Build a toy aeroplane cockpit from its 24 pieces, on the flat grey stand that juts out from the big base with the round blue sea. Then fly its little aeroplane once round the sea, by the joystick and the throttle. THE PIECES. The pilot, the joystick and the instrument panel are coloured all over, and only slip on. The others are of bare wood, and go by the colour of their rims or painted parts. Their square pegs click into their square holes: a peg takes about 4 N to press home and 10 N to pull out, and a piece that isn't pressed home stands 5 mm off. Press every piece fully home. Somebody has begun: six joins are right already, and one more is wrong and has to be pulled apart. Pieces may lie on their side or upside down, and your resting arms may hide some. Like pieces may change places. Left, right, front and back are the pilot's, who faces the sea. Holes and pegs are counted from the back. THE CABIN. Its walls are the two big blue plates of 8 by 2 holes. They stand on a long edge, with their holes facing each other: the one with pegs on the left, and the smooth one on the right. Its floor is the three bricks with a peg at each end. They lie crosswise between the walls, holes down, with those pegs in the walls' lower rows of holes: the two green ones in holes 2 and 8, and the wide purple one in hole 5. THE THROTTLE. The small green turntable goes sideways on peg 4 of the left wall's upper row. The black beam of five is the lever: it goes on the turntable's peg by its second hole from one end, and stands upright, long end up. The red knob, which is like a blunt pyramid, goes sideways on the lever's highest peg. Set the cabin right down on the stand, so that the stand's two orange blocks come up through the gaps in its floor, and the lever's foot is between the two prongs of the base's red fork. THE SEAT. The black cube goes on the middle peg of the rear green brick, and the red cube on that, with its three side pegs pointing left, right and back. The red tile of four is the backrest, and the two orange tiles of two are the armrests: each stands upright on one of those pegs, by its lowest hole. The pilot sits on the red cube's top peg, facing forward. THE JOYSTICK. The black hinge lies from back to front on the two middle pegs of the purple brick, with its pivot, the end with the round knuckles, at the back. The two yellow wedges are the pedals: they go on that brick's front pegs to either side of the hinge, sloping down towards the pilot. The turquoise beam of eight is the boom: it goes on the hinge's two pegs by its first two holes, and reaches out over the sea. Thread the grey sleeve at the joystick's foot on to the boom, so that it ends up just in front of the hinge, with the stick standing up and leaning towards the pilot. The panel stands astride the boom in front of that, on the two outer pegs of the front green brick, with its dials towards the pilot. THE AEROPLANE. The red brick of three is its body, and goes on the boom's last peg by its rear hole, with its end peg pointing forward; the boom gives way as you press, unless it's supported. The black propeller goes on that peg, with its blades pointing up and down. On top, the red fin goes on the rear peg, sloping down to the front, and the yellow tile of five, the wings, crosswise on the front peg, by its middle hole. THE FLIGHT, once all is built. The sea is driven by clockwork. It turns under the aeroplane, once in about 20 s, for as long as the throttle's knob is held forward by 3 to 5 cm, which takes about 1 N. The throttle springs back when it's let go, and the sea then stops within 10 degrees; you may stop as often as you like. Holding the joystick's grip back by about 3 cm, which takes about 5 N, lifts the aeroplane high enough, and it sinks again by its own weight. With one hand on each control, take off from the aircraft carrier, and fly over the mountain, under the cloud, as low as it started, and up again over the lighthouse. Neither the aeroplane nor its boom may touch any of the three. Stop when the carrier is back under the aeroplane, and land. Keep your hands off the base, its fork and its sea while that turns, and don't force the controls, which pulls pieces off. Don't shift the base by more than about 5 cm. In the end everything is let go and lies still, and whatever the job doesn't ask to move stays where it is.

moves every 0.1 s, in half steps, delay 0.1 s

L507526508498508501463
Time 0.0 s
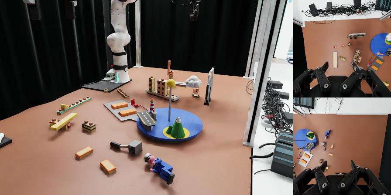C521 R452499365499600501457500410087e350455420 L581503603505600498454501411088e471457656

L512552516498514501463
L524598530496532505466
L530636541492546507476
L534662548486560508486
L533674550482570508500
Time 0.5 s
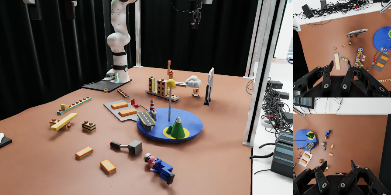C521 R452499365499600501457500410087e350455420 L585516607503600497440499420053e473457656

L530670550480574505500
L528664546479576503500
L528656542478576498500
L530652541476576495500
L532656541477576492500
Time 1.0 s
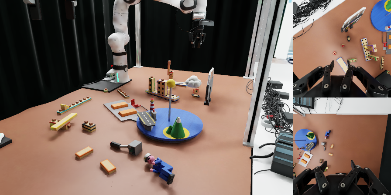C521 R452499365499600501457500410087e350455420 L592548617495599487411490456051e481460657

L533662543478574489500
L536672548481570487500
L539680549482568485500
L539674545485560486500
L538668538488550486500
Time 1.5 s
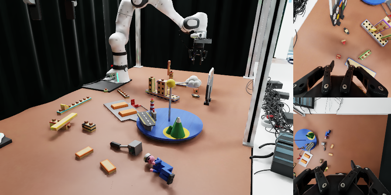C521 R452499365499600501457500410087e350455420 L599581628493597479400493501051e495467657

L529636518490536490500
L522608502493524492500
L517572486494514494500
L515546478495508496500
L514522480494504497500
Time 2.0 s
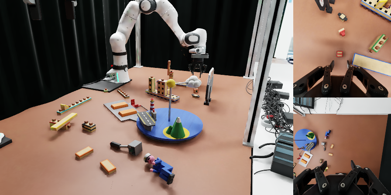C521 R452499365499600501457500410087e350455420 L602606633493597477402498521051e507476658

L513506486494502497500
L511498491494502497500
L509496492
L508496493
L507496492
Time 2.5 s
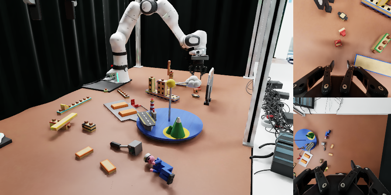C521 R452499365499600501457500410087e350455420 L602608631494597476402499522051e508477657

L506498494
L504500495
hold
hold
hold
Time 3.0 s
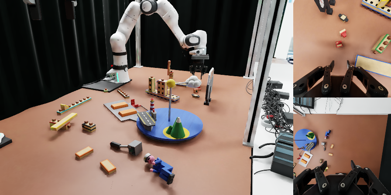C521 R452499365499600501457500410087e350455420 L603607630494596474403500522051e508477658

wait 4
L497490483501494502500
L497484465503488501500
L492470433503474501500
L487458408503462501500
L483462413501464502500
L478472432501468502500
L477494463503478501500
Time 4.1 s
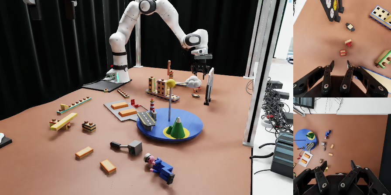C521 R452499365499600501457500410087e350455420 L604604617498596473400500509051e507477654

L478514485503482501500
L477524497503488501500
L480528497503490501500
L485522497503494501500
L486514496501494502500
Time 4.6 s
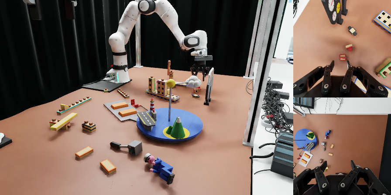C521 R452499365499600501457500410087e350455420 L603607613500596474400501502051e507477652

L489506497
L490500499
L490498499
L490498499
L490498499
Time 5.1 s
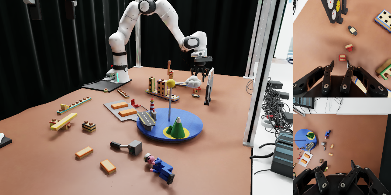C521 R452499365499600501457500410087e350455420 L603608613500596473400500501051e507477652

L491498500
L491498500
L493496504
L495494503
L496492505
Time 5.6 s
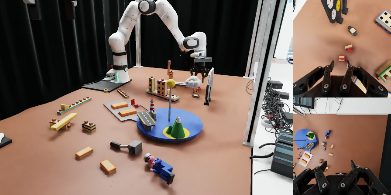C521 R452499365499600501457500410087e350455420 L602609612500596474400500500051e507477651

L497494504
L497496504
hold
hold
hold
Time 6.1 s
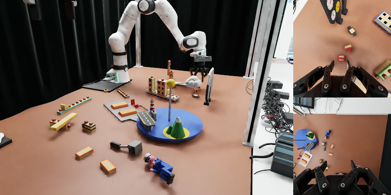C521 R452499365499600501457500410087e350455420 L601607613500596474400500499051e506476651

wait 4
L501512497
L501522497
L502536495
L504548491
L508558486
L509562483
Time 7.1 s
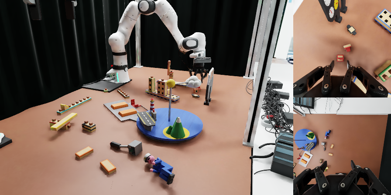C521 R452499365499600501457500410087e350455420 L600611613500597474400499499051e507477651

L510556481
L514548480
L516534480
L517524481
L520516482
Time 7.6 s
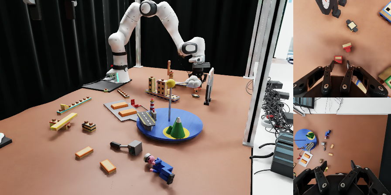C521 R452499365499600501457500410087e350455420 L599618612499597476400499500051e510481649

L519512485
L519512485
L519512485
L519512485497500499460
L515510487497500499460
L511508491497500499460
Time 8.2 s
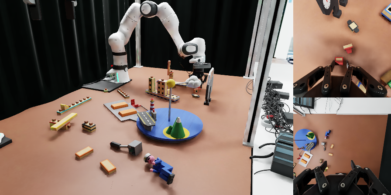C521 R452499365499600501457500410087e350455420 L600619611500597475400500499043e511482649

L507504496497500499462
L503502501500500500469
L501502502500502500469
L499502503500502500469
L497502504
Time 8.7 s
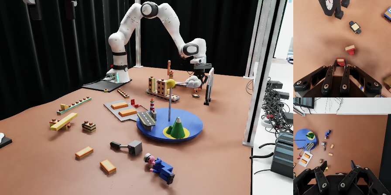C521 R452499365499600501457500410087e350455420 L602620610500597474400500499031e512483649

L497502504
L497502504
L497502504
L497502504
L497502504
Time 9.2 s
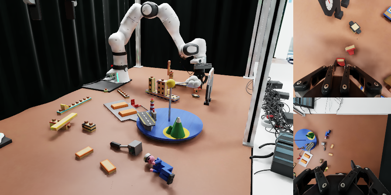C521 R452499365499600501457500410087e350455420 L602620610500597474400500500031e512483649

L497502504
L497502504
L497502504
L497502504
L497502504
L497502504
L497502502
L497480502
L497458502
L482434485
L465410467
L427390424504502503490
L392380389504502503490
L363384363506504503490
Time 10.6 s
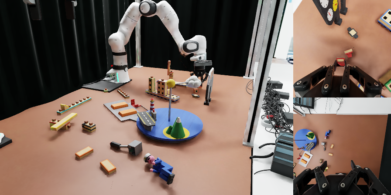C521 R452499365499600501457500410087e350455420 L600612604500596473400500501031e508479648

L349390358506504503490
L341404364506504503490
L340414374508502502490
L338426383508502502490
L337434385508502502490
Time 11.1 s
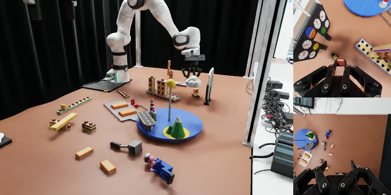C521 R452499365499600501457500410087e350455420 L573597572497597475400499507031e492469642

L336444388507502501490
L335452391509502500490
L334460392508502498490
L335466393507502496490
L335470393504504495490
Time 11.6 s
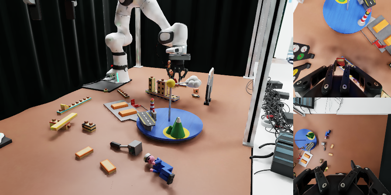C521 R452499365499600501457500410087e350455420 L546592550494597478401496512031e482465638

L337474394504504495490
L338476396503502494490
L339478398503502494490
L339478398501502493490
L338480396501502493490
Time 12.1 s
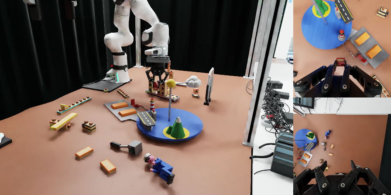C521 R452499365499600501457500410087e350455420 L514591529492598481402496518031e474464632

L338482391499502494490
L337486390497502495490
L334488389497502495490
L334490389495502496490
L331490391495502496490
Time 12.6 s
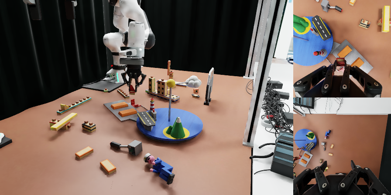C521 R452499365499600501457500410087e350455420 L477590510493598481403498524031e467467624

L327492393
L325496397496500497490
L322498400496500497490
L320502408496500497490
L319506411496500497490
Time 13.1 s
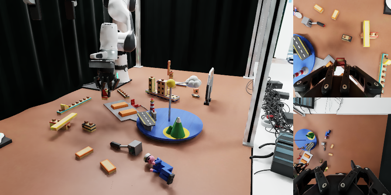C521 R452499365499600501457500410087e350455420 L446591495492597478404499528031e461472615

L317512419496500497490
L317516424
L316524429496498497490
L315530432496498497490
L339536439
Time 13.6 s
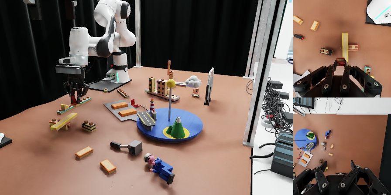C521 R452499365499600501457500410087e350455420 L410595484490597477405498532031e450483603

L363540444495496496490
L413538452497496495490
L452536460496494493490
L484524468496494493490
L497514474496494493490
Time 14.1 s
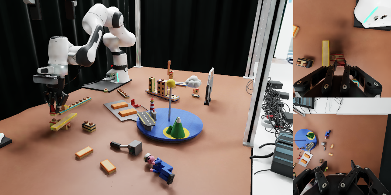C521 R452499365499600501457500410087e350455420 L389605479489597478406497533031e441495595

L498498480495494496490
L496488484495494496490
L494482485495494496490
L493482488495494496490
L493482488495494496490
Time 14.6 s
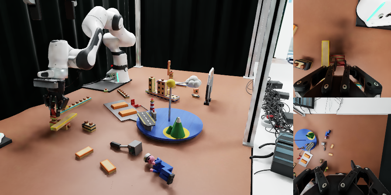C521 R452499365499600501457500410088e350455420 L389608478489597478406497533031e440498594

L493482488495496496490
L492484491495496496490
L495488496
L497494499
L504496503
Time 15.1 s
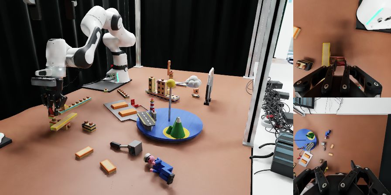C521 R452499365499600501457500410088e350455420 L388606476491596475405499531031e439498594

L506498503
L506498503
L505498504
L500498504
L500498504
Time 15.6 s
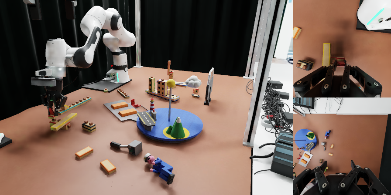C521 R452499365499600501457500410088e350455420 L389607476492596475405500530031e439498594

L500498504
L500496504
L500496504
L500498504
L500500504
L500502504
L498502505
L498502505
L499502503
L499500503
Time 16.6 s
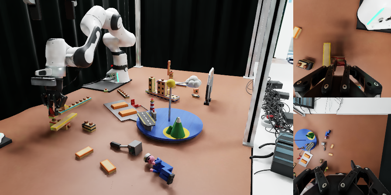C521 R452499365499600501457500410088e350455420 L389606476492597475405500530031e439498594

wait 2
L498502501
L499508503
L501510502503500501490
L500510500
L499510498
L498510497
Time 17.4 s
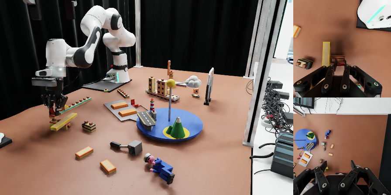C521 R452499365499600501457500410088e350455420 L389607477492597476405500531031e439498594

L498512497
L498512497
L497512495
L497512495
L497512495
L497514495
L497514495
L496514493
L498514492
L498514492
L497514490
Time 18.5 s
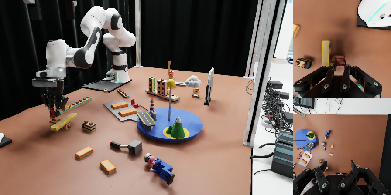C521 R452499365499600501457500410088e350455420 L389608478492597477405500531031e439498594

L495512491
L495510491
L495510491
L495510491
L495510491
L495510491
L495510491
L495510491
L496510493
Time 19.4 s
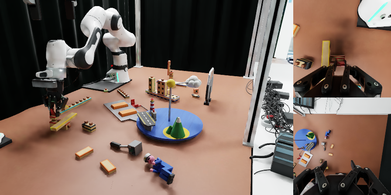C521 R452499365499600501457500410088e350455420 L389609477492597477405500530031e439498594

L497510495
L499510498
L500510500
L500510500
L500510500
L500498500
L500488500
L499488498500502500490
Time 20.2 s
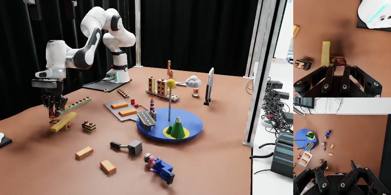C521 R452499365499600501457500410088e350455420 L389608476492597476405499530031e439499593

L498488497502506499490
L500488496
L501486497
L502488499
L503490501
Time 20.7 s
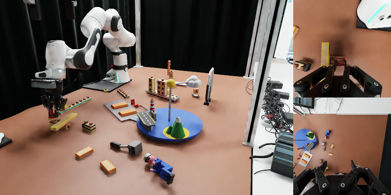C521 R452499365499600501457500410088e350455420 L388609476491597476405499532031e439500593

L503492501
L503494501
L503494501
L501494502
L501494502
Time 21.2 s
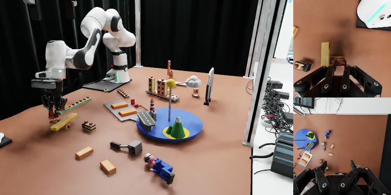C521 R452499365499600501457500410088e350455420 L388609476491597477405499532031e439500593

L501494502
L503494501
L501496502
L501498502
hold
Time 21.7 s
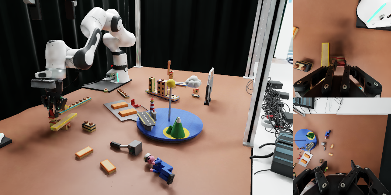C521 R452499365499600501457500410088e350455420 L388609476492597477406500533031e439500593

L501502502
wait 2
L500504500
L500506500
L500506500
L500506500
L500506500
L500506500
L500506500
L500506500
L500506500
L500506500
L500504500
hold
L501494497
L501496497
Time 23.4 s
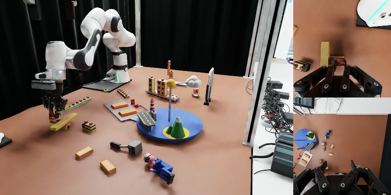C521 R452499365499600501457500410088e350455420 L388610476492597477406499533031e439501593

L501496497
L501496497
L499496498
L499496498
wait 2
L500500500
L501506502
L501510502
L502512503
L502516503
L503520505
L501522506
L502524508
L502528508
L502530508
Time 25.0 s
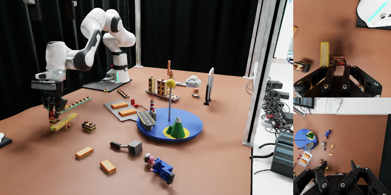C521 R452499365499600501457500410088e350455420 L388610476491597477406499533031e439501593

L503534510502498499490
L503536510
L503534510
L503532510
L503530510
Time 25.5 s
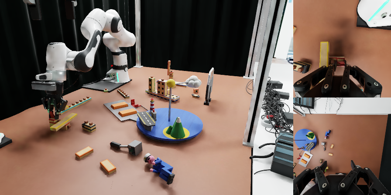C521 R452499365499600501457500410088e350455420 L388611476491597477406499533031e439501592

L503528510
L503528510
L503528510
L503528510
L503528510
L498516508502500499514
L491506505500500500511
L491506505500500500511
L493506504500500500505
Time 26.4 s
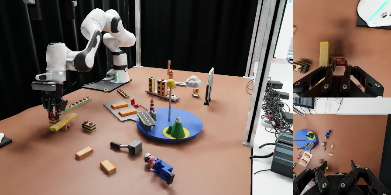C521 R452499365499600501457500410088e350455420 L388611476491597477406499533039e439501592

L497480511
L502456515
L513432536503496501500
L523416558505492504500
L555412609511480508500
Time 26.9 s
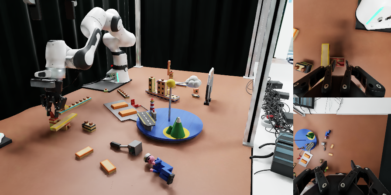C521 R452499365499600501457500410088e350455420 L388606475490596475406499533042e440498594

L582416654516472512500
L603428687518462515500
L616438706520456519500
L622450716521452520510
L624458720521448520510
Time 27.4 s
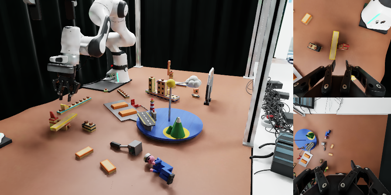C521 R452499365499600501457500410088e350455420 L401593494484597481402487515043e448478608

L626464716521446520507
L628468710521444520500
L632474701521442520500
L633478696521440520500
L633482691522440522500
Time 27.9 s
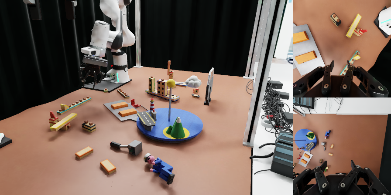C521 R452499365499600501457500410088e350455420 L427587528471595487409469473051e452460636

L631482688523438524500
L631484683524436526500
L630484677525436527500
L627486669524434530500
L625486661522434531500
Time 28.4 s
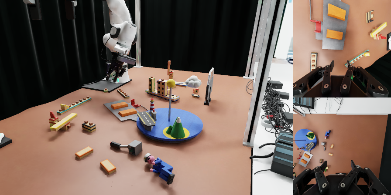C521 R452499365499600501457500410088e350455420 L451587555462591487431463438051e448455655

L624486655523434533500
L623486649523432533500
L625486641524432535500
L628490637528432533500
L633492634528436533500
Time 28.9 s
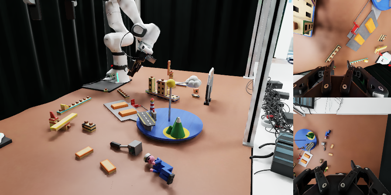C521 R452499365499600501457500410088e350455420 L478586581450584479473462412051e448454665

L636494628528438533500
L640500619529440534500
L648506612529442534500
L655518604529446534500
L662528600527448535500
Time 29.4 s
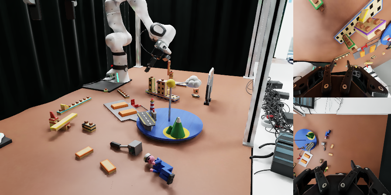C521 R452499365499600501457500410088e350455420 L506585604447578467517472406051e457454664

L666544590527454535500
L667556585524456535500
L667574573523462533500
L668586562522464531500
L639586539516472528500
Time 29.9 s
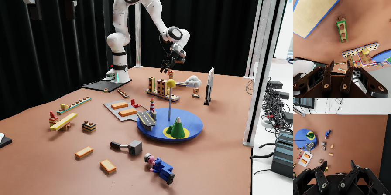C521 R452499365499600501457500410088e350455420 L537592622447574459550488414051e482460658

L610582521512478525500
L562568500506486519500
L527552487504492516500
L503530480501494511500
L493514479500496509500
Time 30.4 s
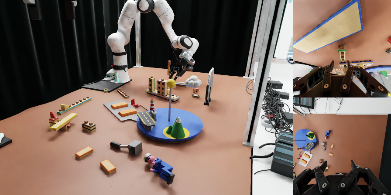C521 R452499365499600501457500410088e350455420 L553606626445572458559498419051e502473653

L492502482501496506500
L496496484501498506500
L497496486
L497496486
L495496487500496504500
L495496487500496504500
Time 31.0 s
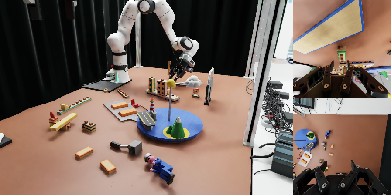C521 R452499365499600501457500410088e350455420 L553608625445572458560498420051e504474652

L494496490
L496498493
L496498497
hold
hold
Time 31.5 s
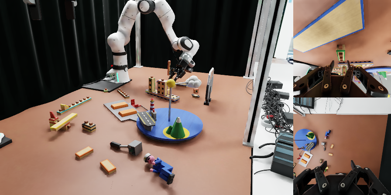C521 R452499365499600501457500410088e350455420 L552607624444571457561500420051e504474652

hold
L496506497
L492510493
L485520486
L479528482
L473534481
L471540482
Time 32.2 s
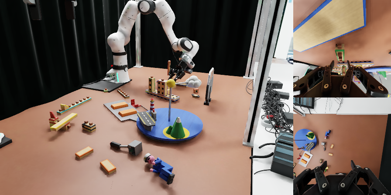C521 R452499365499600501457500410088e350455420 L550609622443569456561500421051e504475651

L470542483
L471540484
L474536487
L478534489
L482528492502502495500
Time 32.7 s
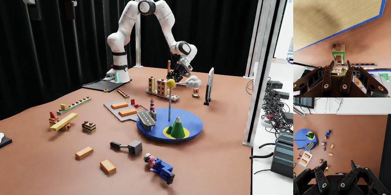C521 R452499365499600501457500410088e350455420 L545615618442569456562501421051e505476649

L484524495502504495500
L487520498501504493500
L491516500501502493500
L494514501499502494500
L495512503499502494500
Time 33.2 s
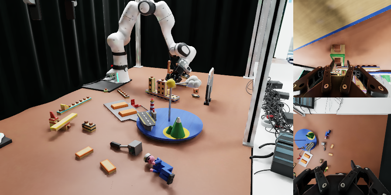C521 R452499365499600501457500410088e350455420 L544617616442569457562502421051e506477649

L495510503499502494500
L496510505499504494500
L496510505501504493460
L495508503499502494460
L496504500500502496460
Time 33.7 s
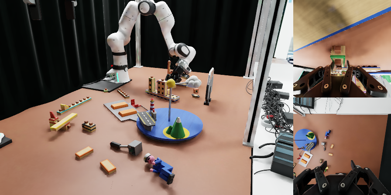C521 R452499365499600501457500410088e350455420 L543619617443570457561501421038e506477648

L497500499501502497462
L498498501501500497468
L498498501501500497468
L498498501501500497468
hold
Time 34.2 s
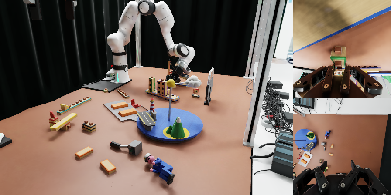C521 R452499365499600501457500410088e350455420 L543619617444570457561500421032e505476648

hold
hold
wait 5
L500472500498502501490
L500444500
L505418488485518490490
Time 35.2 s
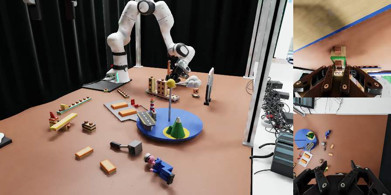C521 R452499365499600501457500410088e350455420 L543618617444571457561500421032e504475649

L507398480472534479490
L510398469459552468490
L509408463453562462490
L509426456450568459490
L508442454449572458490
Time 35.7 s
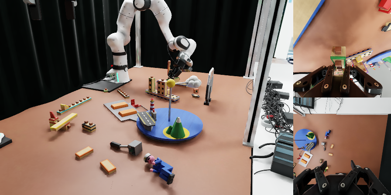C521 R452499365499600501457500410088e350455420 L546603610447571454539472412032e497469651

L511456450449574458490
L517466449448572456490
L522476449448572456490
L525482447447570454490
L529488445446570452490
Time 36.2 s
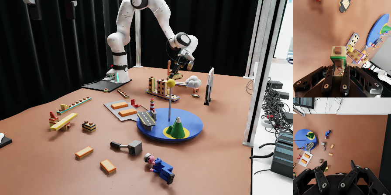C521 R452499365499600501457500410088e350455420 L546597599446571454486439422032e495468650

L531494441444570453490
L529498438445568455490
L530502435445568455490
L529506433445568455490
L529506433445568455490
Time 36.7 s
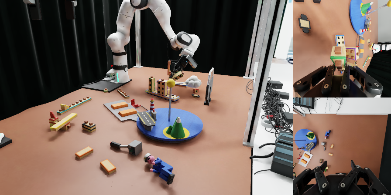C521 R452499365499600501457500410088e350455420 L547595589448572454438431463032e496468649

L528506431445568455490
L529504429445568455490
L527504425445568455490
L526506424445568455490
L525510417445568455490
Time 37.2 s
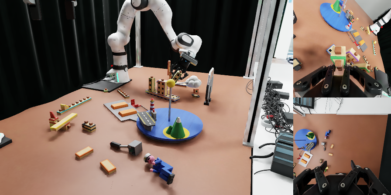C521 R452499365499600501457500410088e350455420 L548595577449572453415451518032e498471647

L524514413445568455490
L523524414447562459490
L523532414451558461490
L523540434462542473490
L523546451471530482490
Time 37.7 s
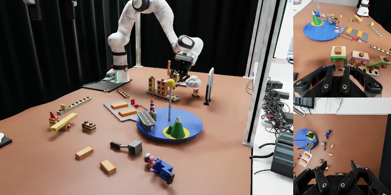C521 R452499365499600501457500410088e350455420 L548599563450572452423489563032e502475644

L526546469482516492490
L525544479487508498490
L525528484491502500490
L523514485492500502490
L522502486495498503490
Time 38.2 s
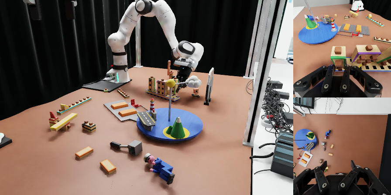C521 R452499365499600501457500410088e350455420 L548607560450572452430499572032e507480642

L521496484495498503490
L519496485495498503490
L519496485495498503490
L516498488
L509500492
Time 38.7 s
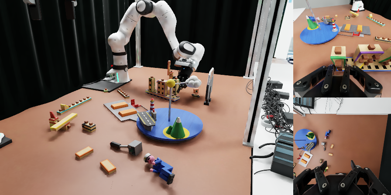C521 R452499365499600501457500410088e350455420 L550606559450571451430501571032e508481642

L503502496
hold
L496498500
L497494502
L497494502
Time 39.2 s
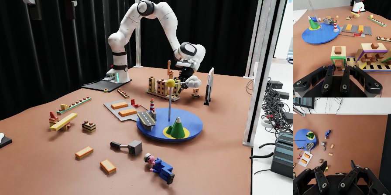C521 R452499365499600501457500410088e350455420 L551607558450570449430501571032e510483643

L497496504
L497498504
L497498504
L498498505
L498498505
L498498505
L497498504
L497498504
L497498504
L497498504
L497500504
L497500504
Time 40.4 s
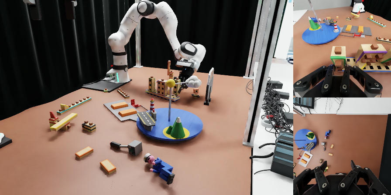C521 R452499365499600501457500410088e350455420 L551607558449570449429500571032e510483643

L497502504
L496502505
L496502505
L497502504
hold
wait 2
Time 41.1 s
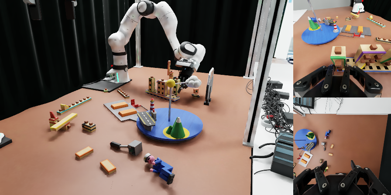C521 R452499365499600501457500410088e350455420 L551606558449570450430500571032e509482643

hold
L494502494
L488500486503498498490
L482500480
L480500477
L485500477
L487502477503498496490
L494502481
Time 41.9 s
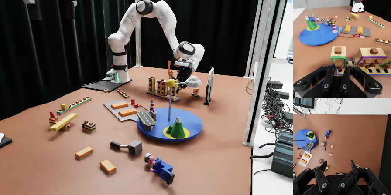C521 R452499365499600501457500410088e350455420 L548606557449571451430499572032e508481642

L496502484
L499506487
L501510490
L501512490
L503514489
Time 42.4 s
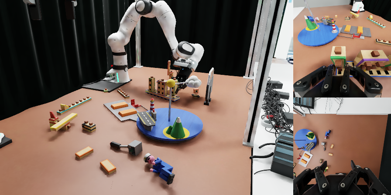C521 R452499365499600501457500410088e350455420 L546607556449571452430498572032e507481641

L503514489
L505514488
L504514486
L504514486
L504516486
L504516486
L506516485
L506516485
L506516485
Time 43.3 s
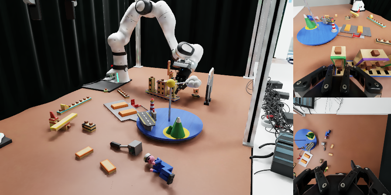C521 R452499365499600501457500410088e350455420 L546607556449572452430498571032e507481641

L506518485
L506518485
L503516485
L504514486
L504514486
L504512486
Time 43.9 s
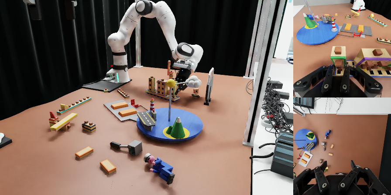C521 R452499365499600501457500410088e350455420 L546609556450572452430498571032e508481641

L505508488
L506506490
L507506492
L507506492
L507506492
L505506493
L504506495
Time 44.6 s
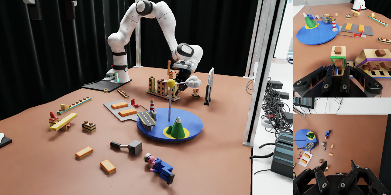C521 R452499365499600501457500410088e350455420 L546610555450572452429499571032e508482640

L503506498
L502506499
L500506500
L500506500
L500498500
L500492500
L502492499500498500490
L503492501499496498490
L503492501
L503492501
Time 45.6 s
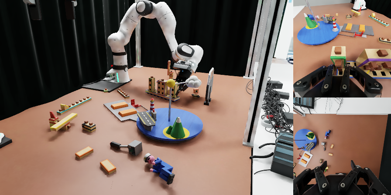C521 R452499365499600501457500410088e350455420 L547610554451572452429499571032e508482640

L501492502
L501492502
L501494502
L501494502
L501494502
L499494503
L497496504
L496496505
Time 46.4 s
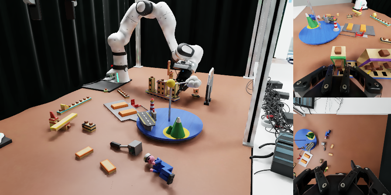C521 R452499365499600501457500410088e350455420 L548609554452572451428500570032e508482640

L494496506
L494498506
L494498506
L494500506
L495500503
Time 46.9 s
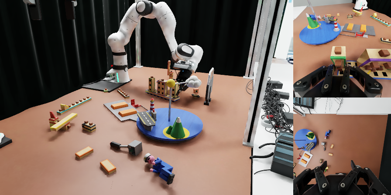C521 R452499365499600501457500410088e350455420 L548610554452572450428500569032e508482640

L497502502
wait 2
L498504501
L498506501
L498506501
L498506501
L498506501
L498506501
L498506501
L498506501
L498506501
L498506501
L498498501
L500492500
L498492501
L498492501
L498492501
L500492500
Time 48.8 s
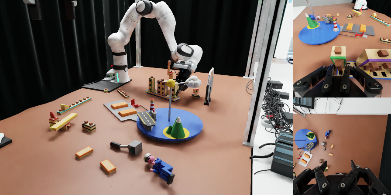C521 R452499365499600501457500410088e350455420 L547610554452572450428500570032e508482640

L500492500
L502492499
L502494499
L502494499
L502496499
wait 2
L500502500
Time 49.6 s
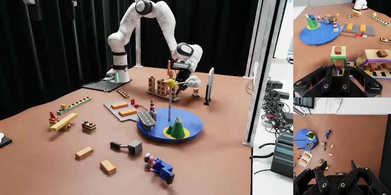C521 R452499365499600501457500410088e350455420 L547609554452572450428500570032e508481641

hold
L500504500
L500504500
L500504500
L500506500
L500506500
L500508500
L500508500
L502508499
L502510499
L503508498
L503508498
L503508498
L503508498
L503508498
L505508497
L505506497
L505506497
L505506497
L505506497
L503506498
L502506499
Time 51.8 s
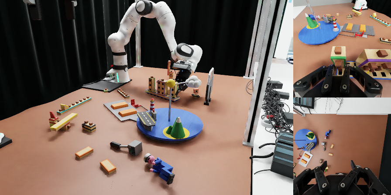C521 R452499365499600501457500410088e350455420 L547610554452572450428500570032e508482641

L500506500
L500506500
L500506500
L500500500
L500494500
L501494502
L501494502
L501494502
L501494502
L501494502
L501496502
L501496502
L501498502
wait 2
L498500501
L497502502
L497502502
L497504502
L497504502
L497506502
L497506502
L497506502
L497506502
L497506502
L497506502
L497506502
L497506502
L497506502
L498498501
L500490500
L497490499
L494490497501504502490
L494490497
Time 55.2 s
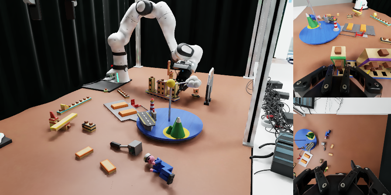C521 R452499365499600501457500410088e350455420 L548610554452572450428500569032e508482641

L494490497
L494492497
L494492497
L495494496
L498494497
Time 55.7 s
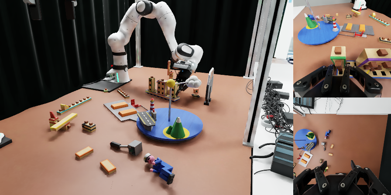C521 R452499365499600501457500410088e350455420 L547610554451572451429500571032e508482640

L501494497
L501494497
L501496497
hold
hold
L500500500
hold
L500502500
L500504500
L500504500
L500506500
L501506502
L501506502
L501506502
L503506501
L503506501
L503504501
L503504501
L503504501
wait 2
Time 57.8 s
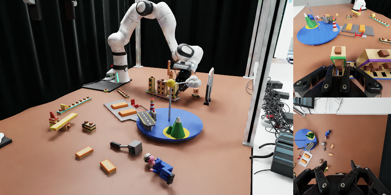C521 R452499365499600501457500410088e350455420 L546610554450572451429499570032e509483640

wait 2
L503504501
L501508502
L499512503
L499514503
L498516501
L497518502
L497522502
L497526504
L496528505
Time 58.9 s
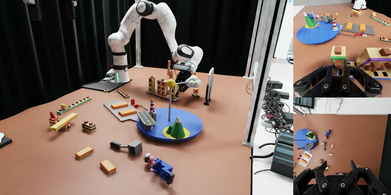C521 R452499365499600501457500410088e350455420 L547611554451572451429499570032e509483640

L496530505
L495526503
L495524503
L495524503
L495524503
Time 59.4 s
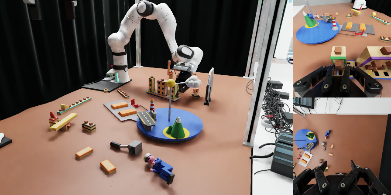C521 R452499365499600501457500410088e350455420 L547612554451572451429499571032e510484640

L495524503
L495524503
L495524503
L495524503
L497514502500498500514
L498504501500500500511
L498504501500500500511
L498504501500500500505
L512482514
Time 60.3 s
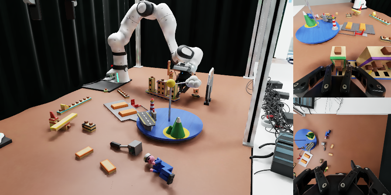C521 R452499365499600501457500410088e350455420 L547613554451572451429499571043e510484640

L526462526
L538444555510492501500
L541428580519484505500
L531434616540464510500
L518446642553450514500
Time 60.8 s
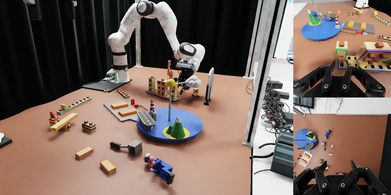C521 R452499365499600501457500410088e350455420 L554608560454575452425496566043e508482642

L497464653562438513500
L481474653565430514500
L476482644565424509540
L476486637564420503540
L476486633560418501538
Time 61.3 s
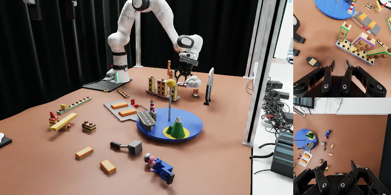C521 R452499365499600501457500410088e350455420 L560605589466588468406471520055e498471647

L477486630556416498528
L478486632552412494519
L481486634548410491510
L482488639543410487500
L481488642540408485500
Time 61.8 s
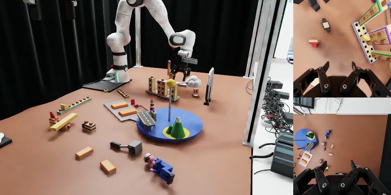C521 R452499365499600501457500410088e350455420 L562605611480597484409476465084e488464650

L482488655533408481500
L482486664528406480500
L480494649520422482500
L478500627512438484500
L476514580506460490500
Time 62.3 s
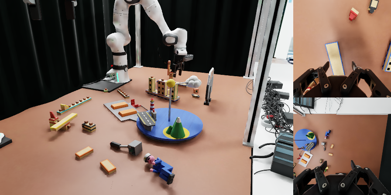C521 R452499365499600501457500410088e350455420 L565605640496600499440497420084e481460656

L477526545502474492500
L479530516500486496500
L481532504501492497500
L487524501
L488516500
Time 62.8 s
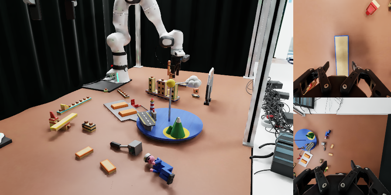C521 R452499365499600501457500410088e350455420 L563609648500600501451500413084e481459658

L489508497
L489504497
L491502496
L490502494
L488502495
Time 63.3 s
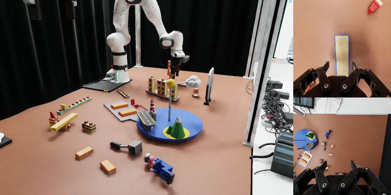C521 R452499365499600501457500410088e350455420 L563611649500600501452501412084e482460657

L491502496
L492500498
L497498499
L498496501
L500494500
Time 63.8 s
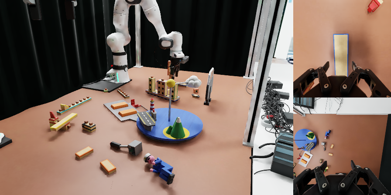C521 R452499365499600501457500410088e350455420 L562611648500600501453501412084e482460657

L500494500
L500494500
L500496500
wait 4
L497508499
L497518499
L498530501
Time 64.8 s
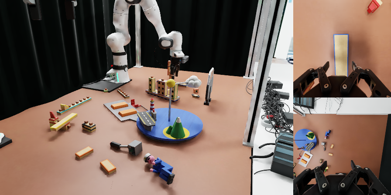C521 R452499365499600501457500410088e350455420 L562611648500600501453501412084e482460657

L501542502
L505554502
L507562501
L507558501
L510552501
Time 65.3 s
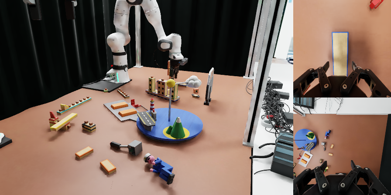C521 R452499365499600501457500410088e350455420 L560617648500600500454500411084e485461656

L513540502
L513530502
L515522503
L517518502
L517516502
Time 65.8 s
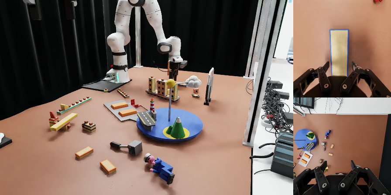C521 R452499365499600501457500410088e350455420 L559620648500600501454501411084e488463655

L516516500
L516516500500504500460
L514514501500502500460
L512512500500502500460
L507508501500500500460
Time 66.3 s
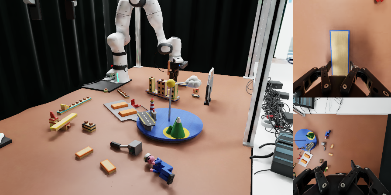C521 R452499365499600501457500410088e350455420 L561622648500600500453500412067e490464654

L503504501500500500460
L503504501500500500460
L503504501500500500460
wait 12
L502478499
L502454499
L497430486500502500490
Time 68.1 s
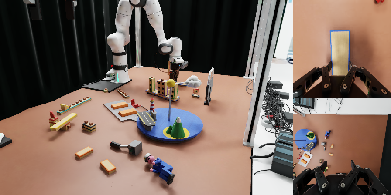C521 R452499365499600501457500410088e350455420 L562622648500600500453500412064e489464654

L485408474
L465394435501508502490
L448390399503510501490
L433390368503514501490
L421396352503516501490
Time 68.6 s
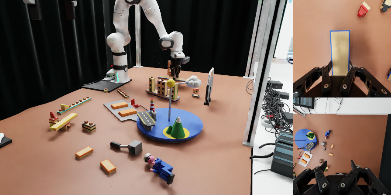C521 R452499365499600501457500410088e350455420 L561608634501600499447500415064e479459655

L416400350503518501490
L417402356504520500490
L423402362504520500490
L431402365504518500490
L436402366506516499490
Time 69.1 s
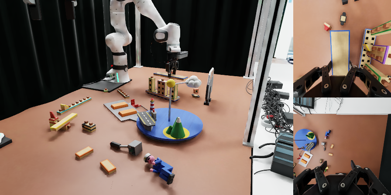C521 R452499365499600501457500410088e350455420 L549594605500600498436498423064e468456655

L440404364506514499490
L450426391504508500490
L462450416504504500490
L476484458
L488512486504496500490
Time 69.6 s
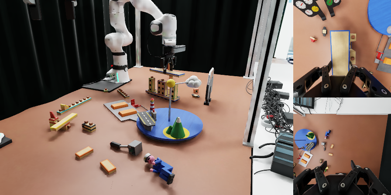C521 R452499365499600501457500410088e350455420 L539582580500600497428498431064e463455654

L494524501505494502490
L500526504504494500490
L502516503503494498490
L504506503503494496490
L504498503503494496490
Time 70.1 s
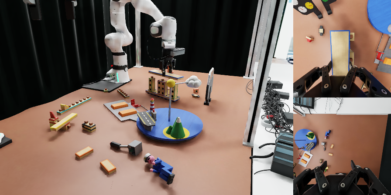C521 R452499365499600501457500410088e350455420 L538586579498600499428498431064e465456651

L502492503503494496490
L502490503503496496490
L502490503503496496490
L502492503
L501492506
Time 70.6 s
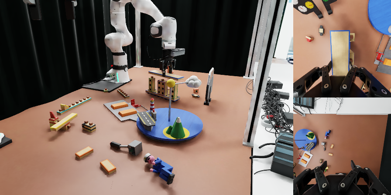C521 R452499365499600501457500410088e350455420 L538586579499600499429498430064e465456651

L501494506
L500494509
L499494507
L499496507
L497498506
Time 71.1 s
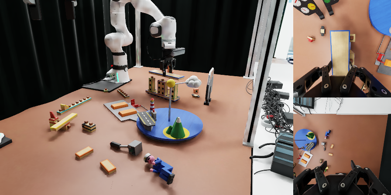C521 R452499365499600501457500410088e350455420 L538585579500600500429500430064e465456651

L494500506
L494502506
L495502503
L496502505
L497502504
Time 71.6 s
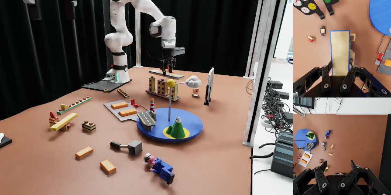C521 R452499365499600501457500410088e350455420 L538585579500600500429500430064e465456651

hold
hold
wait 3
L492500491
L483500482
L477500476
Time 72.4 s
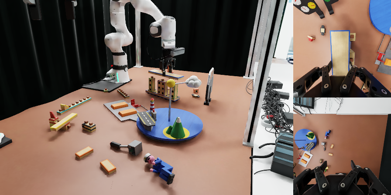C521 R452499365499600501457500410088e350455420 L538585579500600500429500430064e465456652

L474500474
L476500477
L479500480498498501490
L484500484
L489500488
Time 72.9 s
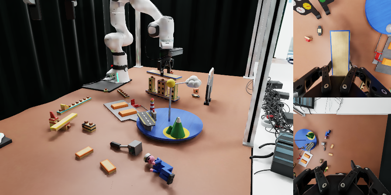C521 R452499365499600501457500410088e350455420 L534585576500600500428500431064e464456651

L490504490
L491510492
L492512491
L494514490
L495514487
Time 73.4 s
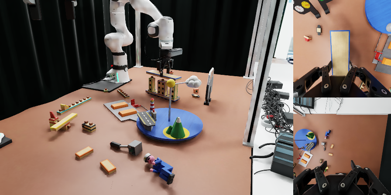C521 R452499365499600501457500410088e350455420 L533586577499600501428500431064e464456651

L497514486
L497514483
L499514482
L499514482
L499514482
L501514481
L501514481
L501514481
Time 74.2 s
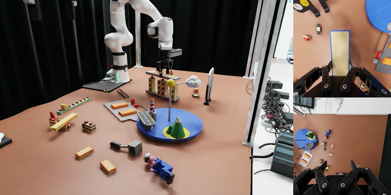C521 R452499365499600501457500410088e350455420 L533587577499600501428500431064e464456651

L500516484
L501514490
L502510495
L503506498
L503508498
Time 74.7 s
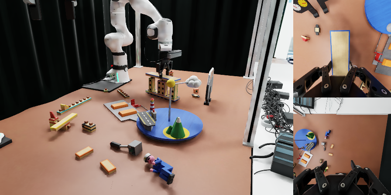C521 R452499365499600501457500410088e350455420 L533588575500600500428500430064e465456650

L503508498
L503508498
L503508498
L503508498
L503508498
L502508499
L502506499
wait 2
L500496500
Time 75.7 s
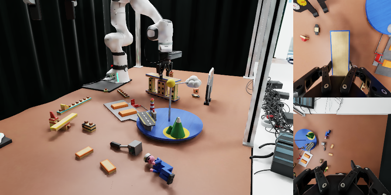C521 R452499365499600501457500410088e350455420 L533590575500600499429499430064e466457649

L500496500
L501500502
L499504503
L499510503
L497514504
L496520505
L496524505501502502490
L494528506
L495534507
L493538508502500503490
L493542508
L492546509
L492548509
L490548510
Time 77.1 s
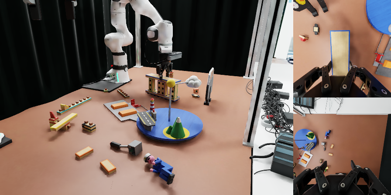C521 R452499365499600501457500410088e350455420 L533591575500600499429499429064e466457649

L491552512505500504490
L489558513505500504490
L489562513505500504490
L489562513505500504490
L489562513505500504490
L489562513505500504490
L489562513505500504490
L489562513505500504490
L489562513505500504490
L489562513505500504490
L489562513505500504490
L493538508502500503514
L497512504501500502511
L497512504501500502511
L498508501500500500505
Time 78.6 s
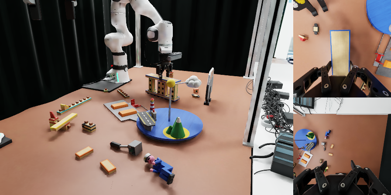C521 R452499365499600501457500410088e350455420 L533592575499600499429499429072e467457648

L499472498
L499438498500500500500
L505418509504482511500
L511404519509464525500
L523424533513444539500
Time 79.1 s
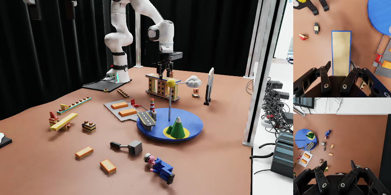C521 R452499365499600501457500410088e350455420 L533588576495600501435497424074e468457648

L535448542514432549500
L543472544514426557500
L549490542512424562500
L549496534509424566509
L548494528509426569509
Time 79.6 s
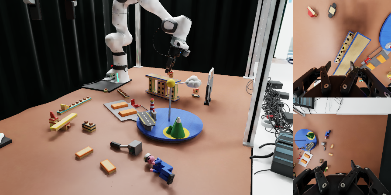C521 R452499365499600501457500410088e350455420 L539582584466594498474488404075e476460648

L546494525504428569507
L547492522501430571500
L543504519495432572500
L539516517491434574500
L535532513486436572500
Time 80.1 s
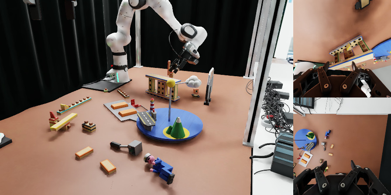C521 R452499365499600501457500410088e350455420 L546585591436571472528488405083e496470646

L530542508481438573500
L523548503478446567500
L517552497475452562500
L504536486479468544500
L492520474484482529500
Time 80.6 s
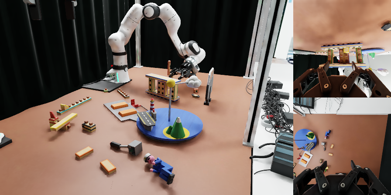C521 R452499365499600501457500410088e350455420 L550598594432533435569498427083e515486650

L486498467490494515500
L484482463494502506500
L489472472
L493474483
L498476492
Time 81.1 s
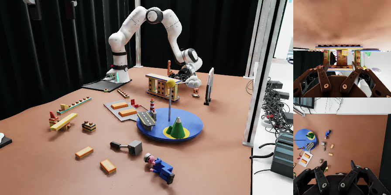C521 R452499365499600501457500410088e350455420 L547601589432526431571500430083e519491651

L498476497
L500476496
L500476496
L498476497
L498478497
L498486501
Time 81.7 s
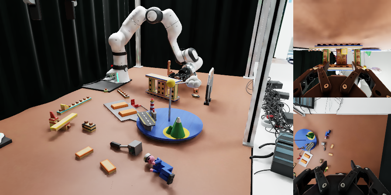C521 R452499365499600501457500410088e350455420 L547599588432526432571500429083e518491650

L497494504
L498500505
L496504505
L497504502
L497504502
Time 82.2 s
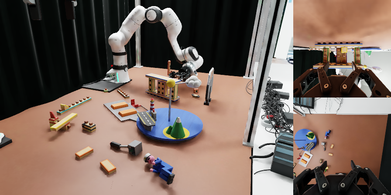C521 R452499365499600501457500410088e350455420 L548598588432526432570500429083e518490650

L496504500
L496504500
hold
hold
hold
hold
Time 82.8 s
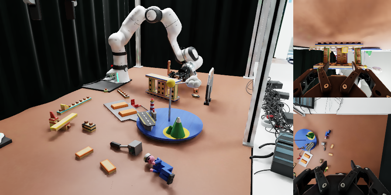C521 R452499365499600501457500410088e350455420 L547598589431526432570500429083e517490649

hold
L492504491
L485508481
L471514468
L462518457
L455520449
L452520447
L452516447
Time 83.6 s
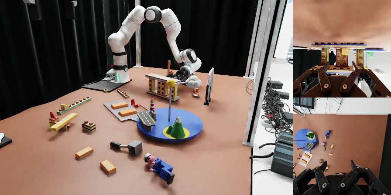C521 R452499365499600501457500410088e350455420 L541601583430525433570502429083e517490647

L454514450
L459510456497496495500
L463508463497496495500
L473504472499496494500
L478502478
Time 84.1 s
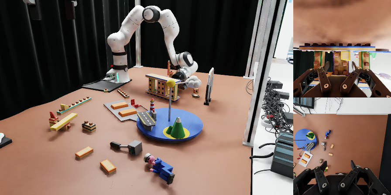C521 R452499365499600501457500410088e350455420 L533605575431524432570502429083e515489643

L486498483
L489498485
L496496489
L498496492
L501496493
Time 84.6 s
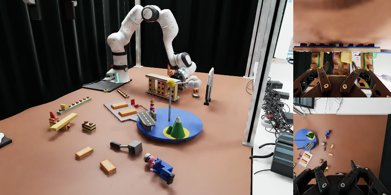C521 R452499365499600501457500410088e350455420 L530605573431525432571502429083e514488642

L501496493
L501496493498500497460
L499496494498500497460
L501496497499500498460
L500498500499498498460
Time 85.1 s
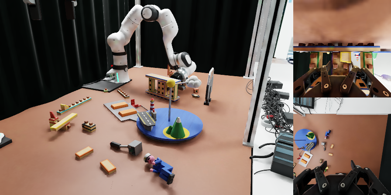C521 R452499365499600501457500410088e350455420 L530605571431526432570500429064e514488642

L501498502500498500460
L501498502498500501460
L501498502498500501460
hold
hold
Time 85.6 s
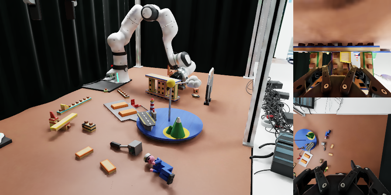C521 R452499365499600501457500410088e350455420 L530605572432526431571500430064e514487643

hold
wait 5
R491514521500496500463 L500478500
R482528542500494500463 L500458500
R464552582500486500467 L497430499502502499490
R449570614499480498476 L495404496503502498490
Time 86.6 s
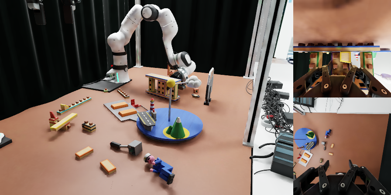C521 R451501367498600501458500409070e348455421 L531604572432526431571499430064e513486643

R434588643498472497485 L480402488509502492490
R419598658497466495495 L466410480516502488490
R410606663497460495500 L438438464525504479490
R404610664497456495500 L418466448534504471490
R405612661497454495500 L401486434540506461490
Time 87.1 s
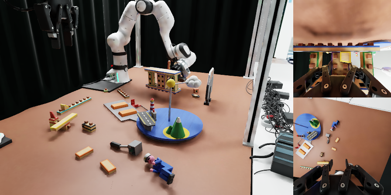C521 R443516393496600501475500403051e332453430 L528592567434533433570495428064e503476644

R409612661499452494500 L394496429546506456490
R413610659500448491500 L397496432548504450490
R415608658501446490500 L405494437548504446490
R415608655501444490500 L414492445547504444490
R416606653502444492500 L422492447547502444490
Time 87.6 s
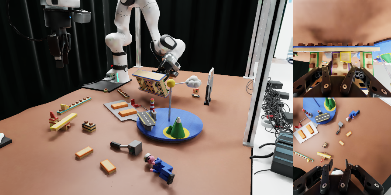C521 R427538427495600499510499400051e312456436 L508594551447570452562494422064e480464640

R420604651502444492500 L436490451541500447490
R422604652502442492500 L446490452537500452490
R426602650502442492500 L458488457531498457490
R427602651502442492500 L467490457528498459490
R429602650503444494500 L471490457524496461490
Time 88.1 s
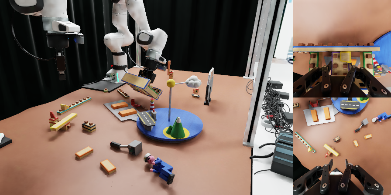C521 R414555454497600498541500409051e302459434 L495596543466590473556496417064e468460639

R430602649503444494500 L472488454521496463490
R433602650504446495500 L471486448520496466490
R435604654503448498500 L470484439518496467490
R436606655504450500500 L468486431517496465490
R436608660504452503500 L465492426519496464490
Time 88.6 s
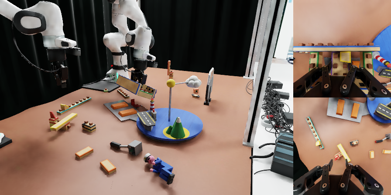C521 R401573482501600497569497428051e304458432 L487596539487599489552498415064e463460636

R435612663504456503500 L454498418522496465490
R436612667505460504500 L448500412524498461490
R441608657506470506500 L446506404524498461490
R451602645504476507500 L442510397523498459490
R469590607504486507500 L458524409518496467490
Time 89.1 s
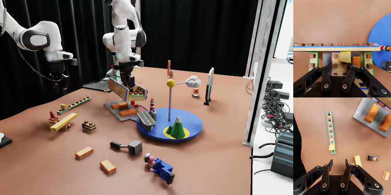C521 R388592508503600497586496450051e323454440 L475597530508600505548500412064e461464627

R483580576504492507500 L475534420512494473490
R497562548506498506500 L498546439507494480490
R503548530505502504500 L513552454503492485490
R504528523504504503500 L519546464500492488490
R505512518 L517536470499494489490
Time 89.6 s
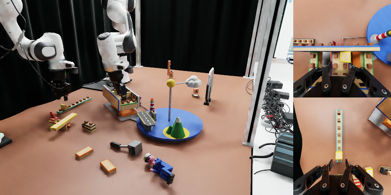C521 R384605518500600498589499455051e344456447 L469605523519597514547503412064e459472614

R504502516 L512516468497494490490
R507498512 L508502466494496490490
R506498510 L506492467492496491490
R505500509 L507490468492496491490
R504500507 L507490471492494491490
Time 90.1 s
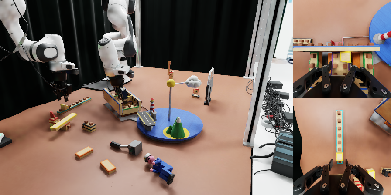C521 R384606519500600499589500454051e347456448 L470610523519597516548505412064e460475611

R503502505 L507490471492494491490
L504492475494496494490
L501498481495498496490
L501502490
L503504496
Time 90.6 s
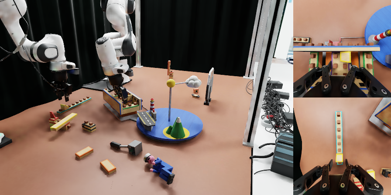C521 R385606520500600499589499454051e347456448 L470608519523596513550500413064e458476610

L503504501
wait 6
L500498500
hold
L500504500
L500510500
L503516501
L504522503
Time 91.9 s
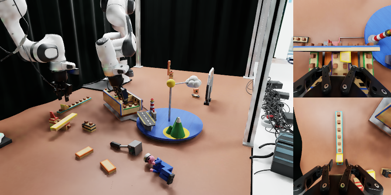C521 R385606520500600499589500454051e348457448 L471609519523596513550499413064e458476609

L505526504
L507528505
L507528505
L505526504
L505522504
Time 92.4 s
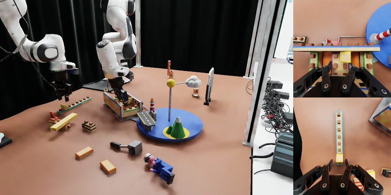C521 R385606520500600499589500454051e348457448 L471612519523596513549500413064e459478608

L504518503
L504514503
L504512503
L501512502
L501512502
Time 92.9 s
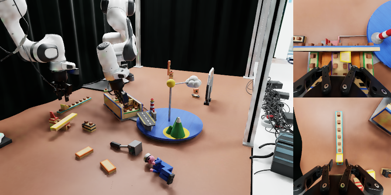C521 R385606520500600499589500454051e348457448 L471614519523596513549500413064e459479607

L501512502
L501510502
L501510502
L501508502
L501504502
L501504502
L501504502
L501504502
L501504502
L501504502
L501504502
L501504502
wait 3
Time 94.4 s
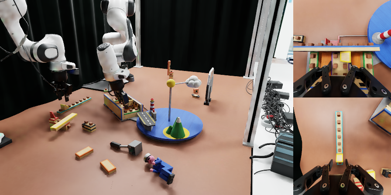C521 R385606520500600499589500454051e348457448 L471615519523596513550500413064e459479607

L500502500500500500514
L500500500500500500511
L500500500500500500511
L499500503501500502505
L491474500
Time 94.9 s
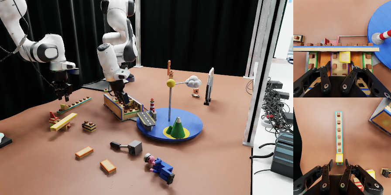C521 R385606520500600499589500454051e348456448 L472616519523597512550499414075e459479607

L483448498
L471422509498500505500
L460402523498500508500
L435394571489496522500
L416394620485494534500
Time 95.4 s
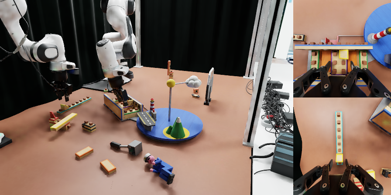C521 R385606520500600499589500454051e348456448 L469609517522597509551496414075e458476611

L402410656476494543500
L399424671471494546500
L407444660472494543460
L413460643473496538460
L418472615475498533460
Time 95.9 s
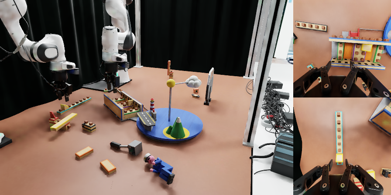C521 R385606520500600499589500454051e348456448 L449597539492599493558499419062e454460636

L420478591473498529460
L419480568474498526460
L416480554475500525460
L411480541477500524468
L408480531477502524478
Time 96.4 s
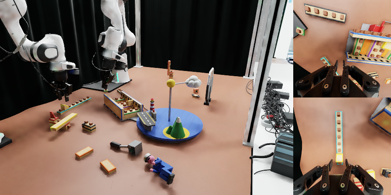C521 R385606520500600499589500454051e348456448 L435597551475594478563498422012e447455649

L405482519475502525488
L403482511475502525500
L401486499475502525500
L397490489478502526500
L392498471476500527500
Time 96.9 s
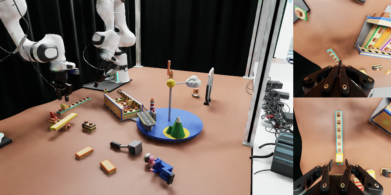C521 R385606520500600499589500454051e348456448 L422596554463587467566499425000e445455651

L386506452476500527500
L382520433476500527500
L380532421476502527500
L394542422480502522500
L410546426485504518500
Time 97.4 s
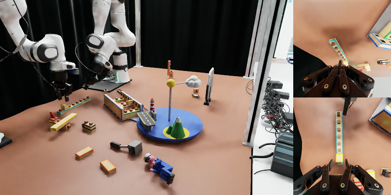C521 R385606520500600499589499454051e347456448 L406600550453577456568500427000e444458642

L431542438487504514500
L442534446490504510500
L457516456489502509500
L464500461488502507500
L469488465488502507500
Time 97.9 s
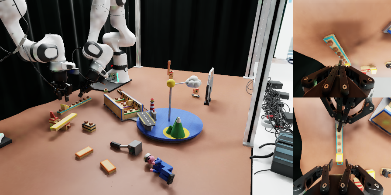C521 R385606520500600499589499454051e347456448 L400610545450574456568502427000e444463628

L471482468488502507500
L470478471488502507500
L470478471488502507500
L476482477491502505500
L485490486495500503500
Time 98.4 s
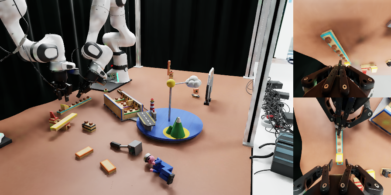C521 R385606520500600499589499454051e347456448 L397608542448571453567501426000e444464626

L493496492
hold
hold
hold
hold
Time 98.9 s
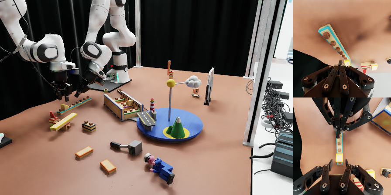C521 R385606520500600499589499454051e348457448 L396607541448571452567500426000e444464626

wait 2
R500508500 L500504500
R498518501 L499508498
R498530501 L498516497
R496544505 L498520497
R494554510505504504500 L498524497
R492560514506504506500 L498524497
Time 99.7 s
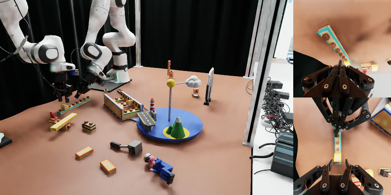C521 R386608518503600497589496455051e350457449 L396609541448571452568500426000e444465625

R491556517507504508500 L498522497
R490550519506504506500 L498518497
R491538521506504506500 L499514498
R492526523505504504500 L499512498
R495518524505504504500 L500512500
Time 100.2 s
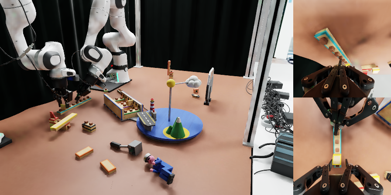C521 R385615517501600498590498455051e358460451 L396613540448571452568500426000e444467622

R498512524505504504500 L499512503
R499512523505504504500 L500512504
R498512522505504504500 L501516506
R498512522505504504460 L501516506
R496512518504504503460 L502516508
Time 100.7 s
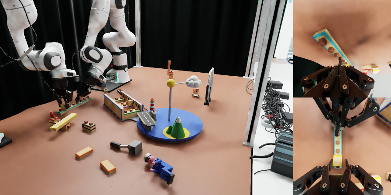C521 R385616518501600498589498455049e359460451 L396613540448570452568500426000e444467621

R498508513504504503460 L502516508
R498506508501502502461 L502516508
R500502504501502502468 L500516509
R500502504501500502468 L500516509
R500502504501500502468 L500516509
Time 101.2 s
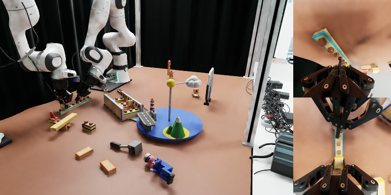C521 R385617520500600499589500454032e361461452 L396614540448570451568500426000e444467621

R500502504 L500516509
R500502504 L500516509
R500502504 L500516509
R500502504 L500516509
R500502504 L500516509
R500502504 L500516509
R500502504 L500516509
R500502504 L500516509
R500502504 L500516509
R500502504 L500516509
R500502504 L500516509
R500502504 L500516509
R501500502 L502524512504502500500
R501498502500500500490 L503532514506502499500
R502496503 L503538517506502499500
R502492503 L505546520506502499500
R505490504501500497490 L506554522508502498500
R506486506 L508562526509502500500
R507484508 L508564526511502499500
R508480509 L508566526511502499500
R510476510502500495490 L508566526510502497500
R511470512 L508566526511502496500
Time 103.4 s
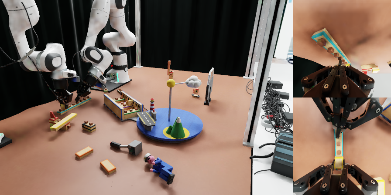C521 R385617520500600499589500454031e361461452 L396614540447569451568500426000e444468621

R511466512 L508566527511502496500
R511462512 L508566527511502496500
R511456512 L508566527511502496500
R511450512502498495490 L508566527511502496500
R513450511501496493490 L508566527511502496500
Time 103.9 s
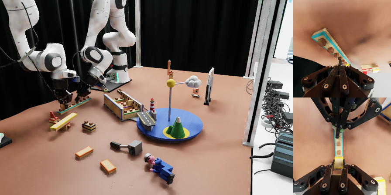C521 R384617520499600499588501453031e361461452 L395614540447569451568500426000e444468621

R517450509501496493490 L512566525511500496500
R521452509501496490490 L513566527511500496500
R520458507502494492490 L513566527511500496500
R518464508503496494490 L513566527511502496500
R518468508503496494490 L513566527511502496500
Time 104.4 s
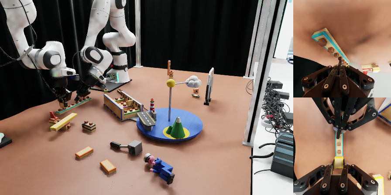C521 R384614520500600498588499453031e358460451 L395614540446569451568500426000e444468621

R518470508503496494490 L513566527511502496500
R510480497 L513566527511502496500
R501492486 L513566527511502496500
R494502481 L513566527511502496500
R491508480 L513566527511502496500
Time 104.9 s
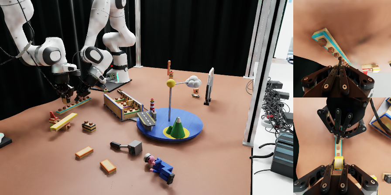C521 R387609523503600502589498454031e354459450 L395614540446569451568500426000e444468621

R492508486 L513566527511502496500
R495506491 L513566527511502496500
R499502498 L513566527511502496500
L513566527511502496500
L513566527511502496500
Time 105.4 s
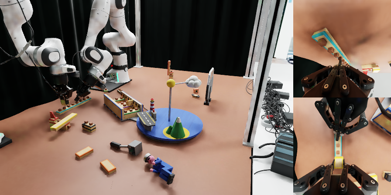C521 R386610521503600500589498454031e354458450 L395614540446569451568500426000e444468621

L513566527511502496500
L513566527511502496500
L513566527511502496500
L513566527511502496500
L513566527511502496500
L513566527511502496500
L513566527511502496500
L513566527511502496500
L513566527511502496500
L513566527511502496500
L513566527511502496500
L513566527511502496500
R500490500 L511546519509502495500
R500476500 L507524512507500496500
R511466496 L507508508507500496500
R525458488 L504492503504500495500
R573470466500496500490 L510466510505500497500
R612484446 L519442517505500497500
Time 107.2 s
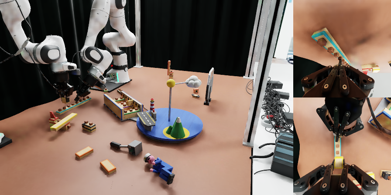C521 R388607521502600500589498454031e352457449 L395613540447569451568500426000e444467622

R645500432 L535412529502502495500
R662512425502496503490 L550388541498504492500
R666522427501494506490 L594392562489508485500
R664528433502492508490 L635404580481512479500
R634536452502492508490 L672434594473516472500
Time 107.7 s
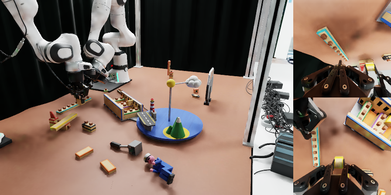C521 R418605506503600499589496454031e358459444 L405601542449570450565493424000e446461634

R606542468504492507490 L689456600465522467500
R564550487503494505490 L697474601461526460540
R534556499503494505490 L695482597458530455540
R515556506502494503490 L688484594458534450540
R508554509 L681484589458536446539
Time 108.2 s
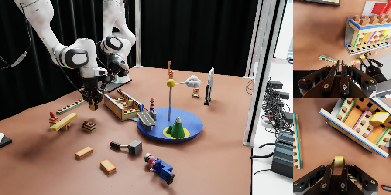C521 R432610500501600499590499456031e369463442 L438599555459570442551465421017e449455651

R506540510 L674486586460536442530
R505528513 L668486582462536441520
R505518513 L663488578465536437511
R505514513 L659488576468536435500
R504512511 L659490574472536433500
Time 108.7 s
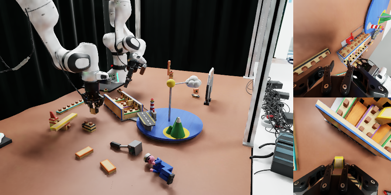C521 R432614500499600499591500458031e374466443 L473599568472568433515434427051e453454658

R503512510 L658492572475538431500
R501510506 L660496573481538430500
R501506502 L665500570485538428500
L673504568488538426500
L680508566493540426500
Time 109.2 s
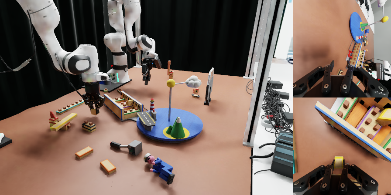C521 R432616501500600501591500458031e375466443 L508598583491567426462430440051e460455659

L683514569500540427500
L685516568504540429500
L687518567507538432500
L687518567509536435500
L687520567513534442500
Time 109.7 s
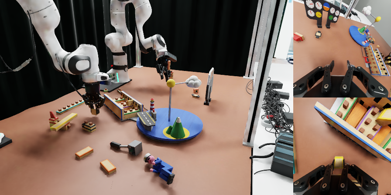C521 R432616501500600501591500458031e375467443 L543598596509568427422459453051e473457655

L687522567515534446500
L689524566516532452500
L691528562517530456500
L662536544515524469500
L635544523512520477500
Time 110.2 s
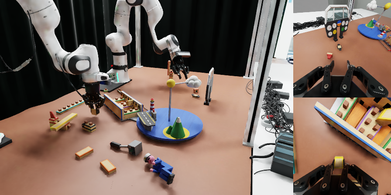C521 R432616501500600501591500458031e375467443 L578599608521569431407493465051e488464650

L588550497509514488500
L554552479506510494500
L531546469503506501500
L519538464
L511524471
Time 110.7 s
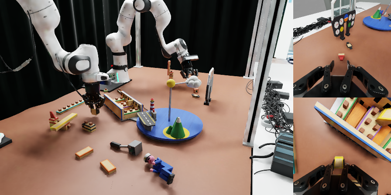C521 R432616501500600501591500458031e375467443 L590607608521571433404501470051e499472645

L507512480
L503504489
L501498493
L500496496
L501496497
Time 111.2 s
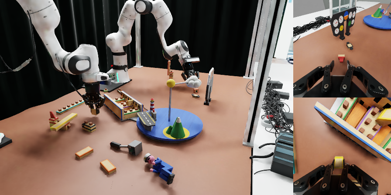C521 R433616501500600501591500458031e375467443 L591610605521571433404501471051e501474643

L500498500
hold
hold
hold
hold
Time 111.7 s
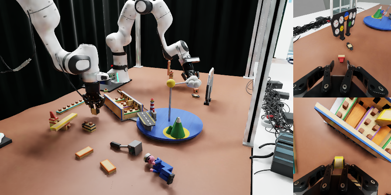C521 R433616501501600501591500458031e375466443 L591610605521571432404500471051e501474644

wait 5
R500504500
R500508500
R500512500
R500516500
R501518502
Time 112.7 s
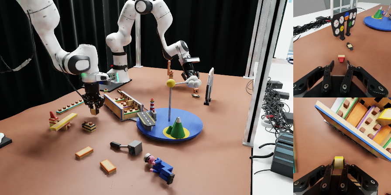C521 R432616501501600500591500458031e375466443 L591610605521571432405500470051e501474644

R504522503
R505524504
R506528506
R505528509
R506528510
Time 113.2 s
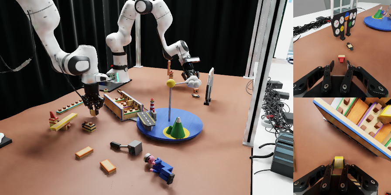C521 R431617500500600499591499458031e376467443 L591610605521571432405500470051e501474644

R507526512
R508526514
R509524516
R509524516
R509522516
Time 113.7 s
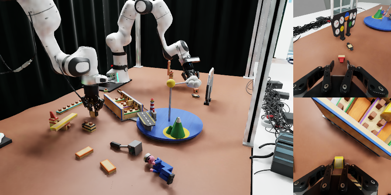C521 R431619499500600499591499458031e377467443 L591610605521571432405500470051e501474644

R511520515
R511518515
R511518515
R510516513
R509512511
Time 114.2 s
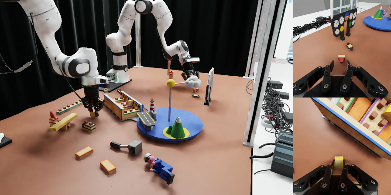C521 R431621500501600500591499458031e378468444 L591610604521571432404500470051e501474644

R507506508
R505504504
R502504503
R501504502
R501504502
R501502502501500502514
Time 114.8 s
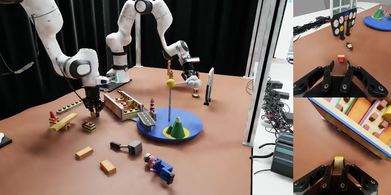C521 R432621501501600500591500458031e379469444 L591610605521571432404500471051e501474644

R500500500500500500511
R500500500500500500511
R499500498500500500505
R499470498
R499442498500502500500
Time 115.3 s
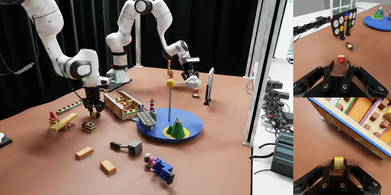C521 R432622501500600501591500458043e379469444 L591610604521571432404500471051e501474644

R498428497500526500500
R494422490498550501500
R490430483495572503500
R485440481495586503500
R481450483496592505500
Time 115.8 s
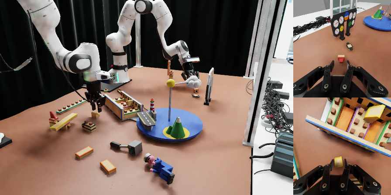C521 R435614503502600502577500436043e374466444 L591610604521571432404500471051e501474644

R478456485496596505500
R480458484496598505500
R481458483496598505500
R482456485496598505508
R483456486496600505508
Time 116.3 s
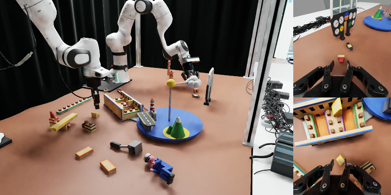C521 R435609503501600502527501404044e370464445 L591610604521571432404500471051e501474644

R484462488496594505506
R484466488496588505500
R482486489498576505500
R482502489498564505500
R481518490498544505500
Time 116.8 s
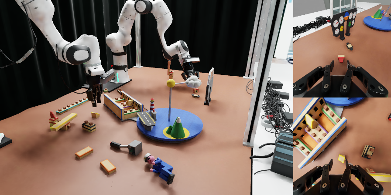C521 R435605503502600501472501404051e367462446 L591610605521571432404500471051e501474644

R482530492498526505500
R483526494498514505500
R486518496500506504500
R491508496
R494500497
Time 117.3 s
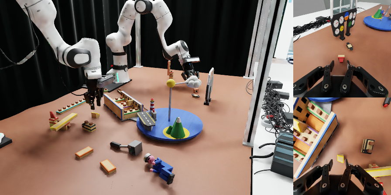C521 R434609502500600500458500409051e369464447 L591610605521571432404500470051e501474644

R494496497
R494496497
R494496497
R494496497
R494496497
R494496497
R494496497
R494496497
R494496497
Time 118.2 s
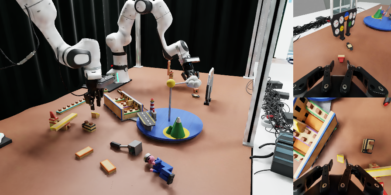C521 R434610502499600500457500410051e369464447 L591610605521571432404500470051e501474644

R494496497
R494496497
R496496497
R497496499
hold
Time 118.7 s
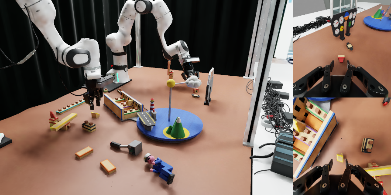C521 R433609502499600500457500410051e368463447 L591610605521571432404500471051e501474644

hold
hold
hold
hold
hold
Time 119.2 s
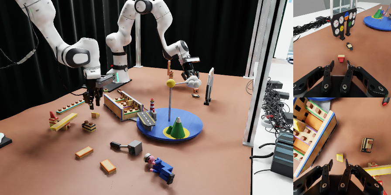C521 R433609502499600500457500410051e368463447 L591610605521571432404500471051e501474644

R502510499
R499520498
R499534498
R500546500
R505556504
R510562506
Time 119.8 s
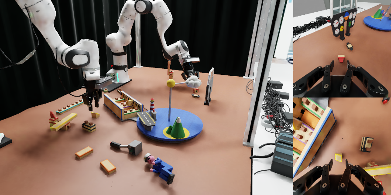C521 R431611501498600499458498409051e369464447 L591610605521571432404500471051e501474644

R513560507
R514554508
R513542511
R514532513499502494500
R515524514499502494500
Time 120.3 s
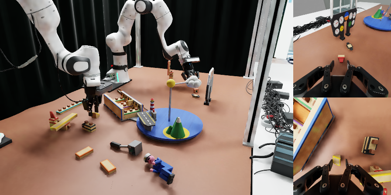C521 R430618500497600499459498409051e374467448 L591610605521571432404500471051e501474644

R518520515499502494500
R518518515502504495500
R518518515502504495500
R517518514502504495460
R517518514502504495460
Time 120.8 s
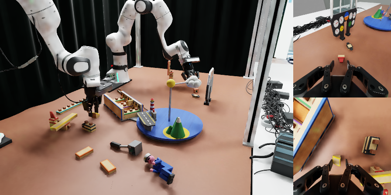C521 R431619500497600499459498409047e374467448 L591610605521571432404500471051e501474644

R513516511500504496460
R508514507499502498461
R504516500497502499470
R502518499498502501472
R502518499498502501472
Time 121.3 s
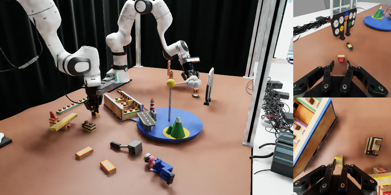C521 R432619502500600500458500409028e374467449 L591610605521571432404500471051e501474644

R502518499498502501472
R502518499
R502518499
R502518499
R502518499
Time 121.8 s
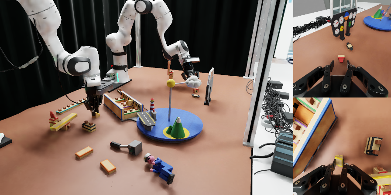C521 R432619502500600499458499409028e374467449 L591610605521571432404500471051e501474644

R502518499
R502518499
R502518499
R502518499
R502518499
R502518499
R502518499
R502518499
R502518499501500502523
R502518499501500502523
R502518499501500502523
R503514501501500502516
R505504502500500500507
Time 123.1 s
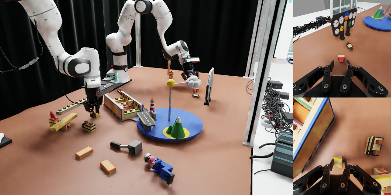C521 R432621501499600499457499410047e375468450 L591610605521571432404500471051e501474644

R506496503
R504490503
R500490500
R497492499
R496494497
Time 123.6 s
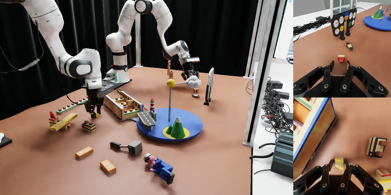C521 R433622502499600500457499409051e376469450 L591610605521571432404500471051e501474644

R496494497
R496494497
R496470497
R496448497
R494430497
R490418494
R488438491
R484462488
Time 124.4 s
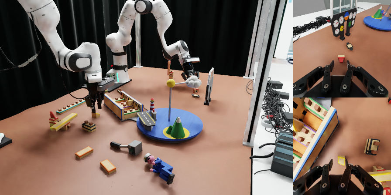C521 R435611504502600499457500410051e372466448 L591610605521571432404500471051e501474644

R483486486
R481500487501498506500
R482504489501498506500
R483502491501498506500
R489500492501496506500
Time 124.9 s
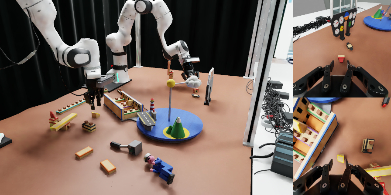C521 R433610502501600499456499410051e369464447 L591610605521571432404500471051e501474644

R493498495
R496496497
hold
hold
hold
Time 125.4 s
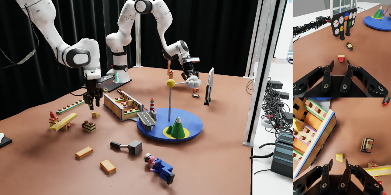C521 R432610502499600499458499409051e369463447 L591610605521571432404500471051e501474644

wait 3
R503510501
R505518502501502497500
R505532502
R506544503
R510554506
R511562508
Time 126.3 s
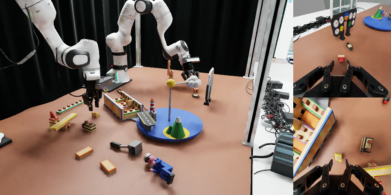C521 R431611501498600499458498409051e369464447 L591610605521571432404500471051e501474644

R512558509
R513552511
R514540513
R515530514
R515524514
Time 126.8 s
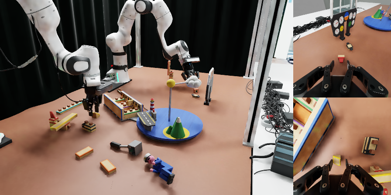C521 R431618500497600499458498409051e373466448 L591610605521571432404500471051e501474644

R518520515
R518518515
R517518514
R517518514500504496460
R514516513501504497460
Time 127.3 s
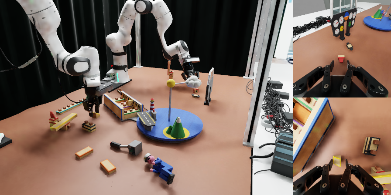C521 R431619500499600499458499409049e374467449 L591610605521571432404500471051e501474644

R510512510499502498460
R507508505500500500461
R503506501500500500468
R502506499500500500469
R502506499500500500469
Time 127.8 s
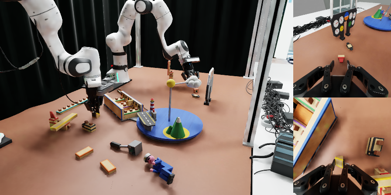C521 R433620502500600499457499410031e375468450 L591610605521571432404500471051e501474644

R502506499
R502506499
R502506499
R502506499
R502506499
R502506499
R502506499
R502506499
R502506499
R502506499
R502506499
R502506499
R502506499501502502514
R502508499501502502508
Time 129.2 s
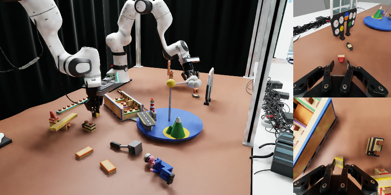C521 R433620502500600499457499410031e375468450 L591610605521571432404500471051e501474644

R502510499501502502508
R502508499
hold
R500494500
R500488500
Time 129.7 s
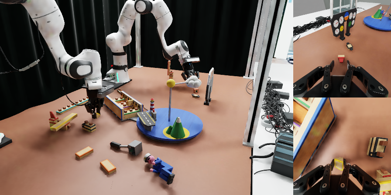C521 R433622502499600499457499410039e377470450 L591610605521571432404500471051e501474644

R499488498
R497490499
R496490497
R496490497
R496490497
R494494497
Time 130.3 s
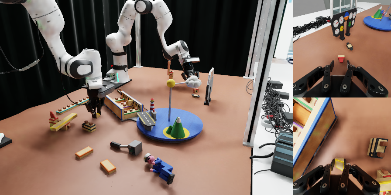C521 R434621502500600500457500410039e377470450 L591610605521571432404500471051e501474644

R493496495
R492500493
R492500493
R494500494
R496500497
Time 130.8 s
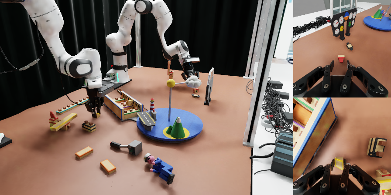C521 R433621502500600500457500410039e377469450 L591610605521571432404500471051e501474644

hold
hold
hold
R501498502500500500461
R501498502500500500461
R503498501500500500464
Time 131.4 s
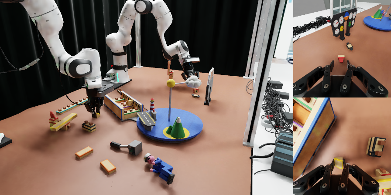C521 R433621502500600500456499410031e376469450 L591610605521571432404500471051e501474644

R501500502500500500468
R501500502500500500468
R501500502500500500468
R501474502
R503450501500498500490
R512410505500478500490
R522382506500460500490
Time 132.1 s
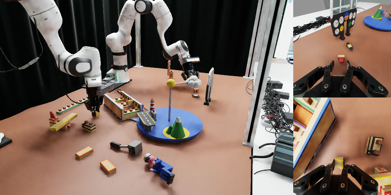C521 R433618502499600500457499410031e374467449 L591610605521571432404500471051e501474644

R539370508499440498490
R551372513501426497490
R571402520502420499490
R585434525503418501490
R608470533502414503490
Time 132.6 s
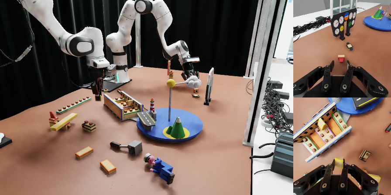C521 R440595504500600499495499400031e365461445 L591610605521571432404500471051e501474644

R627496539502410503490
R628516540502422503490
R626530540502436503490
R596546531502456503490
R569554525501472502490
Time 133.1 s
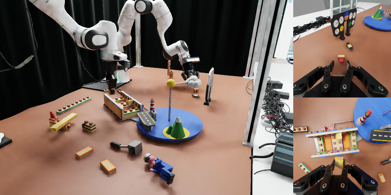C521 R457591509499600500542501409031e374466445 L591610605521571432404500471051e501474644

R547558517500484500490
R532558512499490498490
R527544508499494498490
R525530509500494496490
R528520509500496496490
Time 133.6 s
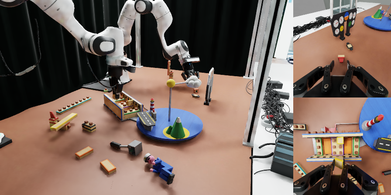C521 R461598510496600500549502413031e382472446 L591610605521571432404500471051e501474644

R528516509502496495490
R525516509502496495490
R525518509500496496490
R523518508
R516514507
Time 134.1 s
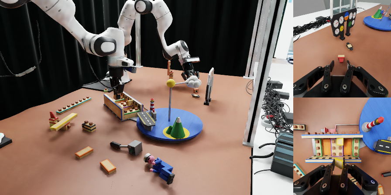C521 R462598510497600500551501414031e383472446 L591610605521571432404500471051e501474644

R510510506
R504502503
hold
R499494498
R497496499
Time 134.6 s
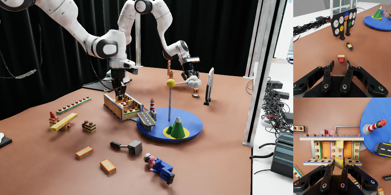C521 R464600512498600500551501414031e385474447 L591610605521571432404500471051e501474644

R496496497
R496496497
R497496495
R497496495
R497496495
R497496495
R497496495
R495498496
R495498496
R494500497
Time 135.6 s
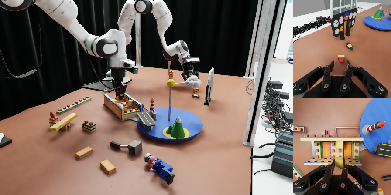C521 R465600512499600500551501414031e384474447 L591610605521571432404500471051e501474644

R494502497
R494502497
R496500497
hold
hold
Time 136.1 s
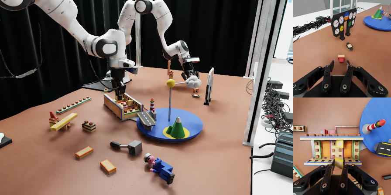C521 R464600511498600500551501414031e384474447 L591610605521571432404500471051e501474644

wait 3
R503506501
R505512502502502499490
R506516503
R507520505
R507522508
R509524511
R509526511
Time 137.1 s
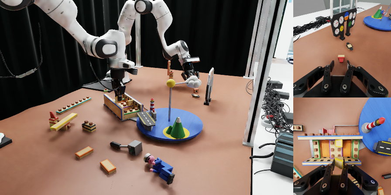C521 R464601510498600499550500414031e384474447 L591610605521571432404500471051e501474644

R509528511
R510528510
R510530510
R510528510
R509530511
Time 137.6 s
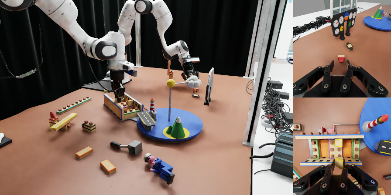C521 R463603510498600499550500413031e385474447 L591610605521571432404500471051e501474644

R509530511
R509532511
R509534511
R509536511
R509536511
R509538511
R509538511
R509540511
R509540511
R509542511
R509542511
R509544511
R509544511
R509546511
R509546511
R509548511
R509548511
R509548511
R509548511
R509548511
R509548511
R509548511
R509548511
R509548511
R509512511
R511474512505498497490
R511476512505498497490
R510476513506498499490
R506486510506498499490
R501494511
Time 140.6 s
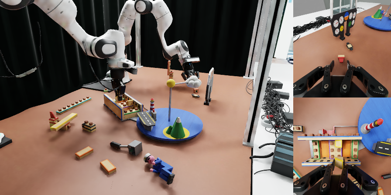C521 R464600510500600499550499414031e384473447 L591610605521571432404500471051e501474644

R499506510
R498512508
R498518508504498503490
R499518507
R502516508
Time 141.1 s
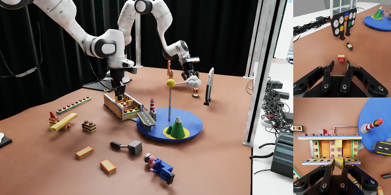C521 R464600510500600499550499414031e383473447 L591610605521571432404500471051e501474644

R505516509
R506516510
R506514510
R506514510
R508514509
R508514509
R508512509
R507508508
R506504506
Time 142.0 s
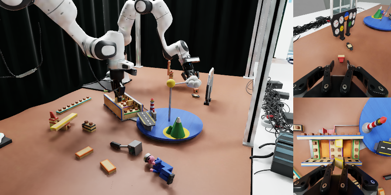C521 R463602510499600500550500414031e384474447 L591610605521571432404500471051e501474644

R506500506
R505496504
R505498504
hold
hold
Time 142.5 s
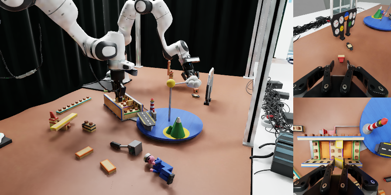C521 R464602511500600501551501414031e385475447 L591610605521571432404500471051e501474644

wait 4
R500502500
R501508502
R501512502
R500514500
R500516500
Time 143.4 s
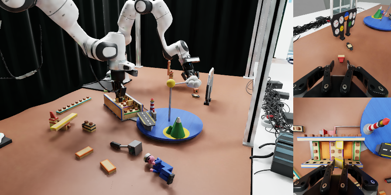C521 R464604511499600501551502414031e386475447 L591610605521571432404500471051e501474644

R500516500
R502514499
R502514499
R501514497
R503514496
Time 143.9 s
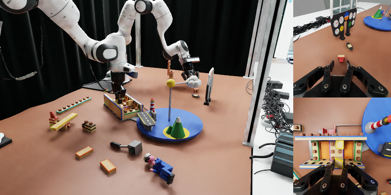C521 R464605512498600501551502414031e387476447 L591610605521571432404500471051e501474644

R503512496
R503512496
R504510495
R504510495
R504510495
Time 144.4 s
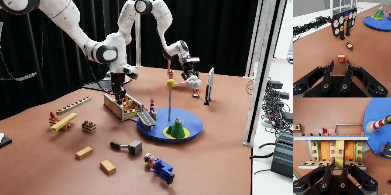C521 R464607512498600502551503414031e387477447 L591610605521571432404500471051e501474644

R504510495
R504510495
R506510494
R505510493
R505508493
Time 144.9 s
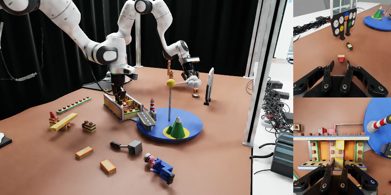C521 R464608512497600502551503414031e388477447 L591610605521571432404500471051e501474644

R504506495
R504508495
R504508495
R503508496
R502508495
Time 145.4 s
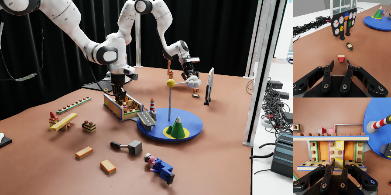C521 R464608512498600502551503414031e388477447 L591610605521571432404500471051e501474644

R502508495
R500508496
R498508497
R498508497
R498508497
R497496495
R497484495
R497484495
R497484495
R497486495
R497490495
R497492495
R497496495
R495498496
R495496496
R496498497
R495498498
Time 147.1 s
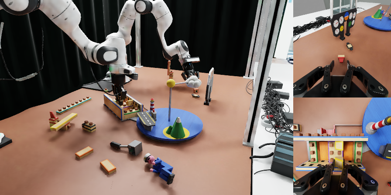C521 R465608511499600501552502414031e388477447 L591610605521571432404500471051e501474644

R495500498
R495500498
R496500497
R496502497
R496502497
R496502497
R496504497
R496504497
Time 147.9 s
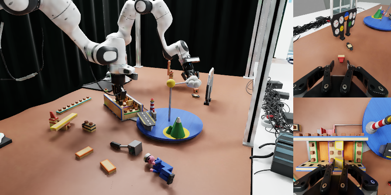C521 R464608511499600501551501414031e387477448 L591610605521571432404500471051e501474644

R496506497
R498508497
R500506500
hold
hold
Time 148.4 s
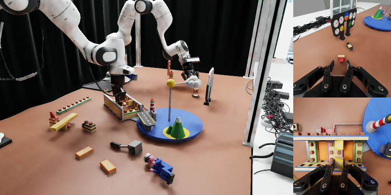C521 R464609511500600501551501414031e387477448 L591610605521571432404500471051e501474644

hold
R500506500
R500510500
R499514498
R499518498501502502490
R499520498
R497522499
R496524497
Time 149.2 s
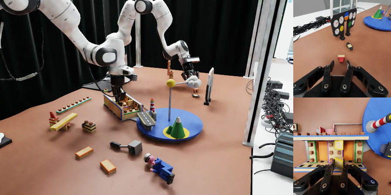C521 R464609511500600501551501414031e387477448 L591610605521571432404500471051e501474644

R496528497
R496532497500500504490
R496534497
R496534497
R496532497
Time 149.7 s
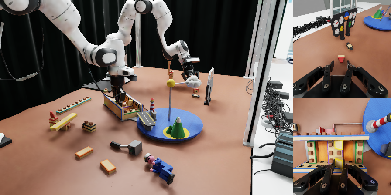C521 R464610511500600502550501414031e388477448 L591610605521571432404500471051e501474644

R495530496
R495528496
R495526496
R495526496
R495526496
R495526496
R498516497499500503514 L502506495
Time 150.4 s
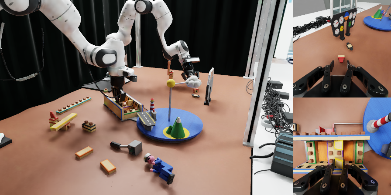C521 R464611511500600502550501414031e388478448 L591610605521571432404500471051e501474644

R502506495500500500507 L503512489
R502506495500500500507 L506522478
R501504497 L508530470
R500478500 L510534465
R499452498 L510538465
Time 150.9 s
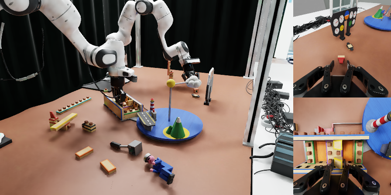C521 R464611510501600501550501414038e387477448 L591612602521570432404499470051e503476643

R494432490501496502500 L510534469
R484416479499494503500 L511530475
R452432440500484504500 L511520482
R423456408500474504500 L509514488
R391482371498460505500 L505508493
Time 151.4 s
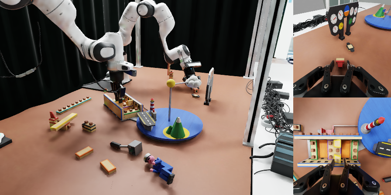C521 R463603507502600500553499415038e382472445 L592617598520570431404499471051e506480640

R374496350499452503500 L504504495
R365500342501446502540 L503504496
R363498338503446501540 L501502497
R383498362502454499540 L501504497503498498460
R404500386501464497533 L501504497503498498460
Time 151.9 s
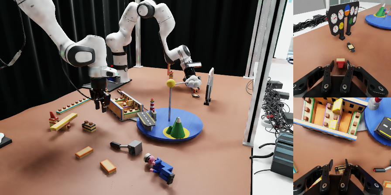C521 R442605480498600499574501433054e367461438 L593617597520570432404499471050e506480640

R438508431502476495524 L499502498502498499460
R465518467503482496516 L500500500500500500462
R488524491503488498507 L499500503500500500469
R504526503503492498500 L499500503500500500469
R515518506503492498500 L499500503500500500469
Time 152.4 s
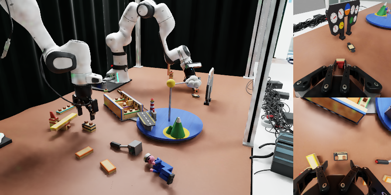C521 R430609467499600498582499442083e358457436 L593618597521571432405500470031e506480639

R517514506503494498500
R518508508
R518504508
R518502508
R518500508
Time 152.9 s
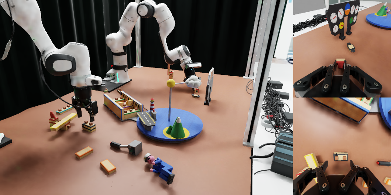C521 R430611467500600498583499444083e360458436 L593618597521571432405500470031e506480639

R517502506
R516500507
R511500508
R507500508
R502500503
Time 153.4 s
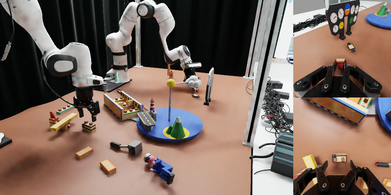C521 R432611468501600499583499444083e361458436 L593618597521571432405500470031e506480639

hold
hold
hold
hold
hold
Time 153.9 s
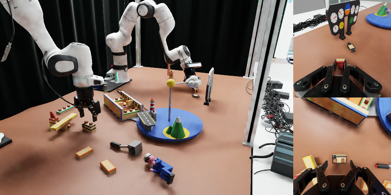C521 R432611468500600500583500445083e362459435 L593618597521571432405500470031e506480639

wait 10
L497476499
L497452499
L481434495503496505490
L462420489504492511490
L409428478510480526490
L361440466515470540490
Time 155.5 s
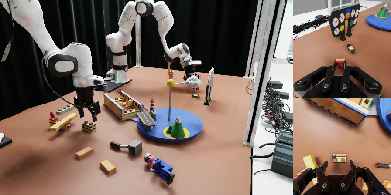C521 R432611468500600499583500445083e362459435 L591612598521573435406498466031e500475641

L338456460518464548490
L335464460519462549490
L354468469517462546490
L374470477516462544490
L391472481516464541490
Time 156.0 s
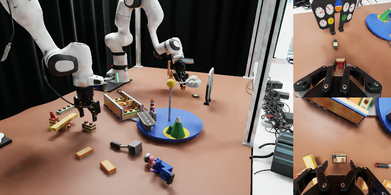C521 R432611468500600499583499444083e361458435 L567609592512584447417479448031e487466641

L401474482515464540490
L407474481514464538490
L408476479514464538490
L408476479515462540490
L405478478516462541490
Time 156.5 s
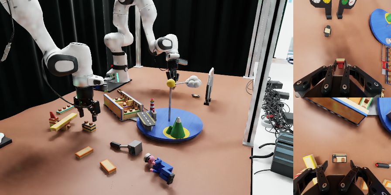C521 R432611468500600499583500444083e361458435 L549608589500591458437468430031e478461643

L397476475518460545490
L391476474518458548490
L380476474520452553490
L370476472523448558490
L354474469527444565490
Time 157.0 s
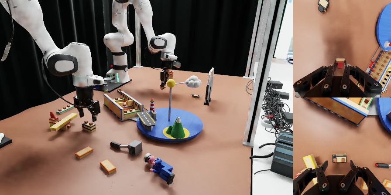C521 R432611468500600499583500444083e361458436 L530607585482593467466463413031e472459646

L343474466531440567490
L331474464533440571490
L323476462535440570490
L313474458534440568490
L306474453531440567490
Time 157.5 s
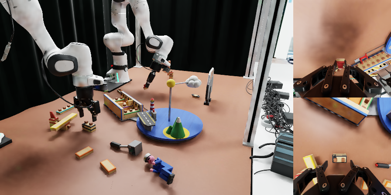C521 R432611468500600499583500444083e361458436 L500606580453584473514476404031e469458646

L330482458526452554490
L358492463519462542490
L410506475512474525490
L448518481509482516490
L478522485505490509490
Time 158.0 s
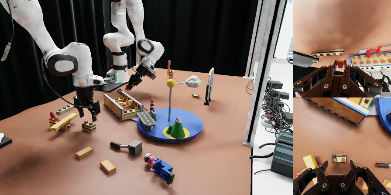C521 R432611468500600499583500444083e361458436 L472606575438572469541496409031e467458644

L494526485505492504490
L499518482504496503490
L503512480
L503504477
L504500475
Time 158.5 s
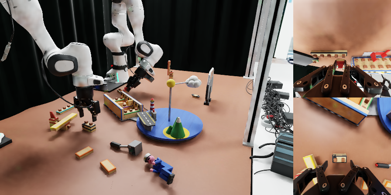C521 R432611468500600499583500444083e361458436 L470609576436571469544500410031e468459641

L504500475
L505500476
L504502479
L502502487
L502502495
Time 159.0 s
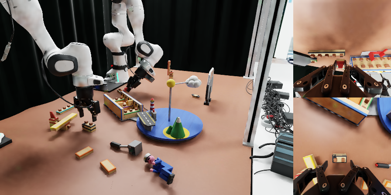C521 R432611468500600499583500444083e361458436 L470609573437571469543499410031e468460640

hold
hold
hold
hold
hold
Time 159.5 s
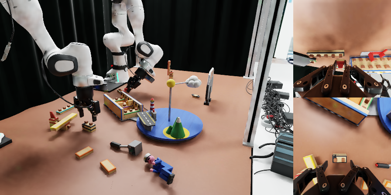C521 R432611468500600499583500444083e361458436 L470610573437571469544499410031e468460639

L501502502
L499508503
L499510503498498501490
L499514503
L497512504
L499512503
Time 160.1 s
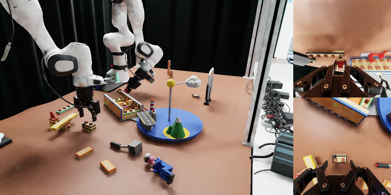C521 R432611468500600499583500444083e361458436 L470611573437571468546501411031e469460638

L498510501
L498508501
L500508500496504500490
L500506500495504498490
L500506500495504498490
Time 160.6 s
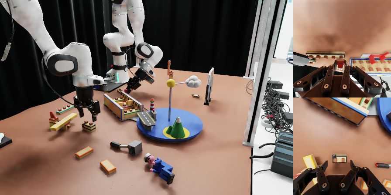C521 R432611468500600499583500444083e361458436 L470612573437570468546501411031e469461638

L500506500495504498490
L500506500
L500508500
L500506500
L502506499
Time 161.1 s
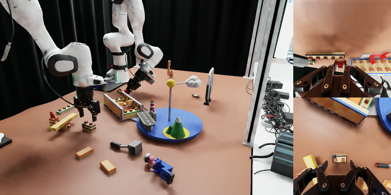C521 R432611468500600499583499444083e361458436 L470612573437570468545499411031e470461637

L500506500
L500508500
L500508500
L500508500
L499508503
L499508503
L499508503
L499508503
L499508503
L499508503
L500500500
L500492500
L501492502
L502492503503500501490
L500492504
L500492504
L500494504
L500494504
L500494504
L500496504
L500496504
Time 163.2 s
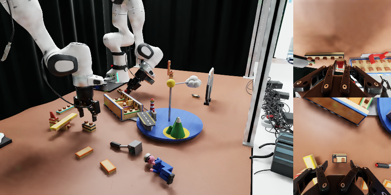C521 R432611468500600499583499444083e361458436 L470612572437570467545498411031e470461637

L500496504
L500496504
L501496502
L501498502
hold
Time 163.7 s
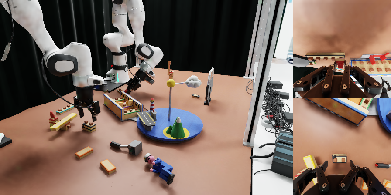C521 R432611468500600499583499444083e361458436 L471613573437571468545500411031e470461637

hold
L497500499
hold
L497502499
hold
L497504499
L497504499
L497506499
L497506499
L497506499
L497506499
L497506499
L497506499
L497506499
L497506499
L497506499
L499506498
L499504498
hold
L503500496
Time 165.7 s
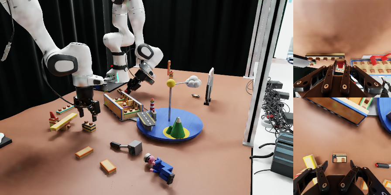C521 R432611468500600499583499444083e361458436 L470614574436570469544500410031e470462636

L502498495
L502498495
L503498496
hold
hold
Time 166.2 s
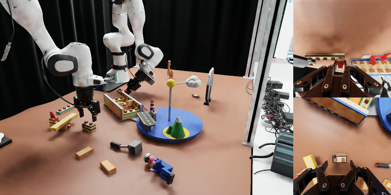C521 R432611468500600499583499444083e361458436 L470613573436570468545500410031e471462636

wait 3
L500504500
L499508503
L499510503
L500514504
L500514504
L502516503
L500518504
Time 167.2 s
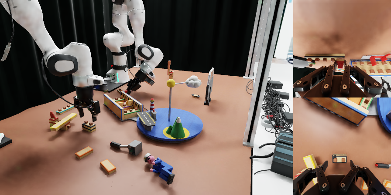C521 R432611468500600499583499444083e361458436 L470614573436570467545499411031e471462635

L501520506
L501522506
L501524506503502498490
L501522506
L501520506
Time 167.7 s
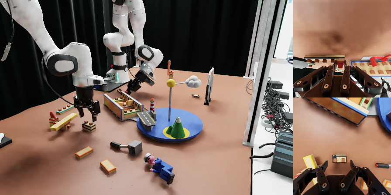C521 R432611468500600499583499444083e361458436 L470615573436569467545499411031e472463634

L501518506
L501518506
L501518506
L501518506
L501518506
L501518506
L500512504
L502504503
L501500502
L500494500502502499490
L500494500
L501496502
L501496502
L500496504
L500496504
L500496504
L500496504
L500496504
L500496504
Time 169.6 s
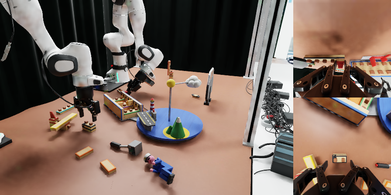C521 R432611468500600499583499444083e361458436 L470615573436569467545499411031e472463634

L500496504
L499496503
L499496503
hold
hold
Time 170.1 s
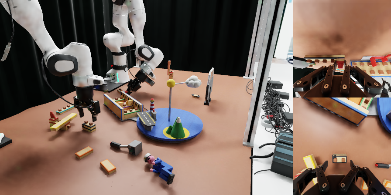C521 R432611468500600499583499444083e361458436 L471615573436570468544499410031e472463634

hold
hold
hold
hold
hold
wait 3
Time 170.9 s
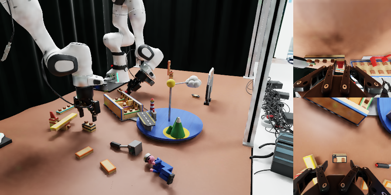C521 R432611468500600499583499444083e361458436 L470615573436570468544500410031e471462635

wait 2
R500510500 L503500496500500500514
R500518500 L505500493500500500511
R500532500 L505500493500500500511
R500544500 L505500493500500500505
R501552502 L519482501
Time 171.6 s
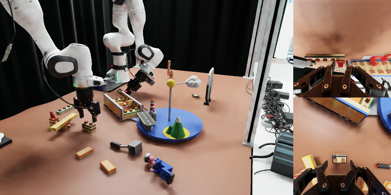C521 R432612468501600500584499445083e363459435 L470614573436570468544499410042e471462636

R499554503 L535466510
R503548505 L531450510498510497500
R506540506 L519440510497518495500
R508528507 L473450497494542485500
R510520506 L430464486493560479500
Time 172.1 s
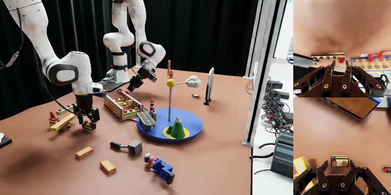C521 R431620467500600500584500445083e370462435 L474609575436572472538498407042e469460640

R512512505 L402478477492578473500
R512508505 L390490472490586469500
R512504505 L399496472484590468500
R512504505 L410500470481592467500
R511504503499504498460 L420500472479594471500
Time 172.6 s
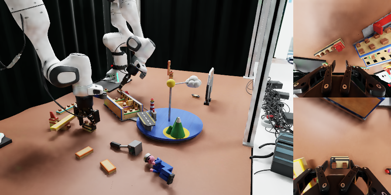C521 R431622467500600500584500445083e372463435 L457604573443582499488490401042e460457643

R508504502500504500460 L423502472475594473500
R505504502500502500460 L424502471475596475510
R503502501500500500460 L423502472474596478510
R502502499500500500460 L423500472473598481507
R502502499500500500460 L420500472474598482500
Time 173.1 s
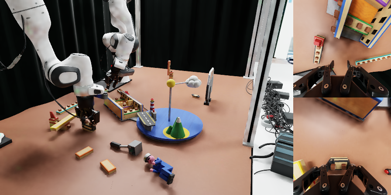C521 R432622468501600500583499444064e373464435 L443604570465592516433487427052e454457643

R502502499500500500460 L420500472473598485500
L415500472473598485500
L413500471473600488500
L408500471473600488500
L401498471474600490500
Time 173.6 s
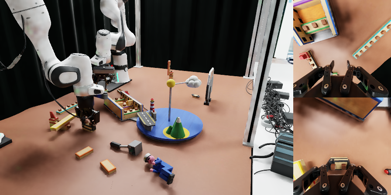C521 R432622468501600500583499444064e373464435 L428603565487598515402490482051e448457644

L394498470475600491500
L394506470478590494500
L397514471482578496500
L423534477490556499500
L446550482497538502500
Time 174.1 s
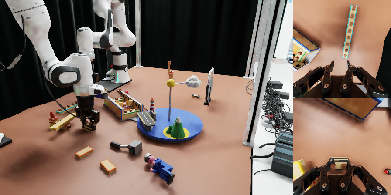C521 R432622468501600500583499444064e373464435 L410601561501600500408501540051e445457643

L467558486502522503500
L478560489505514504500
L481548490505508504500
L484536488503504505500
L486526487
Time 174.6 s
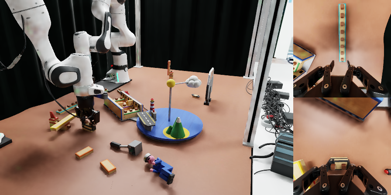C521 R432622468501600500583499444064e373464435 L408607561501600499412502548051e444459638

L487520489
L488518491
L488518491
L489518492
L491514496
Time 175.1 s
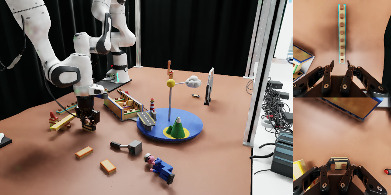C521 R432622468501600500583499444064e373464435 L407608560500600499412501548051e445460636

L492510498
L496502500
hold
L503494501
L503494501
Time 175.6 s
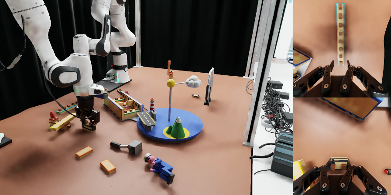C521 R432622468501600500583499444064e373464435 L406610559499600500412499548051e445461633

L504496503
L504496503
L504496503
L504496503
L504496503
L504496503
L504496503
L502496503
L503498505
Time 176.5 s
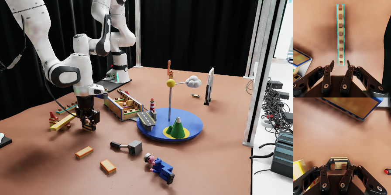C521 R432622468501600500583499444064e373464435 L406610558499600500412500548051e445461633

L503500505
L504500507
L503502505
hold
hold
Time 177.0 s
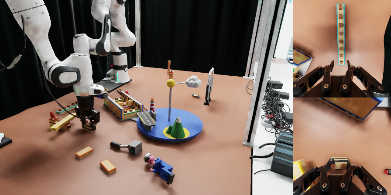C521 R432622468501600500583499444064e372464435 L406610559500600500413500548051e445460634

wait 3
R503478501
R503452501
R518420515500506500490
R530394525498508501490
R561372551497514502490
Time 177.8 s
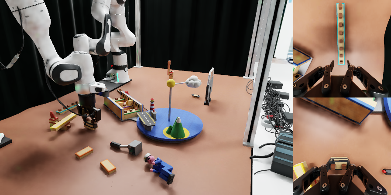C521 R435616471501600501581500441064e370463435 L406610559500600500413500548051e445460634

R585364574497520502490
R607380600497530502490
R616400621497538504490
R617440643501540506490
R621474654502540508490
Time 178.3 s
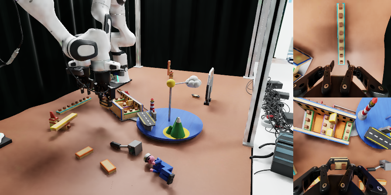C521 R456594488504600499568496427064e370463439 L406610559500600500412500548051e445460634

R610502659502536508490
R598514658500534509490
R555516630500526509490
R517510600499518507490
R495514560499510507490
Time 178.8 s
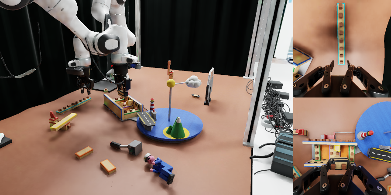C521 R471595513503600501553499415064e384474446 L406610559500600500412500548051e445460634

R485516531497506506490
R485520511496502505490
R489524501
R491514500
R493502504
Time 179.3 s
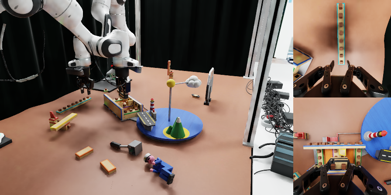C521 R470601518500600500550500413064e389479450 L406610559500600500412500548051e445460634

R495492507
R495486507
R494486506
R494490501
R494492497
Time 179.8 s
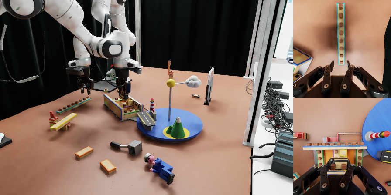C521 R470602519501600500550500413064e389480450 L406610559500600500412500548051e445460634

R492494493
R493494492
R494494494
R495496496
R496498497
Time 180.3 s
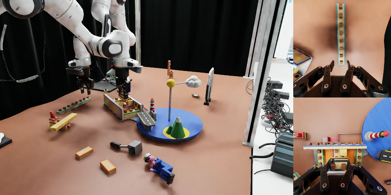C521 R470601519500600499550499414064e389480450 L406610559500600500412500548051e445460634

R495500498
R495502498
R495502498
R495502498
R496502500
R497500499
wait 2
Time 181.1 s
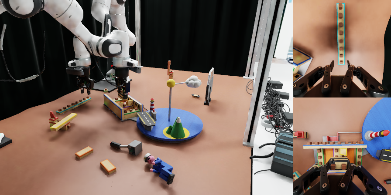C521 R469601519500600499550499413064e389479450 L406610559499600500412500548051e445460634

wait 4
R503506501
R503512501
R501514502
R504518503
R505516504
R507516508
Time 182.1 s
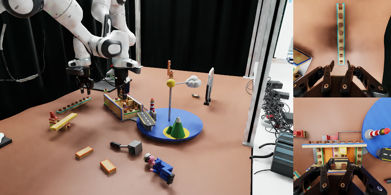C521 R468602518499600499550499413064e388479450 L406610559499600500412500548051e445460634

R507516508
R509518508
R509520508
R509520508
R510520510
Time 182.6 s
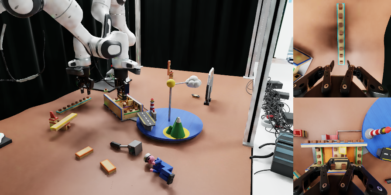C521 R468602517499600499550499413064e388479450 L406610559499600500412500548051e445460634

R510522510
R511520512
R511518512
R511516512
R511516512
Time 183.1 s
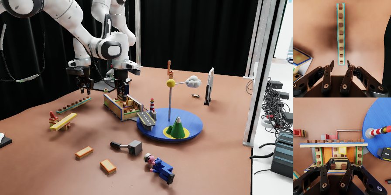C521 R468603517499600499550500413064e389479450 L406610559499600500412500548051e445460634

R511516512
R510514510
R510514510
R510514510
R510498510
R511480512503498496490
R511480512
R509482508
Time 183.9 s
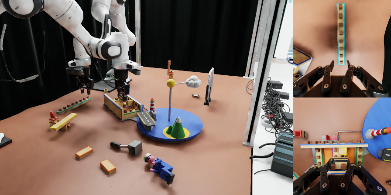C521 R468603518500600500550500413064e389479450 L406610559499600500412500548051e445460634

R506484506
R503486505
R499494503
R497502499
R495506496
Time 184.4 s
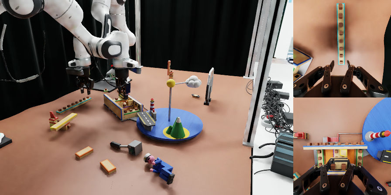C521 R469602519501600501550500413064e389479450 L406610559499600500412500548051e445460634

R497508495
R497508495
R495510496
R495510496
R495510496
R497510495
R497510495
R497510495
R497508495
R500504496
hold
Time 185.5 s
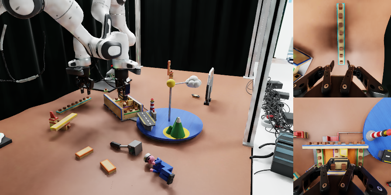C521 R469603519500600500550500414064e389480450 L406610559499600500412500548051e445460634

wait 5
R500502500
R500506500
R500508500
R498510501
R498510501
R499512503
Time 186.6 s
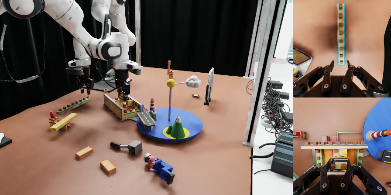C521 R469604518501600500551500414064e389480450 L406610559499600500412500548051e445460634

R499512503
R501512502
R501508502
R501506502
R499504503
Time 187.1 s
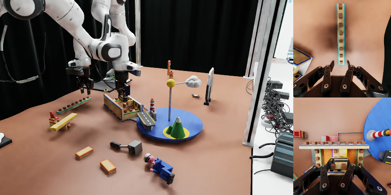C521 R469605518501600500551500414064e390480450 L406610559499600500412500548051e445460634

R499502503
R499502503
R499502503
R499502503
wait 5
R503502501
R503504501
R501508502
R501510502
R501510502
R501508502
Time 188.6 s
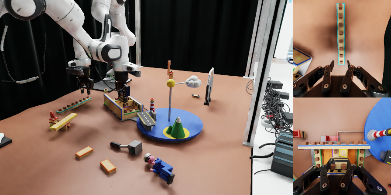C521 R469607518501600500551500414064e390481451 L406610559499600500412500548051e445460634

R501508502
R503508501
R503506501
R503506501
R501506502
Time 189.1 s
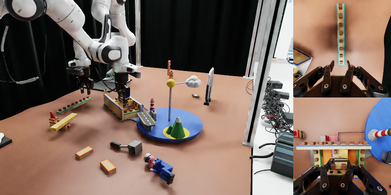C521 R469608518501600500551500414064e391481451 L406610559499600500412500548051e445460634

R501506502
R501504502
R501504502
R501504502
R501504502
R501504502
R503506501
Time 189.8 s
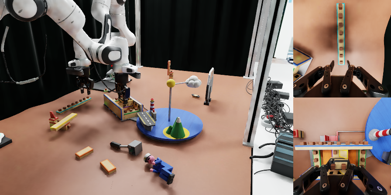C521 R469609519501600500550500414064e391482451 L406610559499600500412500548051e445460634

R502506499
R502506499
R500504500
hold
hold
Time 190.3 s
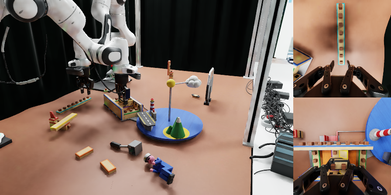C521 R469610519501600500550500414064e391482451 L406610559499600500412500548051e445460634

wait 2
R500504500
R499508498
R499512498
R497516499
R496518497499500503490
R496522497
R496528497
R495532496
R494536497
R494538497
R493542495
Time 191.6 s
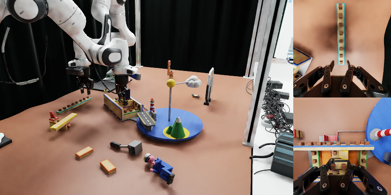C521 R469611519501600500550500414064e392483451 L406610559499600500412500548051e445460634

R493544495
R493546495
R490548494
R490548494
R490548494
R490548494
R490548494
R490548494
R490548494
R490548494
R490548494
R495528496499500503514 L497508499
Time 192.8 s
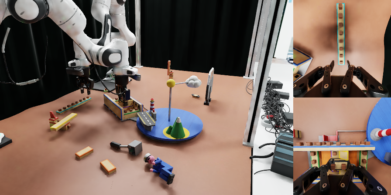C521 R469612519501600500550500414064e392483452 L406610559499600500412500548051e445461634

R499510498500500500511 L497516499501500497500
R499510498500500500511 L496530497
R500508500500500500506 L496540497
R501476502 L497548495
R501448502 L498552492
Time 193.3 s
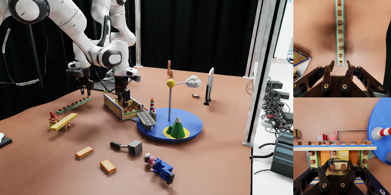C521 R469613518500600500550499414075e392483452 L406613560500600501413500549051e445462631

R497416495501502497500 L497548490
R487390485500504496500 L497542490
R458396455499512489500 L497530490
R431410426498520485500 L497520490
R403448389497530474500 L497512490
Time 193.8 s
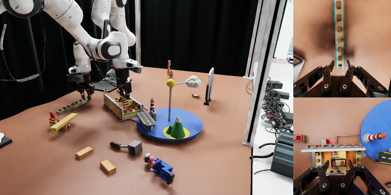C521 R471601518507600500548497412075e387478450 L406620560500600502413499549051e445465625

R390476362498536464500 L498506492
R395492355496536461488 L498504492
R401498361497534463488 L501504493
R415494382499532466491 L501504493495500498460
R430492400500530468500 L500504496496500500460
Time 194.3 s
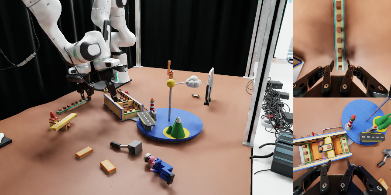C521 R458599496530595493525485404063e370464445 L406620559501600501413500548048e445465624

R444490412501528469500 L499504498497500499460
R453490421502526471500 L500502500500500500462
R461492423502526471500 L501502502500500500468
R466492423502526471500 L501502502500500500468
R471494420502526471500 L501502502500500500468
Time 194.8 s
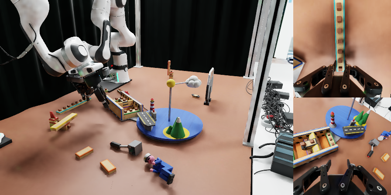C521 R453600483545588487507482402063e363460443 L406620559501600500413501549031e445466624

R474494416499528470500
R484496406497532467500
R489494398496534461500
R503496386495538455500
R513498376495542450500
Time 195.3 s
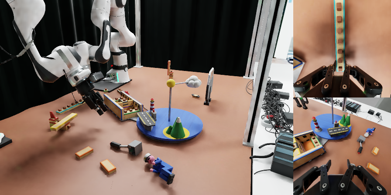C521 R452602468559578477485483403063e362459441 L406620559501600500413501548031e444466624

R543504364496548445500
R567514354496552440500
R589522369497548446500
R603530389497542454500
R599532419499532466500
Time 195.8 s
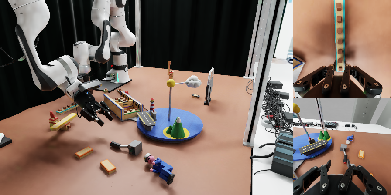C521 R462602443572553455452492413063e369463443 L406620559501600500413501548031e444466624

R587532438498524476500
R577536445497516483500
R570538445498512488500
R558536452499508494500e560544476
R546532456e550536467
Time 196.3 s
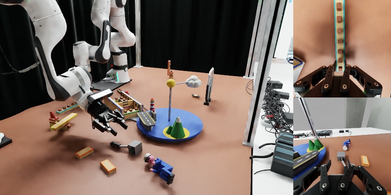C521 R477606433573541446441500420063e382472446 L406620559501600500413501548031e444466624

R528522468
R514514480
R504506491
hold
R496502497
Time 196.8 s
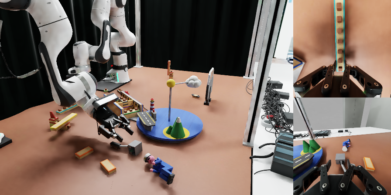C521 R482610428573541445439501421063e388476443 L406620559501600500412501548031e444466624

R497500495
R496502493
R496502493
R496500493
R498500497
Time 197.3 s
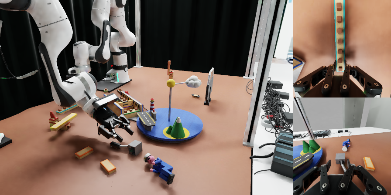C521 R482610428573541445439502421063e388476442 L406620559501600500412501548031e444466624

hold
hold
hold
hold
hold
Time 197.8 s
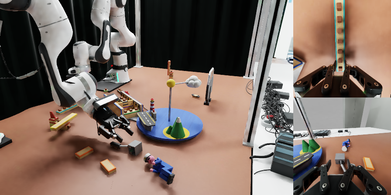C521 R482610428572541444439500421063e388476442 L406620559501600500412501548031e445465625

L501476502
L502452503
L518414511500492500490
L533380523500486500490
L572356542502474499490
L606344562501466497490
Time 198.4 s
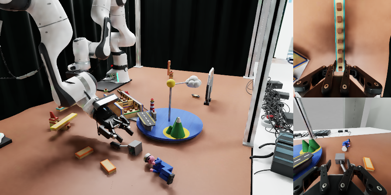C521 R482610428572541444439500421063e388476442 L407610558499600500409499541031e445461633

L636366561501458497490
L651392553499456498490
L665432520499448498490
L672462488500442500490
L663482447504436503490
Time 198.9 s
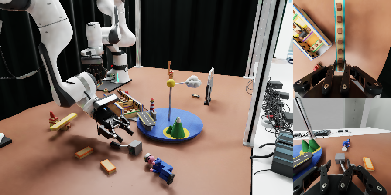C521 R482610428572541444439500421063e388476442 L431593560501600499401501515031e446455654

L648494417505432504490
L627494383505434504490
L610496358506436503490
L592496338506442503490
L581496326506446503490
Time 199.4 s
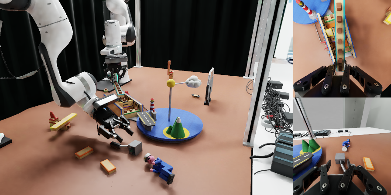C521 R482610428572541444439500421063e388476442 L459590543501600497404500473031e452457645

L562506348507460505490
L548514372507470505490
L526528416507482505490
L514536451506490503490
L505532476505496502490
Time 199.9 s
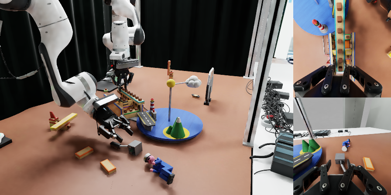C521 R482610428572541444439500421063e388476442 L470592520501600498413500451032e461465626

L500524491
L499508494
L499498494
L498492492
L498490492
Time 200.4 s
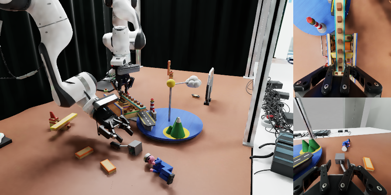C521 R482610428572541444439500421063e388476442 L470597519501600500413501450032e463468621

L497490495
L496492497
L496496500
L495498503
L496498505
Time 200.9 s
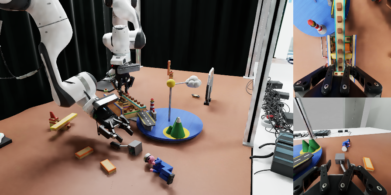C521 R482610428572541444439500421063e388476442 L470596517501600499413500450032e463468621

L497498504
hold
hold
hold
hold
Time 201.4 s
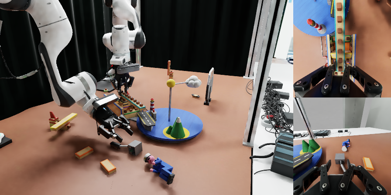C521 R482610428572541444439500421063e388476442 L470596518501600500413501450032e463468621

L500504500
L498508501
L498510501
L498514501499500503490
L500514500
L499512498
L499510498
L498508497
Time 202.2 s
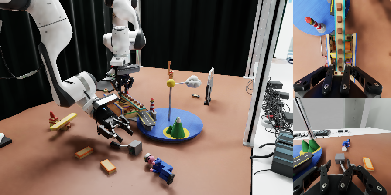C521 R482610428572541444439500421063e388476442 L470598518500600501413501450032e463468620

L498508497
L498508497
L500508496
L499508494
L499508494
L499508494
L499508494
L499508494
L499508498
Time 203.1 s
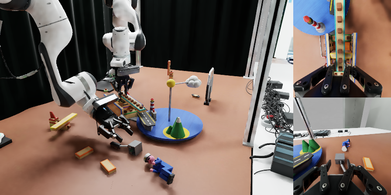C521 R482610428572541444439500421063e388476442 L470599518500600501413500450032e463469620

L500508500
L499506503
L499506503
L499506503
L499506503
L499506503
L499506503
L499506503
L499506503
L499496503
L499486503
L499488503
L499488503
L498490505
L498492505
L498494505
L498494505
L498496505
L498496505
L498496505
L498498505
L498498505
L498498505
L498498505
L498500505
L498500505
L498502505
L498502505
L498504505
L498504505
L498506505
L498506505
L498506505
L498506505
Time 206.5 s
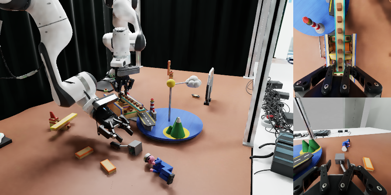C521 R482610428572541444439500421063e388476442 L470599517499600500413499451032e464469620

L498506505
L498506505
L498506505
L498506505
L498506505
L498498505
L498488505
L498488505
L498488505
L499488503
L499490503
L499490503
L499492503
L499492503
L499492503
L499494503
L499494503
L499494503
L499496503
L499496503
hold
L501500502
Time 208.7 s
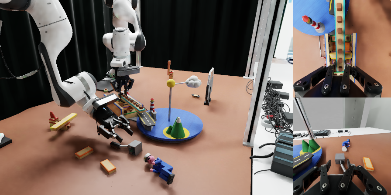C521 R482610428572541444439500421063e388476442 L470599518499600500413499450032e464469620

hold
L502502499
L501504497
L501504497
L501506497
L501506497
L501506497
L501506497
L501506497
L501506497
L501506497
L501506497
L501506497
L501506497
L501506497
L501506497
L501506497
L501506497
L501498497
L502490495
L502490495
L502490495
L502492495
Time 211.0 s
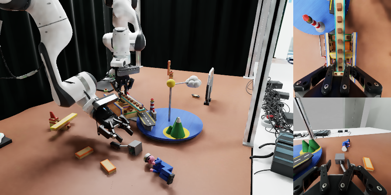C521 R482610428572541444439500421063e388476442 L470599519499600500413499450032e463468620

L501492493
L501494493
L501494493
L500496496
L500496496
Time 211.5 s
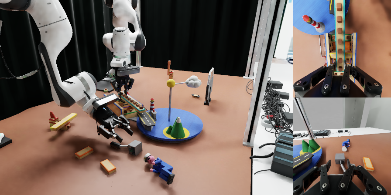C521 R482610428572541444439500421063e388476442 L470599518499600501413500450032e464469620

L500496496
L500496496
L500498496
hold
L501500497
hold
L499502498
L499504498
L499504498
L499504498
L502506499
L502506499
L502506499
L502506499
L502506499
L502506499
L502506499
L502506499
L500506500
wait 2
L500494500
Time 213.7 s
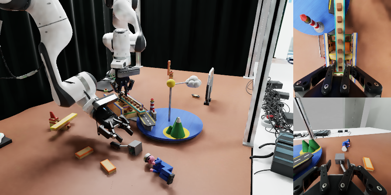C521 R482610428572541444439500421063e388476442 L470601518499600500413499450032e464469619

L500494500
L500494500
L500494500
L500494500
L498498501
L499504503
L499508503
L499512503
L500516504
L498520505
L498524505
L498528505
L499532507
L498536508
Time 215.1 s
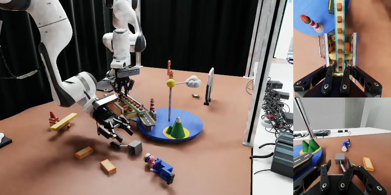C521 R482610428572541444439500421063e388476442 L470601518499600500413500451031e464469619

L498540508503500501490
L499542510
L499546510
L499550510
L498554513
L498558513
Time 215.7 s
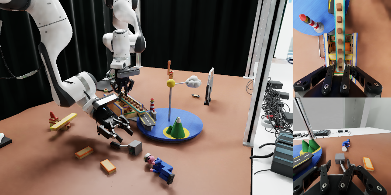C521 R482610428572541444439500421063e388476442 L470602518500600500413499451032e464469619

L498552513
L498552513
L498552513
L498552513
L498552513
L498552513
L498552513
L498552513
R506504494 L499532507503500501514
R512506489497500499500 L499510503500500500511
R521512481 L499510503500500500511
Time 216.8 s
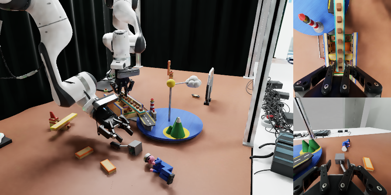C521 R482610428572541444439500421063e388476442 L470602518500600499413499451034e464470619

R530516476 L500508504503500501505
R536520475e529526470 L503482505
R540522473e532528464 L504456507
R536522475 L512438521
R533516477 L517426539505502502500
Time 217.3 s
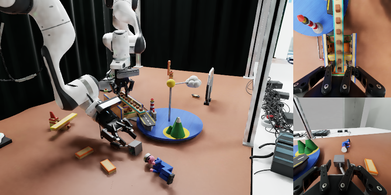C521 R487613423572540444438501421063e391479440 L470601517500600498413499451043e464469620

R524512489 L541434589513506502500
R520506498e515512469 L560448636516510505500
R514504504e511508466 L575470678522514506500
R511500499 L581484700522518506500
R509496495494498501500 L581492709525520507500
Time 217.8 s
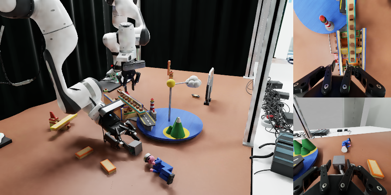C521 R489615422572541444438502421063e394481436 L480594531502600505410503457043e463463629

R509494495493498499500 L577494711527522508500
R508494498493496499460 L575492708529524507525
R506494499493496499460e506506469 L575492703529526507525
R505496497496498500460e505506465 L577492702531528506522
R502498495497500502460 L581492702532530505513
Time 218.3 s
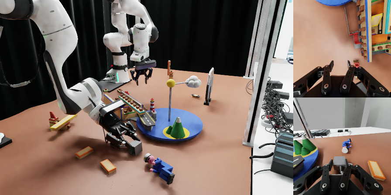C521 R490614422573540444439500421047e394482434 L497595565501598521404507472059e462458642

R499500494498500501460 L581492702532532505500
R499500498498500501460 L582492699532532505500
R497500504500500500460e503504480 L581490698532532505500
R497500504e503504477 L579490697534532504500
L579490697534532504500
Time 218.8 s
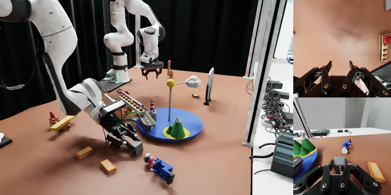C521 R490614422572540444439499421045e395482430 L515597599506592539401510494068e462456649

R496500497 L578490695533532506500
R496500497 L578492695533530506500
R496500500e502504478 L578492692531528506500
R496500500e501504474 L579492690529526507500
L580494687526526506500
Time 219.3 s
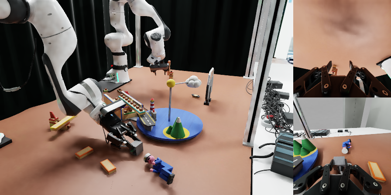C521 R490614422572540444439500421045e395483427 L533597633515582556401508515068e464455654

L581496684524524505500
L580500682522522506500
L571506671519518505500
Re503508477 L567514660517516506500
Re503508473 L549524624513510507500
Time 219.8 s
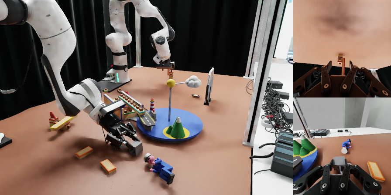C521 R490614421572540444439499421045e396483424 L550597666524573564405504531068e468456659

L535530595508506507500
L526530563506504506500
L523526545505502504500
Re503506485 L519518530
Re503506485 L514510522
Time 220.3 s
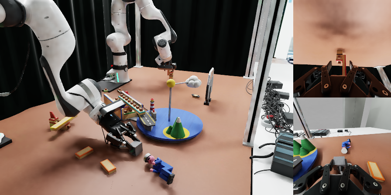C521 R490614421572540444439499421045e396484420 L554602680525572565407500536068e474457659

L512504516
L511500515
L509498516
L509496516
L509498516
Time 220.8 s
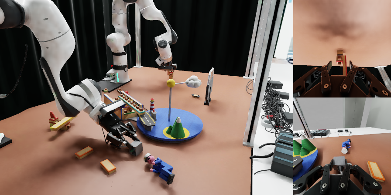C521 R490614421572540444439500421045e396485419 L555603681525571566407499536068e476458659

L505498513
L502500508
hold
hold
hold
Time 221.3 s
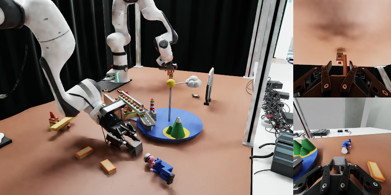C521 R490614421572540444439500421045e395484418 L556603683524571566406500534068e477458659

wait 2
R500474500
R498448501499498503490
R490434503503490521490
R480424505506484540490
R464434506509478557490
R454442508511472565490
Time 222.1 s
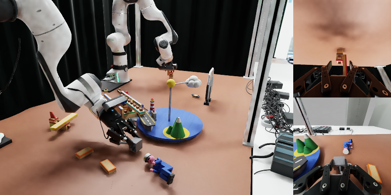C521 R490610423570550448444493417045e391480417 L556603683524571566406499534068e477458659

R451460511511472565490
R453472515513474559490
R461480520512476553490
R467486523511478549490
R473486522511480544490
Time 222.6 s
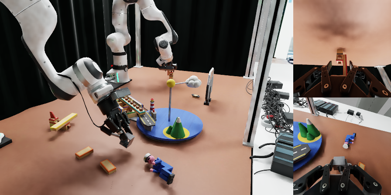C521 R482607424551577462464479409045e381470415 L556603683524571567406499534068e477458659

R480484521512482542490
R484482520511482540490
R487480521513480539490
R489480522513480543490
R490480519510478547490
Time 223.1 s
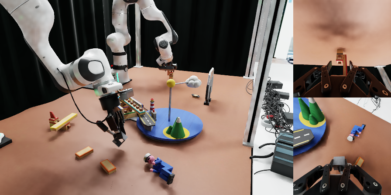C521 R476608427528592472484476404045e379470413 L556603683524571567406499534068e477458659

R488484523512476558490
R488490532515472567490
R491498544520470576490
R496504555522468580490
R511512560523472577490
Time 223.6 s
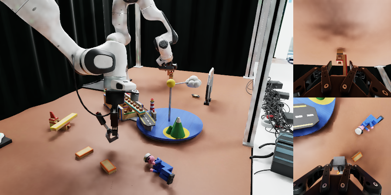C521 R468605429492597476512477403045e382473409 L556603682524571567406499534068e477458659

R520520564522476572490
R528536558520482560490
R529548548517488550490
R528556533513494532490
R525554525509500520490
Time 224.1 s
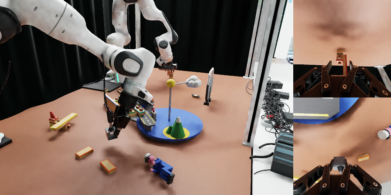C521 R467609436458588480535495406045e398491407 L556603682524571567406499534068e477458659

R523534517505504509490e532544528
R522512511502504503490e517522527
R519496510
R519488513
R516488512
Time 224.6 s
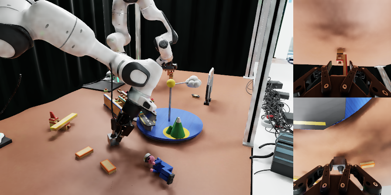C521 R468616437453586482536500407045e403500409 L556603682524571567406500534068e477458659

R513488511
R511490508
R506492503
R502494499
R498496497
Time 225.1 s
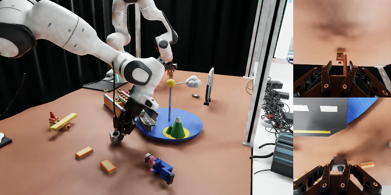C521 R471615439453586483534500406045e404500411 L556603682524571567406500534068e477458659

R497496495
R495498496
R496498497
R496500500
R496500500
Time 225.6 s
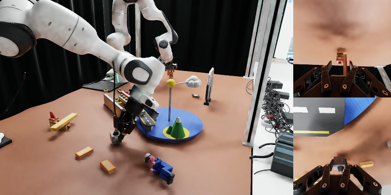C521 R471614438453586483534500406045e404500411 L556603682524571567406500534068e477458659

R496502500
R496502500
R496502500
hold
hold
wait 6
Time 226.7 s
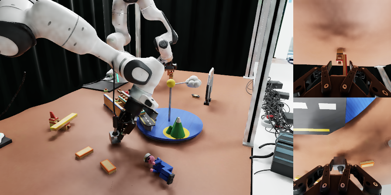C521 R470614438452586482534500406045e404500411 L556603683524571567406500534068e477458659

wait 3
R501504502
R501508502
R501510502
R501514502
R503516501
R502518499
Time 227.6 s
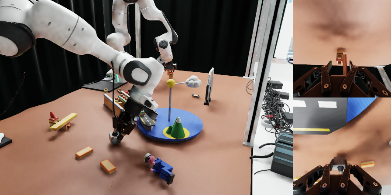C521 R470615438452586483534500406045e404500411 L556603683524571567406500534068e477458659

R503520498
R503520498
R506522499
R506522499
R506522499
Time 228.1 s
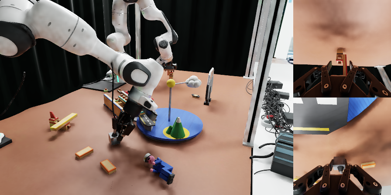C521 R469616438453586483534500406045e404500411 L556603683524571567406500534068e477458659

R506524499
R507524501
R507522501
R507520501
R509518500
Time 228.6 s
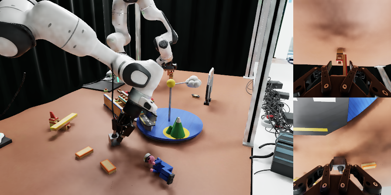C521 R469617438452586483534501406045e404500411 L556603683524571567406500534068e477458659

R509518500
R509518500
R509516500
R509512500
R509508500
R509508500
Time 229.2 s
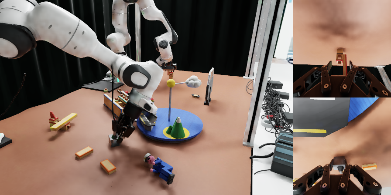C521 R469618438453586483534501406045e404501411 L556603683524571567406500534068e477458659

R507508501
R504508500
R503508501
R503508501
R503506501498500501514
R500502500500500500511
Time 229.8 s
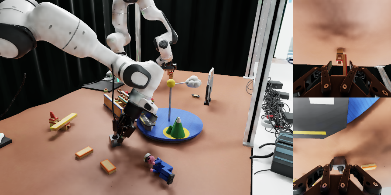C521 R470618438453587483535500406045e404501411 L556603683524571567406500534068e477458659

R500502500500500500511
R501502502500500500505
R515476506
R526450510
R547408517500506500500
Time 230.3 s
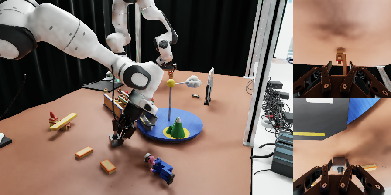C521 R471618438454587483535500406055e405502412 L556603683524571567406500534068e477458659

R555372524500510504500
R547338526502536508500
R535320529506562510500
R508326514506580510500
R486338499509588511500
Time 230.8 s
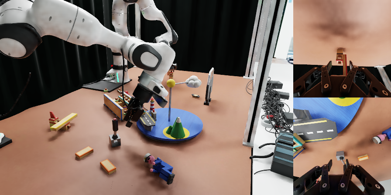C521 R480597441451587491517499401055e405501414 L556603683524571567406500534068e477458659

R464376469507588512504
R448408444507586512500e435422433
R440444421508586514500e424418426
R435468408505590513500
R442496413502586512500
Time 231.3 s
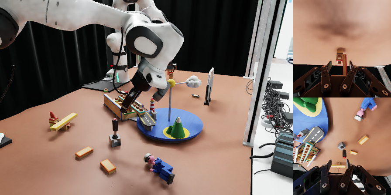C521 R478580432451584523462504407059e398493405 L556603683524571567406500534068e477458659

R450514423501582511500
R463554454501582511500
R476588481501586511500
R477610513502582512500
R476618534502574512500
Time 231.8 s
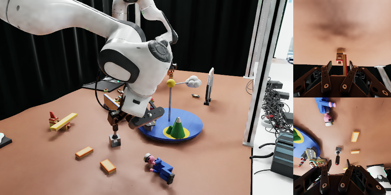C521 R476590417467581548420503440059e389488393 L556603683524571567406500534068e477458659

R469600552503552510500
R468580562502534508500
R471552558503520505500
R476532548502512503500
R485510534501508502500e497484515
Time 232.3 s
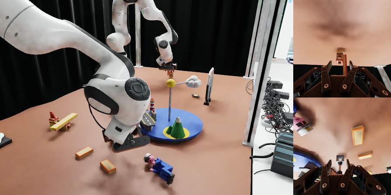C521 R473610423477580556407500462059e388489391 L556603683524571567406500534068e477458659

R490496524501506502500e495482516
R493490516501506502500
R492486511
R492484509
R490484510
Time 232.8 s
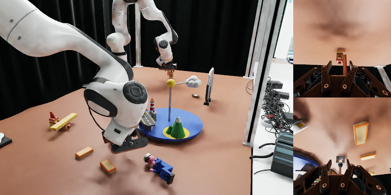C521 R472612426478579557407500464059e389489391 L556603683524571567406499534068e477458659

R491486508
R490488506
R492492502
R496496500
hold
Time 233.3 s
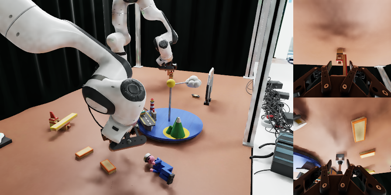C521 R471610427478579557406499465059e388487392 L556603683524571567406499534068e477458659

hold
R503504501
R503504501
R504502503
R504502503
R504502503
R503502501
R503502501
R503502501
R503502501
R503502501
R503502501
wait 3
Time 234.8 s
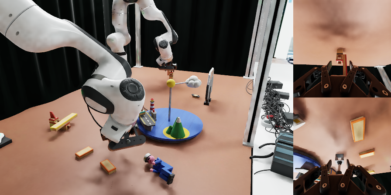C521 R471610427478579557406499465059e388487393 L556603683524571567406499534068e477458659

hold
R504498500
R501506506
R497514511
R495524519500498500500
R491532525
R486536528
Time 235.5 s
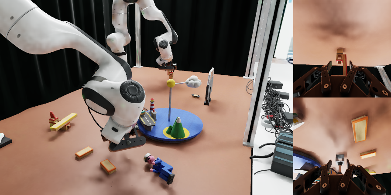C521 R471612429478579558406500465059e389488393 L556603683524571567406499534068e477458659

R484538529
R481534524
R483528519
R484520512
R485514506
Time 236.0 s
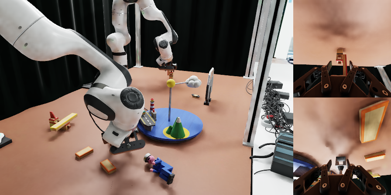C521 R470618433478578558406500465059e391491393 L556603683524571567406499534068e477458659

R488508502
R488504500
R488502500
R488502500
R488502500497498499460
R488502500497498499460
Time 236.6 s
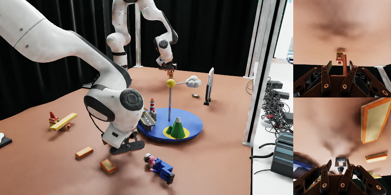C521 R470619434478578558406500465058e391491393 L556603683524571567406499534068e477458659

R490500499497498499460
R494498497497498499460
R495496496497498499460
R493496495497498499460
R494496497497498499460
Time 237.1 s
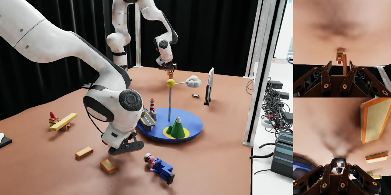C521 R469620434478579558406500466041e391491393 L556603683524571567406499534068e477458659

R495496496
R497496495
R500496496
hold
hold
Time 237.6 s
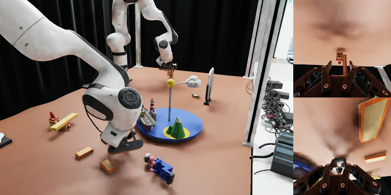C521 R468619434478579557406500465041e390489393 L556603683524571567406499534068e477458659

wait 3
R500474500500498500490
R500448500500496500490
R502426503496472493490
R503412510492450486490
R508414514488428479490
R515420519488416475490
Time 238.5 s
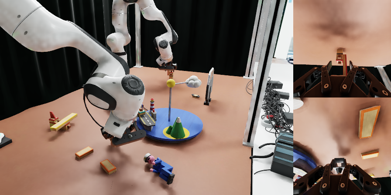C521 R469609433474584548415503448041e388485397 L556603683524571567406499534068e477458659

R519434521488408475490
R522444522489406476490
R523452521488404479490
R526458522490404483490
R529464523491402484490
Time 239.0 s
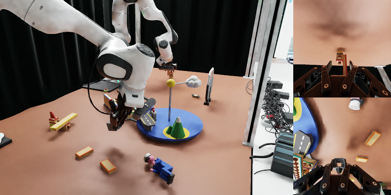C521 R471600437468592524453507412041e389481405 L556603682524571567406499534068e477458659

R532468524492402486490
R534476524491402489490e522508547
R535482526491402492490e522508547
R535486526490400494490
R537490525487400498490
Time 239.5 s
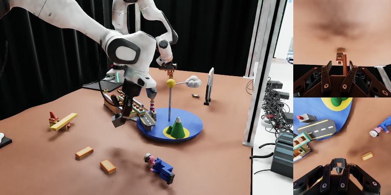C521 R477596443472596494521500402041e391480413 L556603682524571567406500534068e477458659

R538494522487402501490
R539496524487402501490
R540500526486402503490
R539502529485402506490
R539504533484404509490
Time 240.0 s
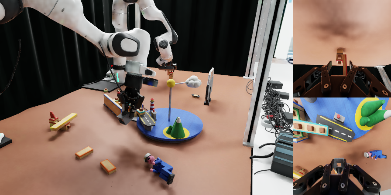C521 R482594447485595472570490429041e393480420 L556603682524571567406499534068e477458659

R538508536483404510490
R537510537481404511490
R538512538479404512490
R542514543477404513490
R544518546477404513490
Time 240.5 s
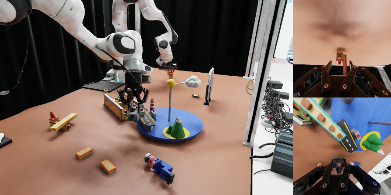C521 R489593453506588452599488491041e394481426 L556603682524571567406499534068e477458659

R546522550477410513490
R544526549477416513490e514518529
R541534548479430512490e518524529
R537540546483442510490
R532544541488462507490
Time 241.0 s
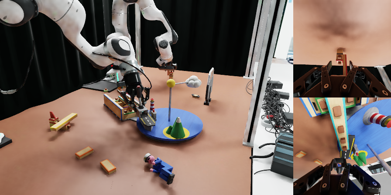C521 R495595460525581447592496538041e395482430 L556603682524571567406499534068e477458659

R529546539494478506490
R525538527500488504490
R525526520502494503490
R526518513
R526514510
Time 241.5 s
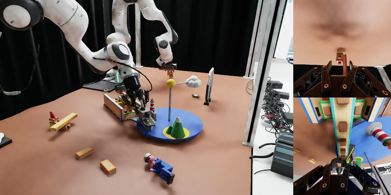C521 R496599464530579447587500549041e397485433 L556603682524571567406499534068e477458659

R524514510
R520516512
R518516511
R512514509
R507508505
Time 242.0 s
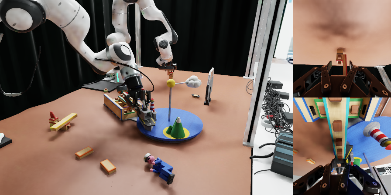C521 R498601465530580448587500550041e398487433 L556603682524571567406499534068e477458659

R504502503
hold
R499494498
R496494497
R496496497
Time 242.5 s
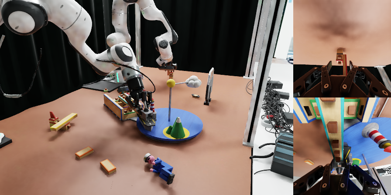C521 R499602466530580448587500550041e399488434 L556603682524571567406499534068e477458659

R496496497
R496496497
R496496497
R496496497
R496496497
R496496497
R496496497
R496496497
R495498498
R495498498
R495500498
R496500497
hold
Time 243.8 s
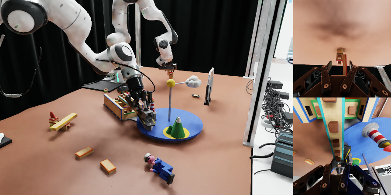C521 R499601466530580448586500550041e399488434 L556603682524571567406499534068e477458659

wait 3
R497502504499502503490
R496504509496502505490
R493506513496502505490
R493506516494502506490
R494506517497502506490
R497506515498502505490
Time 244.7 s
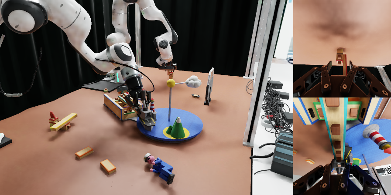C521 R498601467530579447586501551041e399488434 L556603682524571567406499534068e477458659

R498508513
R500508512498504505490
R498508513498504505490
R498508513498504505490
R498508513500504504490
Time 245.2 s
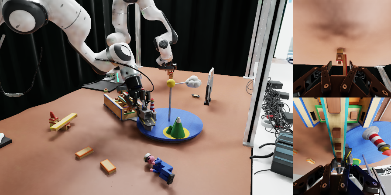C521 R497601468530579447586502551041e399488435 L556603682524571567406499534068e477458659

R500508512500504504490
R500508512500504504490
R500508512500504504490
R498508513500504504490
R500508512
R501508513
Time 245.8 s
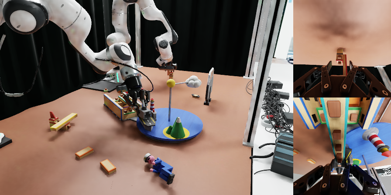C521 R497601468529579446586503550041e399488436 L556603682524571567406499534068e477458659

R499508514
R501508513
R501508513
R501508513
R501508513
R501508513
R501508513
R498508513
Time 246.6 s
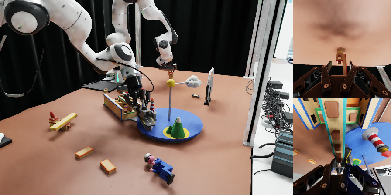C521 R497601469528579445587503550041e399489436 L556603682524571567406499534068e477458659

R497508511
R496506509
R496506509
R497504506
hold
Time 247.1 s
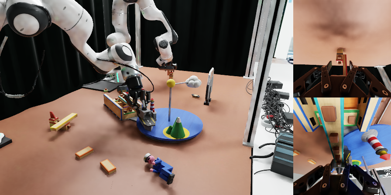C521 R497602470527579445587504549041e400490437 L556603682524571567406499534068e477458659

hold
R501500497
R502500492501498497490
R502500492
R502500492
R502500492
R502500492
R501500493
R502500495
R502498495
R500498496
R498496497
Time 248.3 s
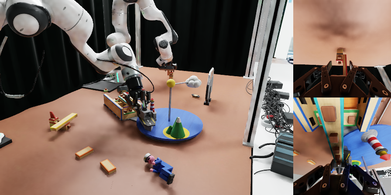C521 R497602470528580446587504550041e400490436 L556603682524571567406499534068e477458659

R498494497
R496494497
R496494497
R496496497
R497496499
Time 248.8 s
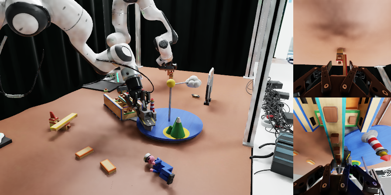C521 R497602470529580447586503551041e400489436 L556603682524571567406499534068e477458659

R497494499
R496496500
R497496502
R497496502
R497496504
R496496505
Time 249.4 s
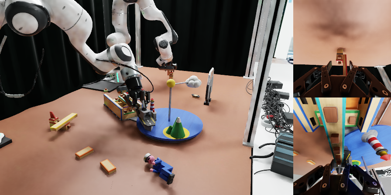C521 R497602470529579447586502550041e400489436 L556603682524571567406499534068e477458659

R496496505
R496496505
R496496505
R496496505
R496496505
R497498504
R497498502
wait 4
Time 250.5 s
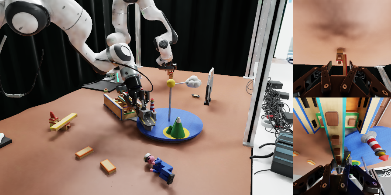C521 R496602471529579446586502551041e400489436 L556603682524571567406499534068e477458659

R500498496
R502498495
R502498495
R502498495
R502500495
R502500495
R502500495
R502500495
R502500495
R502500495
R503500496
R503500496
R503500496
R503502496
R499500503
R498500508
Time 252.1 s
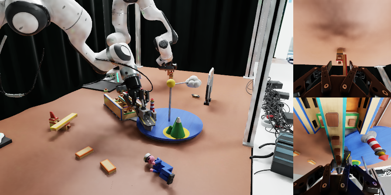C521 R496602471529579446586503550041e399489437 L556603682524571567406499534068e477458659

R494500515
R492498518
R490500524
R486500528
R485502534
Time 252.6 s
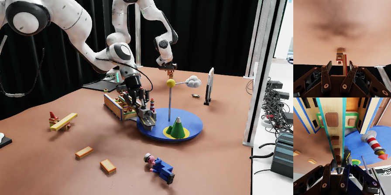C521 R496601471529578445587503550041e399489437 L556603682524571567406499534068e477458659

R483502539
R479504544
R480506546506500503490
R476508550506498503490
R500500500500500500490
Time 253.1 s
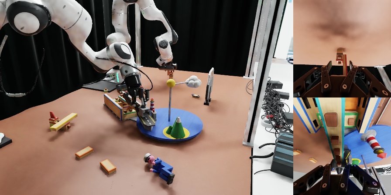C521 R496600471529577443587504549041e399489438 L556603682524571567406499534068e477458659

R500500500
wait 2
R502504499
R503506498503500501490
R504508495505498502490
R506510494506498503490
R508514493508498502490
R508516491509498504490
R508514491508498502490
R508512491506496503490
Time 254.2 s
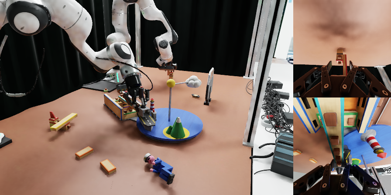C521 R496600471528578444587503548041e399489438 L556603682524571567406499534068e477458659

R509510492506496503490
R508510493505496504490
R508510493504496503490
R508510493504496503490
R508510493504496503490
R508510493504496503490
R508508493504496503490
R508508493504496503490
R505508497504496503490
R502506503504496503490
R498506508504496503490
R496506514505496504490
R492506518505496504490
R490506524506496503490
R487506530506496503490
R485504534506496503490
R481504540506496503490
R479504544507496505490
R477504545507496505490
R474504551507496505490
R500500500500500500490
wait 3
R502502499501498502490
R504502495504498503490
R508504493505496504490
R508506491507496505490
R508506491505496504490
R508504491505496504490
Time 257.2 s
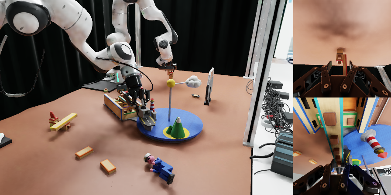C521 R496601470527579446588503548041e399489437 L556603682524571567406499534068e477458659

R508502493504496503490
R508502493504494503490
R508502493502494503490
R508502493502494503490
R508502493
R508502493
R505500497
R502500503504496503490
R498500508504496503490
R496500514504496503490
R492500518504496503490
R490500524505496504490
R486498528505496504490
R485498534505496504490
R480498539505496504490
R479498544505496504490
R477498545505496504490
R500500500500500500490
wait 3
R502500499501498502490
R504502495504498503490
R508502493505496504490
R509502492507494505490
R509502492506494503490
R509502492505496504490
R509500492504496503490
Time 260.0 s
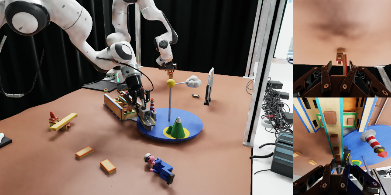C521 R496601470526581447588503548041e399489436 L556603682524571567406499534068e477458659

R508500493504494503490
R508500493504494503490
R508500493
R508500493
R508500493
R504500500
R502498503
R499498510
R496498514504496503490
R493498520504496503490
R489498525504496503490
R487498530504496503490
R483498535504496503490
R481496540505496504490
R479496544505496504490
R478498547505496504490
R474498551506496503490
R500500500500500500490
hold
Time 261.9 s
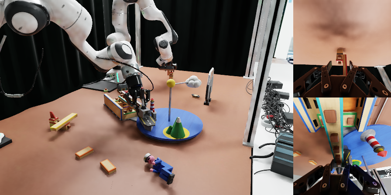C521 R496601470526581447588503548041e399489436 L556603682524571567406499534068e477458659

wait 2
R502500499
R504502495504498503490
R508502493504496503490
R508502491506496503490
R509502492506496503490
R509502492505494504490
R508500493504494503490
R506500494504494503490
R506500494
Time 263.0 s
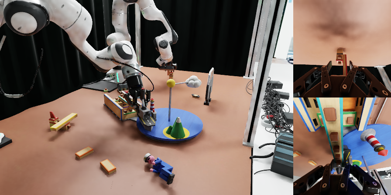C521 R497601470525582448588503548041e399489435 L556603682524571567406500534068e477458659

R507500496
R507500496
R507500496
R503500501
R501500506
R497498511
R495498516
R491498521504496503490
R490498526504496503490
R485498531504496503490
R484498537504496503490
R480498541505496504490
R478498547506496503490
R500500500500500500490
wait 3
R502500499
R504500495503498501490
R508500493504496503490
R508500491506496503490
R509500492506496503490
R509500492504496503490
R508500493504494503490
R505500502503494501490
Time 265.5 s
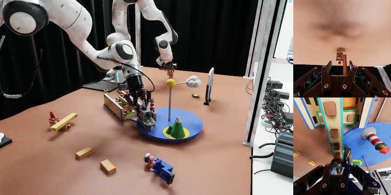C521 R497601467524583449588504547041e399488434 L556603682524571567406500534068e477458659

R502500512503494501490
R500500521504494500490
R500500521504496500490
R501500513
R500502504
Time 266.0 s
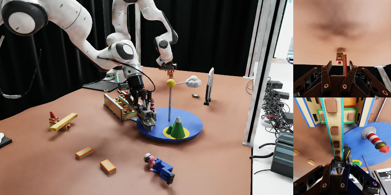C521 R498601468525583451587504549041e399488433 L556603682524571567406499534068e477458659

hold
hold
R497502506
R492502511
R491502517
R487500521
R485500527
R483500530503500501490
R478500535
R475500542
R473500545
R473502545
R500500500500500500490
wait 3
R501502497
R502502495501500502490
R504504491
R504504486504500503490
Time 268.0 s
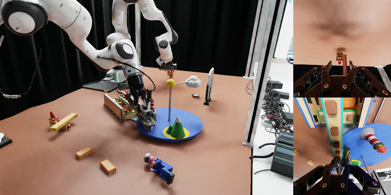C521 R498600469525584451587503550041e399488433 L556603682524571567406500534068e477458659

R502504487
R500504488
R498502492
R497500495
hold
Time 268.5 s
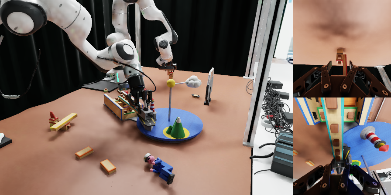C521 R499601468525584453586503550041e399488432 L556603682524571567406500534068e477458659

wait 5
R500500500496500497490
R499502503494500494490
R499504503491500492490
R499506503489502488490
R501506502488502486490
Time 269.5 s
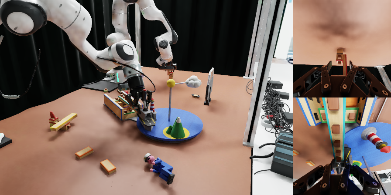C521 R498601468525584452586503551041e399488432 L556603682524571567406500534068e477458659

R503504498488504486490
R503502498489504488490
R503502496491504489490
R503500498492502491490
R502500499493502492490
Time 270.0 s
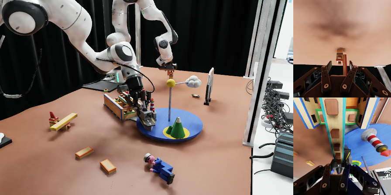C521 R498602469527582450586502551041e399488434 L556603682524571567406500534068e477458659

R502500499493502492490
R500500500493504492490
R498500501493504492490
R499500503493504492490
R498500501493502492490
R498500501493502492490
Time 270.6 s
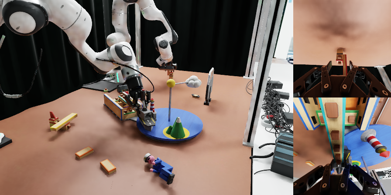C521 R497602469528582450586502551041e399488434 L556603682524571567406500534068e477458659

R498500501493504492490
R498500501493504492490
R497500502493504492490
R497500502493504492490
R497500502494504494490
R498500501494504494490
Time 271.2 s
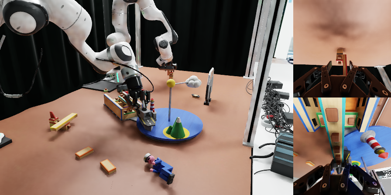C521 R497602470528582450586502551041e399488435 L556603682524571567406500534068e477458659

R498500501494504494490
R498500501494504494490
R498500501494504494490
R498500501494504494490
R500500500494502494490
R503500496495502496490
R504500495
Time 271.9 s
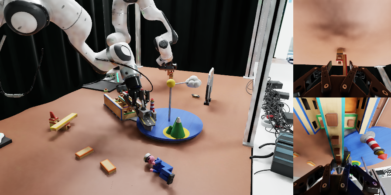C521 R496602471529581448587501550041e399488436 L556603682524571567406500534068e477458659

R504500495
R504500495
R503500498
hold
hold
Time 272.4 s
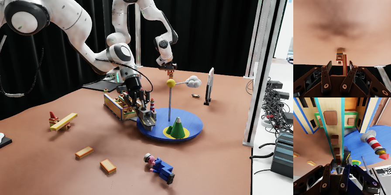C521 R496602470529580447587501549041e399488436 L556603682524571567406500534068e477458659

hold
R501500502
R500500504
R499500507
R498500508
R497500511
R496500514
R494500515
R494500517
R494500517
R494500517
R492500518
R492500518
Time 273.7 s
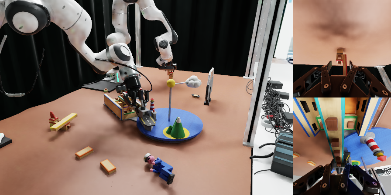C521 R496602472530579447587501549041e399488437 L556603682524571567406500534068e477458659

R493500516
R494500515
R495500512
R495502512
R495502512
R495502512
R496502509
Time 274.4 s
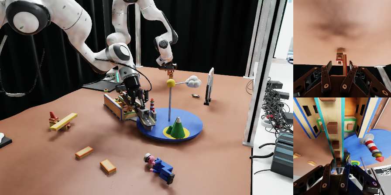C521 R495602473530579447587501550041e399488438 L556603682524571567406500534068e477458659

R497502506
R497504504
R499504503
hold
hold
hold
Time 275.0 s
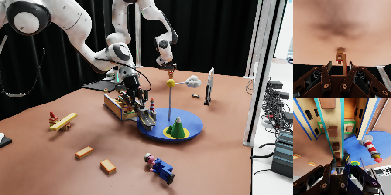C521 R495602474529580447587501549041e399489438 L556603682524571567406500534068e477458659

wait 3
R498500501
R496500505
R495500507
R492500511
R492500514
R490500515
R489498518
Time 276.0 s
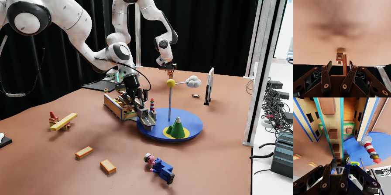C521 R494602475529580447587501549041e399489438 L556603682524571567406500534068e477458659

R487500521
R487500521
R484500525
R482500529
R482502529
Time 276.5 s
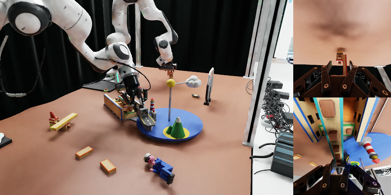C521 R494602476529579447587501549041e399489439 L556603682524571567406500534068e477458659

R479502532
R477502536
R475504542
R473504545
R500500500500500500490
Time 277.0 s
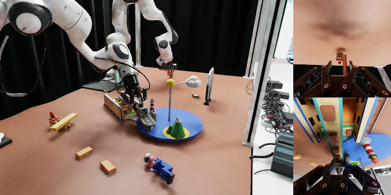C521 R493601477529579446588501548041e399489439 L556603682524571567406500534068e477458659

R500500500
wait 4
R499502498503498501490
R499504498505494502490
R497504499505494502490
R497504499505494502490
R496502500504494503490
R495502503503494501490
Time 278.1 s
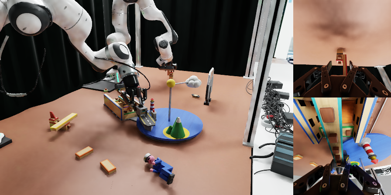C521 R493601477529579446588501548041e399489439 L556603682524571567406500534068e477458659

R491500505503494501490
R491500508503494501490
R488500511503494501490
R487500514503494501490
R485502518503494501490
R482502521503494501490
R481502524503494501490
R479502528503494501490
R478502531
R476502534
R475502537
R473500538
R473500538
R474502535
R471502539
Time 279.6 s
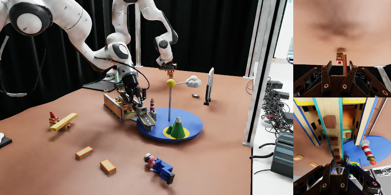C521 R492601479529579447587501549041e399489440 L556603682524571567406500534068e477458659

R471502542
R468502545
R466502546
R466502549
R472500536
R474502531
R475502533
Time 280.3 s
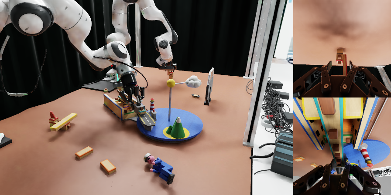C521 R490602483529580447587501549041e399489441 L556603682524571567406500534068e477458659

R473502534
R472502536
R471502539
R469502543
R469502543
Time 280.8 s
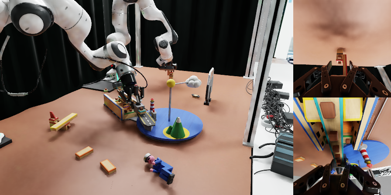C521 R490601484530579447587501549041e399489442 L556603682524571567406500534068e477458659

R467502544
R468504545
R466504546
R466504546
R466506549
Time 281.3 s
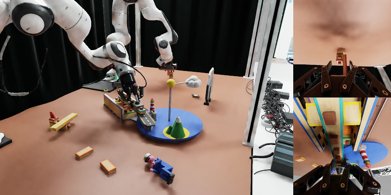C521 R489601485530579447587500549041e399489443 L556603682524571567406500534068e477458659

R466506549
R464506550
R464508550
R500500500500500500490
R500500500
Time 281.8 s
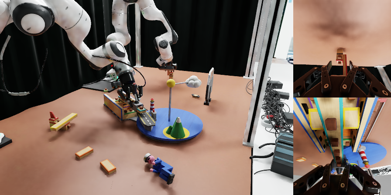C521 R488601487530579446587500549041e399489444 L556603682524571567406500534068e477458659

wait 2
R501504497502496503490
R501508497503494505490
R501508497503494505490
R501508497503494505490
R500508500502494503490
R498506501502494503490
R497506504502494503490
R495506507502494503490
R494506510502494503490
R492506514502494503490
R489506518502494503490
R488506520502494503490
R486506524502494503490
R483506528502494503490
R483506530500494504490
R479506532500494504490
R478506535500494504490
R476508539502494503490
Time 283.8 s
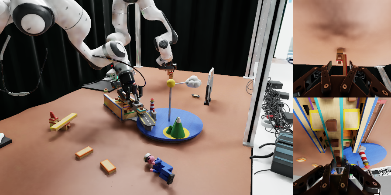C521 R488601487530579447587501549041e399489444 L556603682524571567406500534068e477458659

R475508542502494503490
R473508545502494503490
R470508549502494503490
R469508552502494503490
R467510555502494503490
R466510558503494505490
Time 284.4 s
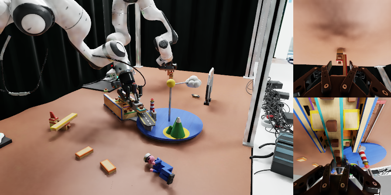C521 R488600487530579446587501549041e398489444 L556603682524571567406500534068e477458659

R464512559505494504490
R464514562505494504490
R462514563505494504490
R462514563505496504490
R462514563505496504490
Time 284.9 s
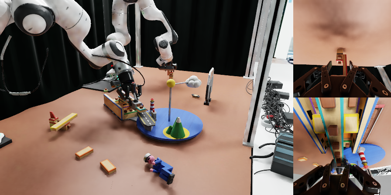C521 R487600489530578445587502550041e398489445 L556603682524571567406500534068e477458659

R464514562505496504490
R464514559505496504490
R464514559506496503490
R464514559507496505490
R464514559507496505490
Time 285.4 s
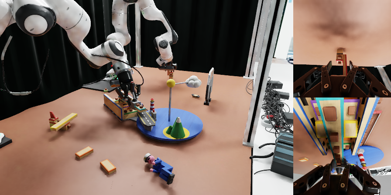C521 R485600492530578445587502550041e398490447 L556603682524571567406500534068e477458659

R466514558505496504490
R466514558505496504490
R464514559505496504490
R464514559506496503490
R464514559506496503490
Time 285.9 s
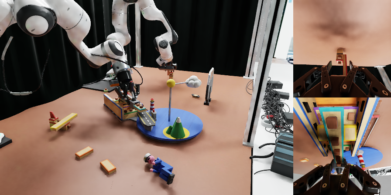C521 R484600493530578445587502550041e398490447 L556603682524571567406500534068e477458659

R464514559506496503490
R466514558506496503490
R466512558505496504490
R468512557505496504490
R466512558505496504490
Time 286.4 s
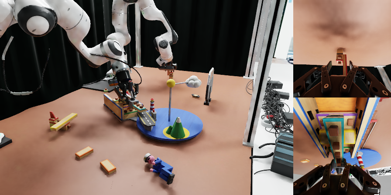C521 R483600496530578445586502550041e398490449 L556603682524571567406500534068e477458659

R466514558506496503490
R500500500500500500490
R500500500
hold
hold
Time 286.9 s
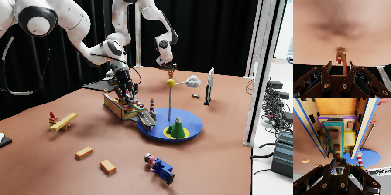C521 R482600497530578445587502550041e398490449 L556603682524571567406500534068e477458659

R503506496507500505490
R502510495515500510490
R503510496514498508490
R504506495510496506490
R502502499506496503490
R498498501504496503490
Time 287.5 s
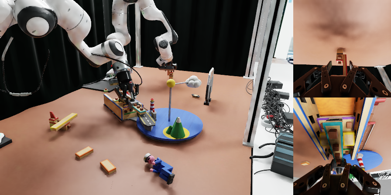C521 R482602497527582449587502549041e399491447 L556603682524571567406500534068e477458659

R496498505
R495498507
R492498511
R492498514
R489498518
R487498519
R485498522
R482498526
R482498529
R479498532
R478498535
R477498536
R478498535
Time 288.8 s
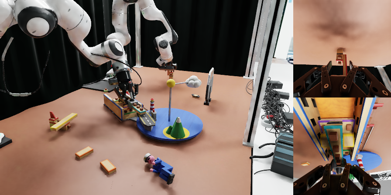C521 R481602498526582450587502549041e399491447 L556603683524571567406500534068e477458659

R483498528
R487498521
R489498518
R487498521
R484498525
R483498528
R481498531
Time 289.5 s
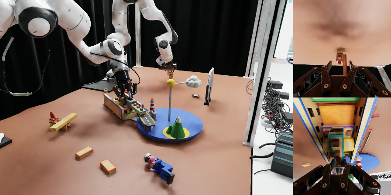C521 R479602501526583450587503550041e398491449 L556603683524571567406500534068e477458659

R480498534
R478500538
R477500541
R476500543
R476500543
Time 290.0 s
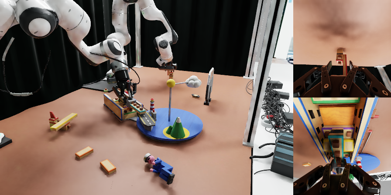C521 R479602502526582450587503550041e398491449 L556603683524571567406500534068e477458659

R477502541
R478502542
R476502543
R477502541
R477504541
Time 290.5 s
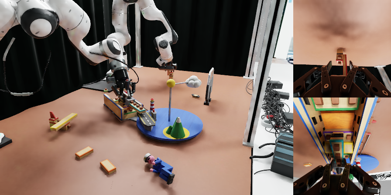C521 R477601504527582449587503550041e398491451 L556603683524571567406500534068e477458659

R476504543
R477504541
R479502537
R481502536
R482502533
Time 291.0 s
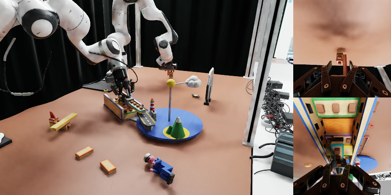C521 R476602507527582449587503550041e398492452 L556603683524571567406500534068e477458659

R482502533
R483502530
R483502530
R484502529
R485502527
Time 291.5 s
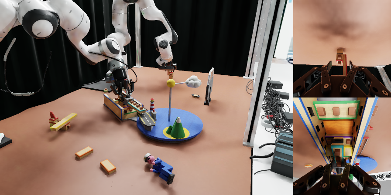C521 R475602508527582449587503550041e398492453 L556603683524571567406500534068e477458659

R485502527
R485502527
R486502524
R488502520
R492502514
R496502509
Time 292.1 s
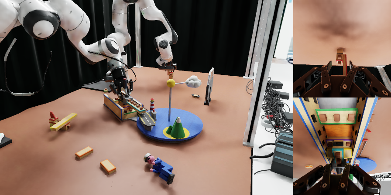C521 R474602511527582450587502550041e398492453 L556603683524571567406500534068e477458659

R498502505
hold
hold
R500500500500500500514 L502506508
R502500499500500500511 L503514514500498500500
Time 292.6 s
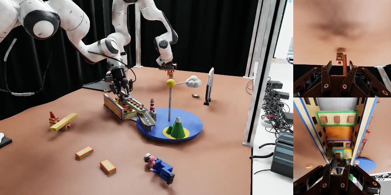C521 R473602511527582450586502550041e398492454 L556603683524571567406500534068e477458659

R502500499500500500511 L508526526
R504500495499500498506 L514534533
R503478496 L521542537
R499458503 L523546537
R485422522497504499500 L523542533
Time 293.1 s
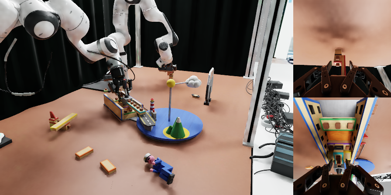C521 R472601515527583452586502551052e397492455 L556607687523570568406499533068e481460658

R472390536496506497500 L520538528
R451384527498508497500 L520528519
R437388510498512497500 L518520511
R416420460500520496500 L515514506
R404448419502526495500 L513510502
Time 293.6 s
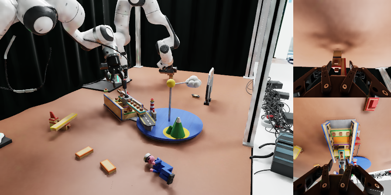C521 R463586524523585453589502546052e393487456 L558611691523569568406499533068e487462657

R398474360502536492500 L510506501
R399486316504542491500 L510506501
R408494288506548490500 L508506502496502500460
R415496272508552489500 L506504503496500500460
R422496264507556487500e299374452 L504504503497500499460
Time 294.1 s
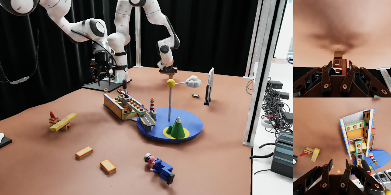C521 R445581508509589454597502523052e382472445 L559612691523570567406499533060e488463657

R427496261506558485500e274390490 L503502501498500501460
R433492258505558484500 L502502499500500500460
R438486259506556483500 L499502498500500500460
R448480261506556483500 L499502498500500500460
R453482262507556484500e321474536
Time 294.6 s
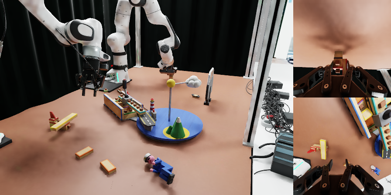C521 R433583472492592461599502484052e355457440 L559612692523571567406500533048e488463657

R463490266508554486500e361486530
R470498267509550488500
R486514288508544489500
R501528314507538492500
R527556368506532494500
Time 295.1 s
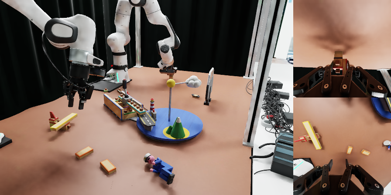C521 R430581435485595472587499451052e339454441 L559612692523571567406500533048e488463657

R551578412507528496500
R558602444505524497500
R559618462506522499500
R540620469504516500500
R521616468503512501500
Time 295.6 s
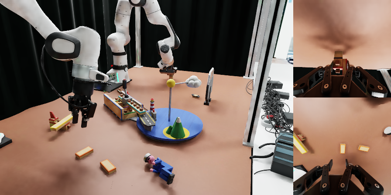C521 R437594422484596479578499438052e353456431 L559612692523571567406500533048e488463657

R505594468500506500500
R498572469
R499542470
R500522472
R501508474
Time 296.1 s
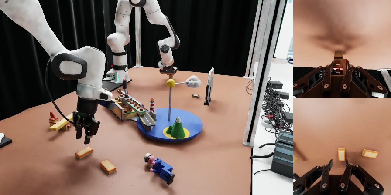C521 R438609421481596482576502435052e367461421 L559612692523571567406500533048e488463657

R501502474
R500502475
R497504474
R496504477
R494504485
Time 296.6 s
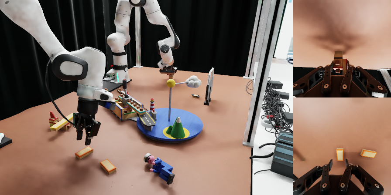C521 R439609419482596480576500435052e367461420 L559612692523571567406500533048e488463657

R492504493
R493502499
R494500501
hold
hold
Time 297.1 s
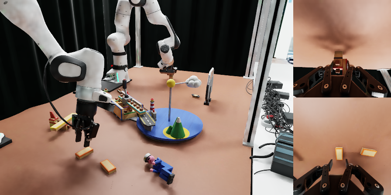C521 R438610418483596480576500435052e367461420 L559612692523571567406500533048e488463657

hold
hold
hold
hold
hold
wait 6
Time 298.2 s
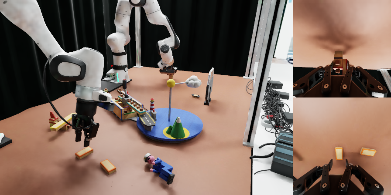C521 R438610417483596480576500435052e367461420 L559612692523571567406500533048e488463657

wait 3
R497510499
R496518497
R494530494502502499500
R495542491
R495552491
R497558490
R499556494
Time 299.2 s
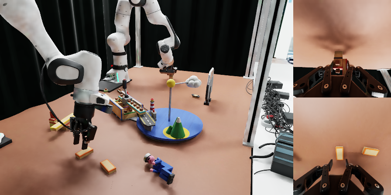C521 R436614416483596479576499435052e368462419 L559612692523571567406500533048e488463657

R502550495
R503540498
R506530499
R509522500
R510518501
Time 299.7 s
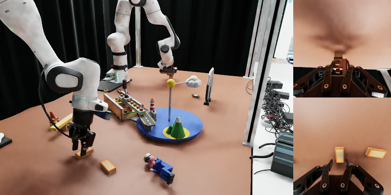C521 R435618415483597480575500434052e371464416 L559612692523571567406500533048e488463657

R510516501
R510516501
R510514501501500502460
R510512501501500502460
R509506500501500502460
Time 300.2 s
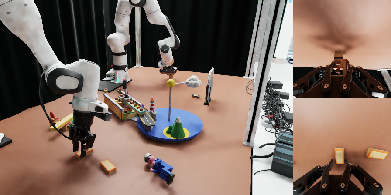C521 R435620416483597480575500434039e372465416 L559612692523571567406500533048e488463657

R506502499500500500460
R502500499498500501469
R497500499498500501469
R497500499498500501469
hold
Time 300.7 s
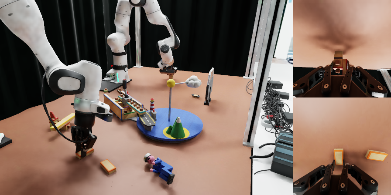C521 R436620416483597480576500434031e373465415 L559612692523571567406500533048e487462657

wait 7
L499478498
L499458498
L489436481500504500490
L477418463500508500490
L441406416502518499490
L406402378506526499490
L379408350508534498490
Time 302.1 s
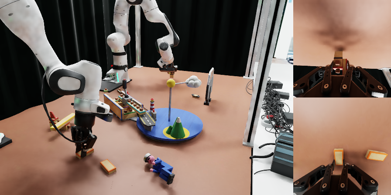C521 R436621416483597480576500434031e373465415 L559607684528571564408501538048e481460658

L367414341510540497490
L363420346511544496490
L366422355510546494490
L370424359511550491490
L377426363511552491490
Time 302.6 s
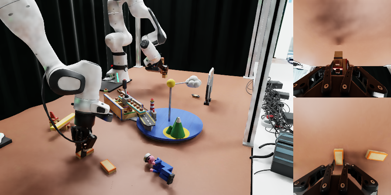C521 R436621416483597480576500434031e373465415 L538598649546569555422503562048e459454660

L381428365512556489490
L386430367512558489490
L391432367514558488490
L392434366513560486490
L397434363512560484490
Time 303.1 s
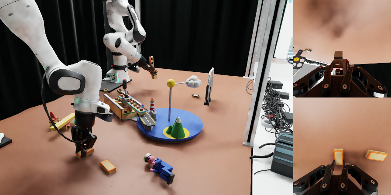C521 R436621416483597480576500434031e373465415 L516590617568564535451505587048e445454664

L401434356512560484490
L402434353511560482490
L402438351511558482490
R497474499 L404442345511560482490
R497446499499502503490 L406446342510560481490
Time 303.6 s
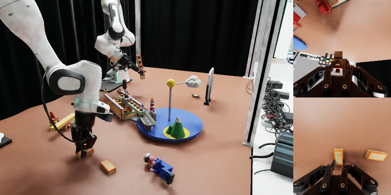C521 R436620416483597480576500434031e373465416 L495582586582558503492507599048e441455665

R497410515501514513490 L409448338509560479490
R492376530501526522490 L409448338508558477490
R493356552502538536490 L408450336506556478490
R491352569504548544490 L407450334503554477490
R490360584506558552490 L408450332503552477490
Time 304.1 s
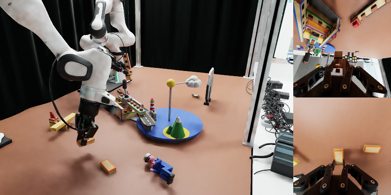C521 R437604421467593484561508421031e371463419 L473574551580549465536507593048e442455655

R493370593507568558490 L407450330502552478490
R496384599509574561490 L406450328502548478490
R501394600511578565490 L405450326500546479490
R507400597512580567490 L405452326498542480490
R510400595515580567490 L404452325498540480490
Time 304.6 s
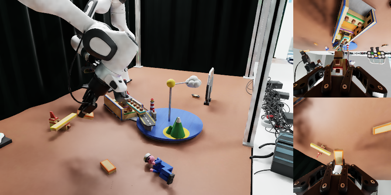C521 R435583434438578504520521404031e376467418 L455567523568543440564506577048e446458641

R513396596515580567490 L410454332496534481490
R515388597514580566490 L415456341497528483490
R514378598512578567490 L430460363498520485490
R514370598511578565490 L441464379498516485490
R512356603512576562490 L460466408499510487490
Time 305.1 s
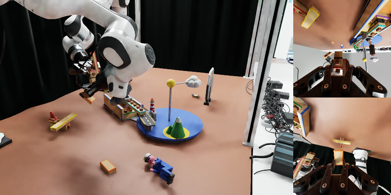C521 R436567451425548545459520411031e386476411 L437562494555537425580505560048e450464625

R510346604512576562490 L472470431499506487490
R499362599511564551490 L489472456499502487490
R480382591507552542490 L500472475499500487490
R462420579504536528490 L505470488499498487490
R453452572502524515490 L509468495499498487490
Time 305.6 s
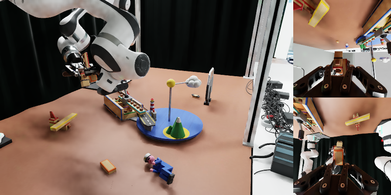C521 R440547468438521575423503436031e383474410 L431562484551537422582505556048e452470617

R455478562501516506490 L510468497499498487490
R460490555501512502490 L511468499499498487490
R471490542502510499490 L509472500499498489490
R480484530503508496490 L508480502499498494490
R488480520503508496490 L505488504
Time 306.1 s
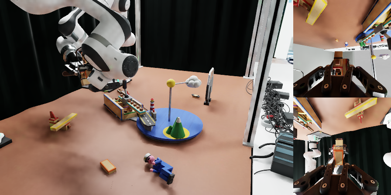C521 R434546476441517579420497440031e378469413 L431559483553534423582501557048e451470617

R493476516504508495490 L506492506
R494476517504508495490 L506494506
R493476516504508495490 L504496507
R492480511502506495490 L504498507
R492486507502504495490 L501502506
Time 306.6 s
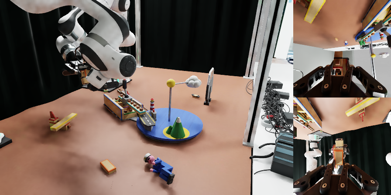C521 R434545478443517580418497442031e377468414 L432558483554533422582500557048e451470617

R495492503 L499504507
L499506507
L499506507
R503502498 L500504504
R504502500
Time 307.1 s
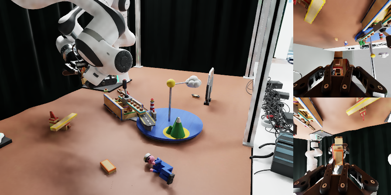C521 R433543478444518581418499443031e374466415 L432558484554533423582500557048e451469617

R504502500
R504502500
R504502500
R504502500
R504500500
R504500500
R506498499
R506498499
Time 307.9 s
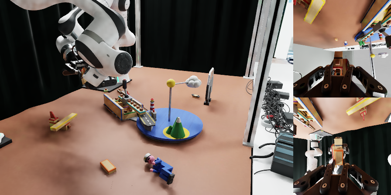C521 R433544478444517581418499443031e374466415 L432558484554534423582500557048e451469618

R504498500
hold
hold
hold
hold
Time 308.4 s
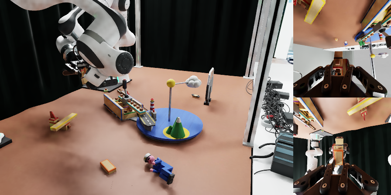C521 R433544478444517581418500443031e375466415 L432558484554534423582500557048e451469618

R493502504
R492504509
R488504511497498499490
R487506514
R486508512
R488510511
R487512510
R489512509
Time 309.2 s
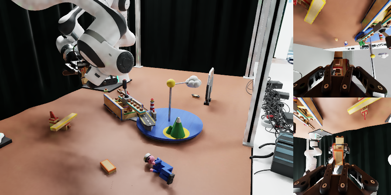C521 R433543480443517580418500442031e375466415 L432558484554534423582500557048e451469618

R489512509
R489512509
R489512509
R489512509
R489510509
R489510509
R491510508
R491510508
R489510509
R489510509
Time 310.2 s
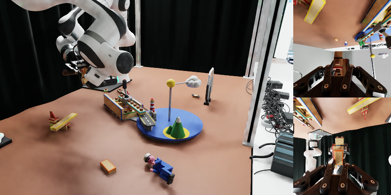C521 R432544481443517580419500442031e375466416 L432558484554534423582500557048e451469618

R489508509
R491506508
R491504505
R491502505
R493500504
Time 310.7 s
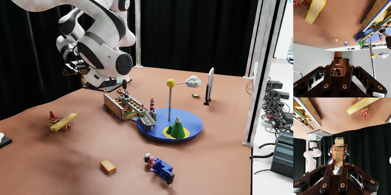C521 R431546482443518580419499442031e375466416 L432558484554534423582500557048e451469618

R495500503
R495498503
R495498503
R496500500 L504498500
L504496500
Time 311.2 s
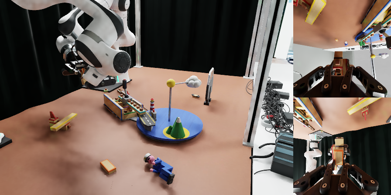C521 R431545482444519581418500443031e373465417 L432559484554534423582500557048e451469618

L504496500
L504496500
L504496500
R498504501 L504496500
R497504502 L504496500
R497504502 L504496500
R496504505 L503496498
R497504504 L503496498
R497504504 L503496498
R497502504 L503496498
R497502504 L503496498
R497502504 L503496498
R497502504 L503496498
hold
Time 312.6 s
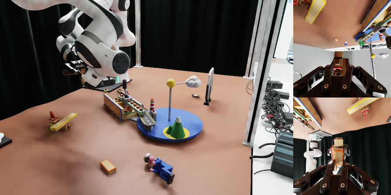C521 R430546483444518581418500443031e373465417 L432558484554534423582501557048e451469618

hold
R503500496
R500502500 L502498499
R497504502 L503496498
R496504505 L506494494
R493506508 L508494493
R490506510 L509492492
R487508514 L510490490
R486508515501498502490 L512488489
R484508516 L511486487
R484508516 L511486487
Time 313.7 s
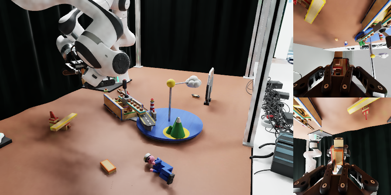C521 R430546484444518581418500443031e373465417 L432558484554534423582501557048e451469618

R484508516 L511486487
R486508515 L511486487
R486508515 L511486487
R486508515 L511486487
R486508515 L511486487
R486508515 L511486487
R486508515 L511486487
R488506511 L508490491
R492504507 L506492494
R495502503500500500490 L503496496
R497500499 L499498498
R502498495 L498500501
R502498495
R502498495
R502498495
R502498495
R502498495
R502498495
R502498495
R502498495
R502498495
R502498495
R500498496
R500498496
R500498496500500500514
R499500498500500500511 L500500500
R499500498498500501511
R500500500500500500505 L497502499
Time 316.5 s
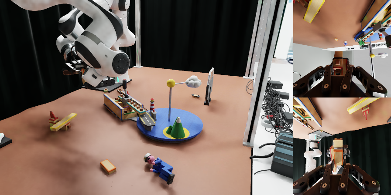C521 R430546483444518581418500443039e373465417 L433557483555533423581500558048e451469618

R513494481 L493504499
R527490462 L493504499
R545500429496498497500 L493504499
R562512403495498496500 L496504500
R573548376491498492500 L497504499
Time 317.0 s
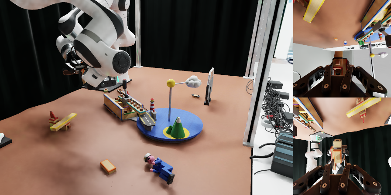C521 R433546476445521581417500444042e374466415 L433557484555533423581500558048e451469618

R578580362487498489500 L497504499
R580604356483496486500 L497504499
R582618355481496483500
R586626360478496480509 L511514524501490506490
R589630360474494478509 L524526546502478508490
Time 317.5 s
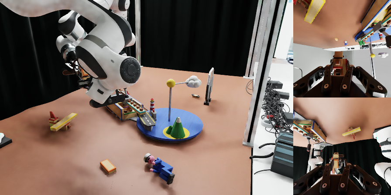C521 R443560448448536577417501444043e380473406 L432558484554534423582500557048e451469618

R590630362473494476506 L541544580504456516490
R591630359471494477500 L551552607503436521490
R591630359471494477500 L551556623503420526490
R590630358470492480500 L548556627502410529490
R591632359474492482500 L545560621503406530490
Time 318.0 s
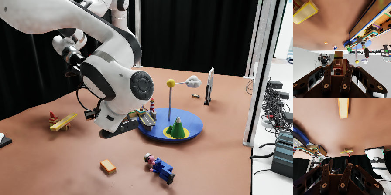C521 R455582419453557568418501442051e389485397 L441566499571543444560505580048e449469617

R592636361475492484500 L541562610504404532490
R580628389480492488500 L540568604507402533490
R568618416483492491500 L537570603507400533490
R546598463490494494500 L539574606507398533490
R530580497494494497500 L542578612507398533490
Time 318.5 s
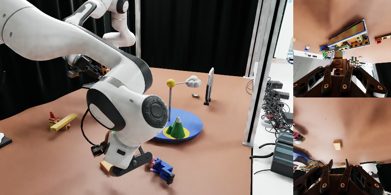C521 R465602394456568559420500440051e396500391 L450576521580559491505508600048e450472614

R519560517495494498500 L541578610508408530490
R513544523495494498500 L538578605508418526490
R513532518494494497500 L524570579505440518490
R510524513495496496500 L508564555504460511490
R508520509496496497500 L491558533503476505490
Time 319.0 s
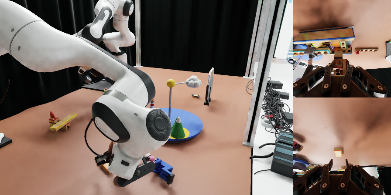C521 R467609395456569557420500440051e398506391 L460590539563571532455501589048e457476609

R505520509 L481554520502486503490
R504518511 L480538514501490502490
R504518511 L484526509499492503490
R504518511 L488514507499494503490
R503514510 L491508505498494501490
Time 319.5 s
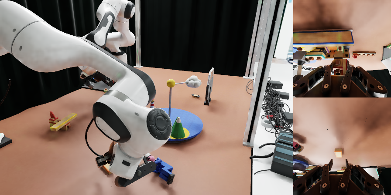C521 R467610395456570557421500439051e399506391 L459595541561571534451499587048e459479607

R503508505 L491506505500494500490
L492506507500494500490
L492506507
R500498496 L494506506
L495504503
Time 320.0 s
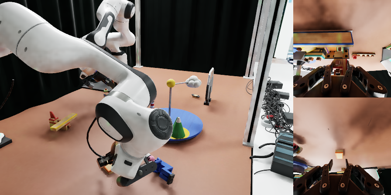C521 R467612396455571555422499438051e400506392 L458596542560572535450500586048e459479607

hold
R503496501
R503496501
R503496501 L501496497
R503496501 L501496497
R503496501
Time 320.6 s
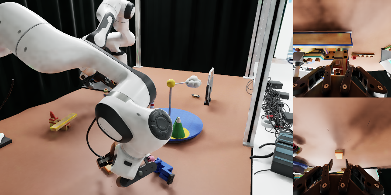C521 R467612396456571555422499438051e399507392 L458597542560572535449500586048e459479607

R501496502
R502496503
R502498503
R502498503
hold
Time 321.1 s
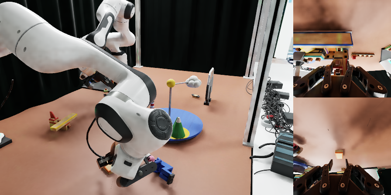C521 R467612396456571555421500438051e399506392 L458596542560572536449500586048e459480606

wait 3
L500504500
L500508500
L500510500
L499512498
L501510497
L500508496
L500508496
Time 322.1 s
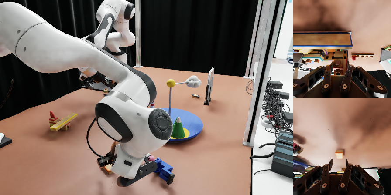C521 R468612396456571556421500438051e399506392 L457598542560571537449499586048e459480606

L502506495
L502506495
L502506495
L502506495
L502506495
L502506495
L502506495
L502508495
L502508495
L502508495
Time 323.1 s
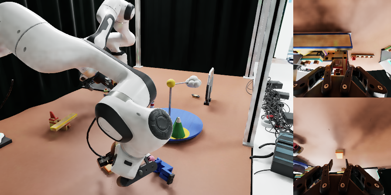C521 R468612396456570556421500438051e399506392 L457599542560571537449498586048e459481605

L502508495
L502508495
L502508495
L502508495
L502508495
L503508496
L501508497
L501504502
hold
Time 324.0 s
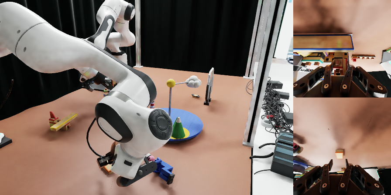C521 R467612396456570556421500438051e399507392 L458600542560572536449499586048e459481605

L501494502
L501494502
L501494502
L501494502
L501494502
L501494502
L501494502
L501496502
L501496502
L501500502
L501504502501498502490
L501508502
L501512502
L499516503
L499520503
L500524504
L500528504
L500532504
L500536504
L500536504
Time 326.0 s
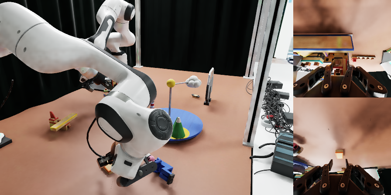C521 R468612396456570556421500438051e399507392 L457601542560572536449500586048e459482604

L500534504
L500532504
L500530504
L500526504
L500526504
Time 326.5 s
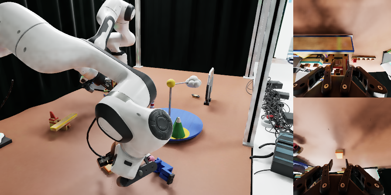C521 R468612396456570556421500438051e399507392 L457602542560572536449500586048e459482604

L500526504
L500526504
R494506506 L499516503501500502514
R490512510 L500506500500500500511
R484520516 L500506500500500500511
R479528523 L501502502500500500505
R476534527 L485478490
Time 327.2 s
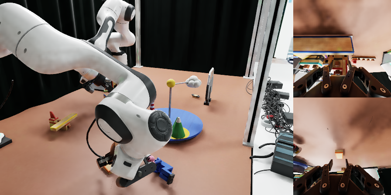C521 R467613397455570556421499438051e399507392 L457603542560572536449500586059e459482604

R477538529 L468456479
R480534525 L437418462500496500500
R480526522 L413384451502490499500
R486518515495500496500 L406362454504460500500
R488510511495500496500 L408358462506432503500
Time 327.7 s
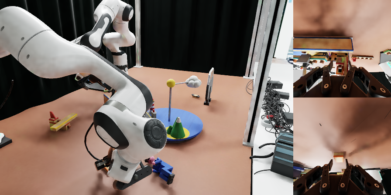C521 R464619401455568557421499439051e400507392 L451594537560572535447503585059e456483603

R490504506495500496500 L433370475507410508500
R493500504495500496500 L458388482508400509500
R492498502495500496500 L485408494509394511460
R492498502495500496500 L497418504509394511460
R490496503496498497460 L513434515506394510460
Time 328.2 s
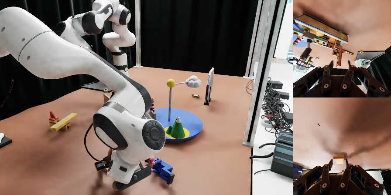C521 R464620402456569557421499439051e399506392 L444571534534572560411504546051e454488599

R487498505497498499460 L527444524506396510460
R486502503500498500460 L539458533506396510464
R489506501500498500461 L548464540505398509473
R493508499500498500469 L549470546504398507484
R497506499500498500469 L547474551500400504493
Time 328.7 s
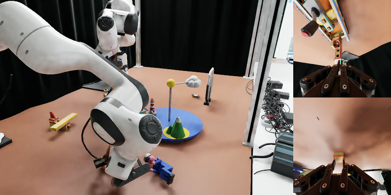C521 R462619402456571556421499439031e398503393 L455565537482571567403500474000e469486603

R499506498502498499469 L545474555501400502500
R501506497 L545474560501400502500
R501506497 L543476561501400502500
R501506497 L543476561498400501500
R501506497 L542486559498398501500
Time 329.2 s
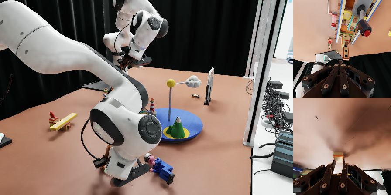C521 R462619402456571556421499439031e398503393 L467565542447570547434500425000e478475618

R501506497 L540496555498398501500
R501506497 L530518550498398501500
R501506497 L521538541498398501500
R501506497 L502562529498398501500
R501506497 L487578519499398498500
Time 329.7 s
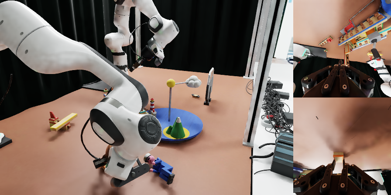C521 R462619402456571556421499439030e398503393 L480572549429570501499500400000e474463636

R501506497 L470588508499404498500
R501506497 L459592500499410498500
R501506497 L448582490499438498500
R501506497 L442574482499464498500
R501506497 L447550475497484499500
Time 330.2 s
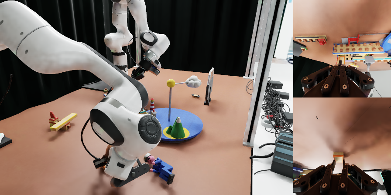C521 R462619402456571556421499439030e398503393 L475593550438571468548502412000e469459641

R501506497 L456534467495494498500
R501506497 L473514469493500499500
R501506497 L484502472492500502500
R501506497 L490492474492502502500
R501506497 L492486473489502501500
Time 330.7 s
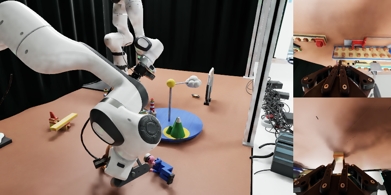C521 R462619402456571556421499439030e398503393 L471599550439572467551503414000e469460639

R501506497 L492484473489502501500
R501506497 L492484473489502501500
R501506497 L491486475492500502500
R501506497 L492490482
R501506497 L496494489
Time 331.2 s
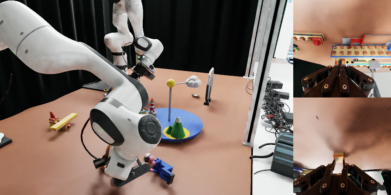C521 R462619402456571556421500439030e398503393 L470598547439571465550500414000e469460638

R501506497 L498498497
R501506497
R501506497
R501506497
R501506497
R501506497
R501506497
R501506497
R501484497
R501460497
R496442514490496503490
R490426531481494506490
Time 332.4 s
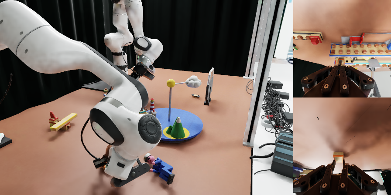C521 R463618402457571556421500439030e398501395 L470598546439571464550500414000e469460638

R474430572455486514490
R460440605432478518490
R454458622413472512490
R452470628404468506490
R453476616402466493490
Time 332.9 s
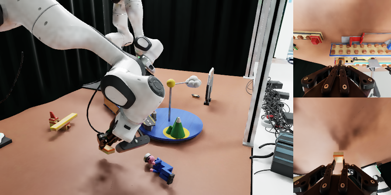C521 R459610418447580528429476433030e397489410 L470598546439570464550500414000e469460638

R455478599405466482490
R461478586411464468490
R467478580417462459490
R471478578427458447490
R477476582436454440490
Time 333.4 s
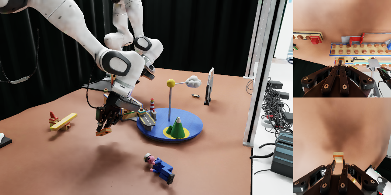C521 R451608443462584461442446440030e388476437 L470598546439570464550500414000e469460638

R479476585449448434490
R481474589459444431490
R483472592473440428490
R486472597485434428490
R486470602498430432490
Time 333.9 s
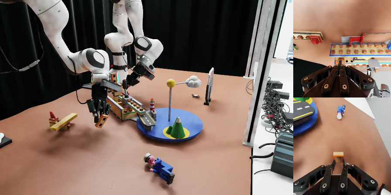C521 R447608459510576436444450433030e377469450 L470598546439570464550500414000e469460638

R485468607508426436490
R485468612517424445490
R486466618524424452490
R485466623531424464490
R486464627533424472490
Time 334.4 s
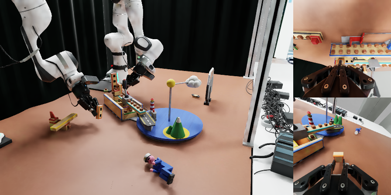C521 R441607480565566463475472407030e365463452 L470598546439570464550500414000e469460638

R486462634533424481490
R485460641533424489490
R479460663532420500490
R477460680530418508490
R491462675525430511490
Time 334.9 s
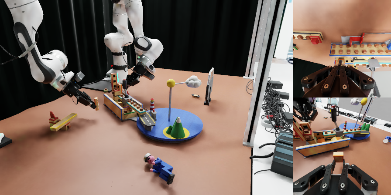C521 R433606501573568507520488403030e360460450 L470598546439570464550500414000e469460638

R509462667519444513490
R534470637514464508490
R552480613512478505490
R559492584509488500490
R561498567506492499490
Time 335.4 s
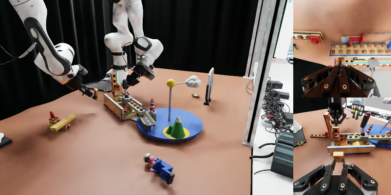C521 R431601521562572532547498412030e361461450 L470598546439570464550500414000e469460638

R551498554505494497490
R543494547505494497490
R538490543505496497490
R534488540505496497490
R533486539507496496490
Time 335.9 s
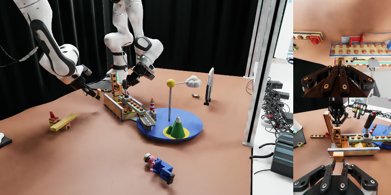C521 R433603524560573532548499412030e365463451 L470598546439570464550500414000e469460638

R532486537506496494490
R530488533504496495490
R523494524
R513498515
R506500506
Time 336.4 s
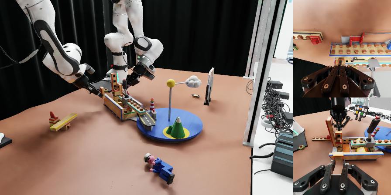C521 R438601528561571535550500413030e367464452 L470598546439570464550500414000e469460638

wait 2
R498496497
R498496497
R498496497
R498496497
R498496497
R498496497
R498496497
R498496497
R498496497
R498496497
R498496497
R499496498
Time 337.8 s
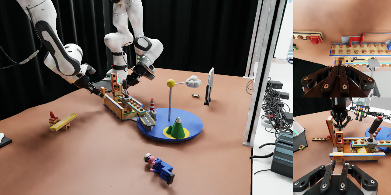C521 R438601529561571535550500414030e368464452 L470598546439570464550500414000e469460638

hold
hold
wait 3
R501496502498502501490 L496502497
R502492503 L494504497
R506488506497504502490 L490506494
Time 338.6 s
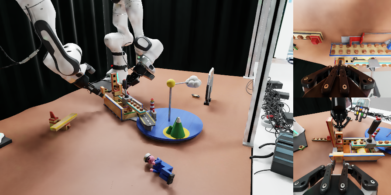C521 R438601528561571535550499413030e367464452 L470598546439570464550500414000e469460638

R508486507 L486508492
R512488509 L485508490
R516492512 L487510489
R518496511 L490510490
R519500513 L491512489
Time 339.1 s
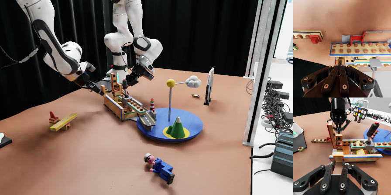C521 R439598529563571533549498413030e366463451 L468598546438570465549500413000e469460638

R520504514 L491512489
R519506517 L491514489
R520510519 L491514489
R521514520499498507490 L493514488
R521518520499498507490 L493516488
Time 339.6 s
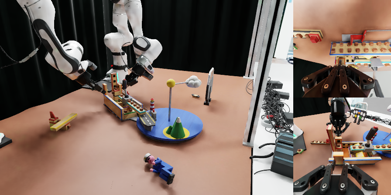C521 R441597530564570533548497413030e366464451 L467597546438570465549500413000e469460638

R521524520499498507490 L494516490
R521526520499500510490 L494516490
R520526519499500510490 L494516490
R520526519500498509490 L494516490
R519526521500498509490 L497516490
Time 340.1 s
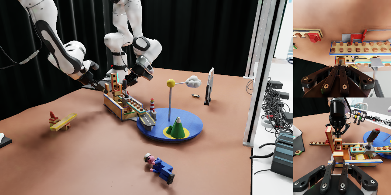C521 R444597531564570532548497412030e368465452 L467598545438570465550500413000e469461637

R518526520500498509490 L498512492
R517526518499498507490 L502506495
R514526517499498507490 L503502496
R513526515500498509490 L503498496
R511524515500498509490 L503496496
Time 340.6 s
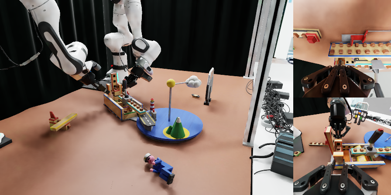C521 R446598532564570533548497412030e370466453 L466600544439570464550500414000e469461636

R510522513499498507490
R509520511499498507490
R509520511499498507490
R509518511499498507490
R508518509499498507490
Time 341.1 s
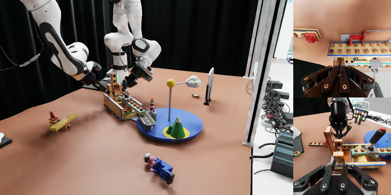C521 R447599533563570533549497413030e371467453 L466599544439570464550500414000e469461636

R507514508
R504510507
R501504506
R500498504
R501494502
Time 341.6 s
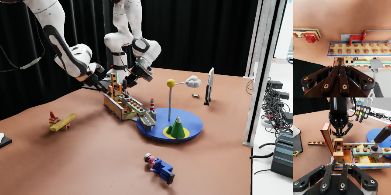C521 R448602534561572533549498413030e374469454 L466599544439570464550500414000e469461636

R503492501
R504492500
R504492500
R507492501
R507494501
R507494501
R507494501
R507494501
R507494501
R507494501
R505494502
R504496500
R504496500
R504496500
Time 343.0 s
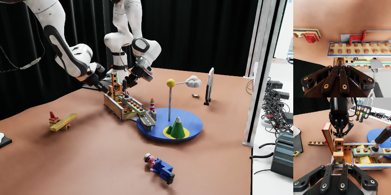C521 R448601535561572533549498413030e374469455 L467599544439570464550500414000e470461636

R504496500
R504496500
R504496500
R504496500
R504496500
R504496500
R504496500
R503496498
R503496498
R503496498
R497496495
R492496493
R487496489497502499490
R487496489
R487496489
R490496490
R491496492
R493496492
R494496494
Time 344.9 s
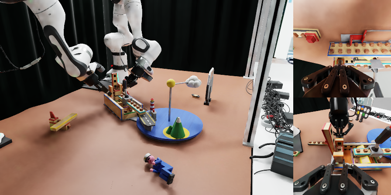C521 R448601535560573533549498413030e374469455 L466599544439570464550500414000e470461636

R494496494
R494496494
R494496494
R496496493
R497496495
R497496495
R497496495
R498496497
R500496496
R501496497
R501496497
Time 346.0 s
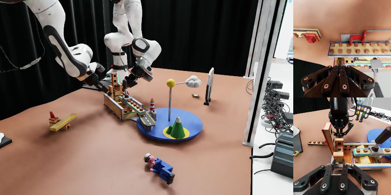C521 R448601535560573532549498413030e374469455 L466599544439570464550500414000e470461636

R501496497
R503496498
R503496498
R503496498
R503496498
R503496498
R503496498
R503496498
R503496498
R503496498
R503496498
R494494494
R487494489
R481494483497502499490
R481494483
R481494483
R482494485
R486494487
R490494490
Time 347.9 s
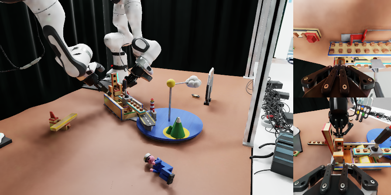C521 R448601535561573532549497413030e374469454 L466599544438570464550500413000e469461636

R492498493
R495504496
R494506497
R494506497
R495506496
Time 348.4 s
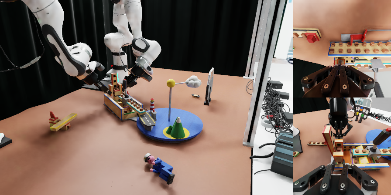C521 R448600535561573531548497413030e373468454 L466599544438570464550500413000e469461636

R496506497
R496506497
R496506497
R496506497
R499506498
R499506498
R500506500
R499506503
R502504503
R502504503
R503504505
R503504505
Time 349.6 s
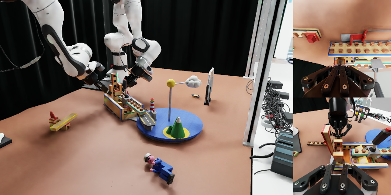C521 R448600534561573531548496412030e373468454 L466599544438570464550500413000e469461636

R503504505
R503504505
R503504505
R503504505
R503504505
R503504505
R503502505
R503502505
R503500505
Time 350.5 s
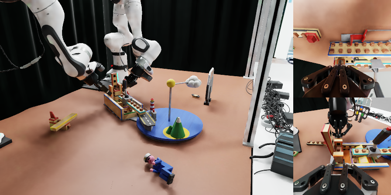C521 R448601534561573530548496412030e373469454 L466599544438570464550500414000e469461636

R503500505
R503498505
R503498505
R497500502
R491500500
R491500500
R493500499
R495500498
R496498497
R497498499
hold
hold
R500498500
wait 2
R503498498
R503498498
R504498500
R507498501
R506500499
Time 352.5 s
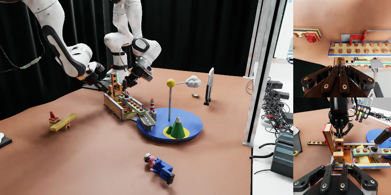C521 R448601535561573531549496413030e374469454 L466599544439570464550500414000e469461636

R504500500
R506500499
R504500500
R504500500
R504500500
R504500500
R505500502
R504500503
R504500503
hold
R504500503
R504500503
R506500503
R507500505
R507500505
R507498505
R506498503
R506496503
R506496503
R506496503
R506496503
R506496503
R503496501502500499490
R496496497
R496496497
R494496497
R493494495
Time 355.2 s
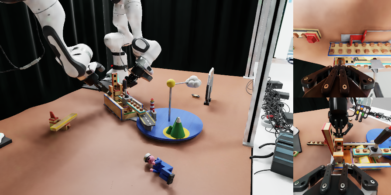C521 R448601535561573531548497413030e374469454 L466599544439570464550500414000e469461636

R493494495
R493494495
R493494495
R494496497
R494496497
R495496496
R495496496
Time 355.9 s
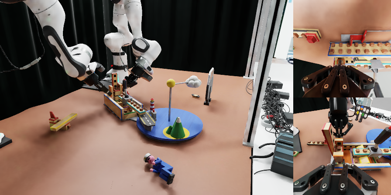C521 R448601535561573531548497413030e374469454 L466599544439570464550500414000e469461636

R495496496
R495496496
R495496496
R495496496
R496494497
R496494497
R498496497
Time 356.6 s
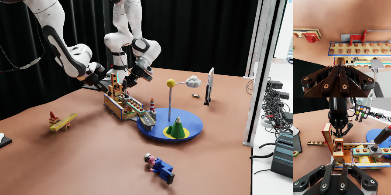C521 R448601535561573531548497413030e374469454 L466599544439570464550500414000e469461636

R498498497
R496502497
R496504497
R496504497
R496504497
R497504499
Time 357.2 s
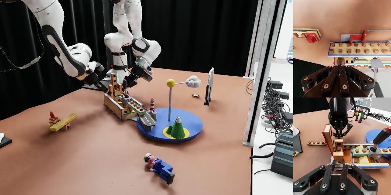C521 R448600534561572531548497413030e373468454 L466599544439570464550500414000e469461636

hold
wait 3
R501502502502502499490
hold
R501504502
R502504503
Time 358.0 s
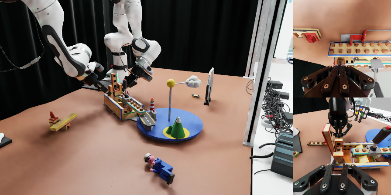C521 R448601534562572531548497412030e374468454 L466599544439570464550500414000e469461636

R504504503
R504504503
R504504503
R504504503
R505504504
R505504504
R506504506
R506504506
R507504508
R507502508
R507502508
R507502508
R507502508
R506502506
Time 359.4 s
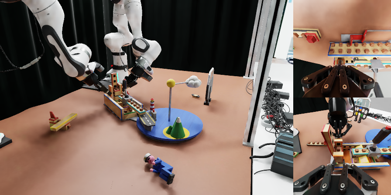C521 R448601534562572531547497412030e374469454 L466599544439570464550500414000e469461636

R506502506
R506500506
R506498503
R506498503
R505496502
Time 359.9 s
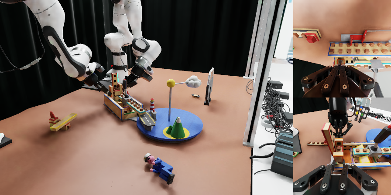C521 R448601535562572531547497412030e374469454 L466599544439570464550500414000e469461636

R505496502
R502496499
R498496497
R496496497
R496494497
R498494497
R499494498
R499494498
R499494498
R500494500
R502494499
R503494501
R503492501
R505492502
R505492502
R505492502
R505492502
R505492502
R505492502
R505492502
R505492502
R505492502
R505492502
R500494500
R496494497
R495494496
R495496496
R495496496
R495496496
R495496496
R496496497
R498496497
R499496498
R499496498
R499496498
R499496498
R499496498
R499496498
R499496498
R499496498
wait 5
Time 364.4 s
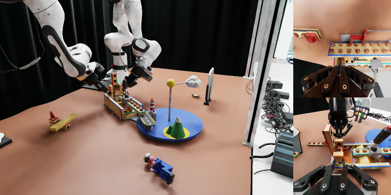C521 R448601535562572532548498412030e374469454 L466599544439570464550500414000e469461636

hold
R499506498
R499504498
R499504498
R499506498
R500506500
R502506499
R502506499
R502506499
R502508499
R503508501
R503508501
R504508500
R505508502
R505508502
R505506502
R506506503
R506506503
R505506502
R500506500
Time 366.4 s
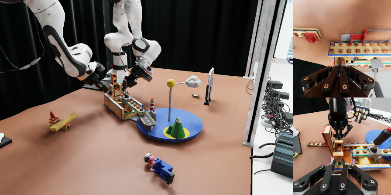C521 R449600535562572532548497412030e374469454 L466599544438570464550500414000e469461636

R499506498
R499506498
R499506498
R499506498
R499506498
R499506498
R503504501 L498502501
R505504502 L497500499
R509502504 L495500498500502500500
R512500505 L492500498
R515498506 L489500497
R518498508 L488500495
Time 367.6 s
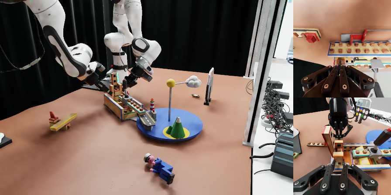C521 R449600535562572531548497412030e375469454 L466599544438570464550500414000e469461636

R521496509 L485500494
R525494511 L483498494
R527494512502502499490 L480498493
R528492514 L479498491
R528492514 L479498491
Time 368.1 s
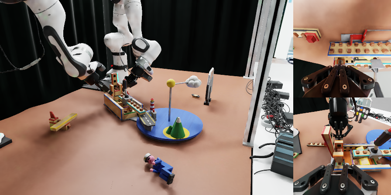C521 R450600536561572531548497412030e375469454 L466599544439570464550500414000e469461636

R528492514 L479498491
R527492512 L477498492
R527492512 L477498492
R527492512 L477498492
R527492512 L477498492
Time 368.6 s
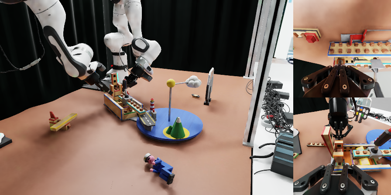C521 R450600536561573531548497412030e375469454 L466599544439570464550500414000e469461636

R527492512 L477498492
R527492512 L477498492
R527492512 L475496491
R528490514 L474496490499504503500
R528490514 L474496490
R528490514503500496490 L474496490
R531488515 L474496490
R531488515505500497490 L472496491
R532488516505500497490 L474496490
R532486516507500496490 L474496490
R531486515507500496490 L472496491
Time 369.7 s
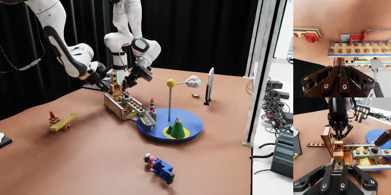C521 R450600536561573531548498412030e375470454 L466599544439571464550500414000e469461636

R529486516506500494490 L474496490
R529486516507502496490 L474496490
R529486516507502496490 L474496490
R529486516507502496490 L474496490
R529486516505502497490 L474496490
R528486514504502495490 L472496491
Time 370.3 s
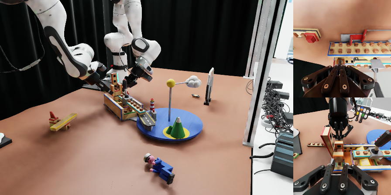C521 R450600536561573532548498412030e376470453 L466599544439571464550499414000e469461636

R526486513504502495490 L472496491
R526486513504502495490 L472496491
R519490510 L478496494
R516492507503502498490 L485498497499502503500
R510494506 L490498499
R506494503 L494500501
R503498501504502500490 L497500502
R496500497 L499500503
R494500497503502501490 L499500503500502500500
R494500497
R494500497
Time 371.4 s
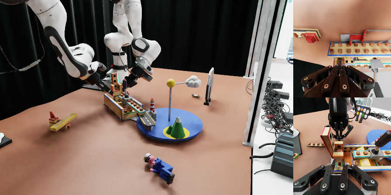C521 R451600536561573532548498412030e376470453 L466599544439571464550499414000e469461636

R494500497
R494500497
R494500497
R494500497
R494500497
R494500497
R494500497
R494500497
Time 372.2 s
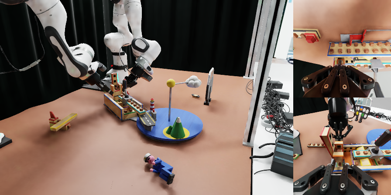C521 R451600536561572533548499412030e376470453 L466599544439571464550499413000e469461636

R494500497
R494500497
R494500497
R494500497
R494500497
R494500497
R496500497
R496500497
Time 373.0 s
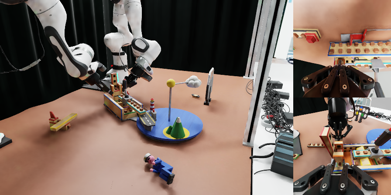C521 R450600536561572532547500412030e376470453 L466599544439571465549499413000e469461636

hold
hold
R497500499500500500514 L504500503
R500500500500500500511 L506500503
R500500500500500500511 L520480512
R504496503502500499505 L531462519
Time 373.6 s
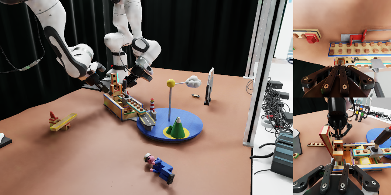C521 R448602535560573532547499412042e375469453 L467599544439571465549499413000e469461637

R498470501 L537448534499518498500
R485450494 L539438545499534494500
R478440473503506498500 L523452558496554489500
R475436455504512500500 L504472564497570486500
R498448407508530502500 L489488566494580485500
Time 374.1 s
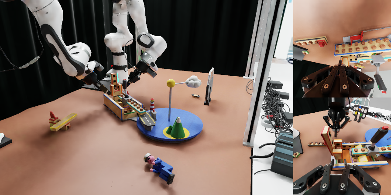C521 R447598533562572531546500411041e372467451 L472593552435572478531498405000e469460640

R521462366511548503500 L482498563494586485500
R548480333513568507500 L481502556492588486540
R564492317514582508500 L480506550492590486540
R567498322515590510525 L478508547492592486540
R565502335518592511525 L477508545492592486539
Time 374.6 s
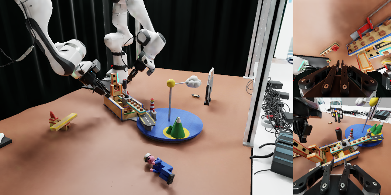C521 R453594506567573513511507401043e365461445 L470593567440579512476496403017e468460640

R562502348517592514522 L476508548493592488530
R558504357518592515513 L477508549493592488521
R557504365520588519500 L478508554491588489511
R558506371522584522500 L478508558492584491500
R562504378525580525500 L477518557493566492500
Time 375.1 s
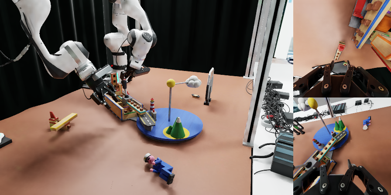C521 R463596476558579481450516415067e366461440 L468596576462584539426498433052e465460638

R568506384526578526500 L478526554493552492500
R572510391531574526500 L481532540493532495500
R574516394534572527500 L484536532493518495500
R576522395541570528500 L490524519492510498500
R581524395546570525500 L494514510492506498500
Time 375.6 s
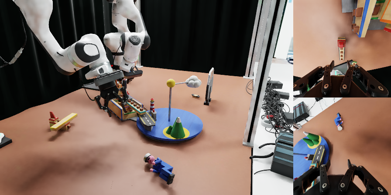C521 R472596448528592472409516462067e370462433 L465602585476585547411501454051e462459638

R584524393554568522500 L494504501493504499500
R588524391557568520500 L495500498493504499500
R592524386563566515500 L495500498493504499500
R597522386567564508500 L495500498493504499500
R603522380572562501500 L495498498495502498500
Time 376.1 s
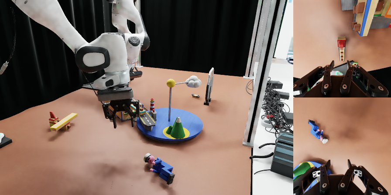C521 R480598425509599493401509510067e377467422 L465603586476585546411500455051e462459638

R606520374573560496500 L494498501
R612520364575558486500 L493496499
R619518353575558478500 L495498498
R623518344571554471500 L495500498
R628518336568550466500 L496500497
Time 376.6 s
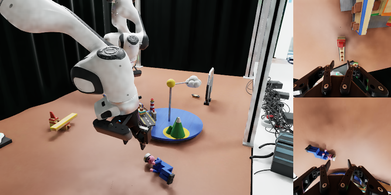C521 R492601398517594529415499552067e383477402 L464602586478587545410500456051e460458640

R622522362555538467500e534624385 L496502497
R615524390542530469500e535620411 L496502497
R601528439527518475500 L496502497
R588530478517510481500
R571524499510504485500
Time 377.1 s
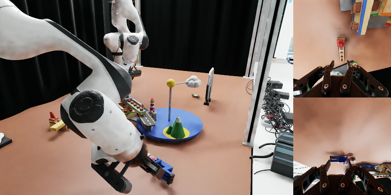C521 R504606376536581546429492570067e386492385 L464602586478587545410500455051e460458640

R558520502507502487500
R547510494505502488500
R539504487503502489500
R534502483503502489500
R531500482501502490500
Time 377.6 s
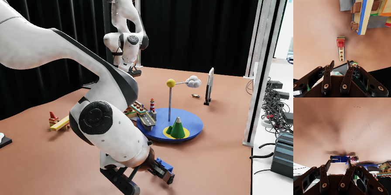C521 R509609379538579549429491569067e389497384 L464602586478587545411500455051e460458640

R530502483501502490500
R530502483501502490500
R526504485502502492500
R519504489502502495500
R513504495
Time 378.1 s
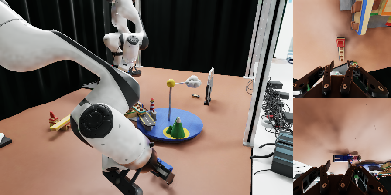C521 R511609377540577549429493570067e390499384 L464602586477586545411500455051e460458640

R506500499
hold
R498496501
R497496502
R496498500
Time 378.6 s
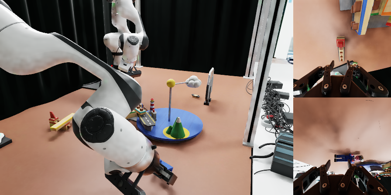C521 R513609376542577549429494570067e390500383 L464603586477586545411500455051e460458640

R496498500
R496498500
R496498500
R496498500
R496498500
R496498500
R496498500
R496498500
R496498500
R494498501
R494500501
R494500501
R496502500
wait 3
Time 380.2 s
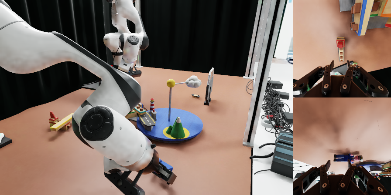C521 R513609377541577549429494570067e390500383 L464602585477587545411500455051e461459639

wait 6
L497508506
L495516512
L492530518
L489544525
L487556530
L485562531
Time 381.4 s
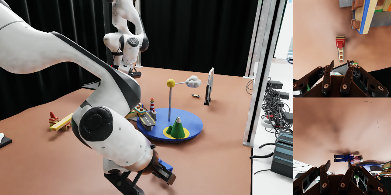C521 R513609376541577549429494570067e390500383 L463605587476586546411499455051e462459638

L486562533
L487560530
L490552526495502496500
L493548525497504495500
L496538521497504495500
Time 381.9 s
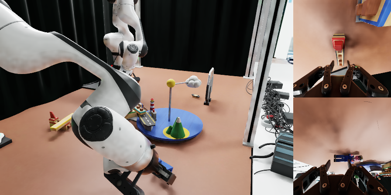C521 R513609376541577549429493570067e390500383 L460615592474585545411497454051e465461634

L498532517497504495500
L498526513496502493500
L501522511496502493500
L503516510498502492500
L502512508498502492500
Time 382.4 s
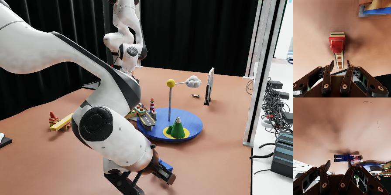C521 R513609376541577549429493570067e390500383 L459618594474585545411497455051e466462632

L504510507498502492500
L503510505498502492500
L503510505498502492460
L501508506499502494460
L500504504500500496460
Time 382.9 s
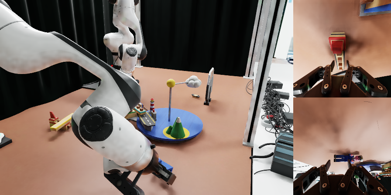C521 R513609376541577549429493570067e390500383 L459619594476586545410498456043e466462632

L502502503499500498462
L503500501499500498469
L503500501499500498469
L503500501499500498469
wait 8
L503474501
L503448501
L492426507499504498490
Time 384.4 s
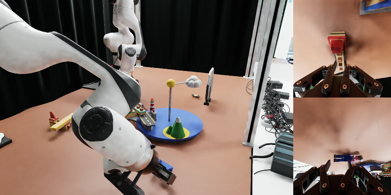C521 R513609377541577549429493570067e390500383 L459619594477586545410499456031e465462633

L480410514500508500490
L429410537499520503490
L385418560500534504490
L374436569498536505490
L382450568497534504490
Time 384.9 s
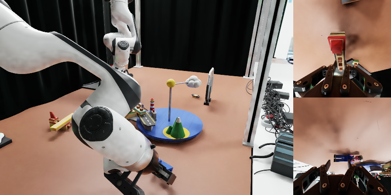C521 R513609377541577549429493570067e390500383 L450609598483586548406501465031e456457642

L424476549497522504490
L460498531498514505490
L484514516499506507490
L491526505499500510490
L491522500499500510490
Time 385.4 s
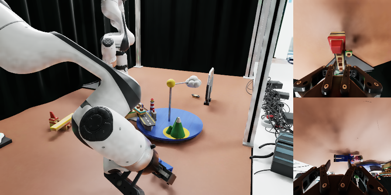C521 R513609377541577549429493570067e390500383 L438608606491587549403502478031e446455650

L492514498500500509490
L493506495500500509490
L494500494499500507490
L496498493499500507490
L496496493499500507490
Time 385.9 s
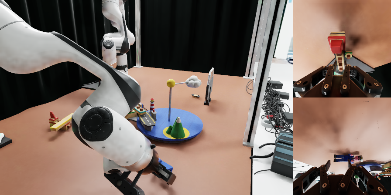C521 R513609377541577549429493570067e390500383 L438610606490587549403501477031e448456647

L496496493501500506490
L494496494
L492496493
L491496496
L492498498
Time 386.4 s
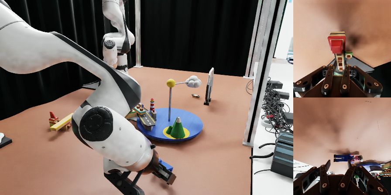C521 R513609377541577549429493570067e390500383 L438610606488587548403499478031e448456647

L496498500
L497498502
L499498503
hold
hold
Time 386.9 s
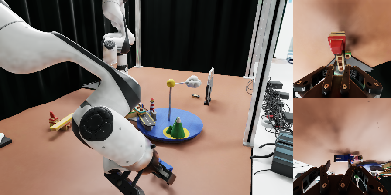C521 R513609377541577549429493570067e390500383 L437610605487586549403498477031e448456646

hold
L487498498
L476500495
L468500493
L466500492
L468502493
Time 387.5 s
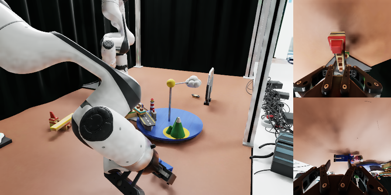C521 R513609377541577549429493570067e390500383 L435610605487586549402498478031e448456646

L472502495
L477502497
L483502498
L490506499
L493510499
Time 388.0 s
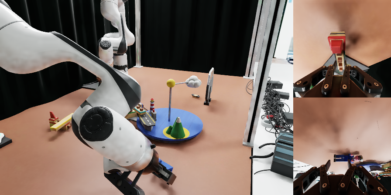C521 R513609377541577549429493570067e390500383 L431610604487586549402497479031e448456645

L495512498
L495514498
L496514497
L497514495497496495490
L501514493495498496490
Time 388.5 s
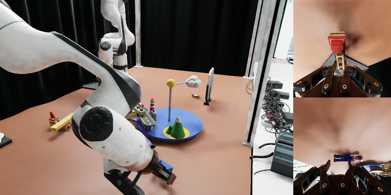C521 R513609377541577549429493570067e390500383 L430611605486585550403497478031e449457643

L501512493495498496490
L502512495495498496490
L502512495497498495490
L502512495497498495490
L503512496
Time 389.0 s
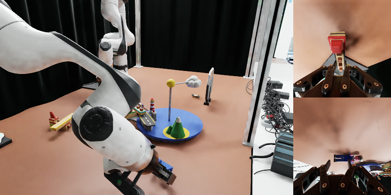C521 R513609377541577549429493570067e390500383 L430612604486586550403497477031e449457643

L504510500
L507508501
L510508501
L510506501
L510506501
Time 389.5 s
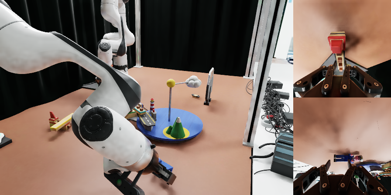C521 R513609377541577549429493570067e390500383 L429613604486586549403497476031e450457641

L512508500
L512508500
L510508501
L510508501
L510508501
L510508501
L510508501
L510506501
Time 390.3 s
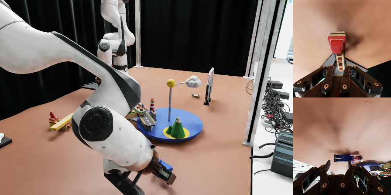C521 R513609377541577549429493570067e390500383 L429613604486586549403498477031e450457641

L510506501
L505498502
L500488500
L505488502
L510488501
L510488501
L510488501
L510490501
L510492501
L510494501
L506496503
L505496504
L505496504
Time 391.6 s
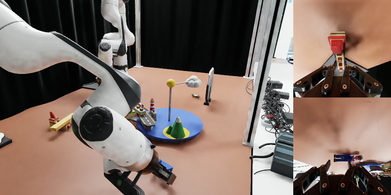C521 R513609377541577549429493570067e390500383 L430613603486586549403498476031e450457641

L505496504
L505498504
L503498505
L502498503
L502500503
L502500503
L500502504
L500502504
L499504503
hold
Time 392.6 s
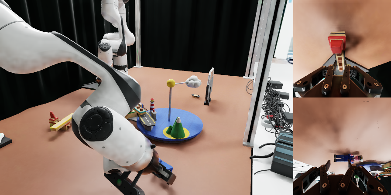C521 R513609377541577549429493570067e390500383 L430613604487586549403499477031e450457641

L500504500
L500506500
L499506498
L499506498
L499506498
L499506498
L497506499
L497506499
L498506497
L498506497
L498504497
L496504497
L497504499
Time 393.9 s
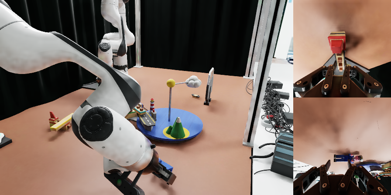C521 R513609377541577549429493570067e390500383 L430613604488586549403499477031e450457641

hold
hold
hold
hold
hold
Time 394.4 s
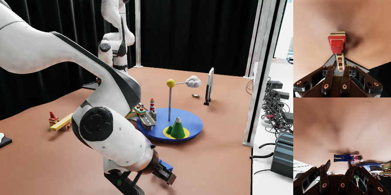C521 R513609377541577549429493570067e390500383 L430614604487586549403499477031e450458640

hold
L500502500
L500506500
L500508500
L499512503
L500512504
L500514504
L500516504
L500518504
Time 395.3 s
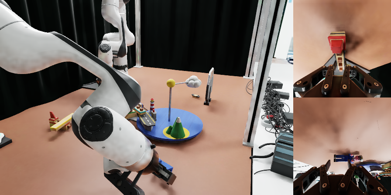C521 R513609377541577549429493570067e390500383 L430615604487586549403498478031e451458639

L500516504
L498512505
L498512505
L498512505
L498512505
L498512505
L498512505
L498512505
L498486505
L500462504
L513438495492504502490
L525416484485508506490
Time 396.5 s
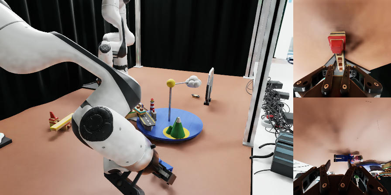C521 R513609377541577549429493570067e390500383 L430615604487586549403498478031e451458640

L559410458467520514490
L591414437452528520490
L606432436444534522490
L609450436440536524490
L597468443440536524490
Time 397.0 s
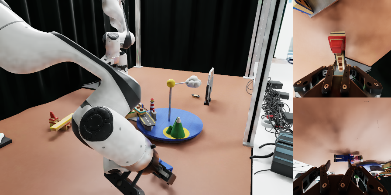C521 R513609377541577549429493570067e390500383 L443603592484594530401485494031e445455655

L585480447442534523490
L575488453447534523490
L567492456450532521490
L561494457452530520490
L552496454453528519490
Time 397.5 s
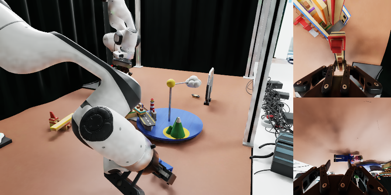C521 R513609377541577549429493570067e390500383 L461600581473596499407474525031e447454660

L548500455456528520490
L546502451458528519490
L548500443456528520490
L552500437454530521490
L556500432454532524490
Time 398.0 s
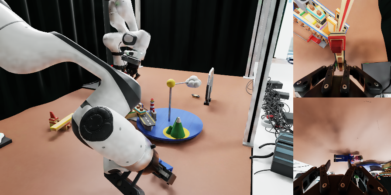C521 R513609377541577549429493570067e390500383 L472600574461590479416475548031e455455655

L560498427450534526490
L576502416445536529490
L588504407437538531490
L609522393432540534490
L626540381427544537490
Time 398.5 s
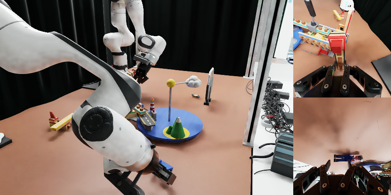C521 R513609377541577549429493570067e390500383 L484599563442573464434484574031e470461641

L611554383437536531490
L590562387450528526490
L540548404465518520490
L500524415477512515490
L479498429484506512490
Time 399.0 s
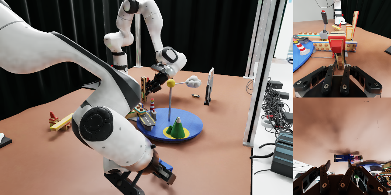C521 R513609377541577549429493570067e390500383 L499609551427556460450497586031e490476624

L473482444486500508490
L480480461490498506490e510502506
L489482472491496505490e509500508
L497484479493496504490
L500484484493496504490
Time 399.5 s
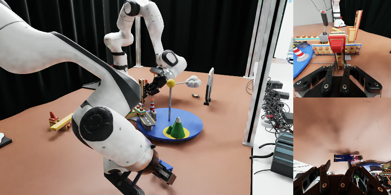C521 R513609377541577549429493570067e390500383 L496609545425552460452499588031e492480621

L501486486493496504490
L500486484493496504490
L501488486495496503490
L500490488
L501494493
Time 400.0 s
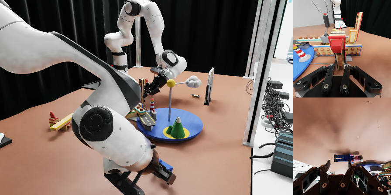C521 R513609377541577549429493570067e390500383 L496608544425551458451500587031e493480622

L498496497
hold
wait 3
L495500498
L488500495
L484500493
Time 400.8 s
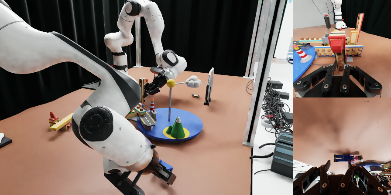C521 R513609377541577549429493570067e390500383 L496608543425550457451501587031e493480622

L480500493
L483502494
L481504495
L481506495
L479506496e499496503
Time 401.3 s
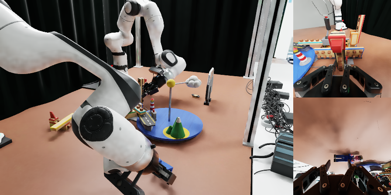C521 R513609377541577549429493570067e390500383 L494607541424549457451501587031e493480622

L479506496e500496504
L480506497
L485504502
L488504502
L489502504
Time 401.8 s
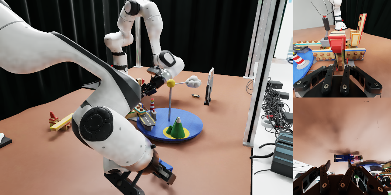C521 R513609377541577549429493570067e390500383 L491607539424549457451502587031e493480622

L489502504
L490502503
L490502503
L490502503
L490502503
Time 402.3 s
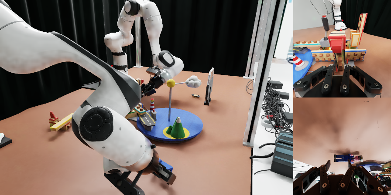C521 R513609377541577549429493570067e390500383 L489607538424549457452502587031e493480622

L489502501
L489502501e503494510
L490502503e503494510
L491500505
L494500506
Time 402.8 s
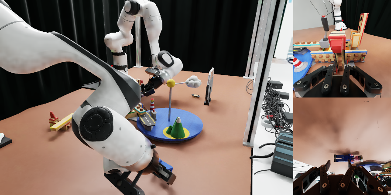C521 R513609377541577549429493570067e390500383 L488608537424549456451502587031e493480622

L494500506
L494500506
L494500506
L494500506
L494500506
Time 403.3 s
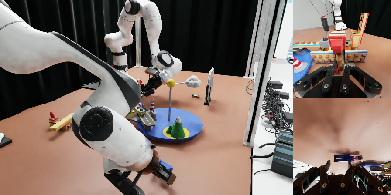C521 R513609377541577549429493570067e390500383 L488608537425549456451502587031e493480623

L493498504
L491496505
L491496505e505498509
L491496505e507498508
L491496505
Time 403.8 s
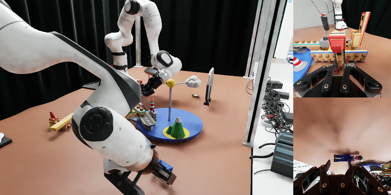C521 R513609377541577549429493570067e390500383 L488608537426550456450501586031e493479623

L490496503
L492498502
L492498502
L494498501
L494498501
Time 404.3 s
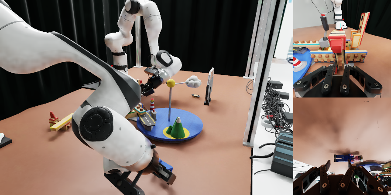C521 R513609377541577549429493570067e390500383 L487608538425550457450501587031e494479624

L495500498
L498500501
L504500503
L505500502
L505500502
L503500501
L497500499
L495500498499500503490
L491500496
L488500495
L484500493
L482500492
L480500488
L475498489
L474498487e504504500
L471498484497502504490e504504500
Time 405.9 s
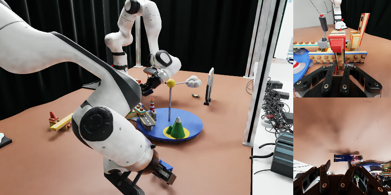C521 R513609377541577549429493570067e390500383 L486607537425550457451500587031e494479624

L469498485
L472498486
L473498488
L475498489
L478498489
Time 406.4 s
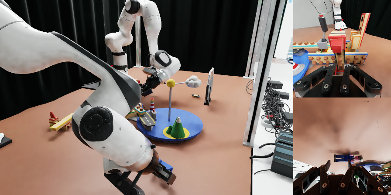C521 R513609377541577549429493570067e390500383 L485607537425550457451501587031e494479624

L478498489
L476498490
L478498489
L478498489
L483500494
L488500495
L494500497
L495500498499500503490
L500500500
L505500504
L506502503
L506502503
L506500503
L506500503
L506502503
L506500503
L506500503
L506500503
L506500503
L506500503
L506500503
R503502501 L504500503500500500514
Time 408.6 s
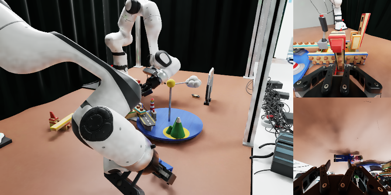C521 R513609377541577549429493570067e390500383 L485607537425550457450500587031e495479625

R505504502498498501500 L501500502500500500511
R507508505 L501500502500500500511
R509514508 L503502501500500500505
R510518510 L518492508
R512520509 L534482515
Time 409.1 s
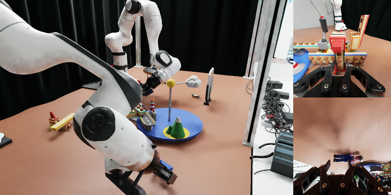C521 R513610378541577549429493570067e391501384 L485607537424548457450500587042e495479626

R514522508 L548468528505496502500
R513522507 L559458536511492508500
R515522506 L531456547521486518500
R514522504 L501460555531480526500
R514522504 L468468562536476532500
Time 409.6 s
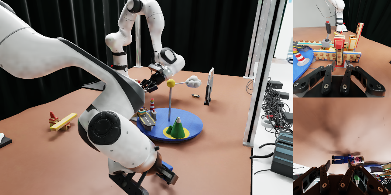C521 R515613380540577550428493569067e392503384 L492601544422546456447491584042e496477629

R515522503 L449472565540474535500
R515524503 L447474562536476532500
R515524503 L452472554532476528500
R513520502 L464474538522478520500
R511516499 L474476526517480514500
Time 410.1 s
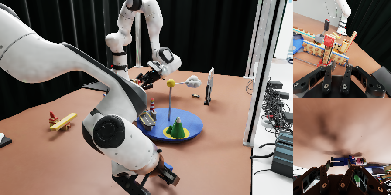C521 R516617382540577550428492569067e394506384 L482598557418538457444458571042e493473634

R509510495 L486480512510486506500
R506508494 L496484500505488502500
R505506493 L504488491502490499500
R505506493 L507490487499492498500
R504504495498500501460 L508492486499492498500
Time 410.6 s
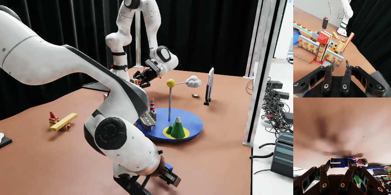C521 R517617382540577550428493569067e395507385 L480596560418537456443453567042e491470636

R503504498498500501460 L508492486499492498500
R502502499500500500460 L506494490499494498500
R500502500500500500460 L503498494
R498500501500500500460 L500500496
R498500501500500500460 L498502497
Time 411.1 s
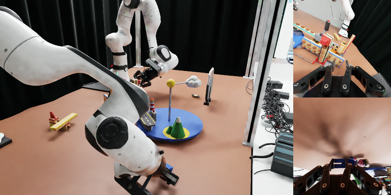C521 R518618382540577549428493569047e395507385 L481595559419537453441453566042e490469636

R498500501500500500460 L499504498
L500504500
L502506499
L503506501
L502504499
L500504500
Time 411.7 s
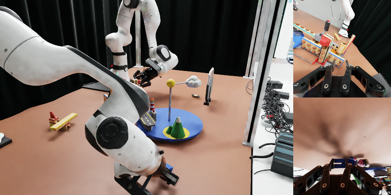C521 R518618382540577549428493569047e395507385 L481595559420537453441453566042e489469636

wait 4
R498476501
R498452501
R490432506492500509490
R480414514484502520490
R453424535469504538490
R427438555456506552490
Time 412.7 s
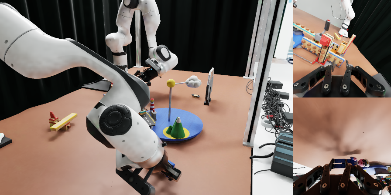C521 R519612381538581544430494571047e395503389 L481595559420537453440453565042e489469636

R410452564447506562490
R403460564443508566490
R399464557440512568490
R398468548440514568490
R400472542440514568490
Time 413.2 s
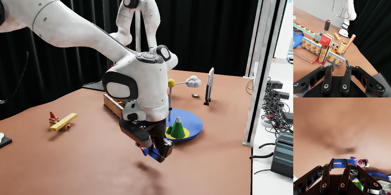C521 R507606394504599512435494576047e399491410 L481595559420537453440453565042e489469636

R406470541440512568490
R420476538447512560490
R436488534453510552490
R461512520468506536490
R477528504478504526490
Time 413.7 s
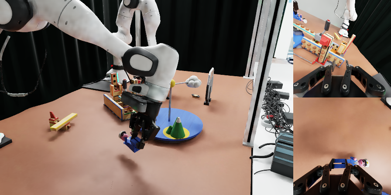C521 R490603405466592478442498581047e403493427 L480595559420537453440453565042e489469636

R489536492488504516490
R495536487494502510490
R496520489499502507490
R496504493e508518507
R499494498e505510509
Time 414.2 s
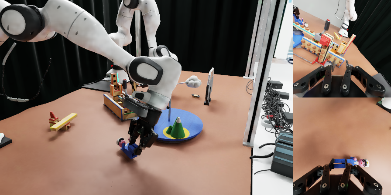C521 R488610404460587472443501582047e407501431 L480595559420537454441453565042e490469636

R499490503
R499494510505500504490
R497496511506500506490
R495498507506498506490
R495498503505498504490
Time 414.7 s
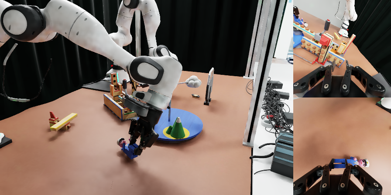C521 R489609404459587471444501583047e407502432 L480595559420537454441453566042e490469636

hold
hold
hold
hold
hold
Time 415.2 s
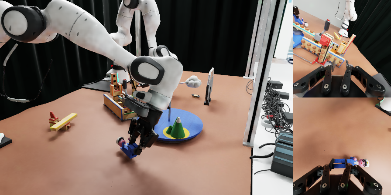C521 R488609404458587473443499582047e407502432 L480595559420537454441454566042e490469636

hold
R500504500
R500508500
R500512500
R500514500
R502516499
R503518501
R504518500
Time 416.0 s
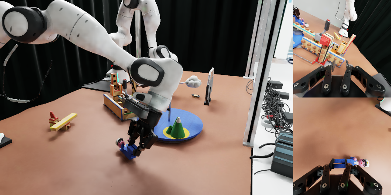C521 R487611404457586472443498582047e408503432 L480595559420537453440454566042e490469636

R507518501
R509516500
R509516500
R510514501
R510514501e505512509
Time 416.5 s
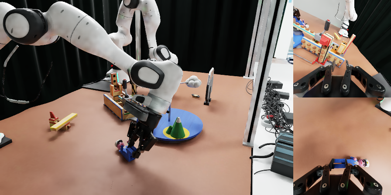C521 R487612404456586472443498582047e408504432 L480595559420537453440454566042e490469636

R512514500e503510510
R511514499
R512512498
R512510498
R511508496
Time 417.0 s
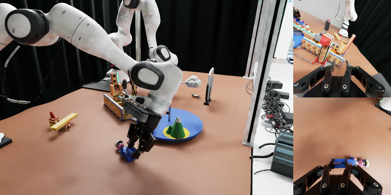C521 R487613405456586473444498583047e408505433 L481595559420537453440454566042e490469636

R511508496
R511508496
R508506498
R504504500
R504504500
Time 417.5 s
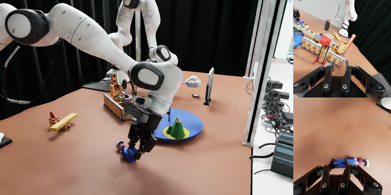C521 R488614404457586473444498583047e408505433 L480595559420537453440454566042e490469636

R504504500
R503506501
R503504501
R503504501
R500502500500500500514
R500500500500500500511
R500500500500500500511
R496500500501500502505
R505474509
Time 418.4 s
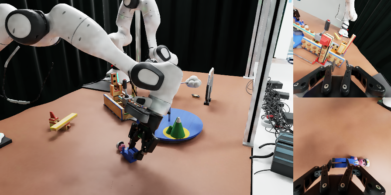C521 R489614404459587472443499582058e408505433 L480595559420537453440454566042e490469636

R516450516
R529418534489482501500
R535394549479464503500
R513404568467444503500
R489416582459432505500
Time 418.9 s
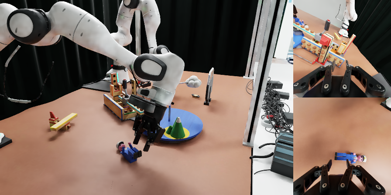C521 R495606409464587465435503576058e407504437 L480595559420537453440454566042e490469636

R454442581459420505500
R430464571464412504500
R407476555470408508500
R393480542476406511500
R384484535483404514500
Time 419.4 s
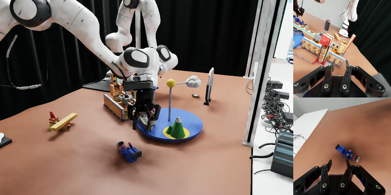C521 R494600426492574433406517530058e397491452 L480595559420537453440454566042e490469636

R382490534489404518500
R377502535493402520500
R375512536495402524500
R383524529497414523500
R393532521498424522500
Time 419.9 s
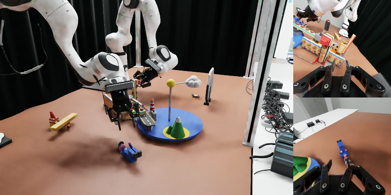C521 R480604434527569433405508470058e383475453 L480595559420537453440454566042e490469636

R427530504500448516500
R457524490500466509500
R484514484499482503500
R499508482500490500500
R503502489499494498500
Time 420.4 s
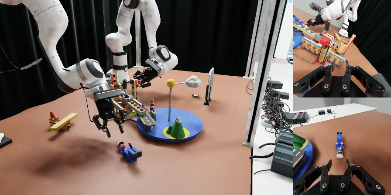C521 R469611435537572442416499445058e379471451 L480595559420537453440454566042e490469636

R503500494
R503498496
R503498496
R503496496
hold
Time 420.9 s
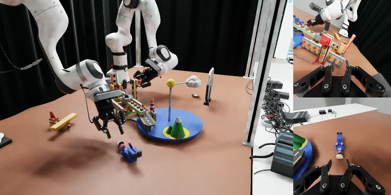C521 R470612434538572442417499444058e379471451 L480595559420537453440454566042e490469636

hold
hold
R495500503
R495498503
R497498502
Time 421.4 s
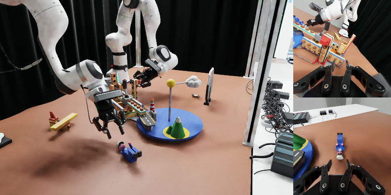C521 R470612434539571442418500443058e379471450 L480595559420537453440454566042e490469636

R498496501
R499496498
R499496498
R499496498
R500496500
R498496501
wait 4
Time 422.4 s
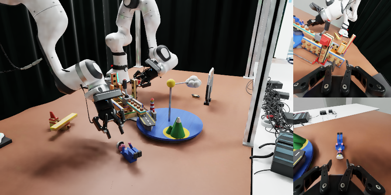C521 R470612434539572442418500443058e379471450 L480595559420537453440454566042e490469636

hold
R503506494
R507512487
R513522479
R518532474
R522542474
R527550475
R532548480
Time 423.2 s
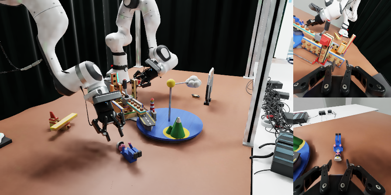C521 R470614429539571442417499444058e381472449 L480595559420537453440454566042e490469636

R534544483
R532536491
R529530495
R525524500
R523520501
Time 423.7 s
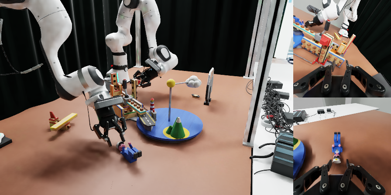C521 R471617427539571441417499444058e384474449 L480595559420537453440454566042e490469636

R522518502
R521518500
R521518500501498497460
R518516499499498498460
R512514500499498498460
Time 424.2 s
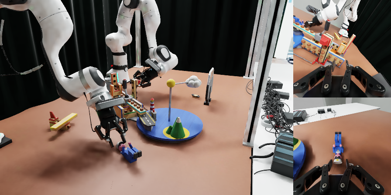C521 R473618427539571442417500444049e385475450 L480595559420537453440454566042e490469636

R506508503500498500460
R503502505500500500464
R500500504500500500465
R497500504500500500465
R497500504500500500466
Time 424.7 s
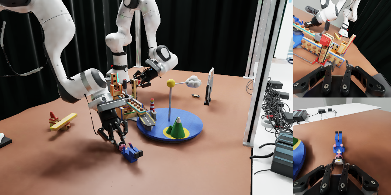C521 R475620427540571442418500443034e386477451 L480595559420537453440454566042e490469636

R497500504
R497500504
hold
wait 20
R497476499
R497452499
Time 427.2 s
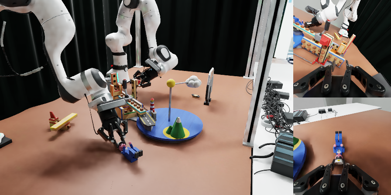C521 R475620427540571442418500443034e385476451 L480595559420537453441454566042e490469636

R481426511505500504490
R467402523508498507490
R426384553520498516490
R393374579529498523490
R381376594536496528490
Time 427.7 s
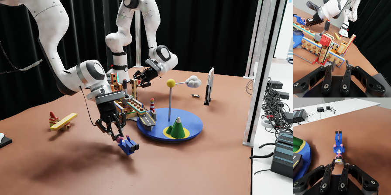C521 R470611433535577447416501446034e378470447 L480595559420537453441454566042e490469636

R383382598541496528490
R399392594541496528490
R414402587539496529490
R430408588539496529490
R440412593540496530490
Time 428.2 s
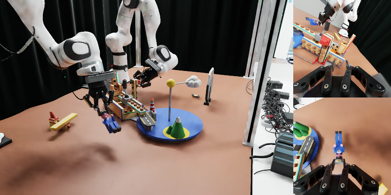C521 R451593458517595474414501448034e357457438 L480595559420537453440454566042e490469636

R452410607545496532490
R460408621548496533490
R476402642555494536490
R487396656558494538490
R506396669562494541490
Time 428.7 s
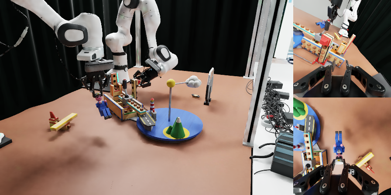C521 R443581479498600504413500451034e350455436 L480595559420537453440454566042e490469636

R521398676562496541490
R541406679559496540490
R556416682558496538490
R576426680552494535490
R588432677548494533490
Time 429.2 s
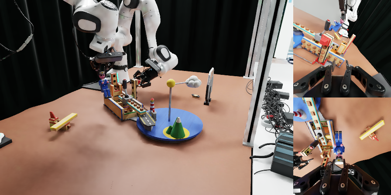C521 R445560515473584547412498453034e360459442 L480595559420537453440454566042e490469636

R588452648537494525490
R581472620529494518490
R560498574518492511490
R541514544510494506490
R525516520505494504490
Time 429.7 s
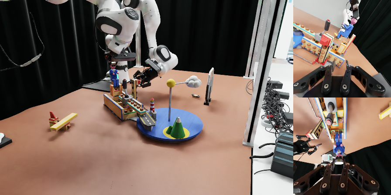C521 R455557536465572560412496453034e375468451 L480595559420537453440454566042e490469636

R516510507504494503490
R512500500504494500490
R510490497504494500490
R510486497504494500490
R508484498
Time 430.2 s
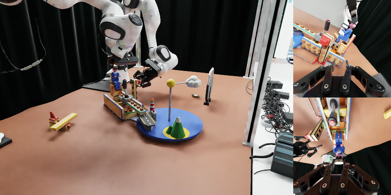C521 R457561538464571560412496452034e379471453 L480595559420537453440454566042e490469636

R505486497
R505488497
R507490496
R505494497
hold
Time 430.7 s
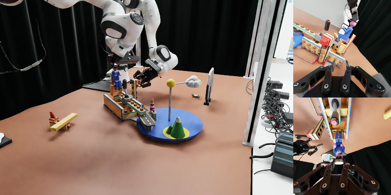C521 R458559538462570561413496450034e379472453 L480595559420537453441454566042e490469636

hold
hold
hold
hold
hold
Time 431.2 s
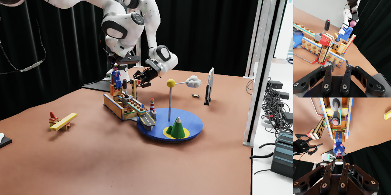C521 R458559538462570561414496450034e380472453 L480595559420537453441454566042e490469636

hold
R499502498
R497504499
R498506501
R497510502
R496514505
R496516505
R495518507498502497490
R495518507
R497518506
R497520506
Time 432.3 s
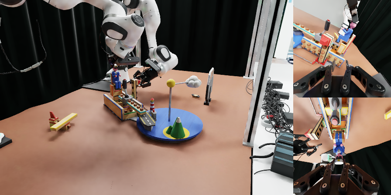C521 R457560539461570560414496449034e380473453 L480595559420537453441454566042e490469636

R497520504
R497518504
R497516504
R499512503
R499512503
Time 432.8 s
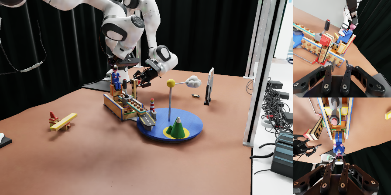C521 R457562539461570560414496449034e380473453 L480595559420537453441454566042e490469636

R499510503
R499510503
R497508502
R496504500
R497498499
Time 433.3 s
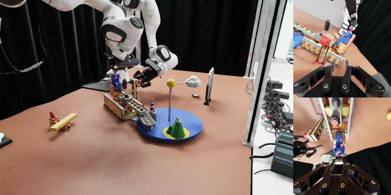C521 R457563540463571560413497450034e380473454 L480595559420537453441454566042e490469636

R498494497
R498492497
R498492497
R499494498
hold
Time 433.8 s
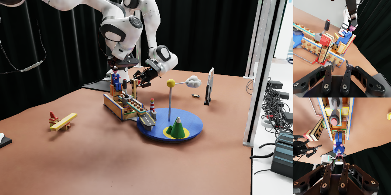C521 R457563540463571560413497450034e380473454 L480595559420537453441454566042e490469636

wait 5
R499502503
R499504503
R499504503
R497506504
R500508504
R500508504
R502510503
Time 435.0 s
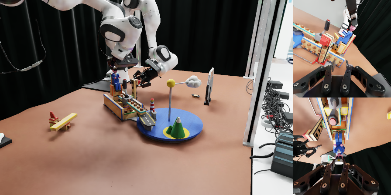C521 R456563540463571560413497451034e379472453 L480595559420537453441454566042e490469636

R502512503
R502514503
R502516503
R503520505
R505526504
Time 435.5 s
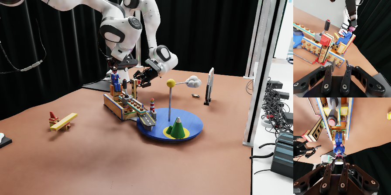C521 R456564540463571560413497451034e379472453 L480595559420537453441454566042e490469636

R505528504
R505532504
R503532505
R500500500
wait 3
R502494503
R506488506502496499490
R506488506
R506490506
R503490505
R503492505
R501496502
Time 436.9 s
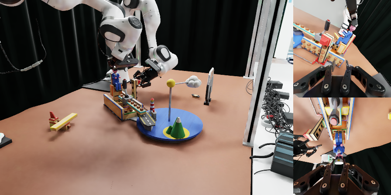C521 R457563540464570561413498450034e379472453 L480595559420537453441454566042e490469636

hold
R499504498
R498506497
R498508497
R498508497
R498508497
R498508497
R498508497
R501508497
R501508497
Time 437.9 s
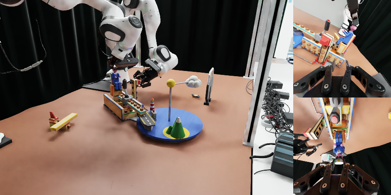C521 R456563541463570561414498450034e379472453 L480595559420537453441454566042e490469636

R503504498
hold
hold
hold
hold
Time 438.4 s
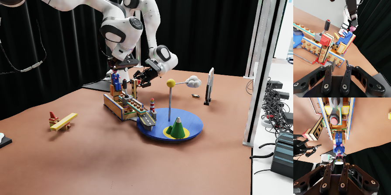C521 R457563540462570561414498449034e380473453 L480595559420537453441454566042e490469636

hold
R499504498
R499506498
R499508498
R500508500
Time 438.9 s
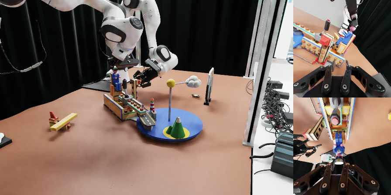C521 R457563540462570561414498449034e380473454 L480595559420537453441454566042e490469636

R500508500
R500506500
R500506500
R500508500
R502510499
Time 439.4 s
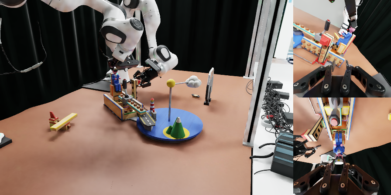C521 R456565540462570560414497449034e381473454 L480595559420537453441454566042e490469636

R502512499
R503516501
R501518502
R501518502
R501516502
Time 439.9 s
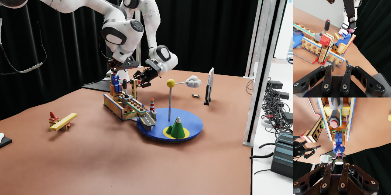C521 R456566540461570560414497448034e381474454 L480595559420537453441454566042e490469636

R501514502
R501512502
R501510502
R501508502
R501508502
R501508502
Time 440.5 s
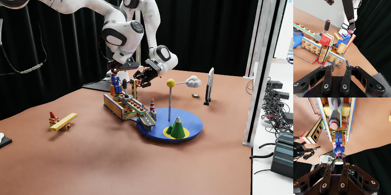C521 R456567540461570560415497448034e382474454 L480595559420537453441454566042e490469636

R501504502
hold
hold
R498496501
R498496501
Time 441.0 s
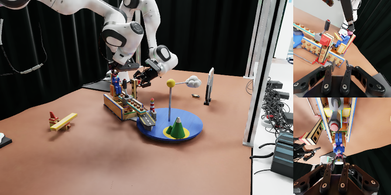C521 R457569540462570560414497449034e382475454 L480595559420537453441454566042e490469636

R498494501
R498494501
R498494501
R498494501
R498494501
R500496500
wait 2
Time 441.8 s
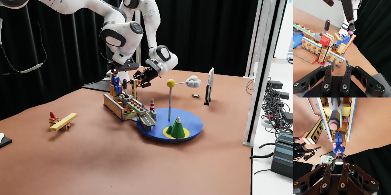C521 R457568540462570561414498449034e381474454 L480595559420537453441454566042e490469636

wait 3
R500500500
hold
hold
R500502500
R500504500
R500506500
R500506500
R500506500
R500506500
R500508500
R500508500
R500508500
R500506500
R501508502
R501508502
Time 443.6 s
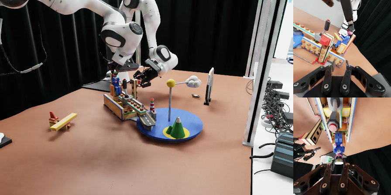C521 R456569540463570561414498449034e381474454 L480595559420537453441454566042e490469636

R501510502
R501512502
R502512503
R502514503
R502516503
R504518503
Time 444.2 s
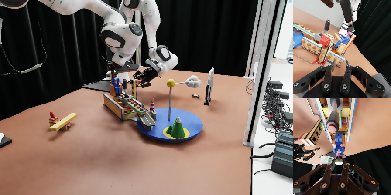C521 R456570540463570561414498450034e381474454 L480595559420537453441454566042e490469636

R503520501
R503520501
R503516501
R503512501
R503508501
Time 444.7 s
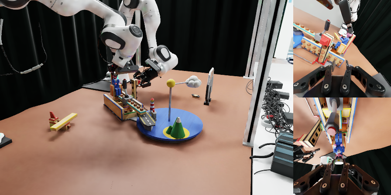C521 R456572540463570561414498449034e382475455 L480595559420537453441454566042e490469636

R503508501
R503506501
R503506501
R503506501
R503506501
R503506501
R501504502498500501514 L526492497503500496490
R500502500500500500511 L551484497505500493490
R500502500500500500511 L593470494509500483492
R500498500500500500505 L627456493513498479500
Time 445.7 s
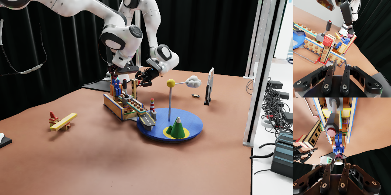C521 R456573540463570561414498450042e382475455 L484594558420539454440454565032e489469636

R512472484 L655446491519498469500
R521446468 L671440489523498464500
R531422441493488488500 L676440486528498457500
R533406415485476481500 L679442484531496453500
R509420406472458467500 L680448481533496449500
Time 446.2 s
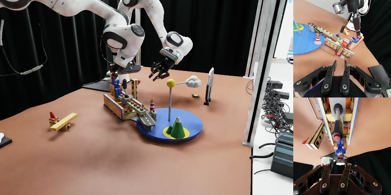C521 R460571536464572559414499448045e382475454 L514583557432561460430460558032e487466640

R486442409467444457500 L680452477534496446500
R460472421462432453500 L681456474534496446500
R446492432461426451500 L682458473534496446500
R440504438462422453500 L686460471532498447500
R441510437464420452500 L690466471533498449500
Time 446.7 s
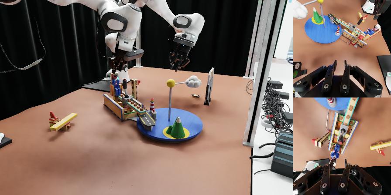C521 R459566523472593525445505417045e376470453 L551568556463590476415477548032e487467638

R445508435465418453500 L694470466533498452500
R446506432468416456500 L696472465532498455500
R447504431470414459500 L689476465529500461500
R447502431471412461500 L683478466525500467500
R447502431470410464500 L654496468521502477500
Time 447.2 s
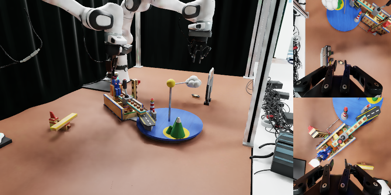C521 R454571516491600496491495401045e366465454 L582558554490599491410495543032e493474631

R446500432471410468500 L626514471516502484500
R444500433472408470500 L586542473511504491500
R446500432471406473500 L554558474509504495500
R445502430472406475500 L529562479506504499500
R442502429471406477500 L514554485504504500500
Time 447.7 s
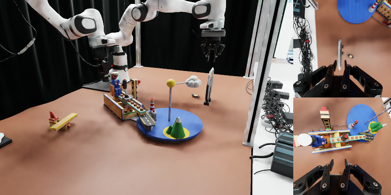C521 R448575508519596480544473414045e356459449 L600557552500600498409501542032e503487624

R442502429473410481500 L507540487
R442502429474416482500 L506528490
R445500435478428485500 L505524488
R450498439481438487500 L503524489
R458492446488452491500 L503526489
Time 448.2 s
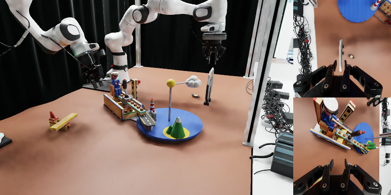C521 R440580500540589479576455454045e347455442 L601560552500600499409500542032e504490622

R470488450491464492500 L503526489
R482484460494478494500 L504524491
R491480468497488495500 L505516493
R497478474500494496500 L504508495
R500478479 L503500498
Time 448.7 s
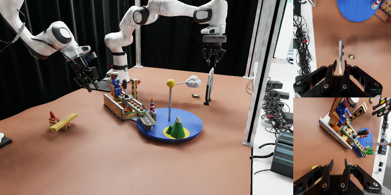C521 R435582496546587482582451471045e343454437 L601564550499600500409499542032e505492621

R502480478 L503496501
R502480478 L501496502
R500482479
R498486485
R498492492
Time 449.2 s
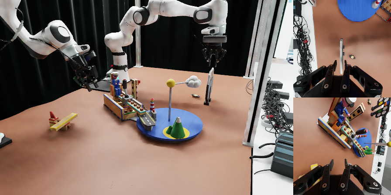C521 R436580493547586483582450472045e341453435 L602563550500600500410500543032e505493621

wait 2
R502504503
R502504503
R503504505
R503504505
R503504505
R503504505
R503504505
R503504505
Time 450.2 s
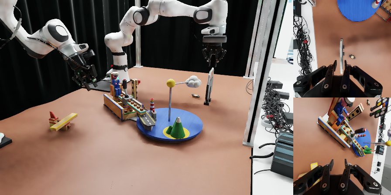C521 R435579493548586484582450472045e339453434 L602563550500600500410500543032e505493621

R503502505
R505500504
R504498503
hold
L498496501
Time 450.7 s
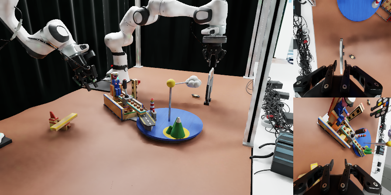C521 R436579493548586484582450472045e340453435 L602564550500600500410500543032e505492621

L498496501
L498496501
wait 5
L499512498
L499524498
L501540497
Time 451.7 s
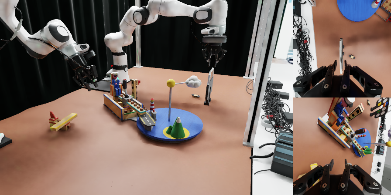C521 R436579493548586484582450472045e340453435 L601564551500600500410500543032e505492621

L501552497
L500560496
L501566493
L500566491
L501566490
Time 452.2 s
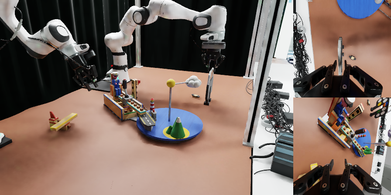C521 R436579493548586484582450472045e340453435 L601574552500600501410499543032e505492621

L503560489
L505554488
L505544488
L507536487
L507528487
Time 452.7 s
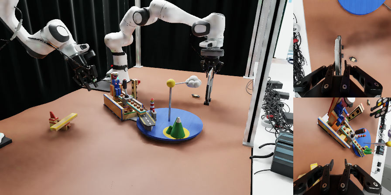C521 R436579493548586484582450472045e340453435 L601582552500600501410499543032e505493620

L507522487
L506516485
L506512485
L507510484
L507510484
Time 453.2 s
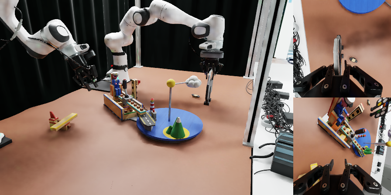C521 R436579493548586484582450472045e340453435 L601584552500600501410499543032e505493620

L507510487497500499468
L508508489498500501468
L507504492498500501471
L506498494500500500481
L505498497500500500488
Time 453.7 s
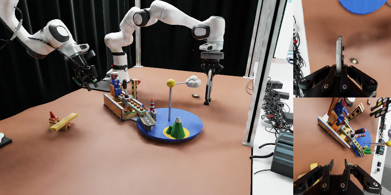C521 R436579493548586483582450472045e340453435 L601585550500600500410500543013e506495620

L503498501500500500488
L501498502500500500488
L499498503
L499498503
L500498504
L499498503
L499498503
L499498503
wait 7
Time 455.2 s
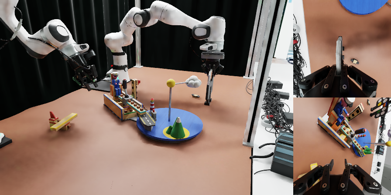C521 R436579493548586483582449472045e340453435 L602585550500600500410500543013e506495619

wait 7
L497472499
L497446499
L478408489500504500490
L460378481500506500490
L424356467500512500490
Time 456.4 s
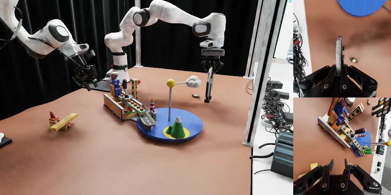C521 R436579493548586483582450472045e340453435 L600577549499600499411500545013e503492620

L398344457502516499490
L372356448502520499490
L355372446503522498490
L338410444505524497490
L327442446505526497490
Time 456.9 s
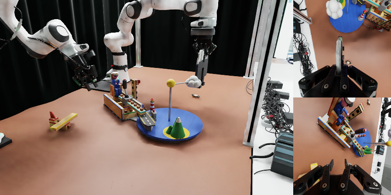C521 R436579493548586483582450472045e340453435 L580552537498600498416500555013e494482620

L318474442505526497490
L316494443505526497490
L318504442504524495490
L323506439503524494490
L326504435501524493490
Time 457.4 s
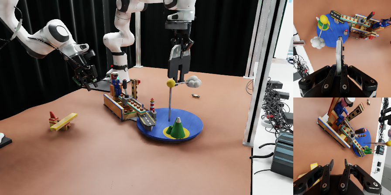C521 R436579493548586483582450472045e340453435 L545546523496600500429497570013e480473621

L329502433500524491490
L332502429500522491490
L334504428500520491490e462492494
L336508425498518492490e468502484
L337514422498516492490
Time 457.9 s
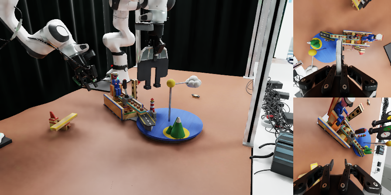C521 R436579493548586483582450472045e340453435 L508546508496600502443496582013e470471619

L366524429498512492490
L391534433498508492490
L440544447496502493490
L480548456496498493490
L506544467496496493490
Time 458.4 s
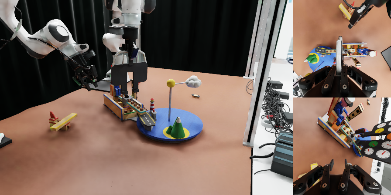C521 R436579493548586483582450472045e340453435 L481551500496600503452495587013e465472615

L518538474496496493490
L518524479494494494490
L514512480494494494490
L514506485494494494490
L513504486494496494490
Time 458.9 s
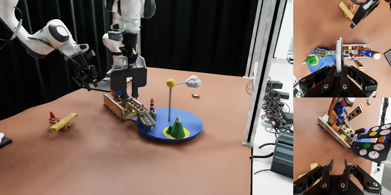C521 R436579493548586483582450472045e340453435 L481556498496600503452495587013e465474613

L513504486496496493490
L513504486496496493490
L510504490497496495490
L505504493
L500504496
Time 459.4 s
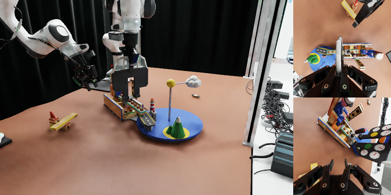C521 R436579493548586483582450472045e340453435 L483556496499600502450498587013e465474613

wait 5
L503500501
L503502501
L503504501
L501506502
L500506500
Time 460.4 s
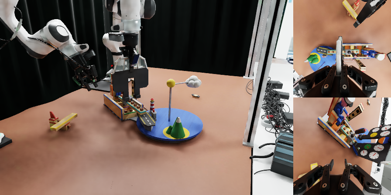C521 R436579493548586483582450472045e340453435 L483557496499600501449498586013e465475613

L500508500
L500508500
L500508500
L500510500
L500512500
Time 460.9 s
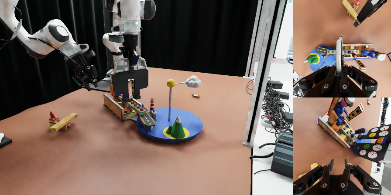C521 R436579493548586483582450472045e340453435 L483558496499600502450498586013e465475613

L500516500
L501518502
L501514502
L499514503
L497512506
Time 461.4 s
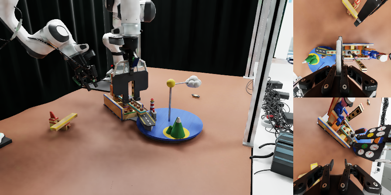C521 R436579493548586483582450472045e340453435 L483560496499600502450498586013e465475613

L497510506
L497508506
L497504506
L498500505
L498498505
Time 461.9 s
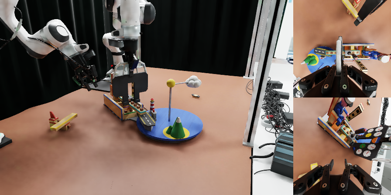C521 R436579493548586483582450472045e340453435 L483563496499600502450498587013e465475613

L500496504
L500496504
L500496504
L501496506
L501496506
L500496504
L500496504
hold
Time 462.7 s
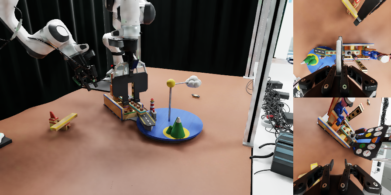C521 R436579493548586483582450472045e340453435 L482562497499600501450498587013e465474613

hold
hold
hold
hold
L502502499498498501490
L501502497
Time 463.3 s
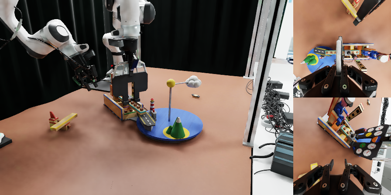C521 R436579493548586483582450472045e340453435 L483562497499600501450498586013e465474613

L500504500
L498504501
L498504501
L498504501
L498504501
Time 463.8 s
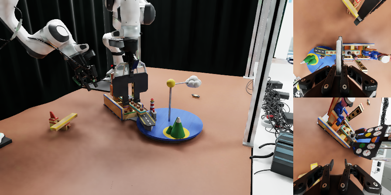C521 R436579493548586483582450472045e340453435 L483563497499600501449499586013e465474613

L498506501
L498508501
L498510501
L498512501
L498512501
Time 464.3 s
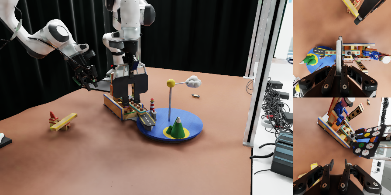C521 R436579493548586483582450472045e340453435 L483565497499600501449499586013e465474614

L497510499
L497508499
L499506498
L499504498
hold
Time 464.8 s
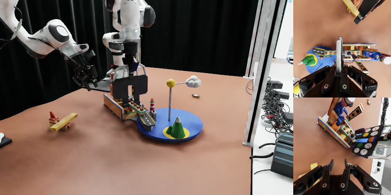C521 R436579493548586483582450472045e340453435 L483566498499600501449499586013e465474614

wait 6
L499502498
L499504498
L499506498
L499508498
L499508498
L498510497
L498510497
L498512497
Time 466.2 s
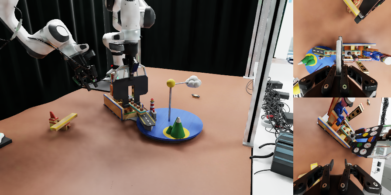C521 R436579493548586483582450472045e340453435 L483567498499600501449499586013e465474614

L498516497
L498522497
L498528497
L496530497
L500500500
L500500500
L501492497
L501492497
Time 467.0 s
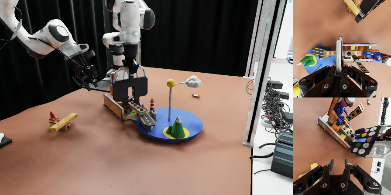C521 R436579493548586483582450472045e340453435 L483569498499600500449499586013e465474613

L499488494
L495482491
L495482491
L496484493
L495488496
L495490498
L496492500
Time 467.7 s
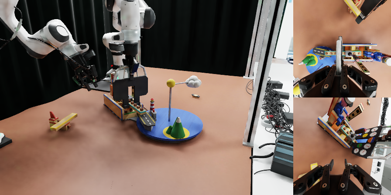C521 R436579493548586483582450472045e340453435 L483567497499600500449500586013e465474613

L496496500
L497502499
L497506499
L499508498
L499510498
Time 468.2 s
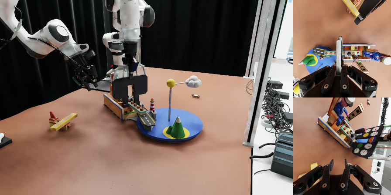C521 R436579493548586483582450472045e340453435 L482566497499600501449499586013e465474613

L499510498
L499510498
L501510497
L501510497
L501508497
L501506497
L500502496
L500500496
L500498496
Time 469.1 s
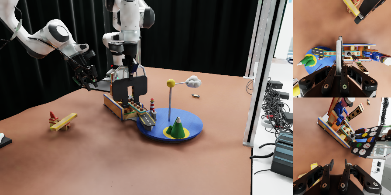C521 R436579493548586483582450472045e340453435 L482567497499600501449498586013e465474613

L502498495
L501498497
L501500497
hold
hold
L502500499
L502498499
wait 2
L500500500
L500502500
L500504500
L500508500
L500510500
L500514500
L498518501
L498520501
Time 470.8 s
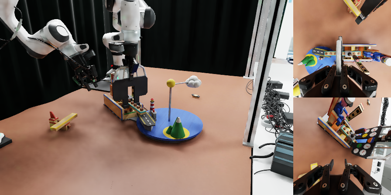C521 R436579493548586483582450472045e340453435 L482568497499600501449499586013e466475613

L497518502
L497514504
L497510504
L496506505
L497504506
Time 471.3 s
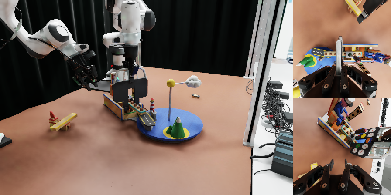C521 R436579493548586483582450472045e340453435 L483570496499600501449499586013e466476612

L497504506
L497504506
L497504506
L497502506
L497500506
L497498506
L498496505
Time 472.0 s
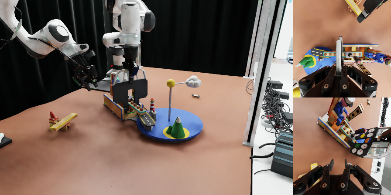C521 R436579493548586483582450472045e340453435 L482571496499600501449499586013e466476612

L497494504
L497494504
L497494504
L499496503
hold
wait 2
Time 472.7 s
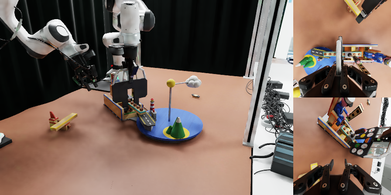C521 R436579493548586483582450472045e340453435 L482570497499600501449499586013e466475612

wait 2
L503498501
L500494500
L500494500499502498490
L500494500
L500496500
L500500500
L502502499
L502504499
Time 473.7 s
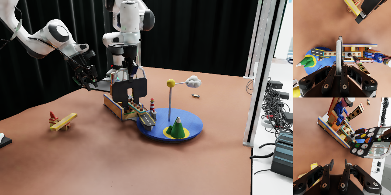C521 R436579493548586483582450472045e340453435 L482570497499600500449499586013e465475613

L502506499
L502506499
L502506499
L502506499
L503506498
L503506498
L503506498
L503506498
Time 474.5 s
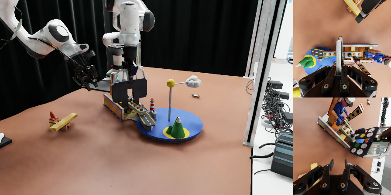C521 R436579493548586483582450472045e340453435 L482571497499600500449499586013e465475613

L502504499
L502504499
L502504499
L502506499
L503508498
L503510498
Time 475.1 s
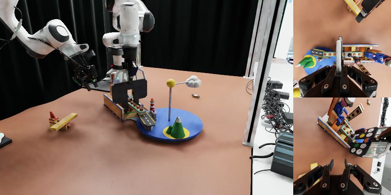C521 R436579493548586483582450472045e340453435 L482572497499600500450500586013e465475613

L503510498
L503512498
L503514498
L503514496
L503514496
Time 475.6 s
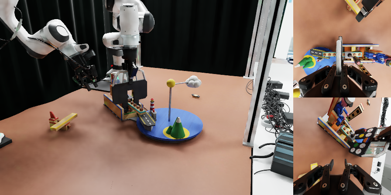C521 R436579493548586483582450472045e340453435 L482573497500600500450500587013e465475612

L503516496
L503516496
L503516496
L503516496
L503516496
L503516496
L503516496
L503516496
L503516496
L503506496
L503498496
L506498494502500503490
L509500492504500507490
L504500491504500503490
L499500489506498499490
L494496494501500497490
L494490501497498495490
L499486503496498500490
L506488506493498504490
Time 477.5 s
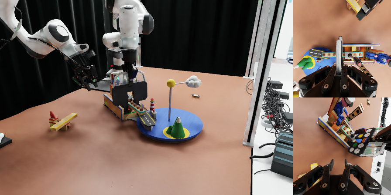C521 R436579493548586483582450472045e340453435 L482575497500600501451500587013e465476612

L507488501497498506490
L507488496501498506490
L502488495505498504490
L497488495504498500490
L498490497503498501490
L499494498
L499496498
L499500498
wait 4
R487508493495492507506 L501496497501498502514
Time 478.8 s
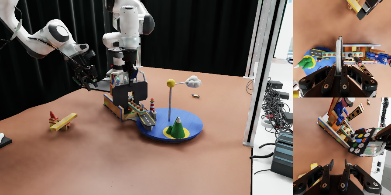C521 R436579493548586483582450472045e340453434 L482575497500600500450500587013e466475612

R477514488491486512506 L501494497500500500511
R459522477484474525505 L501494497500500500511
R444528470480468534500 L501494497
R436530465478460542500 L501466497
R433526462477454545500 L501440497
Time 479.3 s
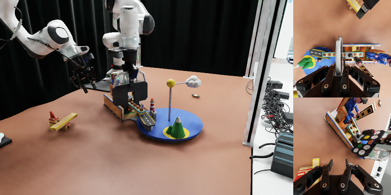C521 R432582491541590483589457487051e340453434 L482575497500600500450501587023e465475612

R432522460480448546500 L500392500
R432520460483446547500 L498352505
R431518463488442548500 L510340517501492502500
R432518465492442548500 L518342529501486502500
R431516468497440548500 L545394548499478503500
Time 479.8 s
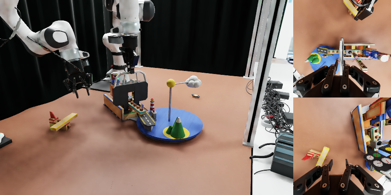C521 R423588486521596482596483522051e340453432 L484556496502600499449502586023e465473615

R431516468501438547500 L568444563500472504500
R430516469508438546500 L597506587501458506500
R429518471511436544500 L616548609502448508500
R427518472516436541500 L626570622499438507528
R425518473523436540500 L628576625497430506528
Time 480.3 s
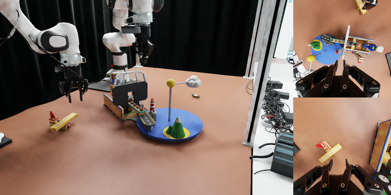C521 R415592480501599488581507558051e341453429 L502550507503600501432501573025e467469621

R421518473528436537500 L624574627496424505525
R418518473531436535500 L620570628496422505516
R415520475533438530500 L616568625495418503506
R414522477535442526500 L616568621493416504500
R424530488531454519500 L617568618492416502500
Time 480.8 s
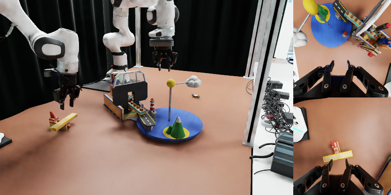C521 R404598473482598499546509588051e342453425 L533568531502600503404501529052e473466628

R435536498528466514500 L618568615492416502500
R452540509521478509500 L620568611492416502500
R463540512515488506500 L623570608493418504500
R476530511508494502500 L626574601493420504500
R484522509 L631578598494424501500
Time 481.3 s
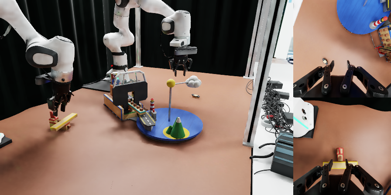C521 R397604472476597506532502595051e343454423 L556580551501600503401502483052e479467630

R490514506 L634580595494430501500
R491508505 L636582591494436501500e576544492
R491506505 L619580573494446501500e576550492
R491504505 L607580555494456501500
R493504504 L568576524494470501500
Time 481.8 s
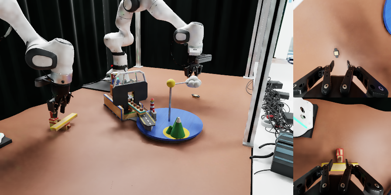C521 R396605473476597507531501595051e344454425 L583597574501600503417502445052e491474629

R495504503 L540572498494480501500
R497502502 L519560480493488499500
L509548475491492500500
L506528478491494500500
L507510484492494502500
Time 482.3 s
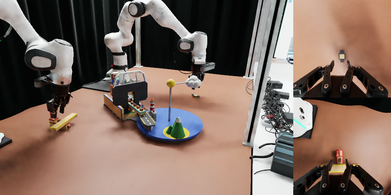C521 R395606473476597508531500595051e345454425 L587608576501600503420503440052e497480626

L507498487494494501500
L507494487494494501500
L505494488494494501500
L503494489494494501500
L502496492494496501500
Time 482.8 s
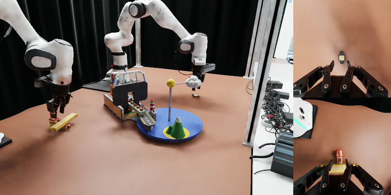C521 R395606473476597508531500595051e345454425 L587609575501600502421502439052e498481625

L502498495
hold
hold
hold
hold
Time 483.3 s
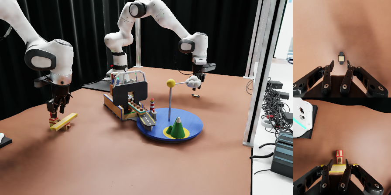C521 R395606473476597508531500595051e345454425 L588609574500600500422500437052e498481626

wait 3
R500502500 L499510503
R498506501 L497518504
R497514502 L497532504
R494520501 L497544504
R493526499 L497550504
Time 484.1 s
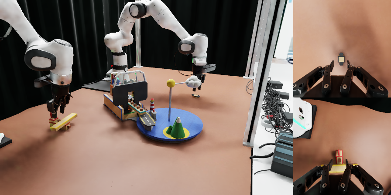C521 R395606474476597508532500595051e345454426 L588611574501600500422500437052e499482625

R493530499 L497554504
R493530499 L497546504
R495530498 L499538503
R494530497 L498524501
R494530497 L500514500
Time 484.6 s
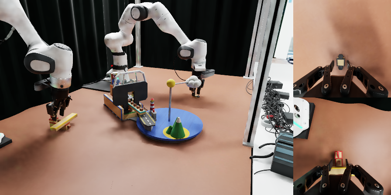C521 R394610474476597509532499595051e347454431 L587619574500600500422501437052e501486624

R494530497 L500506500
R495530498
R495530498
R495528498
R495528498 L500502500499504503460
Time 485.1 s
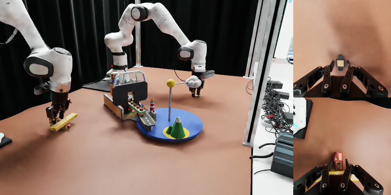C521 R392615474476597509532499595051e350455437 L587620574500600500422500437052e502486623

R496528500 L500502500501502502460
R497524502 L500502500501502502460
R499518503 L502502499500502500462
R502512503 L502500499500500500469
R503506505 L502500499500500500469
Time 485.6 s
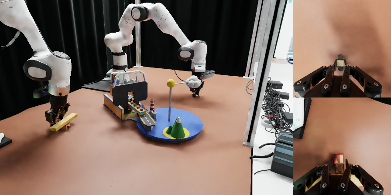C521 R391619474476597509532500595051e351456443 L587620574500600500421500438031e502486624

R504504507 L502500499500500500469
R504502507
R504502507501498502460
R503502505501498502460
R501502502501500502460
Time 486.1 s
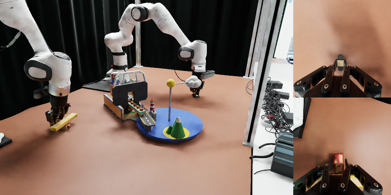C521 R392619474476597509532499595038e352456444 L588620574500600500421500438031e502487623

R498502501499500503461
R497500499499500503467
R497500499499500503467
R497500499499500503467
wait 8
R497490499 L498476501
R497478499 L498450501
R501450502 L477418492500492504490
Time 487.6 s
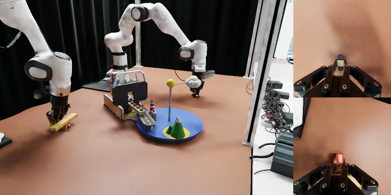C521 R392619474476597508531500595032e352456443 L588620574500600500421500438031e501486624

R503422505500502500490 L454390484500486509490
R529384534504500495490 L409368469498470517490
R551356558507496492490 L371358453498458522490
R578342582506490485490 L342360444499448531490
R595338591503486480490 L324366445501444534490
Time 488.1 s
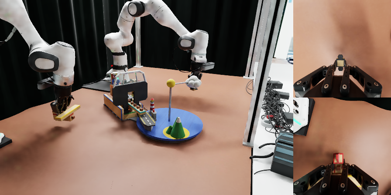C521 R398607480479598505525500597032e348454433 L578602567490600498430492429031e496479627

R605344592498482476490 L322372449503440542490
R609352588494480473490 L325374454505438545490
R613358586493480472490 L329376456510438550490
R614362585491478471490 L332378454512440553490
R619364585491478471490 L336378450516444557490
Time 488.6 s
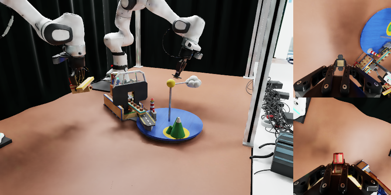C521 R419576502497600507508493599032e343454429 L543576553459591490468476408031e485469631

R621368585488480470490 L342378447519450558490
R620378582488482475490 L345380445522458559490
R616386575487482477490 L347380444524464560490
R603402561487486482490 L349382443528474558490
R594416548488490484490 L350384442530480554490
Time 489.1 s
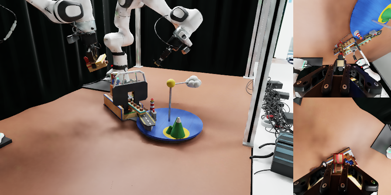C521 R436555519511599507495494600032e345454435 L515555542431571485498478403031e482467633

R575436531489494488490 L352386441530488550490
R558452518489496492490 L353390438530492545490
R540468503491498496490 L363412444527496535490
R527480492492500498490 L373432450526498529490
R517486486493502499490 L398468466521500518490
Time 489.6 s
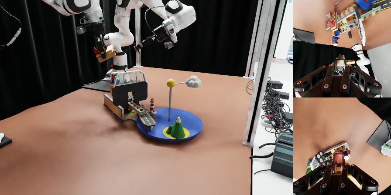C521 R446546528517598505489496599032e349456443 L486533531413548489507491401031e480467630

R513488481495502498490 L419496479518498511490
R512488480 L444514490514498504490
R509488479 L455524498512496500490
R509490479 L473524501509494500490
R508492482 L484522500508492498490
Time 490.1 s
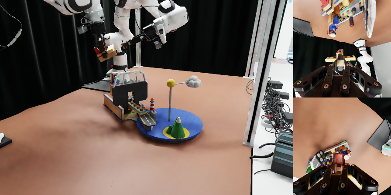C521 R447545527517599504489498599032e349456444 L472530527409542495504497400031e477467628

R507494487 L491518500508490498490
R501496493 L496514500507492496490
R498498497 L496514500507492496490
R495498498 L496512500507492496490
R495498498 L495510503507492496490
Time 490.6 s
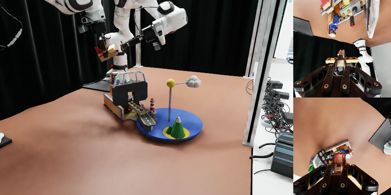C521 R449545526517598503489499599032e349456444 L471531526409541494505498400031e477467628

R496498500 L493506504505494497490
R496500500 L496500505
R496502500 L498496505
R496502500 L502496503
R496504500
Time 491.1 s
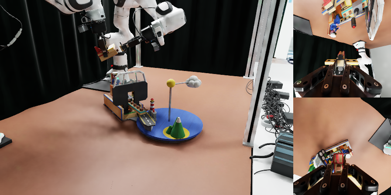C521 R448544525518598503489499599032e349456444 L470532527410543493508500400031e476466630

R496504500
R496502500
hold
hold
hold
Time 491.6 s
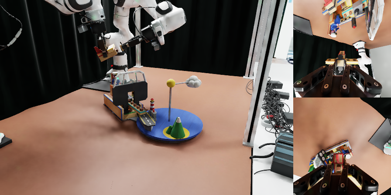C521 R448545526517598503490499599032e349456444 L470532527410543492509500400031e475466630

hold
L503502496
L503502498
L502502499
L502502499
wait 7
L495502496
L490504494
L485506494
L484508495
L485508497
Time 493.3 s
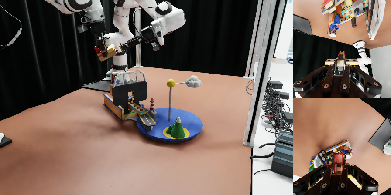C521 R448544525517598503490499599032e349456444 L469532527410543493508501400031e475466630

L486508499
L488508500
L488508500
L488508502
L488508502
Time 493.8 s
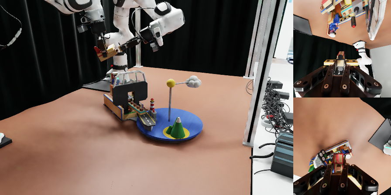C521 R448544525517598503490499599032e349456444 L468533526410543493508501400031e475466629

L488506502
L489506504
L489506504
L489506504
L489506504
L489506504
L489502504
L493498504
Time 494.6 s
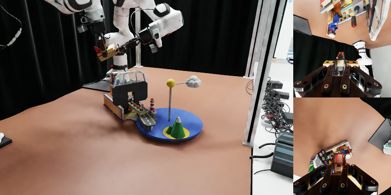C521 R448544525517598503490499599032e349456444 L467535526410543493508501400031e475466629

L493496504
L493496504
L494496506
L494496506
L494496506
L494496506
L494496506
L494496506
L494496506
L495498503
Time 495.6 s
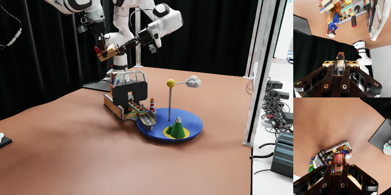C521 R448545526517598503489499599032e349456444 L466535526410543492509500400031e474466630

L497498502
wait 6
L502496503
L507494505
L508494507
L508494507
L507494505
L506496506
L506498506
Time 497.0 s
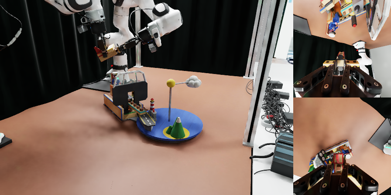C521 R448544525517598503490499599032e349456444 L466534526410543492509500400031e474465630

L503498505
L502498503
R496504500 L502500503
R495506498 L506500503
R495506498 L506500503
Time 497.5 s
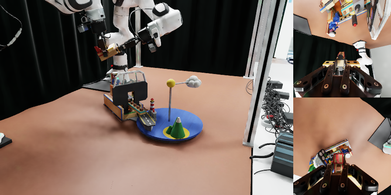C521 R448544526518598503490499599032e349456444 L466534527410543492509500400031e474465630

R495506498 L504502503
R495506498 L504502503
R495506498 L504502503
R495506498 L502502503
R495506498
R495504498 L501502502
R496504497
R496504497 L500502500
R496502497
R496502497 L498502501
R496502497 L497502499
R498502497
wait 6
R502498499 L496502500
R504498500 L493502499
R507496501 L490504499
R510494501 L487504501
R513492502 L484504500
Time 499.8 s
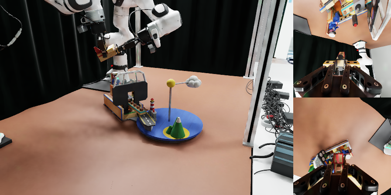C521 R448545525517599502490499599032e349456444 L465535526410543492508500400031e474465630

R515490503 L482504501
R518488504503500496490 L480506502
R521488504 L479506503501502502490
R524486505 L479506503
R525484504 L474506503
R525484504 L476506502
R525484504504500495490 L476506502
R526484506504500495490 L477506504
R526484506504500495490 L477504504
R526484506504500495490 L477504504
R526484506504500495490 L477504504
R526484506504500495490 L477504504
R526484506504500495490 L477504504
R529482507504500495490 L474506503
R532480505504500495490 L470508503
R532480505504500495490 L471508502
R532480505504500495490 L472508504
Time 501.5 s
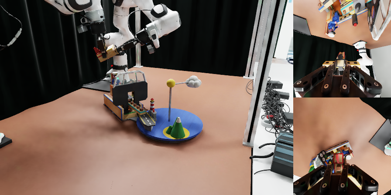C521 R447545525516599502490500599032e349456444 L464536526410543493508500400031e473465630

R533480506506500494490 L474506503
R532480507506500494490 L477506504
R532480507505500493490 L478504506
R532480507505500493490 L478504506
R532480507505500493490 L476504507
R532480507505500493490 L476504507
R525484509504500495490 L483502507
R520486507504500495490 L490500506
R514490508 L495498507
R512492509 L497496506
R509494508 L502494508501500502490
R508494509503500498490 L507490508
R507496508 L511490508
R505496509 L509490508
R505496509 L509490508
R505496509 L509492508
R505496509 L509492508
R505496509 L509492508
R504498507 L508492507
R501498506 L506494506
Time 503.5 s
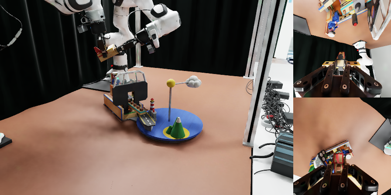C521 R448545525517599502490499599032e349456444 L464535526410543492508500400031e473465630

R500500504 L505494504
R497500504 L504496503
R497500504 L502496503
R504498503 L497500502
R509494500 L491502500
R513492499502500499490 L486504499
R518488499 L479508500
R521488500 L477508499
R525484500501500497490 L471512498503502501490
R530482499 L467514498
R531480498503502496490 L462514498
R531480498 L462514498
R531480498 L464514497
R531480498 L464514497
R531480498 L464514497
R531480498 L462514498
R531480498 L462514498
R531480498 L464514497
R531480498 L462514498
R531480498 L464514497
R531480498 L462514498
R522486499 L471510498
R516490500501500497490 L478508498
R511494499 L486504499
R506498499499500498490 L490502499
R504498500 L496500500502500499490
R502500499 L500498500
R500502500 L505494502
L507494501
L507494501
L507494501
R497502499 L506496499
R497504499 L504496500
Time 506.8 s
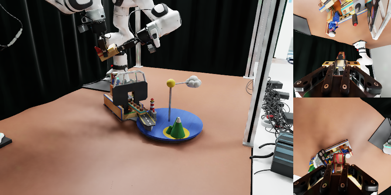C521 R449544526518598503490499599032e349456444 L465535526410543492508500400031e473465630

R497504499 L504496500
R496504500 L504496500
R496504500 L504496500
R495504498 L504498500
R495504498 L503498498
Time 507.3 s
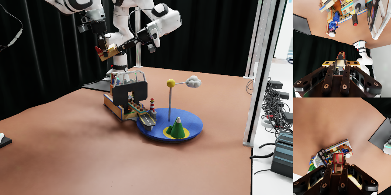C521 R449544526519598503489499599032e349456444 L465534527410543492508500400031e474465630

R495504498
R495504498
R493506499
R492506498
R492506498
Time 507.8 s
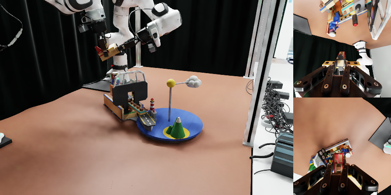C521 R449544526519598503489499599032e349456444 L465534527410543493508500400031e474465631

R490506499
R490506499
R496504500 L500500500500500500514
R500500500500500500490 L500498500500500500510
L500498500500500500510
L501502497
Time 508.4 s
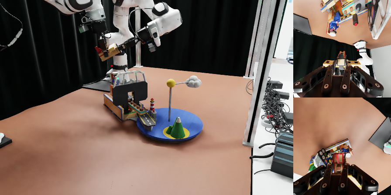C521 R449544525519598503489500599032e349456444 L465533527410543493508501400039e474465631

R501494506 L520500495
R502490508 L540494498
R500488509 L563496497497502495500
R502488508 L579504494494504490500
R502490508 L593550482484512479500
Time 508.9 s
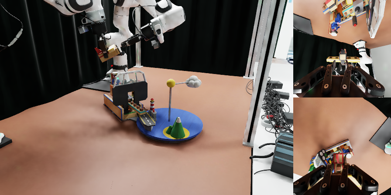C521 R449545525518598502489500599032e349456444 L471529528410544493508500400041e475466630

R503490505 L599592472476520470500
R502494503 L613626460464532456500
R501496502 L625644448456538447500
R492492477501504502490 L636624440451542441500
R483488454502508503490 L641596437450544439500
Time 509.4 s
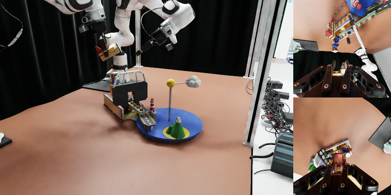C521 R450544526519598503489499599032e349456442 L494546526425566496489482402041e481471625

R473478407504518507490 L625588441451544441500
R460474369505526513490 L608592446452542444500
R472476332507538517490 L581622457452542444500
R489482313511544519490 L560648464454542443500
R526492318513552523490 L538664478459540447500
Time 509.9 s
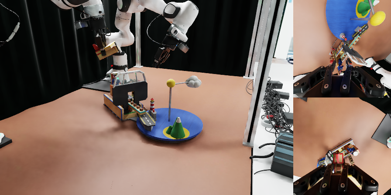C521 R450539509515599502504497600032e346454435 L515560518449586490460467414041e482474621

R554502332514556524490 L523664492464536452500
R582514369516560528490 L515644503470530459500
R603522401514560529490 L512626509474526466500
R621552434511560528490 L507594512481520474500
R634584457508560527490 L502574508485516481500
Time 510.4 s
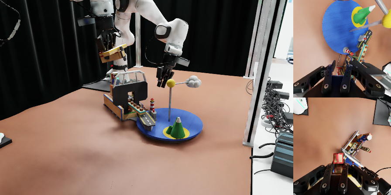C521 R462538478504599509540490591032e348455430 L522586515470593480437465430041e480474620

R634626477507558528490 L495548503490510487500
R632652486507558528490 L490530499493508492500
R624668492507556528490 L486520496495506496500
R616672494506554527490 L486518496495504496500
R605662498506546522490 L487518498495504496500
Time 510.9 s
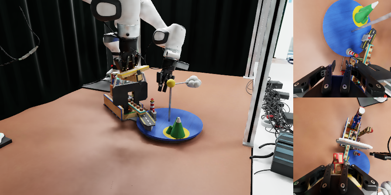C521 R482561471493598518572493569032e370465447 L524591516474594478433466434041e480474619

R593652503506540519490 L487518498495504496500
R573624507506528515490 L488516500
R556600510506520510490 L491510500
R536568512506512506490 L496504500
R524546514505506504490
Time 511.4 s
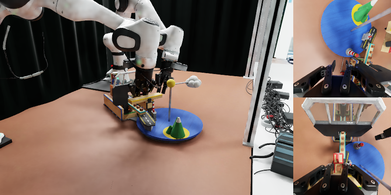C521 R495587469488597521585500552032e389481455 L522593515476594477431467436041e479474619

R517524514505504502490
R513510511 L500496500
R512504509 L500496500
R509502508 L500496500
R509502508 L500496500
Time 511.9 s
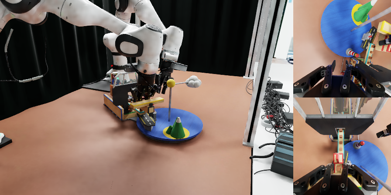C521 R496591470487597522586500551032e392485455 L522594515476594477431467436041e479474619

R508504509 L500496500
R506504506 L500496500
R504504503 L498496501
R503504501
hold
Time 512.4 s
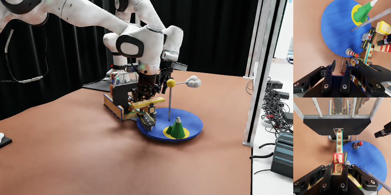C521 R497592471487596524587499550032e392486455 L522593515476594477431466436041e479474619

hold
hold
R497498499
R496498500
R497498499
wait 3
R499502498
R498508497
R498510497499500498490
R498512497
R499514498
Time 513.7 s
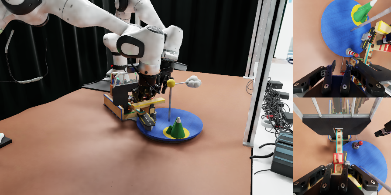C521 R498592471487596524587499550032e393486455 L522593515476594477431466436041e479474619

R499514498
R499512498
R500510500
R502510499
R502510499
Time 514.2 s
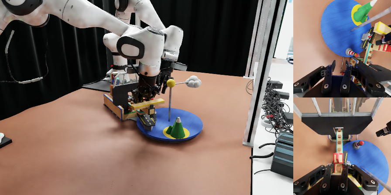C521 R497593471486596524587500550032e393487455 L522593515476594477431466436041e479474619

R502510499
R502510499
R502510499
R499508498
R499504498
R500502500
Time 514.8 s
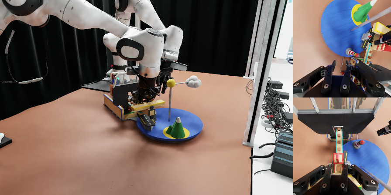C521 R497595470487596523587500550032e393487455 L522593516475594477431466436041e479474619

R500502500
R500504500
hold
hold
hold
hold
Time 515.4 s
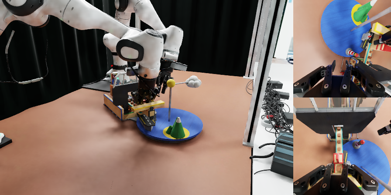C521 R497595470488596523587499549032e393487455 L522593516475594477431466436041e479474619

hold
R500504500
R497508499
R497512499
R497514499
R497518499
R497520499501500502490
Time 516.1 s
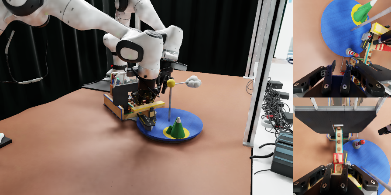C521 R497596470488596524587499550032e393487455 L522593516475594477431466436041e479474619

R496524500
R496526500
R496528500
R496530500500498504490
R493530499
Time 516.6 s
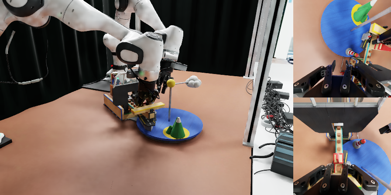C521 R497598470488596525587498549032e394487455 L522593516475594477431466436041e479474619

R493532499
R493532499
R493536499
R493536499
R493536499
R493536499
R493536499
R493536499
R493536499
R493536499
R493536499
R496520500
R498504501497498502490
R498494501
R501482502496498500490
R501484502
R498484501
R498488501
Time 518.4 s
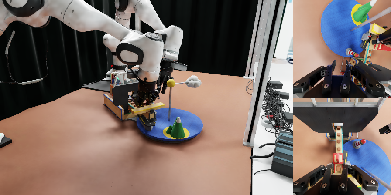C521 R498598470488596525587498550032e394488454 L522593516475594477431466436041e479474619

R498488501
R498490501
R498490501
R498490501
R497492499
R497494499
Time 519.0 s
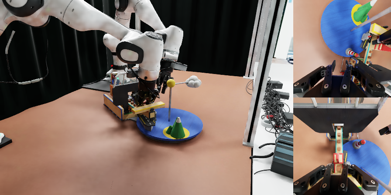C521 R498597471488596524586498551032e394487455 L522593516475594477431466436041e479474619

R499494498
R499494498
R499496498
hold
hold
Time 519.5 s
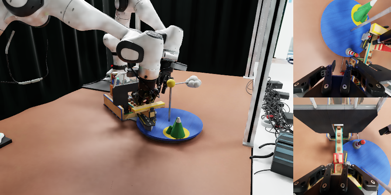C521 R498597471488597523587499550032e394487455 L522593515475594477431466436041e479474620

hold
hold
R499498498500500500514 L489490518498502505460
R500500500500500500511 L476478534498504508460
R500500500500500500511 L453458568495510516462
R500502500500500500505 L432444596492516523472
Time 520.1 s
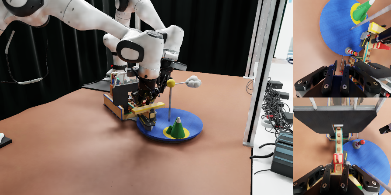C521 R498596471488596523587499550040e394487455 L520592517472593477431464437023e479472621

R501480493 L413428622483522530482
R504456486 L404420639477524536492
R511406475 L398418649469522536500
R516366468499498498500 L396418653466520533500
R509340463486474492500 L406440626472514523500
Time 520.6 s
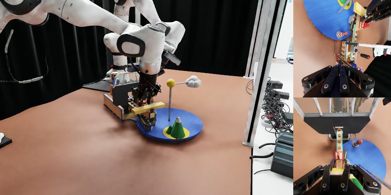C521 R499588468488597523587499550043e392485453 L506578536448581471434441453000e475463635

R500330463472450483500 L418462599478510514500
R478348473462430478500 L434492558487504505500
R461370488458418475500 L448512529494502501500
R436404504457412476460 L460526511
R417430512458410478460 L469532499
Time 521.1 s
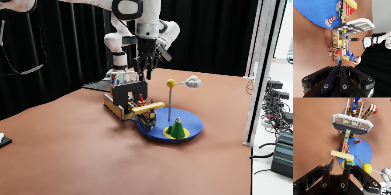C521 R498554460497600495563506577039e380472449 L492572550438571466438429466000e467457647

R404458524459408477460 L484528495
R395478534459406477469 L494522497500496496500
R389496544459404477478 L502518499500496496500
R385510553462404478488 L504518500500496496500
R386518562463402479500 L504516500500496496500
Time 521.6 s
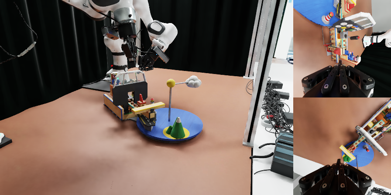C521 R486544463519593468523528593001e362460445 L489573549437570466438429466000e466457647

R387520564464402481500 L506516499500494496500
R389520567464404481500 L503514501
R392520570464406481500 L501510502
R394518573463406479500 L501504502
R394518576461408480500
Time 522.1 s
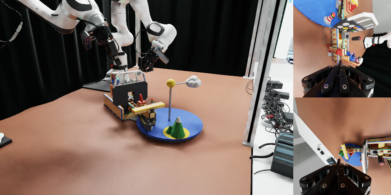C521 R471544473552576461478556580000e345454432 L490576549440572465438430465000e466457646

R396520579461408480500 L503496501
R397522583460410481500 L503496501
R407540587458410482500
R416556587456412483500
R441582575460418486500
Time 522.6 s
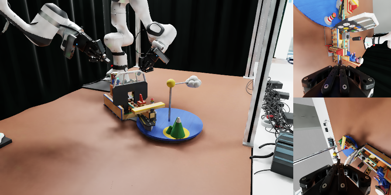C521 R456545489583553482455582534000e336453423 L490576549440572465438430465000e466457647

R464600562461424488500
R488610548463432491500
R508620539465438495500
R528622533469446497500
R540622530469450499500
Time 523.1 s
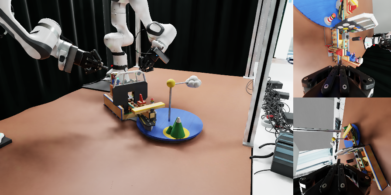C521 R455555497592539507461592498000e338453427 L490575549440572464438430465000e466457647

R557610532477464504500
R569600532483476507500
R563586531488486511500
R554576527491492512500
R530564517493494513500
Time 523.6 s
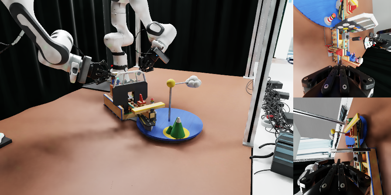C521 R466566501591536519468593482000e349455439 L490575549440572464438430465000e466457647

R513552511493496513500
R500544504495496512500
R493538499495498512500
R492536498495498512500
R489536497495498512500
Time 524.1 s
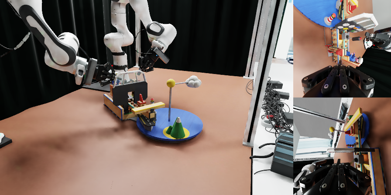C521 R470569503591536520467592481000e354457445 L490575549440572464438430465000e466457647

R494532497496498509500
R497522499497498506500
R498514501
R499504503
hold
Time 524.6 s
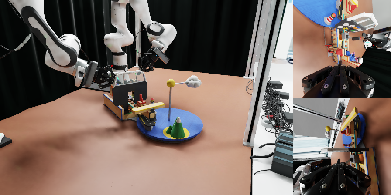C521 R469574502589541520463590478000e355458446 L490575549440572465438430465000e466457647

hold
hold
hold
hold
hold
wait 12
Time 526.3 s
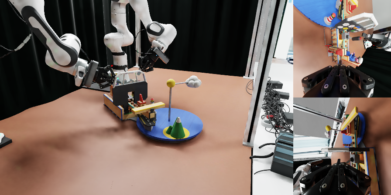C521 R469574503589541520463590479000e355458446 L490575549440572465438430465000e466457647

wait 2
R507506501 L494508497
R518512504 L486518492
R533518506 L476528486
R549526509 L468540479
R563532510 L464548472
R571540513 L464554469
R568542515 L469552469
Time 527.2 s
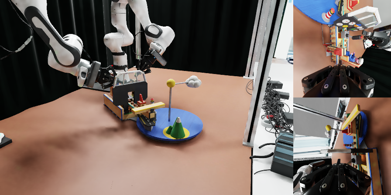C521 R473575503589540521464591479000e358459448 L485580547439571465439429464000e466458645

R563542515 L474548474
R549536514 L486536478
R535528510 L494526485
R525522507 L500518488
R519516505 L503514489
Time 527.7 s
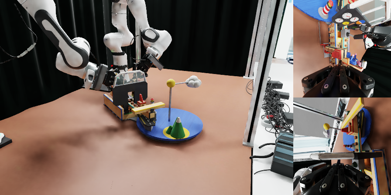C521 R479578505589540520464591479000e362462453 L481584545438571465440429463000e467459642

R516514505 L503514489
R516514505 L501514490
R514514504 L500512491
R511512503 L499508494
R506508503 L498504497
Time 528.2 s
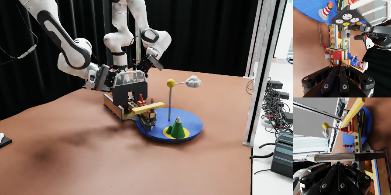C521 R481579505589541520463591479000e363463454 L482585544440571465438430464000e468459641

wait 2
R497496499
R496496497
R496496497
R496496497
R496496497
R496496497
R496496497
R496496497
R496496497
R496496497
R496496497
R496498497
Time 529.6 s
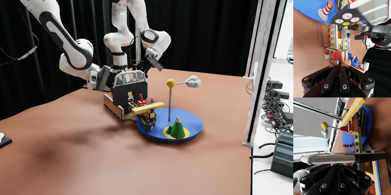C521 R482580505589541520463590479000e364464455 L481586544440572465438430465000e468459641

R496500497
hold
hold
hold
hold
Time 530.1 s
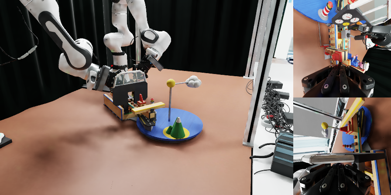C521 R481580505589541520463590479000e364464455 L482586544440572465438430465000e468459641

hold
R497498506 L502500499
R495498512 L504500495
R487494526 L504500495
R480492539 L503500496
R477490541
R478490538
R481490531
R482490533
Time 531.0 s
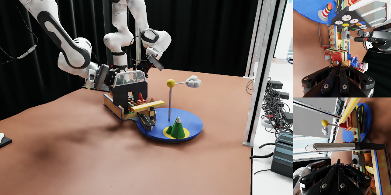C521 R479579509589541521462590480000e363463455 L482585543440572464437430465000e468459641

R479490540
R476490543
R476490543
R476492543
R476494543
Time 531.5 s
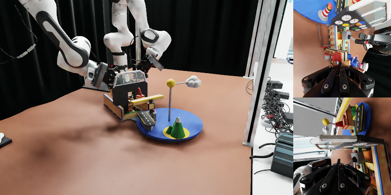C521 R477577512589542520462590480000e362463455 L482585543440572464437430465000e468459641

R476496543
R479498537
R484502532
R485504527
R488504523
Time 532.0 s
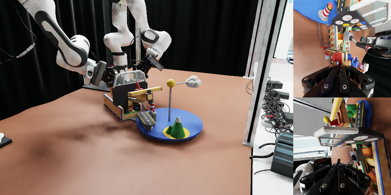C521 R475576515589542521462590480000e361463455 L482586543440572464438430465000e468459640

R488504523
R488504523
R488504520
R493506516
R497508506
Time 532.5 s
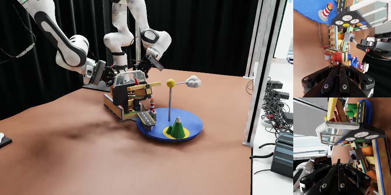C521 R474576517589541520463591479000e360463456 L482586543440572464438430465000e468459640

R499508503
R498508501
R498508501
R498508501
R499508503
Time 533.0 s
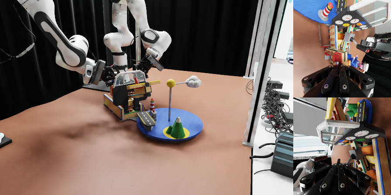C521 R474576518589541520463591479000e360463456 L482586543440571464438430465000e468459640

R501508502
R501508502
R501506502
hold
hold
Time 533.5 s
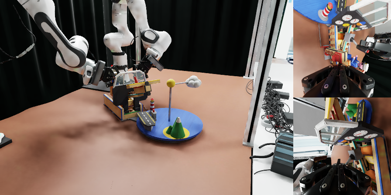C521 R474577518589541520463590478000e361463456 L482586543440571464438430465000e468460640

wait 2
R503500501 L504500495
R503500498 L506500490
L511502482
L514504476
L517510472
L517514470
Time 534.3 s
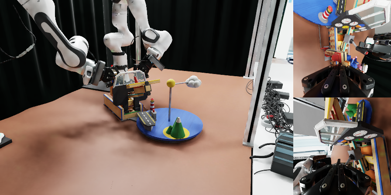C521 R474577518589541520463590478000e361463457 L483585541440571464438430465000e469460639

L519518469
L519520469
L517520472
L512518477
L509516483
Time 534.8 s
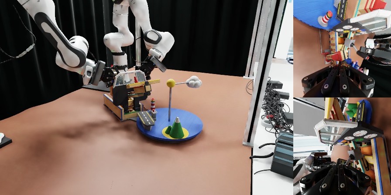C521 R474577518589541520463590478000e361463457 L486586537440571464438430465000e472462636

L505512488
L502510492
L502508495
L502506495
L502506495
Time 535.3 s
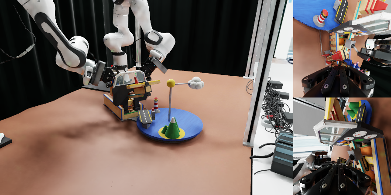C521 R474577517589541520463590478000e361463457 L486587536440571464438430465000e473463635

L502506495
L502506495
L503504496
hold
hold
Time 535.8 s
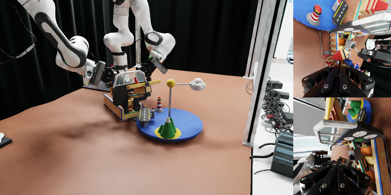C521 R474577517589541520463590478000e361463457 L486588535439571465438430465000e473463634

hold
hold
hold
hold
hold
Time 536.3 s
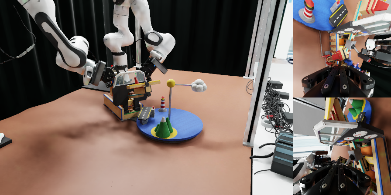C521 R474577517589541520463590479000e361463457 L487588535439571465438430465000e473463634

hold
hold
hold
hold
hold
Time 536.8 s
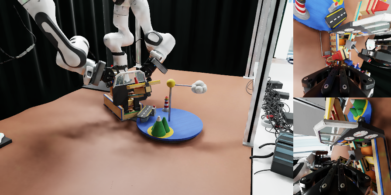C521 R474577517589541520463590479000e361463457 L487588535440571465438430465000e473463634

hold
hold
hold
hold
hold
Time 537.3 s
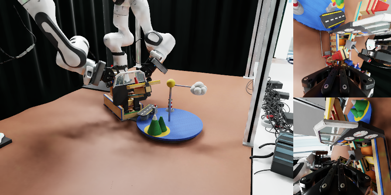C521 R474577517589541520463590479000e361463457 L487588535440572465438430465000e473463634

hold
hold
hold
hold
hold
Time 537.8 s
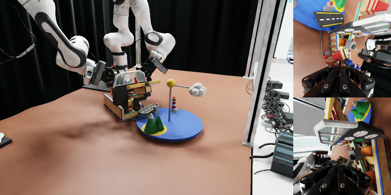C521 R474577517589541520463590479000e361463457 L487588535440572465438430465000e473463634

hold
hold
hold
hold
hold
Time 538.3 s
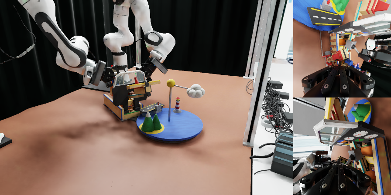C521 R474577517589541520463590479000e361463457 L487588535440572465438430465000e473463634

hold
hold
hold
hold
hold
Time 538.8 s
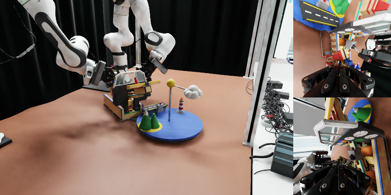C521 R474577517589541520463590479000e361463457 L487588535440572465438430465000e473463634

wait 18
R499500498
R501500497
R504500491
R508502486
R510504481
R513504474
R516506471
R515508469
R516510468
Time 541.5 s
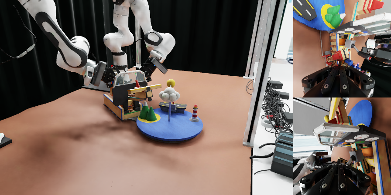C521 R476577516589541521464591478000e361463456 L487588535440572465438430465000e473463634

R515512469
R516514468
R516516468
R519516464
R523516459
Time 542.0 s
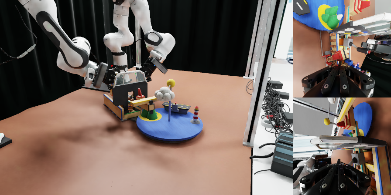C521 R478578511589540521464591478000e362463455 L487588535440572465438430465000e473463634

R522514465
R517512470
R512510480
R511510482
R512510480
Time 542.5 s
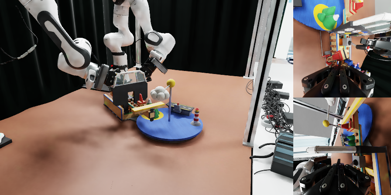C521 R479579508589540521464591478000e363463455 L487588535440572465438430465000e473463634

R512510480
R512510480
R511508482
R509506488
R506502494
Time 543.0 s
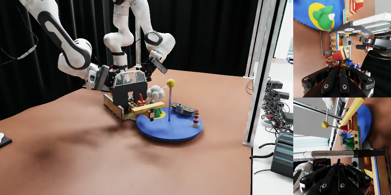C521 R480580506589541520463590479000e364464455 L487588535440572465438430465000e473463634

R505500502
R505498504
R503498505
hold
hold
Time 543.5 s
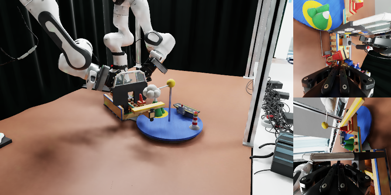C521 R481580506589541520463590479000e364464455 L487588535440572465438430465000e473463634

hold
hold
hold
hold
hold
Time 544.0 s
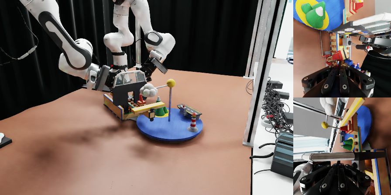C521 R481580506589541520463590479000e364464455 L487588535440572465438430465000e473463634

hold
hold
hold
hold
hold
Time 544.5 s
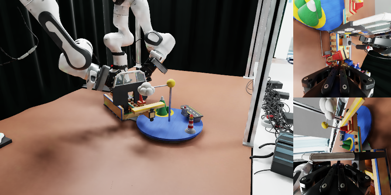C521 R481580506589541520463590479000e364464455 L487588535440572465438430465000e473463634

hold
hold
hold
hold
hold
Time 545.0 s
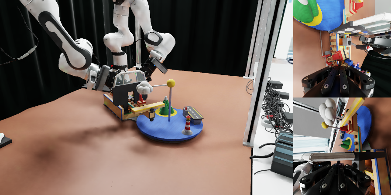C521 R481580506589541520463590479000e364464455 L487588535440572465438430465000e473463634

hold
hold
hold
hold
hold
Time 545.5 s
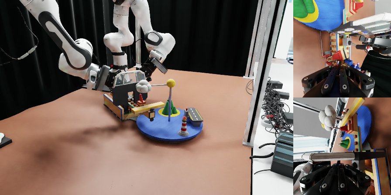C521 R481580506589541520463590479000e364464455 L487588535440572465438430465000e473463634

hold
hold
hold
hold
hold
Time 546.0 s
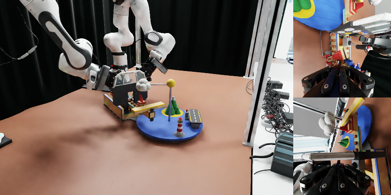C521 R481580506589541520463590479000e364464455 L487588535440572465438430465000e473463634

hold
hold
hold
hold
hold
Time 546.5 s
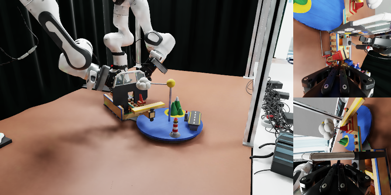C521 R481580506589541520463590479000e364464455 L487588535440572465438430465000e473463634

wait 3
L493494508
L489490518
L485486527
L478484535
L478486538
L478486538
L478488538
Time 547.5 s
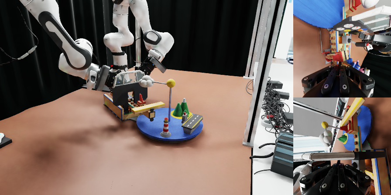C521 R481580506589541520463590479000e364464455 L485587538440572465438431464000e471462636

L479490537
L483492528
L488494520
L493494513
L496496509
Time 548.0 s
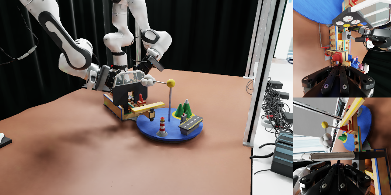C521 R481580506589541520463590479000e364464455 L482586542440572466438431464000e469460639

L497496506
L497496506
L498496508
L499498507
L500498504
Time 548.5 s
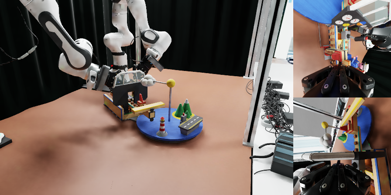C521 R481580506589541520463590479000e364464455 L482586543440572465438430465000e468460640

hold
hold
hold
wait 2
R492496511
R484494525
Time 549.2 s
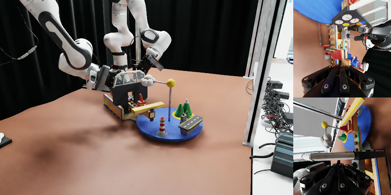C521 R481580506589541520463590479000e364464455 L482585544440572465438430465000e468459641

R481492531
R480488534
R484486529 L505502493
R484484529 L507502487
R484484529 L513502479
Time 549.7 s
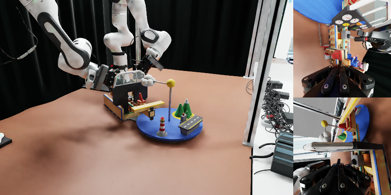C521 R479580509589542518462590480000e363464456 L482585544440572465438430465000e468459641

R486486528 L517502470
R489488525499494498500 L521506463
R489488522 L523512459
R489488525 L523520459
R486488528 L523524459
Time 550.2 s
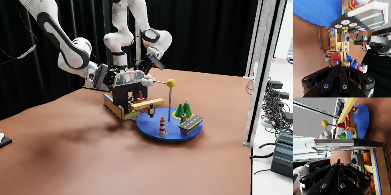C521 R478579510589542518462590479000e363464456 L484585540440571463437430466000e469460640

R484488529 L519524464
R484488529 L517524470505500502500
R485490527 L514520476505500502500
R483490528 L512516480
R485492527 L509514483
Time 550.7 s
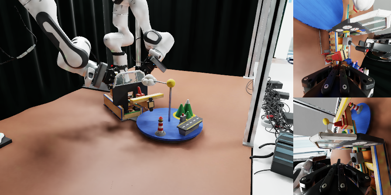C521 R477578513589542519462590479000e362463456 L486586537440571463438430466000e472462636

R485492527 L507512487
R485494527 L508512489
R485496527 L506512490
R486496524 L506510490
R488496523 L503510494
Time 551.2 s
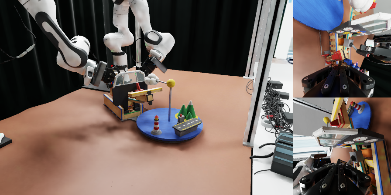C521 R476577515589542519462590479000e361463456 L487587535440571463438430465000e473463635

R490498519 L501506497
R491498517
R492500514
R493500513 L497496502
R493500513 L495496503
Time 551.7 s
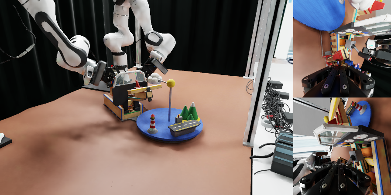C521 R475577516589542520462590479000e361463456 L487588535440572465438430464000e474464633

R493500513 L495496503
R496502509 L497496502
R497502504 L497496504
L497496504
L497496504
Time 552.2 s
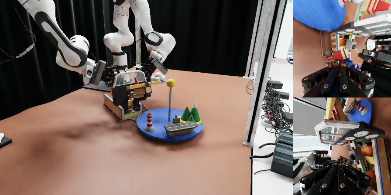C521 R474577518589542520463590478000e361463456 L487588535439572465438430464000e474464633

L499496503
hold
hold
hold
hold
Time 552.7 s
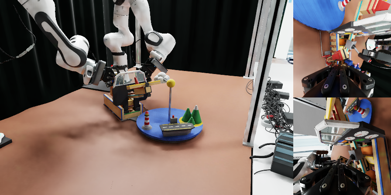C521 R474576518589541520463590478000e361463456 L487588535439571465438430464000e474464634

hold
hold
L500502504
L499502503
hold
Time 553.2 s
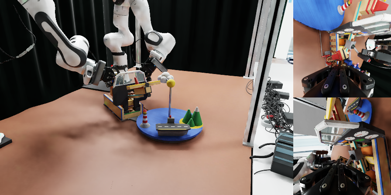C521 R474577517589541520463590478000e361463456 L487588535439572465438430464000e473463634

hold
hold
hold
hold
hold
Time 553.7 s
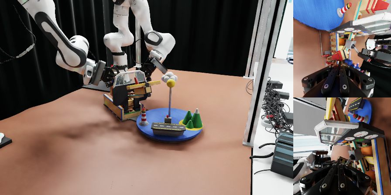C521 R474577517589541520463590478000e361463456 L486588535439572465438430464000e473463634

hold
hold
hold
hold
hold
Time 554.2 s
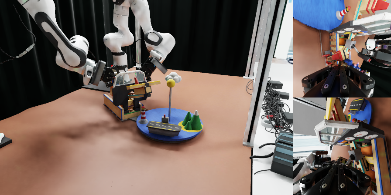C521 R474577517589541520463590478000e361463456 L486588535439572465438430464000e473463634

hold
R501500502
hold
hold
hold
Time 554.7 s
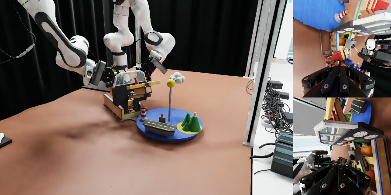C521 R474577517589541520463590478000e361463456 L486588535439572465438430464000e473463634

hold
hold
hold
hold
hold
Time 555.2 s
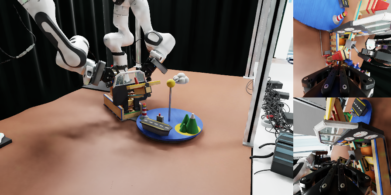C521 R474577517589541520463590478000e361463456 L486588535439572465438430464000e473463634

hold
hold
hold
hold
hold
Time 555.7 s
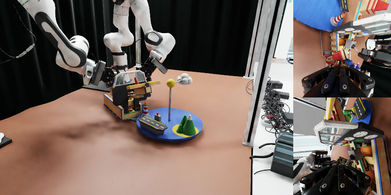C521 R474577517589541520463590478000e361463456 L487588535440572465438430464000e473463634

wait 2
L495496507
L491490517
L484488525
L480484534
L478484535
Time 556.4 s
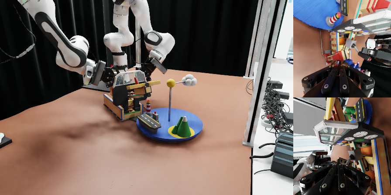C521 R474577517589541520463590478000e361463456 L486588537440572465438430464000e473463635

L480484534
L482486533
L482488533
L487490526
L489490518
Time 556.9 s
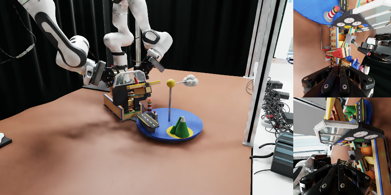C521 R474577517589541520463590478000e361463456 L483587542440572466438431463000e470460638

L494490510
L497492506
L497494506
L497494506
L498494505
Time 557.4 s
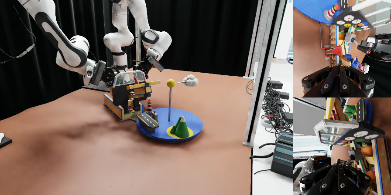C521 R474577517589541520463590478000e361463457 L482586543440572466438431463000e469460640

L497494504
L499496503
hold
hold
hold
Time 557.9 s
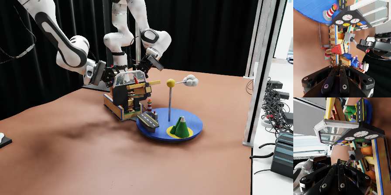C521 R474577518589541520463590478000e361463457 L482586543440572465438430464000e468459640

hold
L503500494
L508500489
L512500480
L516502471
L521504463
L523510459
L524518457
L522524458
L521524463
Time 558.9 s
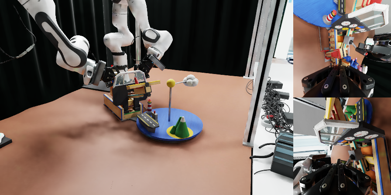C521 R474577518589541520463590478000e361463457 L484585540440572464437430465000e469460639

L518524467
L510516481
L502506495
L495502507
L489498518
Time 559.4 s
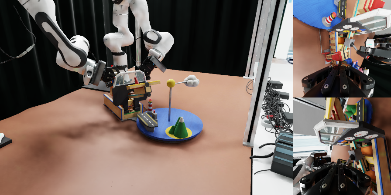C521 R474577518589541520463590478000e361463457 L485586537440571464438430465000e471461637

L486496524
L483494528
L483494530
L481494531
L486496524
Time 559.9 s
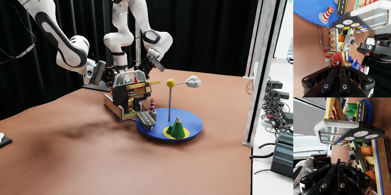C521 R474577518589541520463590478000e361463457 L483586541440572464438430465000e470460638

L490496515
L495496507
L497496504
hold
hold
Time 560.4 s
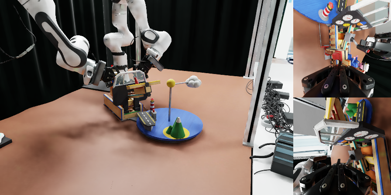C521 R474577518589541520463590478000e361463457 L482586543440572465438430464000e468460640

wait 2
R499500498 L497500504
R501500497 L496500505
R504502491 L496500505
R507502484 L497498502
R511504478
R515506473
R517506470
R519508469
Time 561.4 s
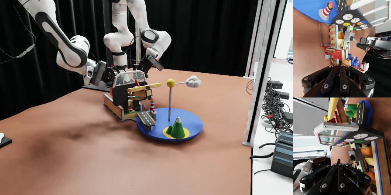C521 R475577516589542520462590478000e361463456 L482586544440572465438430464000e468459641

R517508470
R518508471
R516508475
R516508475
R518506474
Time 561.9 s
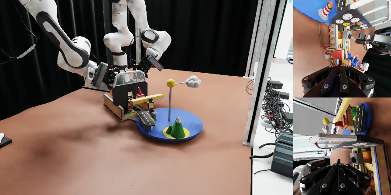C521 R477579512588542519462590478000e362463456 L482586544440572465438430464000e468459641

R518506471
R521504468
R523504467
R518502471
R517500477
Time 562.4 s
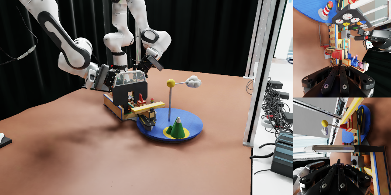C521 R479580508588542520462590477000e363464456 L481586544440572465438430464000e468459641

R517500477
R515500478
R515500478
R515500478
R515500478
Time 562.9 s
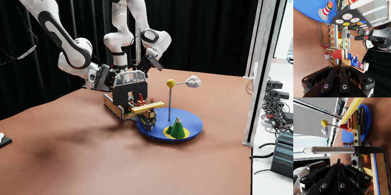C521 R480580508588542521462590478000e364464455 L482586544440572465438430464000e468459641

R514500480
R509500488
R505500497
hold
R500498504
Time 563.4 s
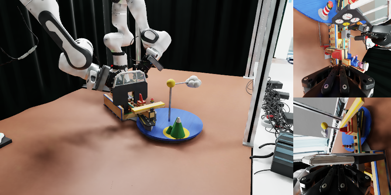C521 R481580505588542520462590478000e364464455 L481586544440572465438430464000e468459641

R500498504
R500498504
R500498504
R500498504
R500498504
R500498504
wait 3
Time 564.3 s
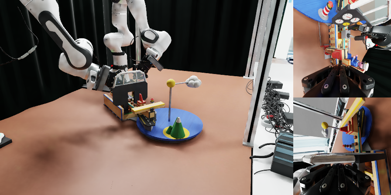C521 R481580505589542520463590478000e364463455 L481585544440572465438430464000e468459641

R486488499 L508484509
R472476500 L514468517
R444454499 L528438533
R418432493 L537416546
R394414486 L546400561
R381400480 L549390571507500496500
R375398478 L547392572508500498500
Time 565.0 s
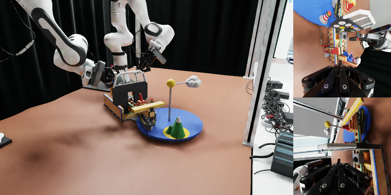C521 R472572508589541521463590479000e356459448 L488571549439570463439428467000e463456649

R375400481 L545396569508498498500
R388416476 L540414558508498498500
R404430472 L536430548510500497500
R426448470495502498540 L527452535510500497540
R444462474495504498540 L522468527511500499540
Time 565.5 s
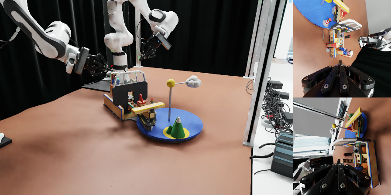C521 R457559509588541522463591480001e344454434 L493554558439570462438428467001e457454659

R461478476496504500540 L517486518509500500540
R472488479496502500540 L514498513509500500540
R482494480496502500540 L515504510509500500540
R485496481496502500540 L512504509511500499540
R486494483496502500540 L514504508511500499540
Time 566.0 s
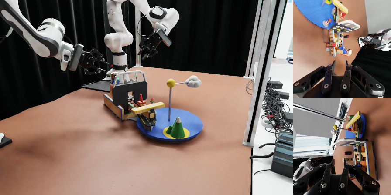C521 R453556508589541522463591480046e339453429 L494551560439570462438428467049e456454661

R486494483496502500540 L514504508510500497538
R488494486496502500532 L512504505506498499529
R491494489497502499523 L508504502504500500520
R496496493497500499514 L502504499503500501511
R498498497500500500505 L500504496
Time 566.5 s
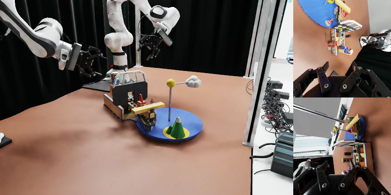C521 R451555506589541520463590478085e338453427 L496551562440572464438430464087e456454661

L500504496
L500504496
R504502500
R503502501
R504502503
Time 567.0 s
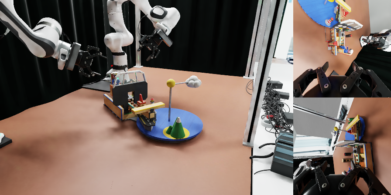C521 R451554505589541520463590478087e337453426 L496552561439572465438430464088e457454660

R502502503
R502502503
R502504503
R502504503
R502504503
R502504503
R502504503
R502502503
R502502503
R502502503
R502500503
R502500503
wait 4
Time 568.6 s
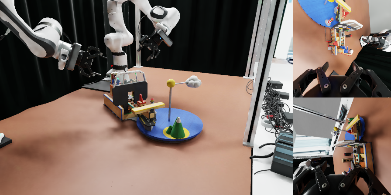C521 R451555506589541520463590479087e338453427 L496552561439572465438430464088e457454660

hold
hold
hold
hold
hold
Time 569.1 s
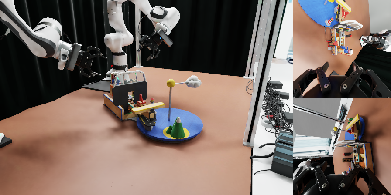C521 R451555506589542520463590479087e338453427 L496552561439572465438430464088e457454660

hold
hold
hold
hold
hold
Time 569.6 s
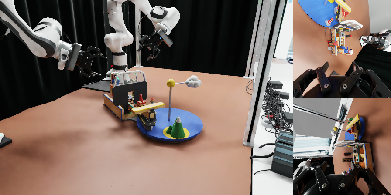C521 R451555506589542520463590479087e338453427 L496552561440572465438430464088e457454660

done
